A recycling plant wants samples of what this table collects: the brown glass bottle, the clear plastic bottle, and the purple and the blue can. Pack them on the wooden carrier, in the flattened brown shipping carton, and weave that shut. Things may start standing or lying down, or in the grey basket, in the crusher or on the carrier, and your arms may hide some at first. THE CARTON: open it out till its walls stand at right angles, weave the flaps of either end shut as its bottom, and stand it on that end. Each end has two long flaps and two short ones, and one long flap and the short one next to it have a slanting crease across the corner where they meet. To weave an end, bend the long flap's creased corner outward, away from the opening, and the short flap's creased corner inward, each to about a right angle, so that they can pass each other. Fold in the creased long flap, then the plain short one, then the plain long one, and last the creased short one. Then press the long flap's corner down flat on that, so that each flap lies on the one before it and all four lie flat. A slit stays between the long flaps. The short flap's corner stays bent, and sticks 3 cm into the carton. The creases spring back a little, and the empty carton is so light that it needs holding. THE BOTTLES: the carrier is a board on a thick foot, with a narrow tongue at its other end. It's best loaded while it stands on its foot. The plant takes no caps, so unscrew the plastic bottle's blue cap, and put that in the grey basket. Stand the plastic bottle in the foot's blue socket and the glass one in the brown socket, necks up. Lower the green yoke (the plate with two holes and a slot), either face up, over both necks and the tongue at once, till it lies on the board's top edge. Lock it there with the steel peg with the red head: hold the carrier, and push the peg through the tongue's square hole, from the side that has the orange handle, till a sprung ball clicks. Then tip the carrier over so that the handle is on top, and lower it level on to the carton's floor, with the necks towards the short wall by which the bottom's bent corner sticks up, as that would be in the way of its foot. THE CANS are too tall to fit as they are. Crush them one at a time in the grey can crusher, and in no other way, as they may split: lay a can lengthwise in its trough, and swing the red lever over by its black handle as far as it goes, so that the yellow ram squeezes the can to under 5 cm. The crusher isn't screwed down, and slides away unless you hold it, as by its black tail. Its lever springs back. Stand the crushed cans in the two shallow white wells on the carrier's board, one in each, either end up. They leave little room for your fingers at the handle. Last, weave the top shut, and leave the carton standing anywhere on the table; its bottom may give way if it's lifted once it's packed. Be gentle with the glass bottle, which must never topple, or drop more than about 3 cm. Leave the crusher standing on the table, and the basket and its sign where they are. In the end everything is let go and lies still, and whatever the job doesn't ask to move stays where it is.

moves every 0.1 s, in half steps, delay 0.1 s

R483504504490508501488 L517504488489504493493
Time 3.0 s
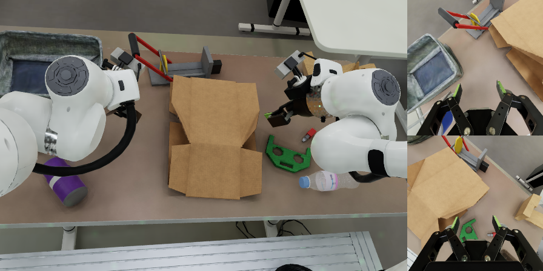C554 R573686410472581551567479571088e644589289 L470693400512585551590512459088e437588268

R467508509479516504488 L533508473475510485493
R452508515473518505477 L545504468468514481488
R456508518473518505487 L541502470470512481493
R458508514472520503476 L541506468470512481487
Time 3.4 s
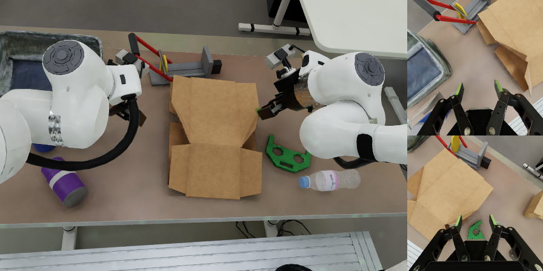C554 R566688412475588540576493564064e640589295 L477695393525591532587493452074e433588270

R457508512472520503486 L543508468470512479493
R454508513473518505475 L543506472470512479487
R456510514473518505485 L543504472470512481493
R455508511473520505475 L543506472470512481486
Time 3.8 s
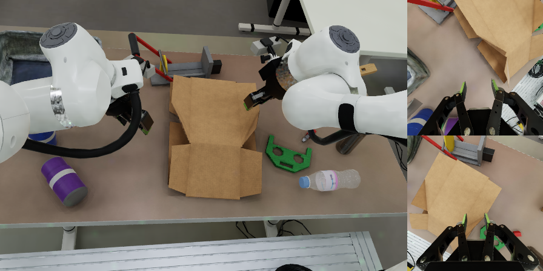C554 R557691414477594525585507552042e634589305 L486697386540591509581470449061e433588275

R455506511473520505483 L541504472470512481492
R455508511473518505474 L541506472470512481486
R457508512473518505480 L541504472472512481493
R471502509484510502490 L526502487483506488493
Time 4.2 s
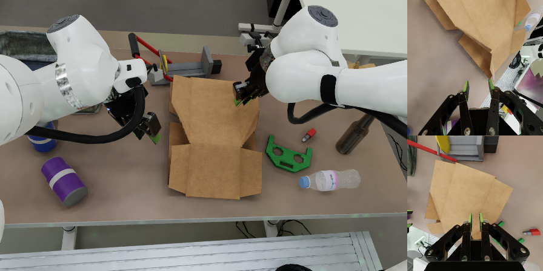C554 R548693416476597509591519536012e629591315 L495698379551584485571448452048e437588283

R477502508488508503488 L521502488485506488491
R478504504486510503488 L524500480483506488493
R473506507484510502489 L526504483481508488494
R481502506490506501500 L517502494491504493500
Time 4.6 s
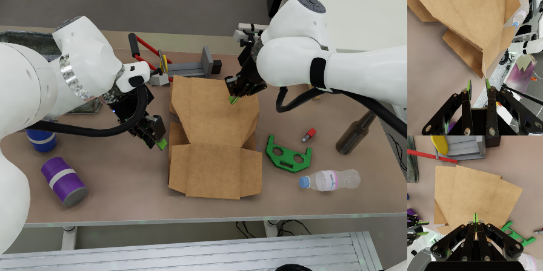C554 R543694417475597501593524528000e626594321 L500699375556578473565438456039e440589289

R494498501 L513498493493504493493
R500498498 L511498491493504493494
L513500491491504493495
L513502495490502495500
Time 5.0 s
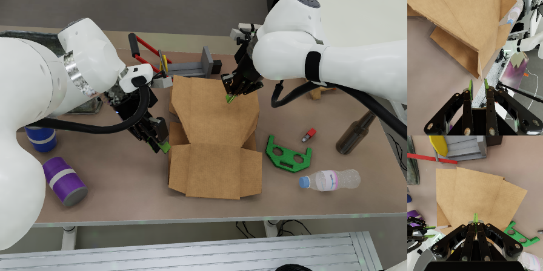C554 R543694418475597500593524527000e625595323 L502699373559574467561433458032e443590293

L513500493490502495500
L513500493493504493500
L508500497494502495500
hold
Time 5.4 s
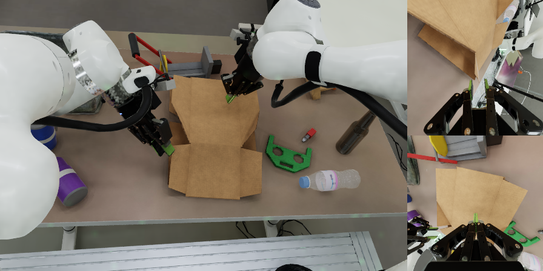C554 R543694417474597500593525527000e625595323 L504700372560570462558428461032e445591296

hold
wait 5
R500516500 L513514493
R500532500 L524528486
R498544504 L534542481
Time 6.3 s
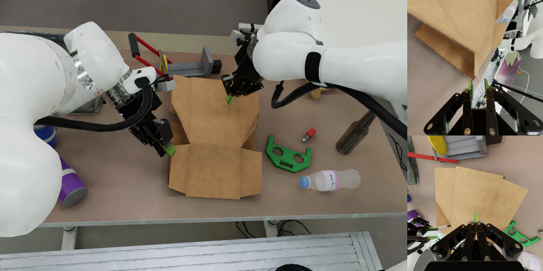C554 R543696417475597500593524527000e625595324 L506701370561569461558428462032e446591297

R495544506 L536542482
R496524504 L532536483
R498506502 L528534485
R496496502 L515520493502500500468
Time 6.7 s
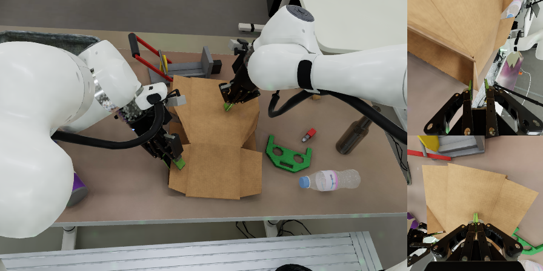C554 R543702418474597500593525527000e624596326 L513709366561569461558428461032e448592298

L504508498502500500468
L498500502502500500470
L498500500500500500480
L498502500500500500489
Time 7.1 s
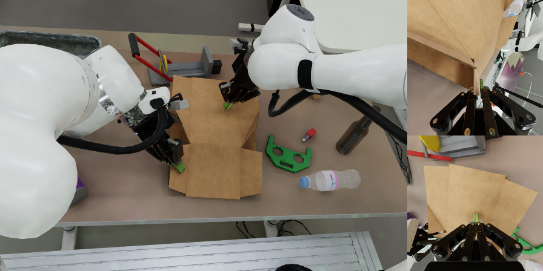C554 R543702418474597500593525527000e624596326 L514710366561570462558428461004e449592298

hold
R500494496 L498500498506502497500
R501486492 L499498494515502495500
R501478486 L499496492519502494497
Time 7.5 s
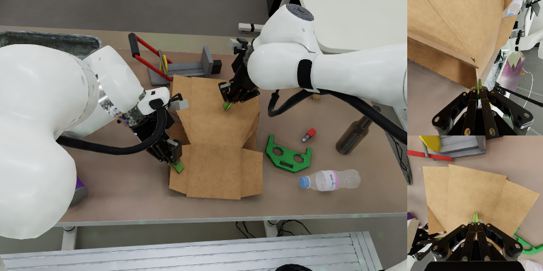C554 R542701417474597500593525527000e624595325 L513710366562570464556429457003e448592296

R502476484 L501494490521504492497
R502478480 L501494490523506492497
R502476480 L501494490525506492497
R502474476 L501494486527506493497
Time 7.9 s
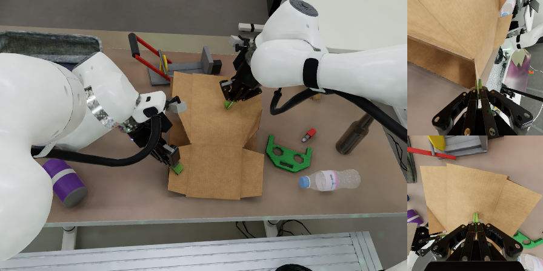C554 R542696414474597500593525527000e626594321 L513708364564572473550434444003e443590290

R503474474 L499496486527506491497
R503478472 L499496486529508491497
R503478470 L499496486531508491497
R503478466 L501496486531510493497
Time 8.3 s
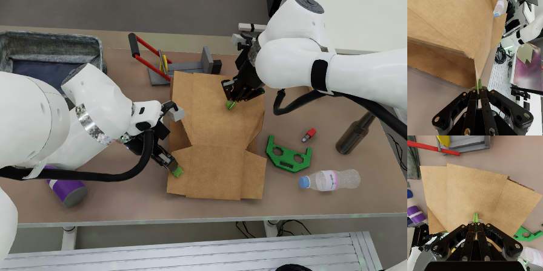C554 R542691409474597500593525527000e628592316 L513707362568572484542445428003e437588282

R504478464 L502498484531510493497
R502480464 L500500484531510493497
R502482464 L500500484531510493497
R504486462 L500502484531510495497
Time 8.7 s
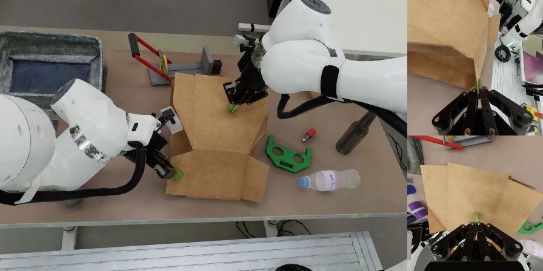C554 R542686402474597500593525527000e630590310 L513706359571571495533461414003e432588275

R504488462 L500502484530512497497
R504490464 L500504484530512497497
R502492464 L499504486528510499497
R503494466 L499506486526510499497
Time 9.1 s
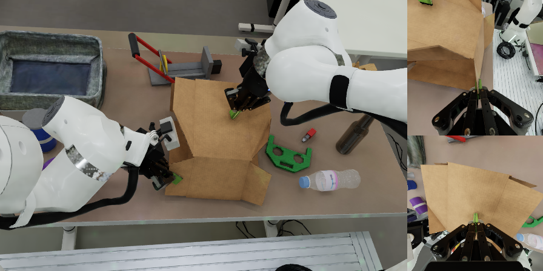C554 R542684394474597500593525527000e633589304 L512705357573569504524480405003e428589270

R503496466 L499506488524510500497
R502498480 L499508492514504499497
R504500484 L499508492512504501497
R504502484 L499508492516506502497
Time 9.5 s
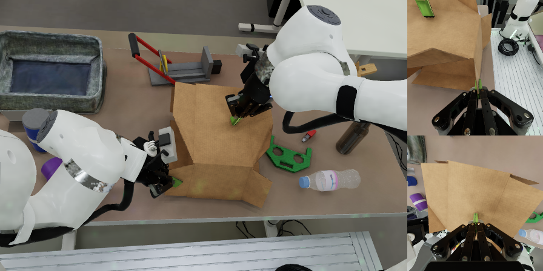C554 R543683390474597500593525527000e635589300 L513705355574567509519493402003e425589268

R504500482 L499508492512504501497
R502498484 L497508492510504501497
R501500486 L499508494510506503497
R501502486 L499508492512504503497
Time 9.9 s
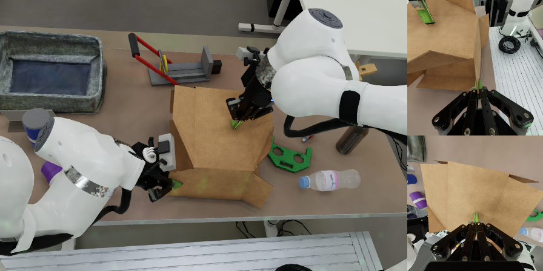C554 R543683387474597500593525527000e636589299 L513705354574566512515501401003e424589267

R501506490 L499508494506502503497
R500512496 L496508496
R502512500 L496508498
R500506500 L498508498
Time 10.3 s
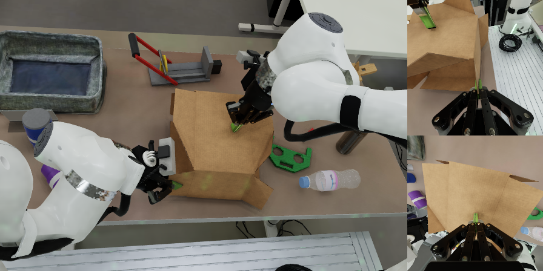C554 R543684385474597500593525527000e636589298 L513705354574566514515504401003e423590266

L498508498
L498508498
L498508498
L498508498
L498508498
L498508498
R502506500 L496508498500500502529
R502508500 L496508498500500502529
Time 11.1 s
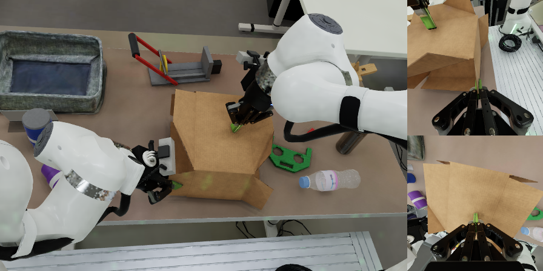C554 R543684385474597500593525527000e636589298 L513705354574566514515504401005e423589267

R502512500 L498508498500500502527
R500514498 L502498502500500500518
R500500500 L500500500500500500509
L500500500
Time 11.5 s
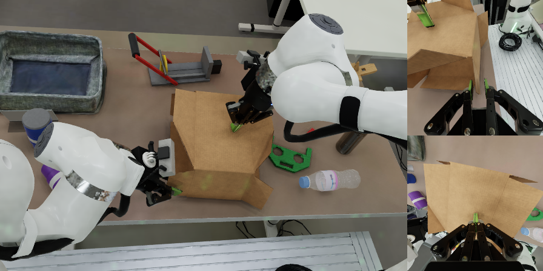C554 R543684386474597501593525527000e636589298 L512706354574566513514504401032e423589267

hold
hold
hold
hold
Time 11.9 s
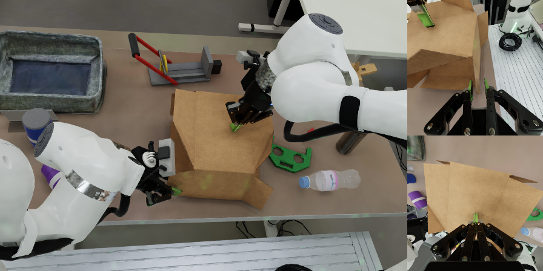C554 R543684386474597500593525527000e636589298 L512706354574566513514504401032e423590266

R500502500 L482484496
R500504500 L463466492
R500506500 L455444489500504498500
R500508500 L461438486500508498500
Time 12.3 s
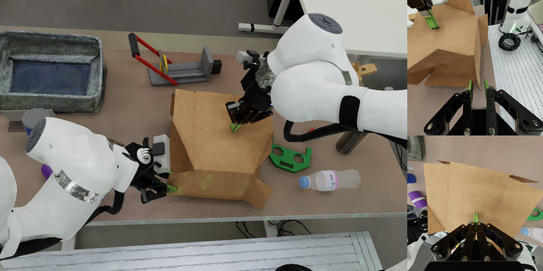C554 R543684386474597500593525527000e636589298 L507700353574566513513504401032e418592259

R500508500 L477456494498506500500
R500508500 L487454493498516500491
R500508500 L495444489498528500491
R500508500 L489450491496534498481
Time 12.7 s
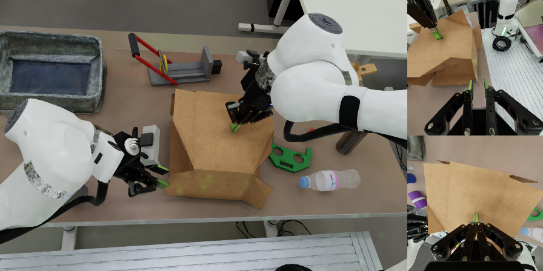C554 R543684386474597500593525527000e636589298 L504689351575566503501504400023e414595251

R500508500 L485480486496534498488
R500508500 L489506485496536498480
R500508500 L493500489496536498490e525480553
R500508500 L503500494498530498490
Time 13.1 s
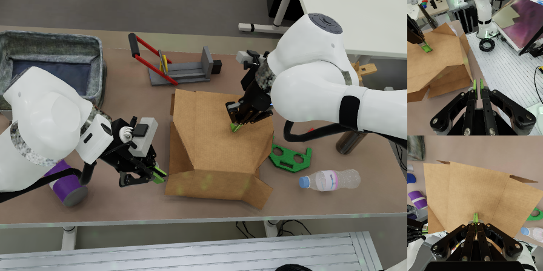C554 R543684386474597500593525527000e636589298 L502687347574565481475501403002e417593257

R500508500 L512508497498522498500
R500508500 L530518499500510498500
R500508500 L540520504
R500508500 L524514525
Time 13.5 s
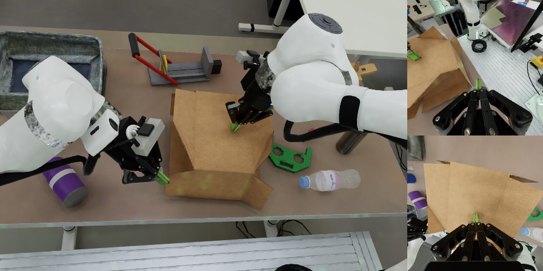C554 R543684386474597500593525527000e636589298 L506690347572564474466500406001e422590266

R500508500 L502504542
R500508500 L496502556
R500508500 L507508553
R500508500 L522520538
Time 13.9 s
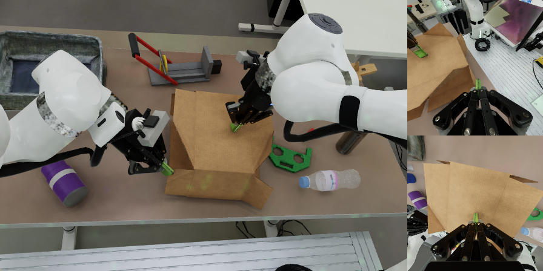C554 R543684386474597500593525527000e636589298 L507692356572564474466500406001e427589274

R500508500 L529524529
R500508500 L521516512
R500508500 L509508507
R500508500 L478494502
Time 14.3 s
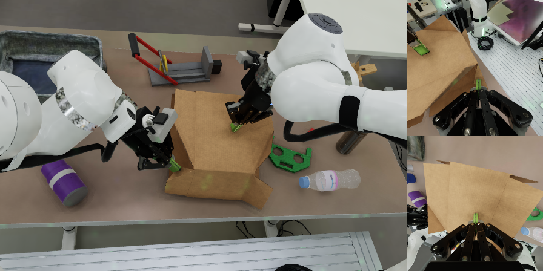C554 R543684386474597500593525527000e636589298 L511696359572564473465500406001e432588280

R500508500 L456490501
R500508500 L457460504
R500508500 L477436506
R500508500 L493434507
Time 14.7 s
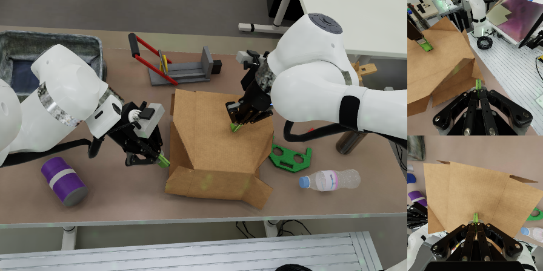C554 R543684386474597500593525527000e636589298 L504688360573564474466501406001e429588276

R500508500 L499442508
R500508500 L509440507
R500508500 L533452509
R500508500 L547478511
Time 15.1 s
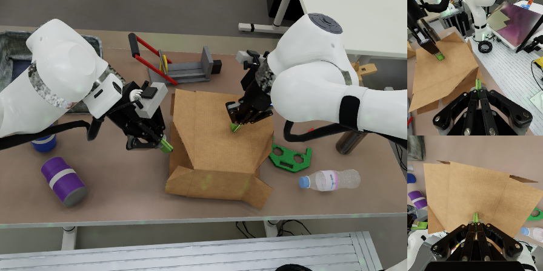C554 R543684386474597500593525527000e636589298 L506676362572564474466501406001e427589274

R500508500 L554498518
R500508500 L550498523
R500508500 L530492517
R500508500 L513496509
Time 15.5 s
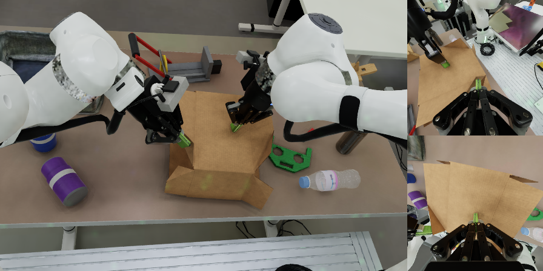C554 R543684386474597500593525527000e636589298 L515677365572564473465500406001e430588277

R500508500 L506498505
R500508500 L506486503
R500508500 L508476501
R500508500 L508472499
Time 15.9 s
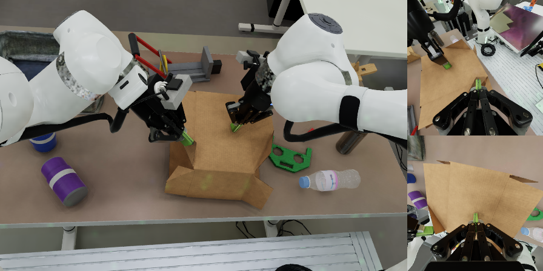C554 R543684386474597500593525527000e636589298 L516674366572564474466500406001e431588277

R500508500 L502484498
R500508500 L500490498
R500508500 L502486498
R500508500 L504482498
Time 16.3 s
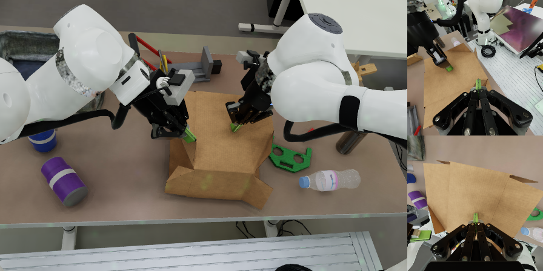C554 R543684386474597500593525527000e636589298 L517672365572564474466500406001e430588276

R500508500 L504482498
R500508500 L502484498
R500508500 L500488498
R500508500 L500494498
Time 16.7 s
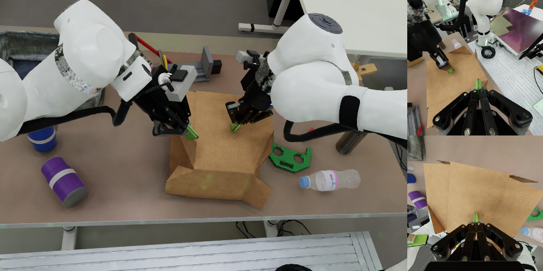C554 R543684386474597500593525527000e636589298 L517669365572564474466500406001e429588275

R500508500
R500508500
R500508500
R500508500
R500508500
R500508500
R500508500
R500508500
R500510500 L487500529500488500500
R500510500 L476500558500476500500
R500512500 L472502561500474500500
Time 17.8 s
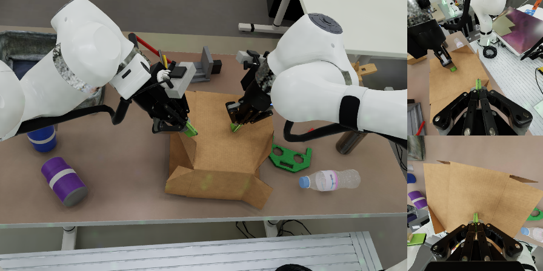C554 R543684386474597500593525527000e636589298 L515668371574564481474501403001e429588275

R500512500 L476504556500476500500
R500512500 L476502560500476500500
R500512500 L473506566500474500500
R500512500 L477508566498474500500
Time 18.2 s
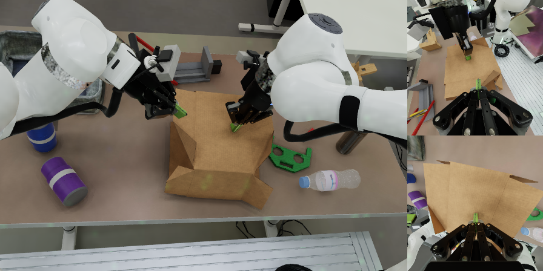C554 R543684386474597500593525527000e636589298 L509669383577564495493501400001e430588277

R500512500 L503526549500484500500
R500512500 L523542534
R500512500 L524534519
R500512500 L511512511
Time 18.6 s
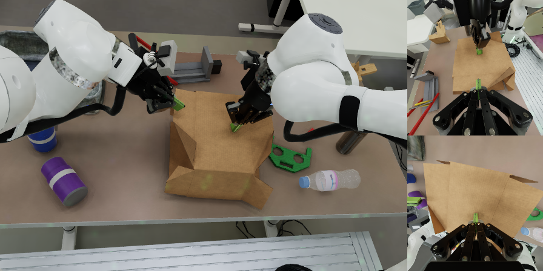C554 R543684386474597500593525527000e636589298 L511676391576565500500500400001e434588282

R500512500 L490522503
R500512500 L480556500
R500512500 L482566502
R500512500 L504556504
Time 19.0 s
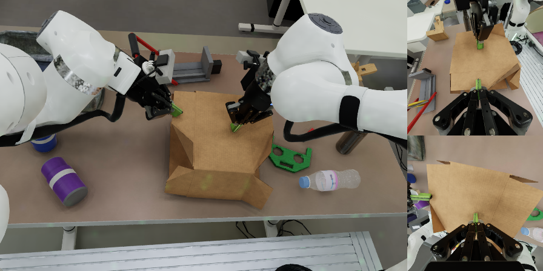C554 R543684386474597500593525527000e636589298 L508685391576564500500500400001e437589286

R500512500 L518552504
R500512500 L536558502
R500512500 L548550503
R500512500 L538524504
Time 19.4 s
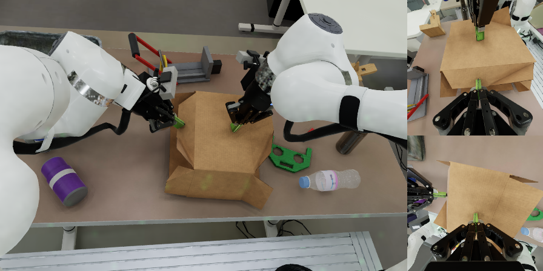C554 R543684386474597500593525527000e636589298 L515695390576564500500500400001e442590291

R500512500 L524510504
R500512500 L510502503
R500512500 L510500503
R500512500 L483502506
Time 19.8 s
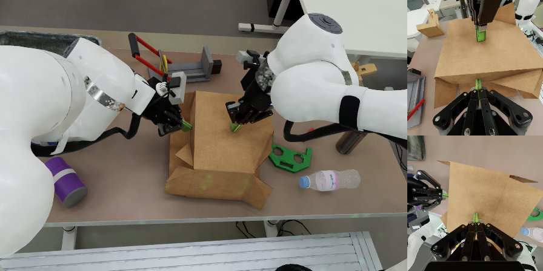C554 R543684386474597500593525527000e636589298 L517697391576564500500501400001e444590293

R500512500 L455502509
R500512500 L446510533
R500512500 L459512550
R500512500 L473518564
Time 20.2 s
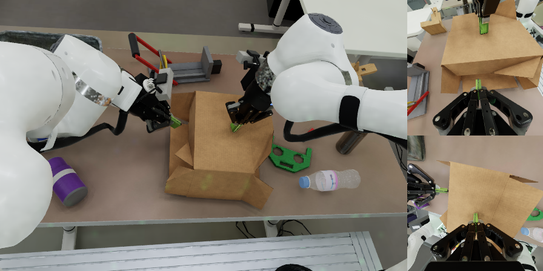C554 R543684386474597500593525527000e636589298 L508698396577564501500501400001e445591296

R500512500 L473518564
R500512500 L469514563
R500512500 L472514561
R500512500 L476516562
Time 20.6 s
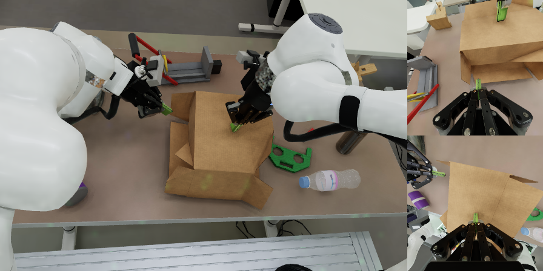C554 R543684386474597500593525527000e636589298 L502702409576565500500501400001e450596306

R500512500 L476514562
R500512500 L511508545
R500512500 L547502529
R500512500 L555500512
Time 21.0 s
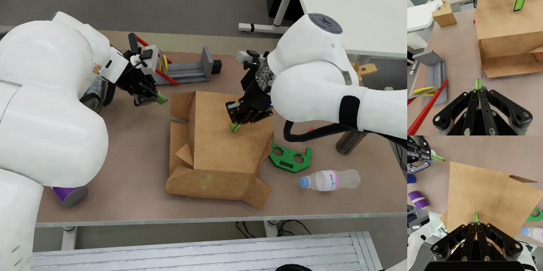C554 R543684386474597500593525527000e636589298 L504703418577564500499501400001e454600314

R500512500 L531500509
R500512500 L507500475
R500512500 L506498442
R500512500 L505500432
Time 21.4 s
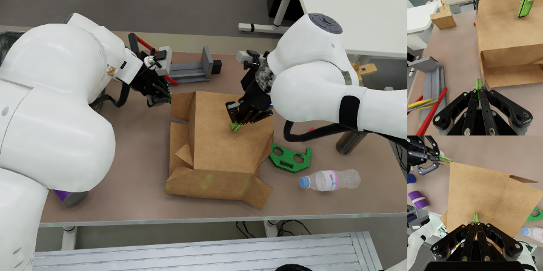C554 R543684386474597500593525527000e636589298 L509703414577564500500500400001e455600312

R500512500 L520500444
R500512500 L537500456
R500512500 L539500468
R500512500 L530498481
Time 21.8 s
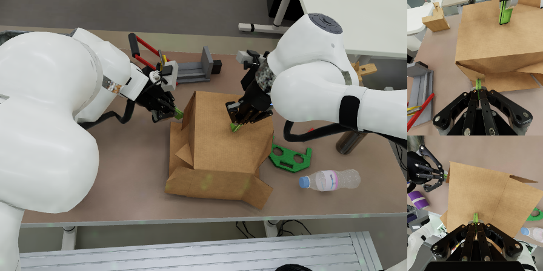C554 R543684386474597500593525527000e636589298 L514703405576564500499501400001e453596305

R500512500 L515500495
R500512500 L510500497
R500512500 L480504498
R500512500 L452506497
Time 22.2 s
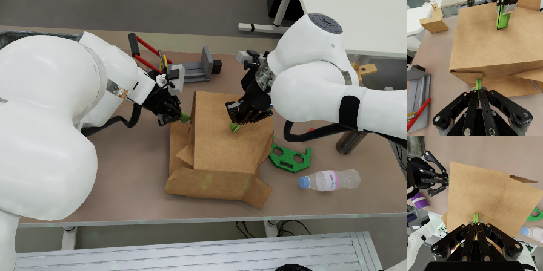C554 R543684386474597500593525527000e636589298 L516703403576564500500501400001e452595304

R500512500 L439522486
R500512500 L449536473
R500512500 L463546470
R500512500 L477526488
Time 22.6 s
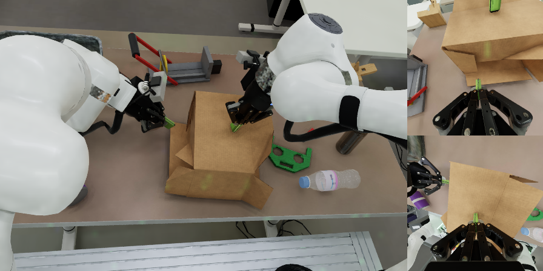C554 R543684386474597500593525527000e636589298 L505710398576565500500500400001e450595304

R500512500 L481518494
R500512500 L483520490
R500512500 L479526486
R500512500 L481518490
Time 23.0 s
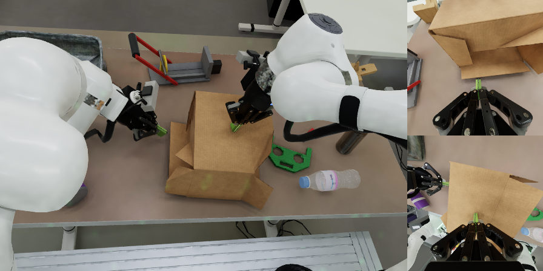C554 R543684386474597500593525527000e636589298 L501714396576565500500501400001e450595304

R500512500 L486512495
R500512500 L490512495
R500512500 L492512497
R500512500 L490510497
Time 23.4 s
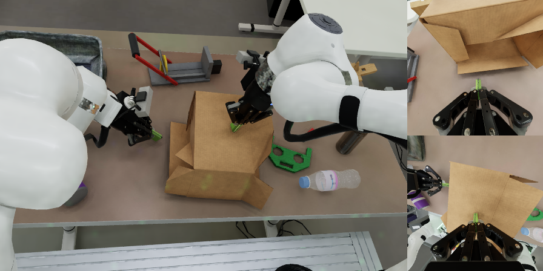C554 R543684386474597500593525527000e636589298 L498717394576565500500501400001e449595305

R500512500 L490508497
R500512500 L492508497
R500512500 L494506497
R500512500 L498504500
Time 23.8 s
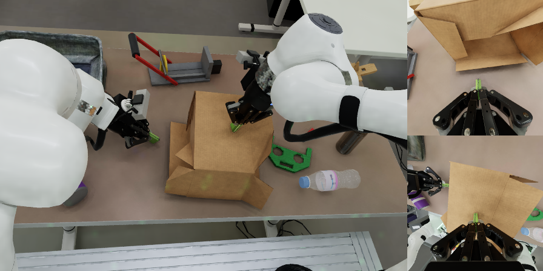C554 R543684386474597500593525527000e636589298 L497718394576565500500501400001e449595305

R500512500
R500512500
R500512500
R500512500
R500512500
R500512500
R500512500
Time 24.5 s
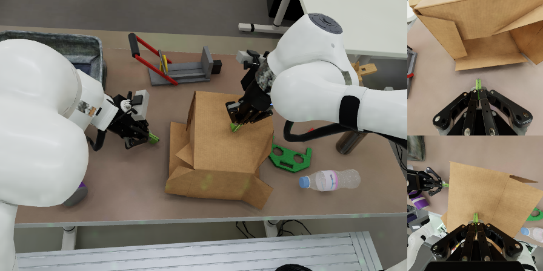C554 R543684386474597500593525527000e636589298 L497718394577564500500501400001e450595305

R500512500
R500514500 L508500501
R500514500 L518500502
R500514500 L528500501
R500514500 L532502501
R500514500 L534502501
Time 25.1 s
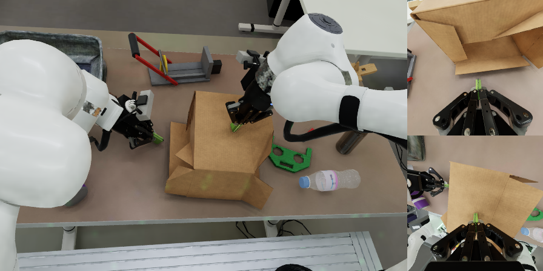C554 R543684386474597500593525527000e636589298 L502718394577564500499501400001e451595306

R500514500 L534502501
R500514498 L530488501
R500514498 L526474503
R500514498 L528462501
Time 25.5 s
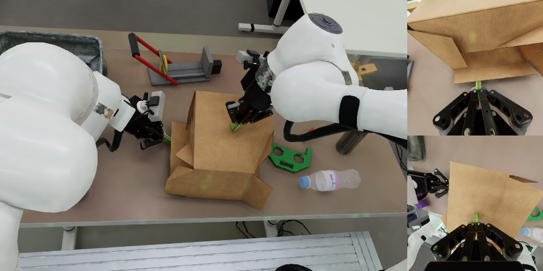C554 R543684386474597500593525527000e636589298 L508716394577564500500501400001e452595305

R500514498 L530464499
R500514498 L534472497
R500514498 L536478500
R500514498 L524488500
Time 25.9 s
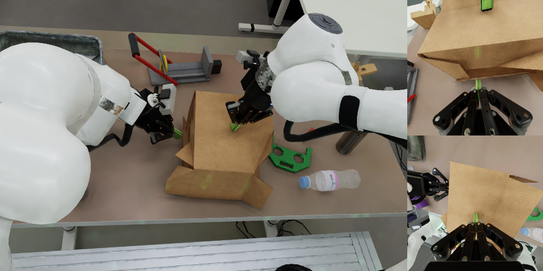C554 R543684386474597500593525527000e636589298 L515710394577564500500501400001e451594302

R500514498 L514492499
R500514498 L480496496
R500514498 L457496492
R500514498 L451496465498506500500
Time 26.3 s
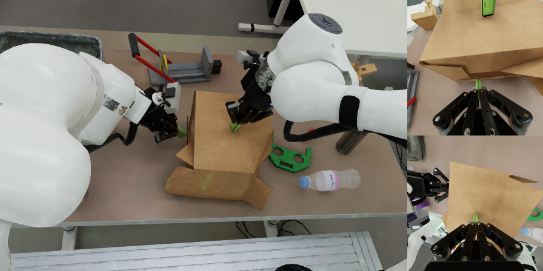C554 R543684386474597500593525527000e636589298 L512710394577564501500501400001e450593300

R500514498 L468496440498512500500
R500514498 L483498432500514500500
R500514498 L481498434502514500500
R500514498 L479498433500514502500
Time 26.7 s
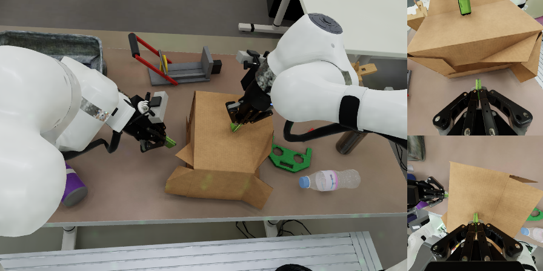C554 R543684386474597500593525527000e636589298 L507709382577564493491501400001e444591295

R500514498 L479496433500514502500
R500514498 L481496434500514500500
R500514498 L481498434500514500500
R500514498 L479498433500514502500
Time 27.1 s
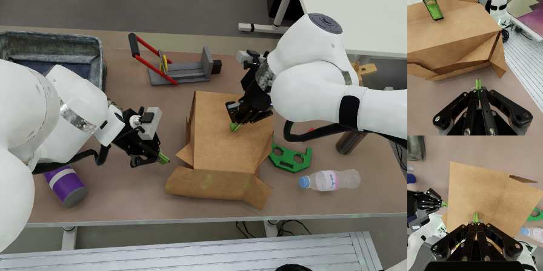C554 R543684386474597500593525527000e636589298 L503709368576564485480501402001e438589288

R500514498 L481496434500514502500
R500514498 L479496433500514500500
R500514498 L479498433500514500500
R500514498 L498500441500512500500
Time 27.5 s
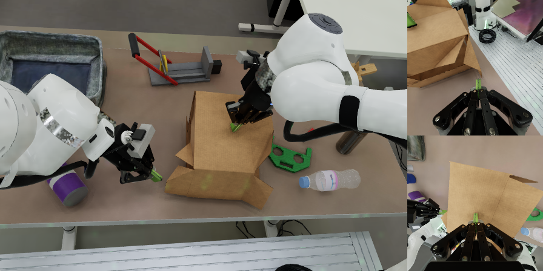C554 R543684386474597500593525527000e636589298 L500708355574564478470501405001e433588281

R500514498 L517500449500510502500
R500514498 L541502468500506502500
R500514498 L554502483
R500514498 L535502516
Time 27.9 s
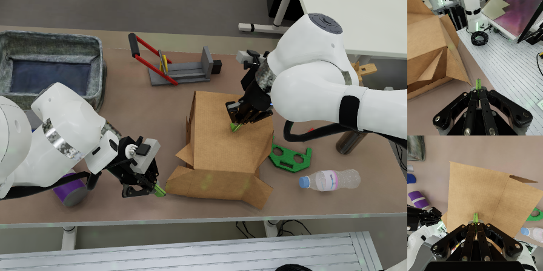C554 R543684386474597500593525527000e636589298 L507708348573564474466501406001e432588279

R500514498 L508504541
R500514498 L496502560
R500514498 L502500555
R500514498 L515502550
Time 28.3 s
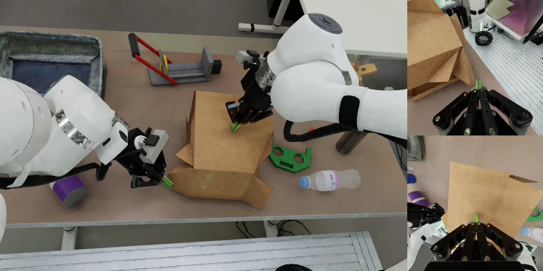C554 R543684386474597500593525527000e636589298 L508709357572564474466500406001e438589285

R500514498 L525502549
R500514498 L534502538
R500514498 L535502528
R500514498 L525500515
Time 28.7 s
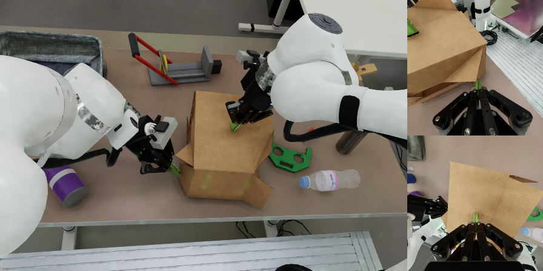C554 R543684386474597500593525527000e636589298 L514709365572564474465500406001e444590292

R500514498 L513500507
R500514498 L508500503
R500514498 L496500502
R500514498 L488500501
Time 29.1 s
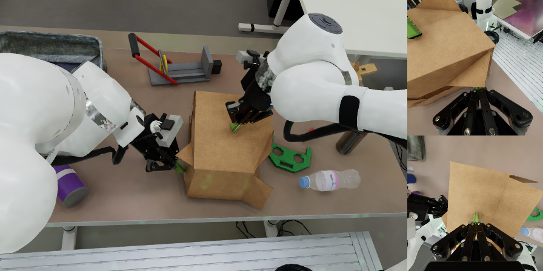C554 R543684386474597500593525527000e636589298 L515709366572564474466500406001e445591293

R500514498 L482500500
R500514498 L486498497
R500514498 L488498497
R500514498 L486500497
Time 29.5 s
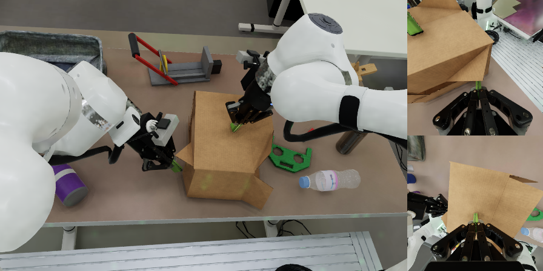C554 R543684386474597500593525527000e636589298 L513709366573564474466501406001e444590293

R500514498 L482500498
R500514498 L482498498
R500514498 L488498497
R500514498 L494500495
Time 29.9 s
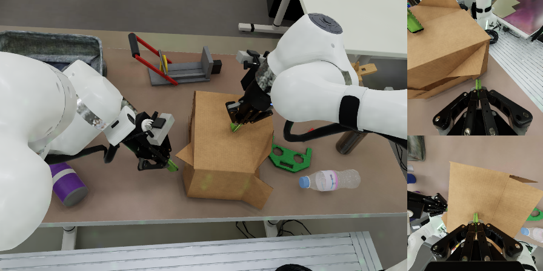C554 R543684386474597500593525527000e636589298 L510709367573564474466500406001e444590293

R500514498
R500514498
R500514498
R500514498
R500514498
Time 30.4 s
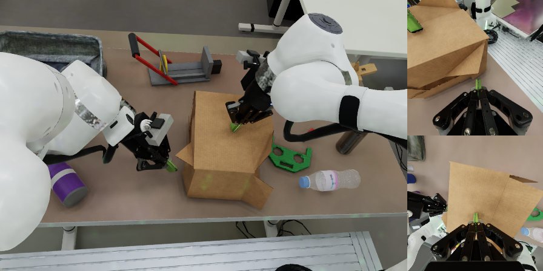C554 R543684386474597500593525527000e636589298 L510709366572564474466501406001e442590292

R500514498
R500514498
R500516498 L488472501
R500516498 L478444500
R500516498 L472424499
R500516498 L472430499
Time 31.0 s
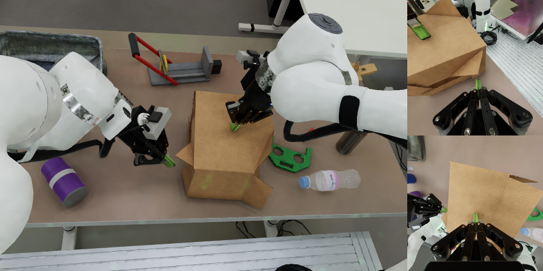C554 R543684386474597500593525527000e636589298 L506699366573564475466501406001e438589287

R500516498 L478446500
R500516498 L491450511
R500516498 L500454518
R500516498 L518462522
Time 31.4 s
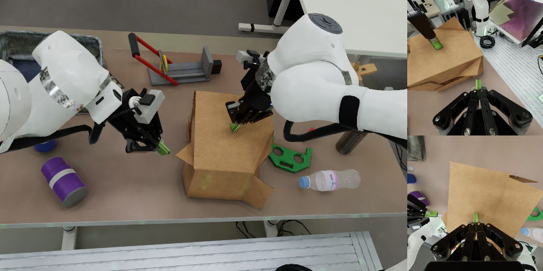C554 R543684386474597500593525527000e636589298 L504688368573564475466501406001e434588282

R500516498 L526470517
R500516498 L542492506
R500516498 L548506499
R500516498 L527528489
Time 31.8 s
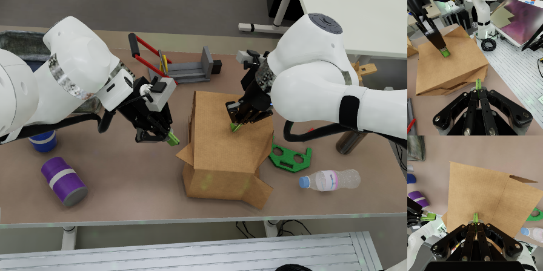C554 R543684386474597500593525527000e636589298 L511685370572564474466500406001e435588283

R500516498 L504538484
R500516498 L494538483
R500516498 L506530484
R500516498 L511524489
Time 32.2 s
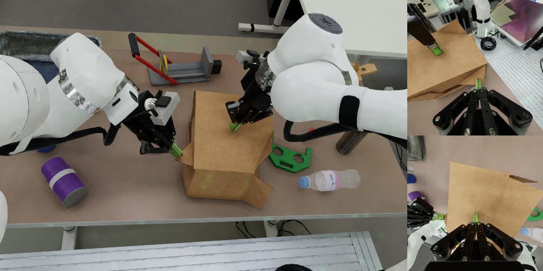C554 R543684386474597500593525527000e636589298 L511692366572564474466500406001e436588284

R500516498 L507518493
R500516498 L508512497
R500516498 L510510497
R500516498 L514512497
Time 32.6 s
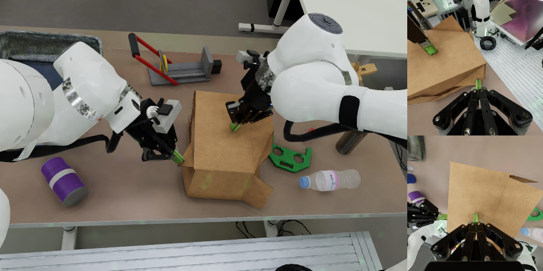C554 R543684386474597500593525527000e636589298 L513695364572564474466500406001e437588284

R500516498 L512512497
R500516498 L512510497
R500516498 L510508497
R500516498 L508506499
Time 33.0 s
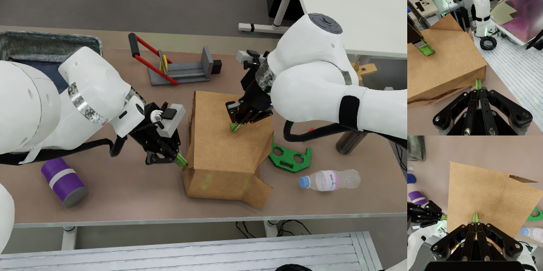C554 R543684386474597500593525527000e636589298 L515697363572564474466500406001e438589285

R500516498 L504504500
R500516498 L504502502
R500516498 L504502502
R500516498 L504502502
R500516498 L504502502
R500516498
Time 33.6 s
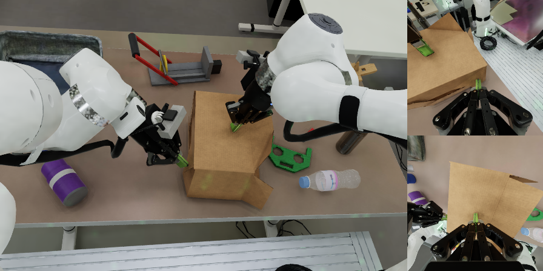C554 R543684386474597501593525527000e636589298 L515697363572564474466500406001e438589285

R500516498
R500516498 L508500501
R500516498 L512500499
R500516498 L514500499
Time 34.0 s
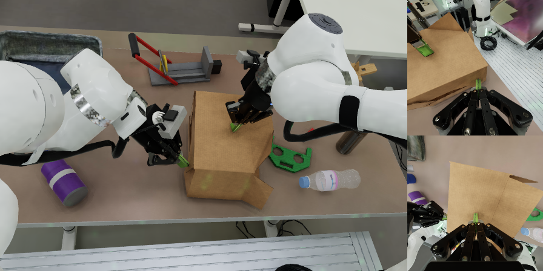C554 R543684386474597501593525527000e636589298 L516698363572564474466500406001e438589285

R500516498 L514498501
R500516498 L514498501
R500516498 L500500500
R500516498 L500500500
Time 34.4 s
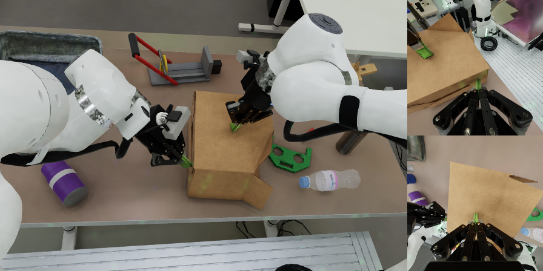C554 R543684386474597501593525527000e636589298 L518698364572564474466500406001e439589286

R500516498
R500516498
R500516498
R500488498 L481484506
R500460498500500502500 L465468512
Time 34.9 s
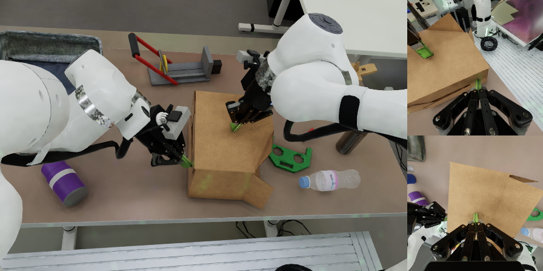C554 R543684386474597500593525527000e637589297 L517697364572564474466501406001e438589285

R508434501501504512500 L442460512500504502514
R518424502500508522500 L437466508500506504500
R528448499499508530514 L436486501501508506508
R528466501499508532500 L432498497503510506500
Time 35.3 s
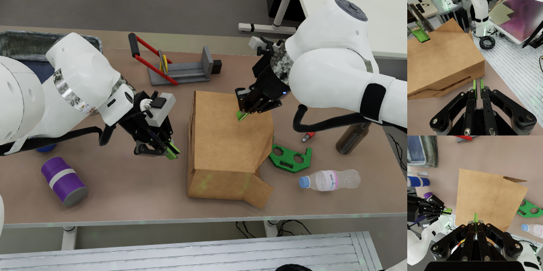C554 R545671386462592501590537522003e642589291 L506691367570566473463501407015e435588283

R538480506499510534507 L429508491505512509505
R546486505498510536500 L429510491505514509508
R550494505500510538504 L431510489505514509515
R548496505500512538508 L431510491503514508508
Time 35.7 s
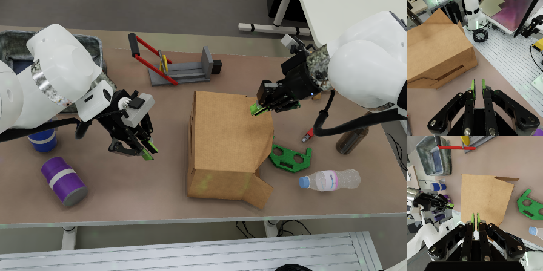C554 R554668388440580504579559515012e650590284 L492693365564570469454503411021e432588281

R548496507498512536514 L429510491505514509516
R550494507500510536507 L431508491505514509509
R550496507500510538512 L431510489505512509516
R548500505500512538506 L429510489503514508508
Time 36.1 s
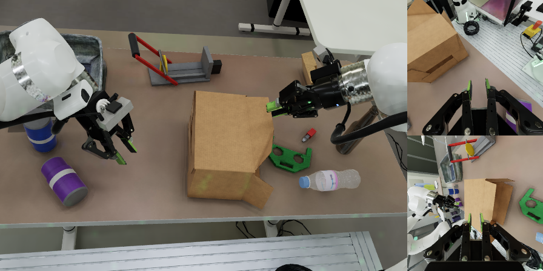C554 R565668390422562509562578507027e658592280 L478696364557575466446503416039e431588281

R542516504500510536509 L429510491503514508515
R536530504500510536500 L429510491505514509508
R526544505499510534500 L431510491505512509515
R519550506499510532500 L431510489505512509508
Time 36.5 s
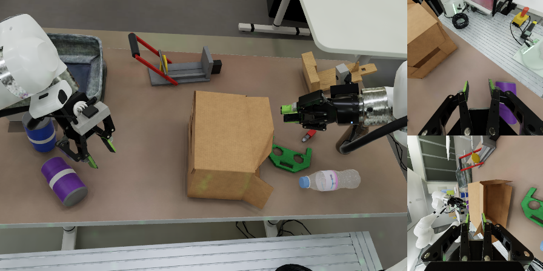C554 R573674391410540515541591502036e663593281 L464698362549580464438503422055e430588280

R508528505500504518500 L429510489505514509516
R502506504503502506500 L431512489503514510509
R498488502 L458506494501508506507
R500496500 L462504496502506504508
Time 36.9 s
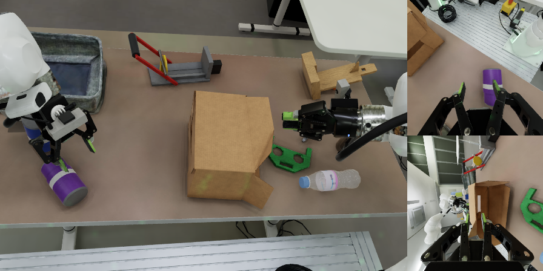C554 R573678392407533517533594501036e663592285 L453700361542583463432502427072e429589279

L458506494502508504508
R502496500 L452508493501508506507
L470502495502504504500
L478502496502504504508
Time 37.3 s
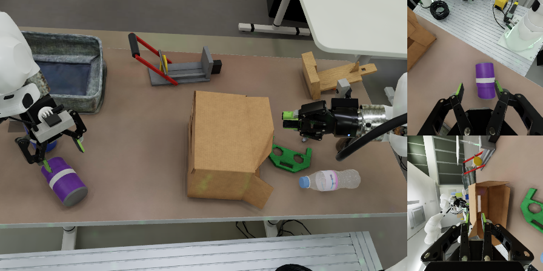C554 R574677392407533517533594501036e664592285 L446701360538585463428501431080e428589279

L476502496502504504508
L474504495502504504506
L478502496
L480502496500502502500
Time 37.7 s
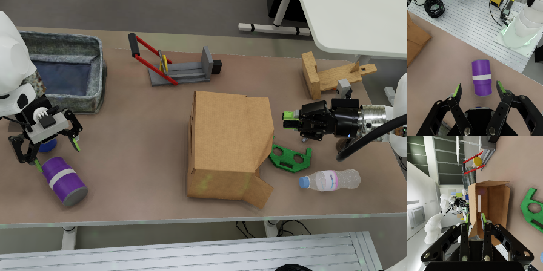C554 R574677391407533517533594501036e664593284 L442702360535586463426501432088e428589279

L478502496500504502500
L479502494e486502495
L482502496500502502500e484502494
L490500497
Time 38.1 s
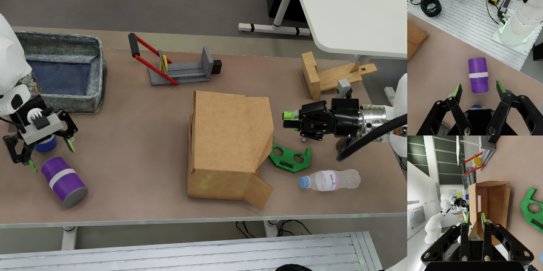C554 R574677391407533517533594501036e664593284 L439702360534586462425501434088e427589279

L496498498
L496500498
L496500498
hold
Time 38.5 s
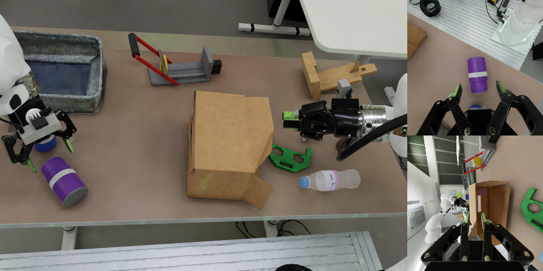C554 R574677391407533517533594501036e664593284 L439702360534586462425500434088e426589279

hold
hold
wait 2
R482508502
R463514504500500502500
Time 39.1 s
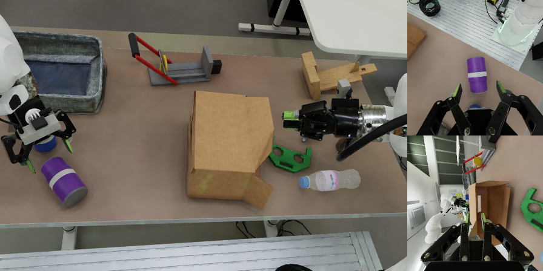C554 R573677391407532517533594502036e663592286 L439702359534586462425500434088e426589278

R449522507
R448522513500500502500
R454516513
R459516510
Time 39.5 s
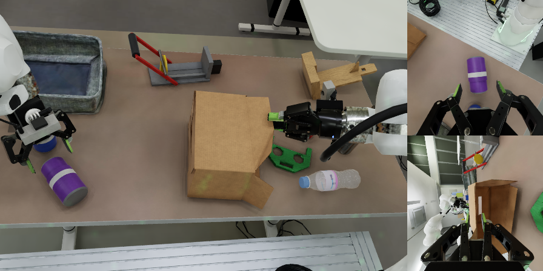C554 R563682393406531517531595501036e659590292 L439702359534586462425500434088e426589278

R475506506500500500465
R492502503500500500465
R504500502500500500467
R502500502500500500478
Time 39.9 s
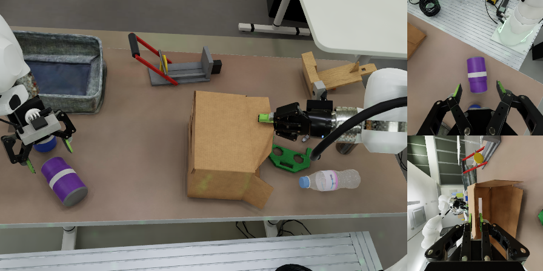C554 R560683393407531518532595501012e656590296 L439702359534586462425500434088e426589278

R500500500500498500488
hold
R488488501499500492500
R478476502500500484500
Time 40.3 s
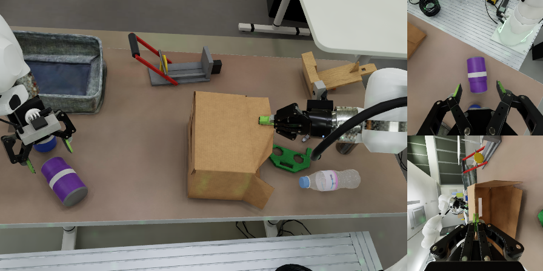C554 R560682393407532517533594501004e656590295 L439702359534586462425500434088e426589278

R464464498500500476497
R464466498498500476496
R462468500499500474496
R458466500499500472497
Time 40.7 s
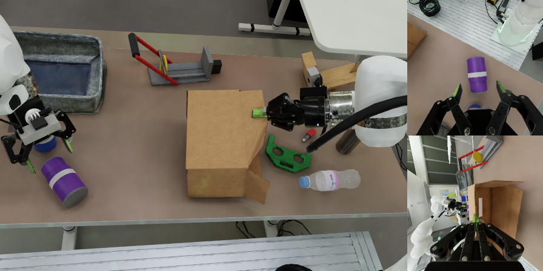C554 R552675393414548517549587502004e656590291 L439702359534586462425500434088e426589278

R460462496501500470497
R464460494501500468497
R473462493499500466496
R475462491500498464496
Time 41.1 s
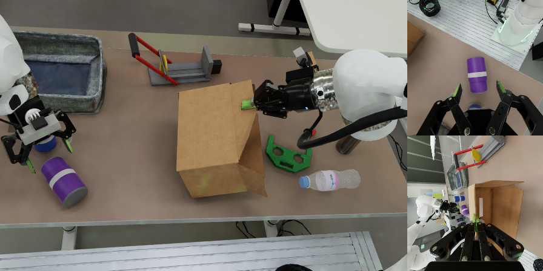C554 R544667392427566517567574503004e652590288 L439702359534586462425500434088e426589278

R477472488500496464496
R479478488500496462497
R479488488500498462497
R475488485502498462496
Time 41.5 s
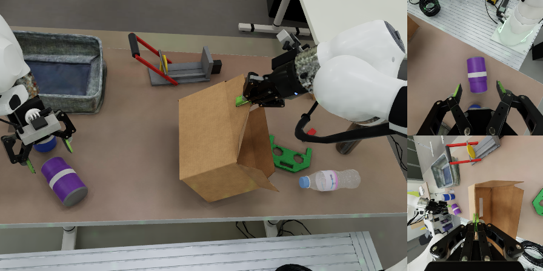C554 R540663389446583515584553506004e646589287 L439702359534586462425500434088e426589278

R471494485502498462497
R465500486502498460497
R455506489502498462497
R446508493502500462497
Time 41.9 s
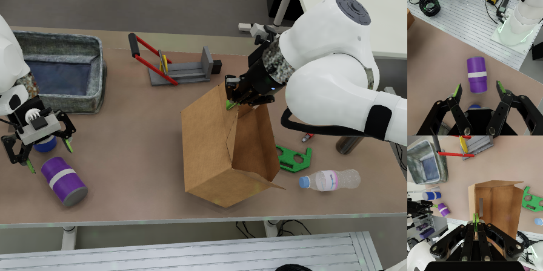C554 R533663385471594516596528509004e638589292 L439702359534586462425500434088e426589278

R440514496504500464497
R434518499504502464497
R458512502502502480496
R462512502502500480497
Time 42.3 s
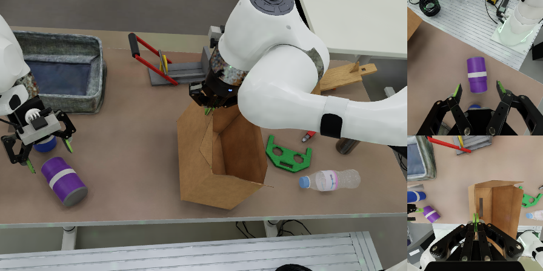C554 R521667384493598517599505509004e626591306 L439702359534586462425500434088e426589278

R460518498503500474497
R438530494503502468497
R441530502501502474497
R473512505502500484497
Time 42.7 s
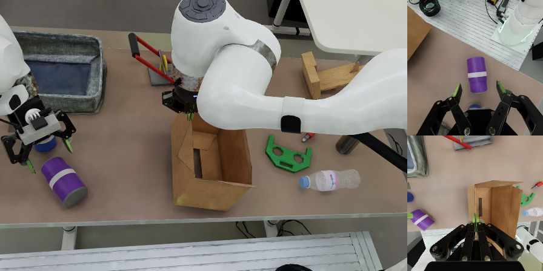C554 R513673383512597519599486509004e615596318 L439702359534586462425500434088e426589278

R478506498501500488497
R480510496501500486497
R474518499501500486497
R478514504501500490497
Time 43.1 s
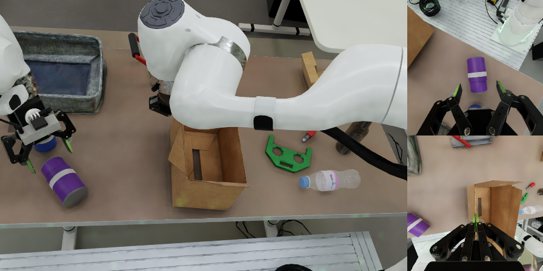C554 R508676383521596519597477509004e607602324 L439702359534586462425500434088e426589278

R488506501501500492497
R488504497501500492497
R486508499501500494496
R486508501501502494497
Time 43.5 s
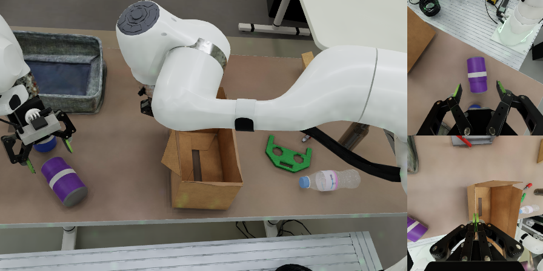C554 R506678383526594520595472509004e601606327 L439702359534586462425500434088e426589278

R488506501501502492497
R490506499501500494497
R492504499
hold
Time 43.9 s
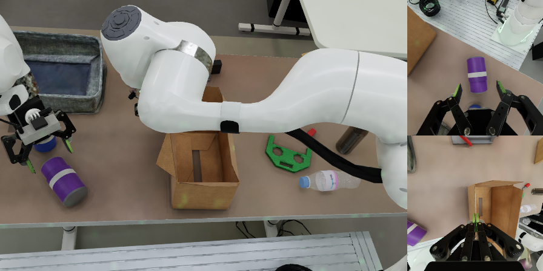C554 R504679383530593520594468508004e597609328 L439702359534586462425500434088e426589278

hold
hold
hold
R498500498500500500539
R498500498500500500539
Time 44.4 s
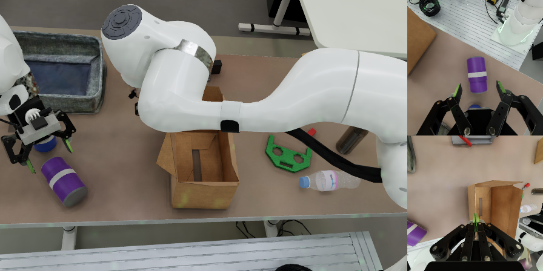C554 R504679383530593520594468508005e597609328 L439702359534586462425500434088e426589278

R496472498500500504537
R494444497499500508526
R505414494497500508517
R515408491496502504507
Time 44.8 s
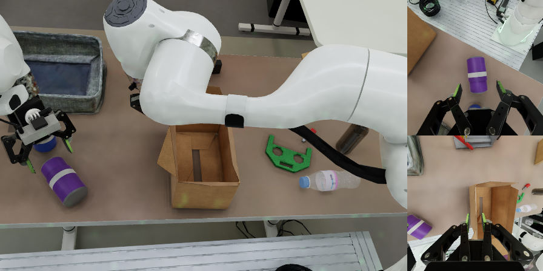C554 R504669382525595520596473508042e598608327 L439702359534586462425500434088e426589278

R533432493494504495500
R547456493493504489500
R559486490493504487500
R563494490493504491500
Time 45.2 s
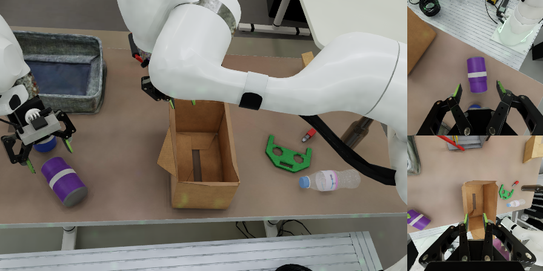C554 R512658380531594515595468507042e601605325 L439702359534586462425500434088e426589278

R569500489493502491495
R565502491495502491495
R539502494497502494500
R531508493497502494500
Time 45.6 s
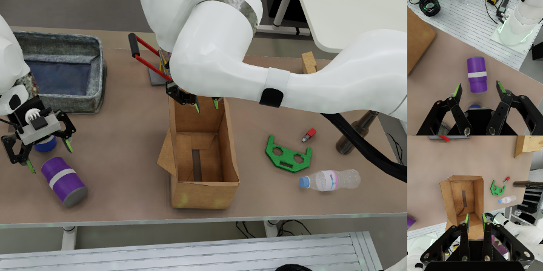C554 R525658379536593510593463507037e607601323 L439702359534586462425500434088e426589278

R533514493497502494500
R539514494497502494500
R524506496
R512510499498500498500
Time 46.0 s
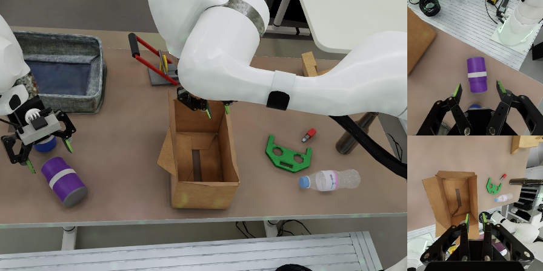C554 R531660378540591507591460506037e610599321 L439702359534586462425500434088e426589278

R508518499498500496500
R508520501
R506514501500502498500
R508512501
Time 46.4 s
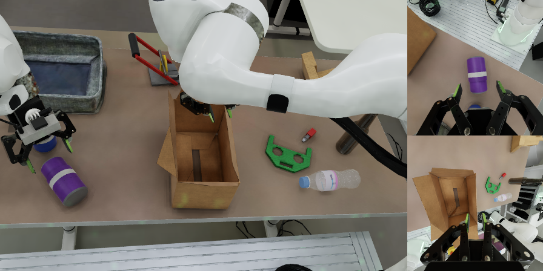C554 R532663377542591506591458506037e610599321 L439702359534586462425500434088e426589278

R508512499498502498500
R508514499
R504508498
hold
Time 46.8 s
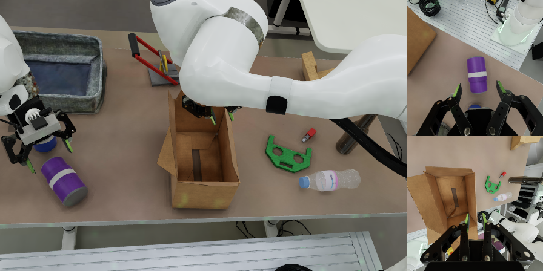C554 R533666377543590505590457506037e611599321 L439702359534586462425500434088e426589278

hold
hold
hold
hold
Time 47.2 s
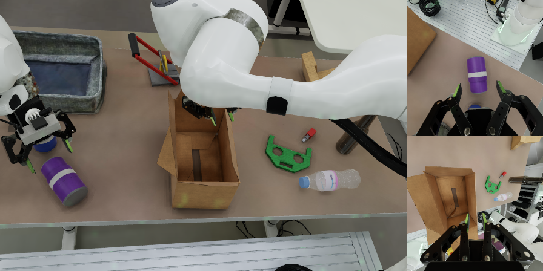C554 R533666377542590505590457506037e611598321 L439702359534586462425500434088e426589278

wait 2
R510518503 L509518493
R519536506500500498500 L515534487
R525552507 L522550484
R524550504 L524550484
R522544502 L520544484
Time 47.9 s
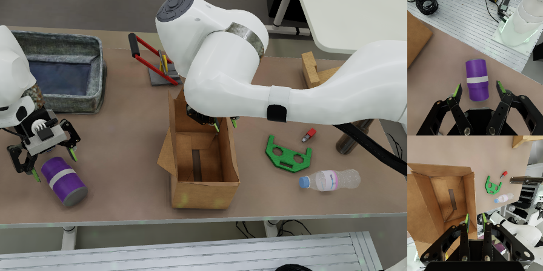C554 R538674378544590505590456506037e613597320 L442710356533586462425500434088e426589279

R522540502 L518540486
R512524501 L509524493
R504508500500498500463 L504510500502500500460e492502501
R498496500500498500463 L502498504502500500460e488502499
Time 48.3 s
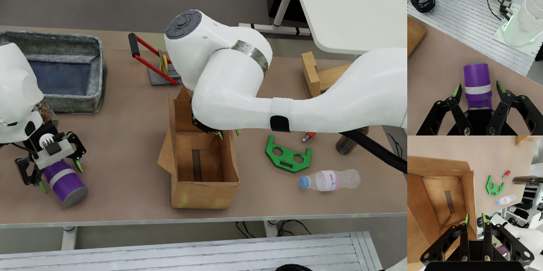C554 R541680378543590506590456506035e615596319 L444715354533586462425500434086e427589280

R500498500500500500466 L500498502500498500460
R500500500500500498476 L498502500500498500460
R500500500500500498487 L500502500500500500460
L500502500500500500460
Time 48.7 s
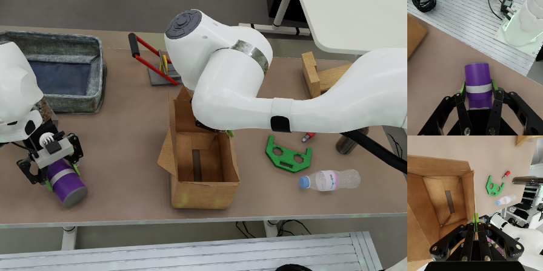C554 R540679378544590506590456506004e615596318 L444715354534587463425500433066e426589280

R502500502499500510500 L500502500500500500460
R504502502498500518500 L500502500500500500460
R510500499497500528496
R511500495497498530496
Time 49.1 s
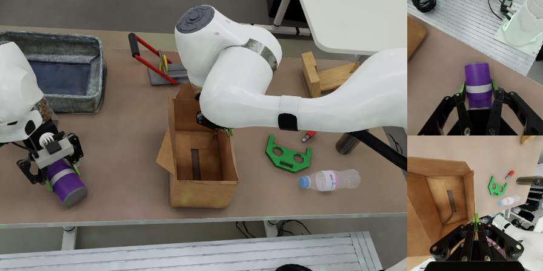C554 R541679379534594505594466506004e620594314 L444715354534587463425500434066e426589280

R510500497497498534496
R512502499499500534496
R512502499498500538496
R511502495498498540496 Le486502501
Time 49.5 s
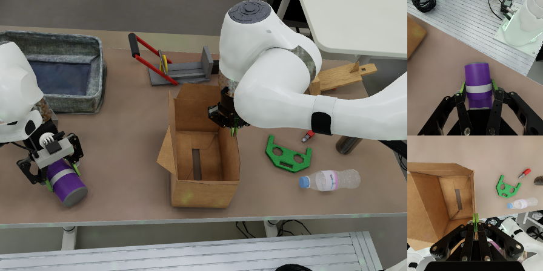C554 R542679379509600503599491507004e629590303 L444715354534587463425500434066e425589280

R512502497498498540496 Le486502501
R512504497498498540496
R508504497496498540496
R508504497496498538496
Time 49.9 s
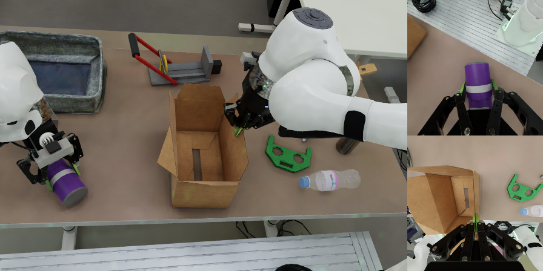C554 R544679379480598501598520508004e638589293 L444715354534586462425500434065e424589280

R506504497499498534496
R506504497499500532496
R506504497499500528496
R506504499500498524496 Le484502498
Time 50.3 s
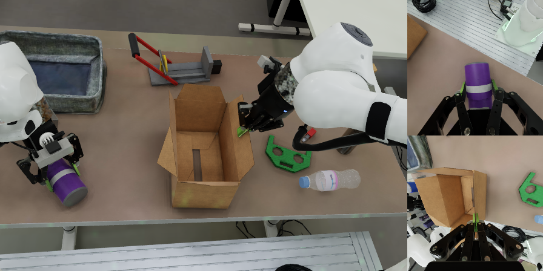C554 R546680379458591499591542507004e644589288 L444715354534586462425500434065e424589280

R502502498499498512496 Le484502498
hold
hold
hold
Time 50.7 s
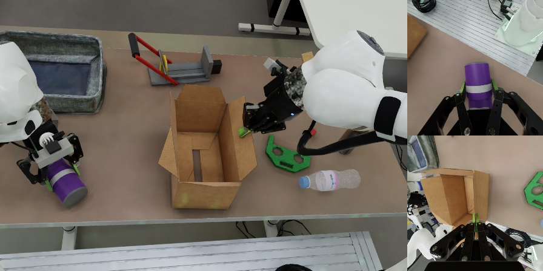C554 R546680379453588498588547508004e646589288 L444715354534586463425501434065e422590279

hold
hold
R498500500500500500532 L500474500
R500500500500500500532 L500446500
R514474501500500500531 L505408509500496500490
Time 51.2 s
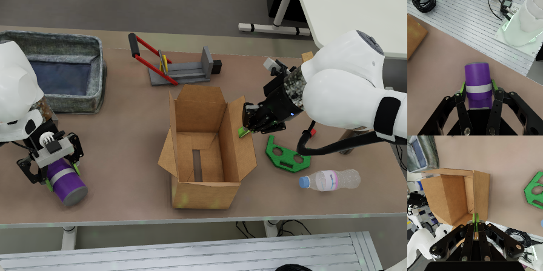C554 R546680379453588498588547508015e647589287 L445711355534587463425501434065e420590277

R528446501500500500521 L507396515500492500490
R544430504502496500511 L519398528500486500490
R548438507504494500500 L525402535500482500490
R548470523508484501500 L526416537500484498490
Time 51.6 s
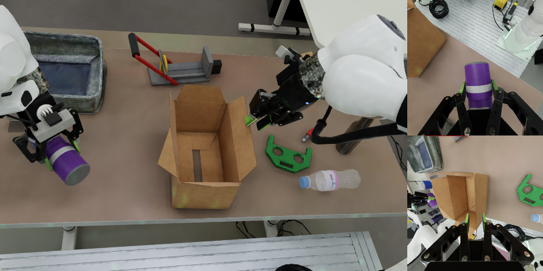C554 R553668380453588499588547510037e650590283 L448690360537587467432501427065e416591270

R549488531512476501500 L523430532500486500490
R536500526508482501500 L516458520500490500490
R535500528508482501500 L520464524500492498490
R543498535512476501500 L525460535500488498490
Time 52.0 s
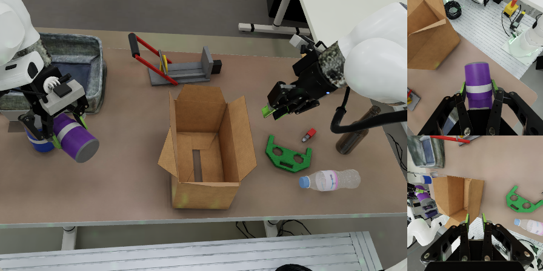C554 R561667386453588499585545527037e652590284 L452680366540587471438502421065e417591270

R558498546512476503500 L528460543500488500490
R556500544510478501500 L526472537500490500490
R548500539510480501500 L523480532500490498490
R550498541508484501505 L523482534500490498490
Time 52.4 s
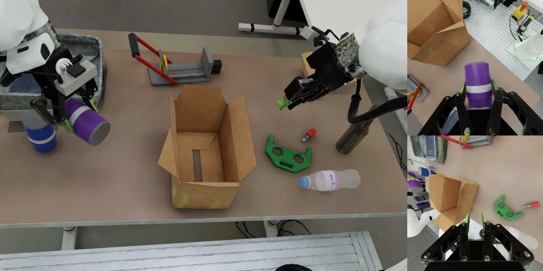C554 R573667395453588499579543544037e652590287 L457675374542587475445503417065e420590274

R556498544508484501505 L524484537500492498490
R554498542506484501500 L526490539500492500490
R552500542506486501500 L524492539500490500490
R552498544508486501500 L524492539502490498490
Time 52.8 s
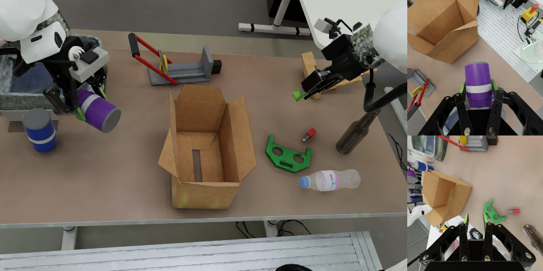C554 R584667404453588498573540555042e651589292 L462673381543587478450503413065e425589279

R552498542508486501500 L524494539502492498490
R552498542506484503506 L526496539500492498490
R554500542506484501506 L526494539500492498490
R552498544506486501505 L526494539500492498490
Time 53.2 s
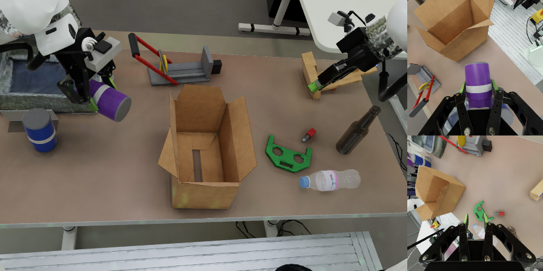C554 R596667413453588498567537564048e650589298 L467673390545587482456504410065e430589284

R550498541508484503500 L524494537500492498490
R552498542508484503500 L524494541500492500490
R552498542506486503500 L526494539500492500490
R550496543506486501505 L526494539500490498490
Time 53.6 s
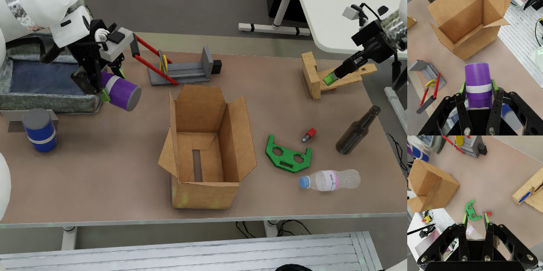C554 R607667422453588498560534573048e648589305 L472673397546588484461504408065e435590290

R550496545508484503505 L526494539502490498490
R552498544508484503500 L522494538502492498490
R552498542508486503500 L528492537500492498490
R550496543508486503500 L526494539500492498490
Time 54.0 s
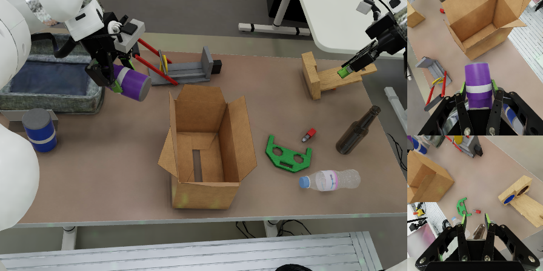C554 R618667431453588498551529581053e645590314 L478673405547587488467505406065e441591295

R550496543506484503500 L524494539500492500490
R552498544506484503506 L526494539500492500490
R550498545508484503506 L528492539502492498490
R550496541508486503505 L526494539502492498490
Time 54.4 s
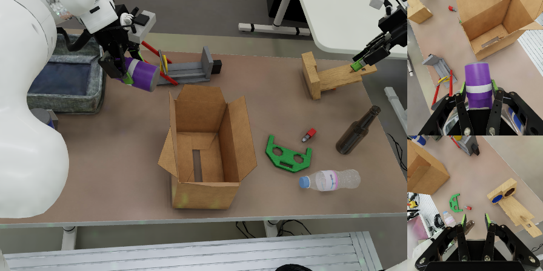C554 R629667440452588497541525587059e642594325 L483673413548587491473506404065e447593301

R552496542508486503500 L524494539500492498490
R552496545508484503500 L526492539500492500490
R552496545508486503500 L526492537500492500490
R552498545508486501505 L526492537500492498490
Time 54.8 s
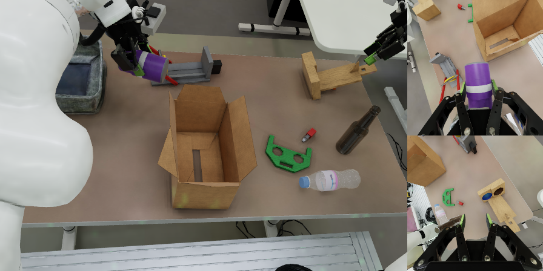C554 R641667449452588497532521592059e642599336 L488673421548588495478506403065e452596306

R552498544508484501505 L524494541500490498490
R550500541508484503500 L524494541502492498490
R550512543508482503500 L528492539502492498490
R548520541510480503500 L526490539500492498490
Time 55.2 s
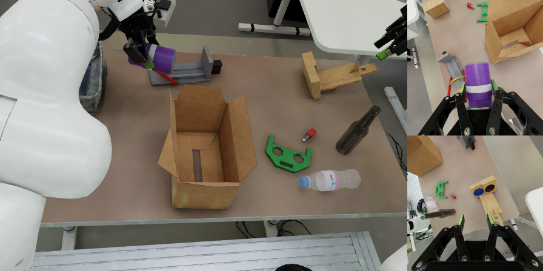C554 R652668457452588497521515597064e645607348 L493673429549587499485507401065e456599311

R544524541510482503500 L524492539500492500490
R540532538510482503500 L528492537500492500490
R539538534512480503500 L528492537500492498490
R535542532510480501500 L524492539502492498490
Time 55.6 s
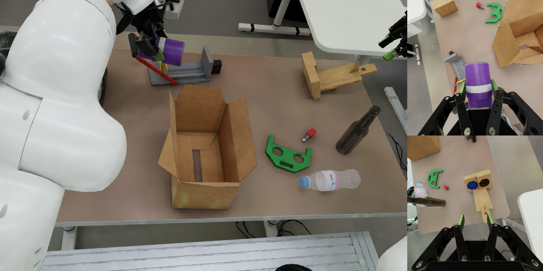C554 R661676465452588496507508599064e650616358 L498673437549587502491507401065e460603316

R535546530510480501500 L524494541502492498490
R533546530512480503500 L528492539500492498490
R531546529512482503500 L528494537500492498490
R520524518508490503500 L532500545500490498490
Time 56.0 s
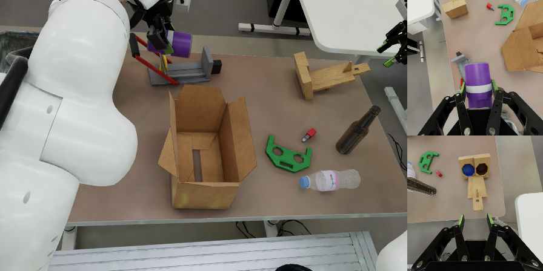C554 R668687470452588495493501600064e655625364 L503674445549587506497508400065e463608321

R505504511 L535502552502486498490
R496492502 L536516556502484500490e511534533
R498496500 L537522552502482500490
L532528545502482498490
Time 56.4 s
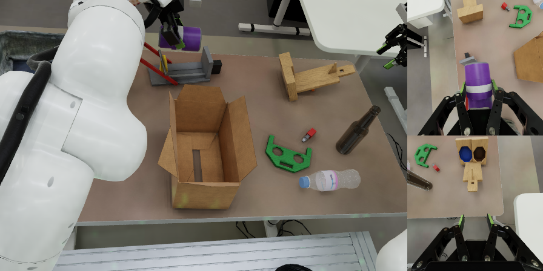C554 R669688471452588496491500600064e657628365 L510678455548587512509509401065e467615327

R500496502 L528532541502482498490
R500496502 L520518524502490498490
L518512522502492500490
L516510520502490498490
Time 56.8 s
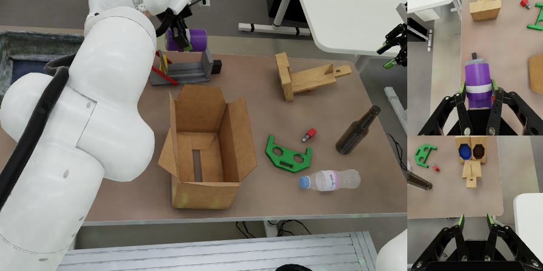C554 R669688472452587496491500600064e657628365 L514684461547587518518510402065e469621331

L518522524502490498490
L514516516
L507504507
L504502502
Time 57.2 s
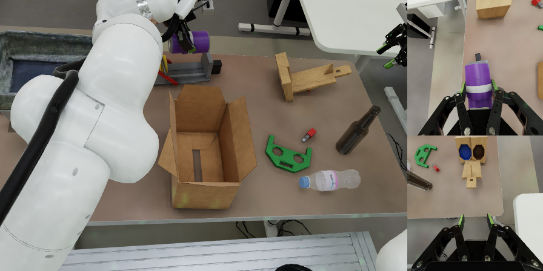C554 R669688472451587496491500600064e657628365 L516689465546586521523511403065e471623333

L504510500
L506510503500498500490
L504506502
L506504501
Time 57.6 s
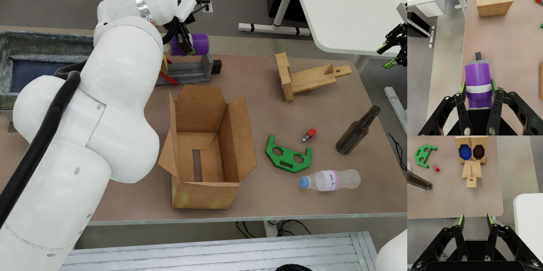C554 R669688472451587496491500600064e657628365 L516693465546587520524510403065e471624333

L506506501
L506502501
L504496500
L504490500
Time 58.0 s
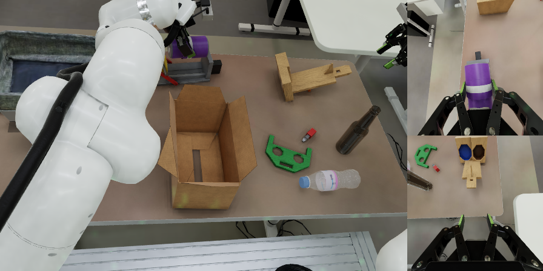C554 R669688472451587496491500600064e657628365 L516695465545587520524510403065e471625333

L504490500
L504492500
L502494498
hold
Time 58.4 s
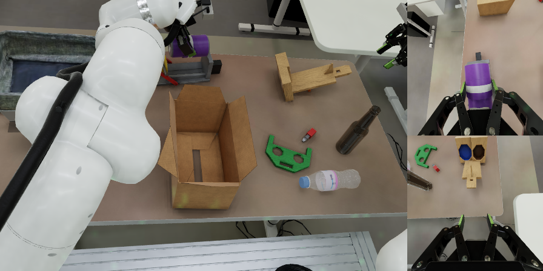C554 R669688472451587496491500600064e657628365 L516694465546586521524510403065e471625333

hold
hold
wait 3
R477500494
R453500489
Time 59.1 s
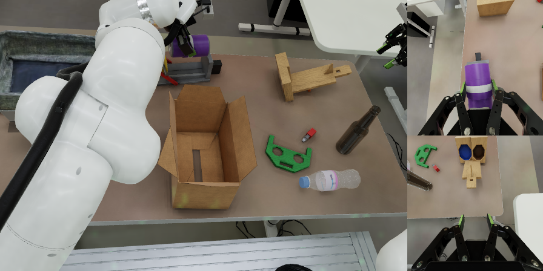C554 R668688471451587496491500600064e655626364 L516694465546586521524510403065e471625333

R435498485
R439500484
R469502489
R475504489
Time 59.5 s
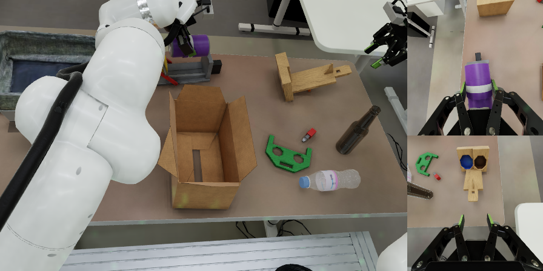C554 R656688469451587496491500600064e649620361 L516694465546586521524510403065e471625333

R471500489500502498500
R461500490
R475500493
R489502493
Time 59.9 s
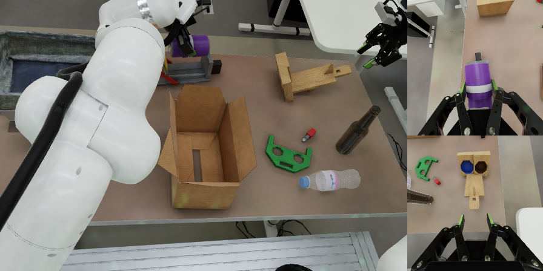C554 R649687468452588496491500600064e646616358 L516694465546586521524510403065e471625333

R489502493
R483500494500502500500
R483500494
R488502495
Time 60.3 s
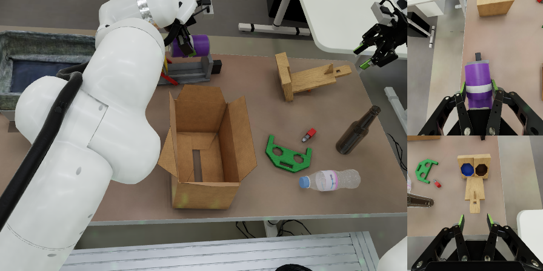C554 R647688467451587496492500600064e645615357 L516694465546586521524510403065e471625333

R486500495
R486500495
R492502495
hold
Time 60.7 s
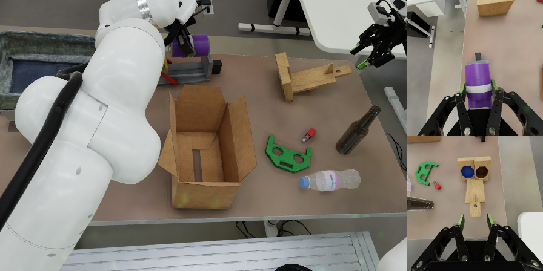C554 R644688466451587496492500600064e644614356 L516694465546586521524510403065e471625333

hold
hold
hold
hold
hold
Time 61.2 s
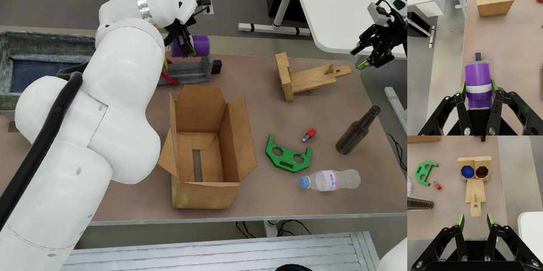C554 R644688466452587496493500600064e644613356 L516694465546586521524510403065e471625333

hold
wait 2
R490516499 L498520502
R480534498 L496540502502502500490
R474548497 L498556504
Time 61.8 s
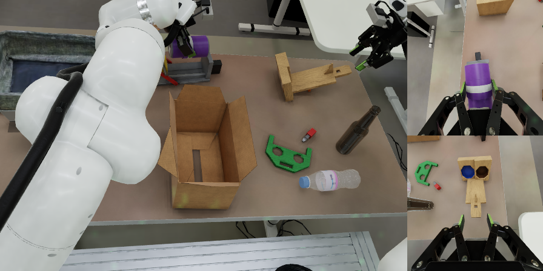C554 R642691466452587496492500600064e643613355 L516697465546587521523511403065e472625333

R476548498 L502554502
R480540500 L502548502
R478536500 L502548502
R488520501502502500460 L502540502
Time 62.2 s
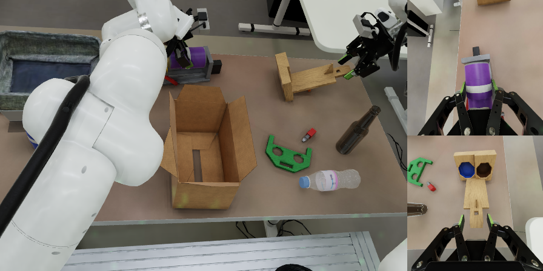C554 R638700465452588496492500600064e641613355 L516708465546586521523511403065e473628334

R498506502502502500460 L502532502
R502496502500500502460 L500512502500500498519
R500496500500500502460 L500502502500500498519
R500500502500500500460 L496470500500500500519
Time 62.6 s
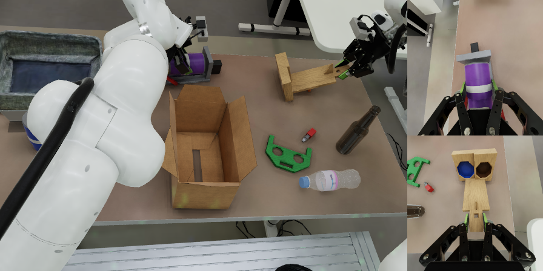C554 R637701465452588497493500600037e640613355 L516712465546586521523511403071e473629335

R500502502500500500463 L492442497498500500513
R492488501501500492463 L489426493
R484476500502500482463 L487430493
R476466500502500476490 L488438495
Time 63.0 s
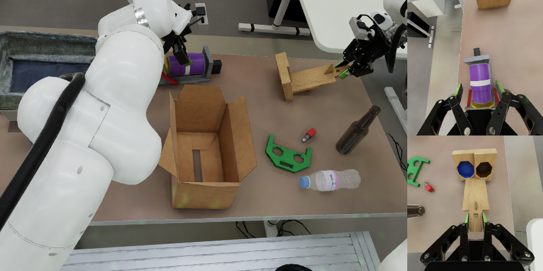C554 R636699466457590497493499600037e639612354 L514698465547586521523511403085e471624332

R470460495501500470490 L484436480499504506500e480466484
R475456493501502466490 L477436468499508508500e476456475
R466452495502500462490 L471450453497512510500
R462456494502500464490 L469468449497514510500
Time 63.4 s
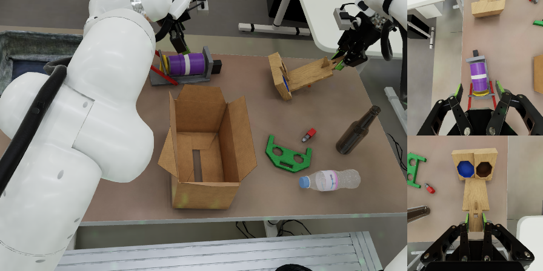C554 R629690465479598499492499600037e632608348 L510685459544588518517512402085e468616328

R462460494502502464490 L469478447499514512493
R460460494502502464490 L471474445499514514493
R456462494502502464490 L468474442499514514493
R456462494502502464490 L467474444499514514500
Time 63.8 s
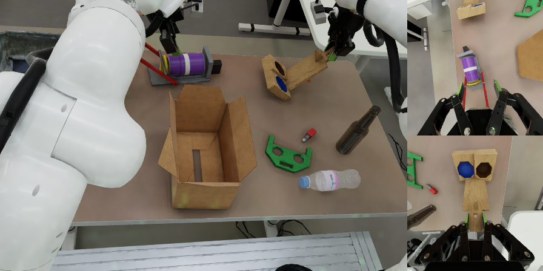C554 R619682464505600501492499600037e624606345 L504679448538592513506512401077e465608320

R456464494502502464490 L467476444499514512500
R454464493502502464490 L467474444499514514500
R453470485501504468490 L467474446499514514495
R454474479501508470490 L469474445499514514495
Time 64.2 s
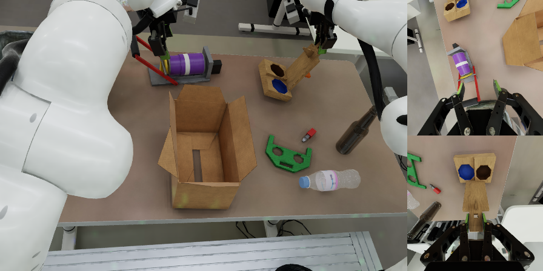C554 R609676462530595502493500600037e616609344 L497674436531595509494511401075e460601312

R454476473499508474490 L467472444499514512494
R454476473499508474490 L465472446499516512500
R453478471500510476490 L467472446499516514500
R453478469500510476490 L469474447499514514500
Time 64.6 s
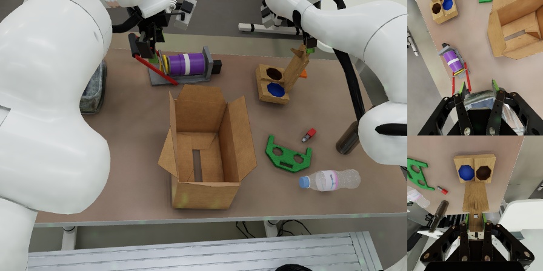C554 R598673456547588500499500600037e607614345 L491668425524597505481509402069e454595303

R455480465500512480490 L469472445501514514495
R460484462500512482490 L465472446501514512495
R464490456499514488490 L465470446499514514494
R467490448501516492490 L467472446499514514500
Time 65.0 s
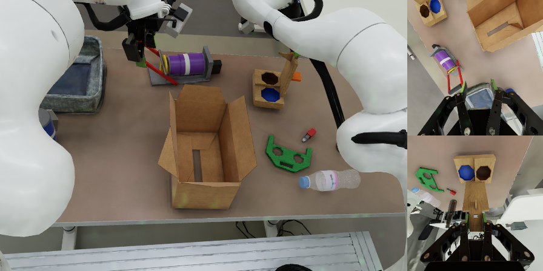C554 R588671448557582495508500600037e601618345 L485662414516599502470507405064e446591295

R471494447500518496490 L469472449501514514500
R473498445500518498490 L467472448501512512500
R486498464500510500490 L477482469499506508500
R487498471500508500490 L483484474499506508495
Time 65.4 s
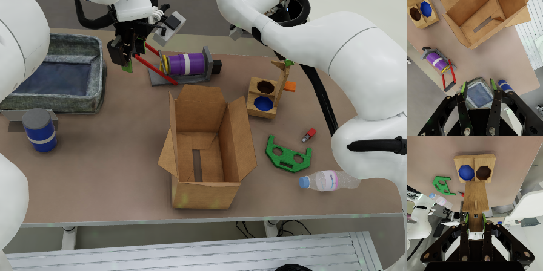C554 R582671438557581489518500598037e598618343 L479656404509600501461504408062e438589289

R489498469500510500490 L485486474501508510495
R484500464500510500490 L481480468501508510500
R491496475500506500490 L484484480
R496496479500506500490 L487492487500502504500
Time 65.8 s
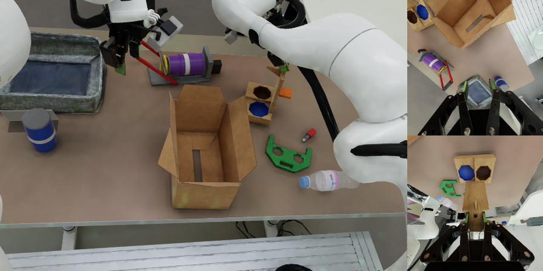C554 R579672433557581487523500597037e598617341 L476653399505600500456502410057e434589285

R498498484500508500490 L489492487501504506500
R492498481500506500490 L487488485501504506500
R494494483 L487488487
R496494483500504500490 L489494491500502504500
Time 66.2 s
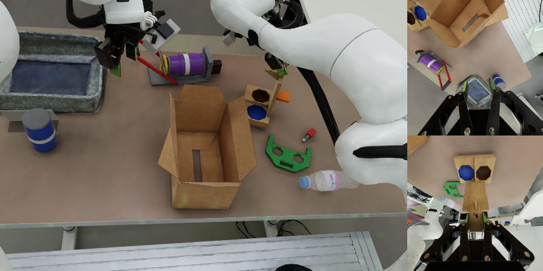C554 R577672430556581485526500596037e598616340 L475652396503600500453501412057e432589283

R497496486500506500490 L491494491e503498490
R497498486 L491490491502502504500
R497496488 L491492493
R499494492 L494496495
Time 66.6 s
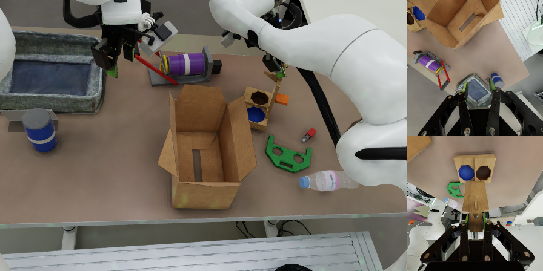C554 R576672427556581483529500596037e598615339 L474651394501600500452500413057e431588282

R502494498 L496498500
R504496500 L498498502
R504496500 L498496502
R502496500 L496496504
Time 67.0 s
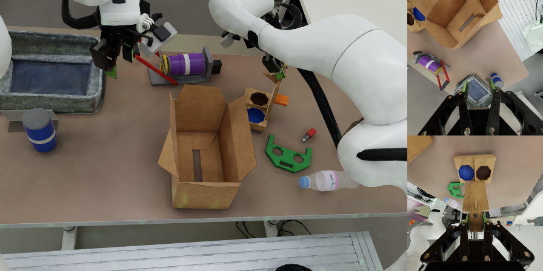C554 R576672427556581483529500596037e598615338 L473651393501600500452500412057e431588281

R502496500 L498498502
R502496498
hold
hold
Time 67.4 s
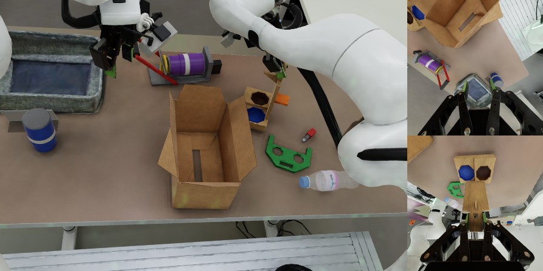C554 R577671427556581483529500596037e598614338 L473651394500600500452500412057e431588281

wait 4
R500508500501502506490
R498518502503500512490
R498522502503500512490
R500518498501500508490
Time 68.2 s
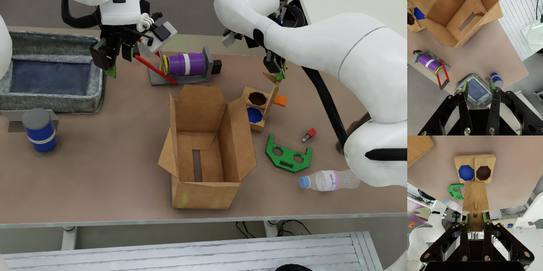C554 R577674427551585484529500596037e600612337 L473651394500600500452500412057e431588281

R498510500502500504523
R498504502502500502523
R492474501500500500523
R486448503500500500516
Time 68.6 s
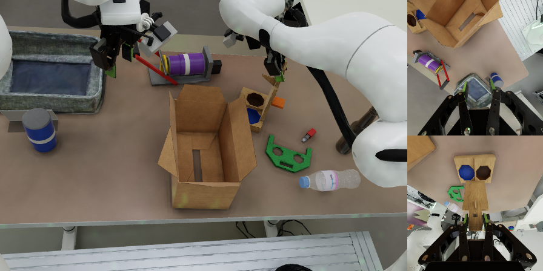C554 R576674427549586485529500596054e601611336 L473651394500600500452500412057e431588281

R485420505500500502506
R491414505
R521450494501502508500
R544488484505504513500
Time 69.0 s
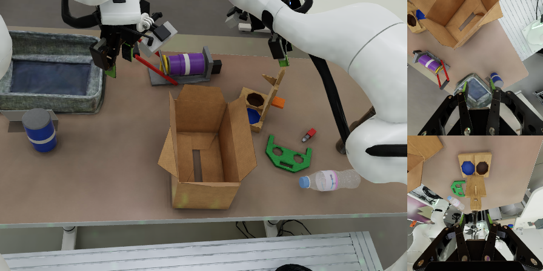C554 R575658427548586485530500596060e602611337 L473651394500600500452500412057e431588281

R563514474505506515500
R563510474507504515500
R557512478507504513500
R559516478507504513500
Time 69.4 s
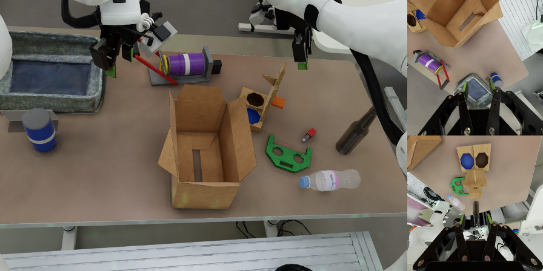C554 R589658422538592487534499594060e617598326 L473651394500600500452500412057e431588281

R561514478505504515500
R561512478507504515500
R561510478507504513500
R559510478507504513500
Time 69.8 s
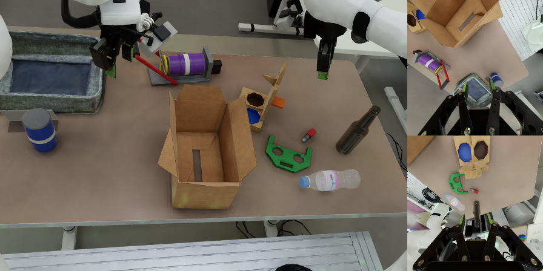C554 R602659418528595490537499593060e632592316 L473651394500600500452500412057e431588281

R559512478507504515500
R560512480507504515500
R561512478507506515500
R559510478505506515500
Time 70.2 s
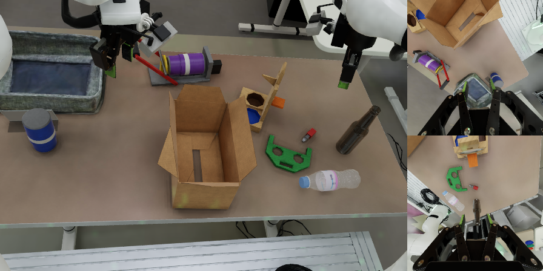C554 R615660413518598494540499592060e647590306 L473651394500600500452500412057e431588281

R559512478505504515500
R558510480507504513500
R533508489505502509500
R527508491503502506500
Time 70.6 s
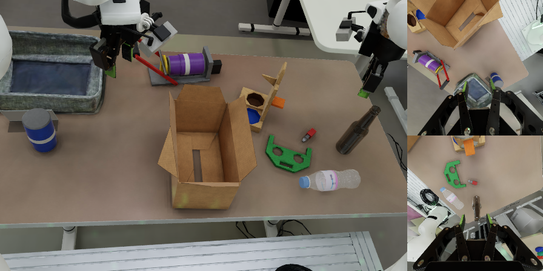C554 R626661408509600497543499590060e659590298 L473651394500600500452500412057e431588281

R529508491501502506500
R539508488503502508500
R525504491503502508500
R515504495
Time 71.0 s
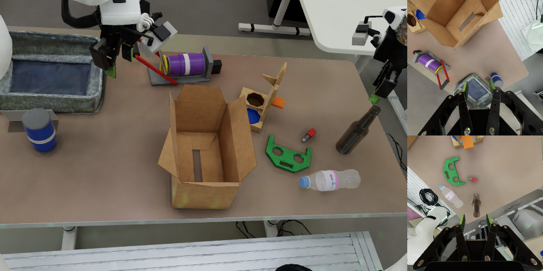C554 R632662406504600499544499590060e664592293 L473651394500600500452500412057e431588281

R512506497502502504500
R516506498
R517504496
R513504495502500504500
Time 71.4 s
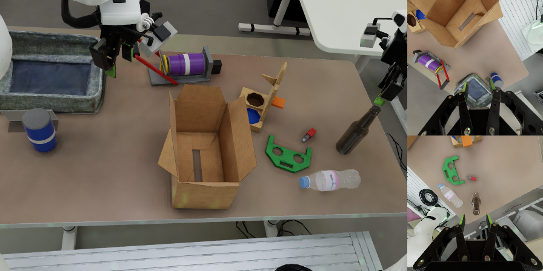C554 R635662405502600500545499589060e667593290 L473651394500600500452500412057e431588281

R512504497
R515506495501502506500
R510504499
R502504500
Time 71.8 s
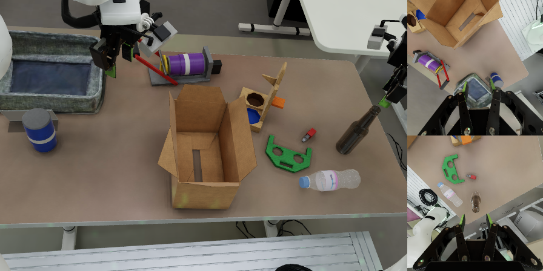C554 R638663404500600501546499589060e668593288 L473651394500600500452500412057e431588281

hold
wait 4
R498522500
R496542500
R498550502
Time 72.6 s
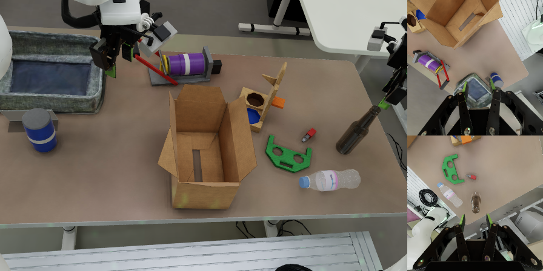C554 R637667404499600500546500589060e669594288 L473651394500600500452500412057e431588281

R502538504
R502526502
R500520500
R502518502
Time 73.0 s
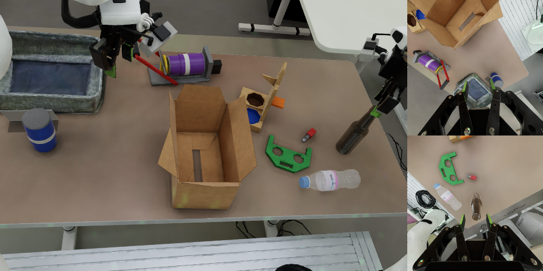C554 R637673404499600500546500589060e668594288 L473651394500600500452500412057e431588281

R504516502
R502516502
R502516502
R502514502
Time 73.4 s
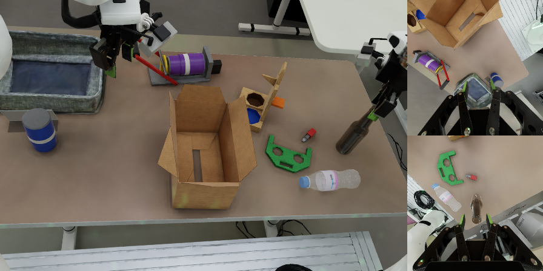C554 R637676404499600500546500589060e668593289 L473651394500600500452500412057e431588281

R502514502
R502508502500500498460
R504504502500500498460
R502500502500500498460
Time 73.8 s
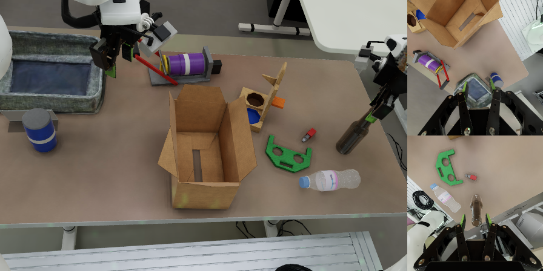C554 R637678404499600501546500589047e668593289 L473651394500600500452500412057e431588281

R502500502500500500460
R502500502500500500464
R502500502500500500472
R502500500500500500473
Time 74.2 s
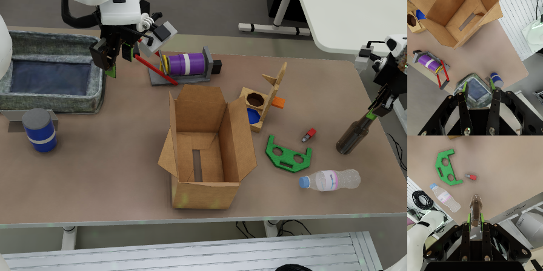C554 R637678404499600501546500589028e668593289 L473651394500600500452500412057e431588281

R500500500500500500473
R500470500
R500440500
R494404501
R488392501
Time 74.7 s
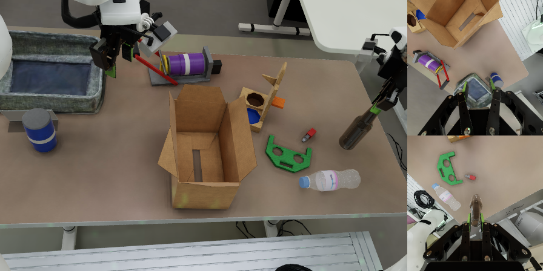C554 R637668405500600501546499589028e667593289 L473651394500600500452500412057e431588281

R479390508498498500490
R477392512
R472396517498496500490
R470396515
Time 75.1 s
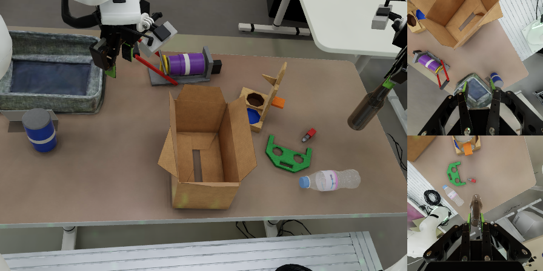C554 R632646408500600501544499590028e663592293 L473651394500600500452500412057e431588281

R464410518
R458426522498496500490
R451452529
R451462529
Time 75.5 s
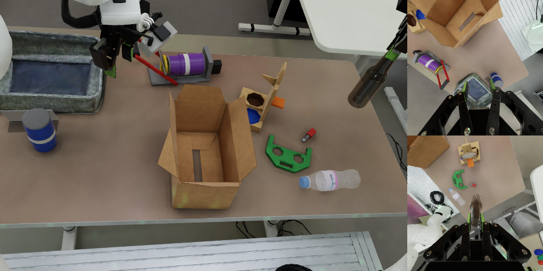C554 R623630413500600501542499591028e654590301 L473651394500600500452500412057e431588281

R449476531500498500490
R445482531500496500490
R442492532
R444494533498498502490
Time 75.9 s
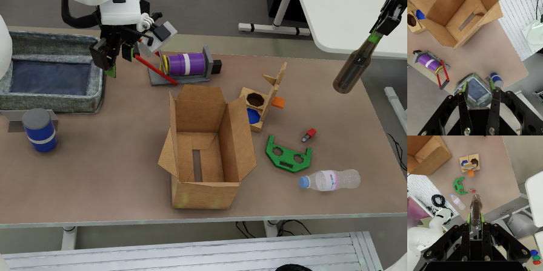C554 R611628420500600501540499592028e644590309 L473651394500600500452500412057e431588281

R444494533498496502490
R444492533
R444492533500498500490
R444494533
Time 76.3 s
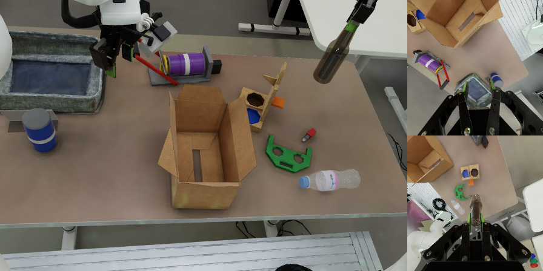C554 R599628427500600501538500593028e634592319 L473651394500600500452500412057e431588281

R444494533500496500490
R444492533
R442494532
R442494532498498500490
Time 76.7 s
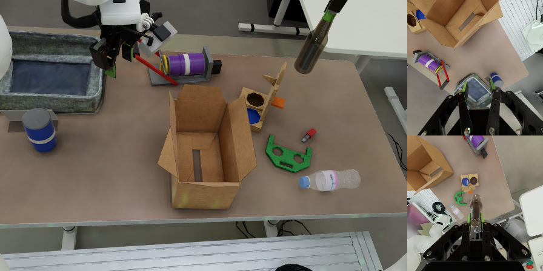C554 R586628435500600501536499593028e623598329 L473651394500600500452500412057e431588281

R444500533498496500490
R446506533
R451516529500498502490
R453524525
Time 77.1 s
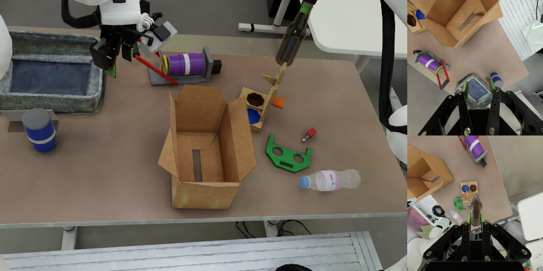C554 R575631442500600500533500594028e615606340 L473651394500600500452500412057e431588281

R460536520500498500490
R464546518
R470552515502498500490
R479556512
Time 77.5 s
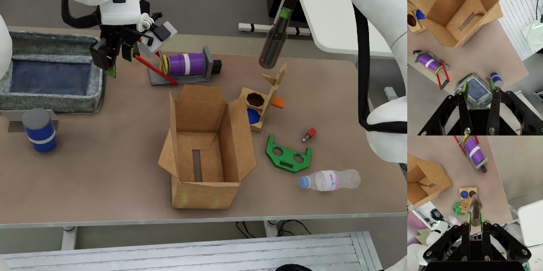C554 R567642447500600500532500595028e612610344 L473651394500600500452500412057e431588281

R483558506502498502490
R485556505
R487556505500498500490
R488558503
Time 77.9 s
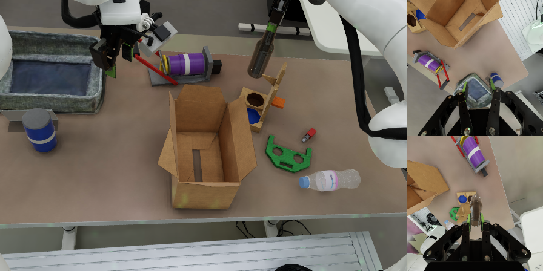C554 R564655448499600500530501595028e611609341 L473651394500600500452500412057e431588281

R492532501
R503522488
R511516475
R513526473
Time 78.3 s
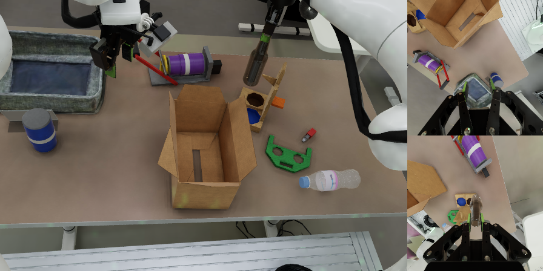C554 R563663447499600499530501595028e611607339 L473651394500600500452500412057e431588281

R506518484
R507506487
R510502483
R510502481
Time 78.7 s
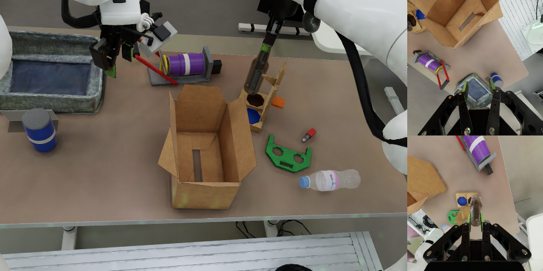C554 R565667444500600500530501595028e613604335 L473651394500600500452500412057e431588281

R508502485
R507502487
R507502487
R507500487
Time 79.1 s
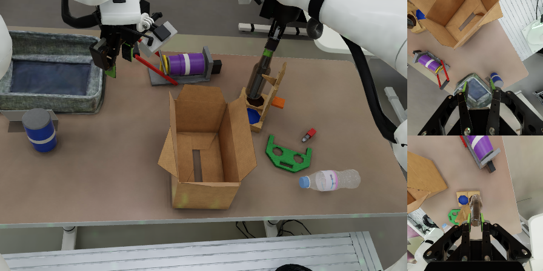C554 R566669442499600500530501595028e615601332 L473651394500600500452500412057e431588281

R505498488
R503496492
R502496496
R500494498
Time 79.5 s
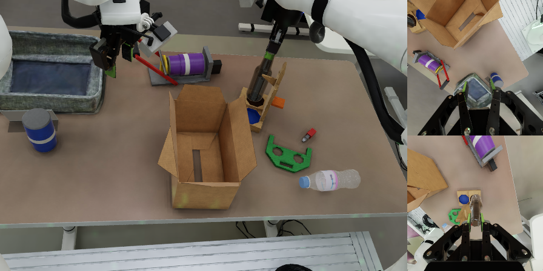C554 R567669440499600500530500595028e616600331 L473651394500600500452500412057e431588281

R500494498
R500494498
R500494498
R500494498
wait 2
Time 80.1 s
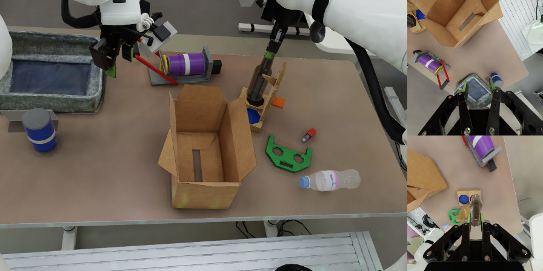C554 R567668440499600500530500595028e616600330 L473651394500600500452500412057e431588281

hold
R503502494
R507504491
R507506491
R505508494
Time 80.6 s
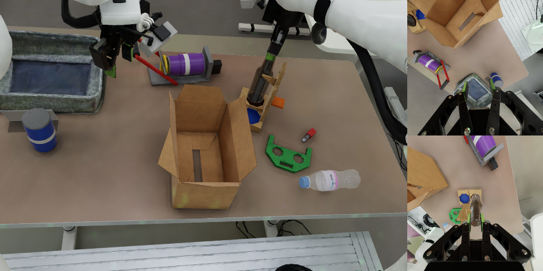C554 R568669439500600500530500595028e617599329 L473651394500600500452500412057e431588281

R500512496
R500510496
R500510498
R500512500
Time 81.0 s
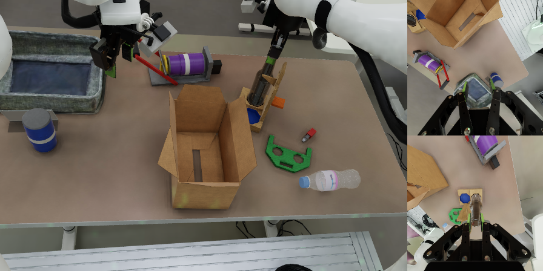C554 R568671438500600500530500595028e618599329 L473651394500600500452500412057e431588281

R500512502
R500514502
R500512502
R498512502
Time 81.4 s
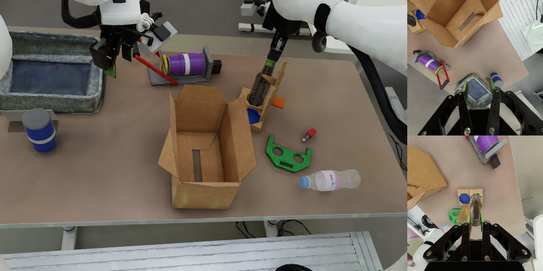C554 R569674438500600500531500595028e618599328 L473651394500600500452500412057e431588281

R498512502
R498514502
R500514502
R498514502
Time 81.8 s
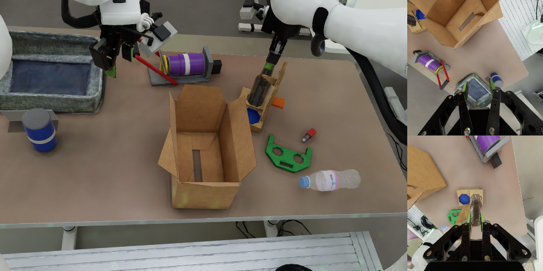C554 R569676438500600500531500595028e618599328 L473651394500600500452500412057e431588281

R498514504
R498514502
R500500500
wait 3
R500500500500500500519
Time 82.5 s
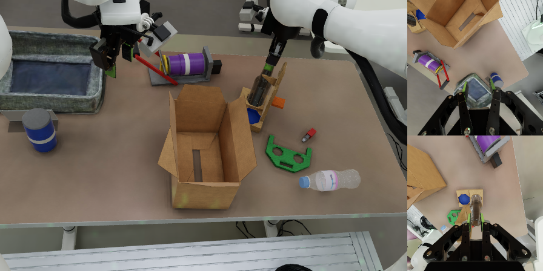C554 R569677438500600500530500595028e618598328 L473651394500600500452500412057e431588281

R500500500500500500519
R500472500500500500519
R500444500500500500512
R505422494498498498500
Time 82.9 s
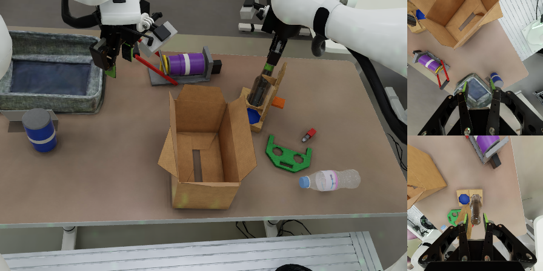C554 R569671438499600501530500595047e618598328 L473651394500600500452500412057e431588281

R509422489
R517456476499492494500
R526484462499488492500
R533504451499488490500
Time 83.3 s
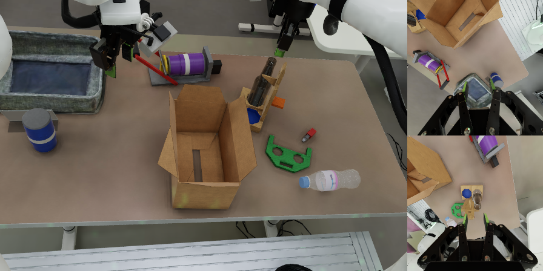C554 R572660433503600499525500597047e622596325 L473651394500600500452500412057e431588281

R535502449501488492500
R538502446501490494507
R538504446500490496507
R538504448501492494510
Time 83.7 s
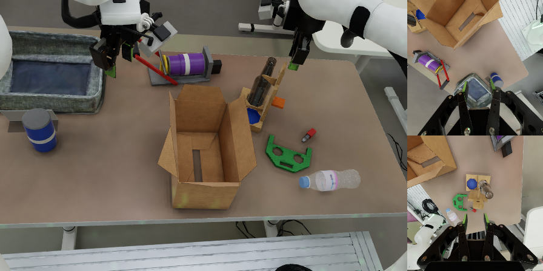C554 R580660422508600500517499599054e631592316 L473651394500600500452500412057e431588281

R538504448501492494500
R538504446501492494509
R538504446498492496505
R538502446500492496509
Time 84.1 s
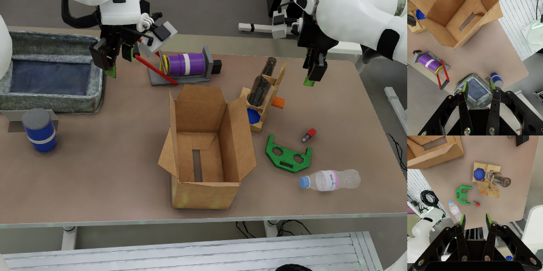C554 R588660410512599500511498599063e642589308 L473651394500600500452500412057e431588281

R538502446501492494505
R538502446501492494509
R538502446499494494505
R538504448499494494509
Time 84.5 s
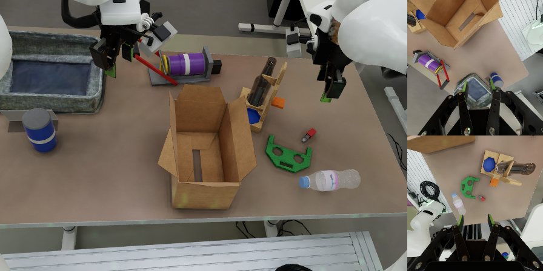C554 R596660399516599501505498600072e652589299 L473651394500600500452500412057e431588281

R538504446499492494500
R538506446500492496506
R540510448500492496500
R537522450499492494505
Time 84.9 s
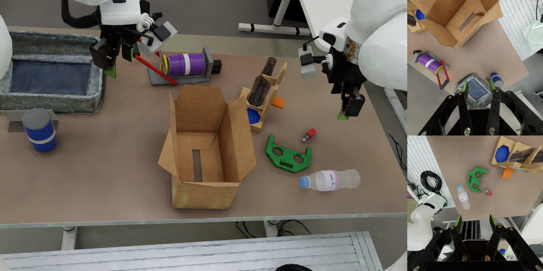C554 R604661388520598502499498600079e662591291 L473651394500600500452500412057e431588281

R535530451499492494500
R528540459498492496506
R528546465500492496500
R521558474500494496506
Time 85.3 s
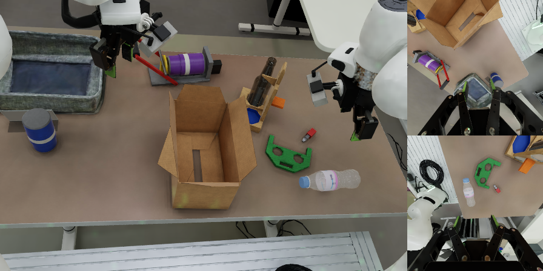C554 R611668379524597503493499600086e669594284 L473651394500600500452500412057e431588281

R514564479500494498500
R510564485500496498500
R509564487
R509564489500496498500
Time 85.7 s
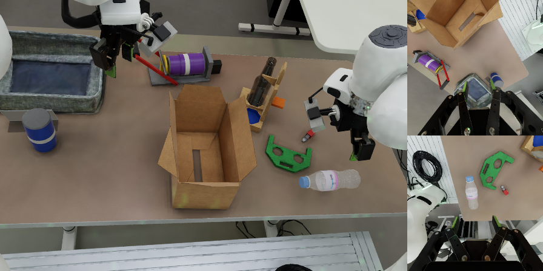C554 R614681375526596504489499599088e671596282 L473651394500600500452500412057e431588281

R509564491
R505538494
R504532496500498500500
R505532494
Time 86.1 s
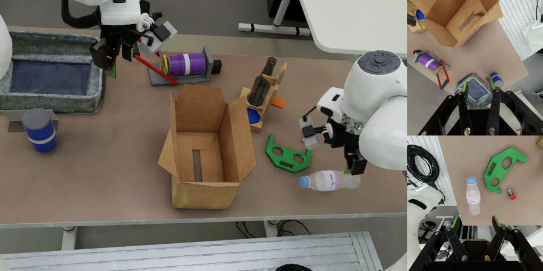C554 R615690373527596504487499599088e671596281 L473651394500600500452500412057e431588281

R505542492498498498500
R502528496
R500518500
R502518500
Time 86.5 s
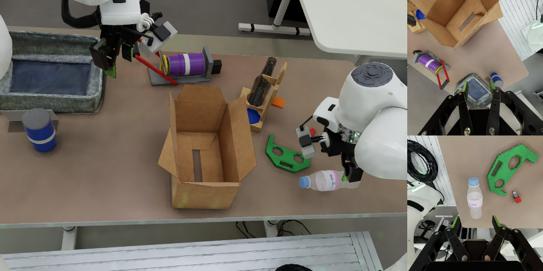C554 R616696372528596504486500599088e671595282 L473651394500600500452500412057e431588281

R502522498500498500500
R502520500
R500516498
R502516500
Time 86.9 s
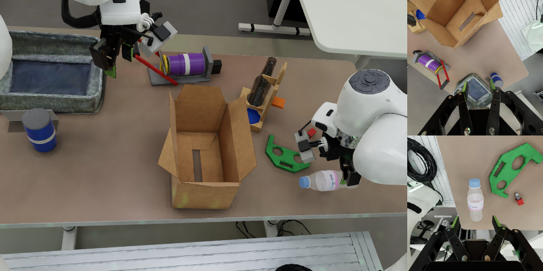C554 R616700371528596505485500599088e671595282 L473651394500600500452500412057e431588281

R502516500
R502514500
R500506500
hold
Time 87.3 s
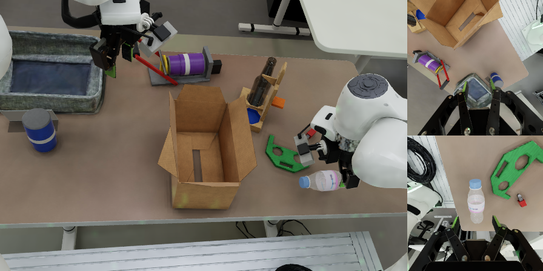C554 R617702371528596505485500599088e670595282 L473651394500600500452500412057e431588281

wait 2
R506522503
R512542505
R516556506
R516552506
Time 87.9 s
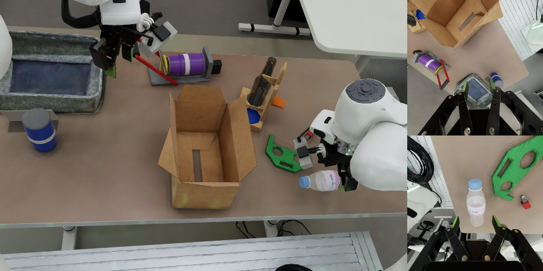C554 R619709371528596504485500599088e668594284 L473651394500600500452500412057e431588281

R514546503
R514546503
R506526503500498500460
R502508502500498500460
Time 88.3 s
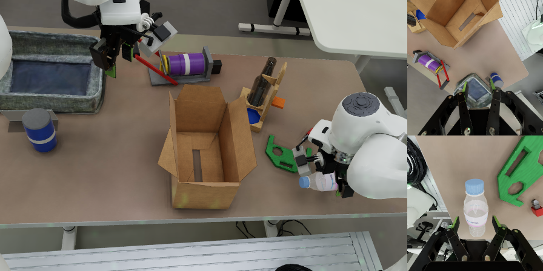C554 R621717372528596505484500599085e665593286 L473651394500600500452500412057e431588281

R498496502500500500460
R500498498500500500460
R500498498500500500460
R500500498500500500460
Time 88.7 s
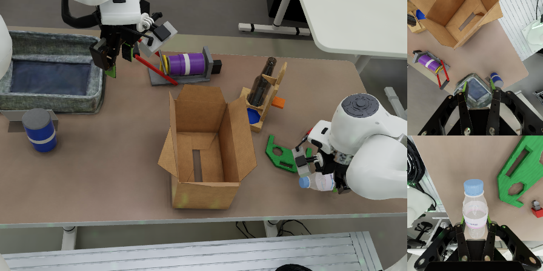C554 R621717372528596505484500599056e665593286 L473651394500600500452500412057e431588281

R500472498500500500460 L525500494500504502500
R500444500500500500460 L549502489500508502500
R484428498497500512490 L568502487500508500500
R472438497494498523490 L564502488498506500500
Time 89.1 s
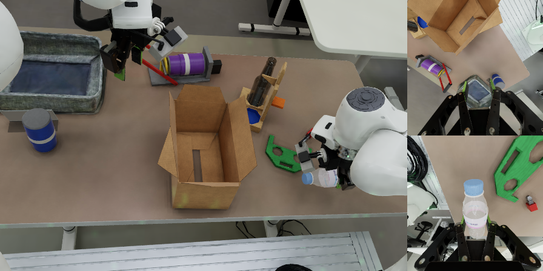C554 R620708372525597505484499599055e669595283 L482651392500600500448500415057e433588282

R462466498491498531490 L562502488500508500500
R460484500490498535490 L564502486500508500500
R454496501490498537490 L566502485500508500500
R454492501492498537490 L562502488500508500500
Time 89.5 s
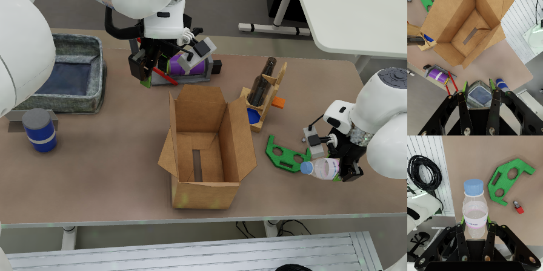C554 R611702372501600499483501598055e677599280 L495652389500600500443500418057e438589284

R456490499492496535490 L564502488500508500500
R456490501492496535490 L564504486500506500500
R456494501492498537490e540520522 L562502486500506500500
R454492501492498537490e542522524 L564502486500508500500
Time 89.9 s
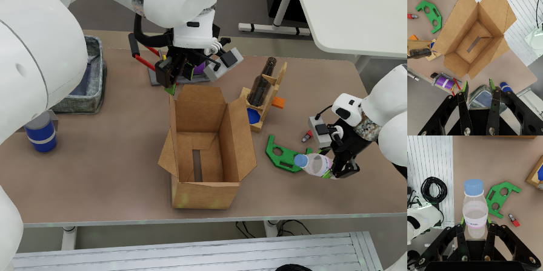C554 R602700372475597493480502598055e684602283 L509653386500600500438500422057e443589286

R456490499492498537490 L566502489500508500500
R456490501492498535490 L564502488500506500500
R455492503492498537490 L564500486500506500500
R454490501492496537490 L564500486500508500500
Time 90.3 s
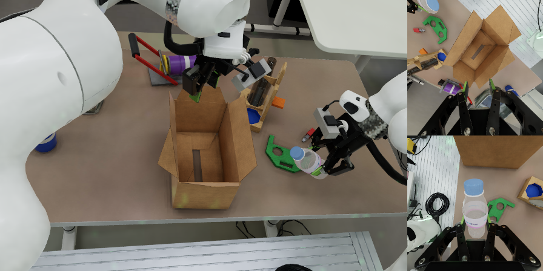C554 R593698372451586487478502597055e692606288 L522653384500600500434500425057e449590289

R455490503492496537490 L564502486498508500500
R457490504492498535490 L564502488498508500500
R457490506492498537490 L564500488500508500500
R455488503492498537490 L562500486500508500500
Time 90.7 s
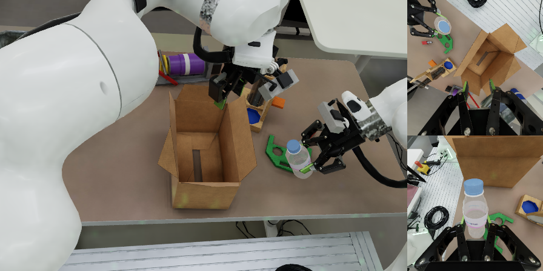C554 R584696372431570481475502597055e699613296 L536654381500600500429500430057e457592291

R457488504490498537490 L562502484500508500500
R457490506492498535490 L562502488500506502500
R457490508492500535490 L564500486500508502500
R457490506492500537490 L566500487498508500500
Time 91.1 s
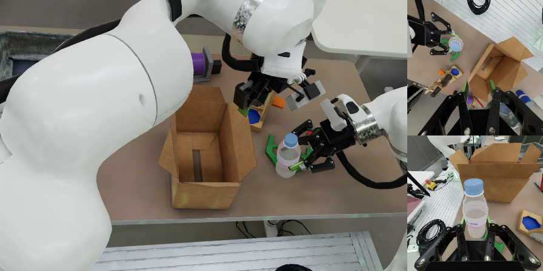C554 R575693372416548475473501596055e707623307 L550655378500600500425500434057e465595294

R463506506493498533490 L564500486498508500500
R467522507493498531490 L562500488500508500500
R479544508496500516490 L564502486500508500500
R491554505 L562506486500508500500
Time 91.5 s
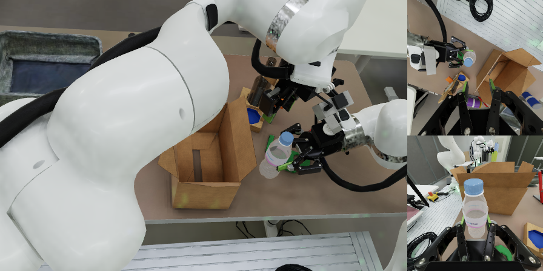C554 R568697372408528472471500596055e712635318 L564656375500600500421500439057e473599297

R504536504 L533504495
R504512502 L518516498
R504500504 L510526497
R502502504 L517534496500502500500
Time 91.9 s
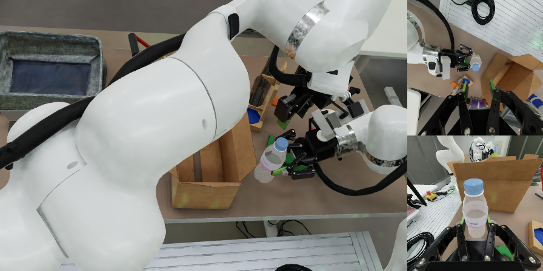C554 R568701372408529472471500596055e712637321 L569659374500600500420500441057e478602298

R504502504 L512522497
L502514498
L498514502
L498518500
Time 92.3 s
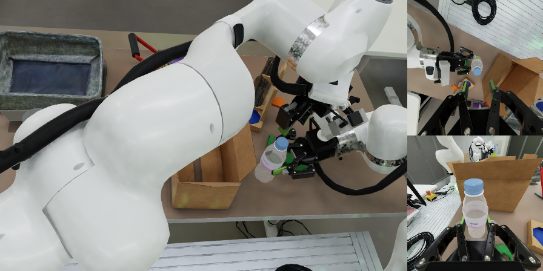C554 R569701373408529473472500596055e712637321 L571664374500600500419499441057e479603298

L500514500
L498512498
L498512498
L498514498
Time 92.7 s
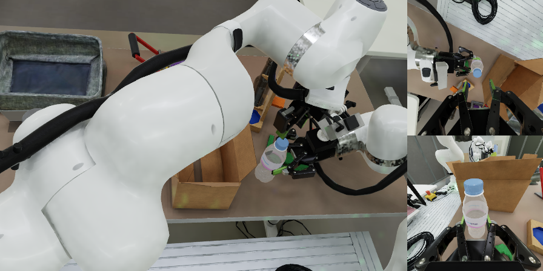C554 R569701373408529473472500596055e712637321 L571667374500600500419499441057e478603298

L498508500e491496505
Le491498507
L496498502
hold
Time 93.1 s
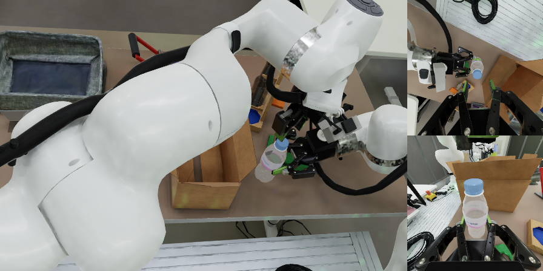C554 R569701373408529473472500596055e712637321 L571668374500600500419500441057e478603299

hold
hold
hold
hold
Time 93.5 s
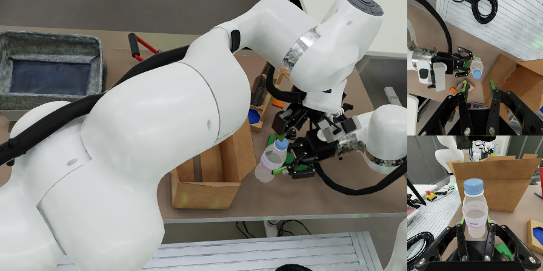C554 R569701373408529473472500596055e712637321 L571668374500600500419500441057e477602299

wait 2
L504514498
L506530499
L506546499
L506546501
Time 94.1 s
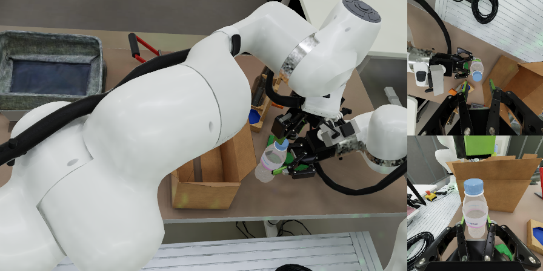C554 R569701373408529473472500596055e712637321 L571674373500600500419500441057e478602298

L502526500
L502520500
L500522500
L500524500
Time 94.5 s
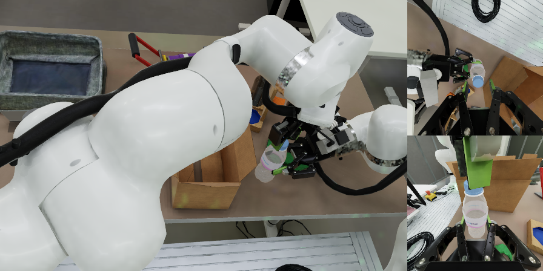C554 R569701373408529473472500596055e712637321 L572679373499600500419500441057e478603298

L502510500500500498460
L502498500500500498460
L500498500500500500460
L500502500500500500460
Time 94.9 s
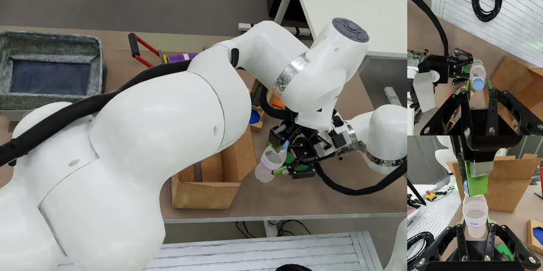C554 R569701373408529473472500596055e712637321 L572681373500600500419500441035e478603298

L502500500500500500465
L500500500500500500470
L500500500500486500470
L500500500500472500470
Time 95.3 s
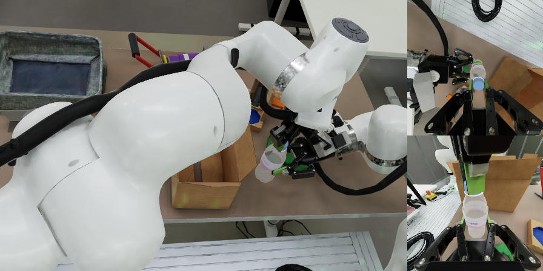C554 R569701373408529473472500596055e712637321 L572681373500600501420501440030e478603298

L502500498498440500490
L502500498498412500490
L502500498500406500490
L504500496500406500490
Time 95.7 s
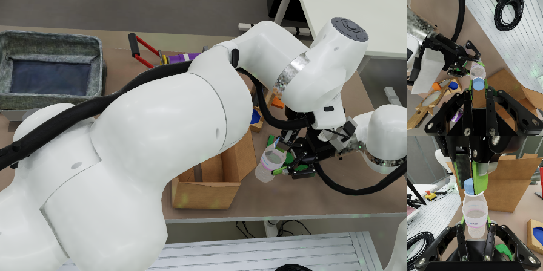C554 R569701373408529473472500596055e712637321 L572681374500600501468501405030e479603298

L504500496498406500490
L504502496498406500490
L504500496500406500490
L505500494500406500490
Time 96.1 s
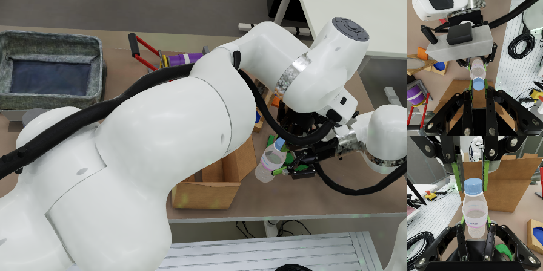C554 R569702373408529473472500596055e712637321 L572680374500600501540501408030e480603297

L507502495498406498490
L507506495498406498490e502502502
L507508495498404500490e502502502
R498496500 L506508497498406500490
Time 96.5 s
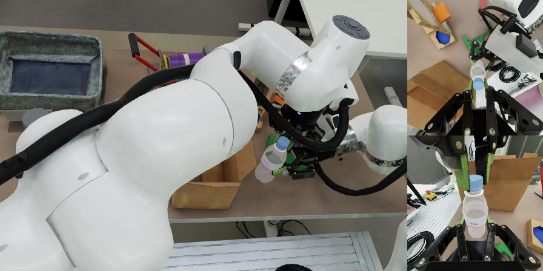C554 R569702373408529473472500596055e712637321 L572680374500600501591500458030e480603296

R498496500 L504508496498406500490
L506510497498406500490
L506510497498406500490
L504510496498404500490
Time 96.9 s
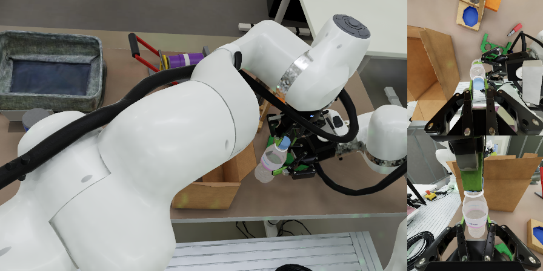C554 R569702373408529473472500596055e712637321 L572679374500600501596500529030e481603295

L504512496500404500490
L504512496500406500490
L504512496500448500490
R502506500 L504504496498490498490
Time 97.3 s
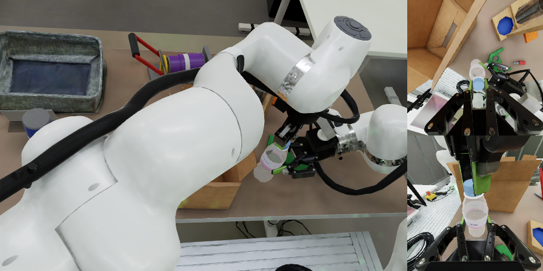C554 R568701373408529473472500596055e712637321 L572680374499600501563500578030e483604294

L504500498
L504496498
L504488496
R500504500 L502482496
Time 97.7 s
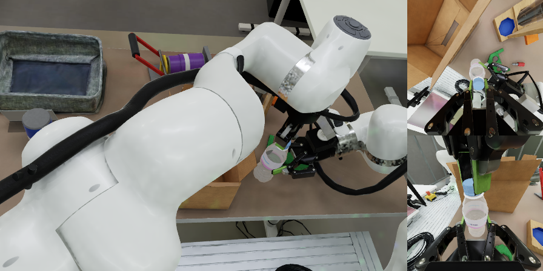C554 R568701373408529473472500596055e712637321 L573679374500600501563500578030e483604294

L502486498
L502494498
L502502498
hold
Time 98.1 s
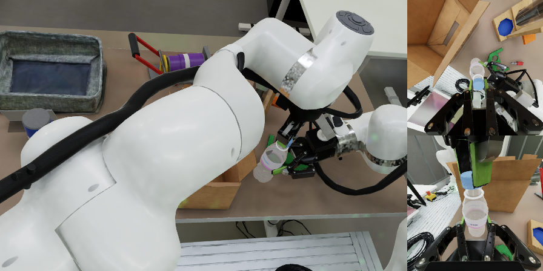C554 R568701373408529473472500596055e712637321 L573677374500600501563500578030e482604294

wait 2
R498504500500500498490 L498474500
R496508500501500494490 L496446502
R494508497501500492490 L469440513500502500490
R496506498501500492490 L445458525500504502490
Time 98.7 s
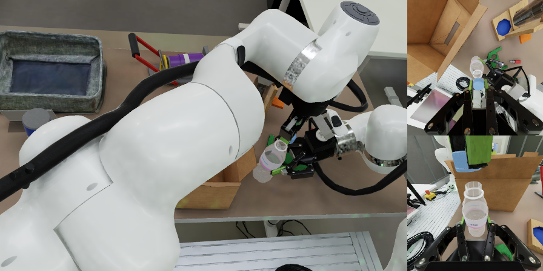C554 R568702373409532473472500596055e711636322 L571669374501600500563500577030e481603294

R498506498 L437476530500506502490
R500504496500500498529 L441478528
R498502496500498498529 L437478526502504500490
R500500498500498498529 L435482528502506500490
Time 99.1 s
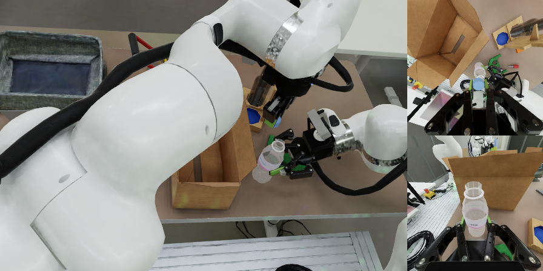C554 R567703373410534473472501596063e710634323 L559664380500600500566500575030e475600294

R500500498500500500521 L435488529
R502500498500500500512 L435494529502504500490
R502500496 L437498528
R504486498503500490500 L435498529500502500490
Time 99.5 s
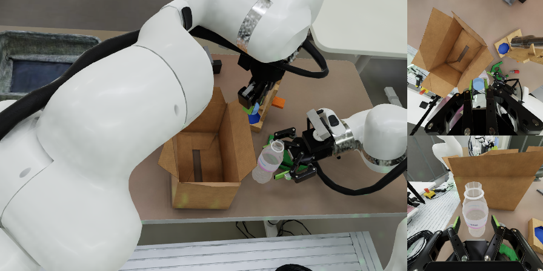C554 R567703373410534473472501596084e709632322 L545662386501600500568500574030e468596294

R508472501506500483500 L433500529500504502490
R512468499509498475500 L435502529
R512468499509498475500 L435500528
R512466501506500477500 L435498529502504500490
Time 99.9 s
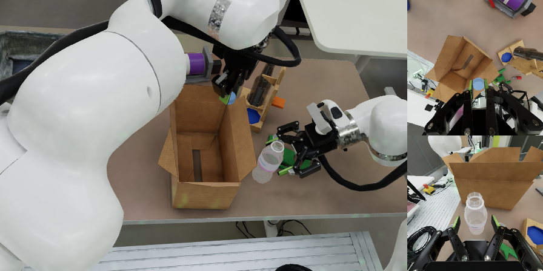C554 R569697373416548475471500596084e705623316 L532662392500600500569500573030e462594294

R510466501506500477500 L435500529
R510470501507498475500 L435500529
R506472501509498475500 L435500529500504500490
R506472501509498475500 L435500528
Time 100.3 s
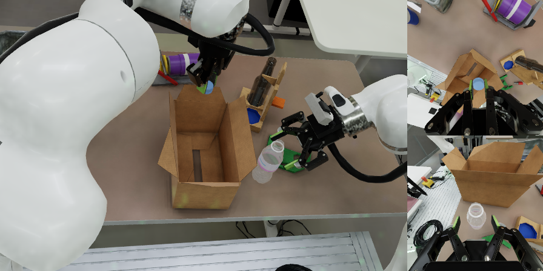C554 R570690374426564477470499595084e699614309 L519662398500600500571500571030e458593295

R506474499509498475500 L435500528
R504476500507496475500 L435500528502504500490
R500476502507496475500 L435500529
R500476502508496477494 L435500529
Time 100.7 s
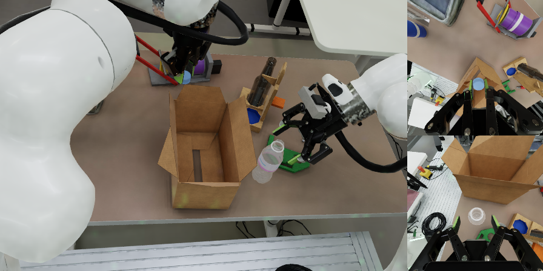C554 R570685374439577480467499594084e692607304 L506662404500600500572500570030e454592295

R502476500509496475494 L435500529500504500490
R504476500507498475494 L437500528
R502476502509498475495 L437500528
R500476502508496477495 L437500530500504502490
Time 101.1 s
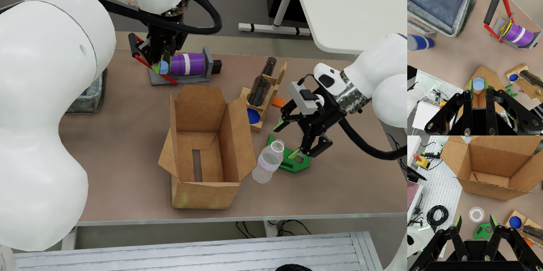C554 R570680374454587483465499594078e685602303 L492662410501600500573500569030e452592297

R502480500508496477495 L437500530
R500480502508496477495 L437498530
R498482500511496475495 L435498528500504500490
R500482500510496477495 L435500528
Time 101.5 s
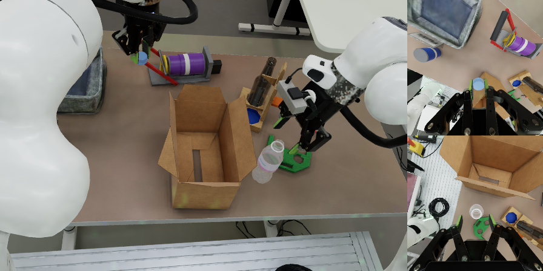C554 R570676373470595488461499592068e679598302 L479662416500600500575500567030e452593299

R500484502510496477494 L439500528
R500484502508496477494 L439500530500502500490
R498484500508496477495 L437498530
R496484500510494477493 L435500529500504500490
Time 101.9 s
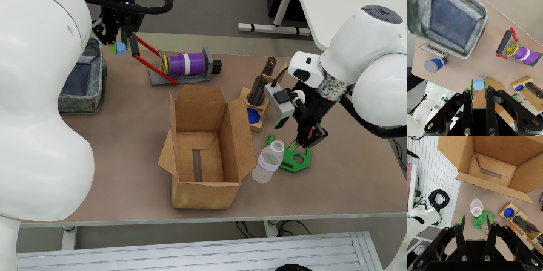C554 R570673373486599494458500591062e672594301 L466662422500600500575500566030e452594302

R498484500510494477493 L437502530
R496486500510496479495 L439504530500504500490
R498492502505498488500 L439512528e493512529
L439520528498504500490e491512529
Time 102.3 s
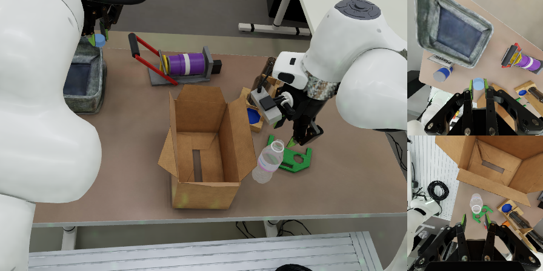C554 R569671373500600501454500589054e666592302 L453664427500600500577500564030e453597307

L441524526
L449534527500504500490
L455542524
L454546521502502500490
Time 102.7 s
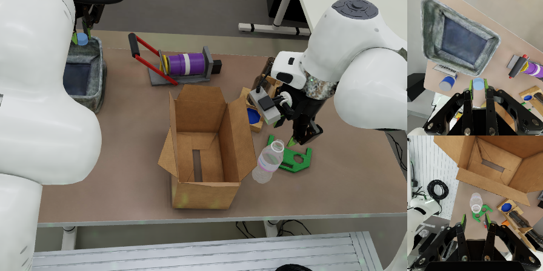C554 R569671373500600500455500589055e665592302 L442671432500600499578500562030e452599313

L456550520502504500490
L464554516
L466558517500504500490
L466560517
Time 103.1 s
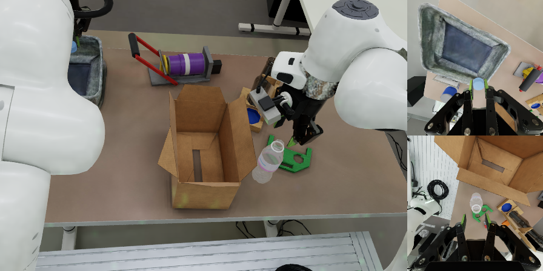C554 R569671373500600500454500589055e665592302 L435681435500600500580500561030e452602317

L468558517
L468558515500502500490
L481562510
L489566507
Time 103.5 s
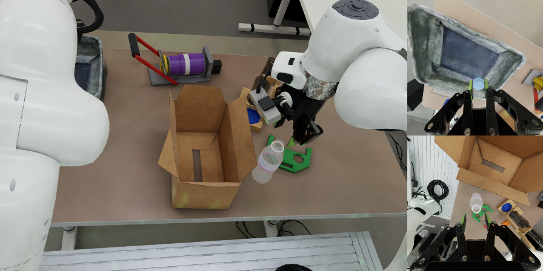C554 R569671373500600500454500589055e665592302 L429694438500600499580501560030e453606323

L494566503
L494562503
L496550502
L500540502
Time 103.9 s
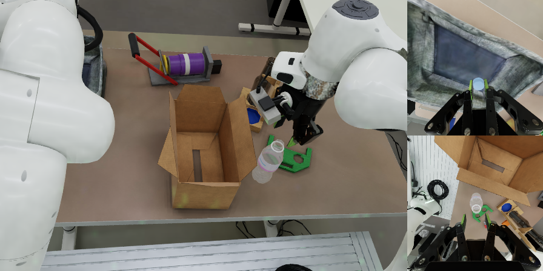C554 R569671373500600500454500589055e665592302 L428709439500600499580501559030e454610327

L498532502
L496524502
L496520500
L498516500
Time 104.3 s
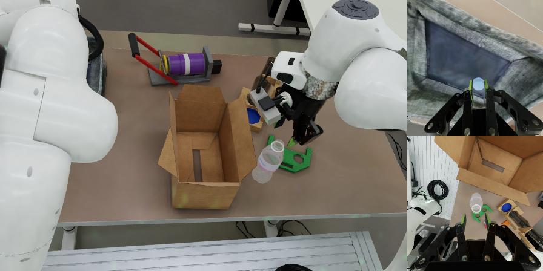C554 R569671373500600500454500589055e665592302 L428714439500600499580501559030e455611328

L498514502
L498514502
L498514502
L498514502
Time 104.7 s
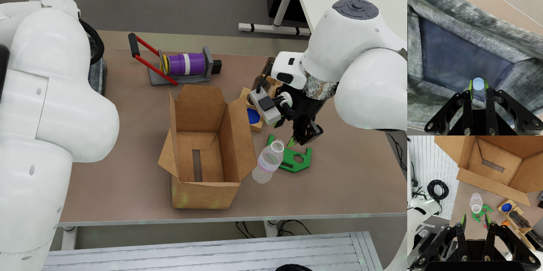C554 R569671373500600500454500589055e665592302 L428717439500600499580501559030e455612329

L498510502
L498504502
hold
hold
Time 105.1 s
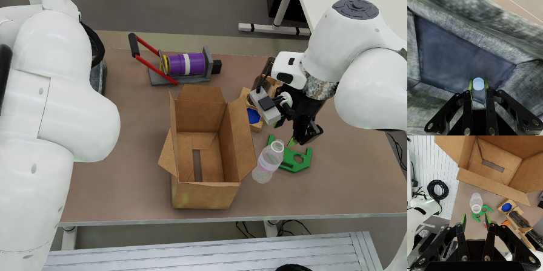C554 R569671373500600500454500589055e665592302 L428719439500600499580500559030e455613329

hold
hold
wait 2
R498522502 L500498500500502500514
R496546502 L500498500500502500512
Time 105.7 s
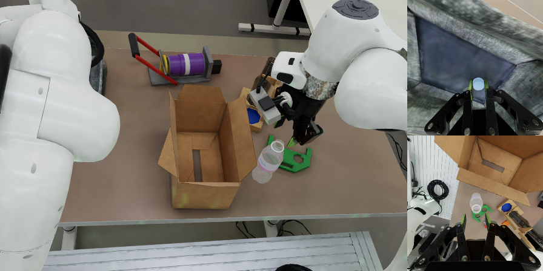C554 R570672373500600500454500589055e665592302 L427719439500600499581500559030e455612329

R496560504 L500474498500500500512
R497556506 L498450498500500500506
R499528506502500500460 L498428498
R500508504502500500460 L498428498
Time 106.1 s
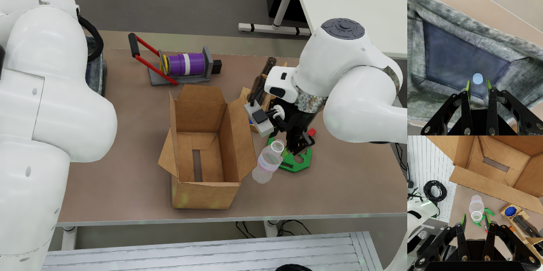C554 R569682373499600500454500589052e664592303 L427710439501600500581499559042e454610327

R500496504500500500460 L500444498
R500498502500500500460 L500446496
R502500502500500500469 L498444496
R500500502500500500475 L500462498
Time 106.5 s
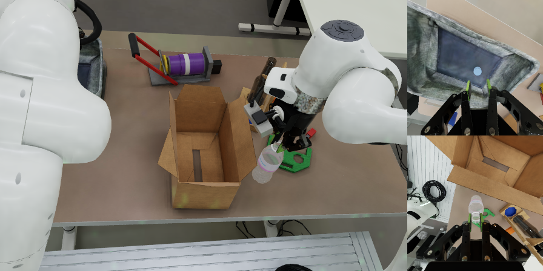C554 R569682373499600500454500589025e664592303 L427697439501600500581499559042e453607324

R500500502500500500475 L500490498
R500500502500500500475 L500510498
L500504500
R500474502 L500468500
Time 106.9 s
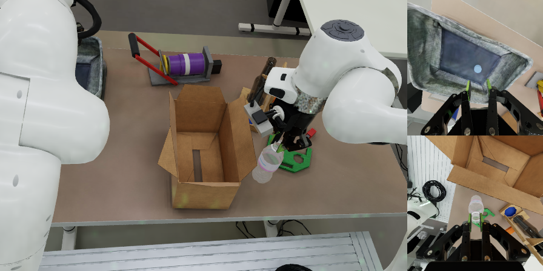C554 R569682373499600500454500589025e664592302 L427696439500600500581500559042e452606323

R498450502 L500438500
R494442516500498498490 L509422491504512500500
R489458529500494498490 L520432486508522499500
R489482527 L518464486506516499500
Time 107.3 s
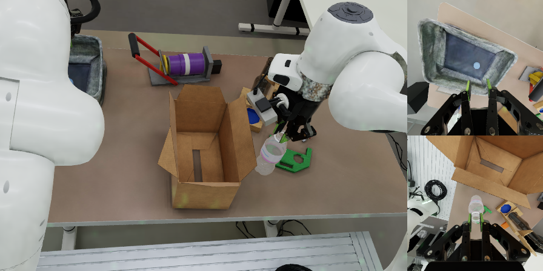C554 R568672377499600501453499588025e662591303 L430682438501600503586497552042e450603319

R482492534498494500490 L518476486508520499500
R479492544498490500490 L524478484512532499500
R476492562498490500490 L536468478514536497505
R472494557498490500490 L531468475514534497505
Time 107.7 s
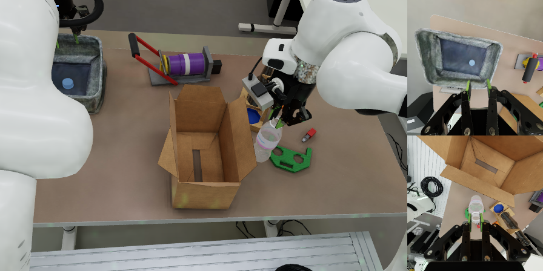C554 R564671386500600500447500585025e653590306 L435676435505599511594492533043e447597310

R474494554498490500490 L530474481514534497505
R476492556500490500490 L534476479514534497500
R476492558500490500490 L532472479514534497500
R474492556498492500490 L530470479514536497500
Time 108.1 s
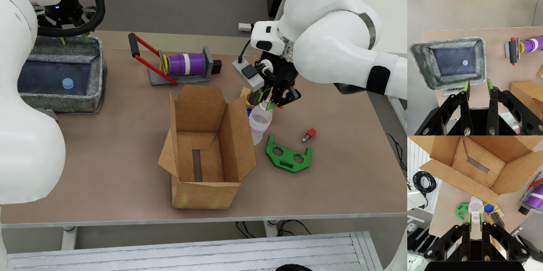C554 R559669398499600501441499581025e640590310 L442669432511598519599488507048e442592300

R476492556498492500490 L532472479514536497500
R474492556498490498490 L532472479514534497500
R478494558500490500490 L532472479514534497506
R482496558498490500490 L532472479514534497506
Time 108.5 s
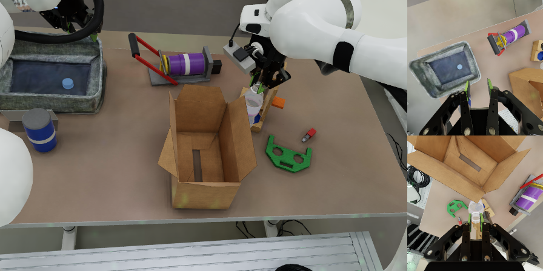C554 R554668410500600500436500577025e627592314 L449662427519595526597486479049e436590291

R507508551498492500490 L532472479514534497506
R526518543 L534472479513536495500
R541526530 L534470479513536495500
R542526520 L532470481515536495500
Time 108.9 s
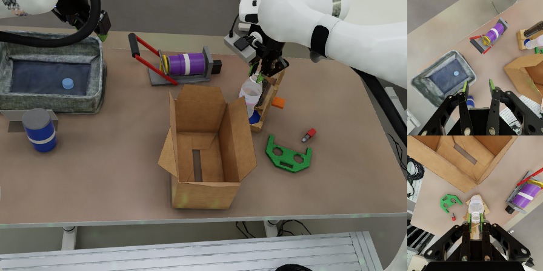C554 R558671420500600499433501574025e619594318 L456656424529591529587488453056e432589285

R523516508 L534472479515534495500
R506504501 L532472479515534495500e490498479
R496496498 L532472481513536495505e494500483
R498498496 L534472481513534495505
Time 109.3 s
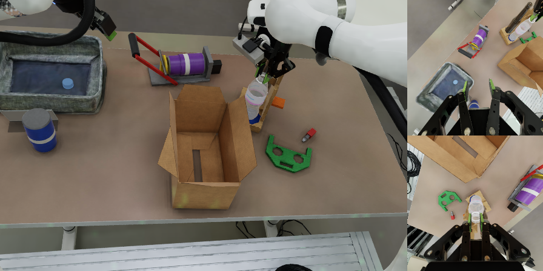C554 R561674421500600499433500574025e620594318 L463649419539587530572492431057e428589280

L519484490506520499500
L517486490506518499500
L517486490508522499500
L521480488508520497500
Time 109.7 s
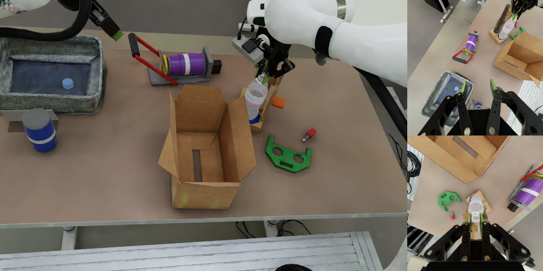C554 R561674421500600499433500574025e620594318 L468645417545585528559496419061e427589279

L511488491504512498500
L509494493504510498500
L511494495504512498500
L511490493504512498500
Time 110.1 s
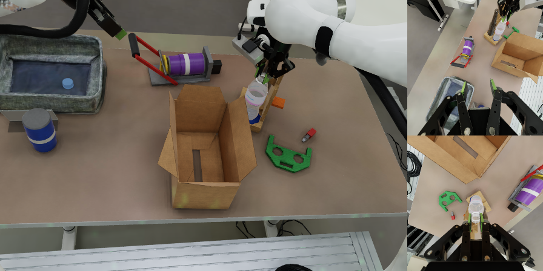C554 R561673421500600499433500574025e620594318 L470642416548583528552498414061e426589278

L511492493502510498500
L511492495502510498500
L511492495504512498500
L506494497502508498500
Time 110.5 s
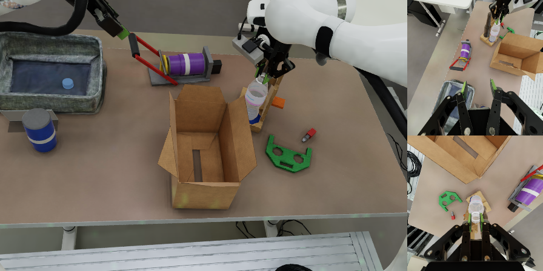C554 R561673421500600499433500574025e621594318 L472641414550582526545501411061e425589278

L502498498
hold
hold
hold
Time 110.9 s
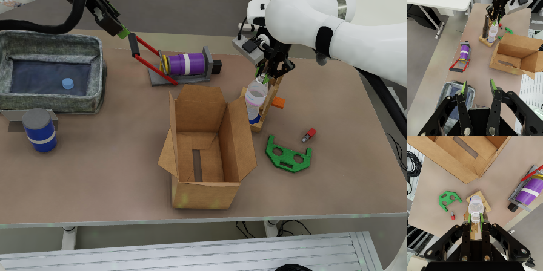C554 R561673421500600499433500574025e621594318 L473640414551582525544500410061e425589278

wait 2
R506502503
R512504503
R512504505
R508506505
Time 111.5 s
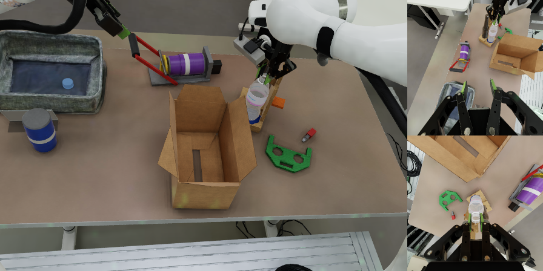C554 R563674421500600499433501574025e621594318 L473640414551582525544500410061e425589278

R506510505
R506510505
R504510504
R500512502
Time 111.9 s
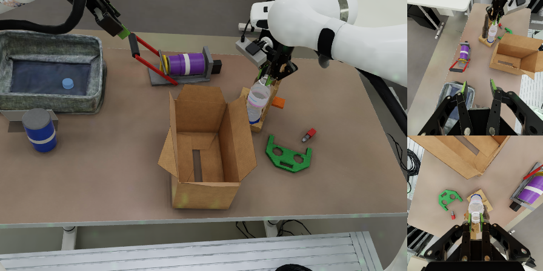C554 R564676421500600499433501574025e621594318 L473640414551582525544500410061e425589278

R500512502
R500514502
R500512504
R500512504
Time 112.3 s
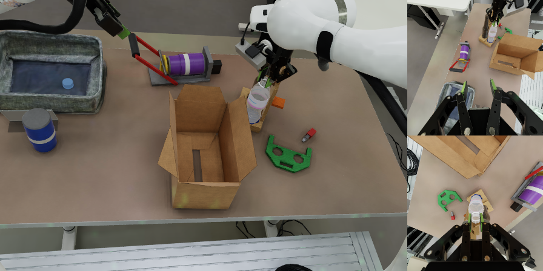C554 R564678421500600499433501574025e621594318 L473640414551582525544500410061e425589278

R498512504
R498514504
R498514504
R500500500
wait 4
R500500502500500500514
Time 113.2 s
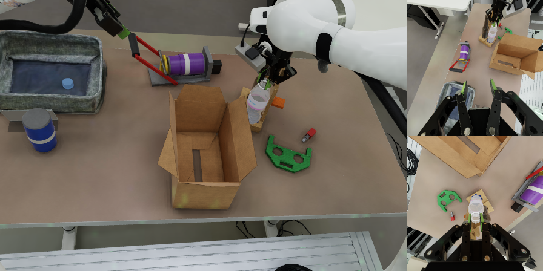C554 R564679421500600499433500574025e621594318 L473640414551582525544500410061e425589278

R500500500500500500514
R500470500500500500514
R500442502500500500507
R505418494498506502500
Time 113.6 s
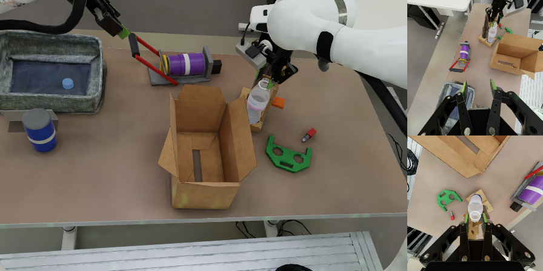C554 R564673422499600500433500574039e623593318 L473640414551582525544500410061e425589278

R509418491498512504500
R518452482497522508500
R523482474497530512500
R534506463497532514508
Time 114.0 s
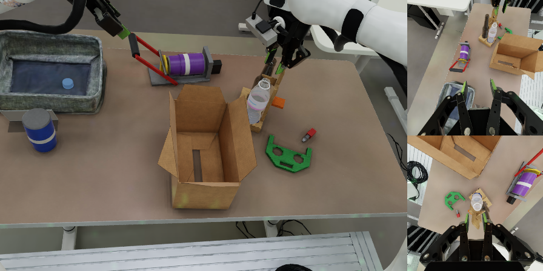C554 R567662418493600498446498584039e631592315 L473640414551582525544500410061e425589278

R536504459498532516508
R543500452498532516516
R543502450499532514510
R545504450499532512517
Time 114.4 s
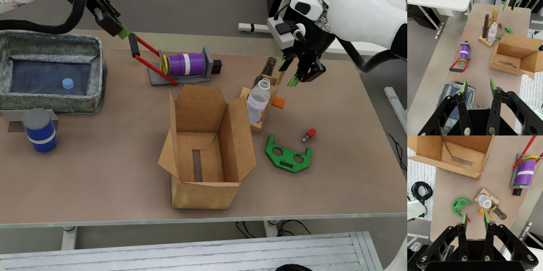C554 R575662409482598499468495595057e651590308 L473640414551582525544500410061e425589278

R543502450499530514509
R545506452499530514512
R545512452497532514505
R541524456497530512510
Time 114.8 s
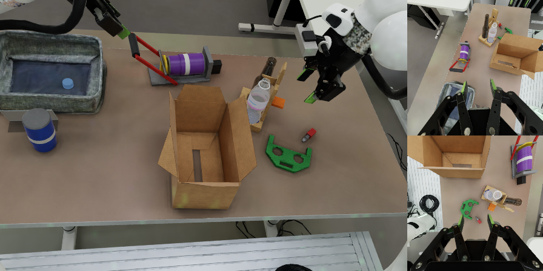C554 R584663399472596502492495600071e669594298 L473640414551582525544500410061e425589278

R537532458499528512506
R532546465499526510511
R527554471499522510506e526518446
R518562482499518508510e510510465
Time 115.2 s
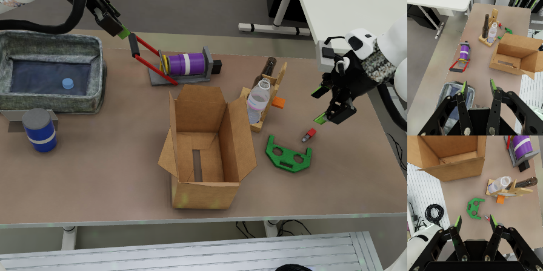C554 R591671392465593507511497599083e679598288 L473640414551582525544500410061e425589278

R511564487499514506505
R505566490499510506500
R507566495500508504500
R509566495500510504500
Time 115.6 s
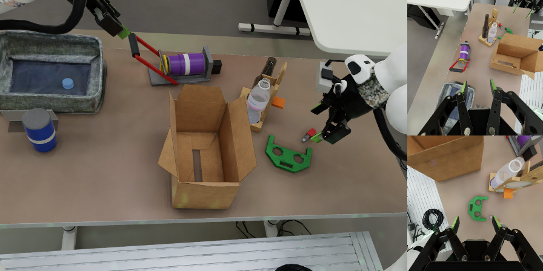C554 R593685390462592509519498598088e680599285 L473640414551582525544500410061e425589278

R506566497500510504500
R504540500
R502534500500504502500
R502532500
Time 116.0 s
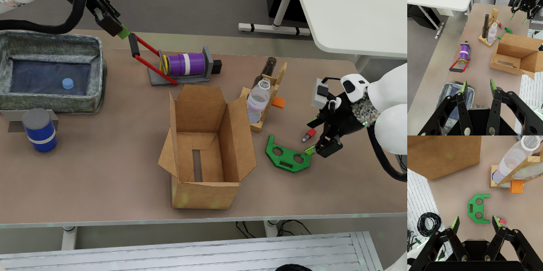C554 R594694389461591511524498597088e679599286 L473640414551582525544500410061e425589278

R504544498500506502500
R502528500
R502518500
R502518500498502502500
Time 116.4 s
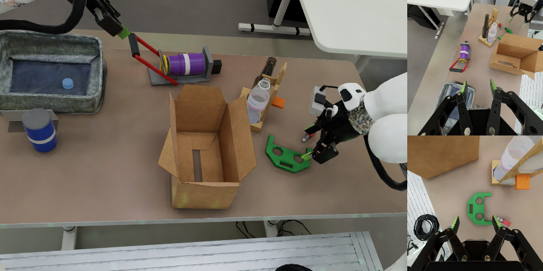C554 R595701388460591512526499597088e678598287 L473640414551582525544500410061e425589278

R502522502
R500518502
R500514502500502500500
R502516500
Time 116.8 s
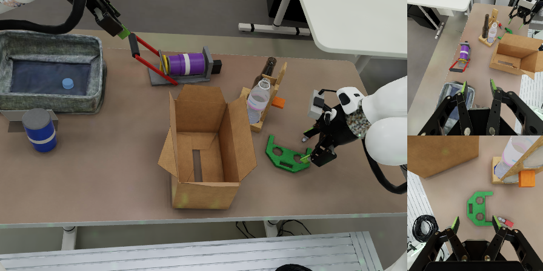C554 R595704388460591512527499596088e678597289 L473640414551582525544500410061e425589278

R502518500500504502500
R502514500
R500506502
hold
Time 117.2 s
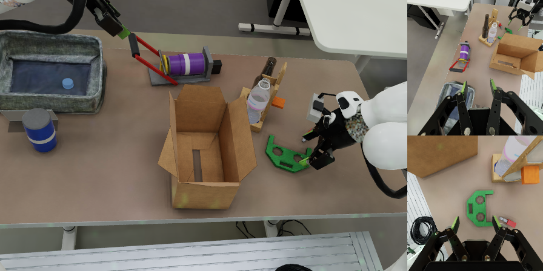C554 R595706388459590513529499596088e677597289 L473640414551582525544500410061e425589278

hold
hold
hold
hold
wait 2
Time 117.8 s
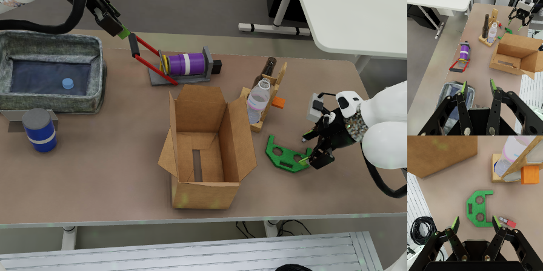C554 R595707388459590513529500596088e676596292 L473640414551582525544500410061e425589278

hold
R492518503
R483536504
R477552508502502500500
R477550508
R481544506
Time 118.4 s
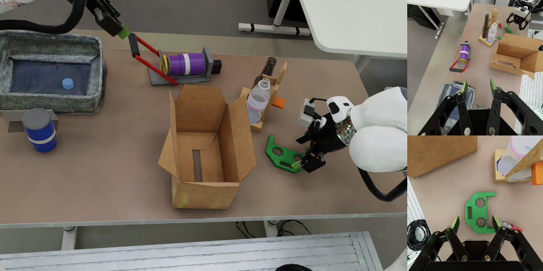C554 R591715389459590514530499596088e671594299 L473640414551582525544500410061e425589278

R481540506
R489522505500500500460
R496506504500500500460
R502494500500500500460
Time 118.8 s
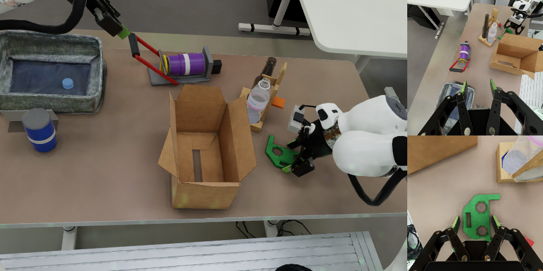C554 R589721390460590514530499596075e667593306 L473640414551582525544500410061e425589278

R500496496500500500460
R498498496500500500460
R498498498500500502460
R500470500500500502460
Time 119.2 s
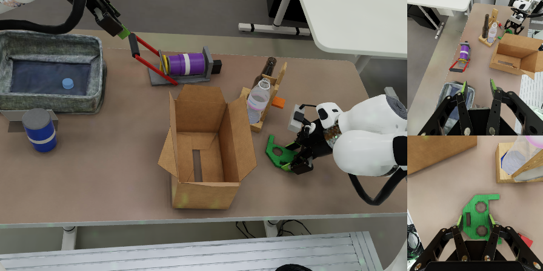C554 R589720390460590514530499595070e668593304 L473640414551582525544500410061e425589278

R500442500
R502410498
R502398498
R498394500498492498490
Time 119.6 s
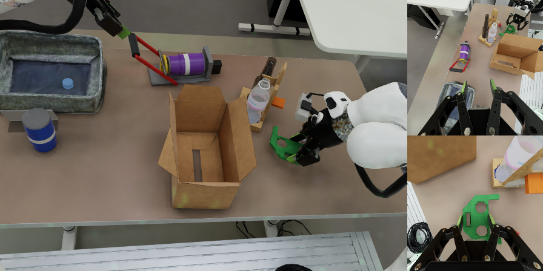C554 R589704390458590514530499596070e674595295 L473640414551582525544500410061e425589278

R498396504498484498490
R495396510498480498490
R495396510498478498490
R491396511498476498490
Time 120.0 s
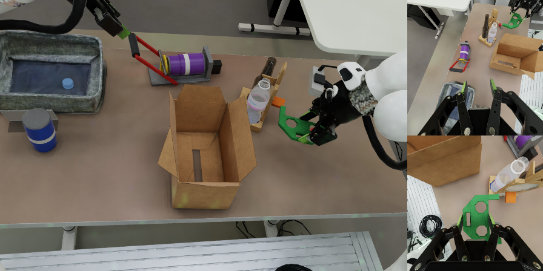C554 R588682392458590508516498599070e679598290 L473640414551582525544500410061e425589278

R490396515498474500490
R484414522498468500490
R483434530498464500490
R476460538498462500490
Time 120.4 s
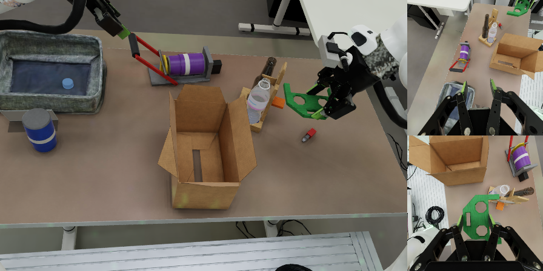C554 R586664396457590499493498600070e678597296 L473640414551582525544500410061e425589278

R476468538498462500490
R478482538498464500490e434476560
R476488540498464500490e420478556
R476494542498462500490
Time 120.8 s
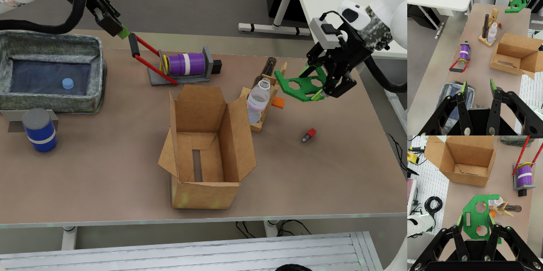C554 R582660404459591487466498594070e666594308 L473640414551582525544500410061e425589278

R475496544498462500490
R477496544498464500490
R475498544498464500490
R478496538500468498490
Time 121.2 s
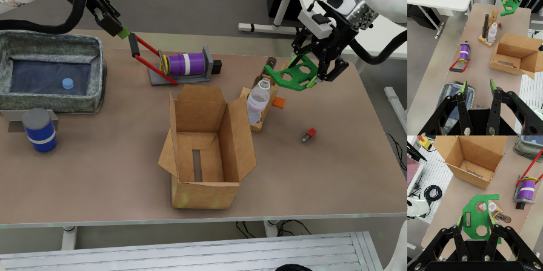C554 R578659412465590476443500582070e643592316 L473640414551582525544500410061e425589278

R481496528502476500490
R481498528498474500490e387538539
R487492533498468504490
R482494540498462500490
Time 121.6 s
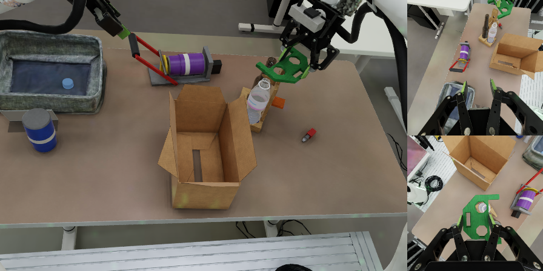C554 R575659418470591470427499568070e616598323 L473640414551582525544500410061e425589278

R472504533498462498490
R479498528498464500490
R492494517500480502490
R491496513500478500490
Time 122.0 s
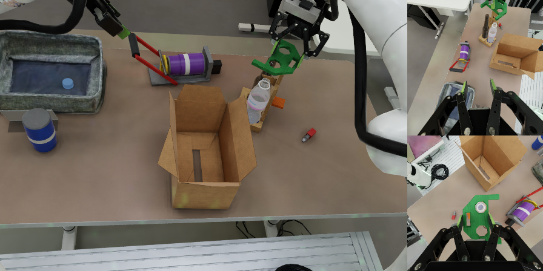C554 R572659425479591463413500549070e607607336 L473640414551582525544500410061e425589278

R487500511500470500490
R491502513498478498490
R497512510498490500490
R496508502498494502490
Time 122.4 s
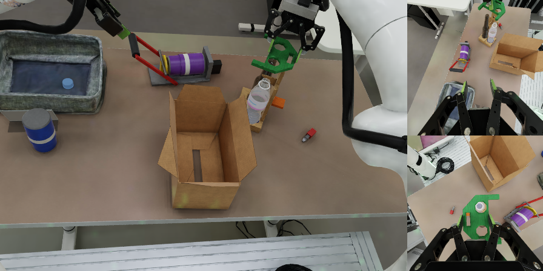C554 R571660427485591461407500536070e606612342 L473640414551582525544500410061e425589278

R494514499498492500490
R494518503500492500490
R496518504500492500490e505502507
R498510502e510498503
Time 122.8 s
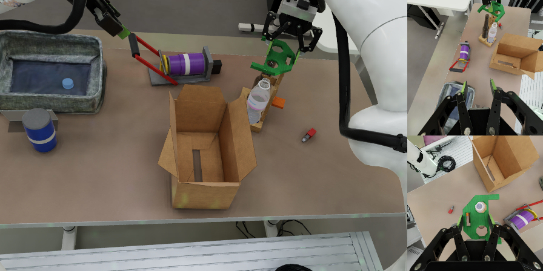C554 R570662427487591460405500531070e606613343 L473640414551582525544500410061e425589278

R498504500
R496502500
R494502497
R496504500
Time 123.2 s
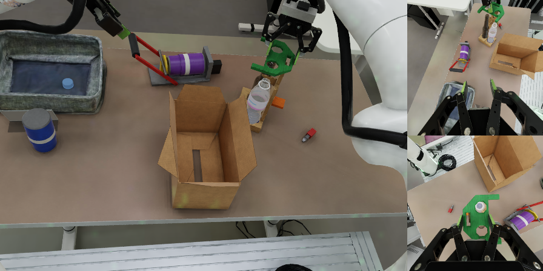C554 R571663427487591460405500531070e607612343 L473640414551582525544500410061e425589278

R496502500
R496502500
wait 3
R500508500
R500512500
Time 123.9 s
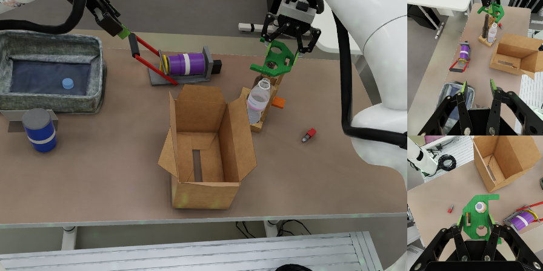C554 R570663427487591460405500531070e606612343 L473640414551582525544500410061e425589278

R500514500
R500512500
R500512498
R502512498
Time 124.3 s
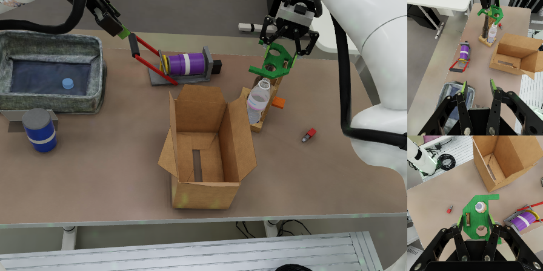C554 R570666427487590459405500531070e606612343 L473640414551582525544500410061e425589278

R502512498
R502510498
R502510498e511490495
R502512500e513488495
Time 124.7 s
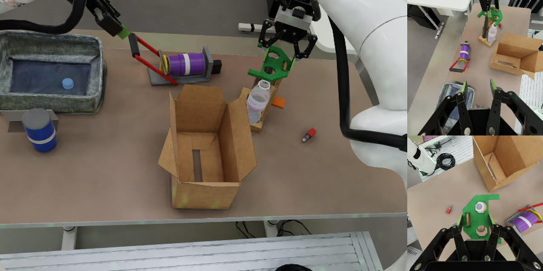C554 R570668427487590459405500530070e606612342 L473640414551582525544500410061e425589278

R502514500
R502512500
R500512500
R502512500
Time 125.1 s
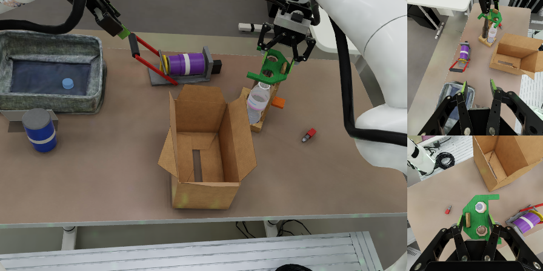C554 R570671427487590459405500531070e607611342 L473640414551582525544500410061e425589278

R502512500
R502514500
R502512500
R502512500
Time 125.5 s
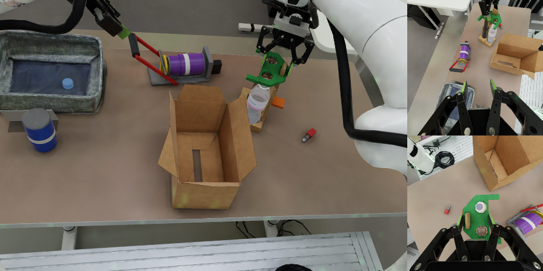C554 R570673427487590459405500531070e607611342 L473640414551582525544500410061e425589278

R502512500e512492497
R502512498e514490497
R502510498
R502512498
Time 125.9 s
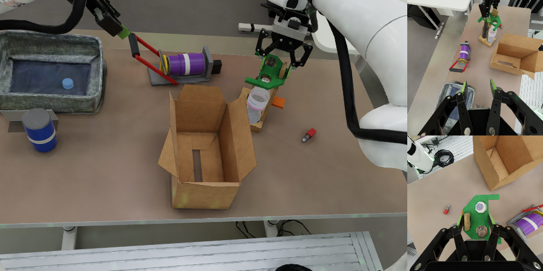C554 R570676427486590459405500531070e608610341 L473640414551582525544500410061e425589278

R500514500
R502512498
R502512498
R502514498
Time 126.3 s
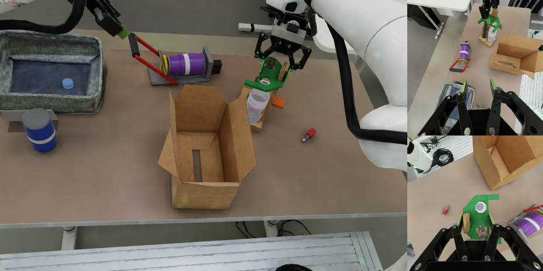C554 R570678427486590459405500531070e608610341 L473640414551582525544500410061e425589278

R500512498
R500510498
R500500500
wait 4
R500500500500500500519 L526506503500504498500
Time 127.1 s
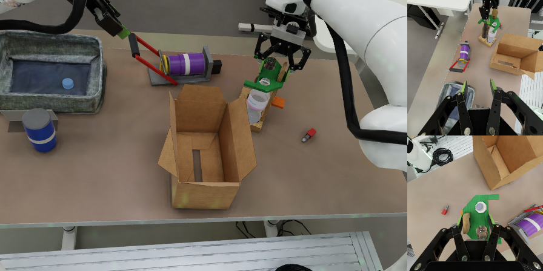C554 R570678427487590460405500531070e608610341 L473640414551582525544500410061e426589279

R500500500500500500519 L552510505502508496500
R500500500500500500519 L571514509503510494500
R500500500500500500512 L567514511501508494500
R505474511 L563512511501510494500
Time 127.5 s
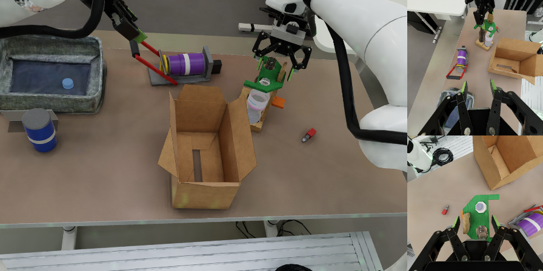C554 R570678427487590460405500531088e608611342 L485643415555580522538499408061e429589282

R508450521 L565510511502510496500
R511430529 L561510510500508496500
R509434529 L553508509500508496500
R508446525e525532551 L539506508500506496500
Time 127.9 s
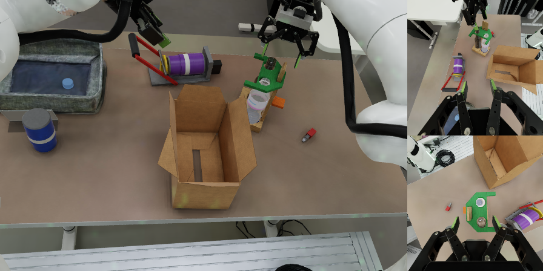C554 R572667432487591460405500531088e610613347 L498646417559579519532499405061e435589287

R517464510496508504500e530508525 L548508507501508494500
R532478499493518505500 L560510506501510494500
R548492485491520507494 L569514511501510494500
R551496477493518505494 L569512511501510494500
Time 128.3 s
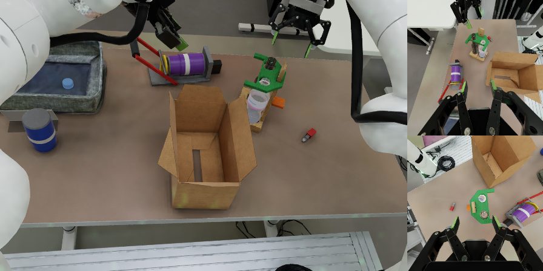C554 R577661433482589458408499538088e615614350 L508648418562577516526499404061e440590291

R555500473493516505488 L565510509501510494500
R557502474496514504493 L563510509501510494500
R557502476496514504486 L567510511503510494500
R557500476496514504493 L567512511501510494500
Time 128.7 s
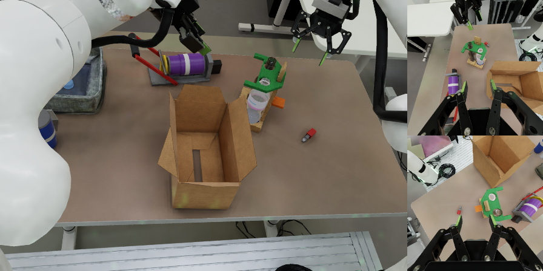C554 R591661428473586456413499550074e621606343 L524651420566574511518499402061e450592297

R557502476493516505489 L565512509501510494500
R559504476495516506500 L565510509501510494500
R557514478496514504491 L565510511501510494500
R555520475496514504495 L565512511500510496500
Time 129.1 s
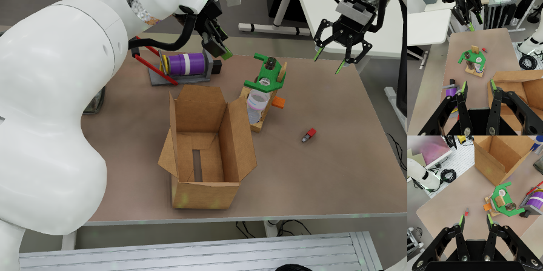C554 R603662423466583456420499560062e626601338 L538654422569572507511499401061e458596302

R546534479496512504491 L565512513501510494500
R542544482496512504500 L565510511501510494500
R531552487498510504491 L563510511501510494500
R523558490498508504500e517494494 L565510511501510494500
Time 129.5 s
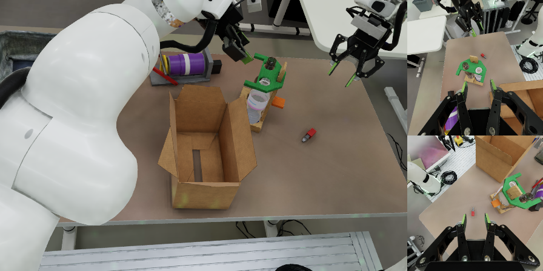C554 R613670420461581456425500567052e630599335 L552657423572570502503499400061e466602309

R515562491498506502494 L567510511501510494500
R511562493 L565512513501510494500
R504564496500502502500 L565510513501510494500
R504566498500504502500 L565510511501510494500
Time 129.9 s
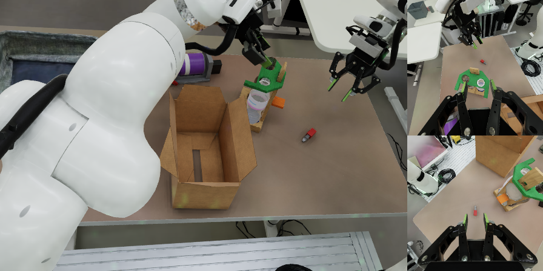C554 R615683418459580456428500569046e631599335 L566660425574567497496500400061e473609315

R506566499500506502500 L563508511501510494500
R506562497 L561508510501510494500e516546544
R502536498 L533502507500506496500e503528528
R502532500500502502500 L505498507
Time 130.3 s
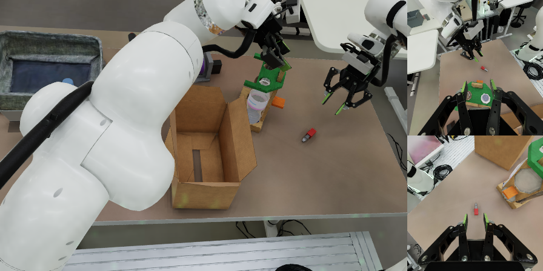C554 R617695418457579457429500571046e630600337 L578662427576564492489501401061e477616321

R502532500 L494494501
R504542498500504502500e509506511
R500528500e511502507
R500516500
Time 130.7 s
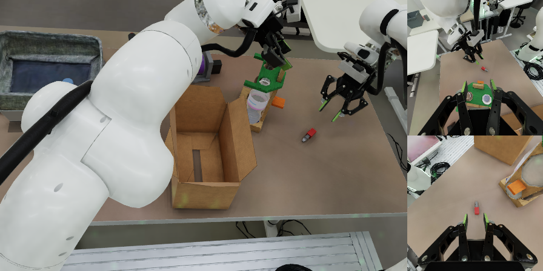C554 R617702418455579457431500572046e629601339 L577662427576564492489501401061e477617323

R502512498
R500520498
R500518500500502502500
R500516500
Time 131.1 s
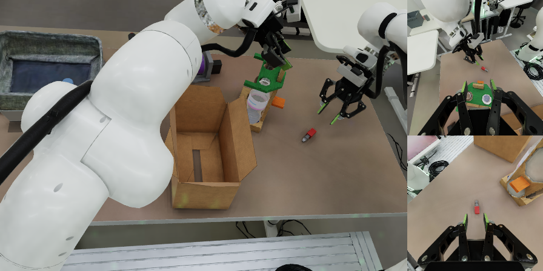C554 R617705417455579457431500573046e630602340 L577661427576564493490501401061e477617322

R502514500
R500516500
R498512500
R498506500e512498501
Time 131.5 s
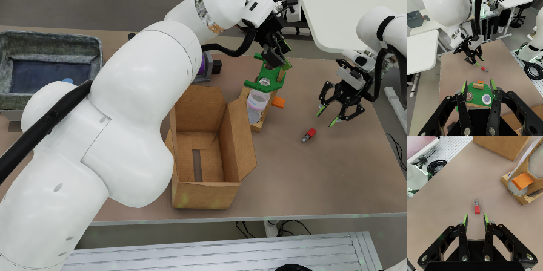C554 R618708417455578457431500573046e630602341 L577661427576564493490501401061e477617322

Re512498499
hold
hold
hold
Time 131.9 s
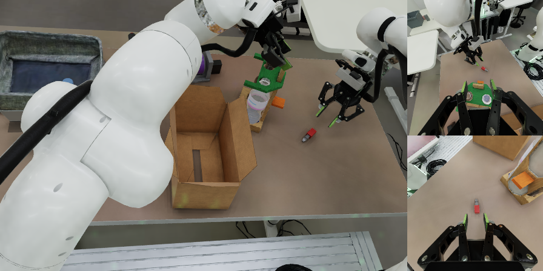C554 R618708417454578458431499573046e631602341 L577661427576564493490501401061e477617322

hold
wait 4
R487522493498498500500 L502518502
R475542485498496500500 L505534507
R470554481 L505546507
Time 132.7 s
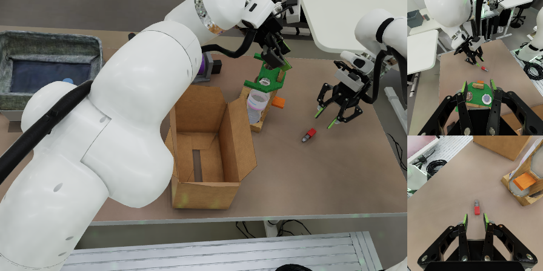C554 R615711415455578456430500572046e630602341 L577665427576565493490501401061e477617323

R472550481 L506542505
R487522489502500502460 L500520500500502500460
R496506498502500500460 L500504500500500500460
R502494504500500500460 L502494502500500500460
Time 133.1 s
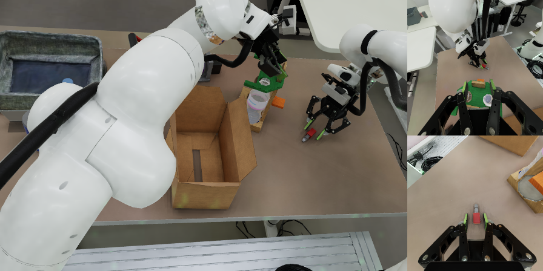C554 R612718413456578457430500571033e628603342 L578670427576565492489501401049e478619323

R500498502500500500468e510498501 L500500502500500500460
R500500500500500500478e510500503 L500500502500500500461
R500500500500500500482 L500500502500500500463
R500472500500500500482 L500500502500500500463
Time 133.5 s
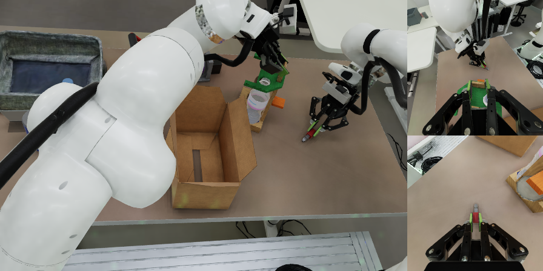C554 R612717413455578457430500572018e630602340 L578670427576565492489501401037e478619324

R500442500500500500482 L500500502500500500463
R496418502500512502490
R492422503498522504490
R490454501498516504490
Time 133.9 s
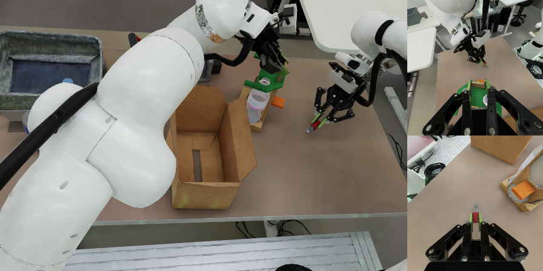C554 R611704414451578460436499577018e633599335 L578670428576565492489500401037e478619324

R487466505500522504490
R481464508499532506490
R481454506501538508490
R483454504499538506490
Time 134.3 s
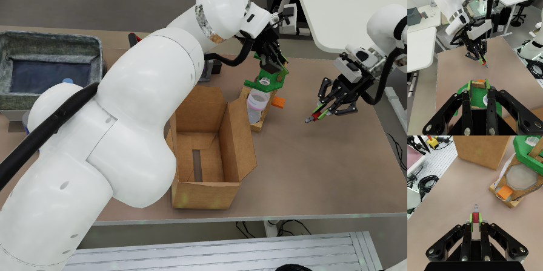C554 R608696415441575471454498589018e637595328 L578670428576565492489501401037e478619324

R479462508499538506490
R477460508499538506490
R481458508499538506490
R481456508499536506490
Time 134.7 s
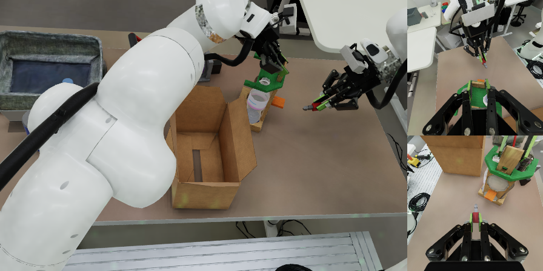C554 R604687417432572488480498598018e644591317 L578670428576565492489501401037e478619324

R481458508499536506490
R481460508499538506490
R481458508501538506490
R481456506501538506490
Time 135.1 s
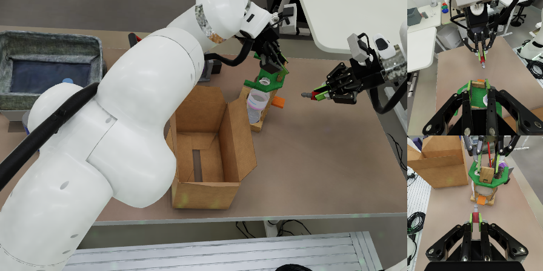C554 R601679420428569507508499600018e650589305 L578670428576565492489501401037e478619324

R477462510499536506490
R475468509500530504490e504500458
R481480508500520502490
R483492506502510500490
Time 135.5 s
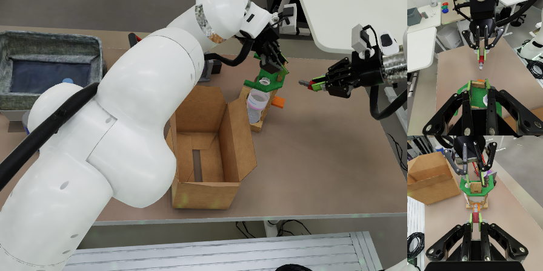C554 R596673422429567521529500596018e653589297 L578670428576565492489501401037e478619324

R485500507
R483502506
R485502509
R487500509
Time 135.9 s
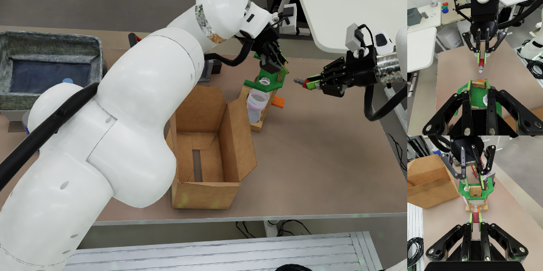C554 R593673422429566522530500595018e652589297 L578670428576565492489501401037e478619324

R487500509
R487500509
R491500507
R495496506
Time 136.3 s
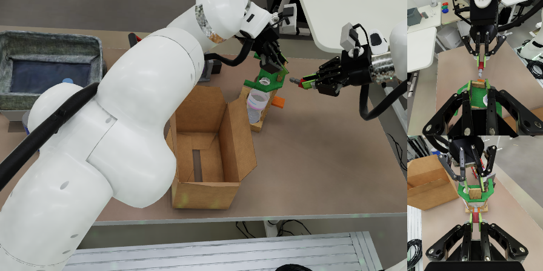C554 R590674423429566522530500595018e651589298 L578670428576565492489501401037e478619324

R500496504
R500496504
R500496502
R500496502
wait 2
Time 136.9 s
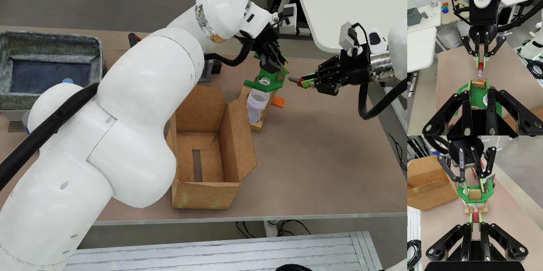C554 R590674423429566523530499595018e651589298 L578670428576565492489501401037e478619324

hold
hold
R494500501
R486500503
R481500504
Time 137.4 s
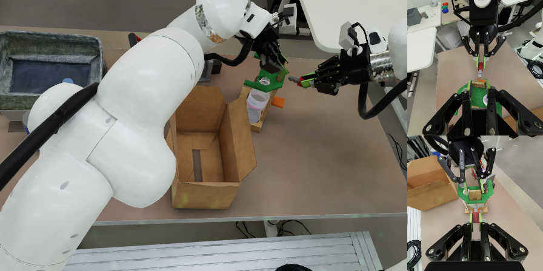C554 R589673423429566523530499595018e650589299 L578670428576565492489501401037e478619324

R481502506
R483502506
R483502506
R483502506
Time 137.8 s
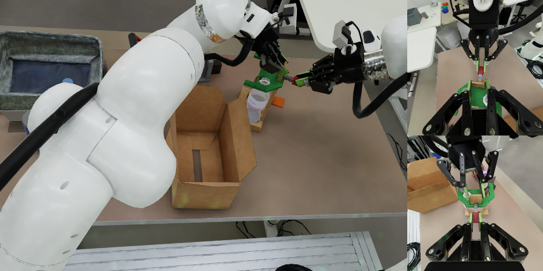C554 R585674424429566523530499595018e649589300 L578670428576565492489501401037e478619324

R483500508
R483500508
R483502508
R481502506
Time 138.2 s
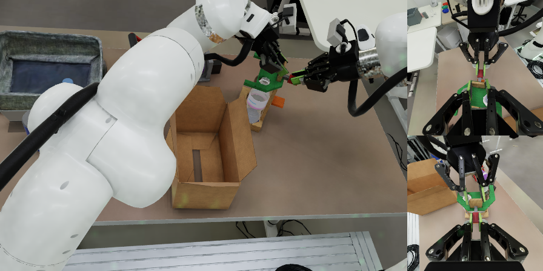C554 R583674425429566523530499595018e648589301 L577670428576565493490501401037e478619324

R481502506
R487500505
R485502505 L502500496
R483502504 L502500496
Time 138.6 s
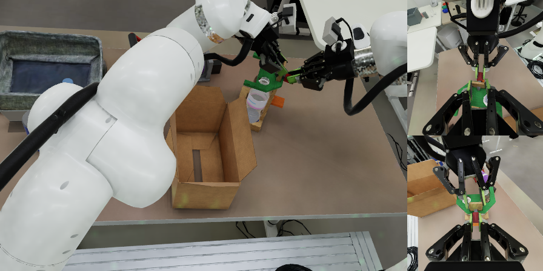C554 R581674426429566523530499595018e647589303 L577670428576565493490501401037e478619324

R481502506 L502500496
R481502504 L504500496
R486502503 L507500493
R488502501 L509500493
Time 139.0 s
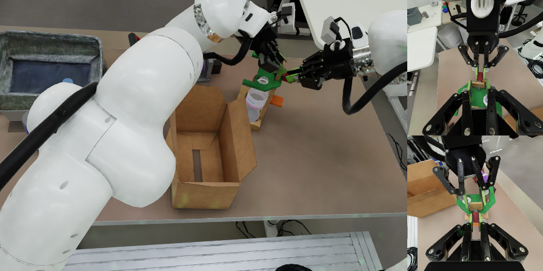C554 R580674427429566523530499595018e647589303 L577670429576565493490501401037e478619324

R488502501 L509500493
R488502501 L509500493
R488502501 L509500493
R488502501 L509500493
R488502501 L509500493
R488502501498502502526 L509500493498502498527
R488500501498502502526 L509500493498502498527
R502486496500500500526 L509472493498502498527
R529472493500500498517 L500442500500500500520
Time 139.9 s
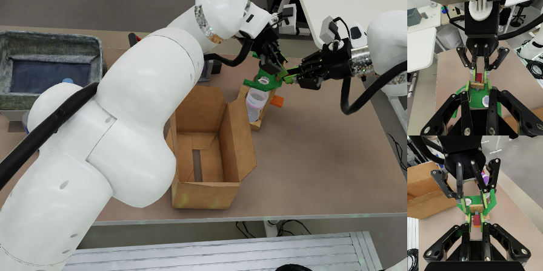C554 R579673427429566523531499595036e647589302 L579669427576564492489501401053e477618323

R546476485500500504511 L475432506496492502511
R546492479501498510500 L457448508492484503500
R529532487503500514506 L441484510488476501500
R513550493504500517500 L435502509488470501500
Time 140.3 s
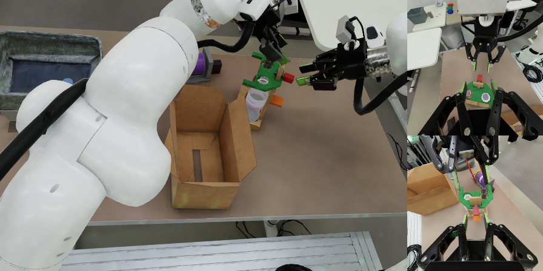C554 R587672424425562524531500595048e650589300 L572658429577564497500495400064e474614320

R502562496506500517507 L431514509488470501500
R502560498506500517500 L433508507488470501500
R504554498506500519507 L433504509486470501500
R506556499506500519500 L433508509486470501500
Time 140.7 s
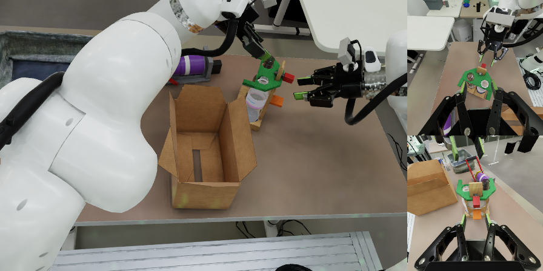C554 R588684424419552527531500595055e648589306 L558660432576565508522486404064e469606314

R506556499506500519506 L433508509488470501500
R504554498504500517500 L433508509488470501500
R502526500503500510500 L433506507488470501500
R502504502 L431508509486470501500
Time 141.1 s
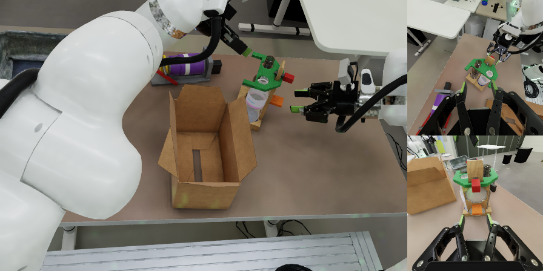C554 R589695423414542528531500595062e644590313 L544662434573566519543477413064e464601309

R500490502 L431508509486470501500
R500496498 L433508509488472501500
R500500496 L433506509488472501500
L433508509486470503500
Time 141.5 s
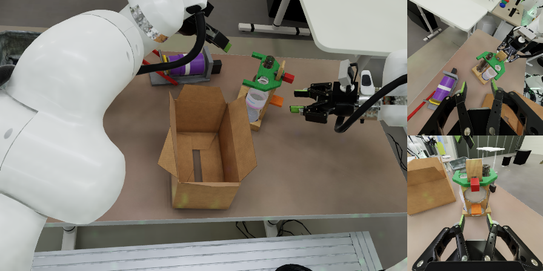C554 R589694424414542528531500595062e644590314 L530663437568568527561469427064e460597305

L431508509486470503500
L433506509488470501500
L433508509488470501500
L433508509486470501500
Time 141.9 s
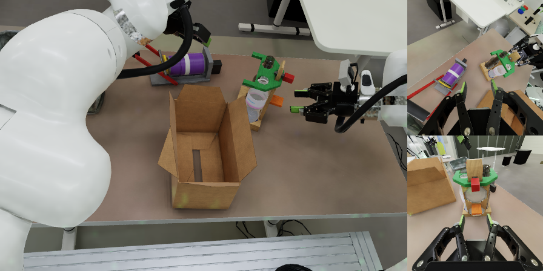C554 R589694423414542528531500595062e644590314 L515665440560572535575463446064e456595303

L435506509486470501500
L431506511486472501500
L431508509486472501495
L433508509486470501495
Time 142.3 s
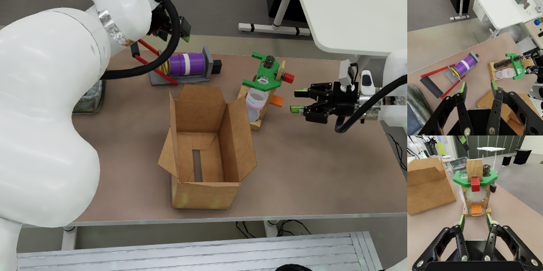C554 R589694423414542528531500595062e644590314 L502667442552575540585458467063e453594301

L433508509488470503500
L433508509488470503500
L431506509486470501500e480496500
L431506509486470501500e482498502
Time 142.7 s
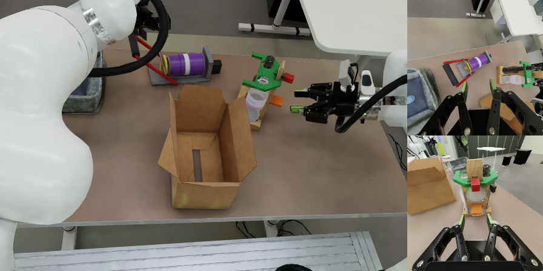C554 R589694423414542528531500595062e644590314 L488669445542580543590457491059e451594301

L429506511486470501500
L437506510488472501500
L463506506492484501500
L473514509494486501500
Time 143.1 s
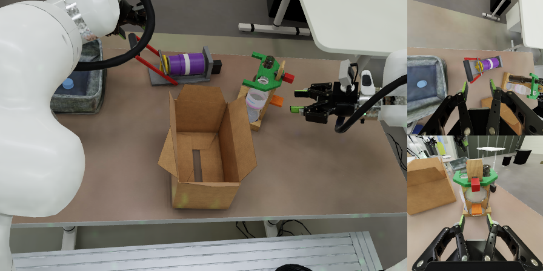C554 R589694423414542528531500595062e644590314 L475670446534583544590458511059e450594302

L474522513492484501500
L468526517494486501500
L483510510496494500500
L497508508
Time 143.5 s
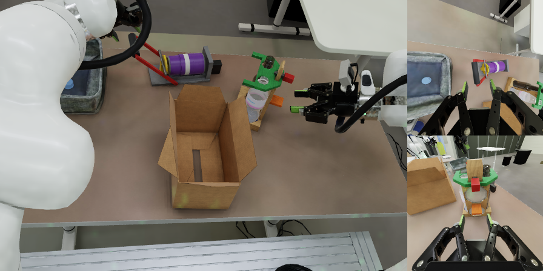C554 R589694423414542528531500595062e644590314 L471674449530585543589458521059e452595305

L503512508
L503518510
L503514510
L501508508
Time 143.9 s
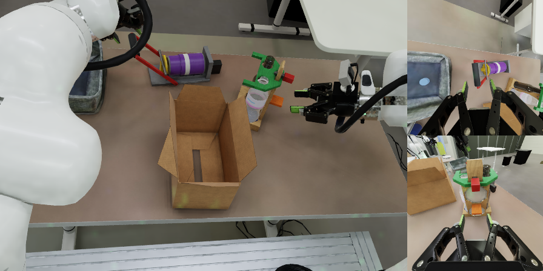C554 R589694423414542528531500595062e644590314 L472677450530585543589458521059e453596307

L501510508
L501512508
L499508508
L497502506
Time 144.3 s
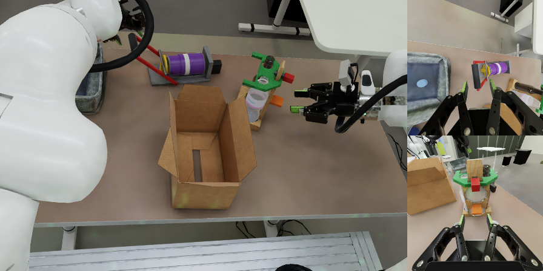C554 R589694423414542528531500595062e644590314 L473680451530585543589459521059e454597308

L498498504
hold
hold
hold
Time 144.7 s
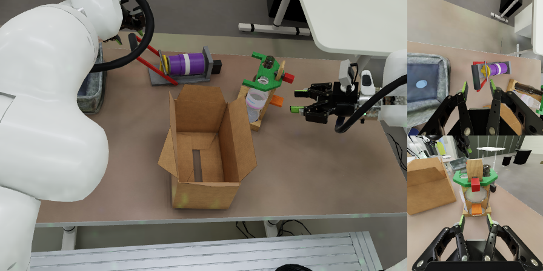C554 R589694423414542528531500595062e644590314 L473679452530585543589458521059e455598308

hold
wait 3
R485506507500498500500
R471512513
R462518520500498500500
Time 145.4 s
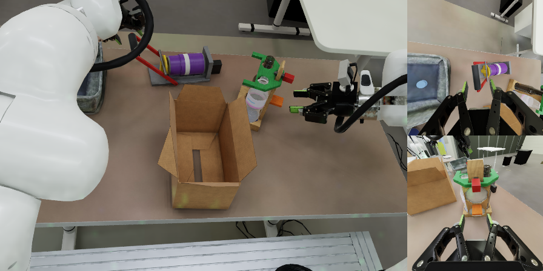C554 R587694424413541527530500595062e642591315 L473679452530585543588458521059e455598309

R468518519
R476512514
R485506509
R487508507
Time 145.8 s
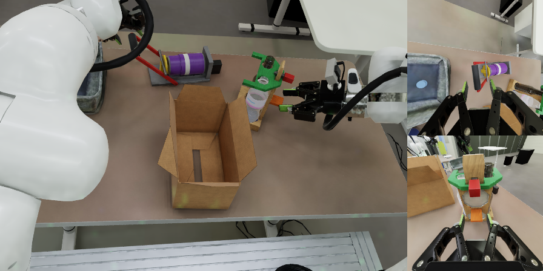C554 R581697426413542527529500596062e639592320 L473679452530585543588458521059e455598309

R487510509
R485510509
R485510509
R487508509
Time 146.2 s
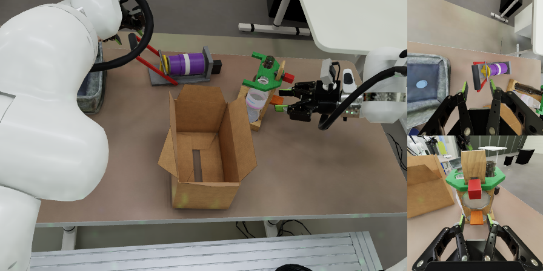C554 R579698427413542527529500596062e637592321 L473679452530585543588458521059e455598309

R491506507
R495506506500500498460
R500502504500500498460
R500502502500500500460
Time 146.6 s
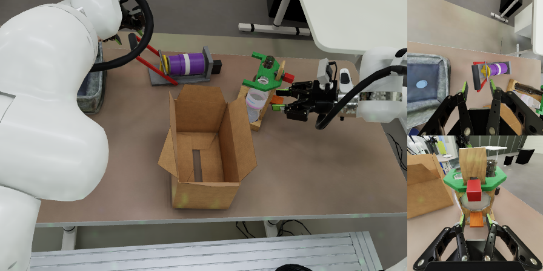C554 R578699428413542527529500596049e636592322 L473679452530585543588458521059e455598309

R498502502500500500460
R498502502500500500462
R498502502500500500465
R498502502500500500465
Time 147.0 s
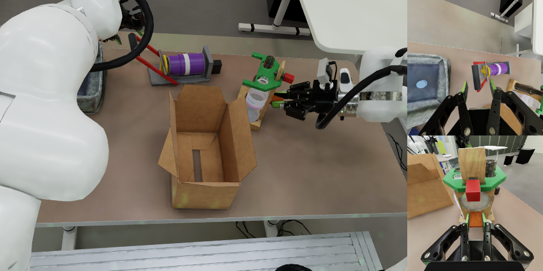C554 R578699428413542527529500596035e636592321 L473679452530585543588458521059e455598309

R485490505497500486465
R475478508493500471490
R463468510488500461490
R463464508488500463490
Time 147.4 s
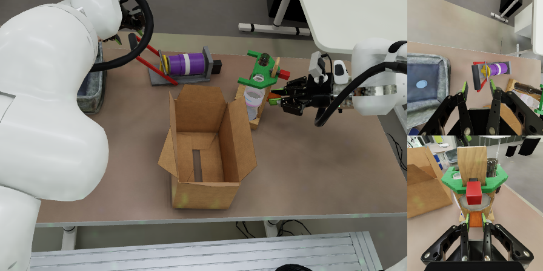C554 R572696429422557524529500596035e636592319 L473679452530585543588458521059e455598309

R471472511488500465490
R471474511490500463490
R467476511490500463490
R465480512488502461490
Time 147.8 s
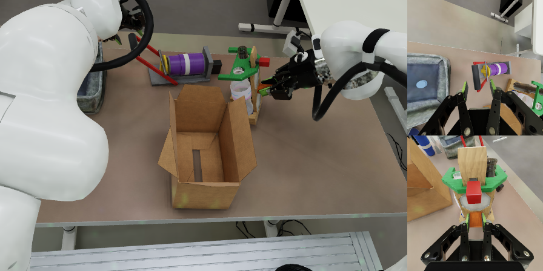C554 R565691431440577519529499596035e633591317 L473679452530585543588458521059e455598309

R462482514488502461490
R462484514488500461490
R471478513494494465490
R479468512495486467490
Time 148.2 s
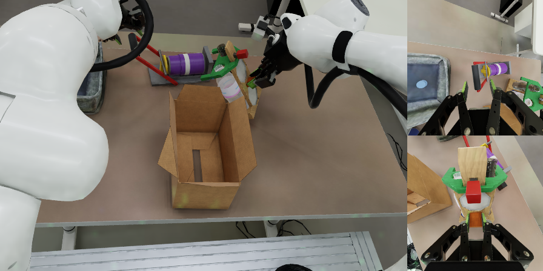C554 R557688433463592512527499596035e628593320 L473679452530585543588458521059e455598309

R501450508502476476490
R513434509510470485490
R522434504511468489490
R522438500509466487490
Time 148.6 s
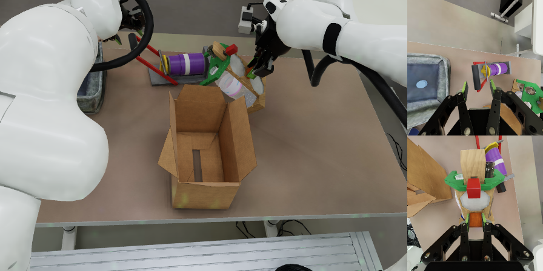C554 R558679434474596509505492600035e625594322 L473679452530585543588458521059e455598309

R518438504509466487490
R520436504511466489490
R522436502511466489490
R522436500511468489490
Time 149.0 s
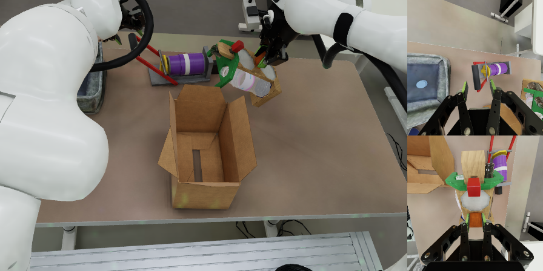C554 R561668434480598510478485596035e627593321 L473679452530585543588458521059e455598309

R520436502509468489490
R520438502509466489490
R520438504511466487490
R520436504511466487490
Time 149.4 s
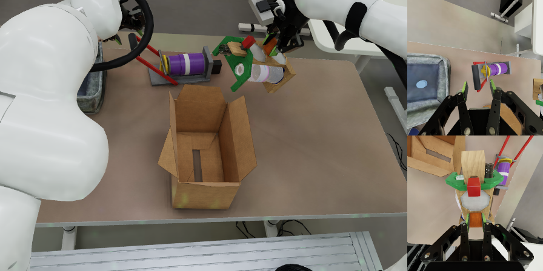C554 R564657435486598513452482586035e628593319 L473679452530585543588458521059e455598309

R520438500511466489490
R522436502511466489490
R520438500511466489490
R516438498509468487490
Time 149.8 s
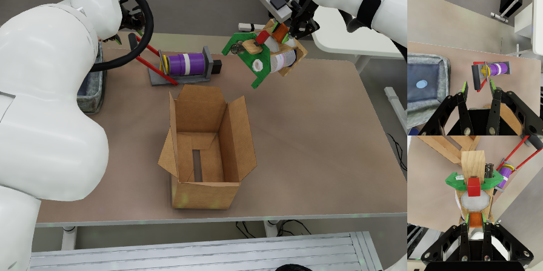C554 R567646435491598517430481569035e629592318 L473679452530585543588458521059e455598309

R509442491511468487490
R504446484511466487490
R490456465511468489490
R480464456509470491490
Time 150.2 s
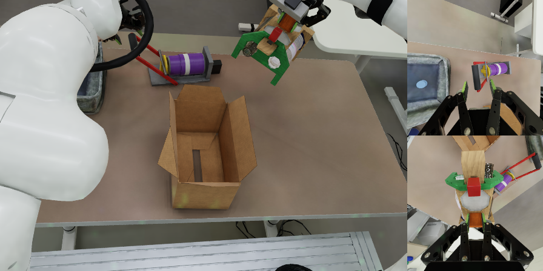C554 R567636431495598522414485548035e631591315 L473679452530585543588458521059e455598309

R469478449509476493490
R465488448507482495490
R465494450507486495490
R463492450509486495490
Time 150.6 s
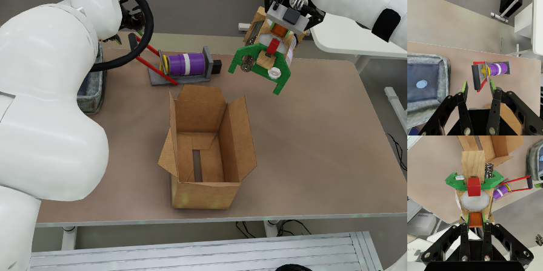C554 R558635419496597524406488533035e633590310 L473679452530585543588458521059e455598309

R465492450509486495490
R465492450506488497490
R465494452506488497490
R463492452506486497490
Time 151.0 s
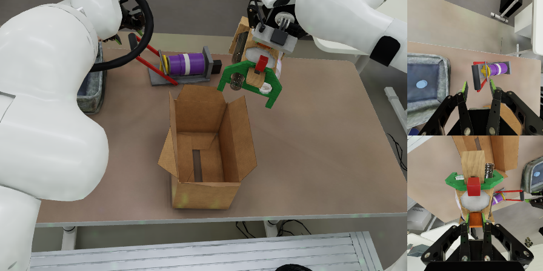C554 R549635408497596527403491522035e635589307 L473679452530585543588458521059e455598309

R463492450506486497490
R465492450506486497490
R465492452509486495490
R465494452507488495490
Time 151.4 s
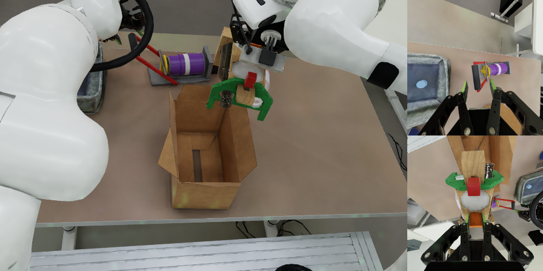C554 R540636397497595530401494510035e635589304 L473679452530585543588458521059e455598309

R463492452506488497490
R466492454506486497490
R468492459506488497490
R481490474504492498490
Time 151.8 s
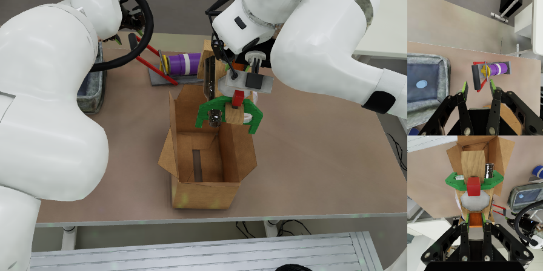C554 R531636386497595532400497500035e634589303 L473679452530585543588458521059e455598309

R488490483504494498490
R487490485504494498490
R484490480504496498490
R489490487504498498490
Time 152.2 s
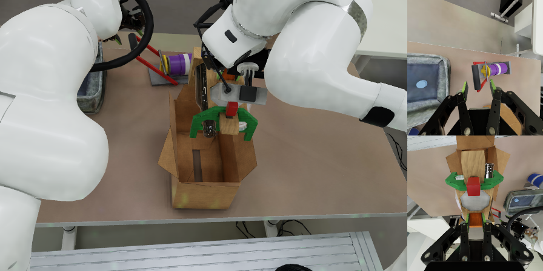C554 R528637381497594533400499495035e634589302 L473679452530585543588458521059e455598309

R495490493504498498490
R495490493
R496496496502498500490
R500500502
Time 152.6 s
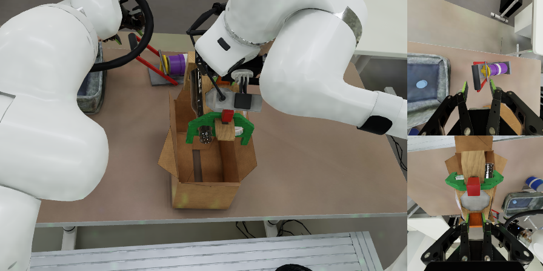C554 R526637379498594534400500494035e633589302 L473679452530585543588458521059e455598309

R500504502
R500502502
R500496502
R502490504
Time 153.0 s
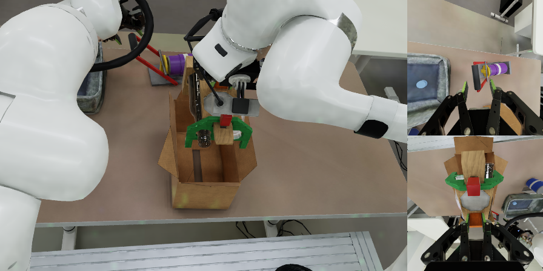C554 R526639379498594534400500493035e633589302 L473679452530585543588458521059e455598309

R504488504
R504488504
R504488504
R502492502
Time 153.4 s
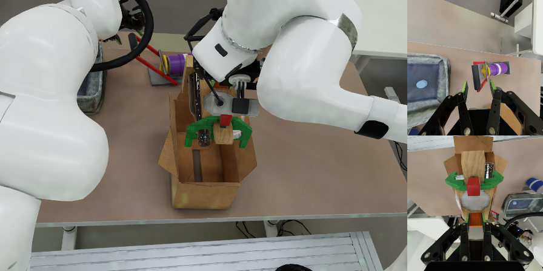C554 R526638379497594535400500493035e633589302 L473679452530585543588458521059e455598309

R502496502
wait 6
R502514498498498502490
R504528496496496502490
R503538494
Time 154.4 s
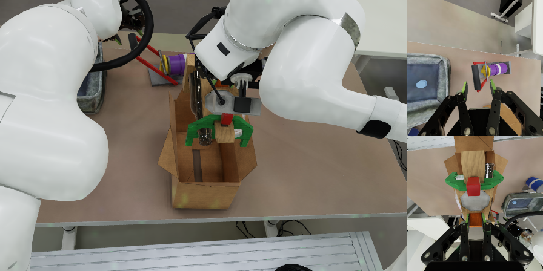C554 R527640379497594534400499492035e634589301 L473679452530585543588458521059e455598309

R500538496498498502490
R498536498
R500538500
R498536504
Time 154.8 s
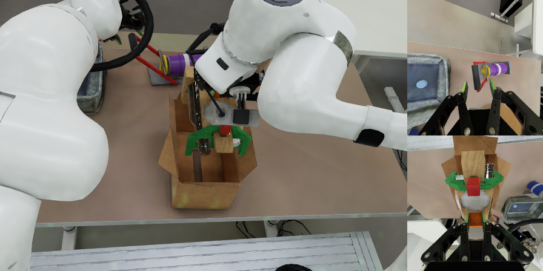C554 R527648378496594533400499491035e635589301 L473679452530585543588458521059e455598309

R495534508
R495532510
R493534511
R493534511
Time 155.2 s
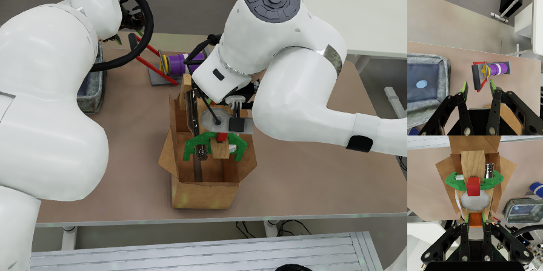C554 R526655380496594533400499491035e634589302 L473679452530585543588458521059e455598309

R493536511
R497542508
R498550504
R498554502
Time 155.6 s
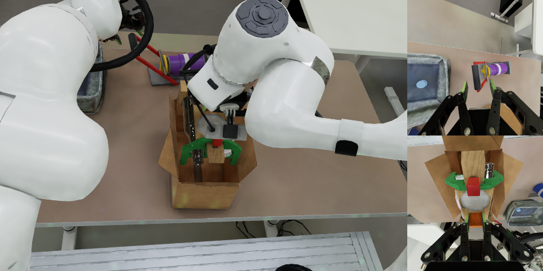C554 R525663381496594532400499491035e633589303 L473679452530585543588458521059e455598309

R498554502
R500552502
R500552502
R498552502
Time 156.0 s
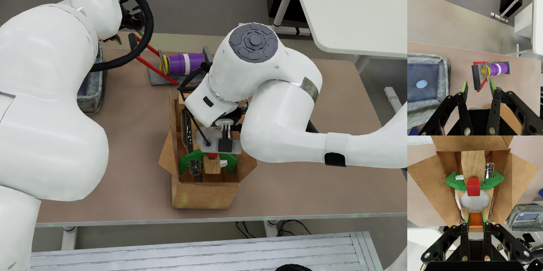C554 R525674381496594533400499491035e631589304 L473679452530585543588458521059e455598309

R498554504
R500554504
R500548502
R500530502
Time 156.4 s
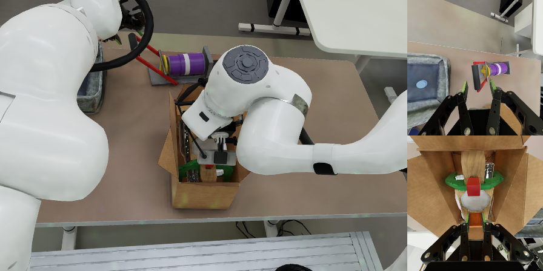C554 R525685381496594533400499491035e629590305 L473679452530585543588458521059e455598309

R500524502
R500522502
R500528502
R498516502
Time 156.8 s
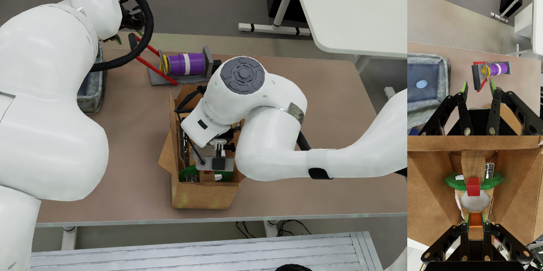C554 R525690381496594533400499491035e627590306 L473679452530585543588458521059e455598309

R500510502
R500510502
R500514502
R500516502
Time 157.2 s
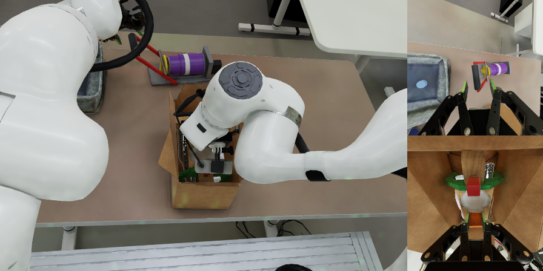C554 R525692381496594533400499491035e626590306 L473679452530585543588458521059e455598309

R500516502
R502514502
R500508502
hold
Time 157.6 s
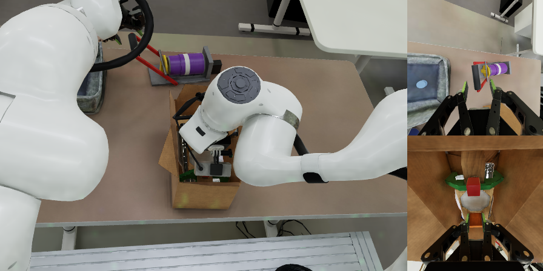C554 R525694381496594533400499491035e626591307 L473679452530585543588458521059e455598309

hold
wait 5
R500502500500500500517
R500502500500500500517
R500472500500500500517
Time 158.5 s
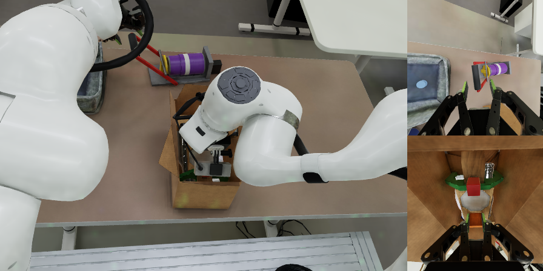C554 R525694381495594533400498491041e626590306 L473679452530585543588458521059e455598309

R502442500498500500511
R504406496
R505396492
R503398494
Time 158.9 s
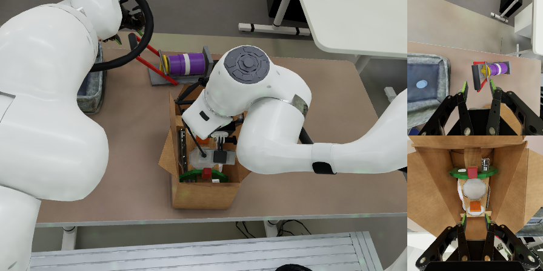C554 R525677382495594533400497491052e630590305 L473679452530585543588458521059e455598309

R503400494
R507432511489510505500
R510462523481520512500
R510492539474524515500
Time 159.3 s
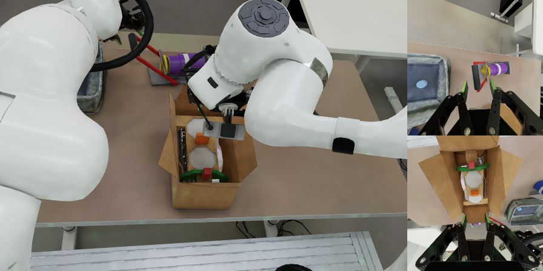C554 R526662383493595529400494497052e632589303 L473679452530585543588458521059e455598309

R506498539474522515500
R508500541474522513500
R511500549476522514500
R510500555478520514500
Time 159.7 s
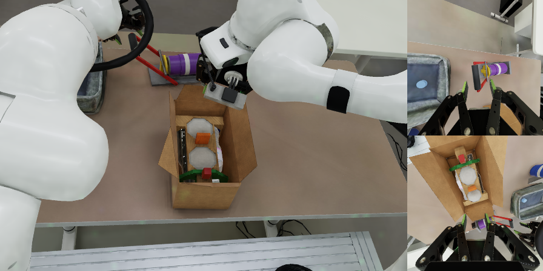C554 R528662395485598513404483520052e629590309 L473679452530585543588458521059e455598309

R510500557478518514500
R510498555479518512500
R510498559481516512500
R510498557481516512500
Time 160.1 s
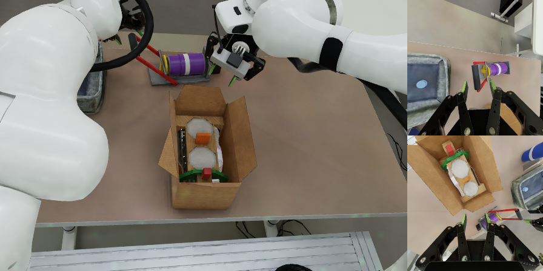C554 R531662409477597502410478537052e624593316 L473679452530585543588458521059e455598309

R512498558480516514500
R510496559481516512500
R508496559483516512500
R508498557481516512500
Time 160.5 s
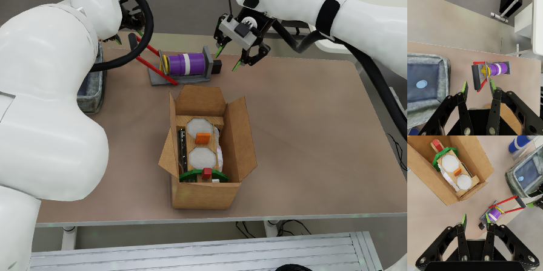C554 R534662422468595494418476552052e620597325 L473679452530585543588458521059e455598309

R510496557480516514500
R510494559480516514500
R508494559483516512500
R508496559483516512500
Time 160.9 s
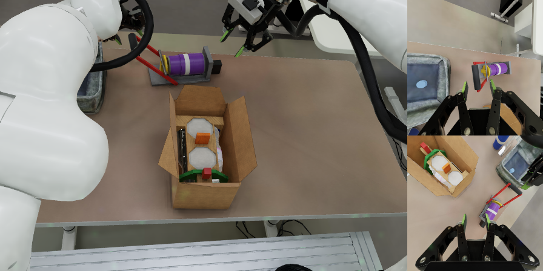C554 R537662436458590487429476566052e617603336 L473679452530585543588458521059e455598309

R508494559481516512500
R508496559480516514500
R508500561481516512500
R506508557483518512500
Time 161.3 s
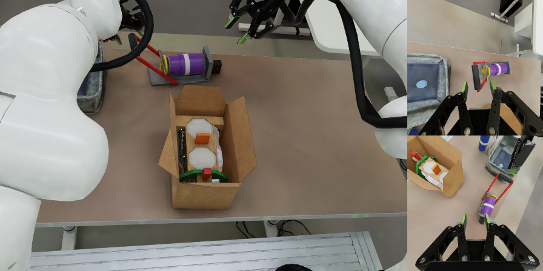C554 R540662449448583482441480578052e616613349 L473679452530585543588458521059e455598309

R506514555482516514500
R505526549482516514500
R505534545483514512500
R501546534487512511500
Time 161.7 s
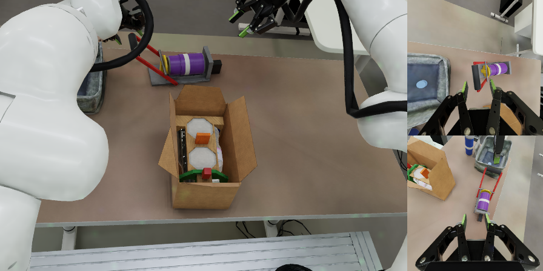C554 R543669461438576480454485588052e618624360 L473679452530585543588458521059e455598309

R497550526487510509500
R496554518489510509500
R496556516491508507500e509516513
R497558512493508507500
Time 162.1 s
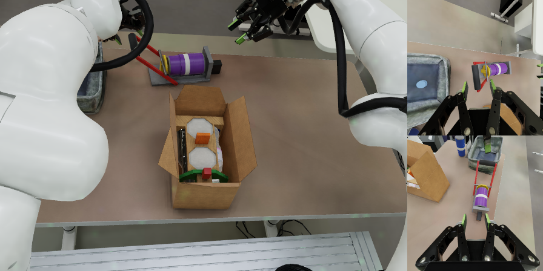C554 R544681467432571479462491592052e619631365 L473679452530585543588458521059e455598309

R499558510493508507500
R497560510491508507500
R495560512491508507500
R493534507495504506500
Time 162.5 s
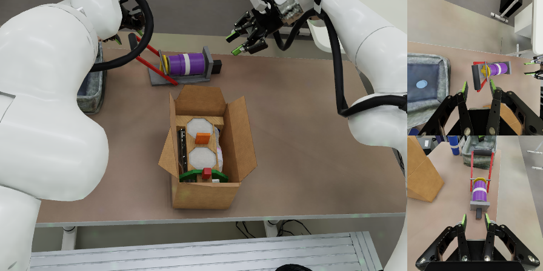C554 R545694469428566480469495595052e620635367 L473679452530585543588458521059e455598309

R495526506497504506500
R496524504496504504500
R496536504494504503500
R496522504
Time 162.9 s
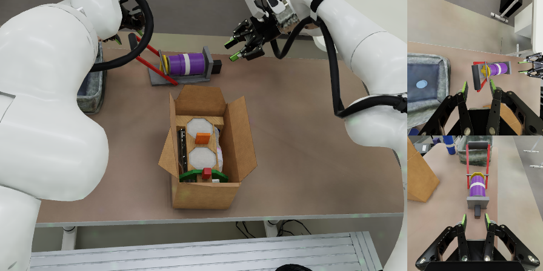C554 R545702471426564480472498596052e621638369 L473679452530585543588458521059e455598309

R494510503500502504500
R494508501
R494516499498502504500
R494512499
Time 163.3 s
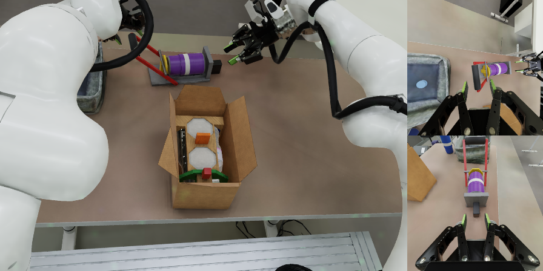C554 R545705472425563481474498597052e621641370 L473679452530585543588458521059e455598309

R496510502498500504500
R496510502
R494510501498500502500
R494506499
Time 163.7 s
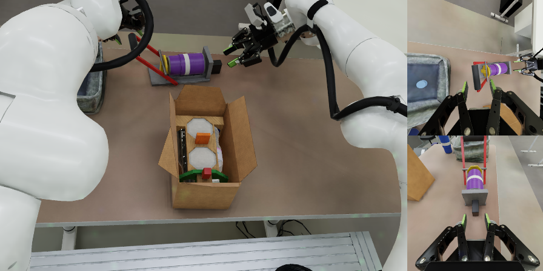C554 R545708473424562481475499597052e621643371 L473679452530585543588458521059e455598309

R492498497
R494496495
R494496495
R494496495
R494496495
R496496498
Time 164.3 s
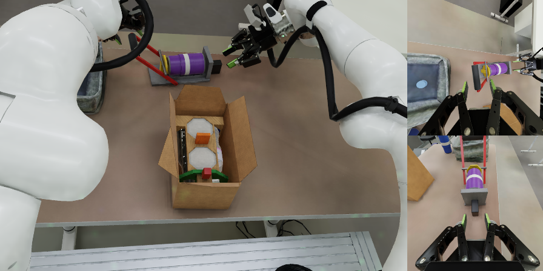C554 R545708473424562481475499597052e621644371 L473679452530585543588458521059e455598309

hold
hold
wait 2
R486510495498502502500 L502516504
R473520489 L503530508500498500500
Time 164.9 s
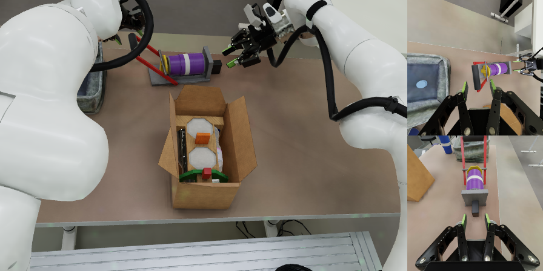C554 R544708472423561480475500597052e620644371 L473680452530585542589458521059e455598310

R463530488 L507542515
R461528492 L510540519
R466524495 L510532519
R472524495 L510530519
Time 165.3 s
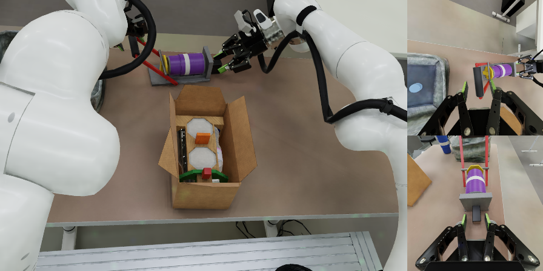C554 R536714470423561480475500597052e618645371 L474689455530586543588459522059e458601313

R484512498500500500460 L507514511502500498460
R494504501500500500460 L504502504502500500460
R502498504500500500460 L500496500500500500460
R502500500500500500461 L500498500500500500460
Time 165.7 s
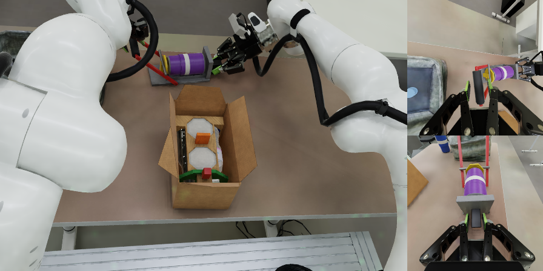C554 R535715470423561480475500597029e617646371 L475690456530585543588458521038e460602315

R500502500500500500472 L518486504500500500463
R500502500500500500477 L535472510500500500472
R500502500500500500477 L551462513500500500476
R500502500500500500477 L553464513500500500476
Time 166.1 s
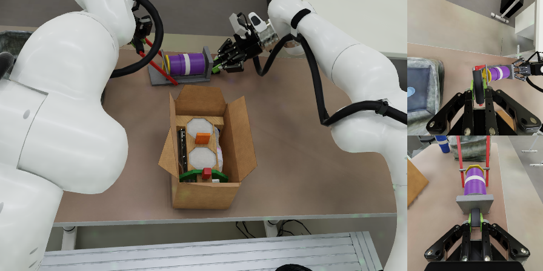C554 R535715470423561480475500597023e617646371 L481685458530585543588458521024e461603315

L555472514500500500476
R496502498 L567472515
R492502495 L575480514
R492502495 L573488514
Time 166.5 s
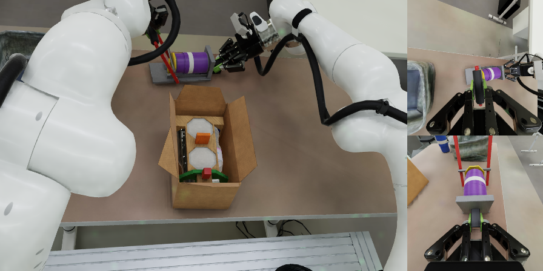C554 R536715470423561481476500597023e617646371 L492679461530585544588458521024e464604316

R492502495 L569492513
R492502497 L569494515
R494502497 L571498515
R494502497 L571504515
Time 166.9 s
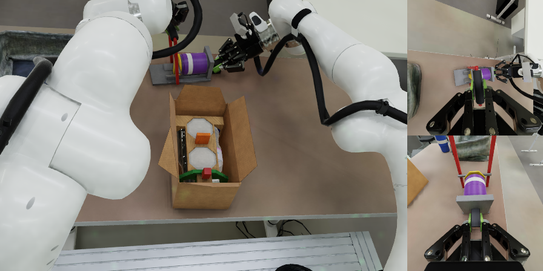C554 R535715470423561481476500597023e617646371 L505677464530585544588458521024e469609318

R494502497 L569510515
R494502497 L567514515
R494502497 L565522515
R494502497 L563526514e515534526
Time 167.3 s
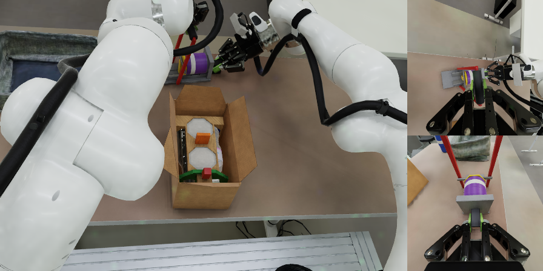C554 R535715470423561481476500597023e617646371 L518679467530585544588458521024e473614322

R494502497 L537520508e506522519
R494502497 L530522505
R494502497 L528524505
R494502497 L537528508
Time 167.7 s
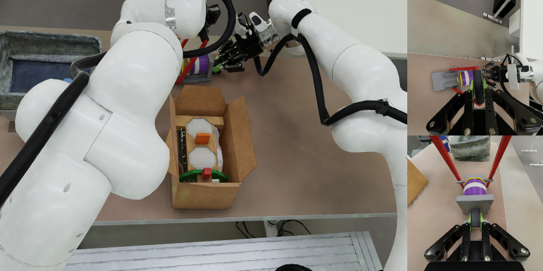C554 R535715470423561481476500597023e617646371 L525681469530585544588458521024e476619325

R494502497 L526524505
R494502497 L516520502
R494502497 L514520501
R494502497 L518522504
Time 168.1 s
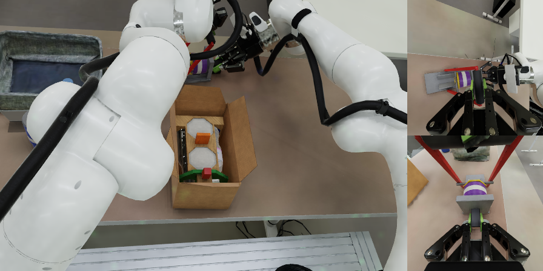C554 R535715470423561481476500597023e617646371 L529683470530585544588458521024e477622327

R494502497 L518522502
R494502497 L514520501
R494502497 L512520501
R494502497 L514522501
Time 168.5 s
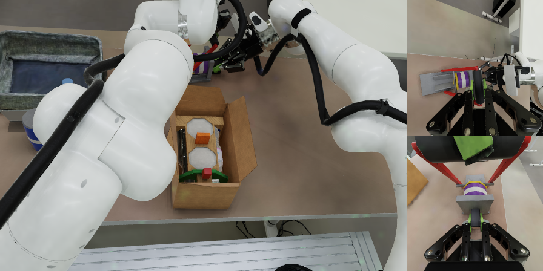C554 R535715470423561481476500597023e617646371 L532685471530585544588458521024e478624328

R494502497 L512520501
R494502495 L510520499
R494502495 L508520497
R492502495 L508520497
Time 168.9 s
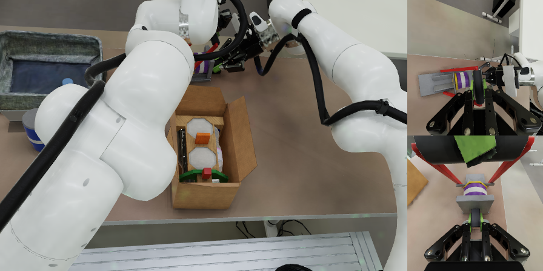C554 R535715470423561481476500597023e617646371 L532685471530584544588458521024e478624328

R492502495 L508520497
R492502495 L508520497
R494502495 L508520497
R492502495 L508520497
R492502495 L475500487
R492502495 L442480478
R494502495 L428472475
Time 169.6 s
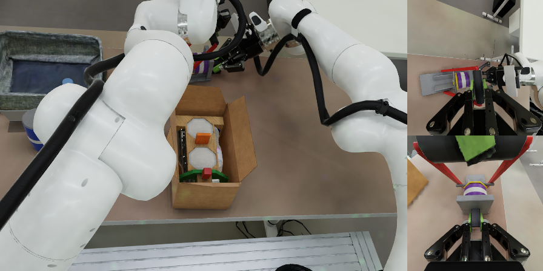C554 R534715470423561480476500597023e617646371 L528683470530585544588457521024e477622327

L436478479
L448490483
L440492482
L432492479
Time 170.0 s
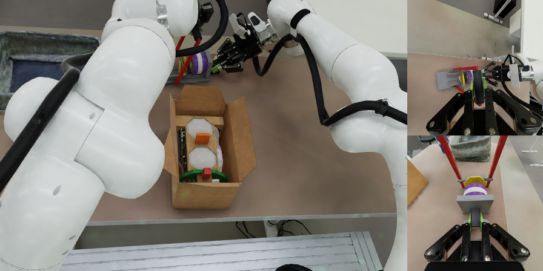C554 R534715470423561480475500597023e617646371 L514678466530585544588458521024e471613322

L434502479
L438508482
L434510479
L434518479
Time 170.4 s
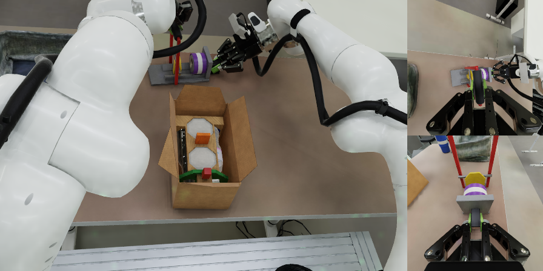C554 R534715470423561480475500597023e617646371 L500678463530585544588458521024e466607318

L438524480
L442524482
L444532482
L446538482
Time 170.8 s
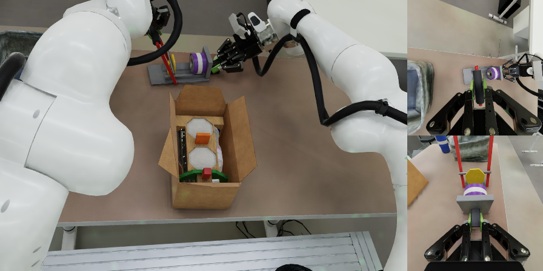C554 R534715470423561480475500597023e617646371 L486682459530585543588458521024e461603315

L448540483
L459536486
L471530489
L489514493500500498534
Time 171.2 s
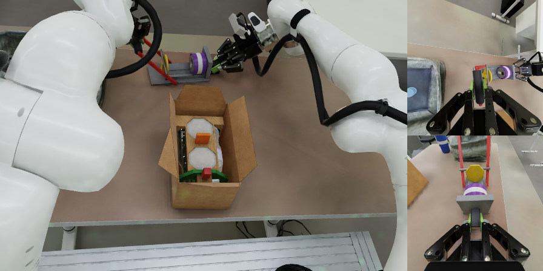C554 R534715470423561480475500597023e617646371 L476689457529585543588458522024e458602315

L498504496500500498534
L499472486500502500534
L487448474500502500526
L492438475506514501517e461472464
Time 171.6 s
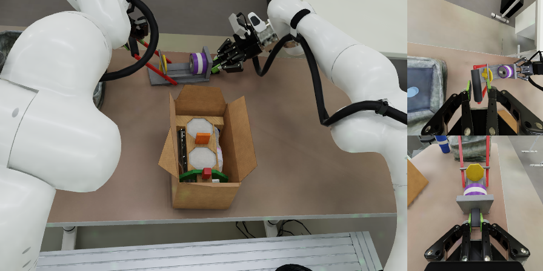C554 R534715470423561480475500597023e617646371 L475685454530585544588458520050e456600313

L506446484512528503508
L520468500514532505500
L527474507514534503500
L537478512516536502500
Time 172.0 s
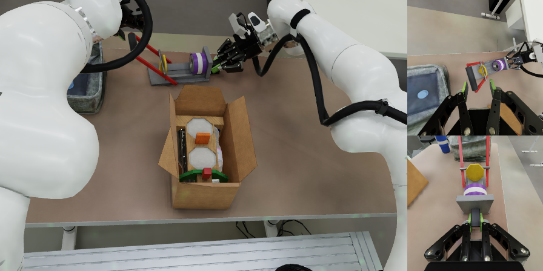C554 R534715470423561480475500597023e617646371 L478676453537582544592461496058e452597309

L535486514516534502500
L543496516516534504508
L549498517516534504508
L549500517514534501511
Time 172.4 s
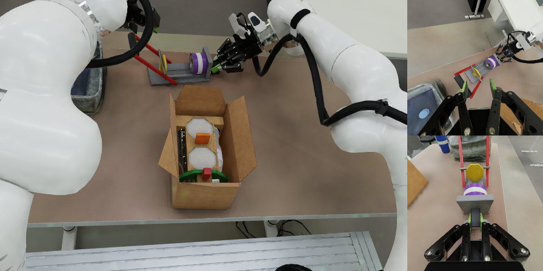C554 R534715470423561480475500597023e617646371 L486674456546578543588466468067e453599312

L547500517514534501500
L546498519516534502509
L548498519516534504505
L549500517516536504508
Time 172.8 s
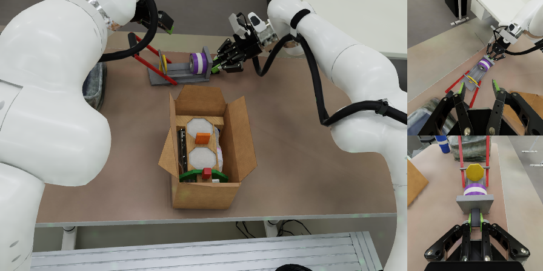C554 R534715470423561480475500597023e617646371 L496674459554575538578473443075e455603318

L547500517516536502500
L545506517514534501506
L545512517514534501500
L545526517516534504505
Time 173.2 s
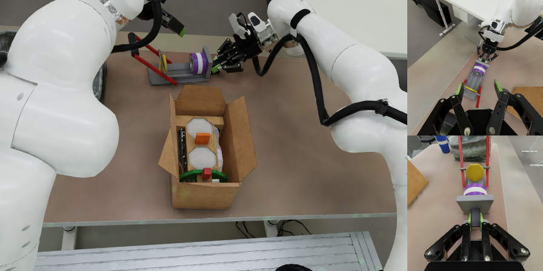C554 R534715470423561480475500597023e617646371 L506676461561573531560482422081e456608324

L541538516516534502500
L533552513514530501506
L527556513512528501500
L517560508510522501500
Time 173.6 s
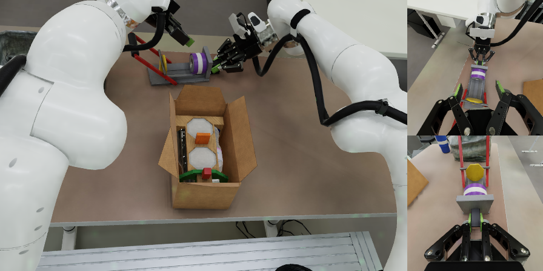C554 R534715470423561480475500597023e617646371 L513686464566572524541493409088e458615331

L514554505508516501500
L510544503506514501500
L510534505506512501500
L506522505504508498500
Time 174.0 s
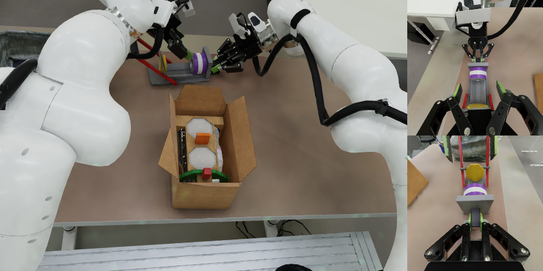C554 R534715470423561480475500597023e617646371 L515697464567571520531498405088e458621336

L504520502502504498500
L506516501502504500500
L506516503504506500500
L504514504e491510509
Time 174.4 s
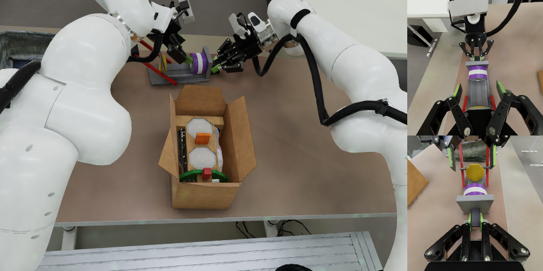C554 R534715470423561480475500597023e617646371 L516701465568571519527499404088e458623337

L502512504502504498500
L502514502
L504514500502504500500
L506510501
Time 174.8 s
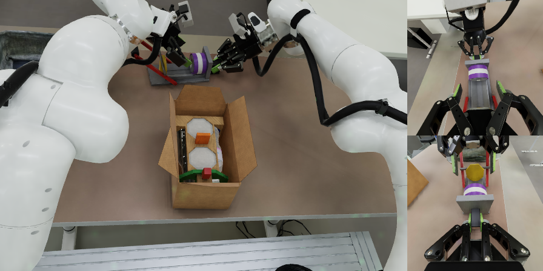C554 R534715470423561480475500597023e617646371 L516703465568571518525500403088e457624339

hold
hold
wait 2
L514510505
L527520509500502500500
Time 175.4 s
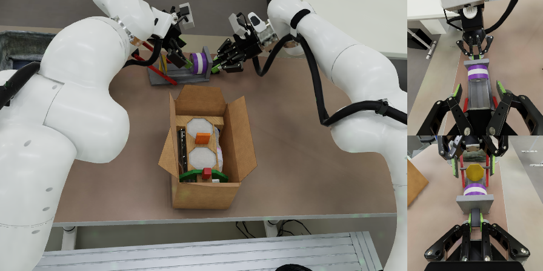C554 R534715470423561480475500597023e617646371 L517704465568571518524501403088e458626340

L533526509
L527520509
L517512506
L512508505
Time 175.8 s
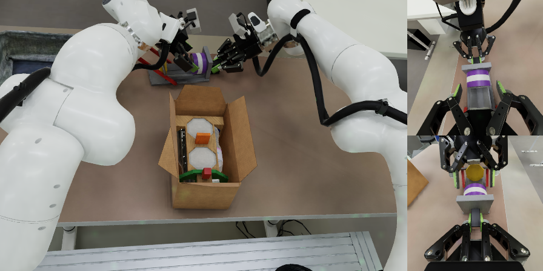C554 R534715470423561480475500597023e617646371 L523709467569571517523501403088e460630342

L510510505
L512510503
L512510503
L512510503
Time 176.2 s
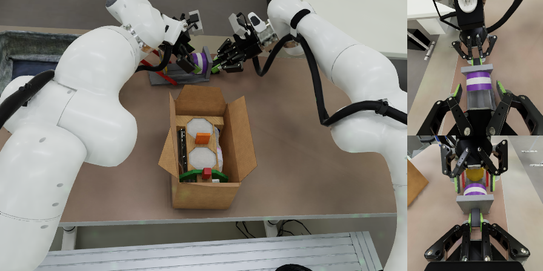C554 R534715470423561480475500597023e617646371 L525711467569571517523501403088e461632343

L512510503
L508506503
L504502500498500500460
L500498500498500500460
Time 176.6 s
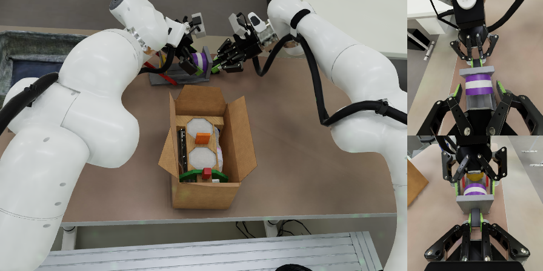C554 R534715470423561480475500597023e617646371 L526712468569571517523501403086e461634343

L500498500500500500460
L500500500500500500460
L500500500500500500460
L500500500500500500460
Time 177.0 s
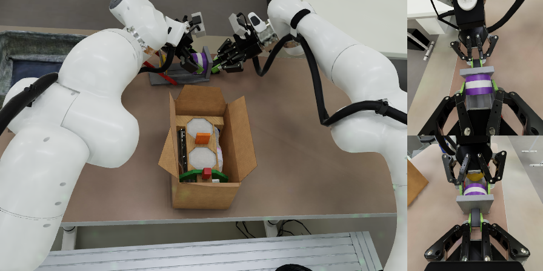C554 R534715470423561480476500597023e617646371 L526712468569571517523500403066e461634343

L500500500500500500460
L490474497
L478446496
L465422486
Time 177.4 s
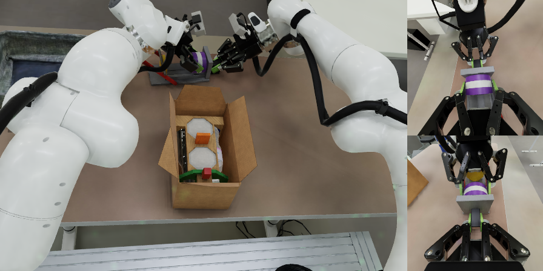C554 R534715470423561480476500597023e617646371 L524707468569570517524501403066e460631342

L462422478496500502490
L461450464491496507490
L463468452489494511490
L460484444487492513490
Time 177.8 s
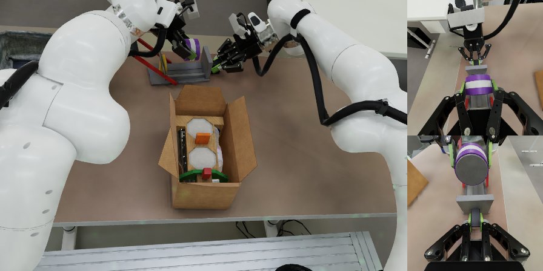C554 R534715470423561480476500597023e617646371 L516695462566574515526497403066e458621336

L460486442487490513490
L458488441487490513490
L460486440487490513490
L460486442487490513490
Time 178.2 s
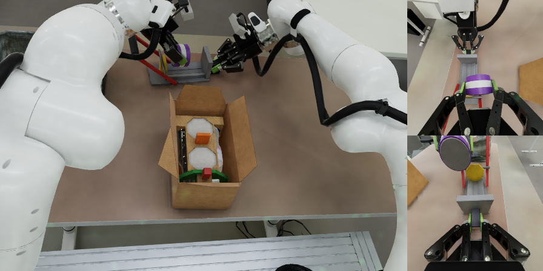C554 R534715470423561480476500597023e617646371 L508692450558581513534491406066e456611327

L460486442487492513490
L460488442487492513490
L458488441486490515490
L458486439486490515490
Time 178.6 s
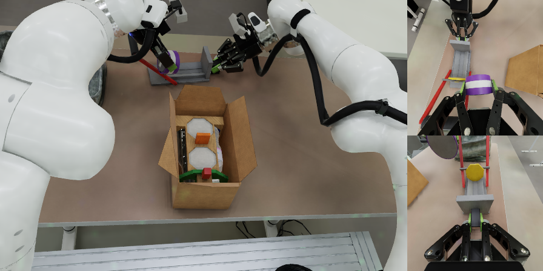C554 R534715470423561480476500597023e617646371 L499690439549587508541485410066e454603318

L460486440487492513490
L460486442487492513490
L458488441487490513490
L462492440484488514490
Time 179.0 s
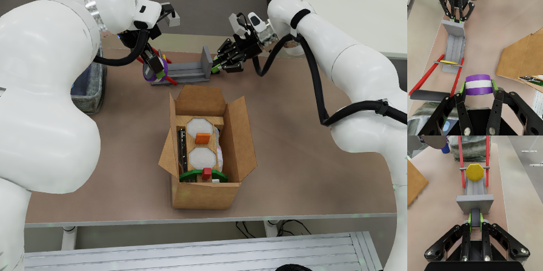C554 R534715470423561480476500597023e617646371 L491687428540592503549481415066e451598310

L462496438482488516490
L464504438480486518490
L466508436480486520490
L468516436478484522490
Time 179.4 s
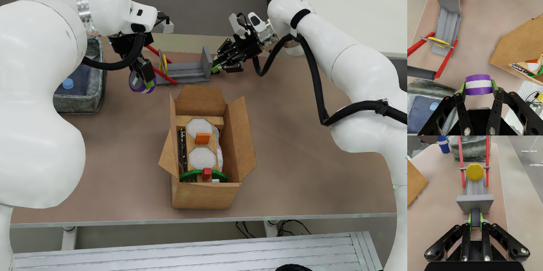C554 R534715470423561480476500597023e617646371 L483688415528596493560477423066e449595305

L472518439475482524490
L476524443475484524490
L478526443475484524490
L479530446475482524490
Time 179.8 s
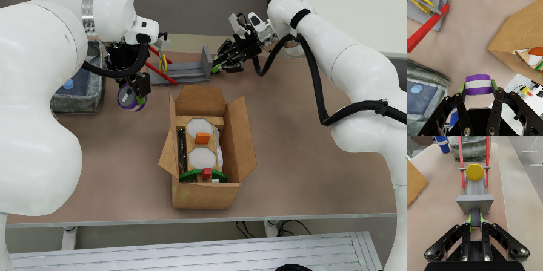C554 R534715470423561480476500597023e617646371 L478693402514597479573476436066e449594303

L481528448475482524490
L481528448475484524490
L479528448475484524490
L481526448475482524490
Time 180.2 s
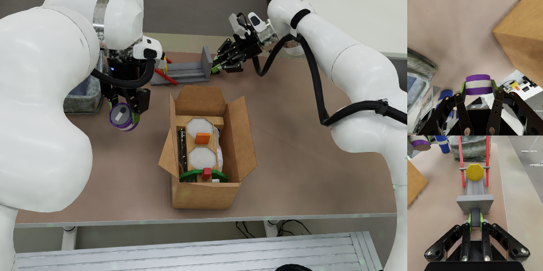C554 R534715470423561480476500597023e617646371 L474699391501593462584479451066e452596306

L481526448475482524490
L481526448475484524490
L481528450476484522490
L481526450478482522490
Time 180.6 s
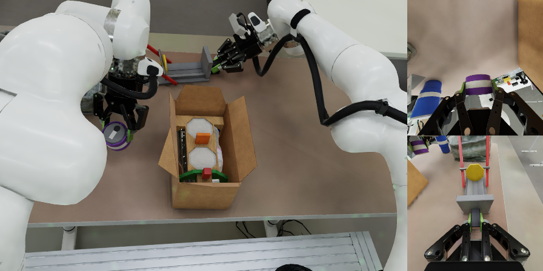C554 R534715470423561480476500597023e617646371 L470706380492584446593487465066e455599310

L481524452478484522490
L489512469486490515490
L492514477489492511490e499508514
L492512477489492509490e497508514
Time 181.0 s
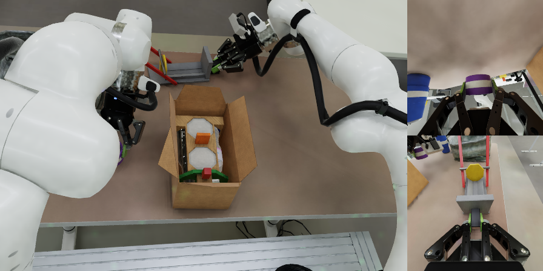C554 R534715470423561480476500597023e617646371 L468710373488576436597495475066e458601314

L489518475487492509490
L494516481491494509490
L499504488495496506490
L501504494
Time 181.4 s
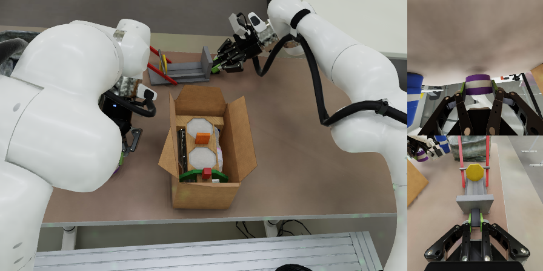C554 R534715470423561480476500597023e617646371 L466713369486571431598499479066e458603316

L500508496
L500514496
L500514498
L500514498
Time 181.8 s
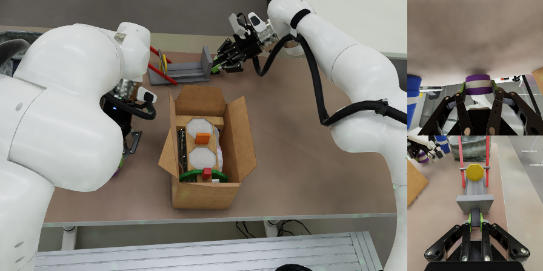C554 R534715470423561480476500597023e617646371 L466716369486571431598499480066e458603317

L500510496
L500504496
hold
hold
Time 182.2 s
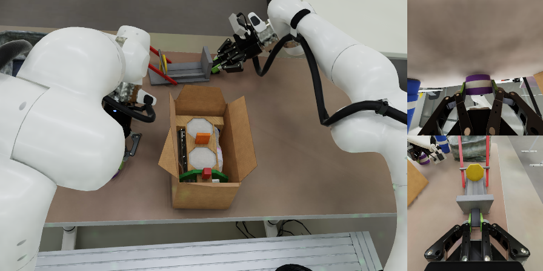C554 R534715470423561480476500597023e617646371 L466717368486571431598499480066e459604317

hold
L502498498498500500518
L500498500498500500518
L500500502514500497518
L500502502529500495512
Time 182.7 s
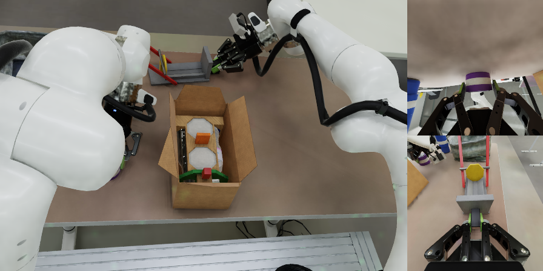C554 R534715470423561480476500597023e617646371 L466717369487573432598499480080e457602314

L497498494539500492500
L497498494539500494500
L496504500539500494500
L498506498537500494500
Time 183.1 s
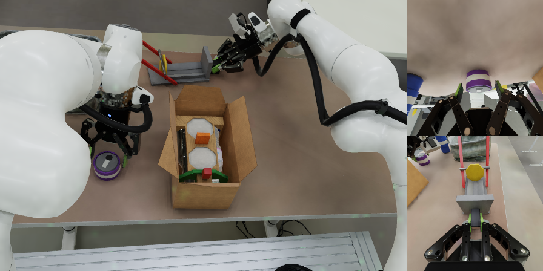C554 R534715470423561480476500597023e617646371 L466716370492589456598499480084e448593300

L496504498539500494500
L496502498539500494500
L498500498539500494500
L498502498537500494500
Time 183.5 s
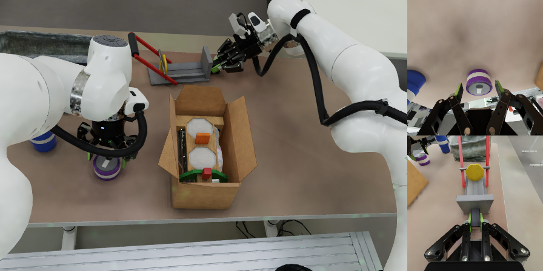C554 R534715470423561480476500597023e617646371 L466716370497598482598499480084e438589285

L496502498531500495500
L496502498524500496500
L498502502514500499500
hold
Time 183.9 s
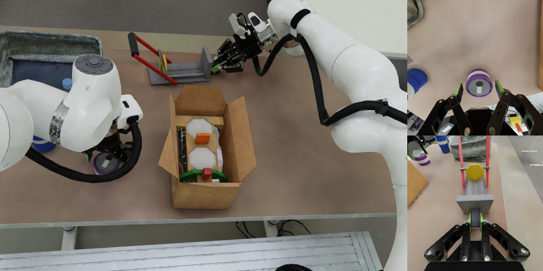C554 R534715470423561480476500597023e617646371 L466716370501600500598499479084e432588276

L498500500500500502460
L498500502500500502460
L498500500500500502460
L500500502500500500460
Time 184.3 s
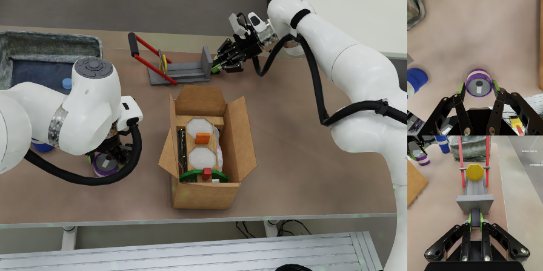C554 R534715470423561480476500597023e617646371 L466716370500600500598500479066e431588274

L500472500500500500460
L500442500500500500460
L504404498500500500460
L506390497
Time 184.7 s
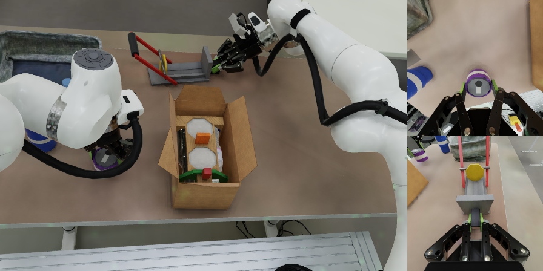C554 R534715470423561480476500597023e617646371 L466706371500600500598500479066e429589270

L512390497500496502490
L514392497
L516394498498496500490
L518392498
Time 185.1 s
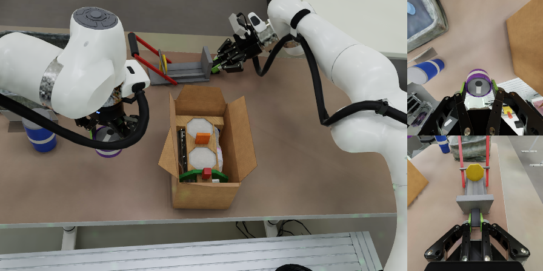C554 R534715470423561480476500597023e617646371 L469683371500600501598501482066e425590262

L530398497498496500490
L543406496498494500490
L553432495498494500490
L552454499498494500490
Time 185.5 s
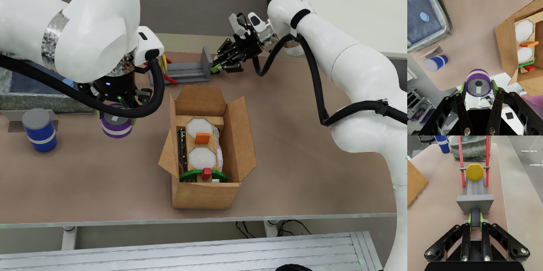C554 R534715470423561480476500597023e617646371 L477663370500600500599500486066e426590262

L562476498500494500490
L570484499500492498490
L569488497498492498490
L568492499498494500490
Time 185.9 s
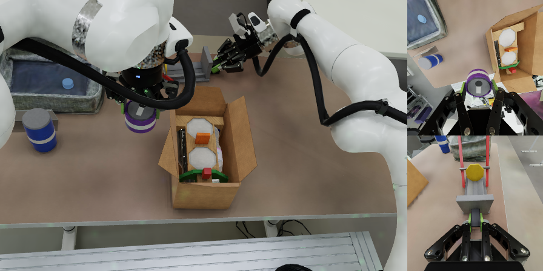C554 R534715470423561480476500597023e617646371 L490660370500600500600500491066e430589266

L570494499498494500490
L572498499500492500490
L568498499500492500490
L570498499500494498490
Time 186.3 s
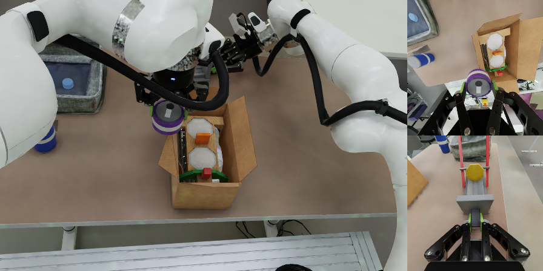C554 R534715470423561480476500597023e617646371 L505660370499600500600501497066e436588272

L570496499498494498490
L568498501498492500490
L568498501500490500490
L562502498500490500490
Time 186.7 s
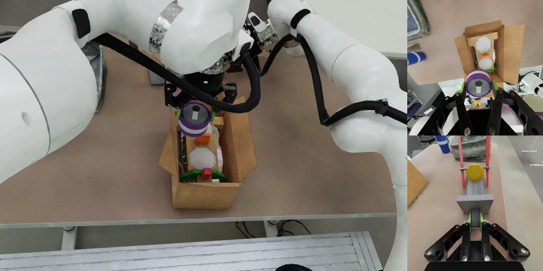C554 R534715470423561480476500597023e617646371 L519660371500600500600500503066e442588278

L551506497500490498490
L528534501
L512556499
L502562498
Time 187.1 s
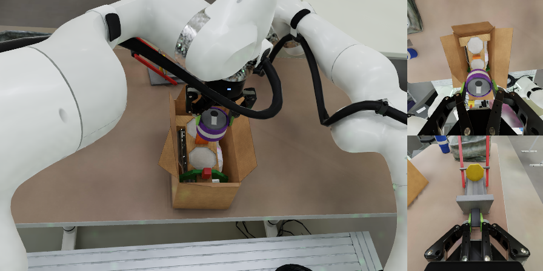C554 R534715470423561480476500597023e617646371 L526667370500600500600500507066e446588281

L504540498
L502524498
L502526498
L502528498
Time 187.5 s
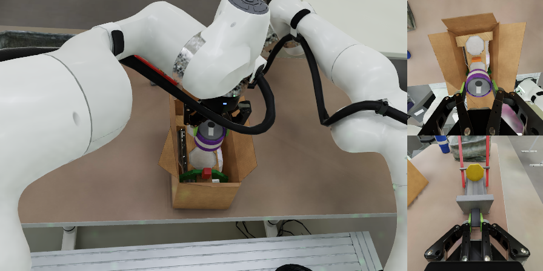C554 R534715470423561480476500597023e617646371 L526674370500600500600500507066e446589282

L504522498
L502514498
L502512498
L502510498
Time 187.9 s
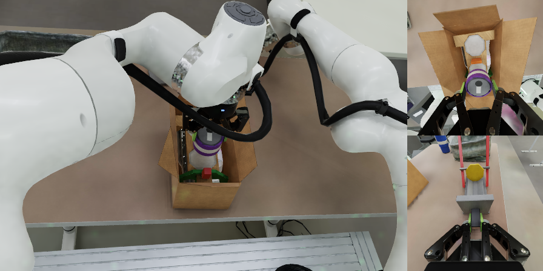C554 R534715470423561480476500597023e617646371 L526678370500600500600500507066e447589282

L502510500
L502510498
L502512498
L502506498
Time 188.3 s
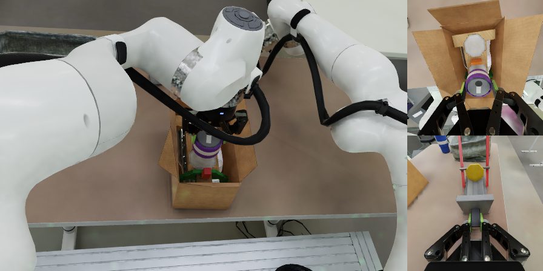C554 R534715470423561480476500597023e617646371 L526681370500600500600500507066e447589283

hold
L502496500
L502498498
hold
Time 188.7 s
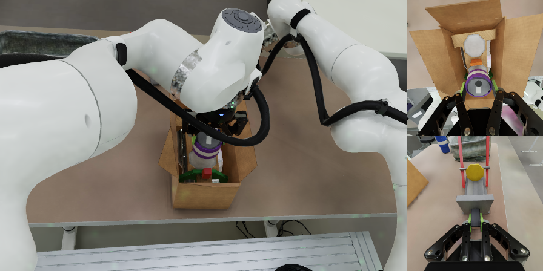C554 R534715470423561480476500597023e617646371 L526681370500600500600500507066e447589283

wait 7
L500506500
L498512500
L498512500
L500510502
L500510502
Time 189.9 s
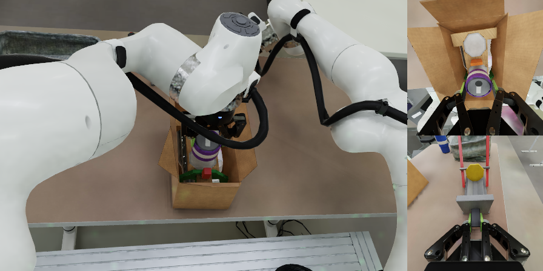C554 R534715470423561480476500597023e617646371 L526683370500600500600500507066e447589283

L500512502
L502514502
L502514502
L502512502
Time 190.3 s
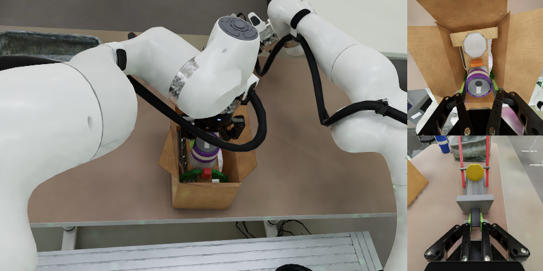C554 R534715470423561480476500597023e617646371 L526685370500600500600500507066e447589283

L502512502
L502512502
L502512500
L502512500
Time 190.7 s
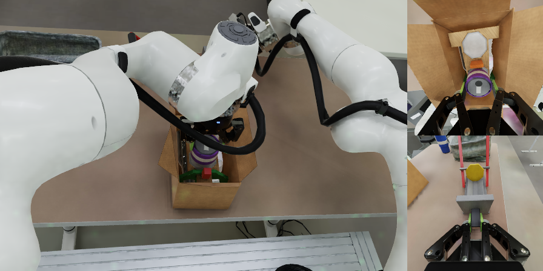C554 R534715470423561480476500597023e617646371 L526688370500600500600500507066e448589283

L502512502
L500512502
L502514502
L502514502
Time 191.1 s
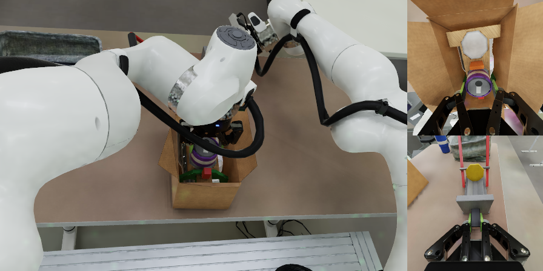C554 R534715470423561480476500597023e617646371 L526690370500600500600500507066e448589284

L502512502
L502512502
L502512502
L502512502
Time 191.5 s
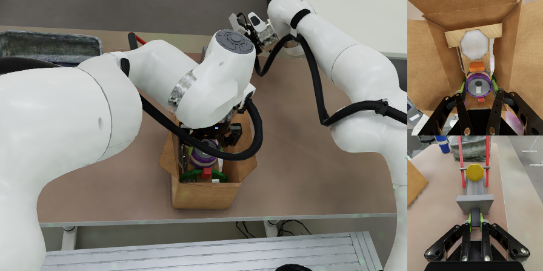C554 R534715470423561480476500597023e617646371 L526692370500600500600500507066e449589284

L502514502
L500512502
L500512500
L500510502
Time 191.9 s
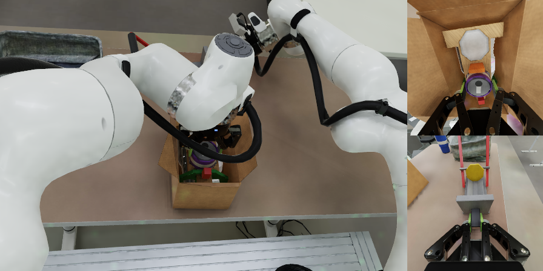C554 R534715470423561480476500597023e617646371 L526693370500600500600500507066e449589285

L500500500
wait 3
L500500500500500500514
L500500500500500500510
L500470500500500500510
L500438500
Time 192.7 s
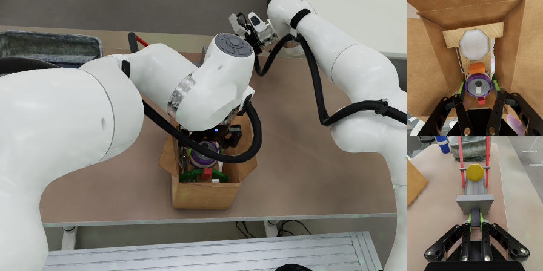C554 R534715470423561480476500597023e617646371 L526692370501600501600499507076e448589284

L498402500
L498394500
L494404501498506504500
L488414501495512508500
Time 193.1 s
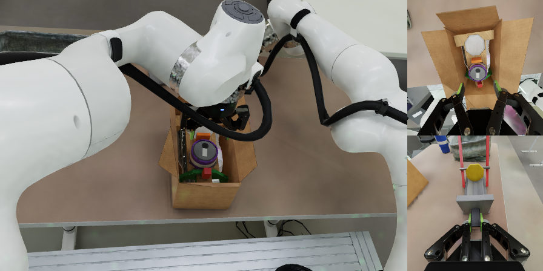C554 R534715470423561480476500597023e617646371 L525671370500600500600500505076e446589281

L476444504493522513500
L469468505492530517500
L467484507492532519500
L467482507492530519500
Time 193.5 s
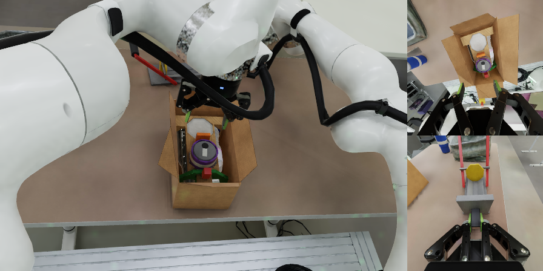C554 R534715470423561480476500597023e617646371 L519663370489599496598510484076e447589283

L461478506492530519500
L457484508490532519500
L451490509490532519500
L447492509492532519500
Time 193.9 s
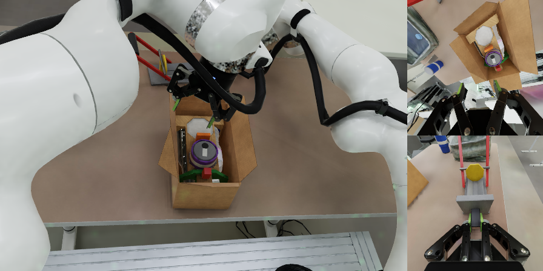C554 R534715470423561480476500597023e617646371 L510659370475596493590521461076e449589285

L441494508492532517500
L437496508492532517500
L433498507492530517500
L433498507492532519500
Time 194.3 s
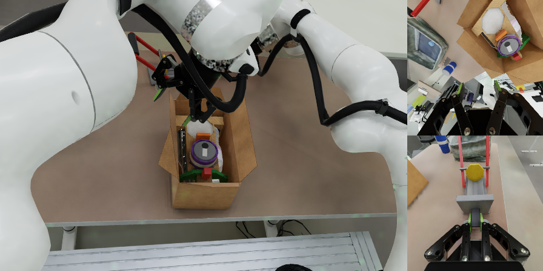C554 R534715470423561480476500597023e617646371 L498658372461592494574528439076e448589285

L431500507492532519505
L431498509494532517505
L431498509492532517505
L433498509492532517500
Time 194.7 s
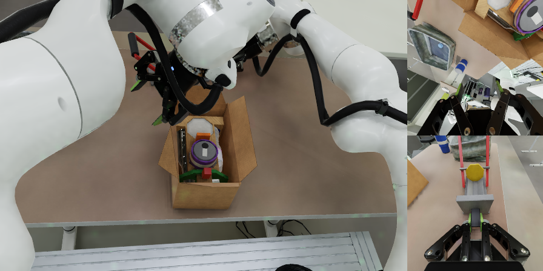C554 R534715470423561480476500597023e617646371 L483658373449586499553531421081e445588282

L433502511492532519500
L431500511494532517500
L431498509494532517500
L431498509492532517500
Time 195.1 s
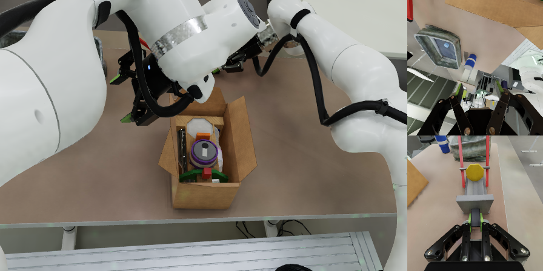C554 R534715470423561480476500597023e617646371 L469657375438578508528531409082e440588276

L433500509492532517500
L433502511494532517500
L433504509494534517500
L435510509492534517500
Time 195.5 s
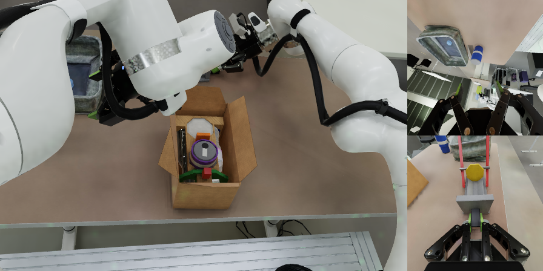C554 R534715470423561480476500597023e617646371 L456658376432571518502527404082e433588269

L439520510492532517505
L441526510492532517505e474508457
L449540509494532516500e478508460
L451548509494530516500
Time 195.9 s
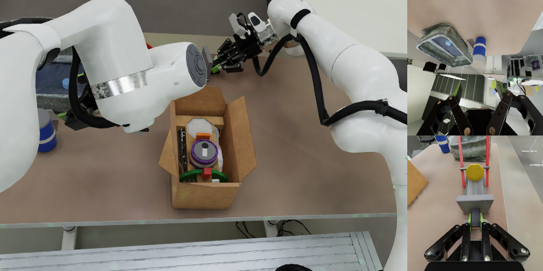C554 R534715470423561480476500597023e617646371 L444663378429564530476519405087e427589263

L463556506495526514500
L471560507497522512500
L479560508497520510500
L479562506497518510500
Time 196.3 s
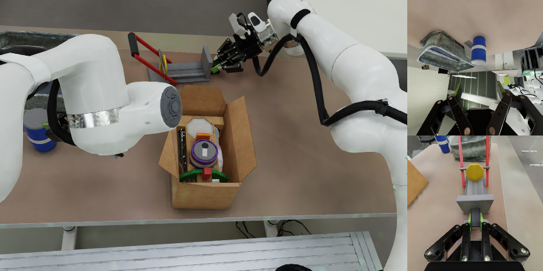C554 R534715470423561480476500597023e617646371 L438676379430559540458511410087e425590260

L481562506497518510500
L483564508497518510500
L489538507499510506500
L489530507500508504500
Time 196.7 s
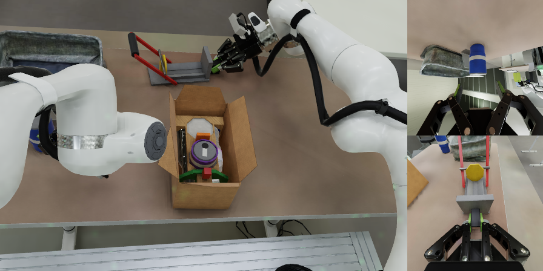C554 R534715470423561480476500597023e617646371 L434689379431556546448506415087e425590261

L491530507499512506500
L488544503497512506500
L492526503500506504500
L497512508500504502500
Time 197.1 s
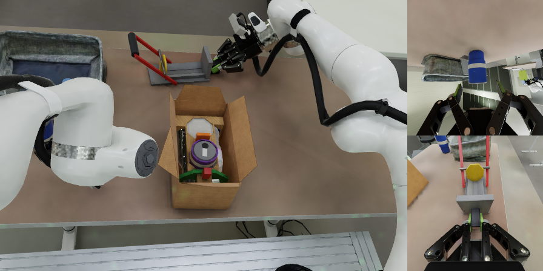C554 R534715470423561480476500597023e617646371 L433695379432555549443502418087e427589263

L495514508500506502500
L493522505500506502500
L494518503502504502500
L498512504500504502500
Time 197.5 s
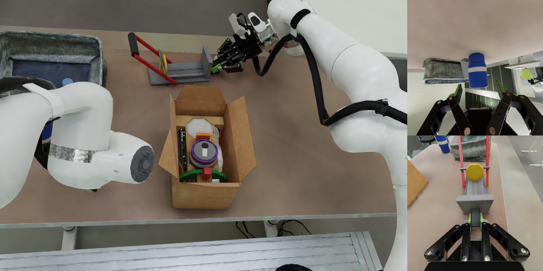C554 R534715470423561480476500597023e617646371 L432698380433554551440501420087e428589265

L498512504500504502500
L496514504500504502500
L496512504
L498506504
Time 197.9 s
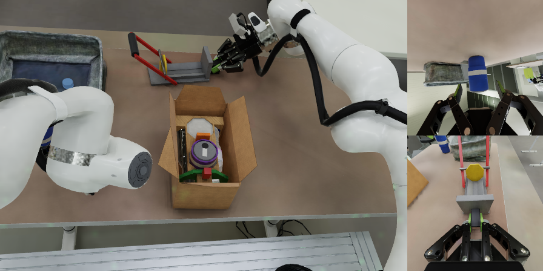C554 R534715470423561480476500597023e617646371 L431701380434554552438499422087e428589266

L499500506
L500498504
hold
hold
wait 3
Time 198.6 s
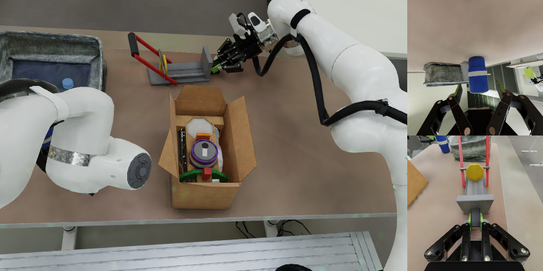C554 R534715470423561480476500597023e617646371 L431701380434553552438500422087e429589267

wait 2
L487514511
L476526522
L469532525
L478522522
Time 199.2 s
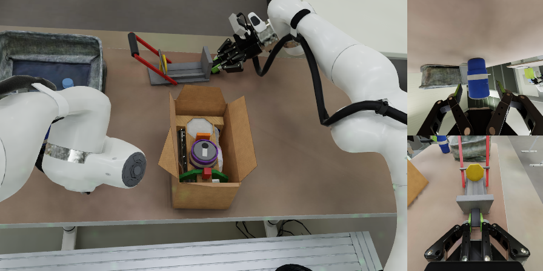C554 R534715470423561480476500597023e617646371 L427705383434553552438499422087e431588271

L484514516
L487510511
L489508509
L491506509
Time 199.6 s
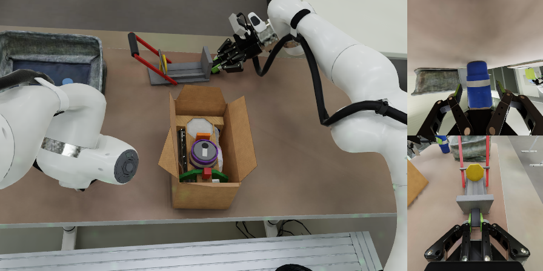C554 R534715470423561480476500597023e617646371 L424707386434553552438500422087e433588275

L491508509
L491508509
L491508507
L491506507
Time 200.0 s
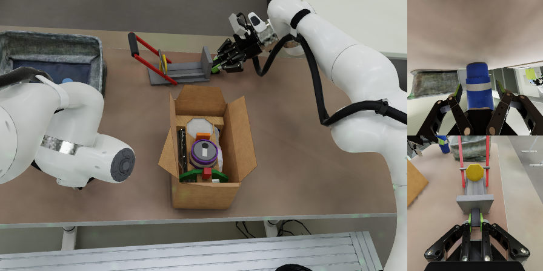C554 R534715470423561480476500597023e617646371 L422709387434553552438500422087e434588278

L493504505500500500460
L498500502500500500460
L502498500500500500460
L502498500500500500460
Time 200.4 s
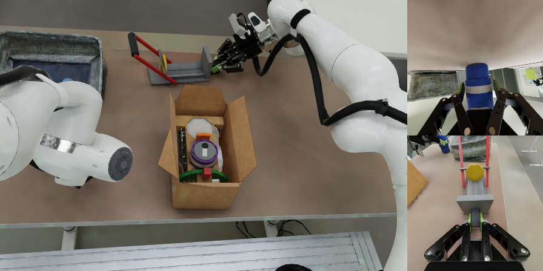C554 R534715470423561480476500597023e617646371 L421710388434553552438500422066e435588279

L500498500500500500460
L500498500500500500460
L500470500500500500460
L500442500
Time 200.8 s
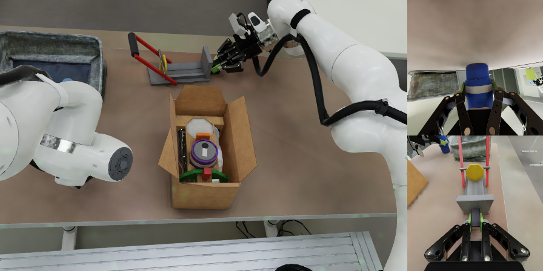C554 R534715470423561480476500597023e617646371 L421708388434553553438500422066e433588275

L500408498
L501398494
L514406503497496492490
L525418515496492481490
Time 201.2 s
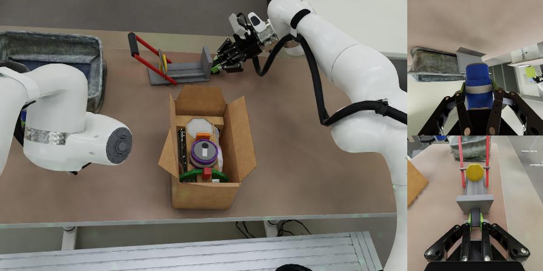C554 R534715470423561480476500597023e617646371 L422688389435555552438502421066e426589264

L534438526492490475490
L533450528493490473490
L537462528493488473490
L541464532495488473490
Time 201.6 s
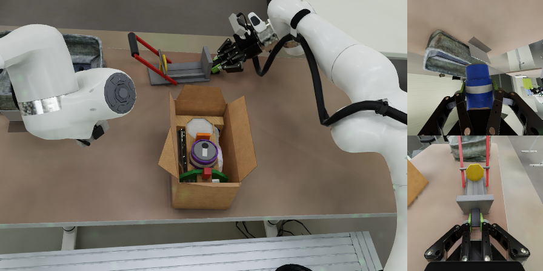C554 R534715470423561480476500597023e617646371 L429676394443569546446511417066e424590262

L548474537492490475490
L548480539492490477490
L548492541494490477490
L552498544496492479490
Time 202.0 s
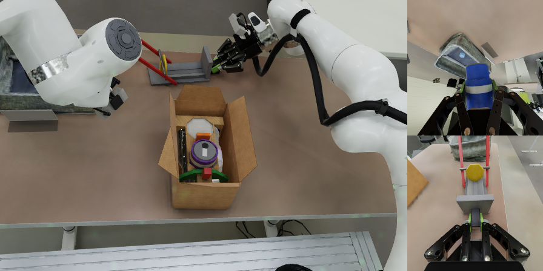C554 R534715470423561480476500597023e617646371 L439672402453579539455517412066e427589269

L552502544496494479490
L552500544494492481490
L552500545494492481490
L554502546496492481490
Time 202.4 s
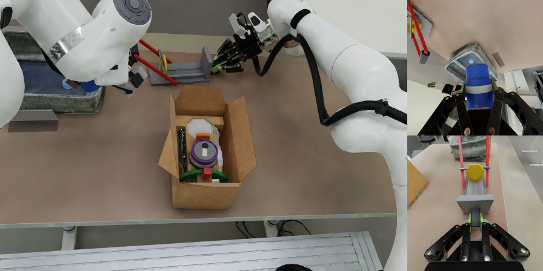C554 R534715470423561480476500597023e617646371 L450672411463586534463520409066e433588279

L552502544496494479490
L552500542496494479490
L552500544494492479490
L554502546496492481490
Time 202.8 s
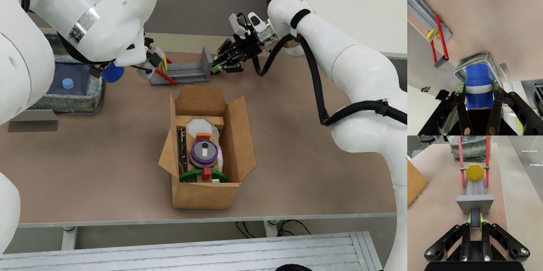C554 R534715470423561480476500597023e617646371 L461672420475592531471523407066e440589288

L552502545496494481490
L552500544496494479490
L552500544494492479490
L552500544494492481490
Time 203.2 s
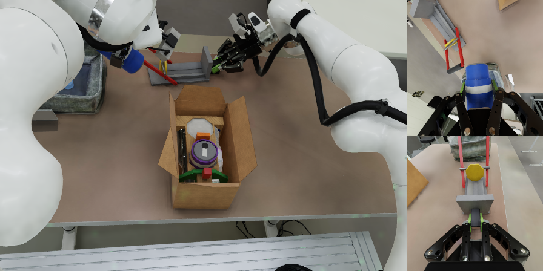C554 R534715470423561480476500597023e617646371 L472673429487595527480525405066e448592297

L554500544496494481490
L552498544496494479490
L550500543496492479490
L552502545496492479490
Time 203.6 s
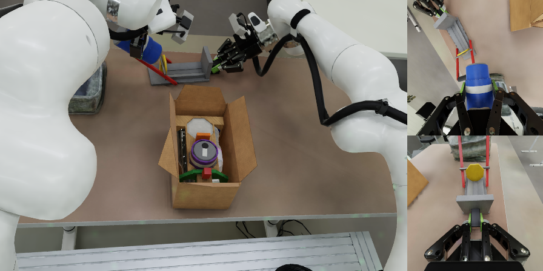C554 R534715470423561480476500597023e617646371 L483673438499597525490524404066e454596306

L554502544496494481490
L552500544494494481490
L552498544494494479490
L554498546496494479490
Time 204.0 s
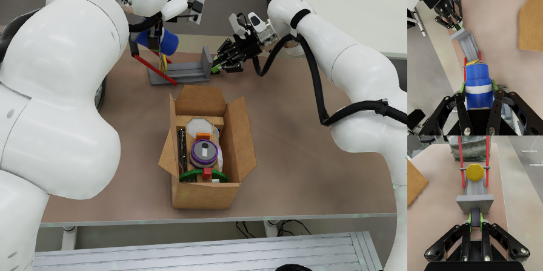C554 R534715470423561480476500597023e617646371 L494673447511597522498522403066e459603316

L552506544496492478490
L554512542494492477490
L550522541495492473490
L548528541495490473490
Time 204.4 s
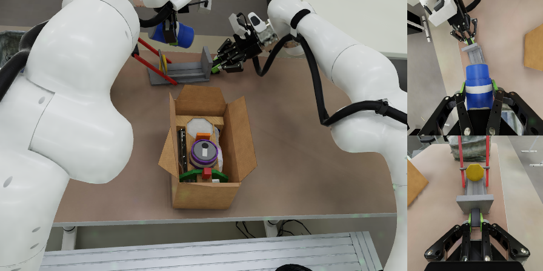C554 R534715470423561480476500597023e617646371 L505676456526594520508519402066e461610325

L542536537495488471490
L543540533497488472490
L526524519498494482490
L519522514497496486490
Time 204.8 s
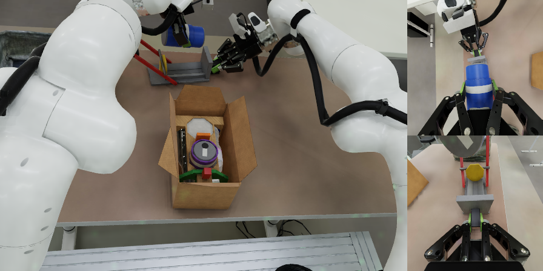C554 R534715470423561480476500597023e617646371 L512684463541589521518514403066e461617331

L521520514497496486490
L520530518498494484490
L517522514499496490490
L510512505
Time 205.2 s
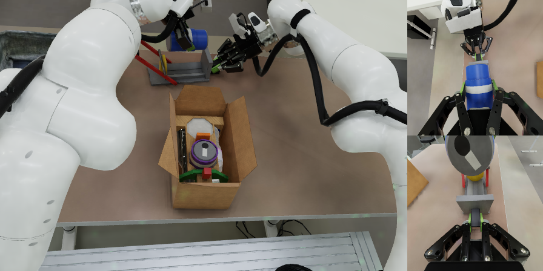C554 R534715470423561480476500597023e617646371 L516689465548585521523510403066e461620334

L504512500
L502520500500500496490
L504518502
L502514502
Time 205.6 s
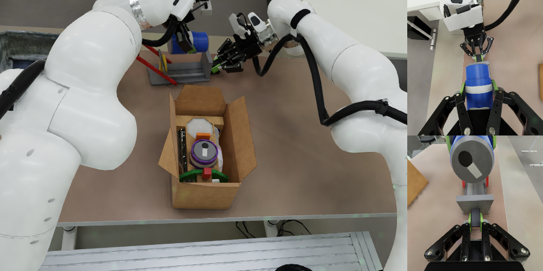C554 R534715470423561480476500597023e617646371 L516692465549584521523510403066e461621335

L504512500
L504514500
L502510500
L502504502
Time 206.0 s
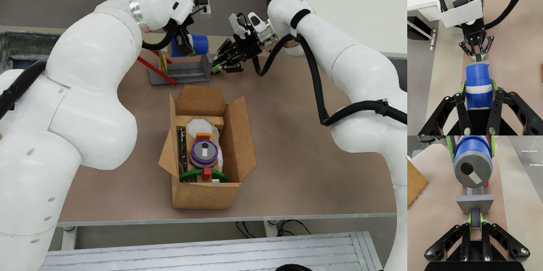C554 R534715470423561480476500597023e617646371 L516694465549585521523510403066e461621335

hold
hold
hold
hold
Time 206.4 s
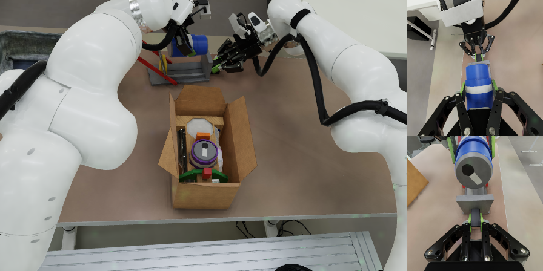C554 R534715470423561480476500597023e617646371 L516694466550584521523510403066e461622336

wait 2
L502520500
L502540500
L502556500
L500552500
L500548500
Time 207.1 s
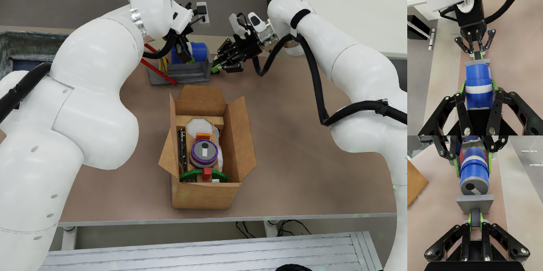C554 R534715470423561480476500597023e617646371 L517704466550584521523510403066e462624337

L500548502
L500542502
L500530500
L500510498500500500519
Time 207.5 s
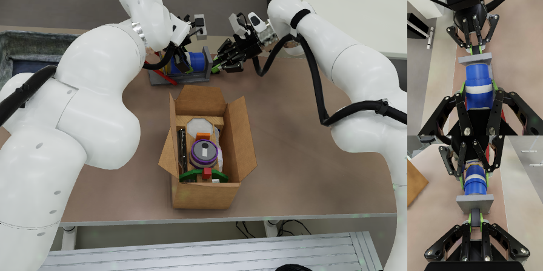C554 R534715470423561480476500597023e617646371 L517713466550584521523510403066e462627339

L500502500500500500519
L496470498500500500519
L490442495500500500512
L483408490
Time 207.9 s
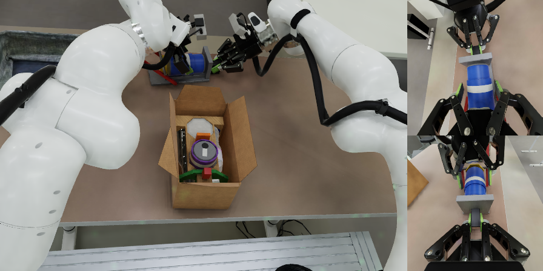C554 R534715470423561480476500597023e617646371 L516707466551584521523511403085e461625338

L479400490
L479402488494488499500
L477404488492478497500
L475420487490472495500
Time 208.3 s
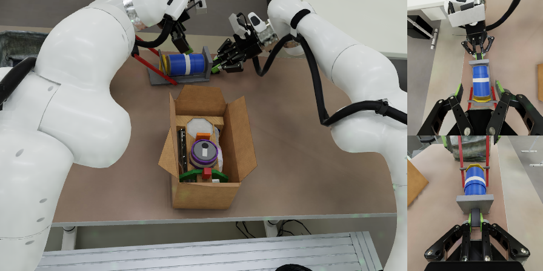C554 R534715470423561480476500597023e617646371 L512685464550583523531507405084e458617332

L475432485488468495500
L471456487486466495500
L469464485487466493500
L462478482489466493495
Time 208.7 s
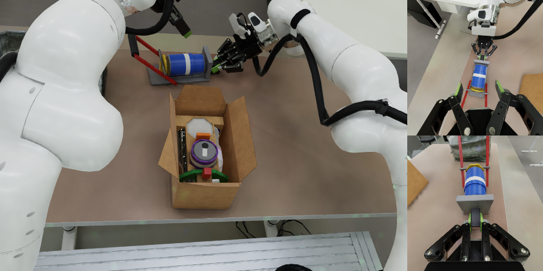C554 R534715470423561480476500597023e617646371 L506673462549583527553496415084e456610326

L460488480489466493495
L458498478489466493492
L456502479489466493500
L454502479489464493493
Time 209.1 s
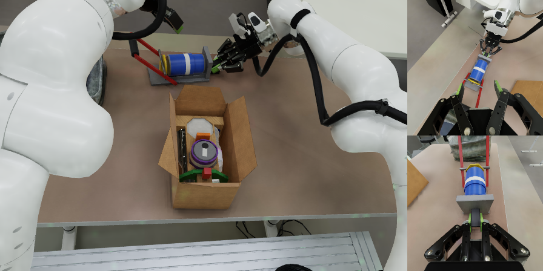C554 R534715470423561480476500597023e617646371 L497671459546583532572486432075e454604320

L456500479489464491500
L456500479491466493493
L454502479489466493500
L454502479489466493493
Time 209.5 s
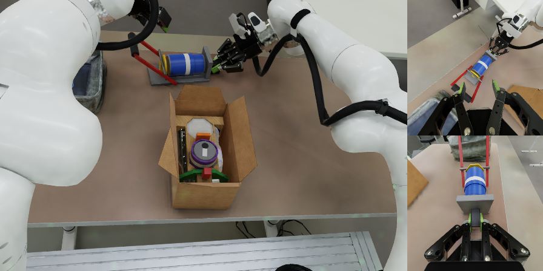C554 R534715470423561480476500597023e617646371 L488671455543582537586475455067e451600314

L454502479489466493500
L454502477489466493495
L456502477489466493500
L460500482489466493500
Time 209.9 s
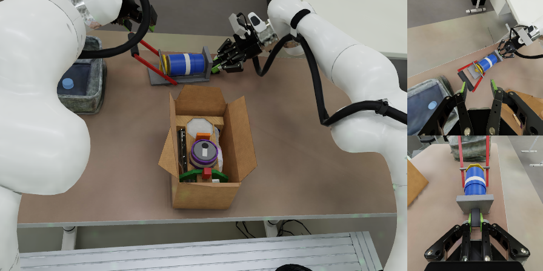C554 R534715470423561480476500597023e617646371 L478671451539583540592466480062e449597309

L465502484489466493500
L471502487489466493500
L473502487489466493500
L481514494488468495500
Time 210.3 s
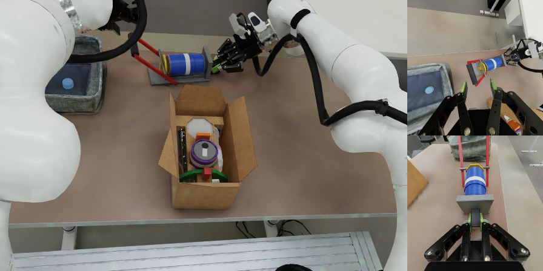C554 R534715470423561480476500597023e617646371 L472671449534584542591460507062e447595306

L488526501490470495500
L498522504494482497500
L501516506
L503512506
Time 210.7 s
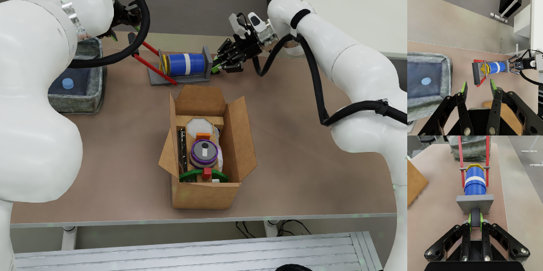C554 R534715470423561480476500597023e617646371 L471675450531585543588458520062e448595306

L503518506
L505516507
L503510506
L503512506
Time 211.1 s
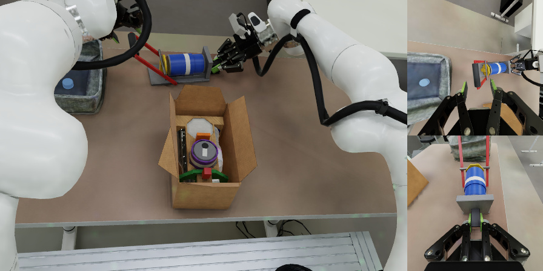C554 R534715470423561480476500597023e617646371 L472678451530585542588458521062e449596308

L503514506
L503510506
L502502502
L498500500
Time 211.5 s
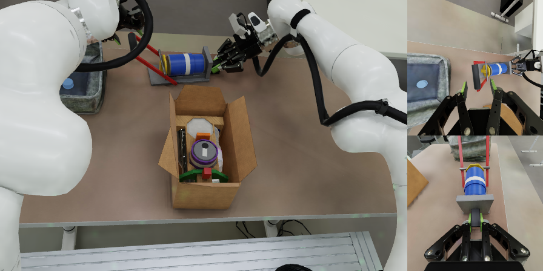C554 R534715470423561480476500597023e617646371 L473679452530585542588458521062e450597310

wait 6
L501516506
L503530510
L506542517
L512540521
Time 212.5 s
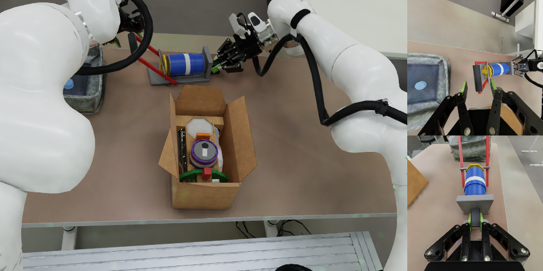C554 R534715470423561480476500597023e617646371 L473685453530585542588458521062e451599312

L512534521
L510530519
L505516511502498500460
L501502506502500500460
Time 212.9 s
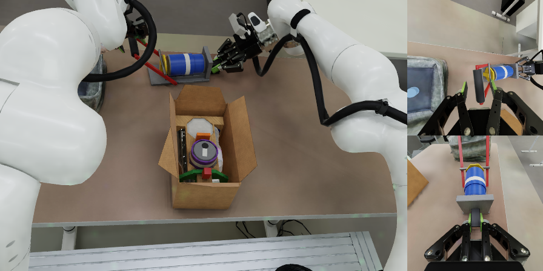C554 R534715470423561480476500597023e617646371 L475691456530585543588458521059e453601316

L500498502500500500460
L500498500498500500460
L520484504500500500460
L537472510500500500470
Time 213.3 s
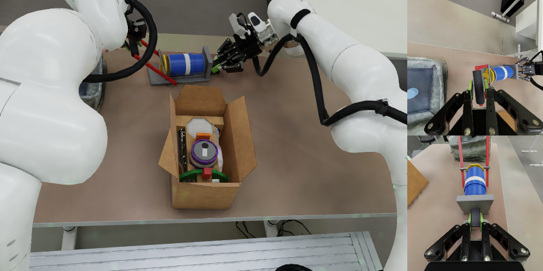C554 R534715470423561480476500597023e617646371 L476690457530585543588458521024e453601316

L551464511500500500476
L553466511498500500476
L555472514498500502476
L567472515
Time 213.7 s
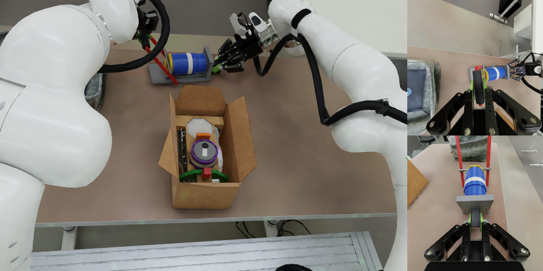C554 R535715470423561480476500597023e617646371 L485682459530585543588458521024e456602316

R494502497 L575482516
R494502497 L571488515
R496502500 L567494515
R496502500 L567494515
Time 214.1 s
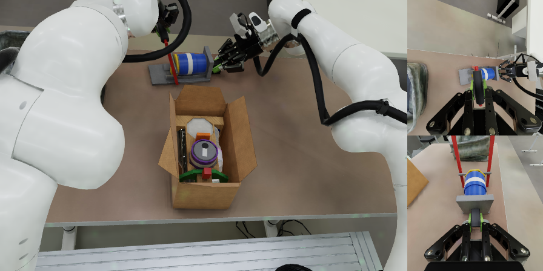C554 R535715470423561480476500597023e617646371 L498678462530585543588458521024e460605319

R496500500 L569500515
L569504515
L567510515
L565516515
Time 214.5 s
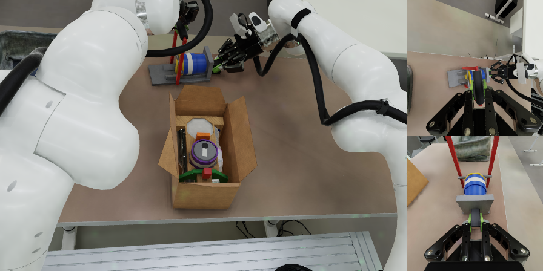C554 R535715470423561480476500597023e617646371 L511678466530585543588458521024e465610322

L565522515
L563526514
L539522508
L529522507
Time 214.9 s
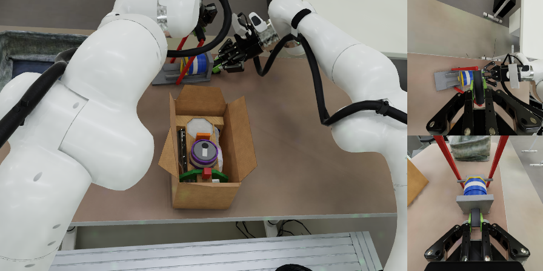C554 R535715470423561480476500597023e617646371 L523680468531585543588457521024e469616326

L528524505
L535528508
L528524505
L518522504
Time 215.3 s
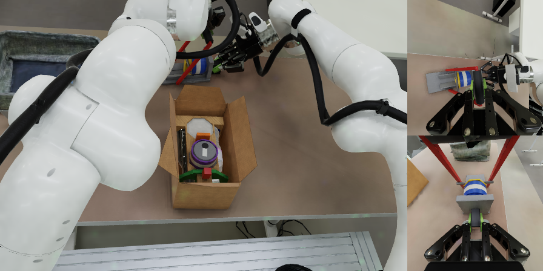C554 R535715470423561480476500597023e617646371 L528683470531585543588457521024e472619328

L514520501
L518522504
L516522504
L514520501
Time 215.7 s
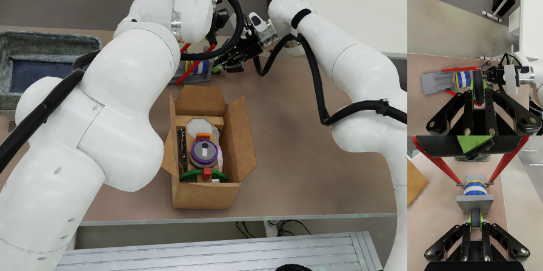C554 R535715470423561480476500597023e617646371 L531685470531585543588457521024e473621330

L512520501
L514520501
L512520501
R496502498 L510520499
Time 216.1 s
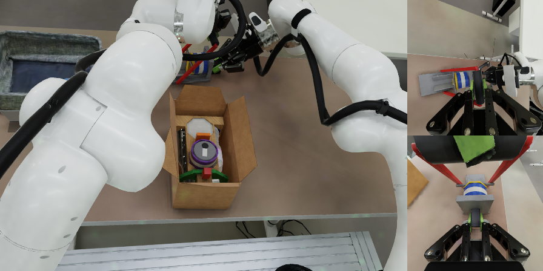C554 R535715470423561481476501597023e617646371 L532685471531585544588457521024e473622330

R496502498 L506522497
R496502498 L506522497
R496502498 L506522497
R496502498 L506522497
R496502498 L506522497
R496502498 L506522497
R496502498 L473500489
R496502498 L440480480
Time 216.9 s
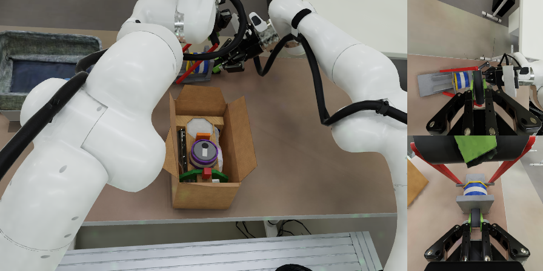C554 R535715470423561481476500597023e617646371 L531685471530585543588458521024e472621329

L426472476
L434480479
L448494483
L442496482
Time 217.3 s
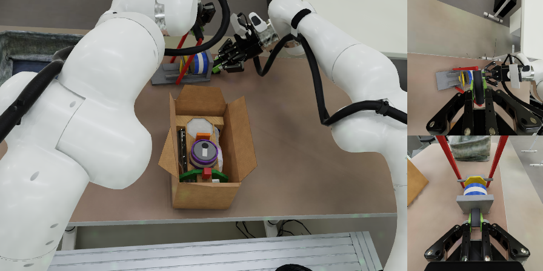C554 R535715470423561480476500597023e617646371 L518679467530585543588458521024e466613325

L432496481
L432502481
L436508481
L436510481
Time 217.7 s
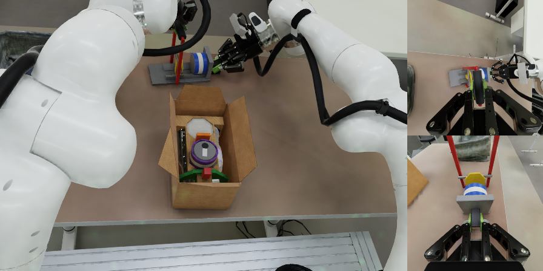C554 R535715470423561480476500597023e617646371 L503678464530585543588458521024e461607320

L434518481
L438522482
L439524484
L443530484
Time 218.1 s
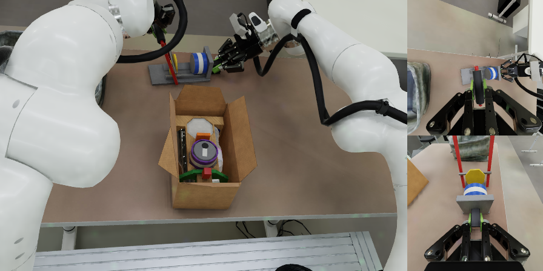C554 R535715470423561480476500597023e617646371 L489681460530585543589459521024e456603317

L445534484
L447536485
L457534488
L467526491
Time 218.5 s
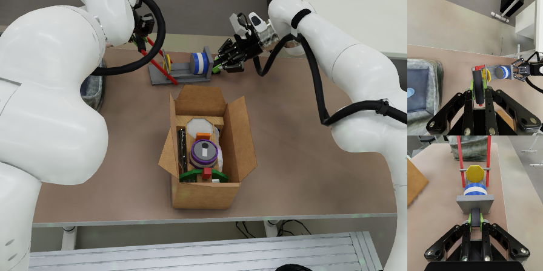C554 R535715470423561480475500597023e617646371 L478689457530585543589459521024e453602316

L484512494500500498534
L496502498500500498534
L491472487500500500534
L485448474500502500526
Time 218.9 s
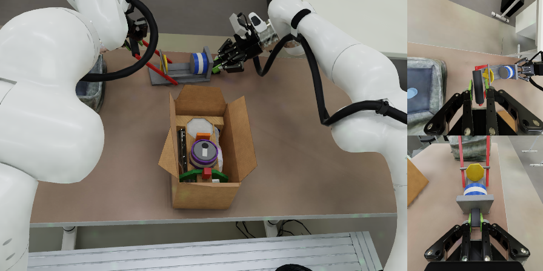C554 R535715470423561480475500597023e617646371 L475689456531585543588458521041e451600315

L491438475506516503517
L505446486512528505508
L522468502514532503500
L527474507514534501500
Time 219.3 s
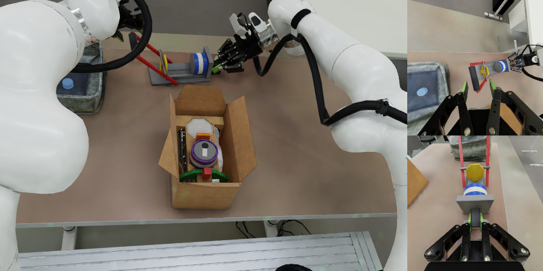C554 R535715470423561480475500597023e617646371 L476677453536583544591459502058e448597310

L531480509516534502500
L537486514516534504500
L545496515516534504508
L546498519514534503508
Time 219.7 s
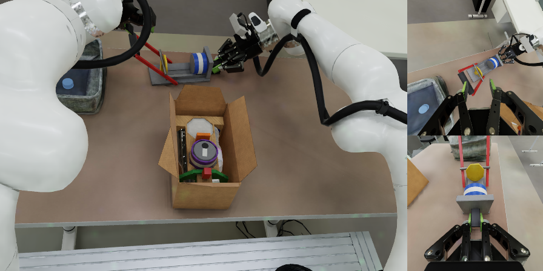C554 R535715470423561480475500597023e617646371 L484674455545579543589463474060e449598312

L545500517514534503511
L549500517516534504500
L549500517516534502509
L547502517514534501505
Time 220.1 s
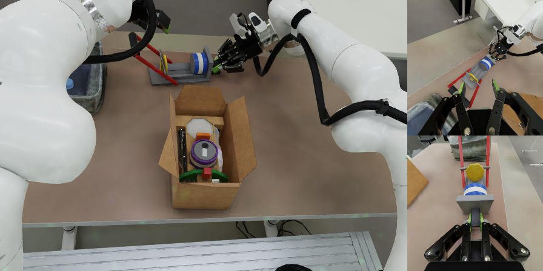C554 R535715470423561480475500597023e617646371 L494674458553575539580471448071e450601317

L546500519514534503508
L546500519516534504500
L549508517516534504506
L543514516514536501500
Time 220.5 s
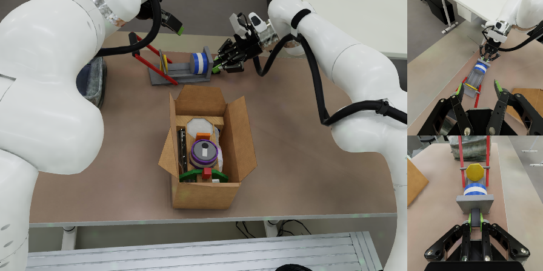C554 R535715470423561480475500597023e617646371 L503674461559573534567479429079e451606322

L541528516514536501505
L539536516516534504500
L533554511514530503506
L529560509512526501500
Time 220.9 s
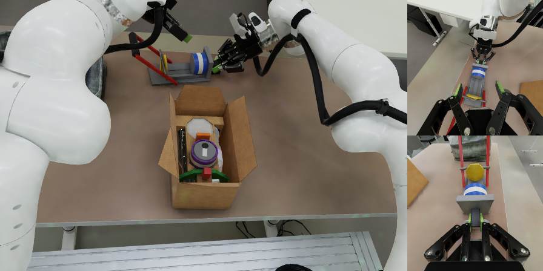C554 R535715470423561480475500597023e617646371 L512683463565571525545491411085e452613331

L515564508510522501500
L509556507508518501500
L510544503506514501500
L508534505504510500500
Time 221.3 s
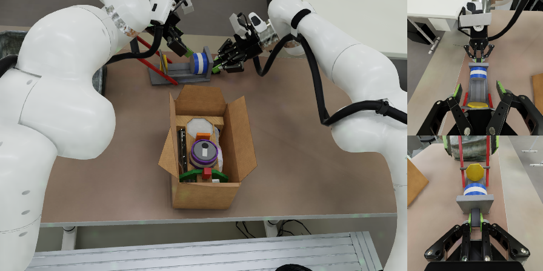C554 R535715470423561480475500597023e617646371 L515695464568571520532497405088e453619336

L506526503502506500500
L506520503502506500500
L504518502502506500500
L504518502502506500500
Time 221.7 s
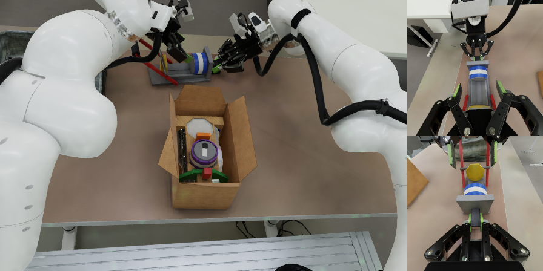C554 R535715470423561480475500597023e617646371 L515700465568570519528498404088e453622338

L504516502
L504514500502504500500
L502514502502504500500
L502516502502504500500
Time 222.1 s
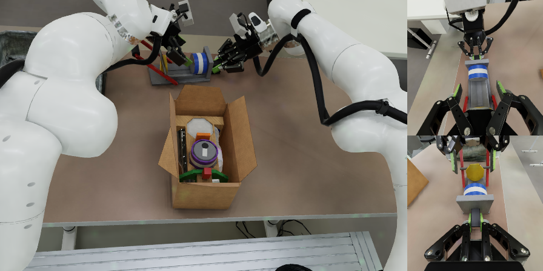C554 R535715470423561480475500597023e617646371 L516703465569570518525500403088e453624340

L504510502
L504504500
hold
hold
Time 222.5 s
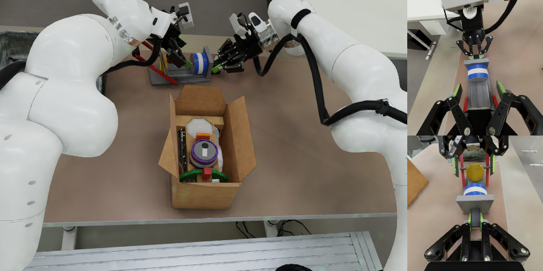C554 R535715470423561480475500597023e617646371 L516704465569570517524501403088e453625340

hold
L514512505
L527522509
L535528512
L529522509
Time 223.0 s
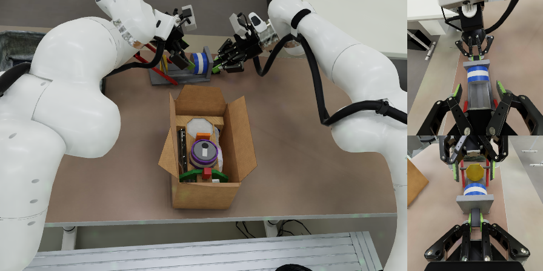C554 R535715470423561480475500597023e617646371 L521708466569570517524500403088e454628342

L517514506498500502500
L510510505
L510510503
L512510503
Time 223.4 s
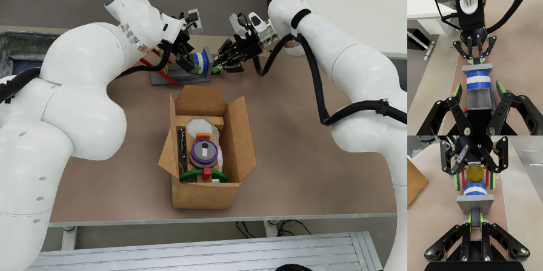C554 R535715470423561480475500597023e617646371 L524710467569570517524500403088e456632343

L512512503
L510512505
L510512503
L508508503
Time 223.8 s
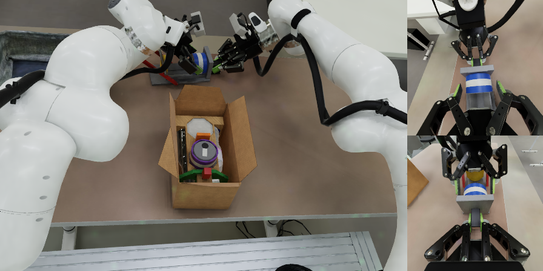C554 R535715470423561480475500597023e617646371 L526712467569570516524500403088e457633344

L504504502500500502460
L500500502500500502460
L500500500500500500460
L500502498500500500460
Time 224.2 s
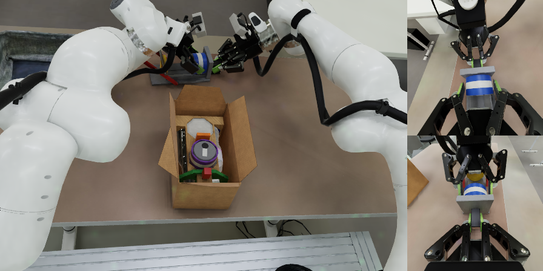C554 R535715470423561480475500597023e617646371 L527712468569571516523500403066e457634344

L498502500500500500460
L498502500500500500460
L498502500500500500460
R498500500500500500532 L488474497
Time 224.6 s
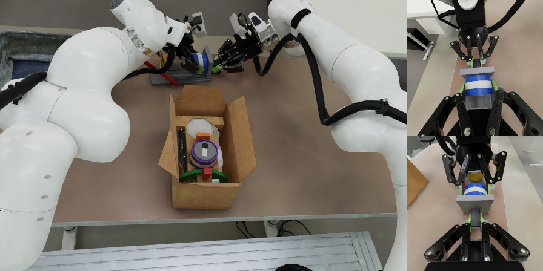C554 R535715470423561480475500597023e617646371 L527712468569571516523500403066e457633344

R498500500500500500532 L478446496
R514482503500500500540 L467420487498500502490
R527458511502500500531 L466420478
R541440512500500502530 L463448464493496507490
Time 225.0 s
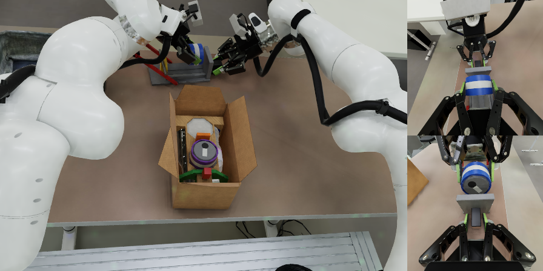C554 R537713470423561481476500597051e618645371 L521699466568571517524500403066e454626340

R541442508500500502520 L462468454489494511490
R537450510500500500519 L462482444487492513490
R537448508500500500510 L464482444487490513490
R535446508500500500516 L460488442487490513490
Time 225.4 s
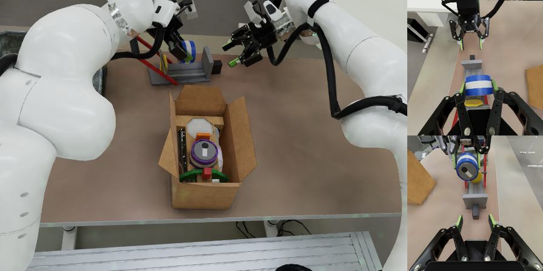C554 R545702472423561481476500597081e622641370 L512694456562577514530493405066e452615332

R537448510500500500508 L462486442487490513490
R519468506500498500507 L462486442487492513490
R504488502 L460486442487492513490
R496502500 L462484442487490513490
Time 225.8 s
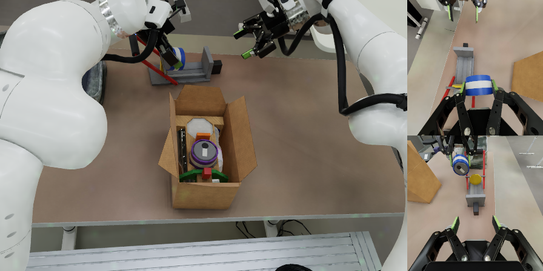C554 R550696473423561480475500597088e624639370 L504692445554584510537488408066e451606323

L460484442486490515490
R502492502 L462484442486490515490
R502492502 L462486444487490513490
R500496502 L460486444487490513490
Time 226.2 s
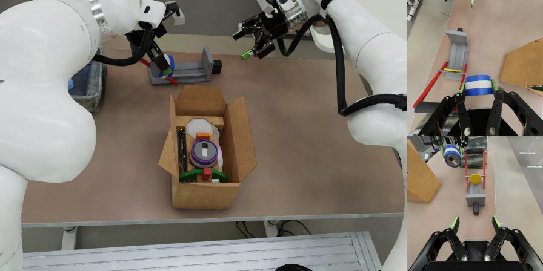C554 R550696474423561480475500597088e624640371 L495689433545589506545483413066e449600314

L460486442487490513490
L462488442486490515490
L464494440484488516490
L466502440480486518490
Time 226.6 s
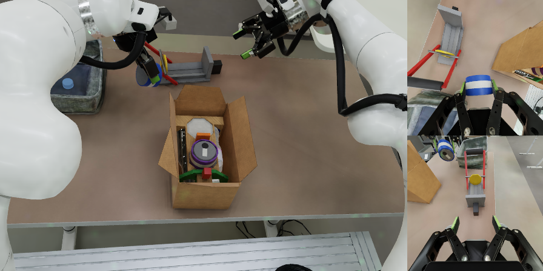C554 R550696474423561480475500597088e624640371 L487687421535594499554479418066e447596307

L468506438480486520490
L470514441478484522490
L472516439477482524490
L476522443477482524490
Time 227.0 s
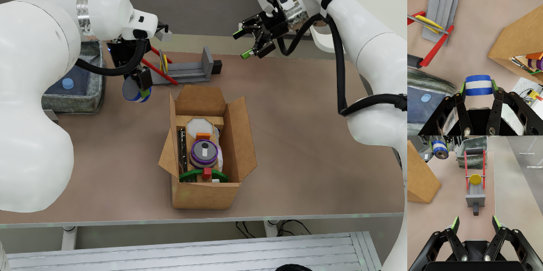C554 R550696474423561480475500597088e624640371 L480691409521597487567476429066e446594303

L479524446477482524490
L481526446475482524490
L481526448475484524490
L481526450475484524490
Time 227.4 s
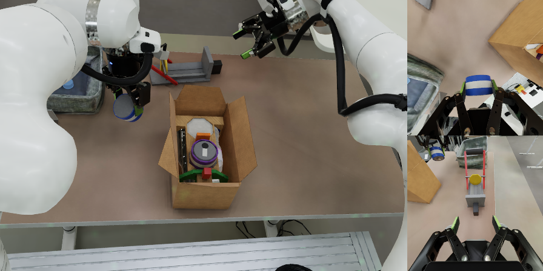C554 R550696474423561480475500597088e624640371 L476697397507596472579477443066e448594304

L481526450475482524490
L481526450475482524490
L481526452477482524490
L481524450477482524490
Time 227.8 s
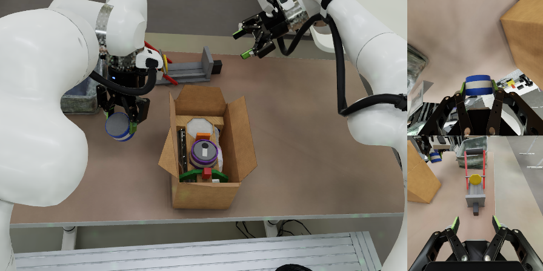C554 R550696474423561480475500597088e624640371 L472703385496589455589483458066e450597308

L483524450475482524490
L481526450475482524490
L483524454478484522490
L491512473486492515490
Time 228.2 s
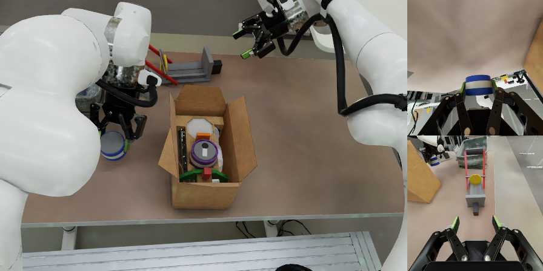C554 R550696474423561480475500597088e624640371 L468709374489579439596492472066e452599313

L494510479491494511490
L492512479491492511490
L491518475489492511490
L494514483491492509490
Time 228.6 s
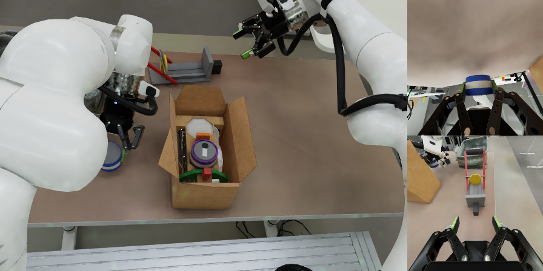C554 R550696474423561480475500597088e624640371 L466713370486573433597498477066e454601315

L499502490495496506490
L500502498
L500508500
L500512500
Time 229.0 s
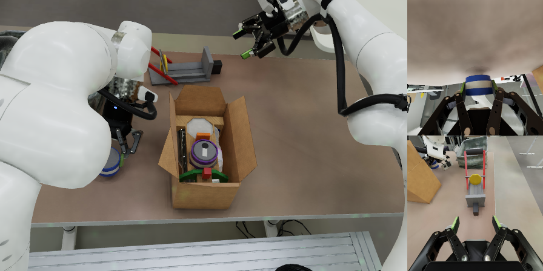C554 R550696474423561480475500597088e624640371 L466714368485572432598500479066e455602317

L500514498498498502490
L502512500
L502508500
hold
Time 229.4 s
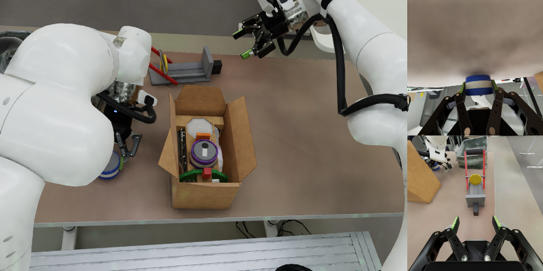C554 R550696474423561480475500597088e624640371 L466718368485571431598500479066e455603318

L502496500
L502496500
L502496500
hold
hold
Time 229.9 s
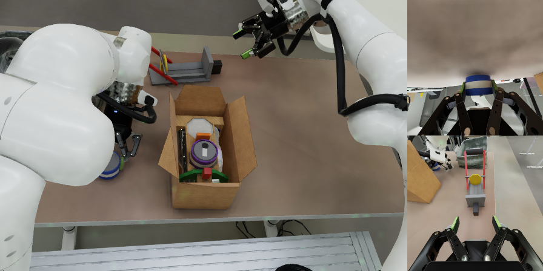C554 R550696474423561480475500597088e624640371 L466717368485571431598500479066e455603318

hold
hold
L500500500500500500520
L500500500500500500520
L500500500511508493520
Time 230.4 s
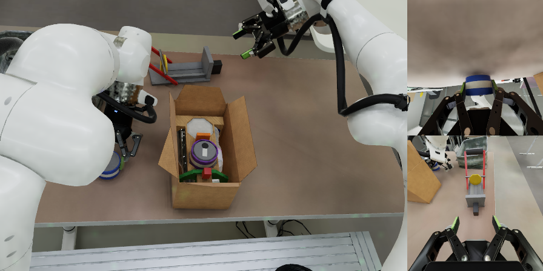C554 R550696474423561480475500597088e624640371 L466717368485571431598500480072e455602316

L500500502521516488513
L496498498529522487500
L494502495529522487500
L496506498527520487500
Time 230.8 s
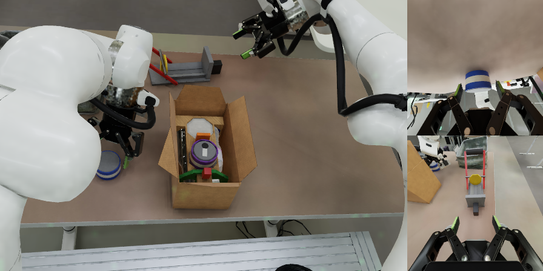C554 R550696474423561480475500597088e624640371 L467716369485583447594496466086e451596307

L496504498527520487500
L496502500527522487500
L496502500530522485500
L496504500530522485500
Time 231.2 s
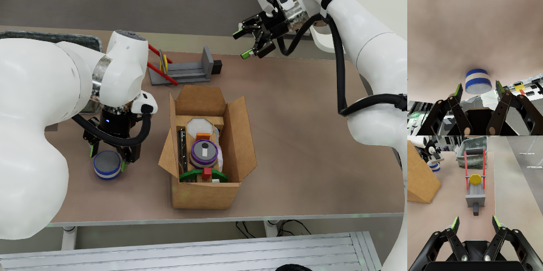C554 R550696474423561480475500597088e624640371 L466717369488594467587494451086e445591294

L496504500529522487500
L496502500527520487500
L498502500527520487500
L498500500527520487500
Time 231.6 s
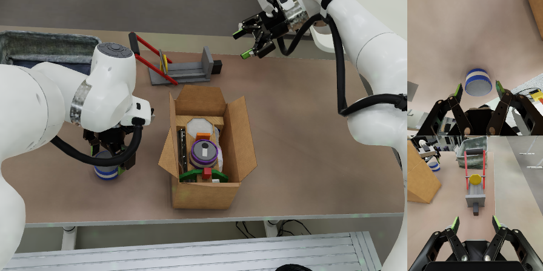C554 R550696474423561480475500597088e624640371 L467716370495599488578496438086e439588281

L496502500527520487500
L496502500515512493500
L496502500504504498500
L499500506500502502460
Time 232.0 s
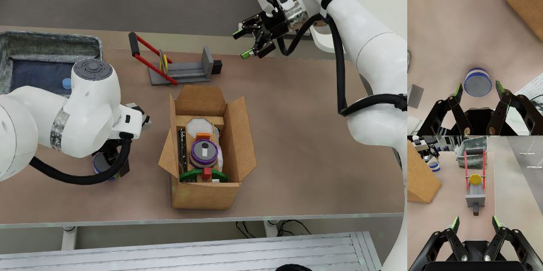C554 R550696474423561480475500597088e624640371 L466717370501600500573499431086e434588274

L500500504500502502460
L498502500500502502460
L500500502502502500460
L500500502502500500460
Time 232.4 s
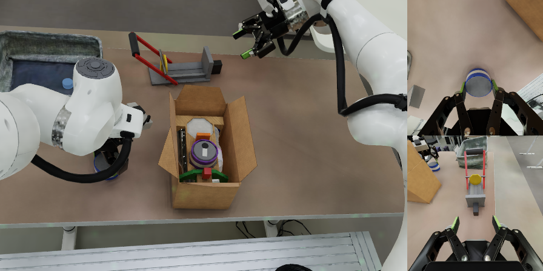C554 R550696474423561480475500597088e624640371 L466716370500600500572500431066e435588274

L498500500500500500460
L498500498500500500460
L498474498500512500490
L500446500500524500490
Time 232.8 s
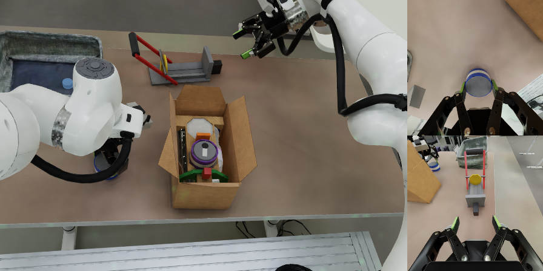C554 R550696474423561480475500597088e624640371 L466716370500600500570500428066e433588272

L502420500500530500490
L502418500500534500490
L506426501498536500490
L508430503498536500490
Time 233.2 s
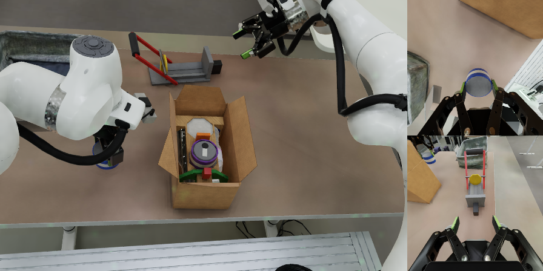C554 R550696474423561480475500597088e624640371 L467699370500600501550500413066e429589266

L512434505500536500490
L512436505500536500490
L510436505498536500490
L511434507498536500490
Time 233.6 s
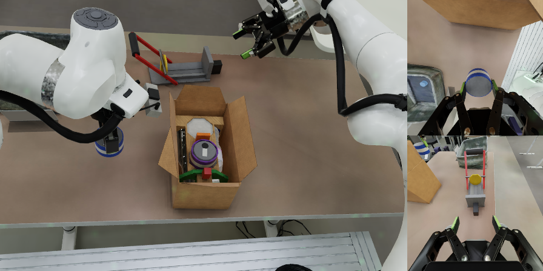C554 R550696474423561480475500597088e624640371 L469686372500600500524500403066e426589263

L513436507500534498490
L512436503500534498490
L512438503498536500490
L513440507498536500490
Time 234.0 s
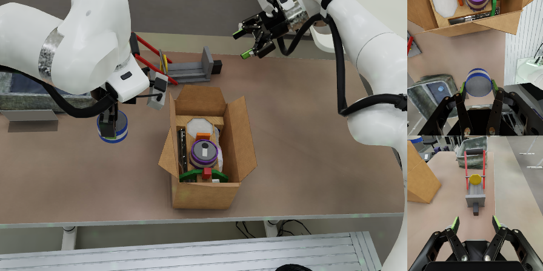C554 R550696474423561480475500597088e624640371 L471672373500600500497500400066e425590263

L521448510500536500490
L523454512500536500490
L529460513498536500490
L531464515498536500490
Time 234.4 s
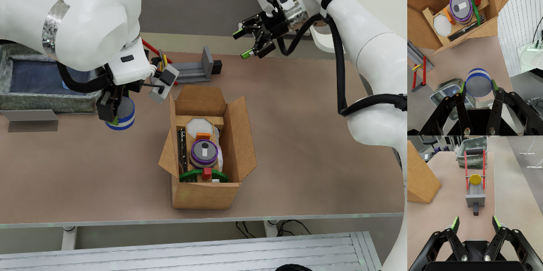C554 R550696474423561480475500597088e624640371 L476662375500600501470500405066e425589266

L537474516498536500490
L541478514498536498490
L546484519498534498490
L548488521500534498490
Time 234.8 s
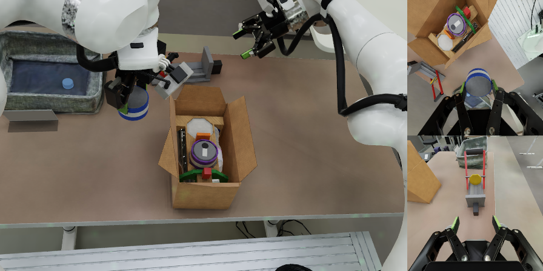C554 R550696474423561480475500597088e624640371 L484658378500600500446500416066e429588272

L552496521500536500490
L556500522498536500490
L556502524498536498490
L558500524498536498490
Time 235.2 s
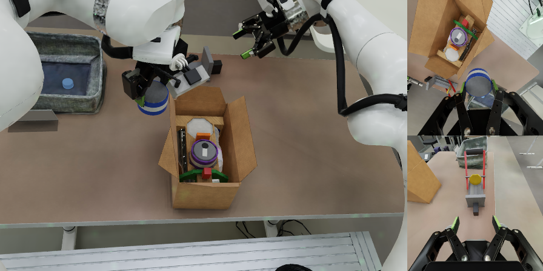C554 R550696474423561480475500597088e624640371 L495658383500600500425500434066e435588278

L556498522500536498490
L556500524500534500490
L558502522498534500490
L558502524498536498490
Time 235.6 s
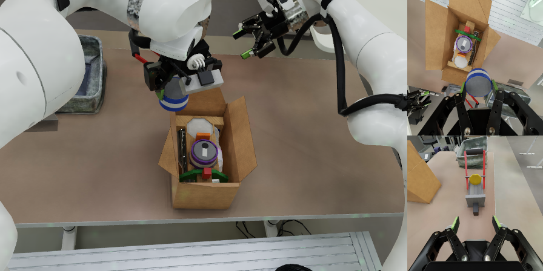C554 R550696474423561480475500597088e624640371 L507659387500600500410500456066e443589285

L558500522498536498490
L556498522500536498490
L554510522500534500490
L552522519498532500490
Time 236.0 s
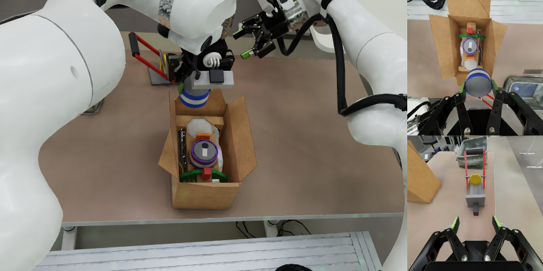C554 R550696474423561480475500597088e624640371 L518660392500600500402500482066e451591291

L537544514498522500490
L521554508500510498490
L506534501
L504530498
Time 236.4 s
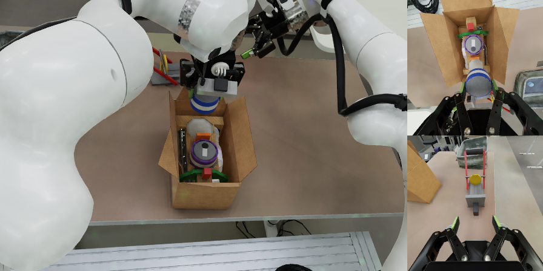C554 R550696474423561480475500597088e624640371 L523670394500600499400500492066e456593295

L502528498
L502540500
L504526500
L504516500
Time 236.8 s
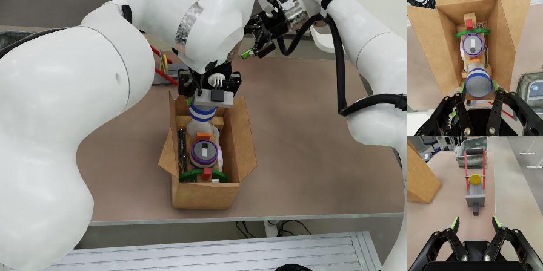C554 R550696474423561480475500597088e624640371 L523676394500600499400500492066e456593295

L504514500
L504520500
L504516500
L504514500
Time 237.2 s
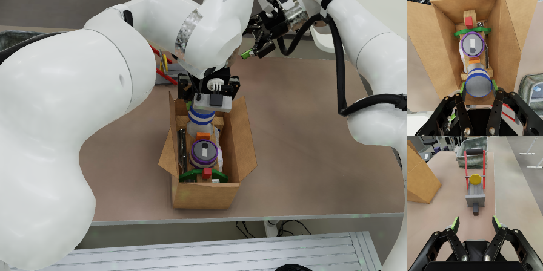C554 R550696474423561480475500597088e624640371 L523679393500600499400500492066e456593295

L502512500
L504514500
L504510500
L504504500
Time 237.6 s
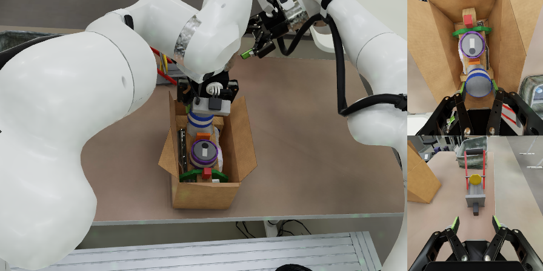C554 R550696474423561480475500597088e624640371 L523682393500600499400500492066e456593295

hold
hold
hold
hold
hold
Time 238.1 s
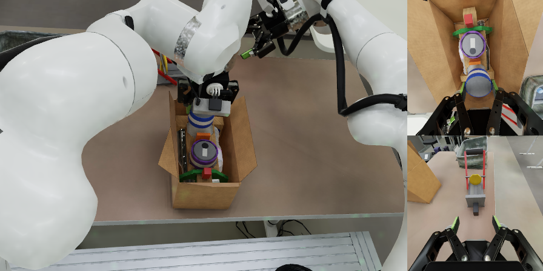C554 R550696474423561480475500597088e624640371 L523682393500600499400500492066e457593295

hold
L504504498
L506510499502500498490
L506512499
L502514498
L500512498
L502512500
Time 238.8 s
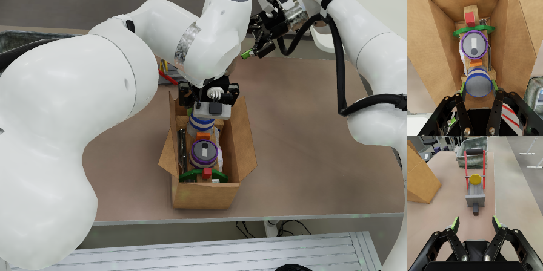C554 R550696474423561480475500597088e624640371 L524684393501600500400501492066e457593295

L502514500
L502516500
L500514500
L500514500
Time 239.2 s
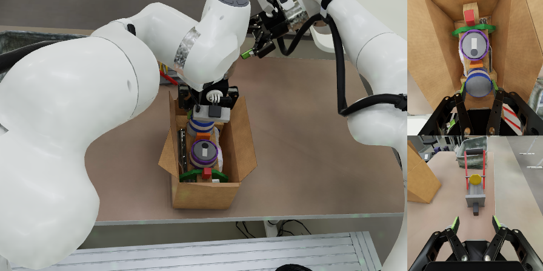C554 R550696474423561480475500597088e624640371 L524687393501600500400501492066e457593296

L500514500
L500514500
L502514502
L502514502
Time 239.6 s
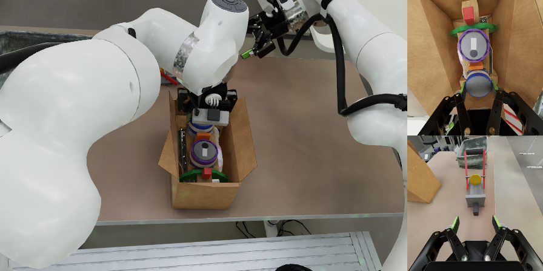C554 R550696474423561480475500597088e624640371 L524689393501600500400501492066e458593296

L502514500
L500516500
L500514500
L500514502
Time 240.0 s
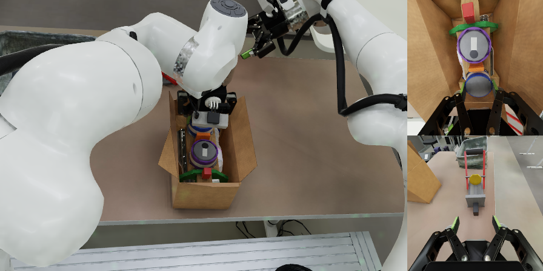C554 R550696474423561480475500597088e624640371 L524692393501600500400501492066e458594297

L502514500
L500514500
L500516500
L500514500
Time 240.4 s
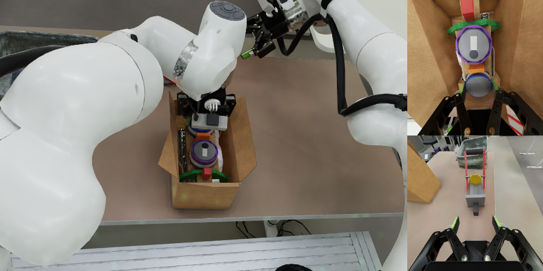C554 R550696474423561480475500597088e624640371 L524693393501600500400501492066e459594297

L500500500
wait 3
L500500500500500500514
L500500500500500500510
L500472500500500500510
L500444500
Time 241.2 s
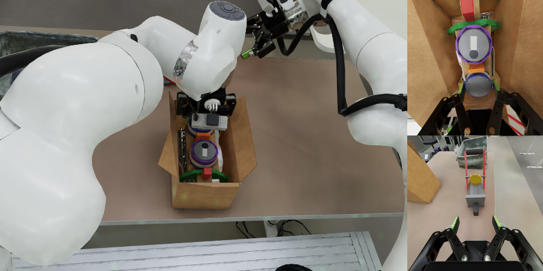C554 R550696474423561480475500597088e624640371 L524692394501600501400501492077e458594296

L498410498
L496400500
L496406496
L497414490
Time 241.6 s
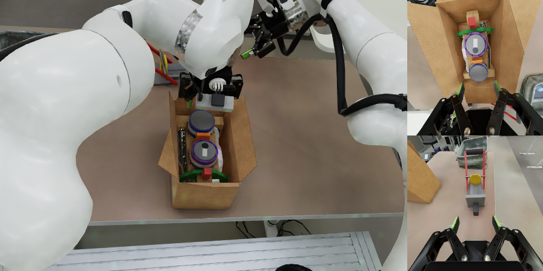C554 R550696474423561480475500597088e624640371 L524672393502600500400502492077e455592294

L493454471500494502500
L490484459500490502500
L488506444500490502491
L488502440502492500491
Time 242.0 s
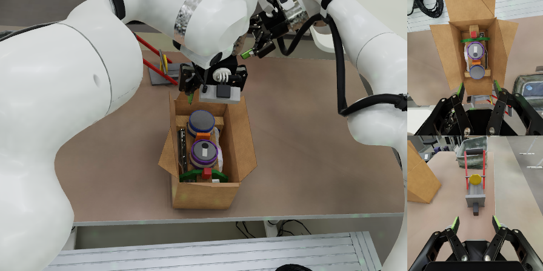C554 R550696474423561480475500597088e624640371 L523666385501600499401501487075e450590289

L484500436502494500483
L485502434502494500489
L486504436502494502481
L488502436502494502489
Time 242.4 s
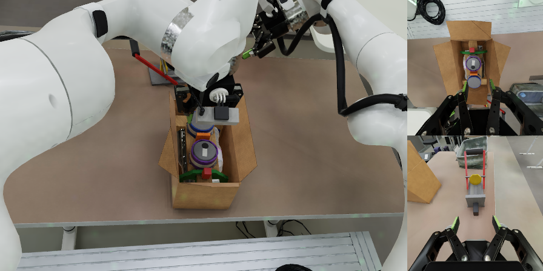C554 R550696474423561480475500597088e624640371 L520665372501600499401501483056e441588281

L486502436502494500479
L484502436502492500489
L484502436502492500479
L488504436500494500488
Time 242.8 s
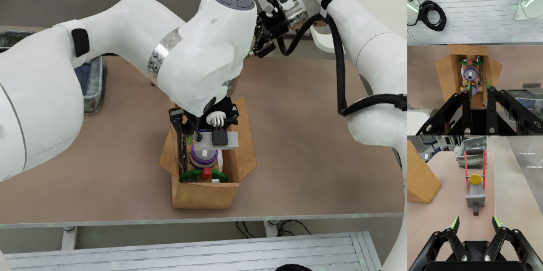C554 R550696474423561480475500597088e624640371 L518665358501600500402501478035e432588273

L486504436500494500478
L486502436500494500487
L487502434500494500480
L489504434500494500488
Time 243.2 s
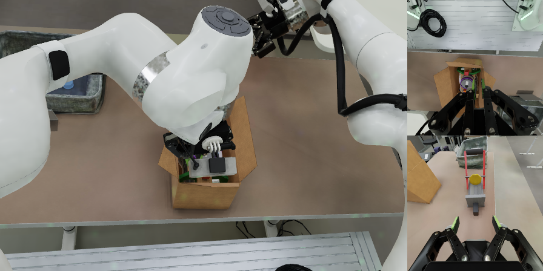C554 R550696474423561480475500597088e624640371 L515665345501600500403500474014e424589267

L488518438500492500486
L488528440500490500493
L497544455500492500495
L505550468502494500500
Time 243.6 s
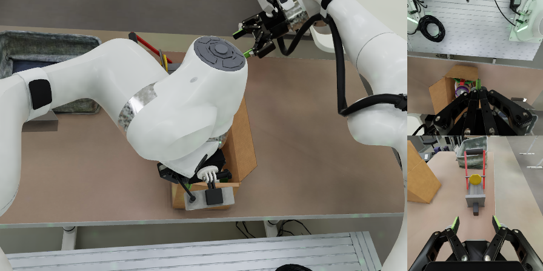C554 R550696474423561480475500597088e624640371 L513670333500600499405500469000e419591262

L517550490
L524544504
L515512526
L504486535
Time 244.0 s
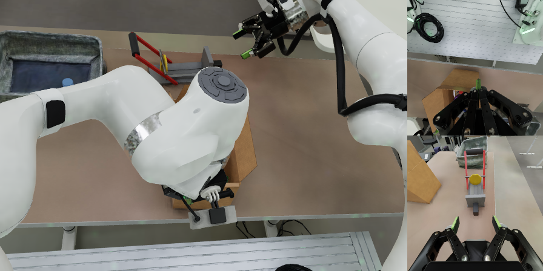C554 R550696474423561480475500597088e624640371 L517679333500600500405500468000e421590263

L495468546
L493476546
L503492549
L507498551
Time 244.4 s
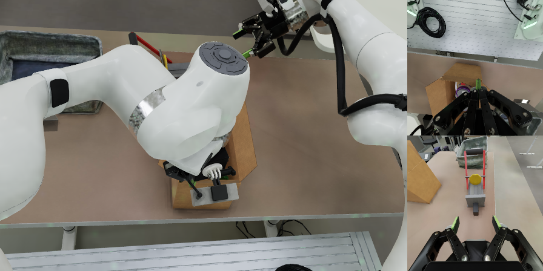C554 R550696474423561480475500597088e624640371 L516673342500600500405500468000e425589266

L514508544
L518514536
L514512518
L505506509
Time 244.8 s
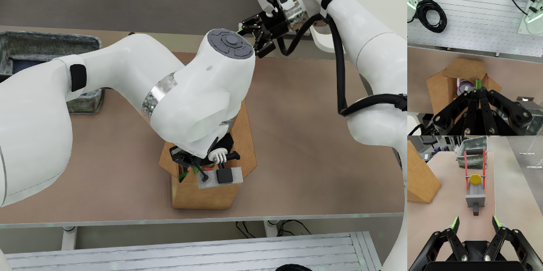C554 R550696474423561480475500597088e624640371 L519676349500600500405500468000e430588270

hold
L500488502
L500476502
L500468500
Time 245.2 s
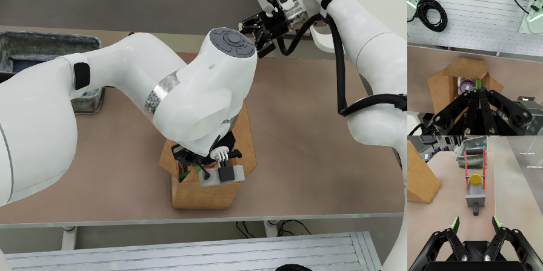C554 R550696474423561480475500597088e624640371 L520673350500600500405500468000e430588271

L498470498
L500484498
L498496498
hold
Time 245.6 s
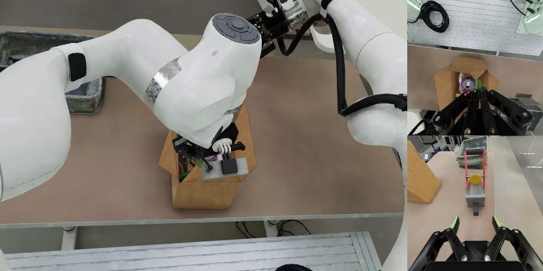C554 R550696474423561480475500597088e624640371 L519669350500600500405500468000e430588270

hold
hold
hold
L471502505
L441504510
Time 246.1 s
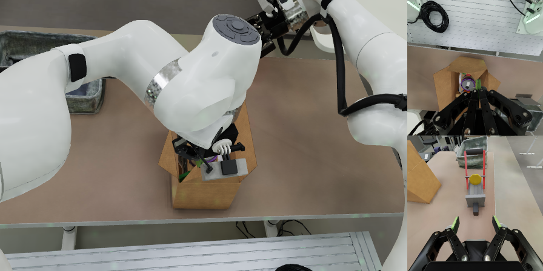C554 R550696474423561480475500597088e624640371 L518669350500600500405500467000e428589269

L428502513
L437506510
L443512510
L459536510
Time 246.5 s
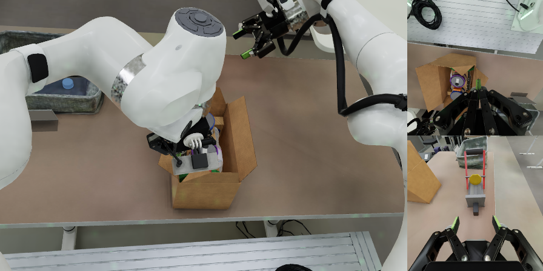C554 R550696474423561480475500597088e624640371 L504671352500600500405500467000e423590266

L477550510
L493556511
L492548519
L492524517
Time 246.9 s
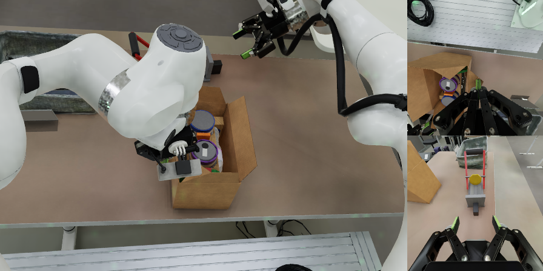C554 R550696474423561480475500597088e624640371 L501681354500600500405500467000e422590266

L497512510
L476504500
L454508495
L452498517
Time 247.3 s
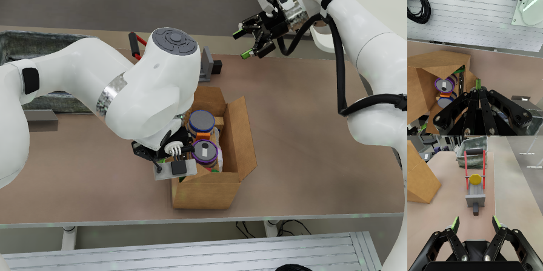C554 R550696474423561480475500597088e624640371 L496683355500600500405500467000e422590267

L469484543
L491474565
L497472566
L499470564
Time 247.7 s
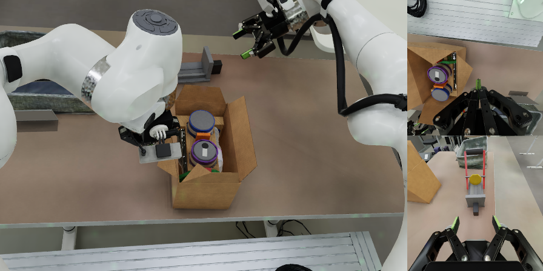C554 R550696474423561480475500597088e624640371 L493678366500600501405500467000e423589269

L500472562
L502476562
L519500550
L534524540
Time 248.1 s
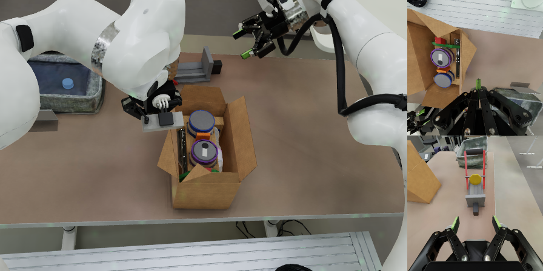C554 R550696474423561480475500597088e624640371 L493674378500600500405500467000e430588276

L530526519
L513510511
L526484503
L554478504
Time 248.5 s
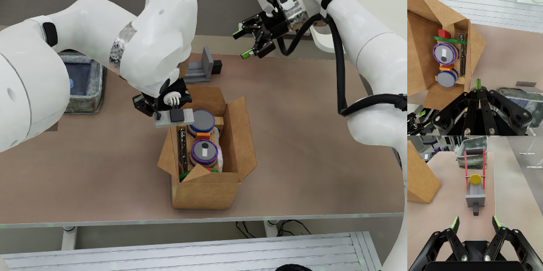C554 R550696474423561480475500597088e624640371 L498677381500600501405501468000e437588281

L564482505
L560498506
L556510508
L558530506
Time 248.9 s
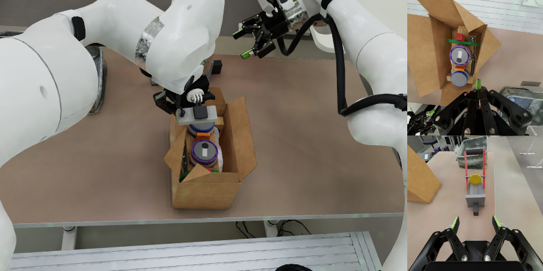C554 R550696474423561480475500597088e624640371 L511676382500600500405500468000e443589285

L554546506
L532548503
L518540502
L506522501
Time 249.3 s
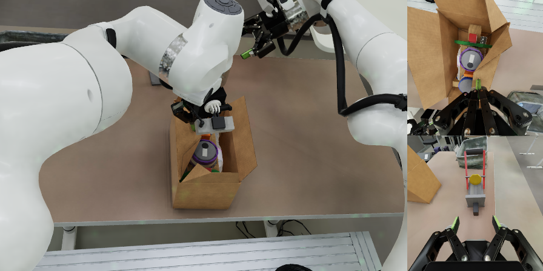C554 R550696474423561480475500597088e624640371 L518684382500600500405500468000e448590288

L504512500
L504478504
L503452510
L505444533
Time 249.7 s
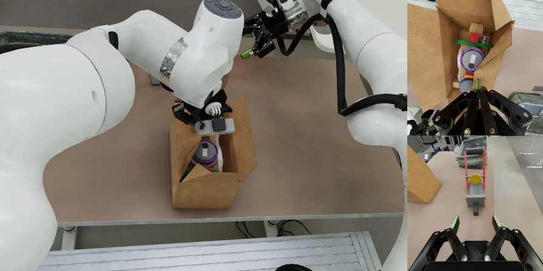C554 R550696474423561480475500597088e624640371 L519681384500600501405500468000e450590290

L507458553
L510474563
L514472562
L512464560
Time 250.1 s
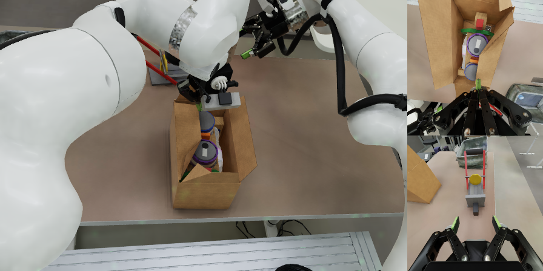C554 R550696474423561480475500597088e624640371 L521673395500600501405500468000e455593295

L510466559
L510472557
L509474551
L506480539
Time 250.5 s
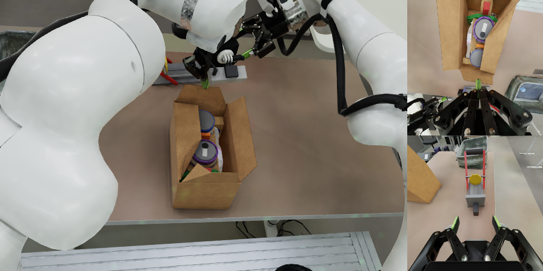C554 R550696474423561480475500597088e624640371 L523667407500600501405500467000e462597302

L504506524
L503524514
L501530514
L501520512
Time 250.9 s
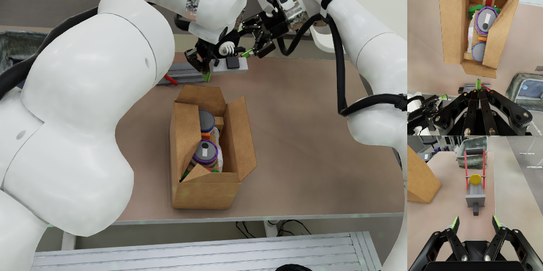C554 R550696474423561480475500597088e624640371 L523670411500600500405500468000e465599306

L501512508
L502512504
L502514504
L500516502
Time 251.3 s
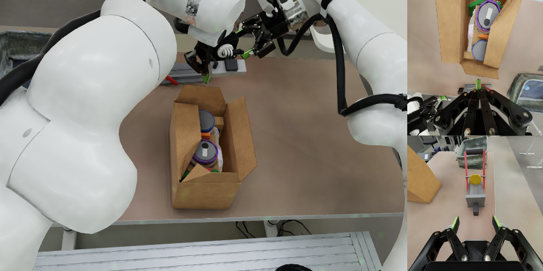C554 R550696474423561480475500597088e624640371 L523672412500600500405500468000e465600306

L500516502
L500514502
L500508502
hold
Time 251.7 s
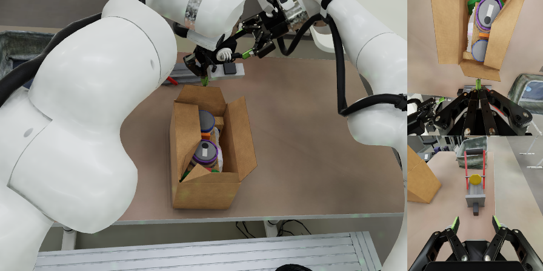C554 R550696474423561480475500597088e624640371 L523674412500600500405500468000e465600307

hold
hold
L502502502
L504502504
L504500480
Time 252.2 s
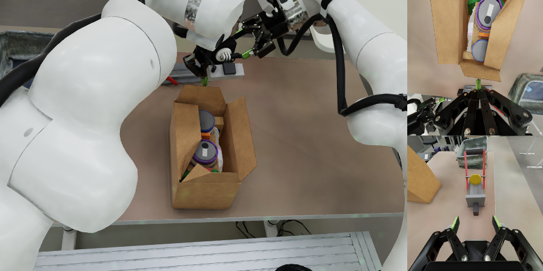C554 R550696474423561480475500597088e624640371 L523675412500600500405500468000e464599306

L503496452
L501504432
L497514433
L497540447
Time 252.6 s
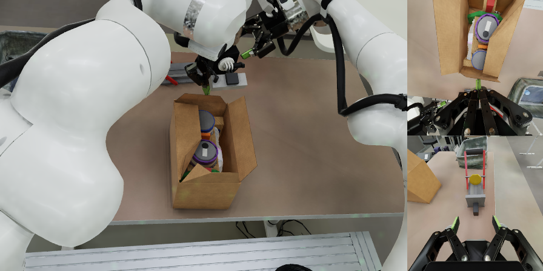C554 R550696474423561480475500597088e624640371 L524676401500600499405500468000e461596301

L498552458
L497544474
L497528486
L497510494
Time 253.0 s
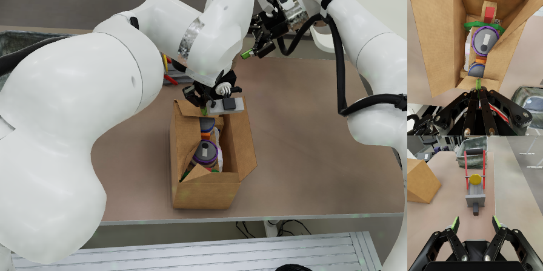C554 R550696474423561480475500597088e624640371 L524684395500600500405500468000e458594297

L496508496
L502480496
L509452495
L533448489
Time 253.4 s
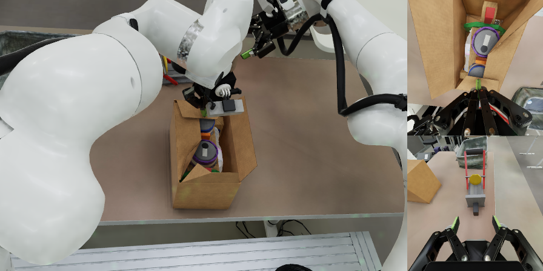C554 R550696474423561480475500597088e624640371 L525680395501600500405501468000e459594297

L556470486
L568490487
L566486489
L560476488
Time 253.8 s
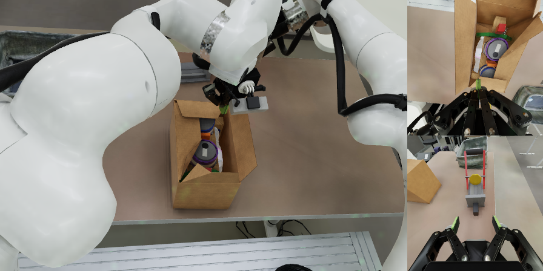C554 R550696474423561480475500597088e624640371 L538675392500600500405500468000e463596298

L562478488
L566484489
L566484489
L562484486
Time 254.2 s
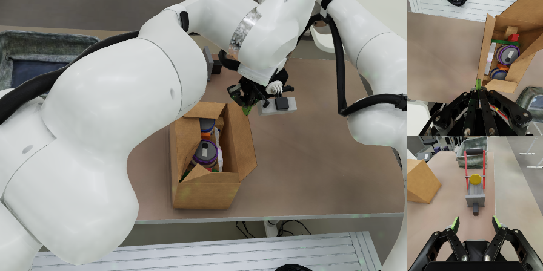C554 R550696474423561480475500597088e624640371 L552672389500600500405500468000e469599301

L531518491
L502552496
L488552501
L492528499
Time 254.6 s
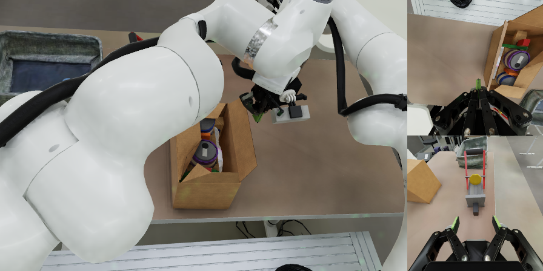C554 R550696474423561480475500597088e624640371 L555679389500600500405500468000e472601302

L470488495
L444472494
L438468494
L439486492
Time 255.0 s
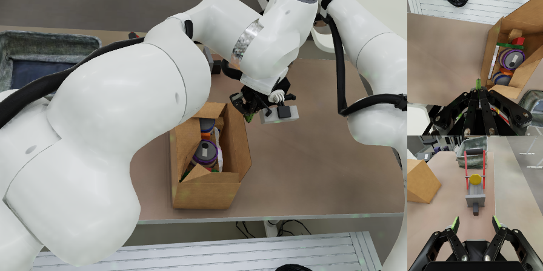C554 R550696474423561480475500597088e624640371 L549675388500600500405500467000e468598300

L441506492
L436524495
L438530496
L456546496
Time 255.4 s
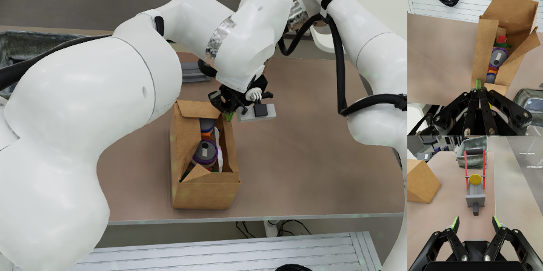C554 R550696474423561480475500597088e624640371 L535678387500600499405500468000e460594295

L470552497
L486534499
L494514499
L497474494
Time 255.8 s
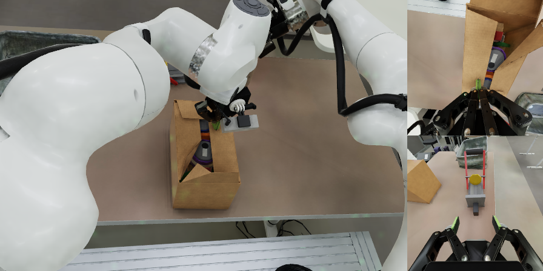C554 R550696474423561480475500597088e624640371 L532685386500600500405500468000e458593294

L497450490
L498448462
L500470440
L501488430
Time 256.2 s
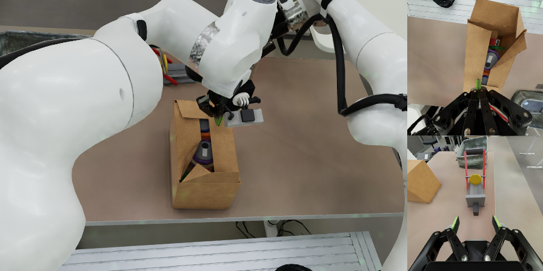C554 R550696474423561480475500597088e624640371 L532676379500600499405500468000e454591290

L501484434
L499480436
L499482432
L499482434
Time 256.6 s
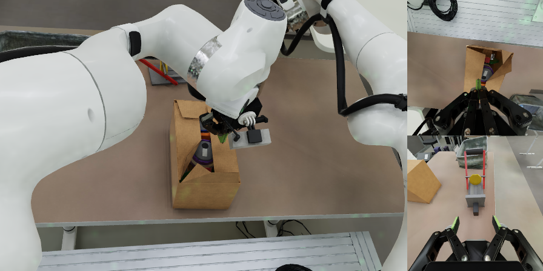C554 R550696474423561480475500597088e624640371 L533672365500600500405500468000e447589283

L499482434
L501482434
L501482434
L499482436
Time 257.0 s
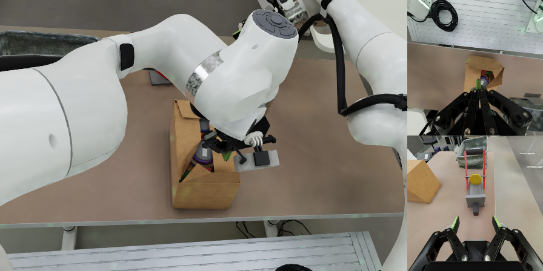C554 R550696474423561480475500597088e624640371 L534668352500600500405500468000e440588277

L498484441
L498490462
L499510474
L498522478
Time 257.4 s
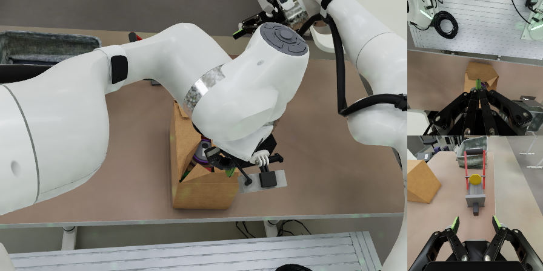C554 R550696474423561480475500597088e624640371 L534666343500600500405500468000e436588274

L500524476
L500512484
L499512494
L500516498
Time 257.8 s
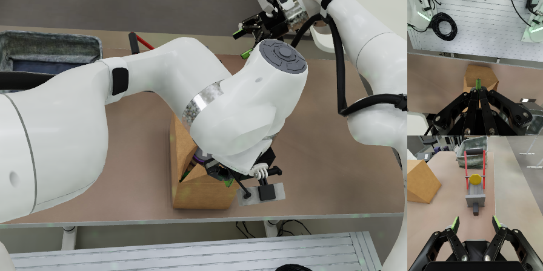C554 R550696474423561480475500597088e624640371 L534670340500600500405500468000e435588273

L500518498
L500516500
L500514500
L500516500
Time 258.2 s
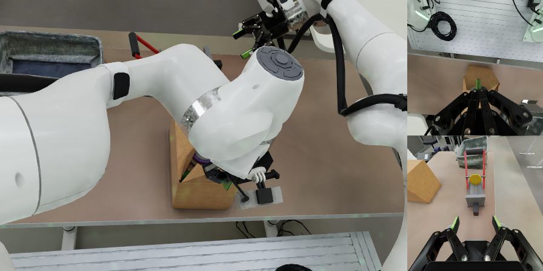C554 R550696474423561480475500597088e624640371 L534673339500600500405500468000e435588273

L500512500
L500506500
hold
hold
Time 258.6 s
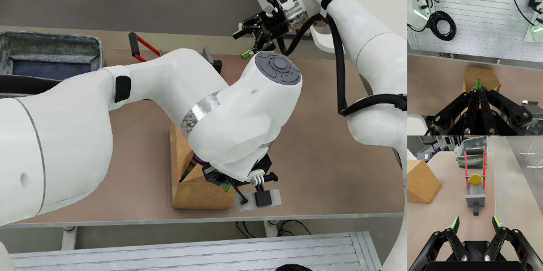C554 R550696474423561480475500597088e624640371 L534675339500600500405500468000e436588274

hold
L502500498
L504500496
L502496520
L498494544
L495500564
L496506560
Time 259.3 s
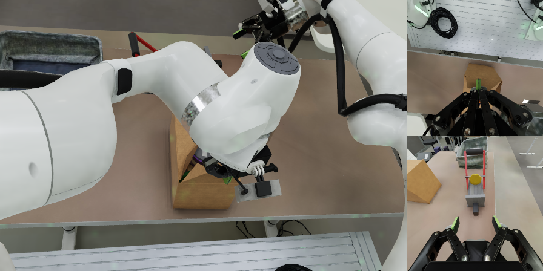C554 R550696474423561480475500597088e624640371 L534674347500600500406500467000e439588276

L498520554
L499532552
L500544538
L501548528
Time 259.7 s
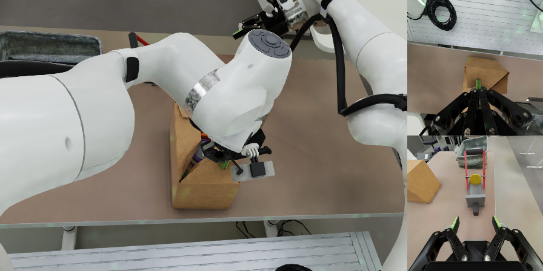C554 R550696474423561480475500597088e624640371 L534680357500600500406500467000e444588280

L501530512
L500516504
L494478499
L490452499
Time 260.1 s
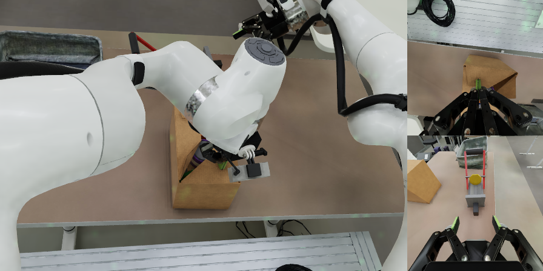C554 R550696474423561480475500597088e624640371 L534684358500600500405500467000e445588281

L468442497
L450456495
L440472494
L440470494
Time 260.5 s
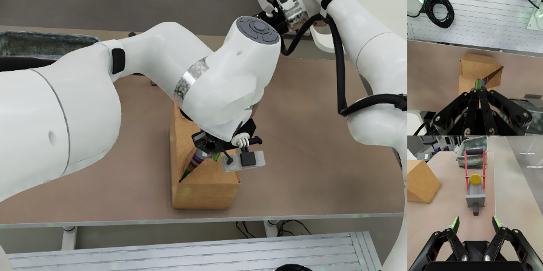C554 R550696474423561480475500597088e624640371 L526673357500600500406500467000e438588277

L440474498
L439482504
L444498512
L450506517
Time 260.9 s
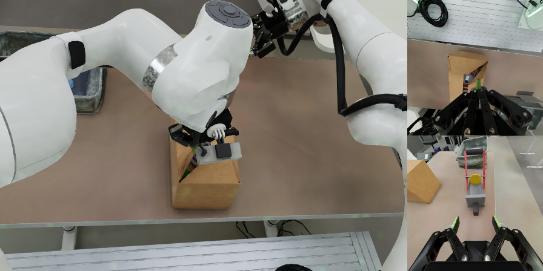C554 R550696474423561480475500597088e624640371 L514669358500600500406500467000e431588273

L462520514
L471530511
L489540505
L500546502
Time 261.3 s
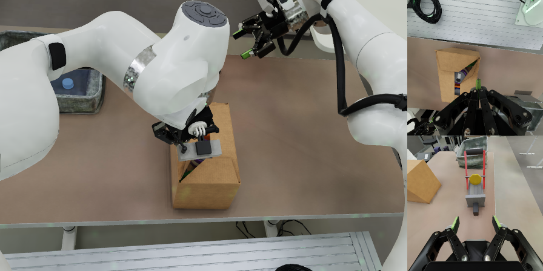C554 R550696474423561480475500597088e624640371 L509675360500600500406500467000e430588272

L525524491
L542498482
L548488479
L536502486
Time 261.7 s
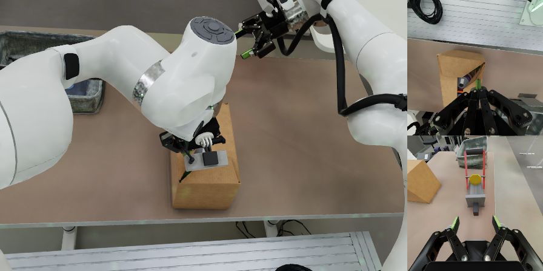C554 R550696474423561480475500597088e624640371 L516677357500600500405500468000e432588274

L527512491
L521506494
L513506493
L509512495
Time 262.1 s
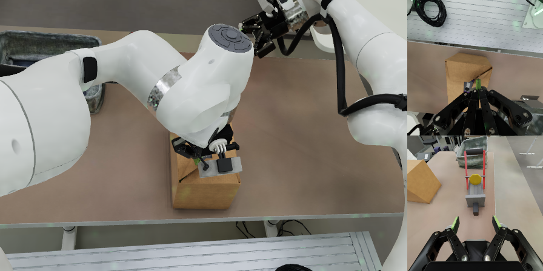C554 R550696474423561480475500597088e624640371 L520679356500600500405500468000e434588275

L511516495
L511512495
L510512497
L510512497
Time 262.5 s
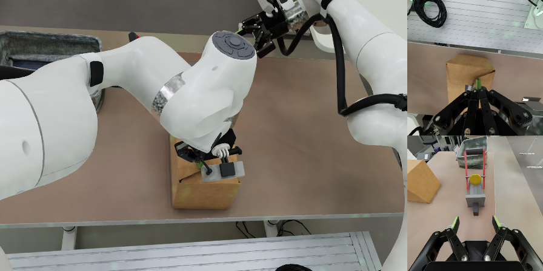C554 R550696474423561480475500597088e624640371 L522681355500600500405500468000e435588275

L508510497
L504504498
hold
hold
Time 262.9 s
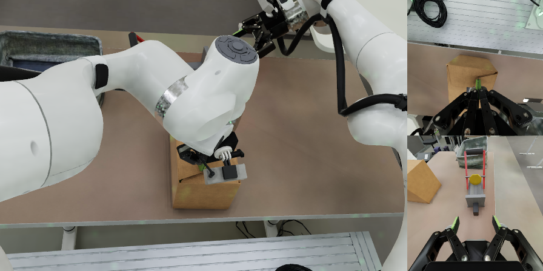C554 R550696474423561480475500597088e624640371 L523682355500600500405500468000e436588276

hold
L500506498
L500512498
L500514500
L500516500
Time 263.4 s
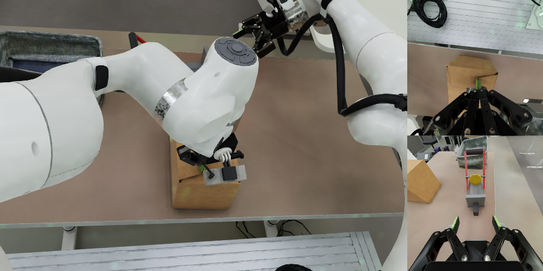C554 R550696474423561480475500597088e624640371 L523684355500600500405500468000e436588276

L500516500
L498516500
L498510502
L498506502
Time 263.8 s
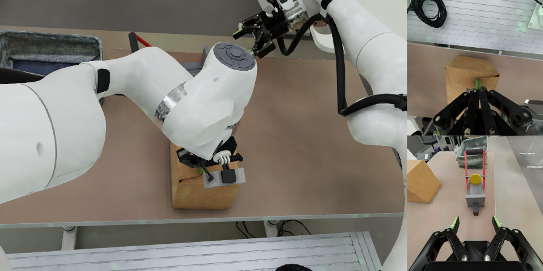C554 R550696474423561480475500597088e624640371 L523685355500600500405500468000e436588276

L498506502
L498506502
L498506502
L498506502
L498506502
L498506502
L498482502
L498456502
L492430499498500500519
L486424497498500502519
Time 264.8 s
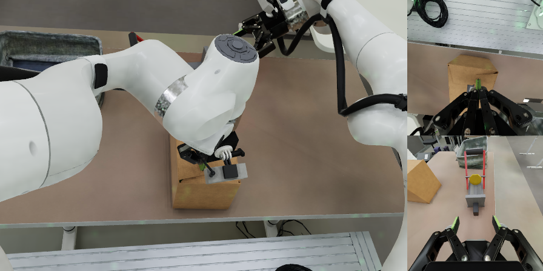C554 R550696474423561480475500597088e624640371 L523677355501600500405500467002e435588275

L482444496500500502533
L484458498500500500524
L482466500500502500533
L482462500500502502524
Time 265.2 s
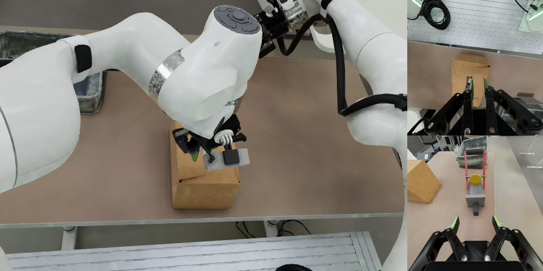C554 R550696474423561480475500597088e624640371 L519667354501600500405501467038e432588273

L484460498500500502532
L484462498500500502524
L482462498500500500532
L482462500500500500524
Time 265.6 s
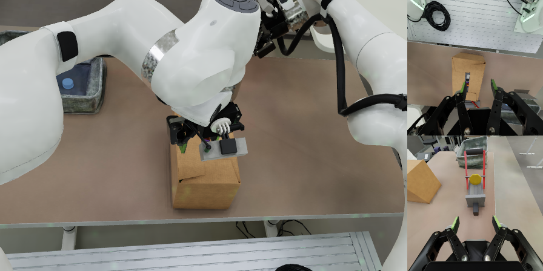C554 R550696474423561480475500597088e624640371 L517659354501600499405500467073e430588272

L488478501500500502515
L494496501500500502506
L500506502
hold
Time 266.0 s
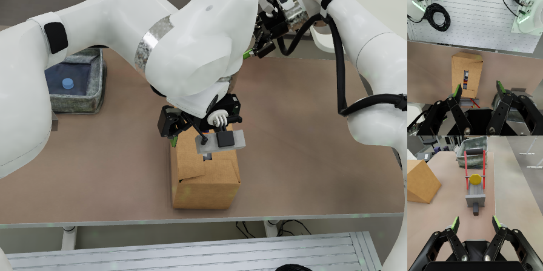C554 R550696474423561480475500597088e624640371 L515656354500600499406500467088e429588271

hold
hold
hold
hold
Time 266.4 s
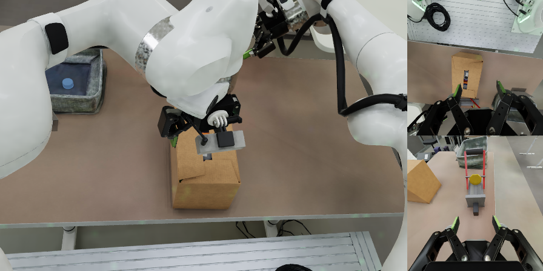C554 R550696474423561480475500597088e624640371 L515656354500600499406500467088e429588271

hold
hold
hold
hold
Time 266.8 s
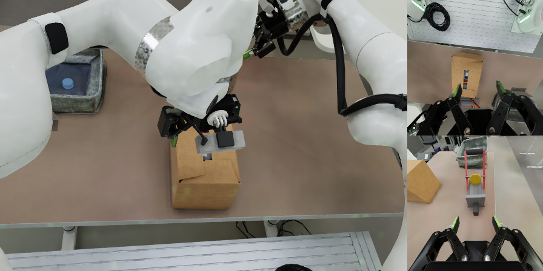C554 R550696474423561480475500597088e624640371 L515656354500600499406500467088e429588271

hold
hold
hold
hold
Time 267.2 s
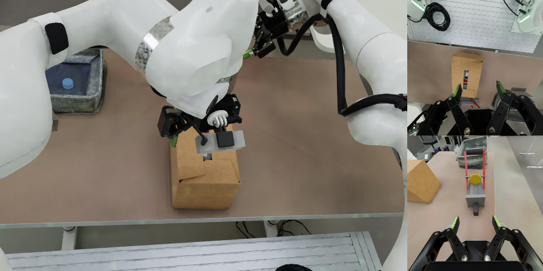C554 R550696474423561480475500597088e624640371 L515656354500600499406500467088e429588271

done
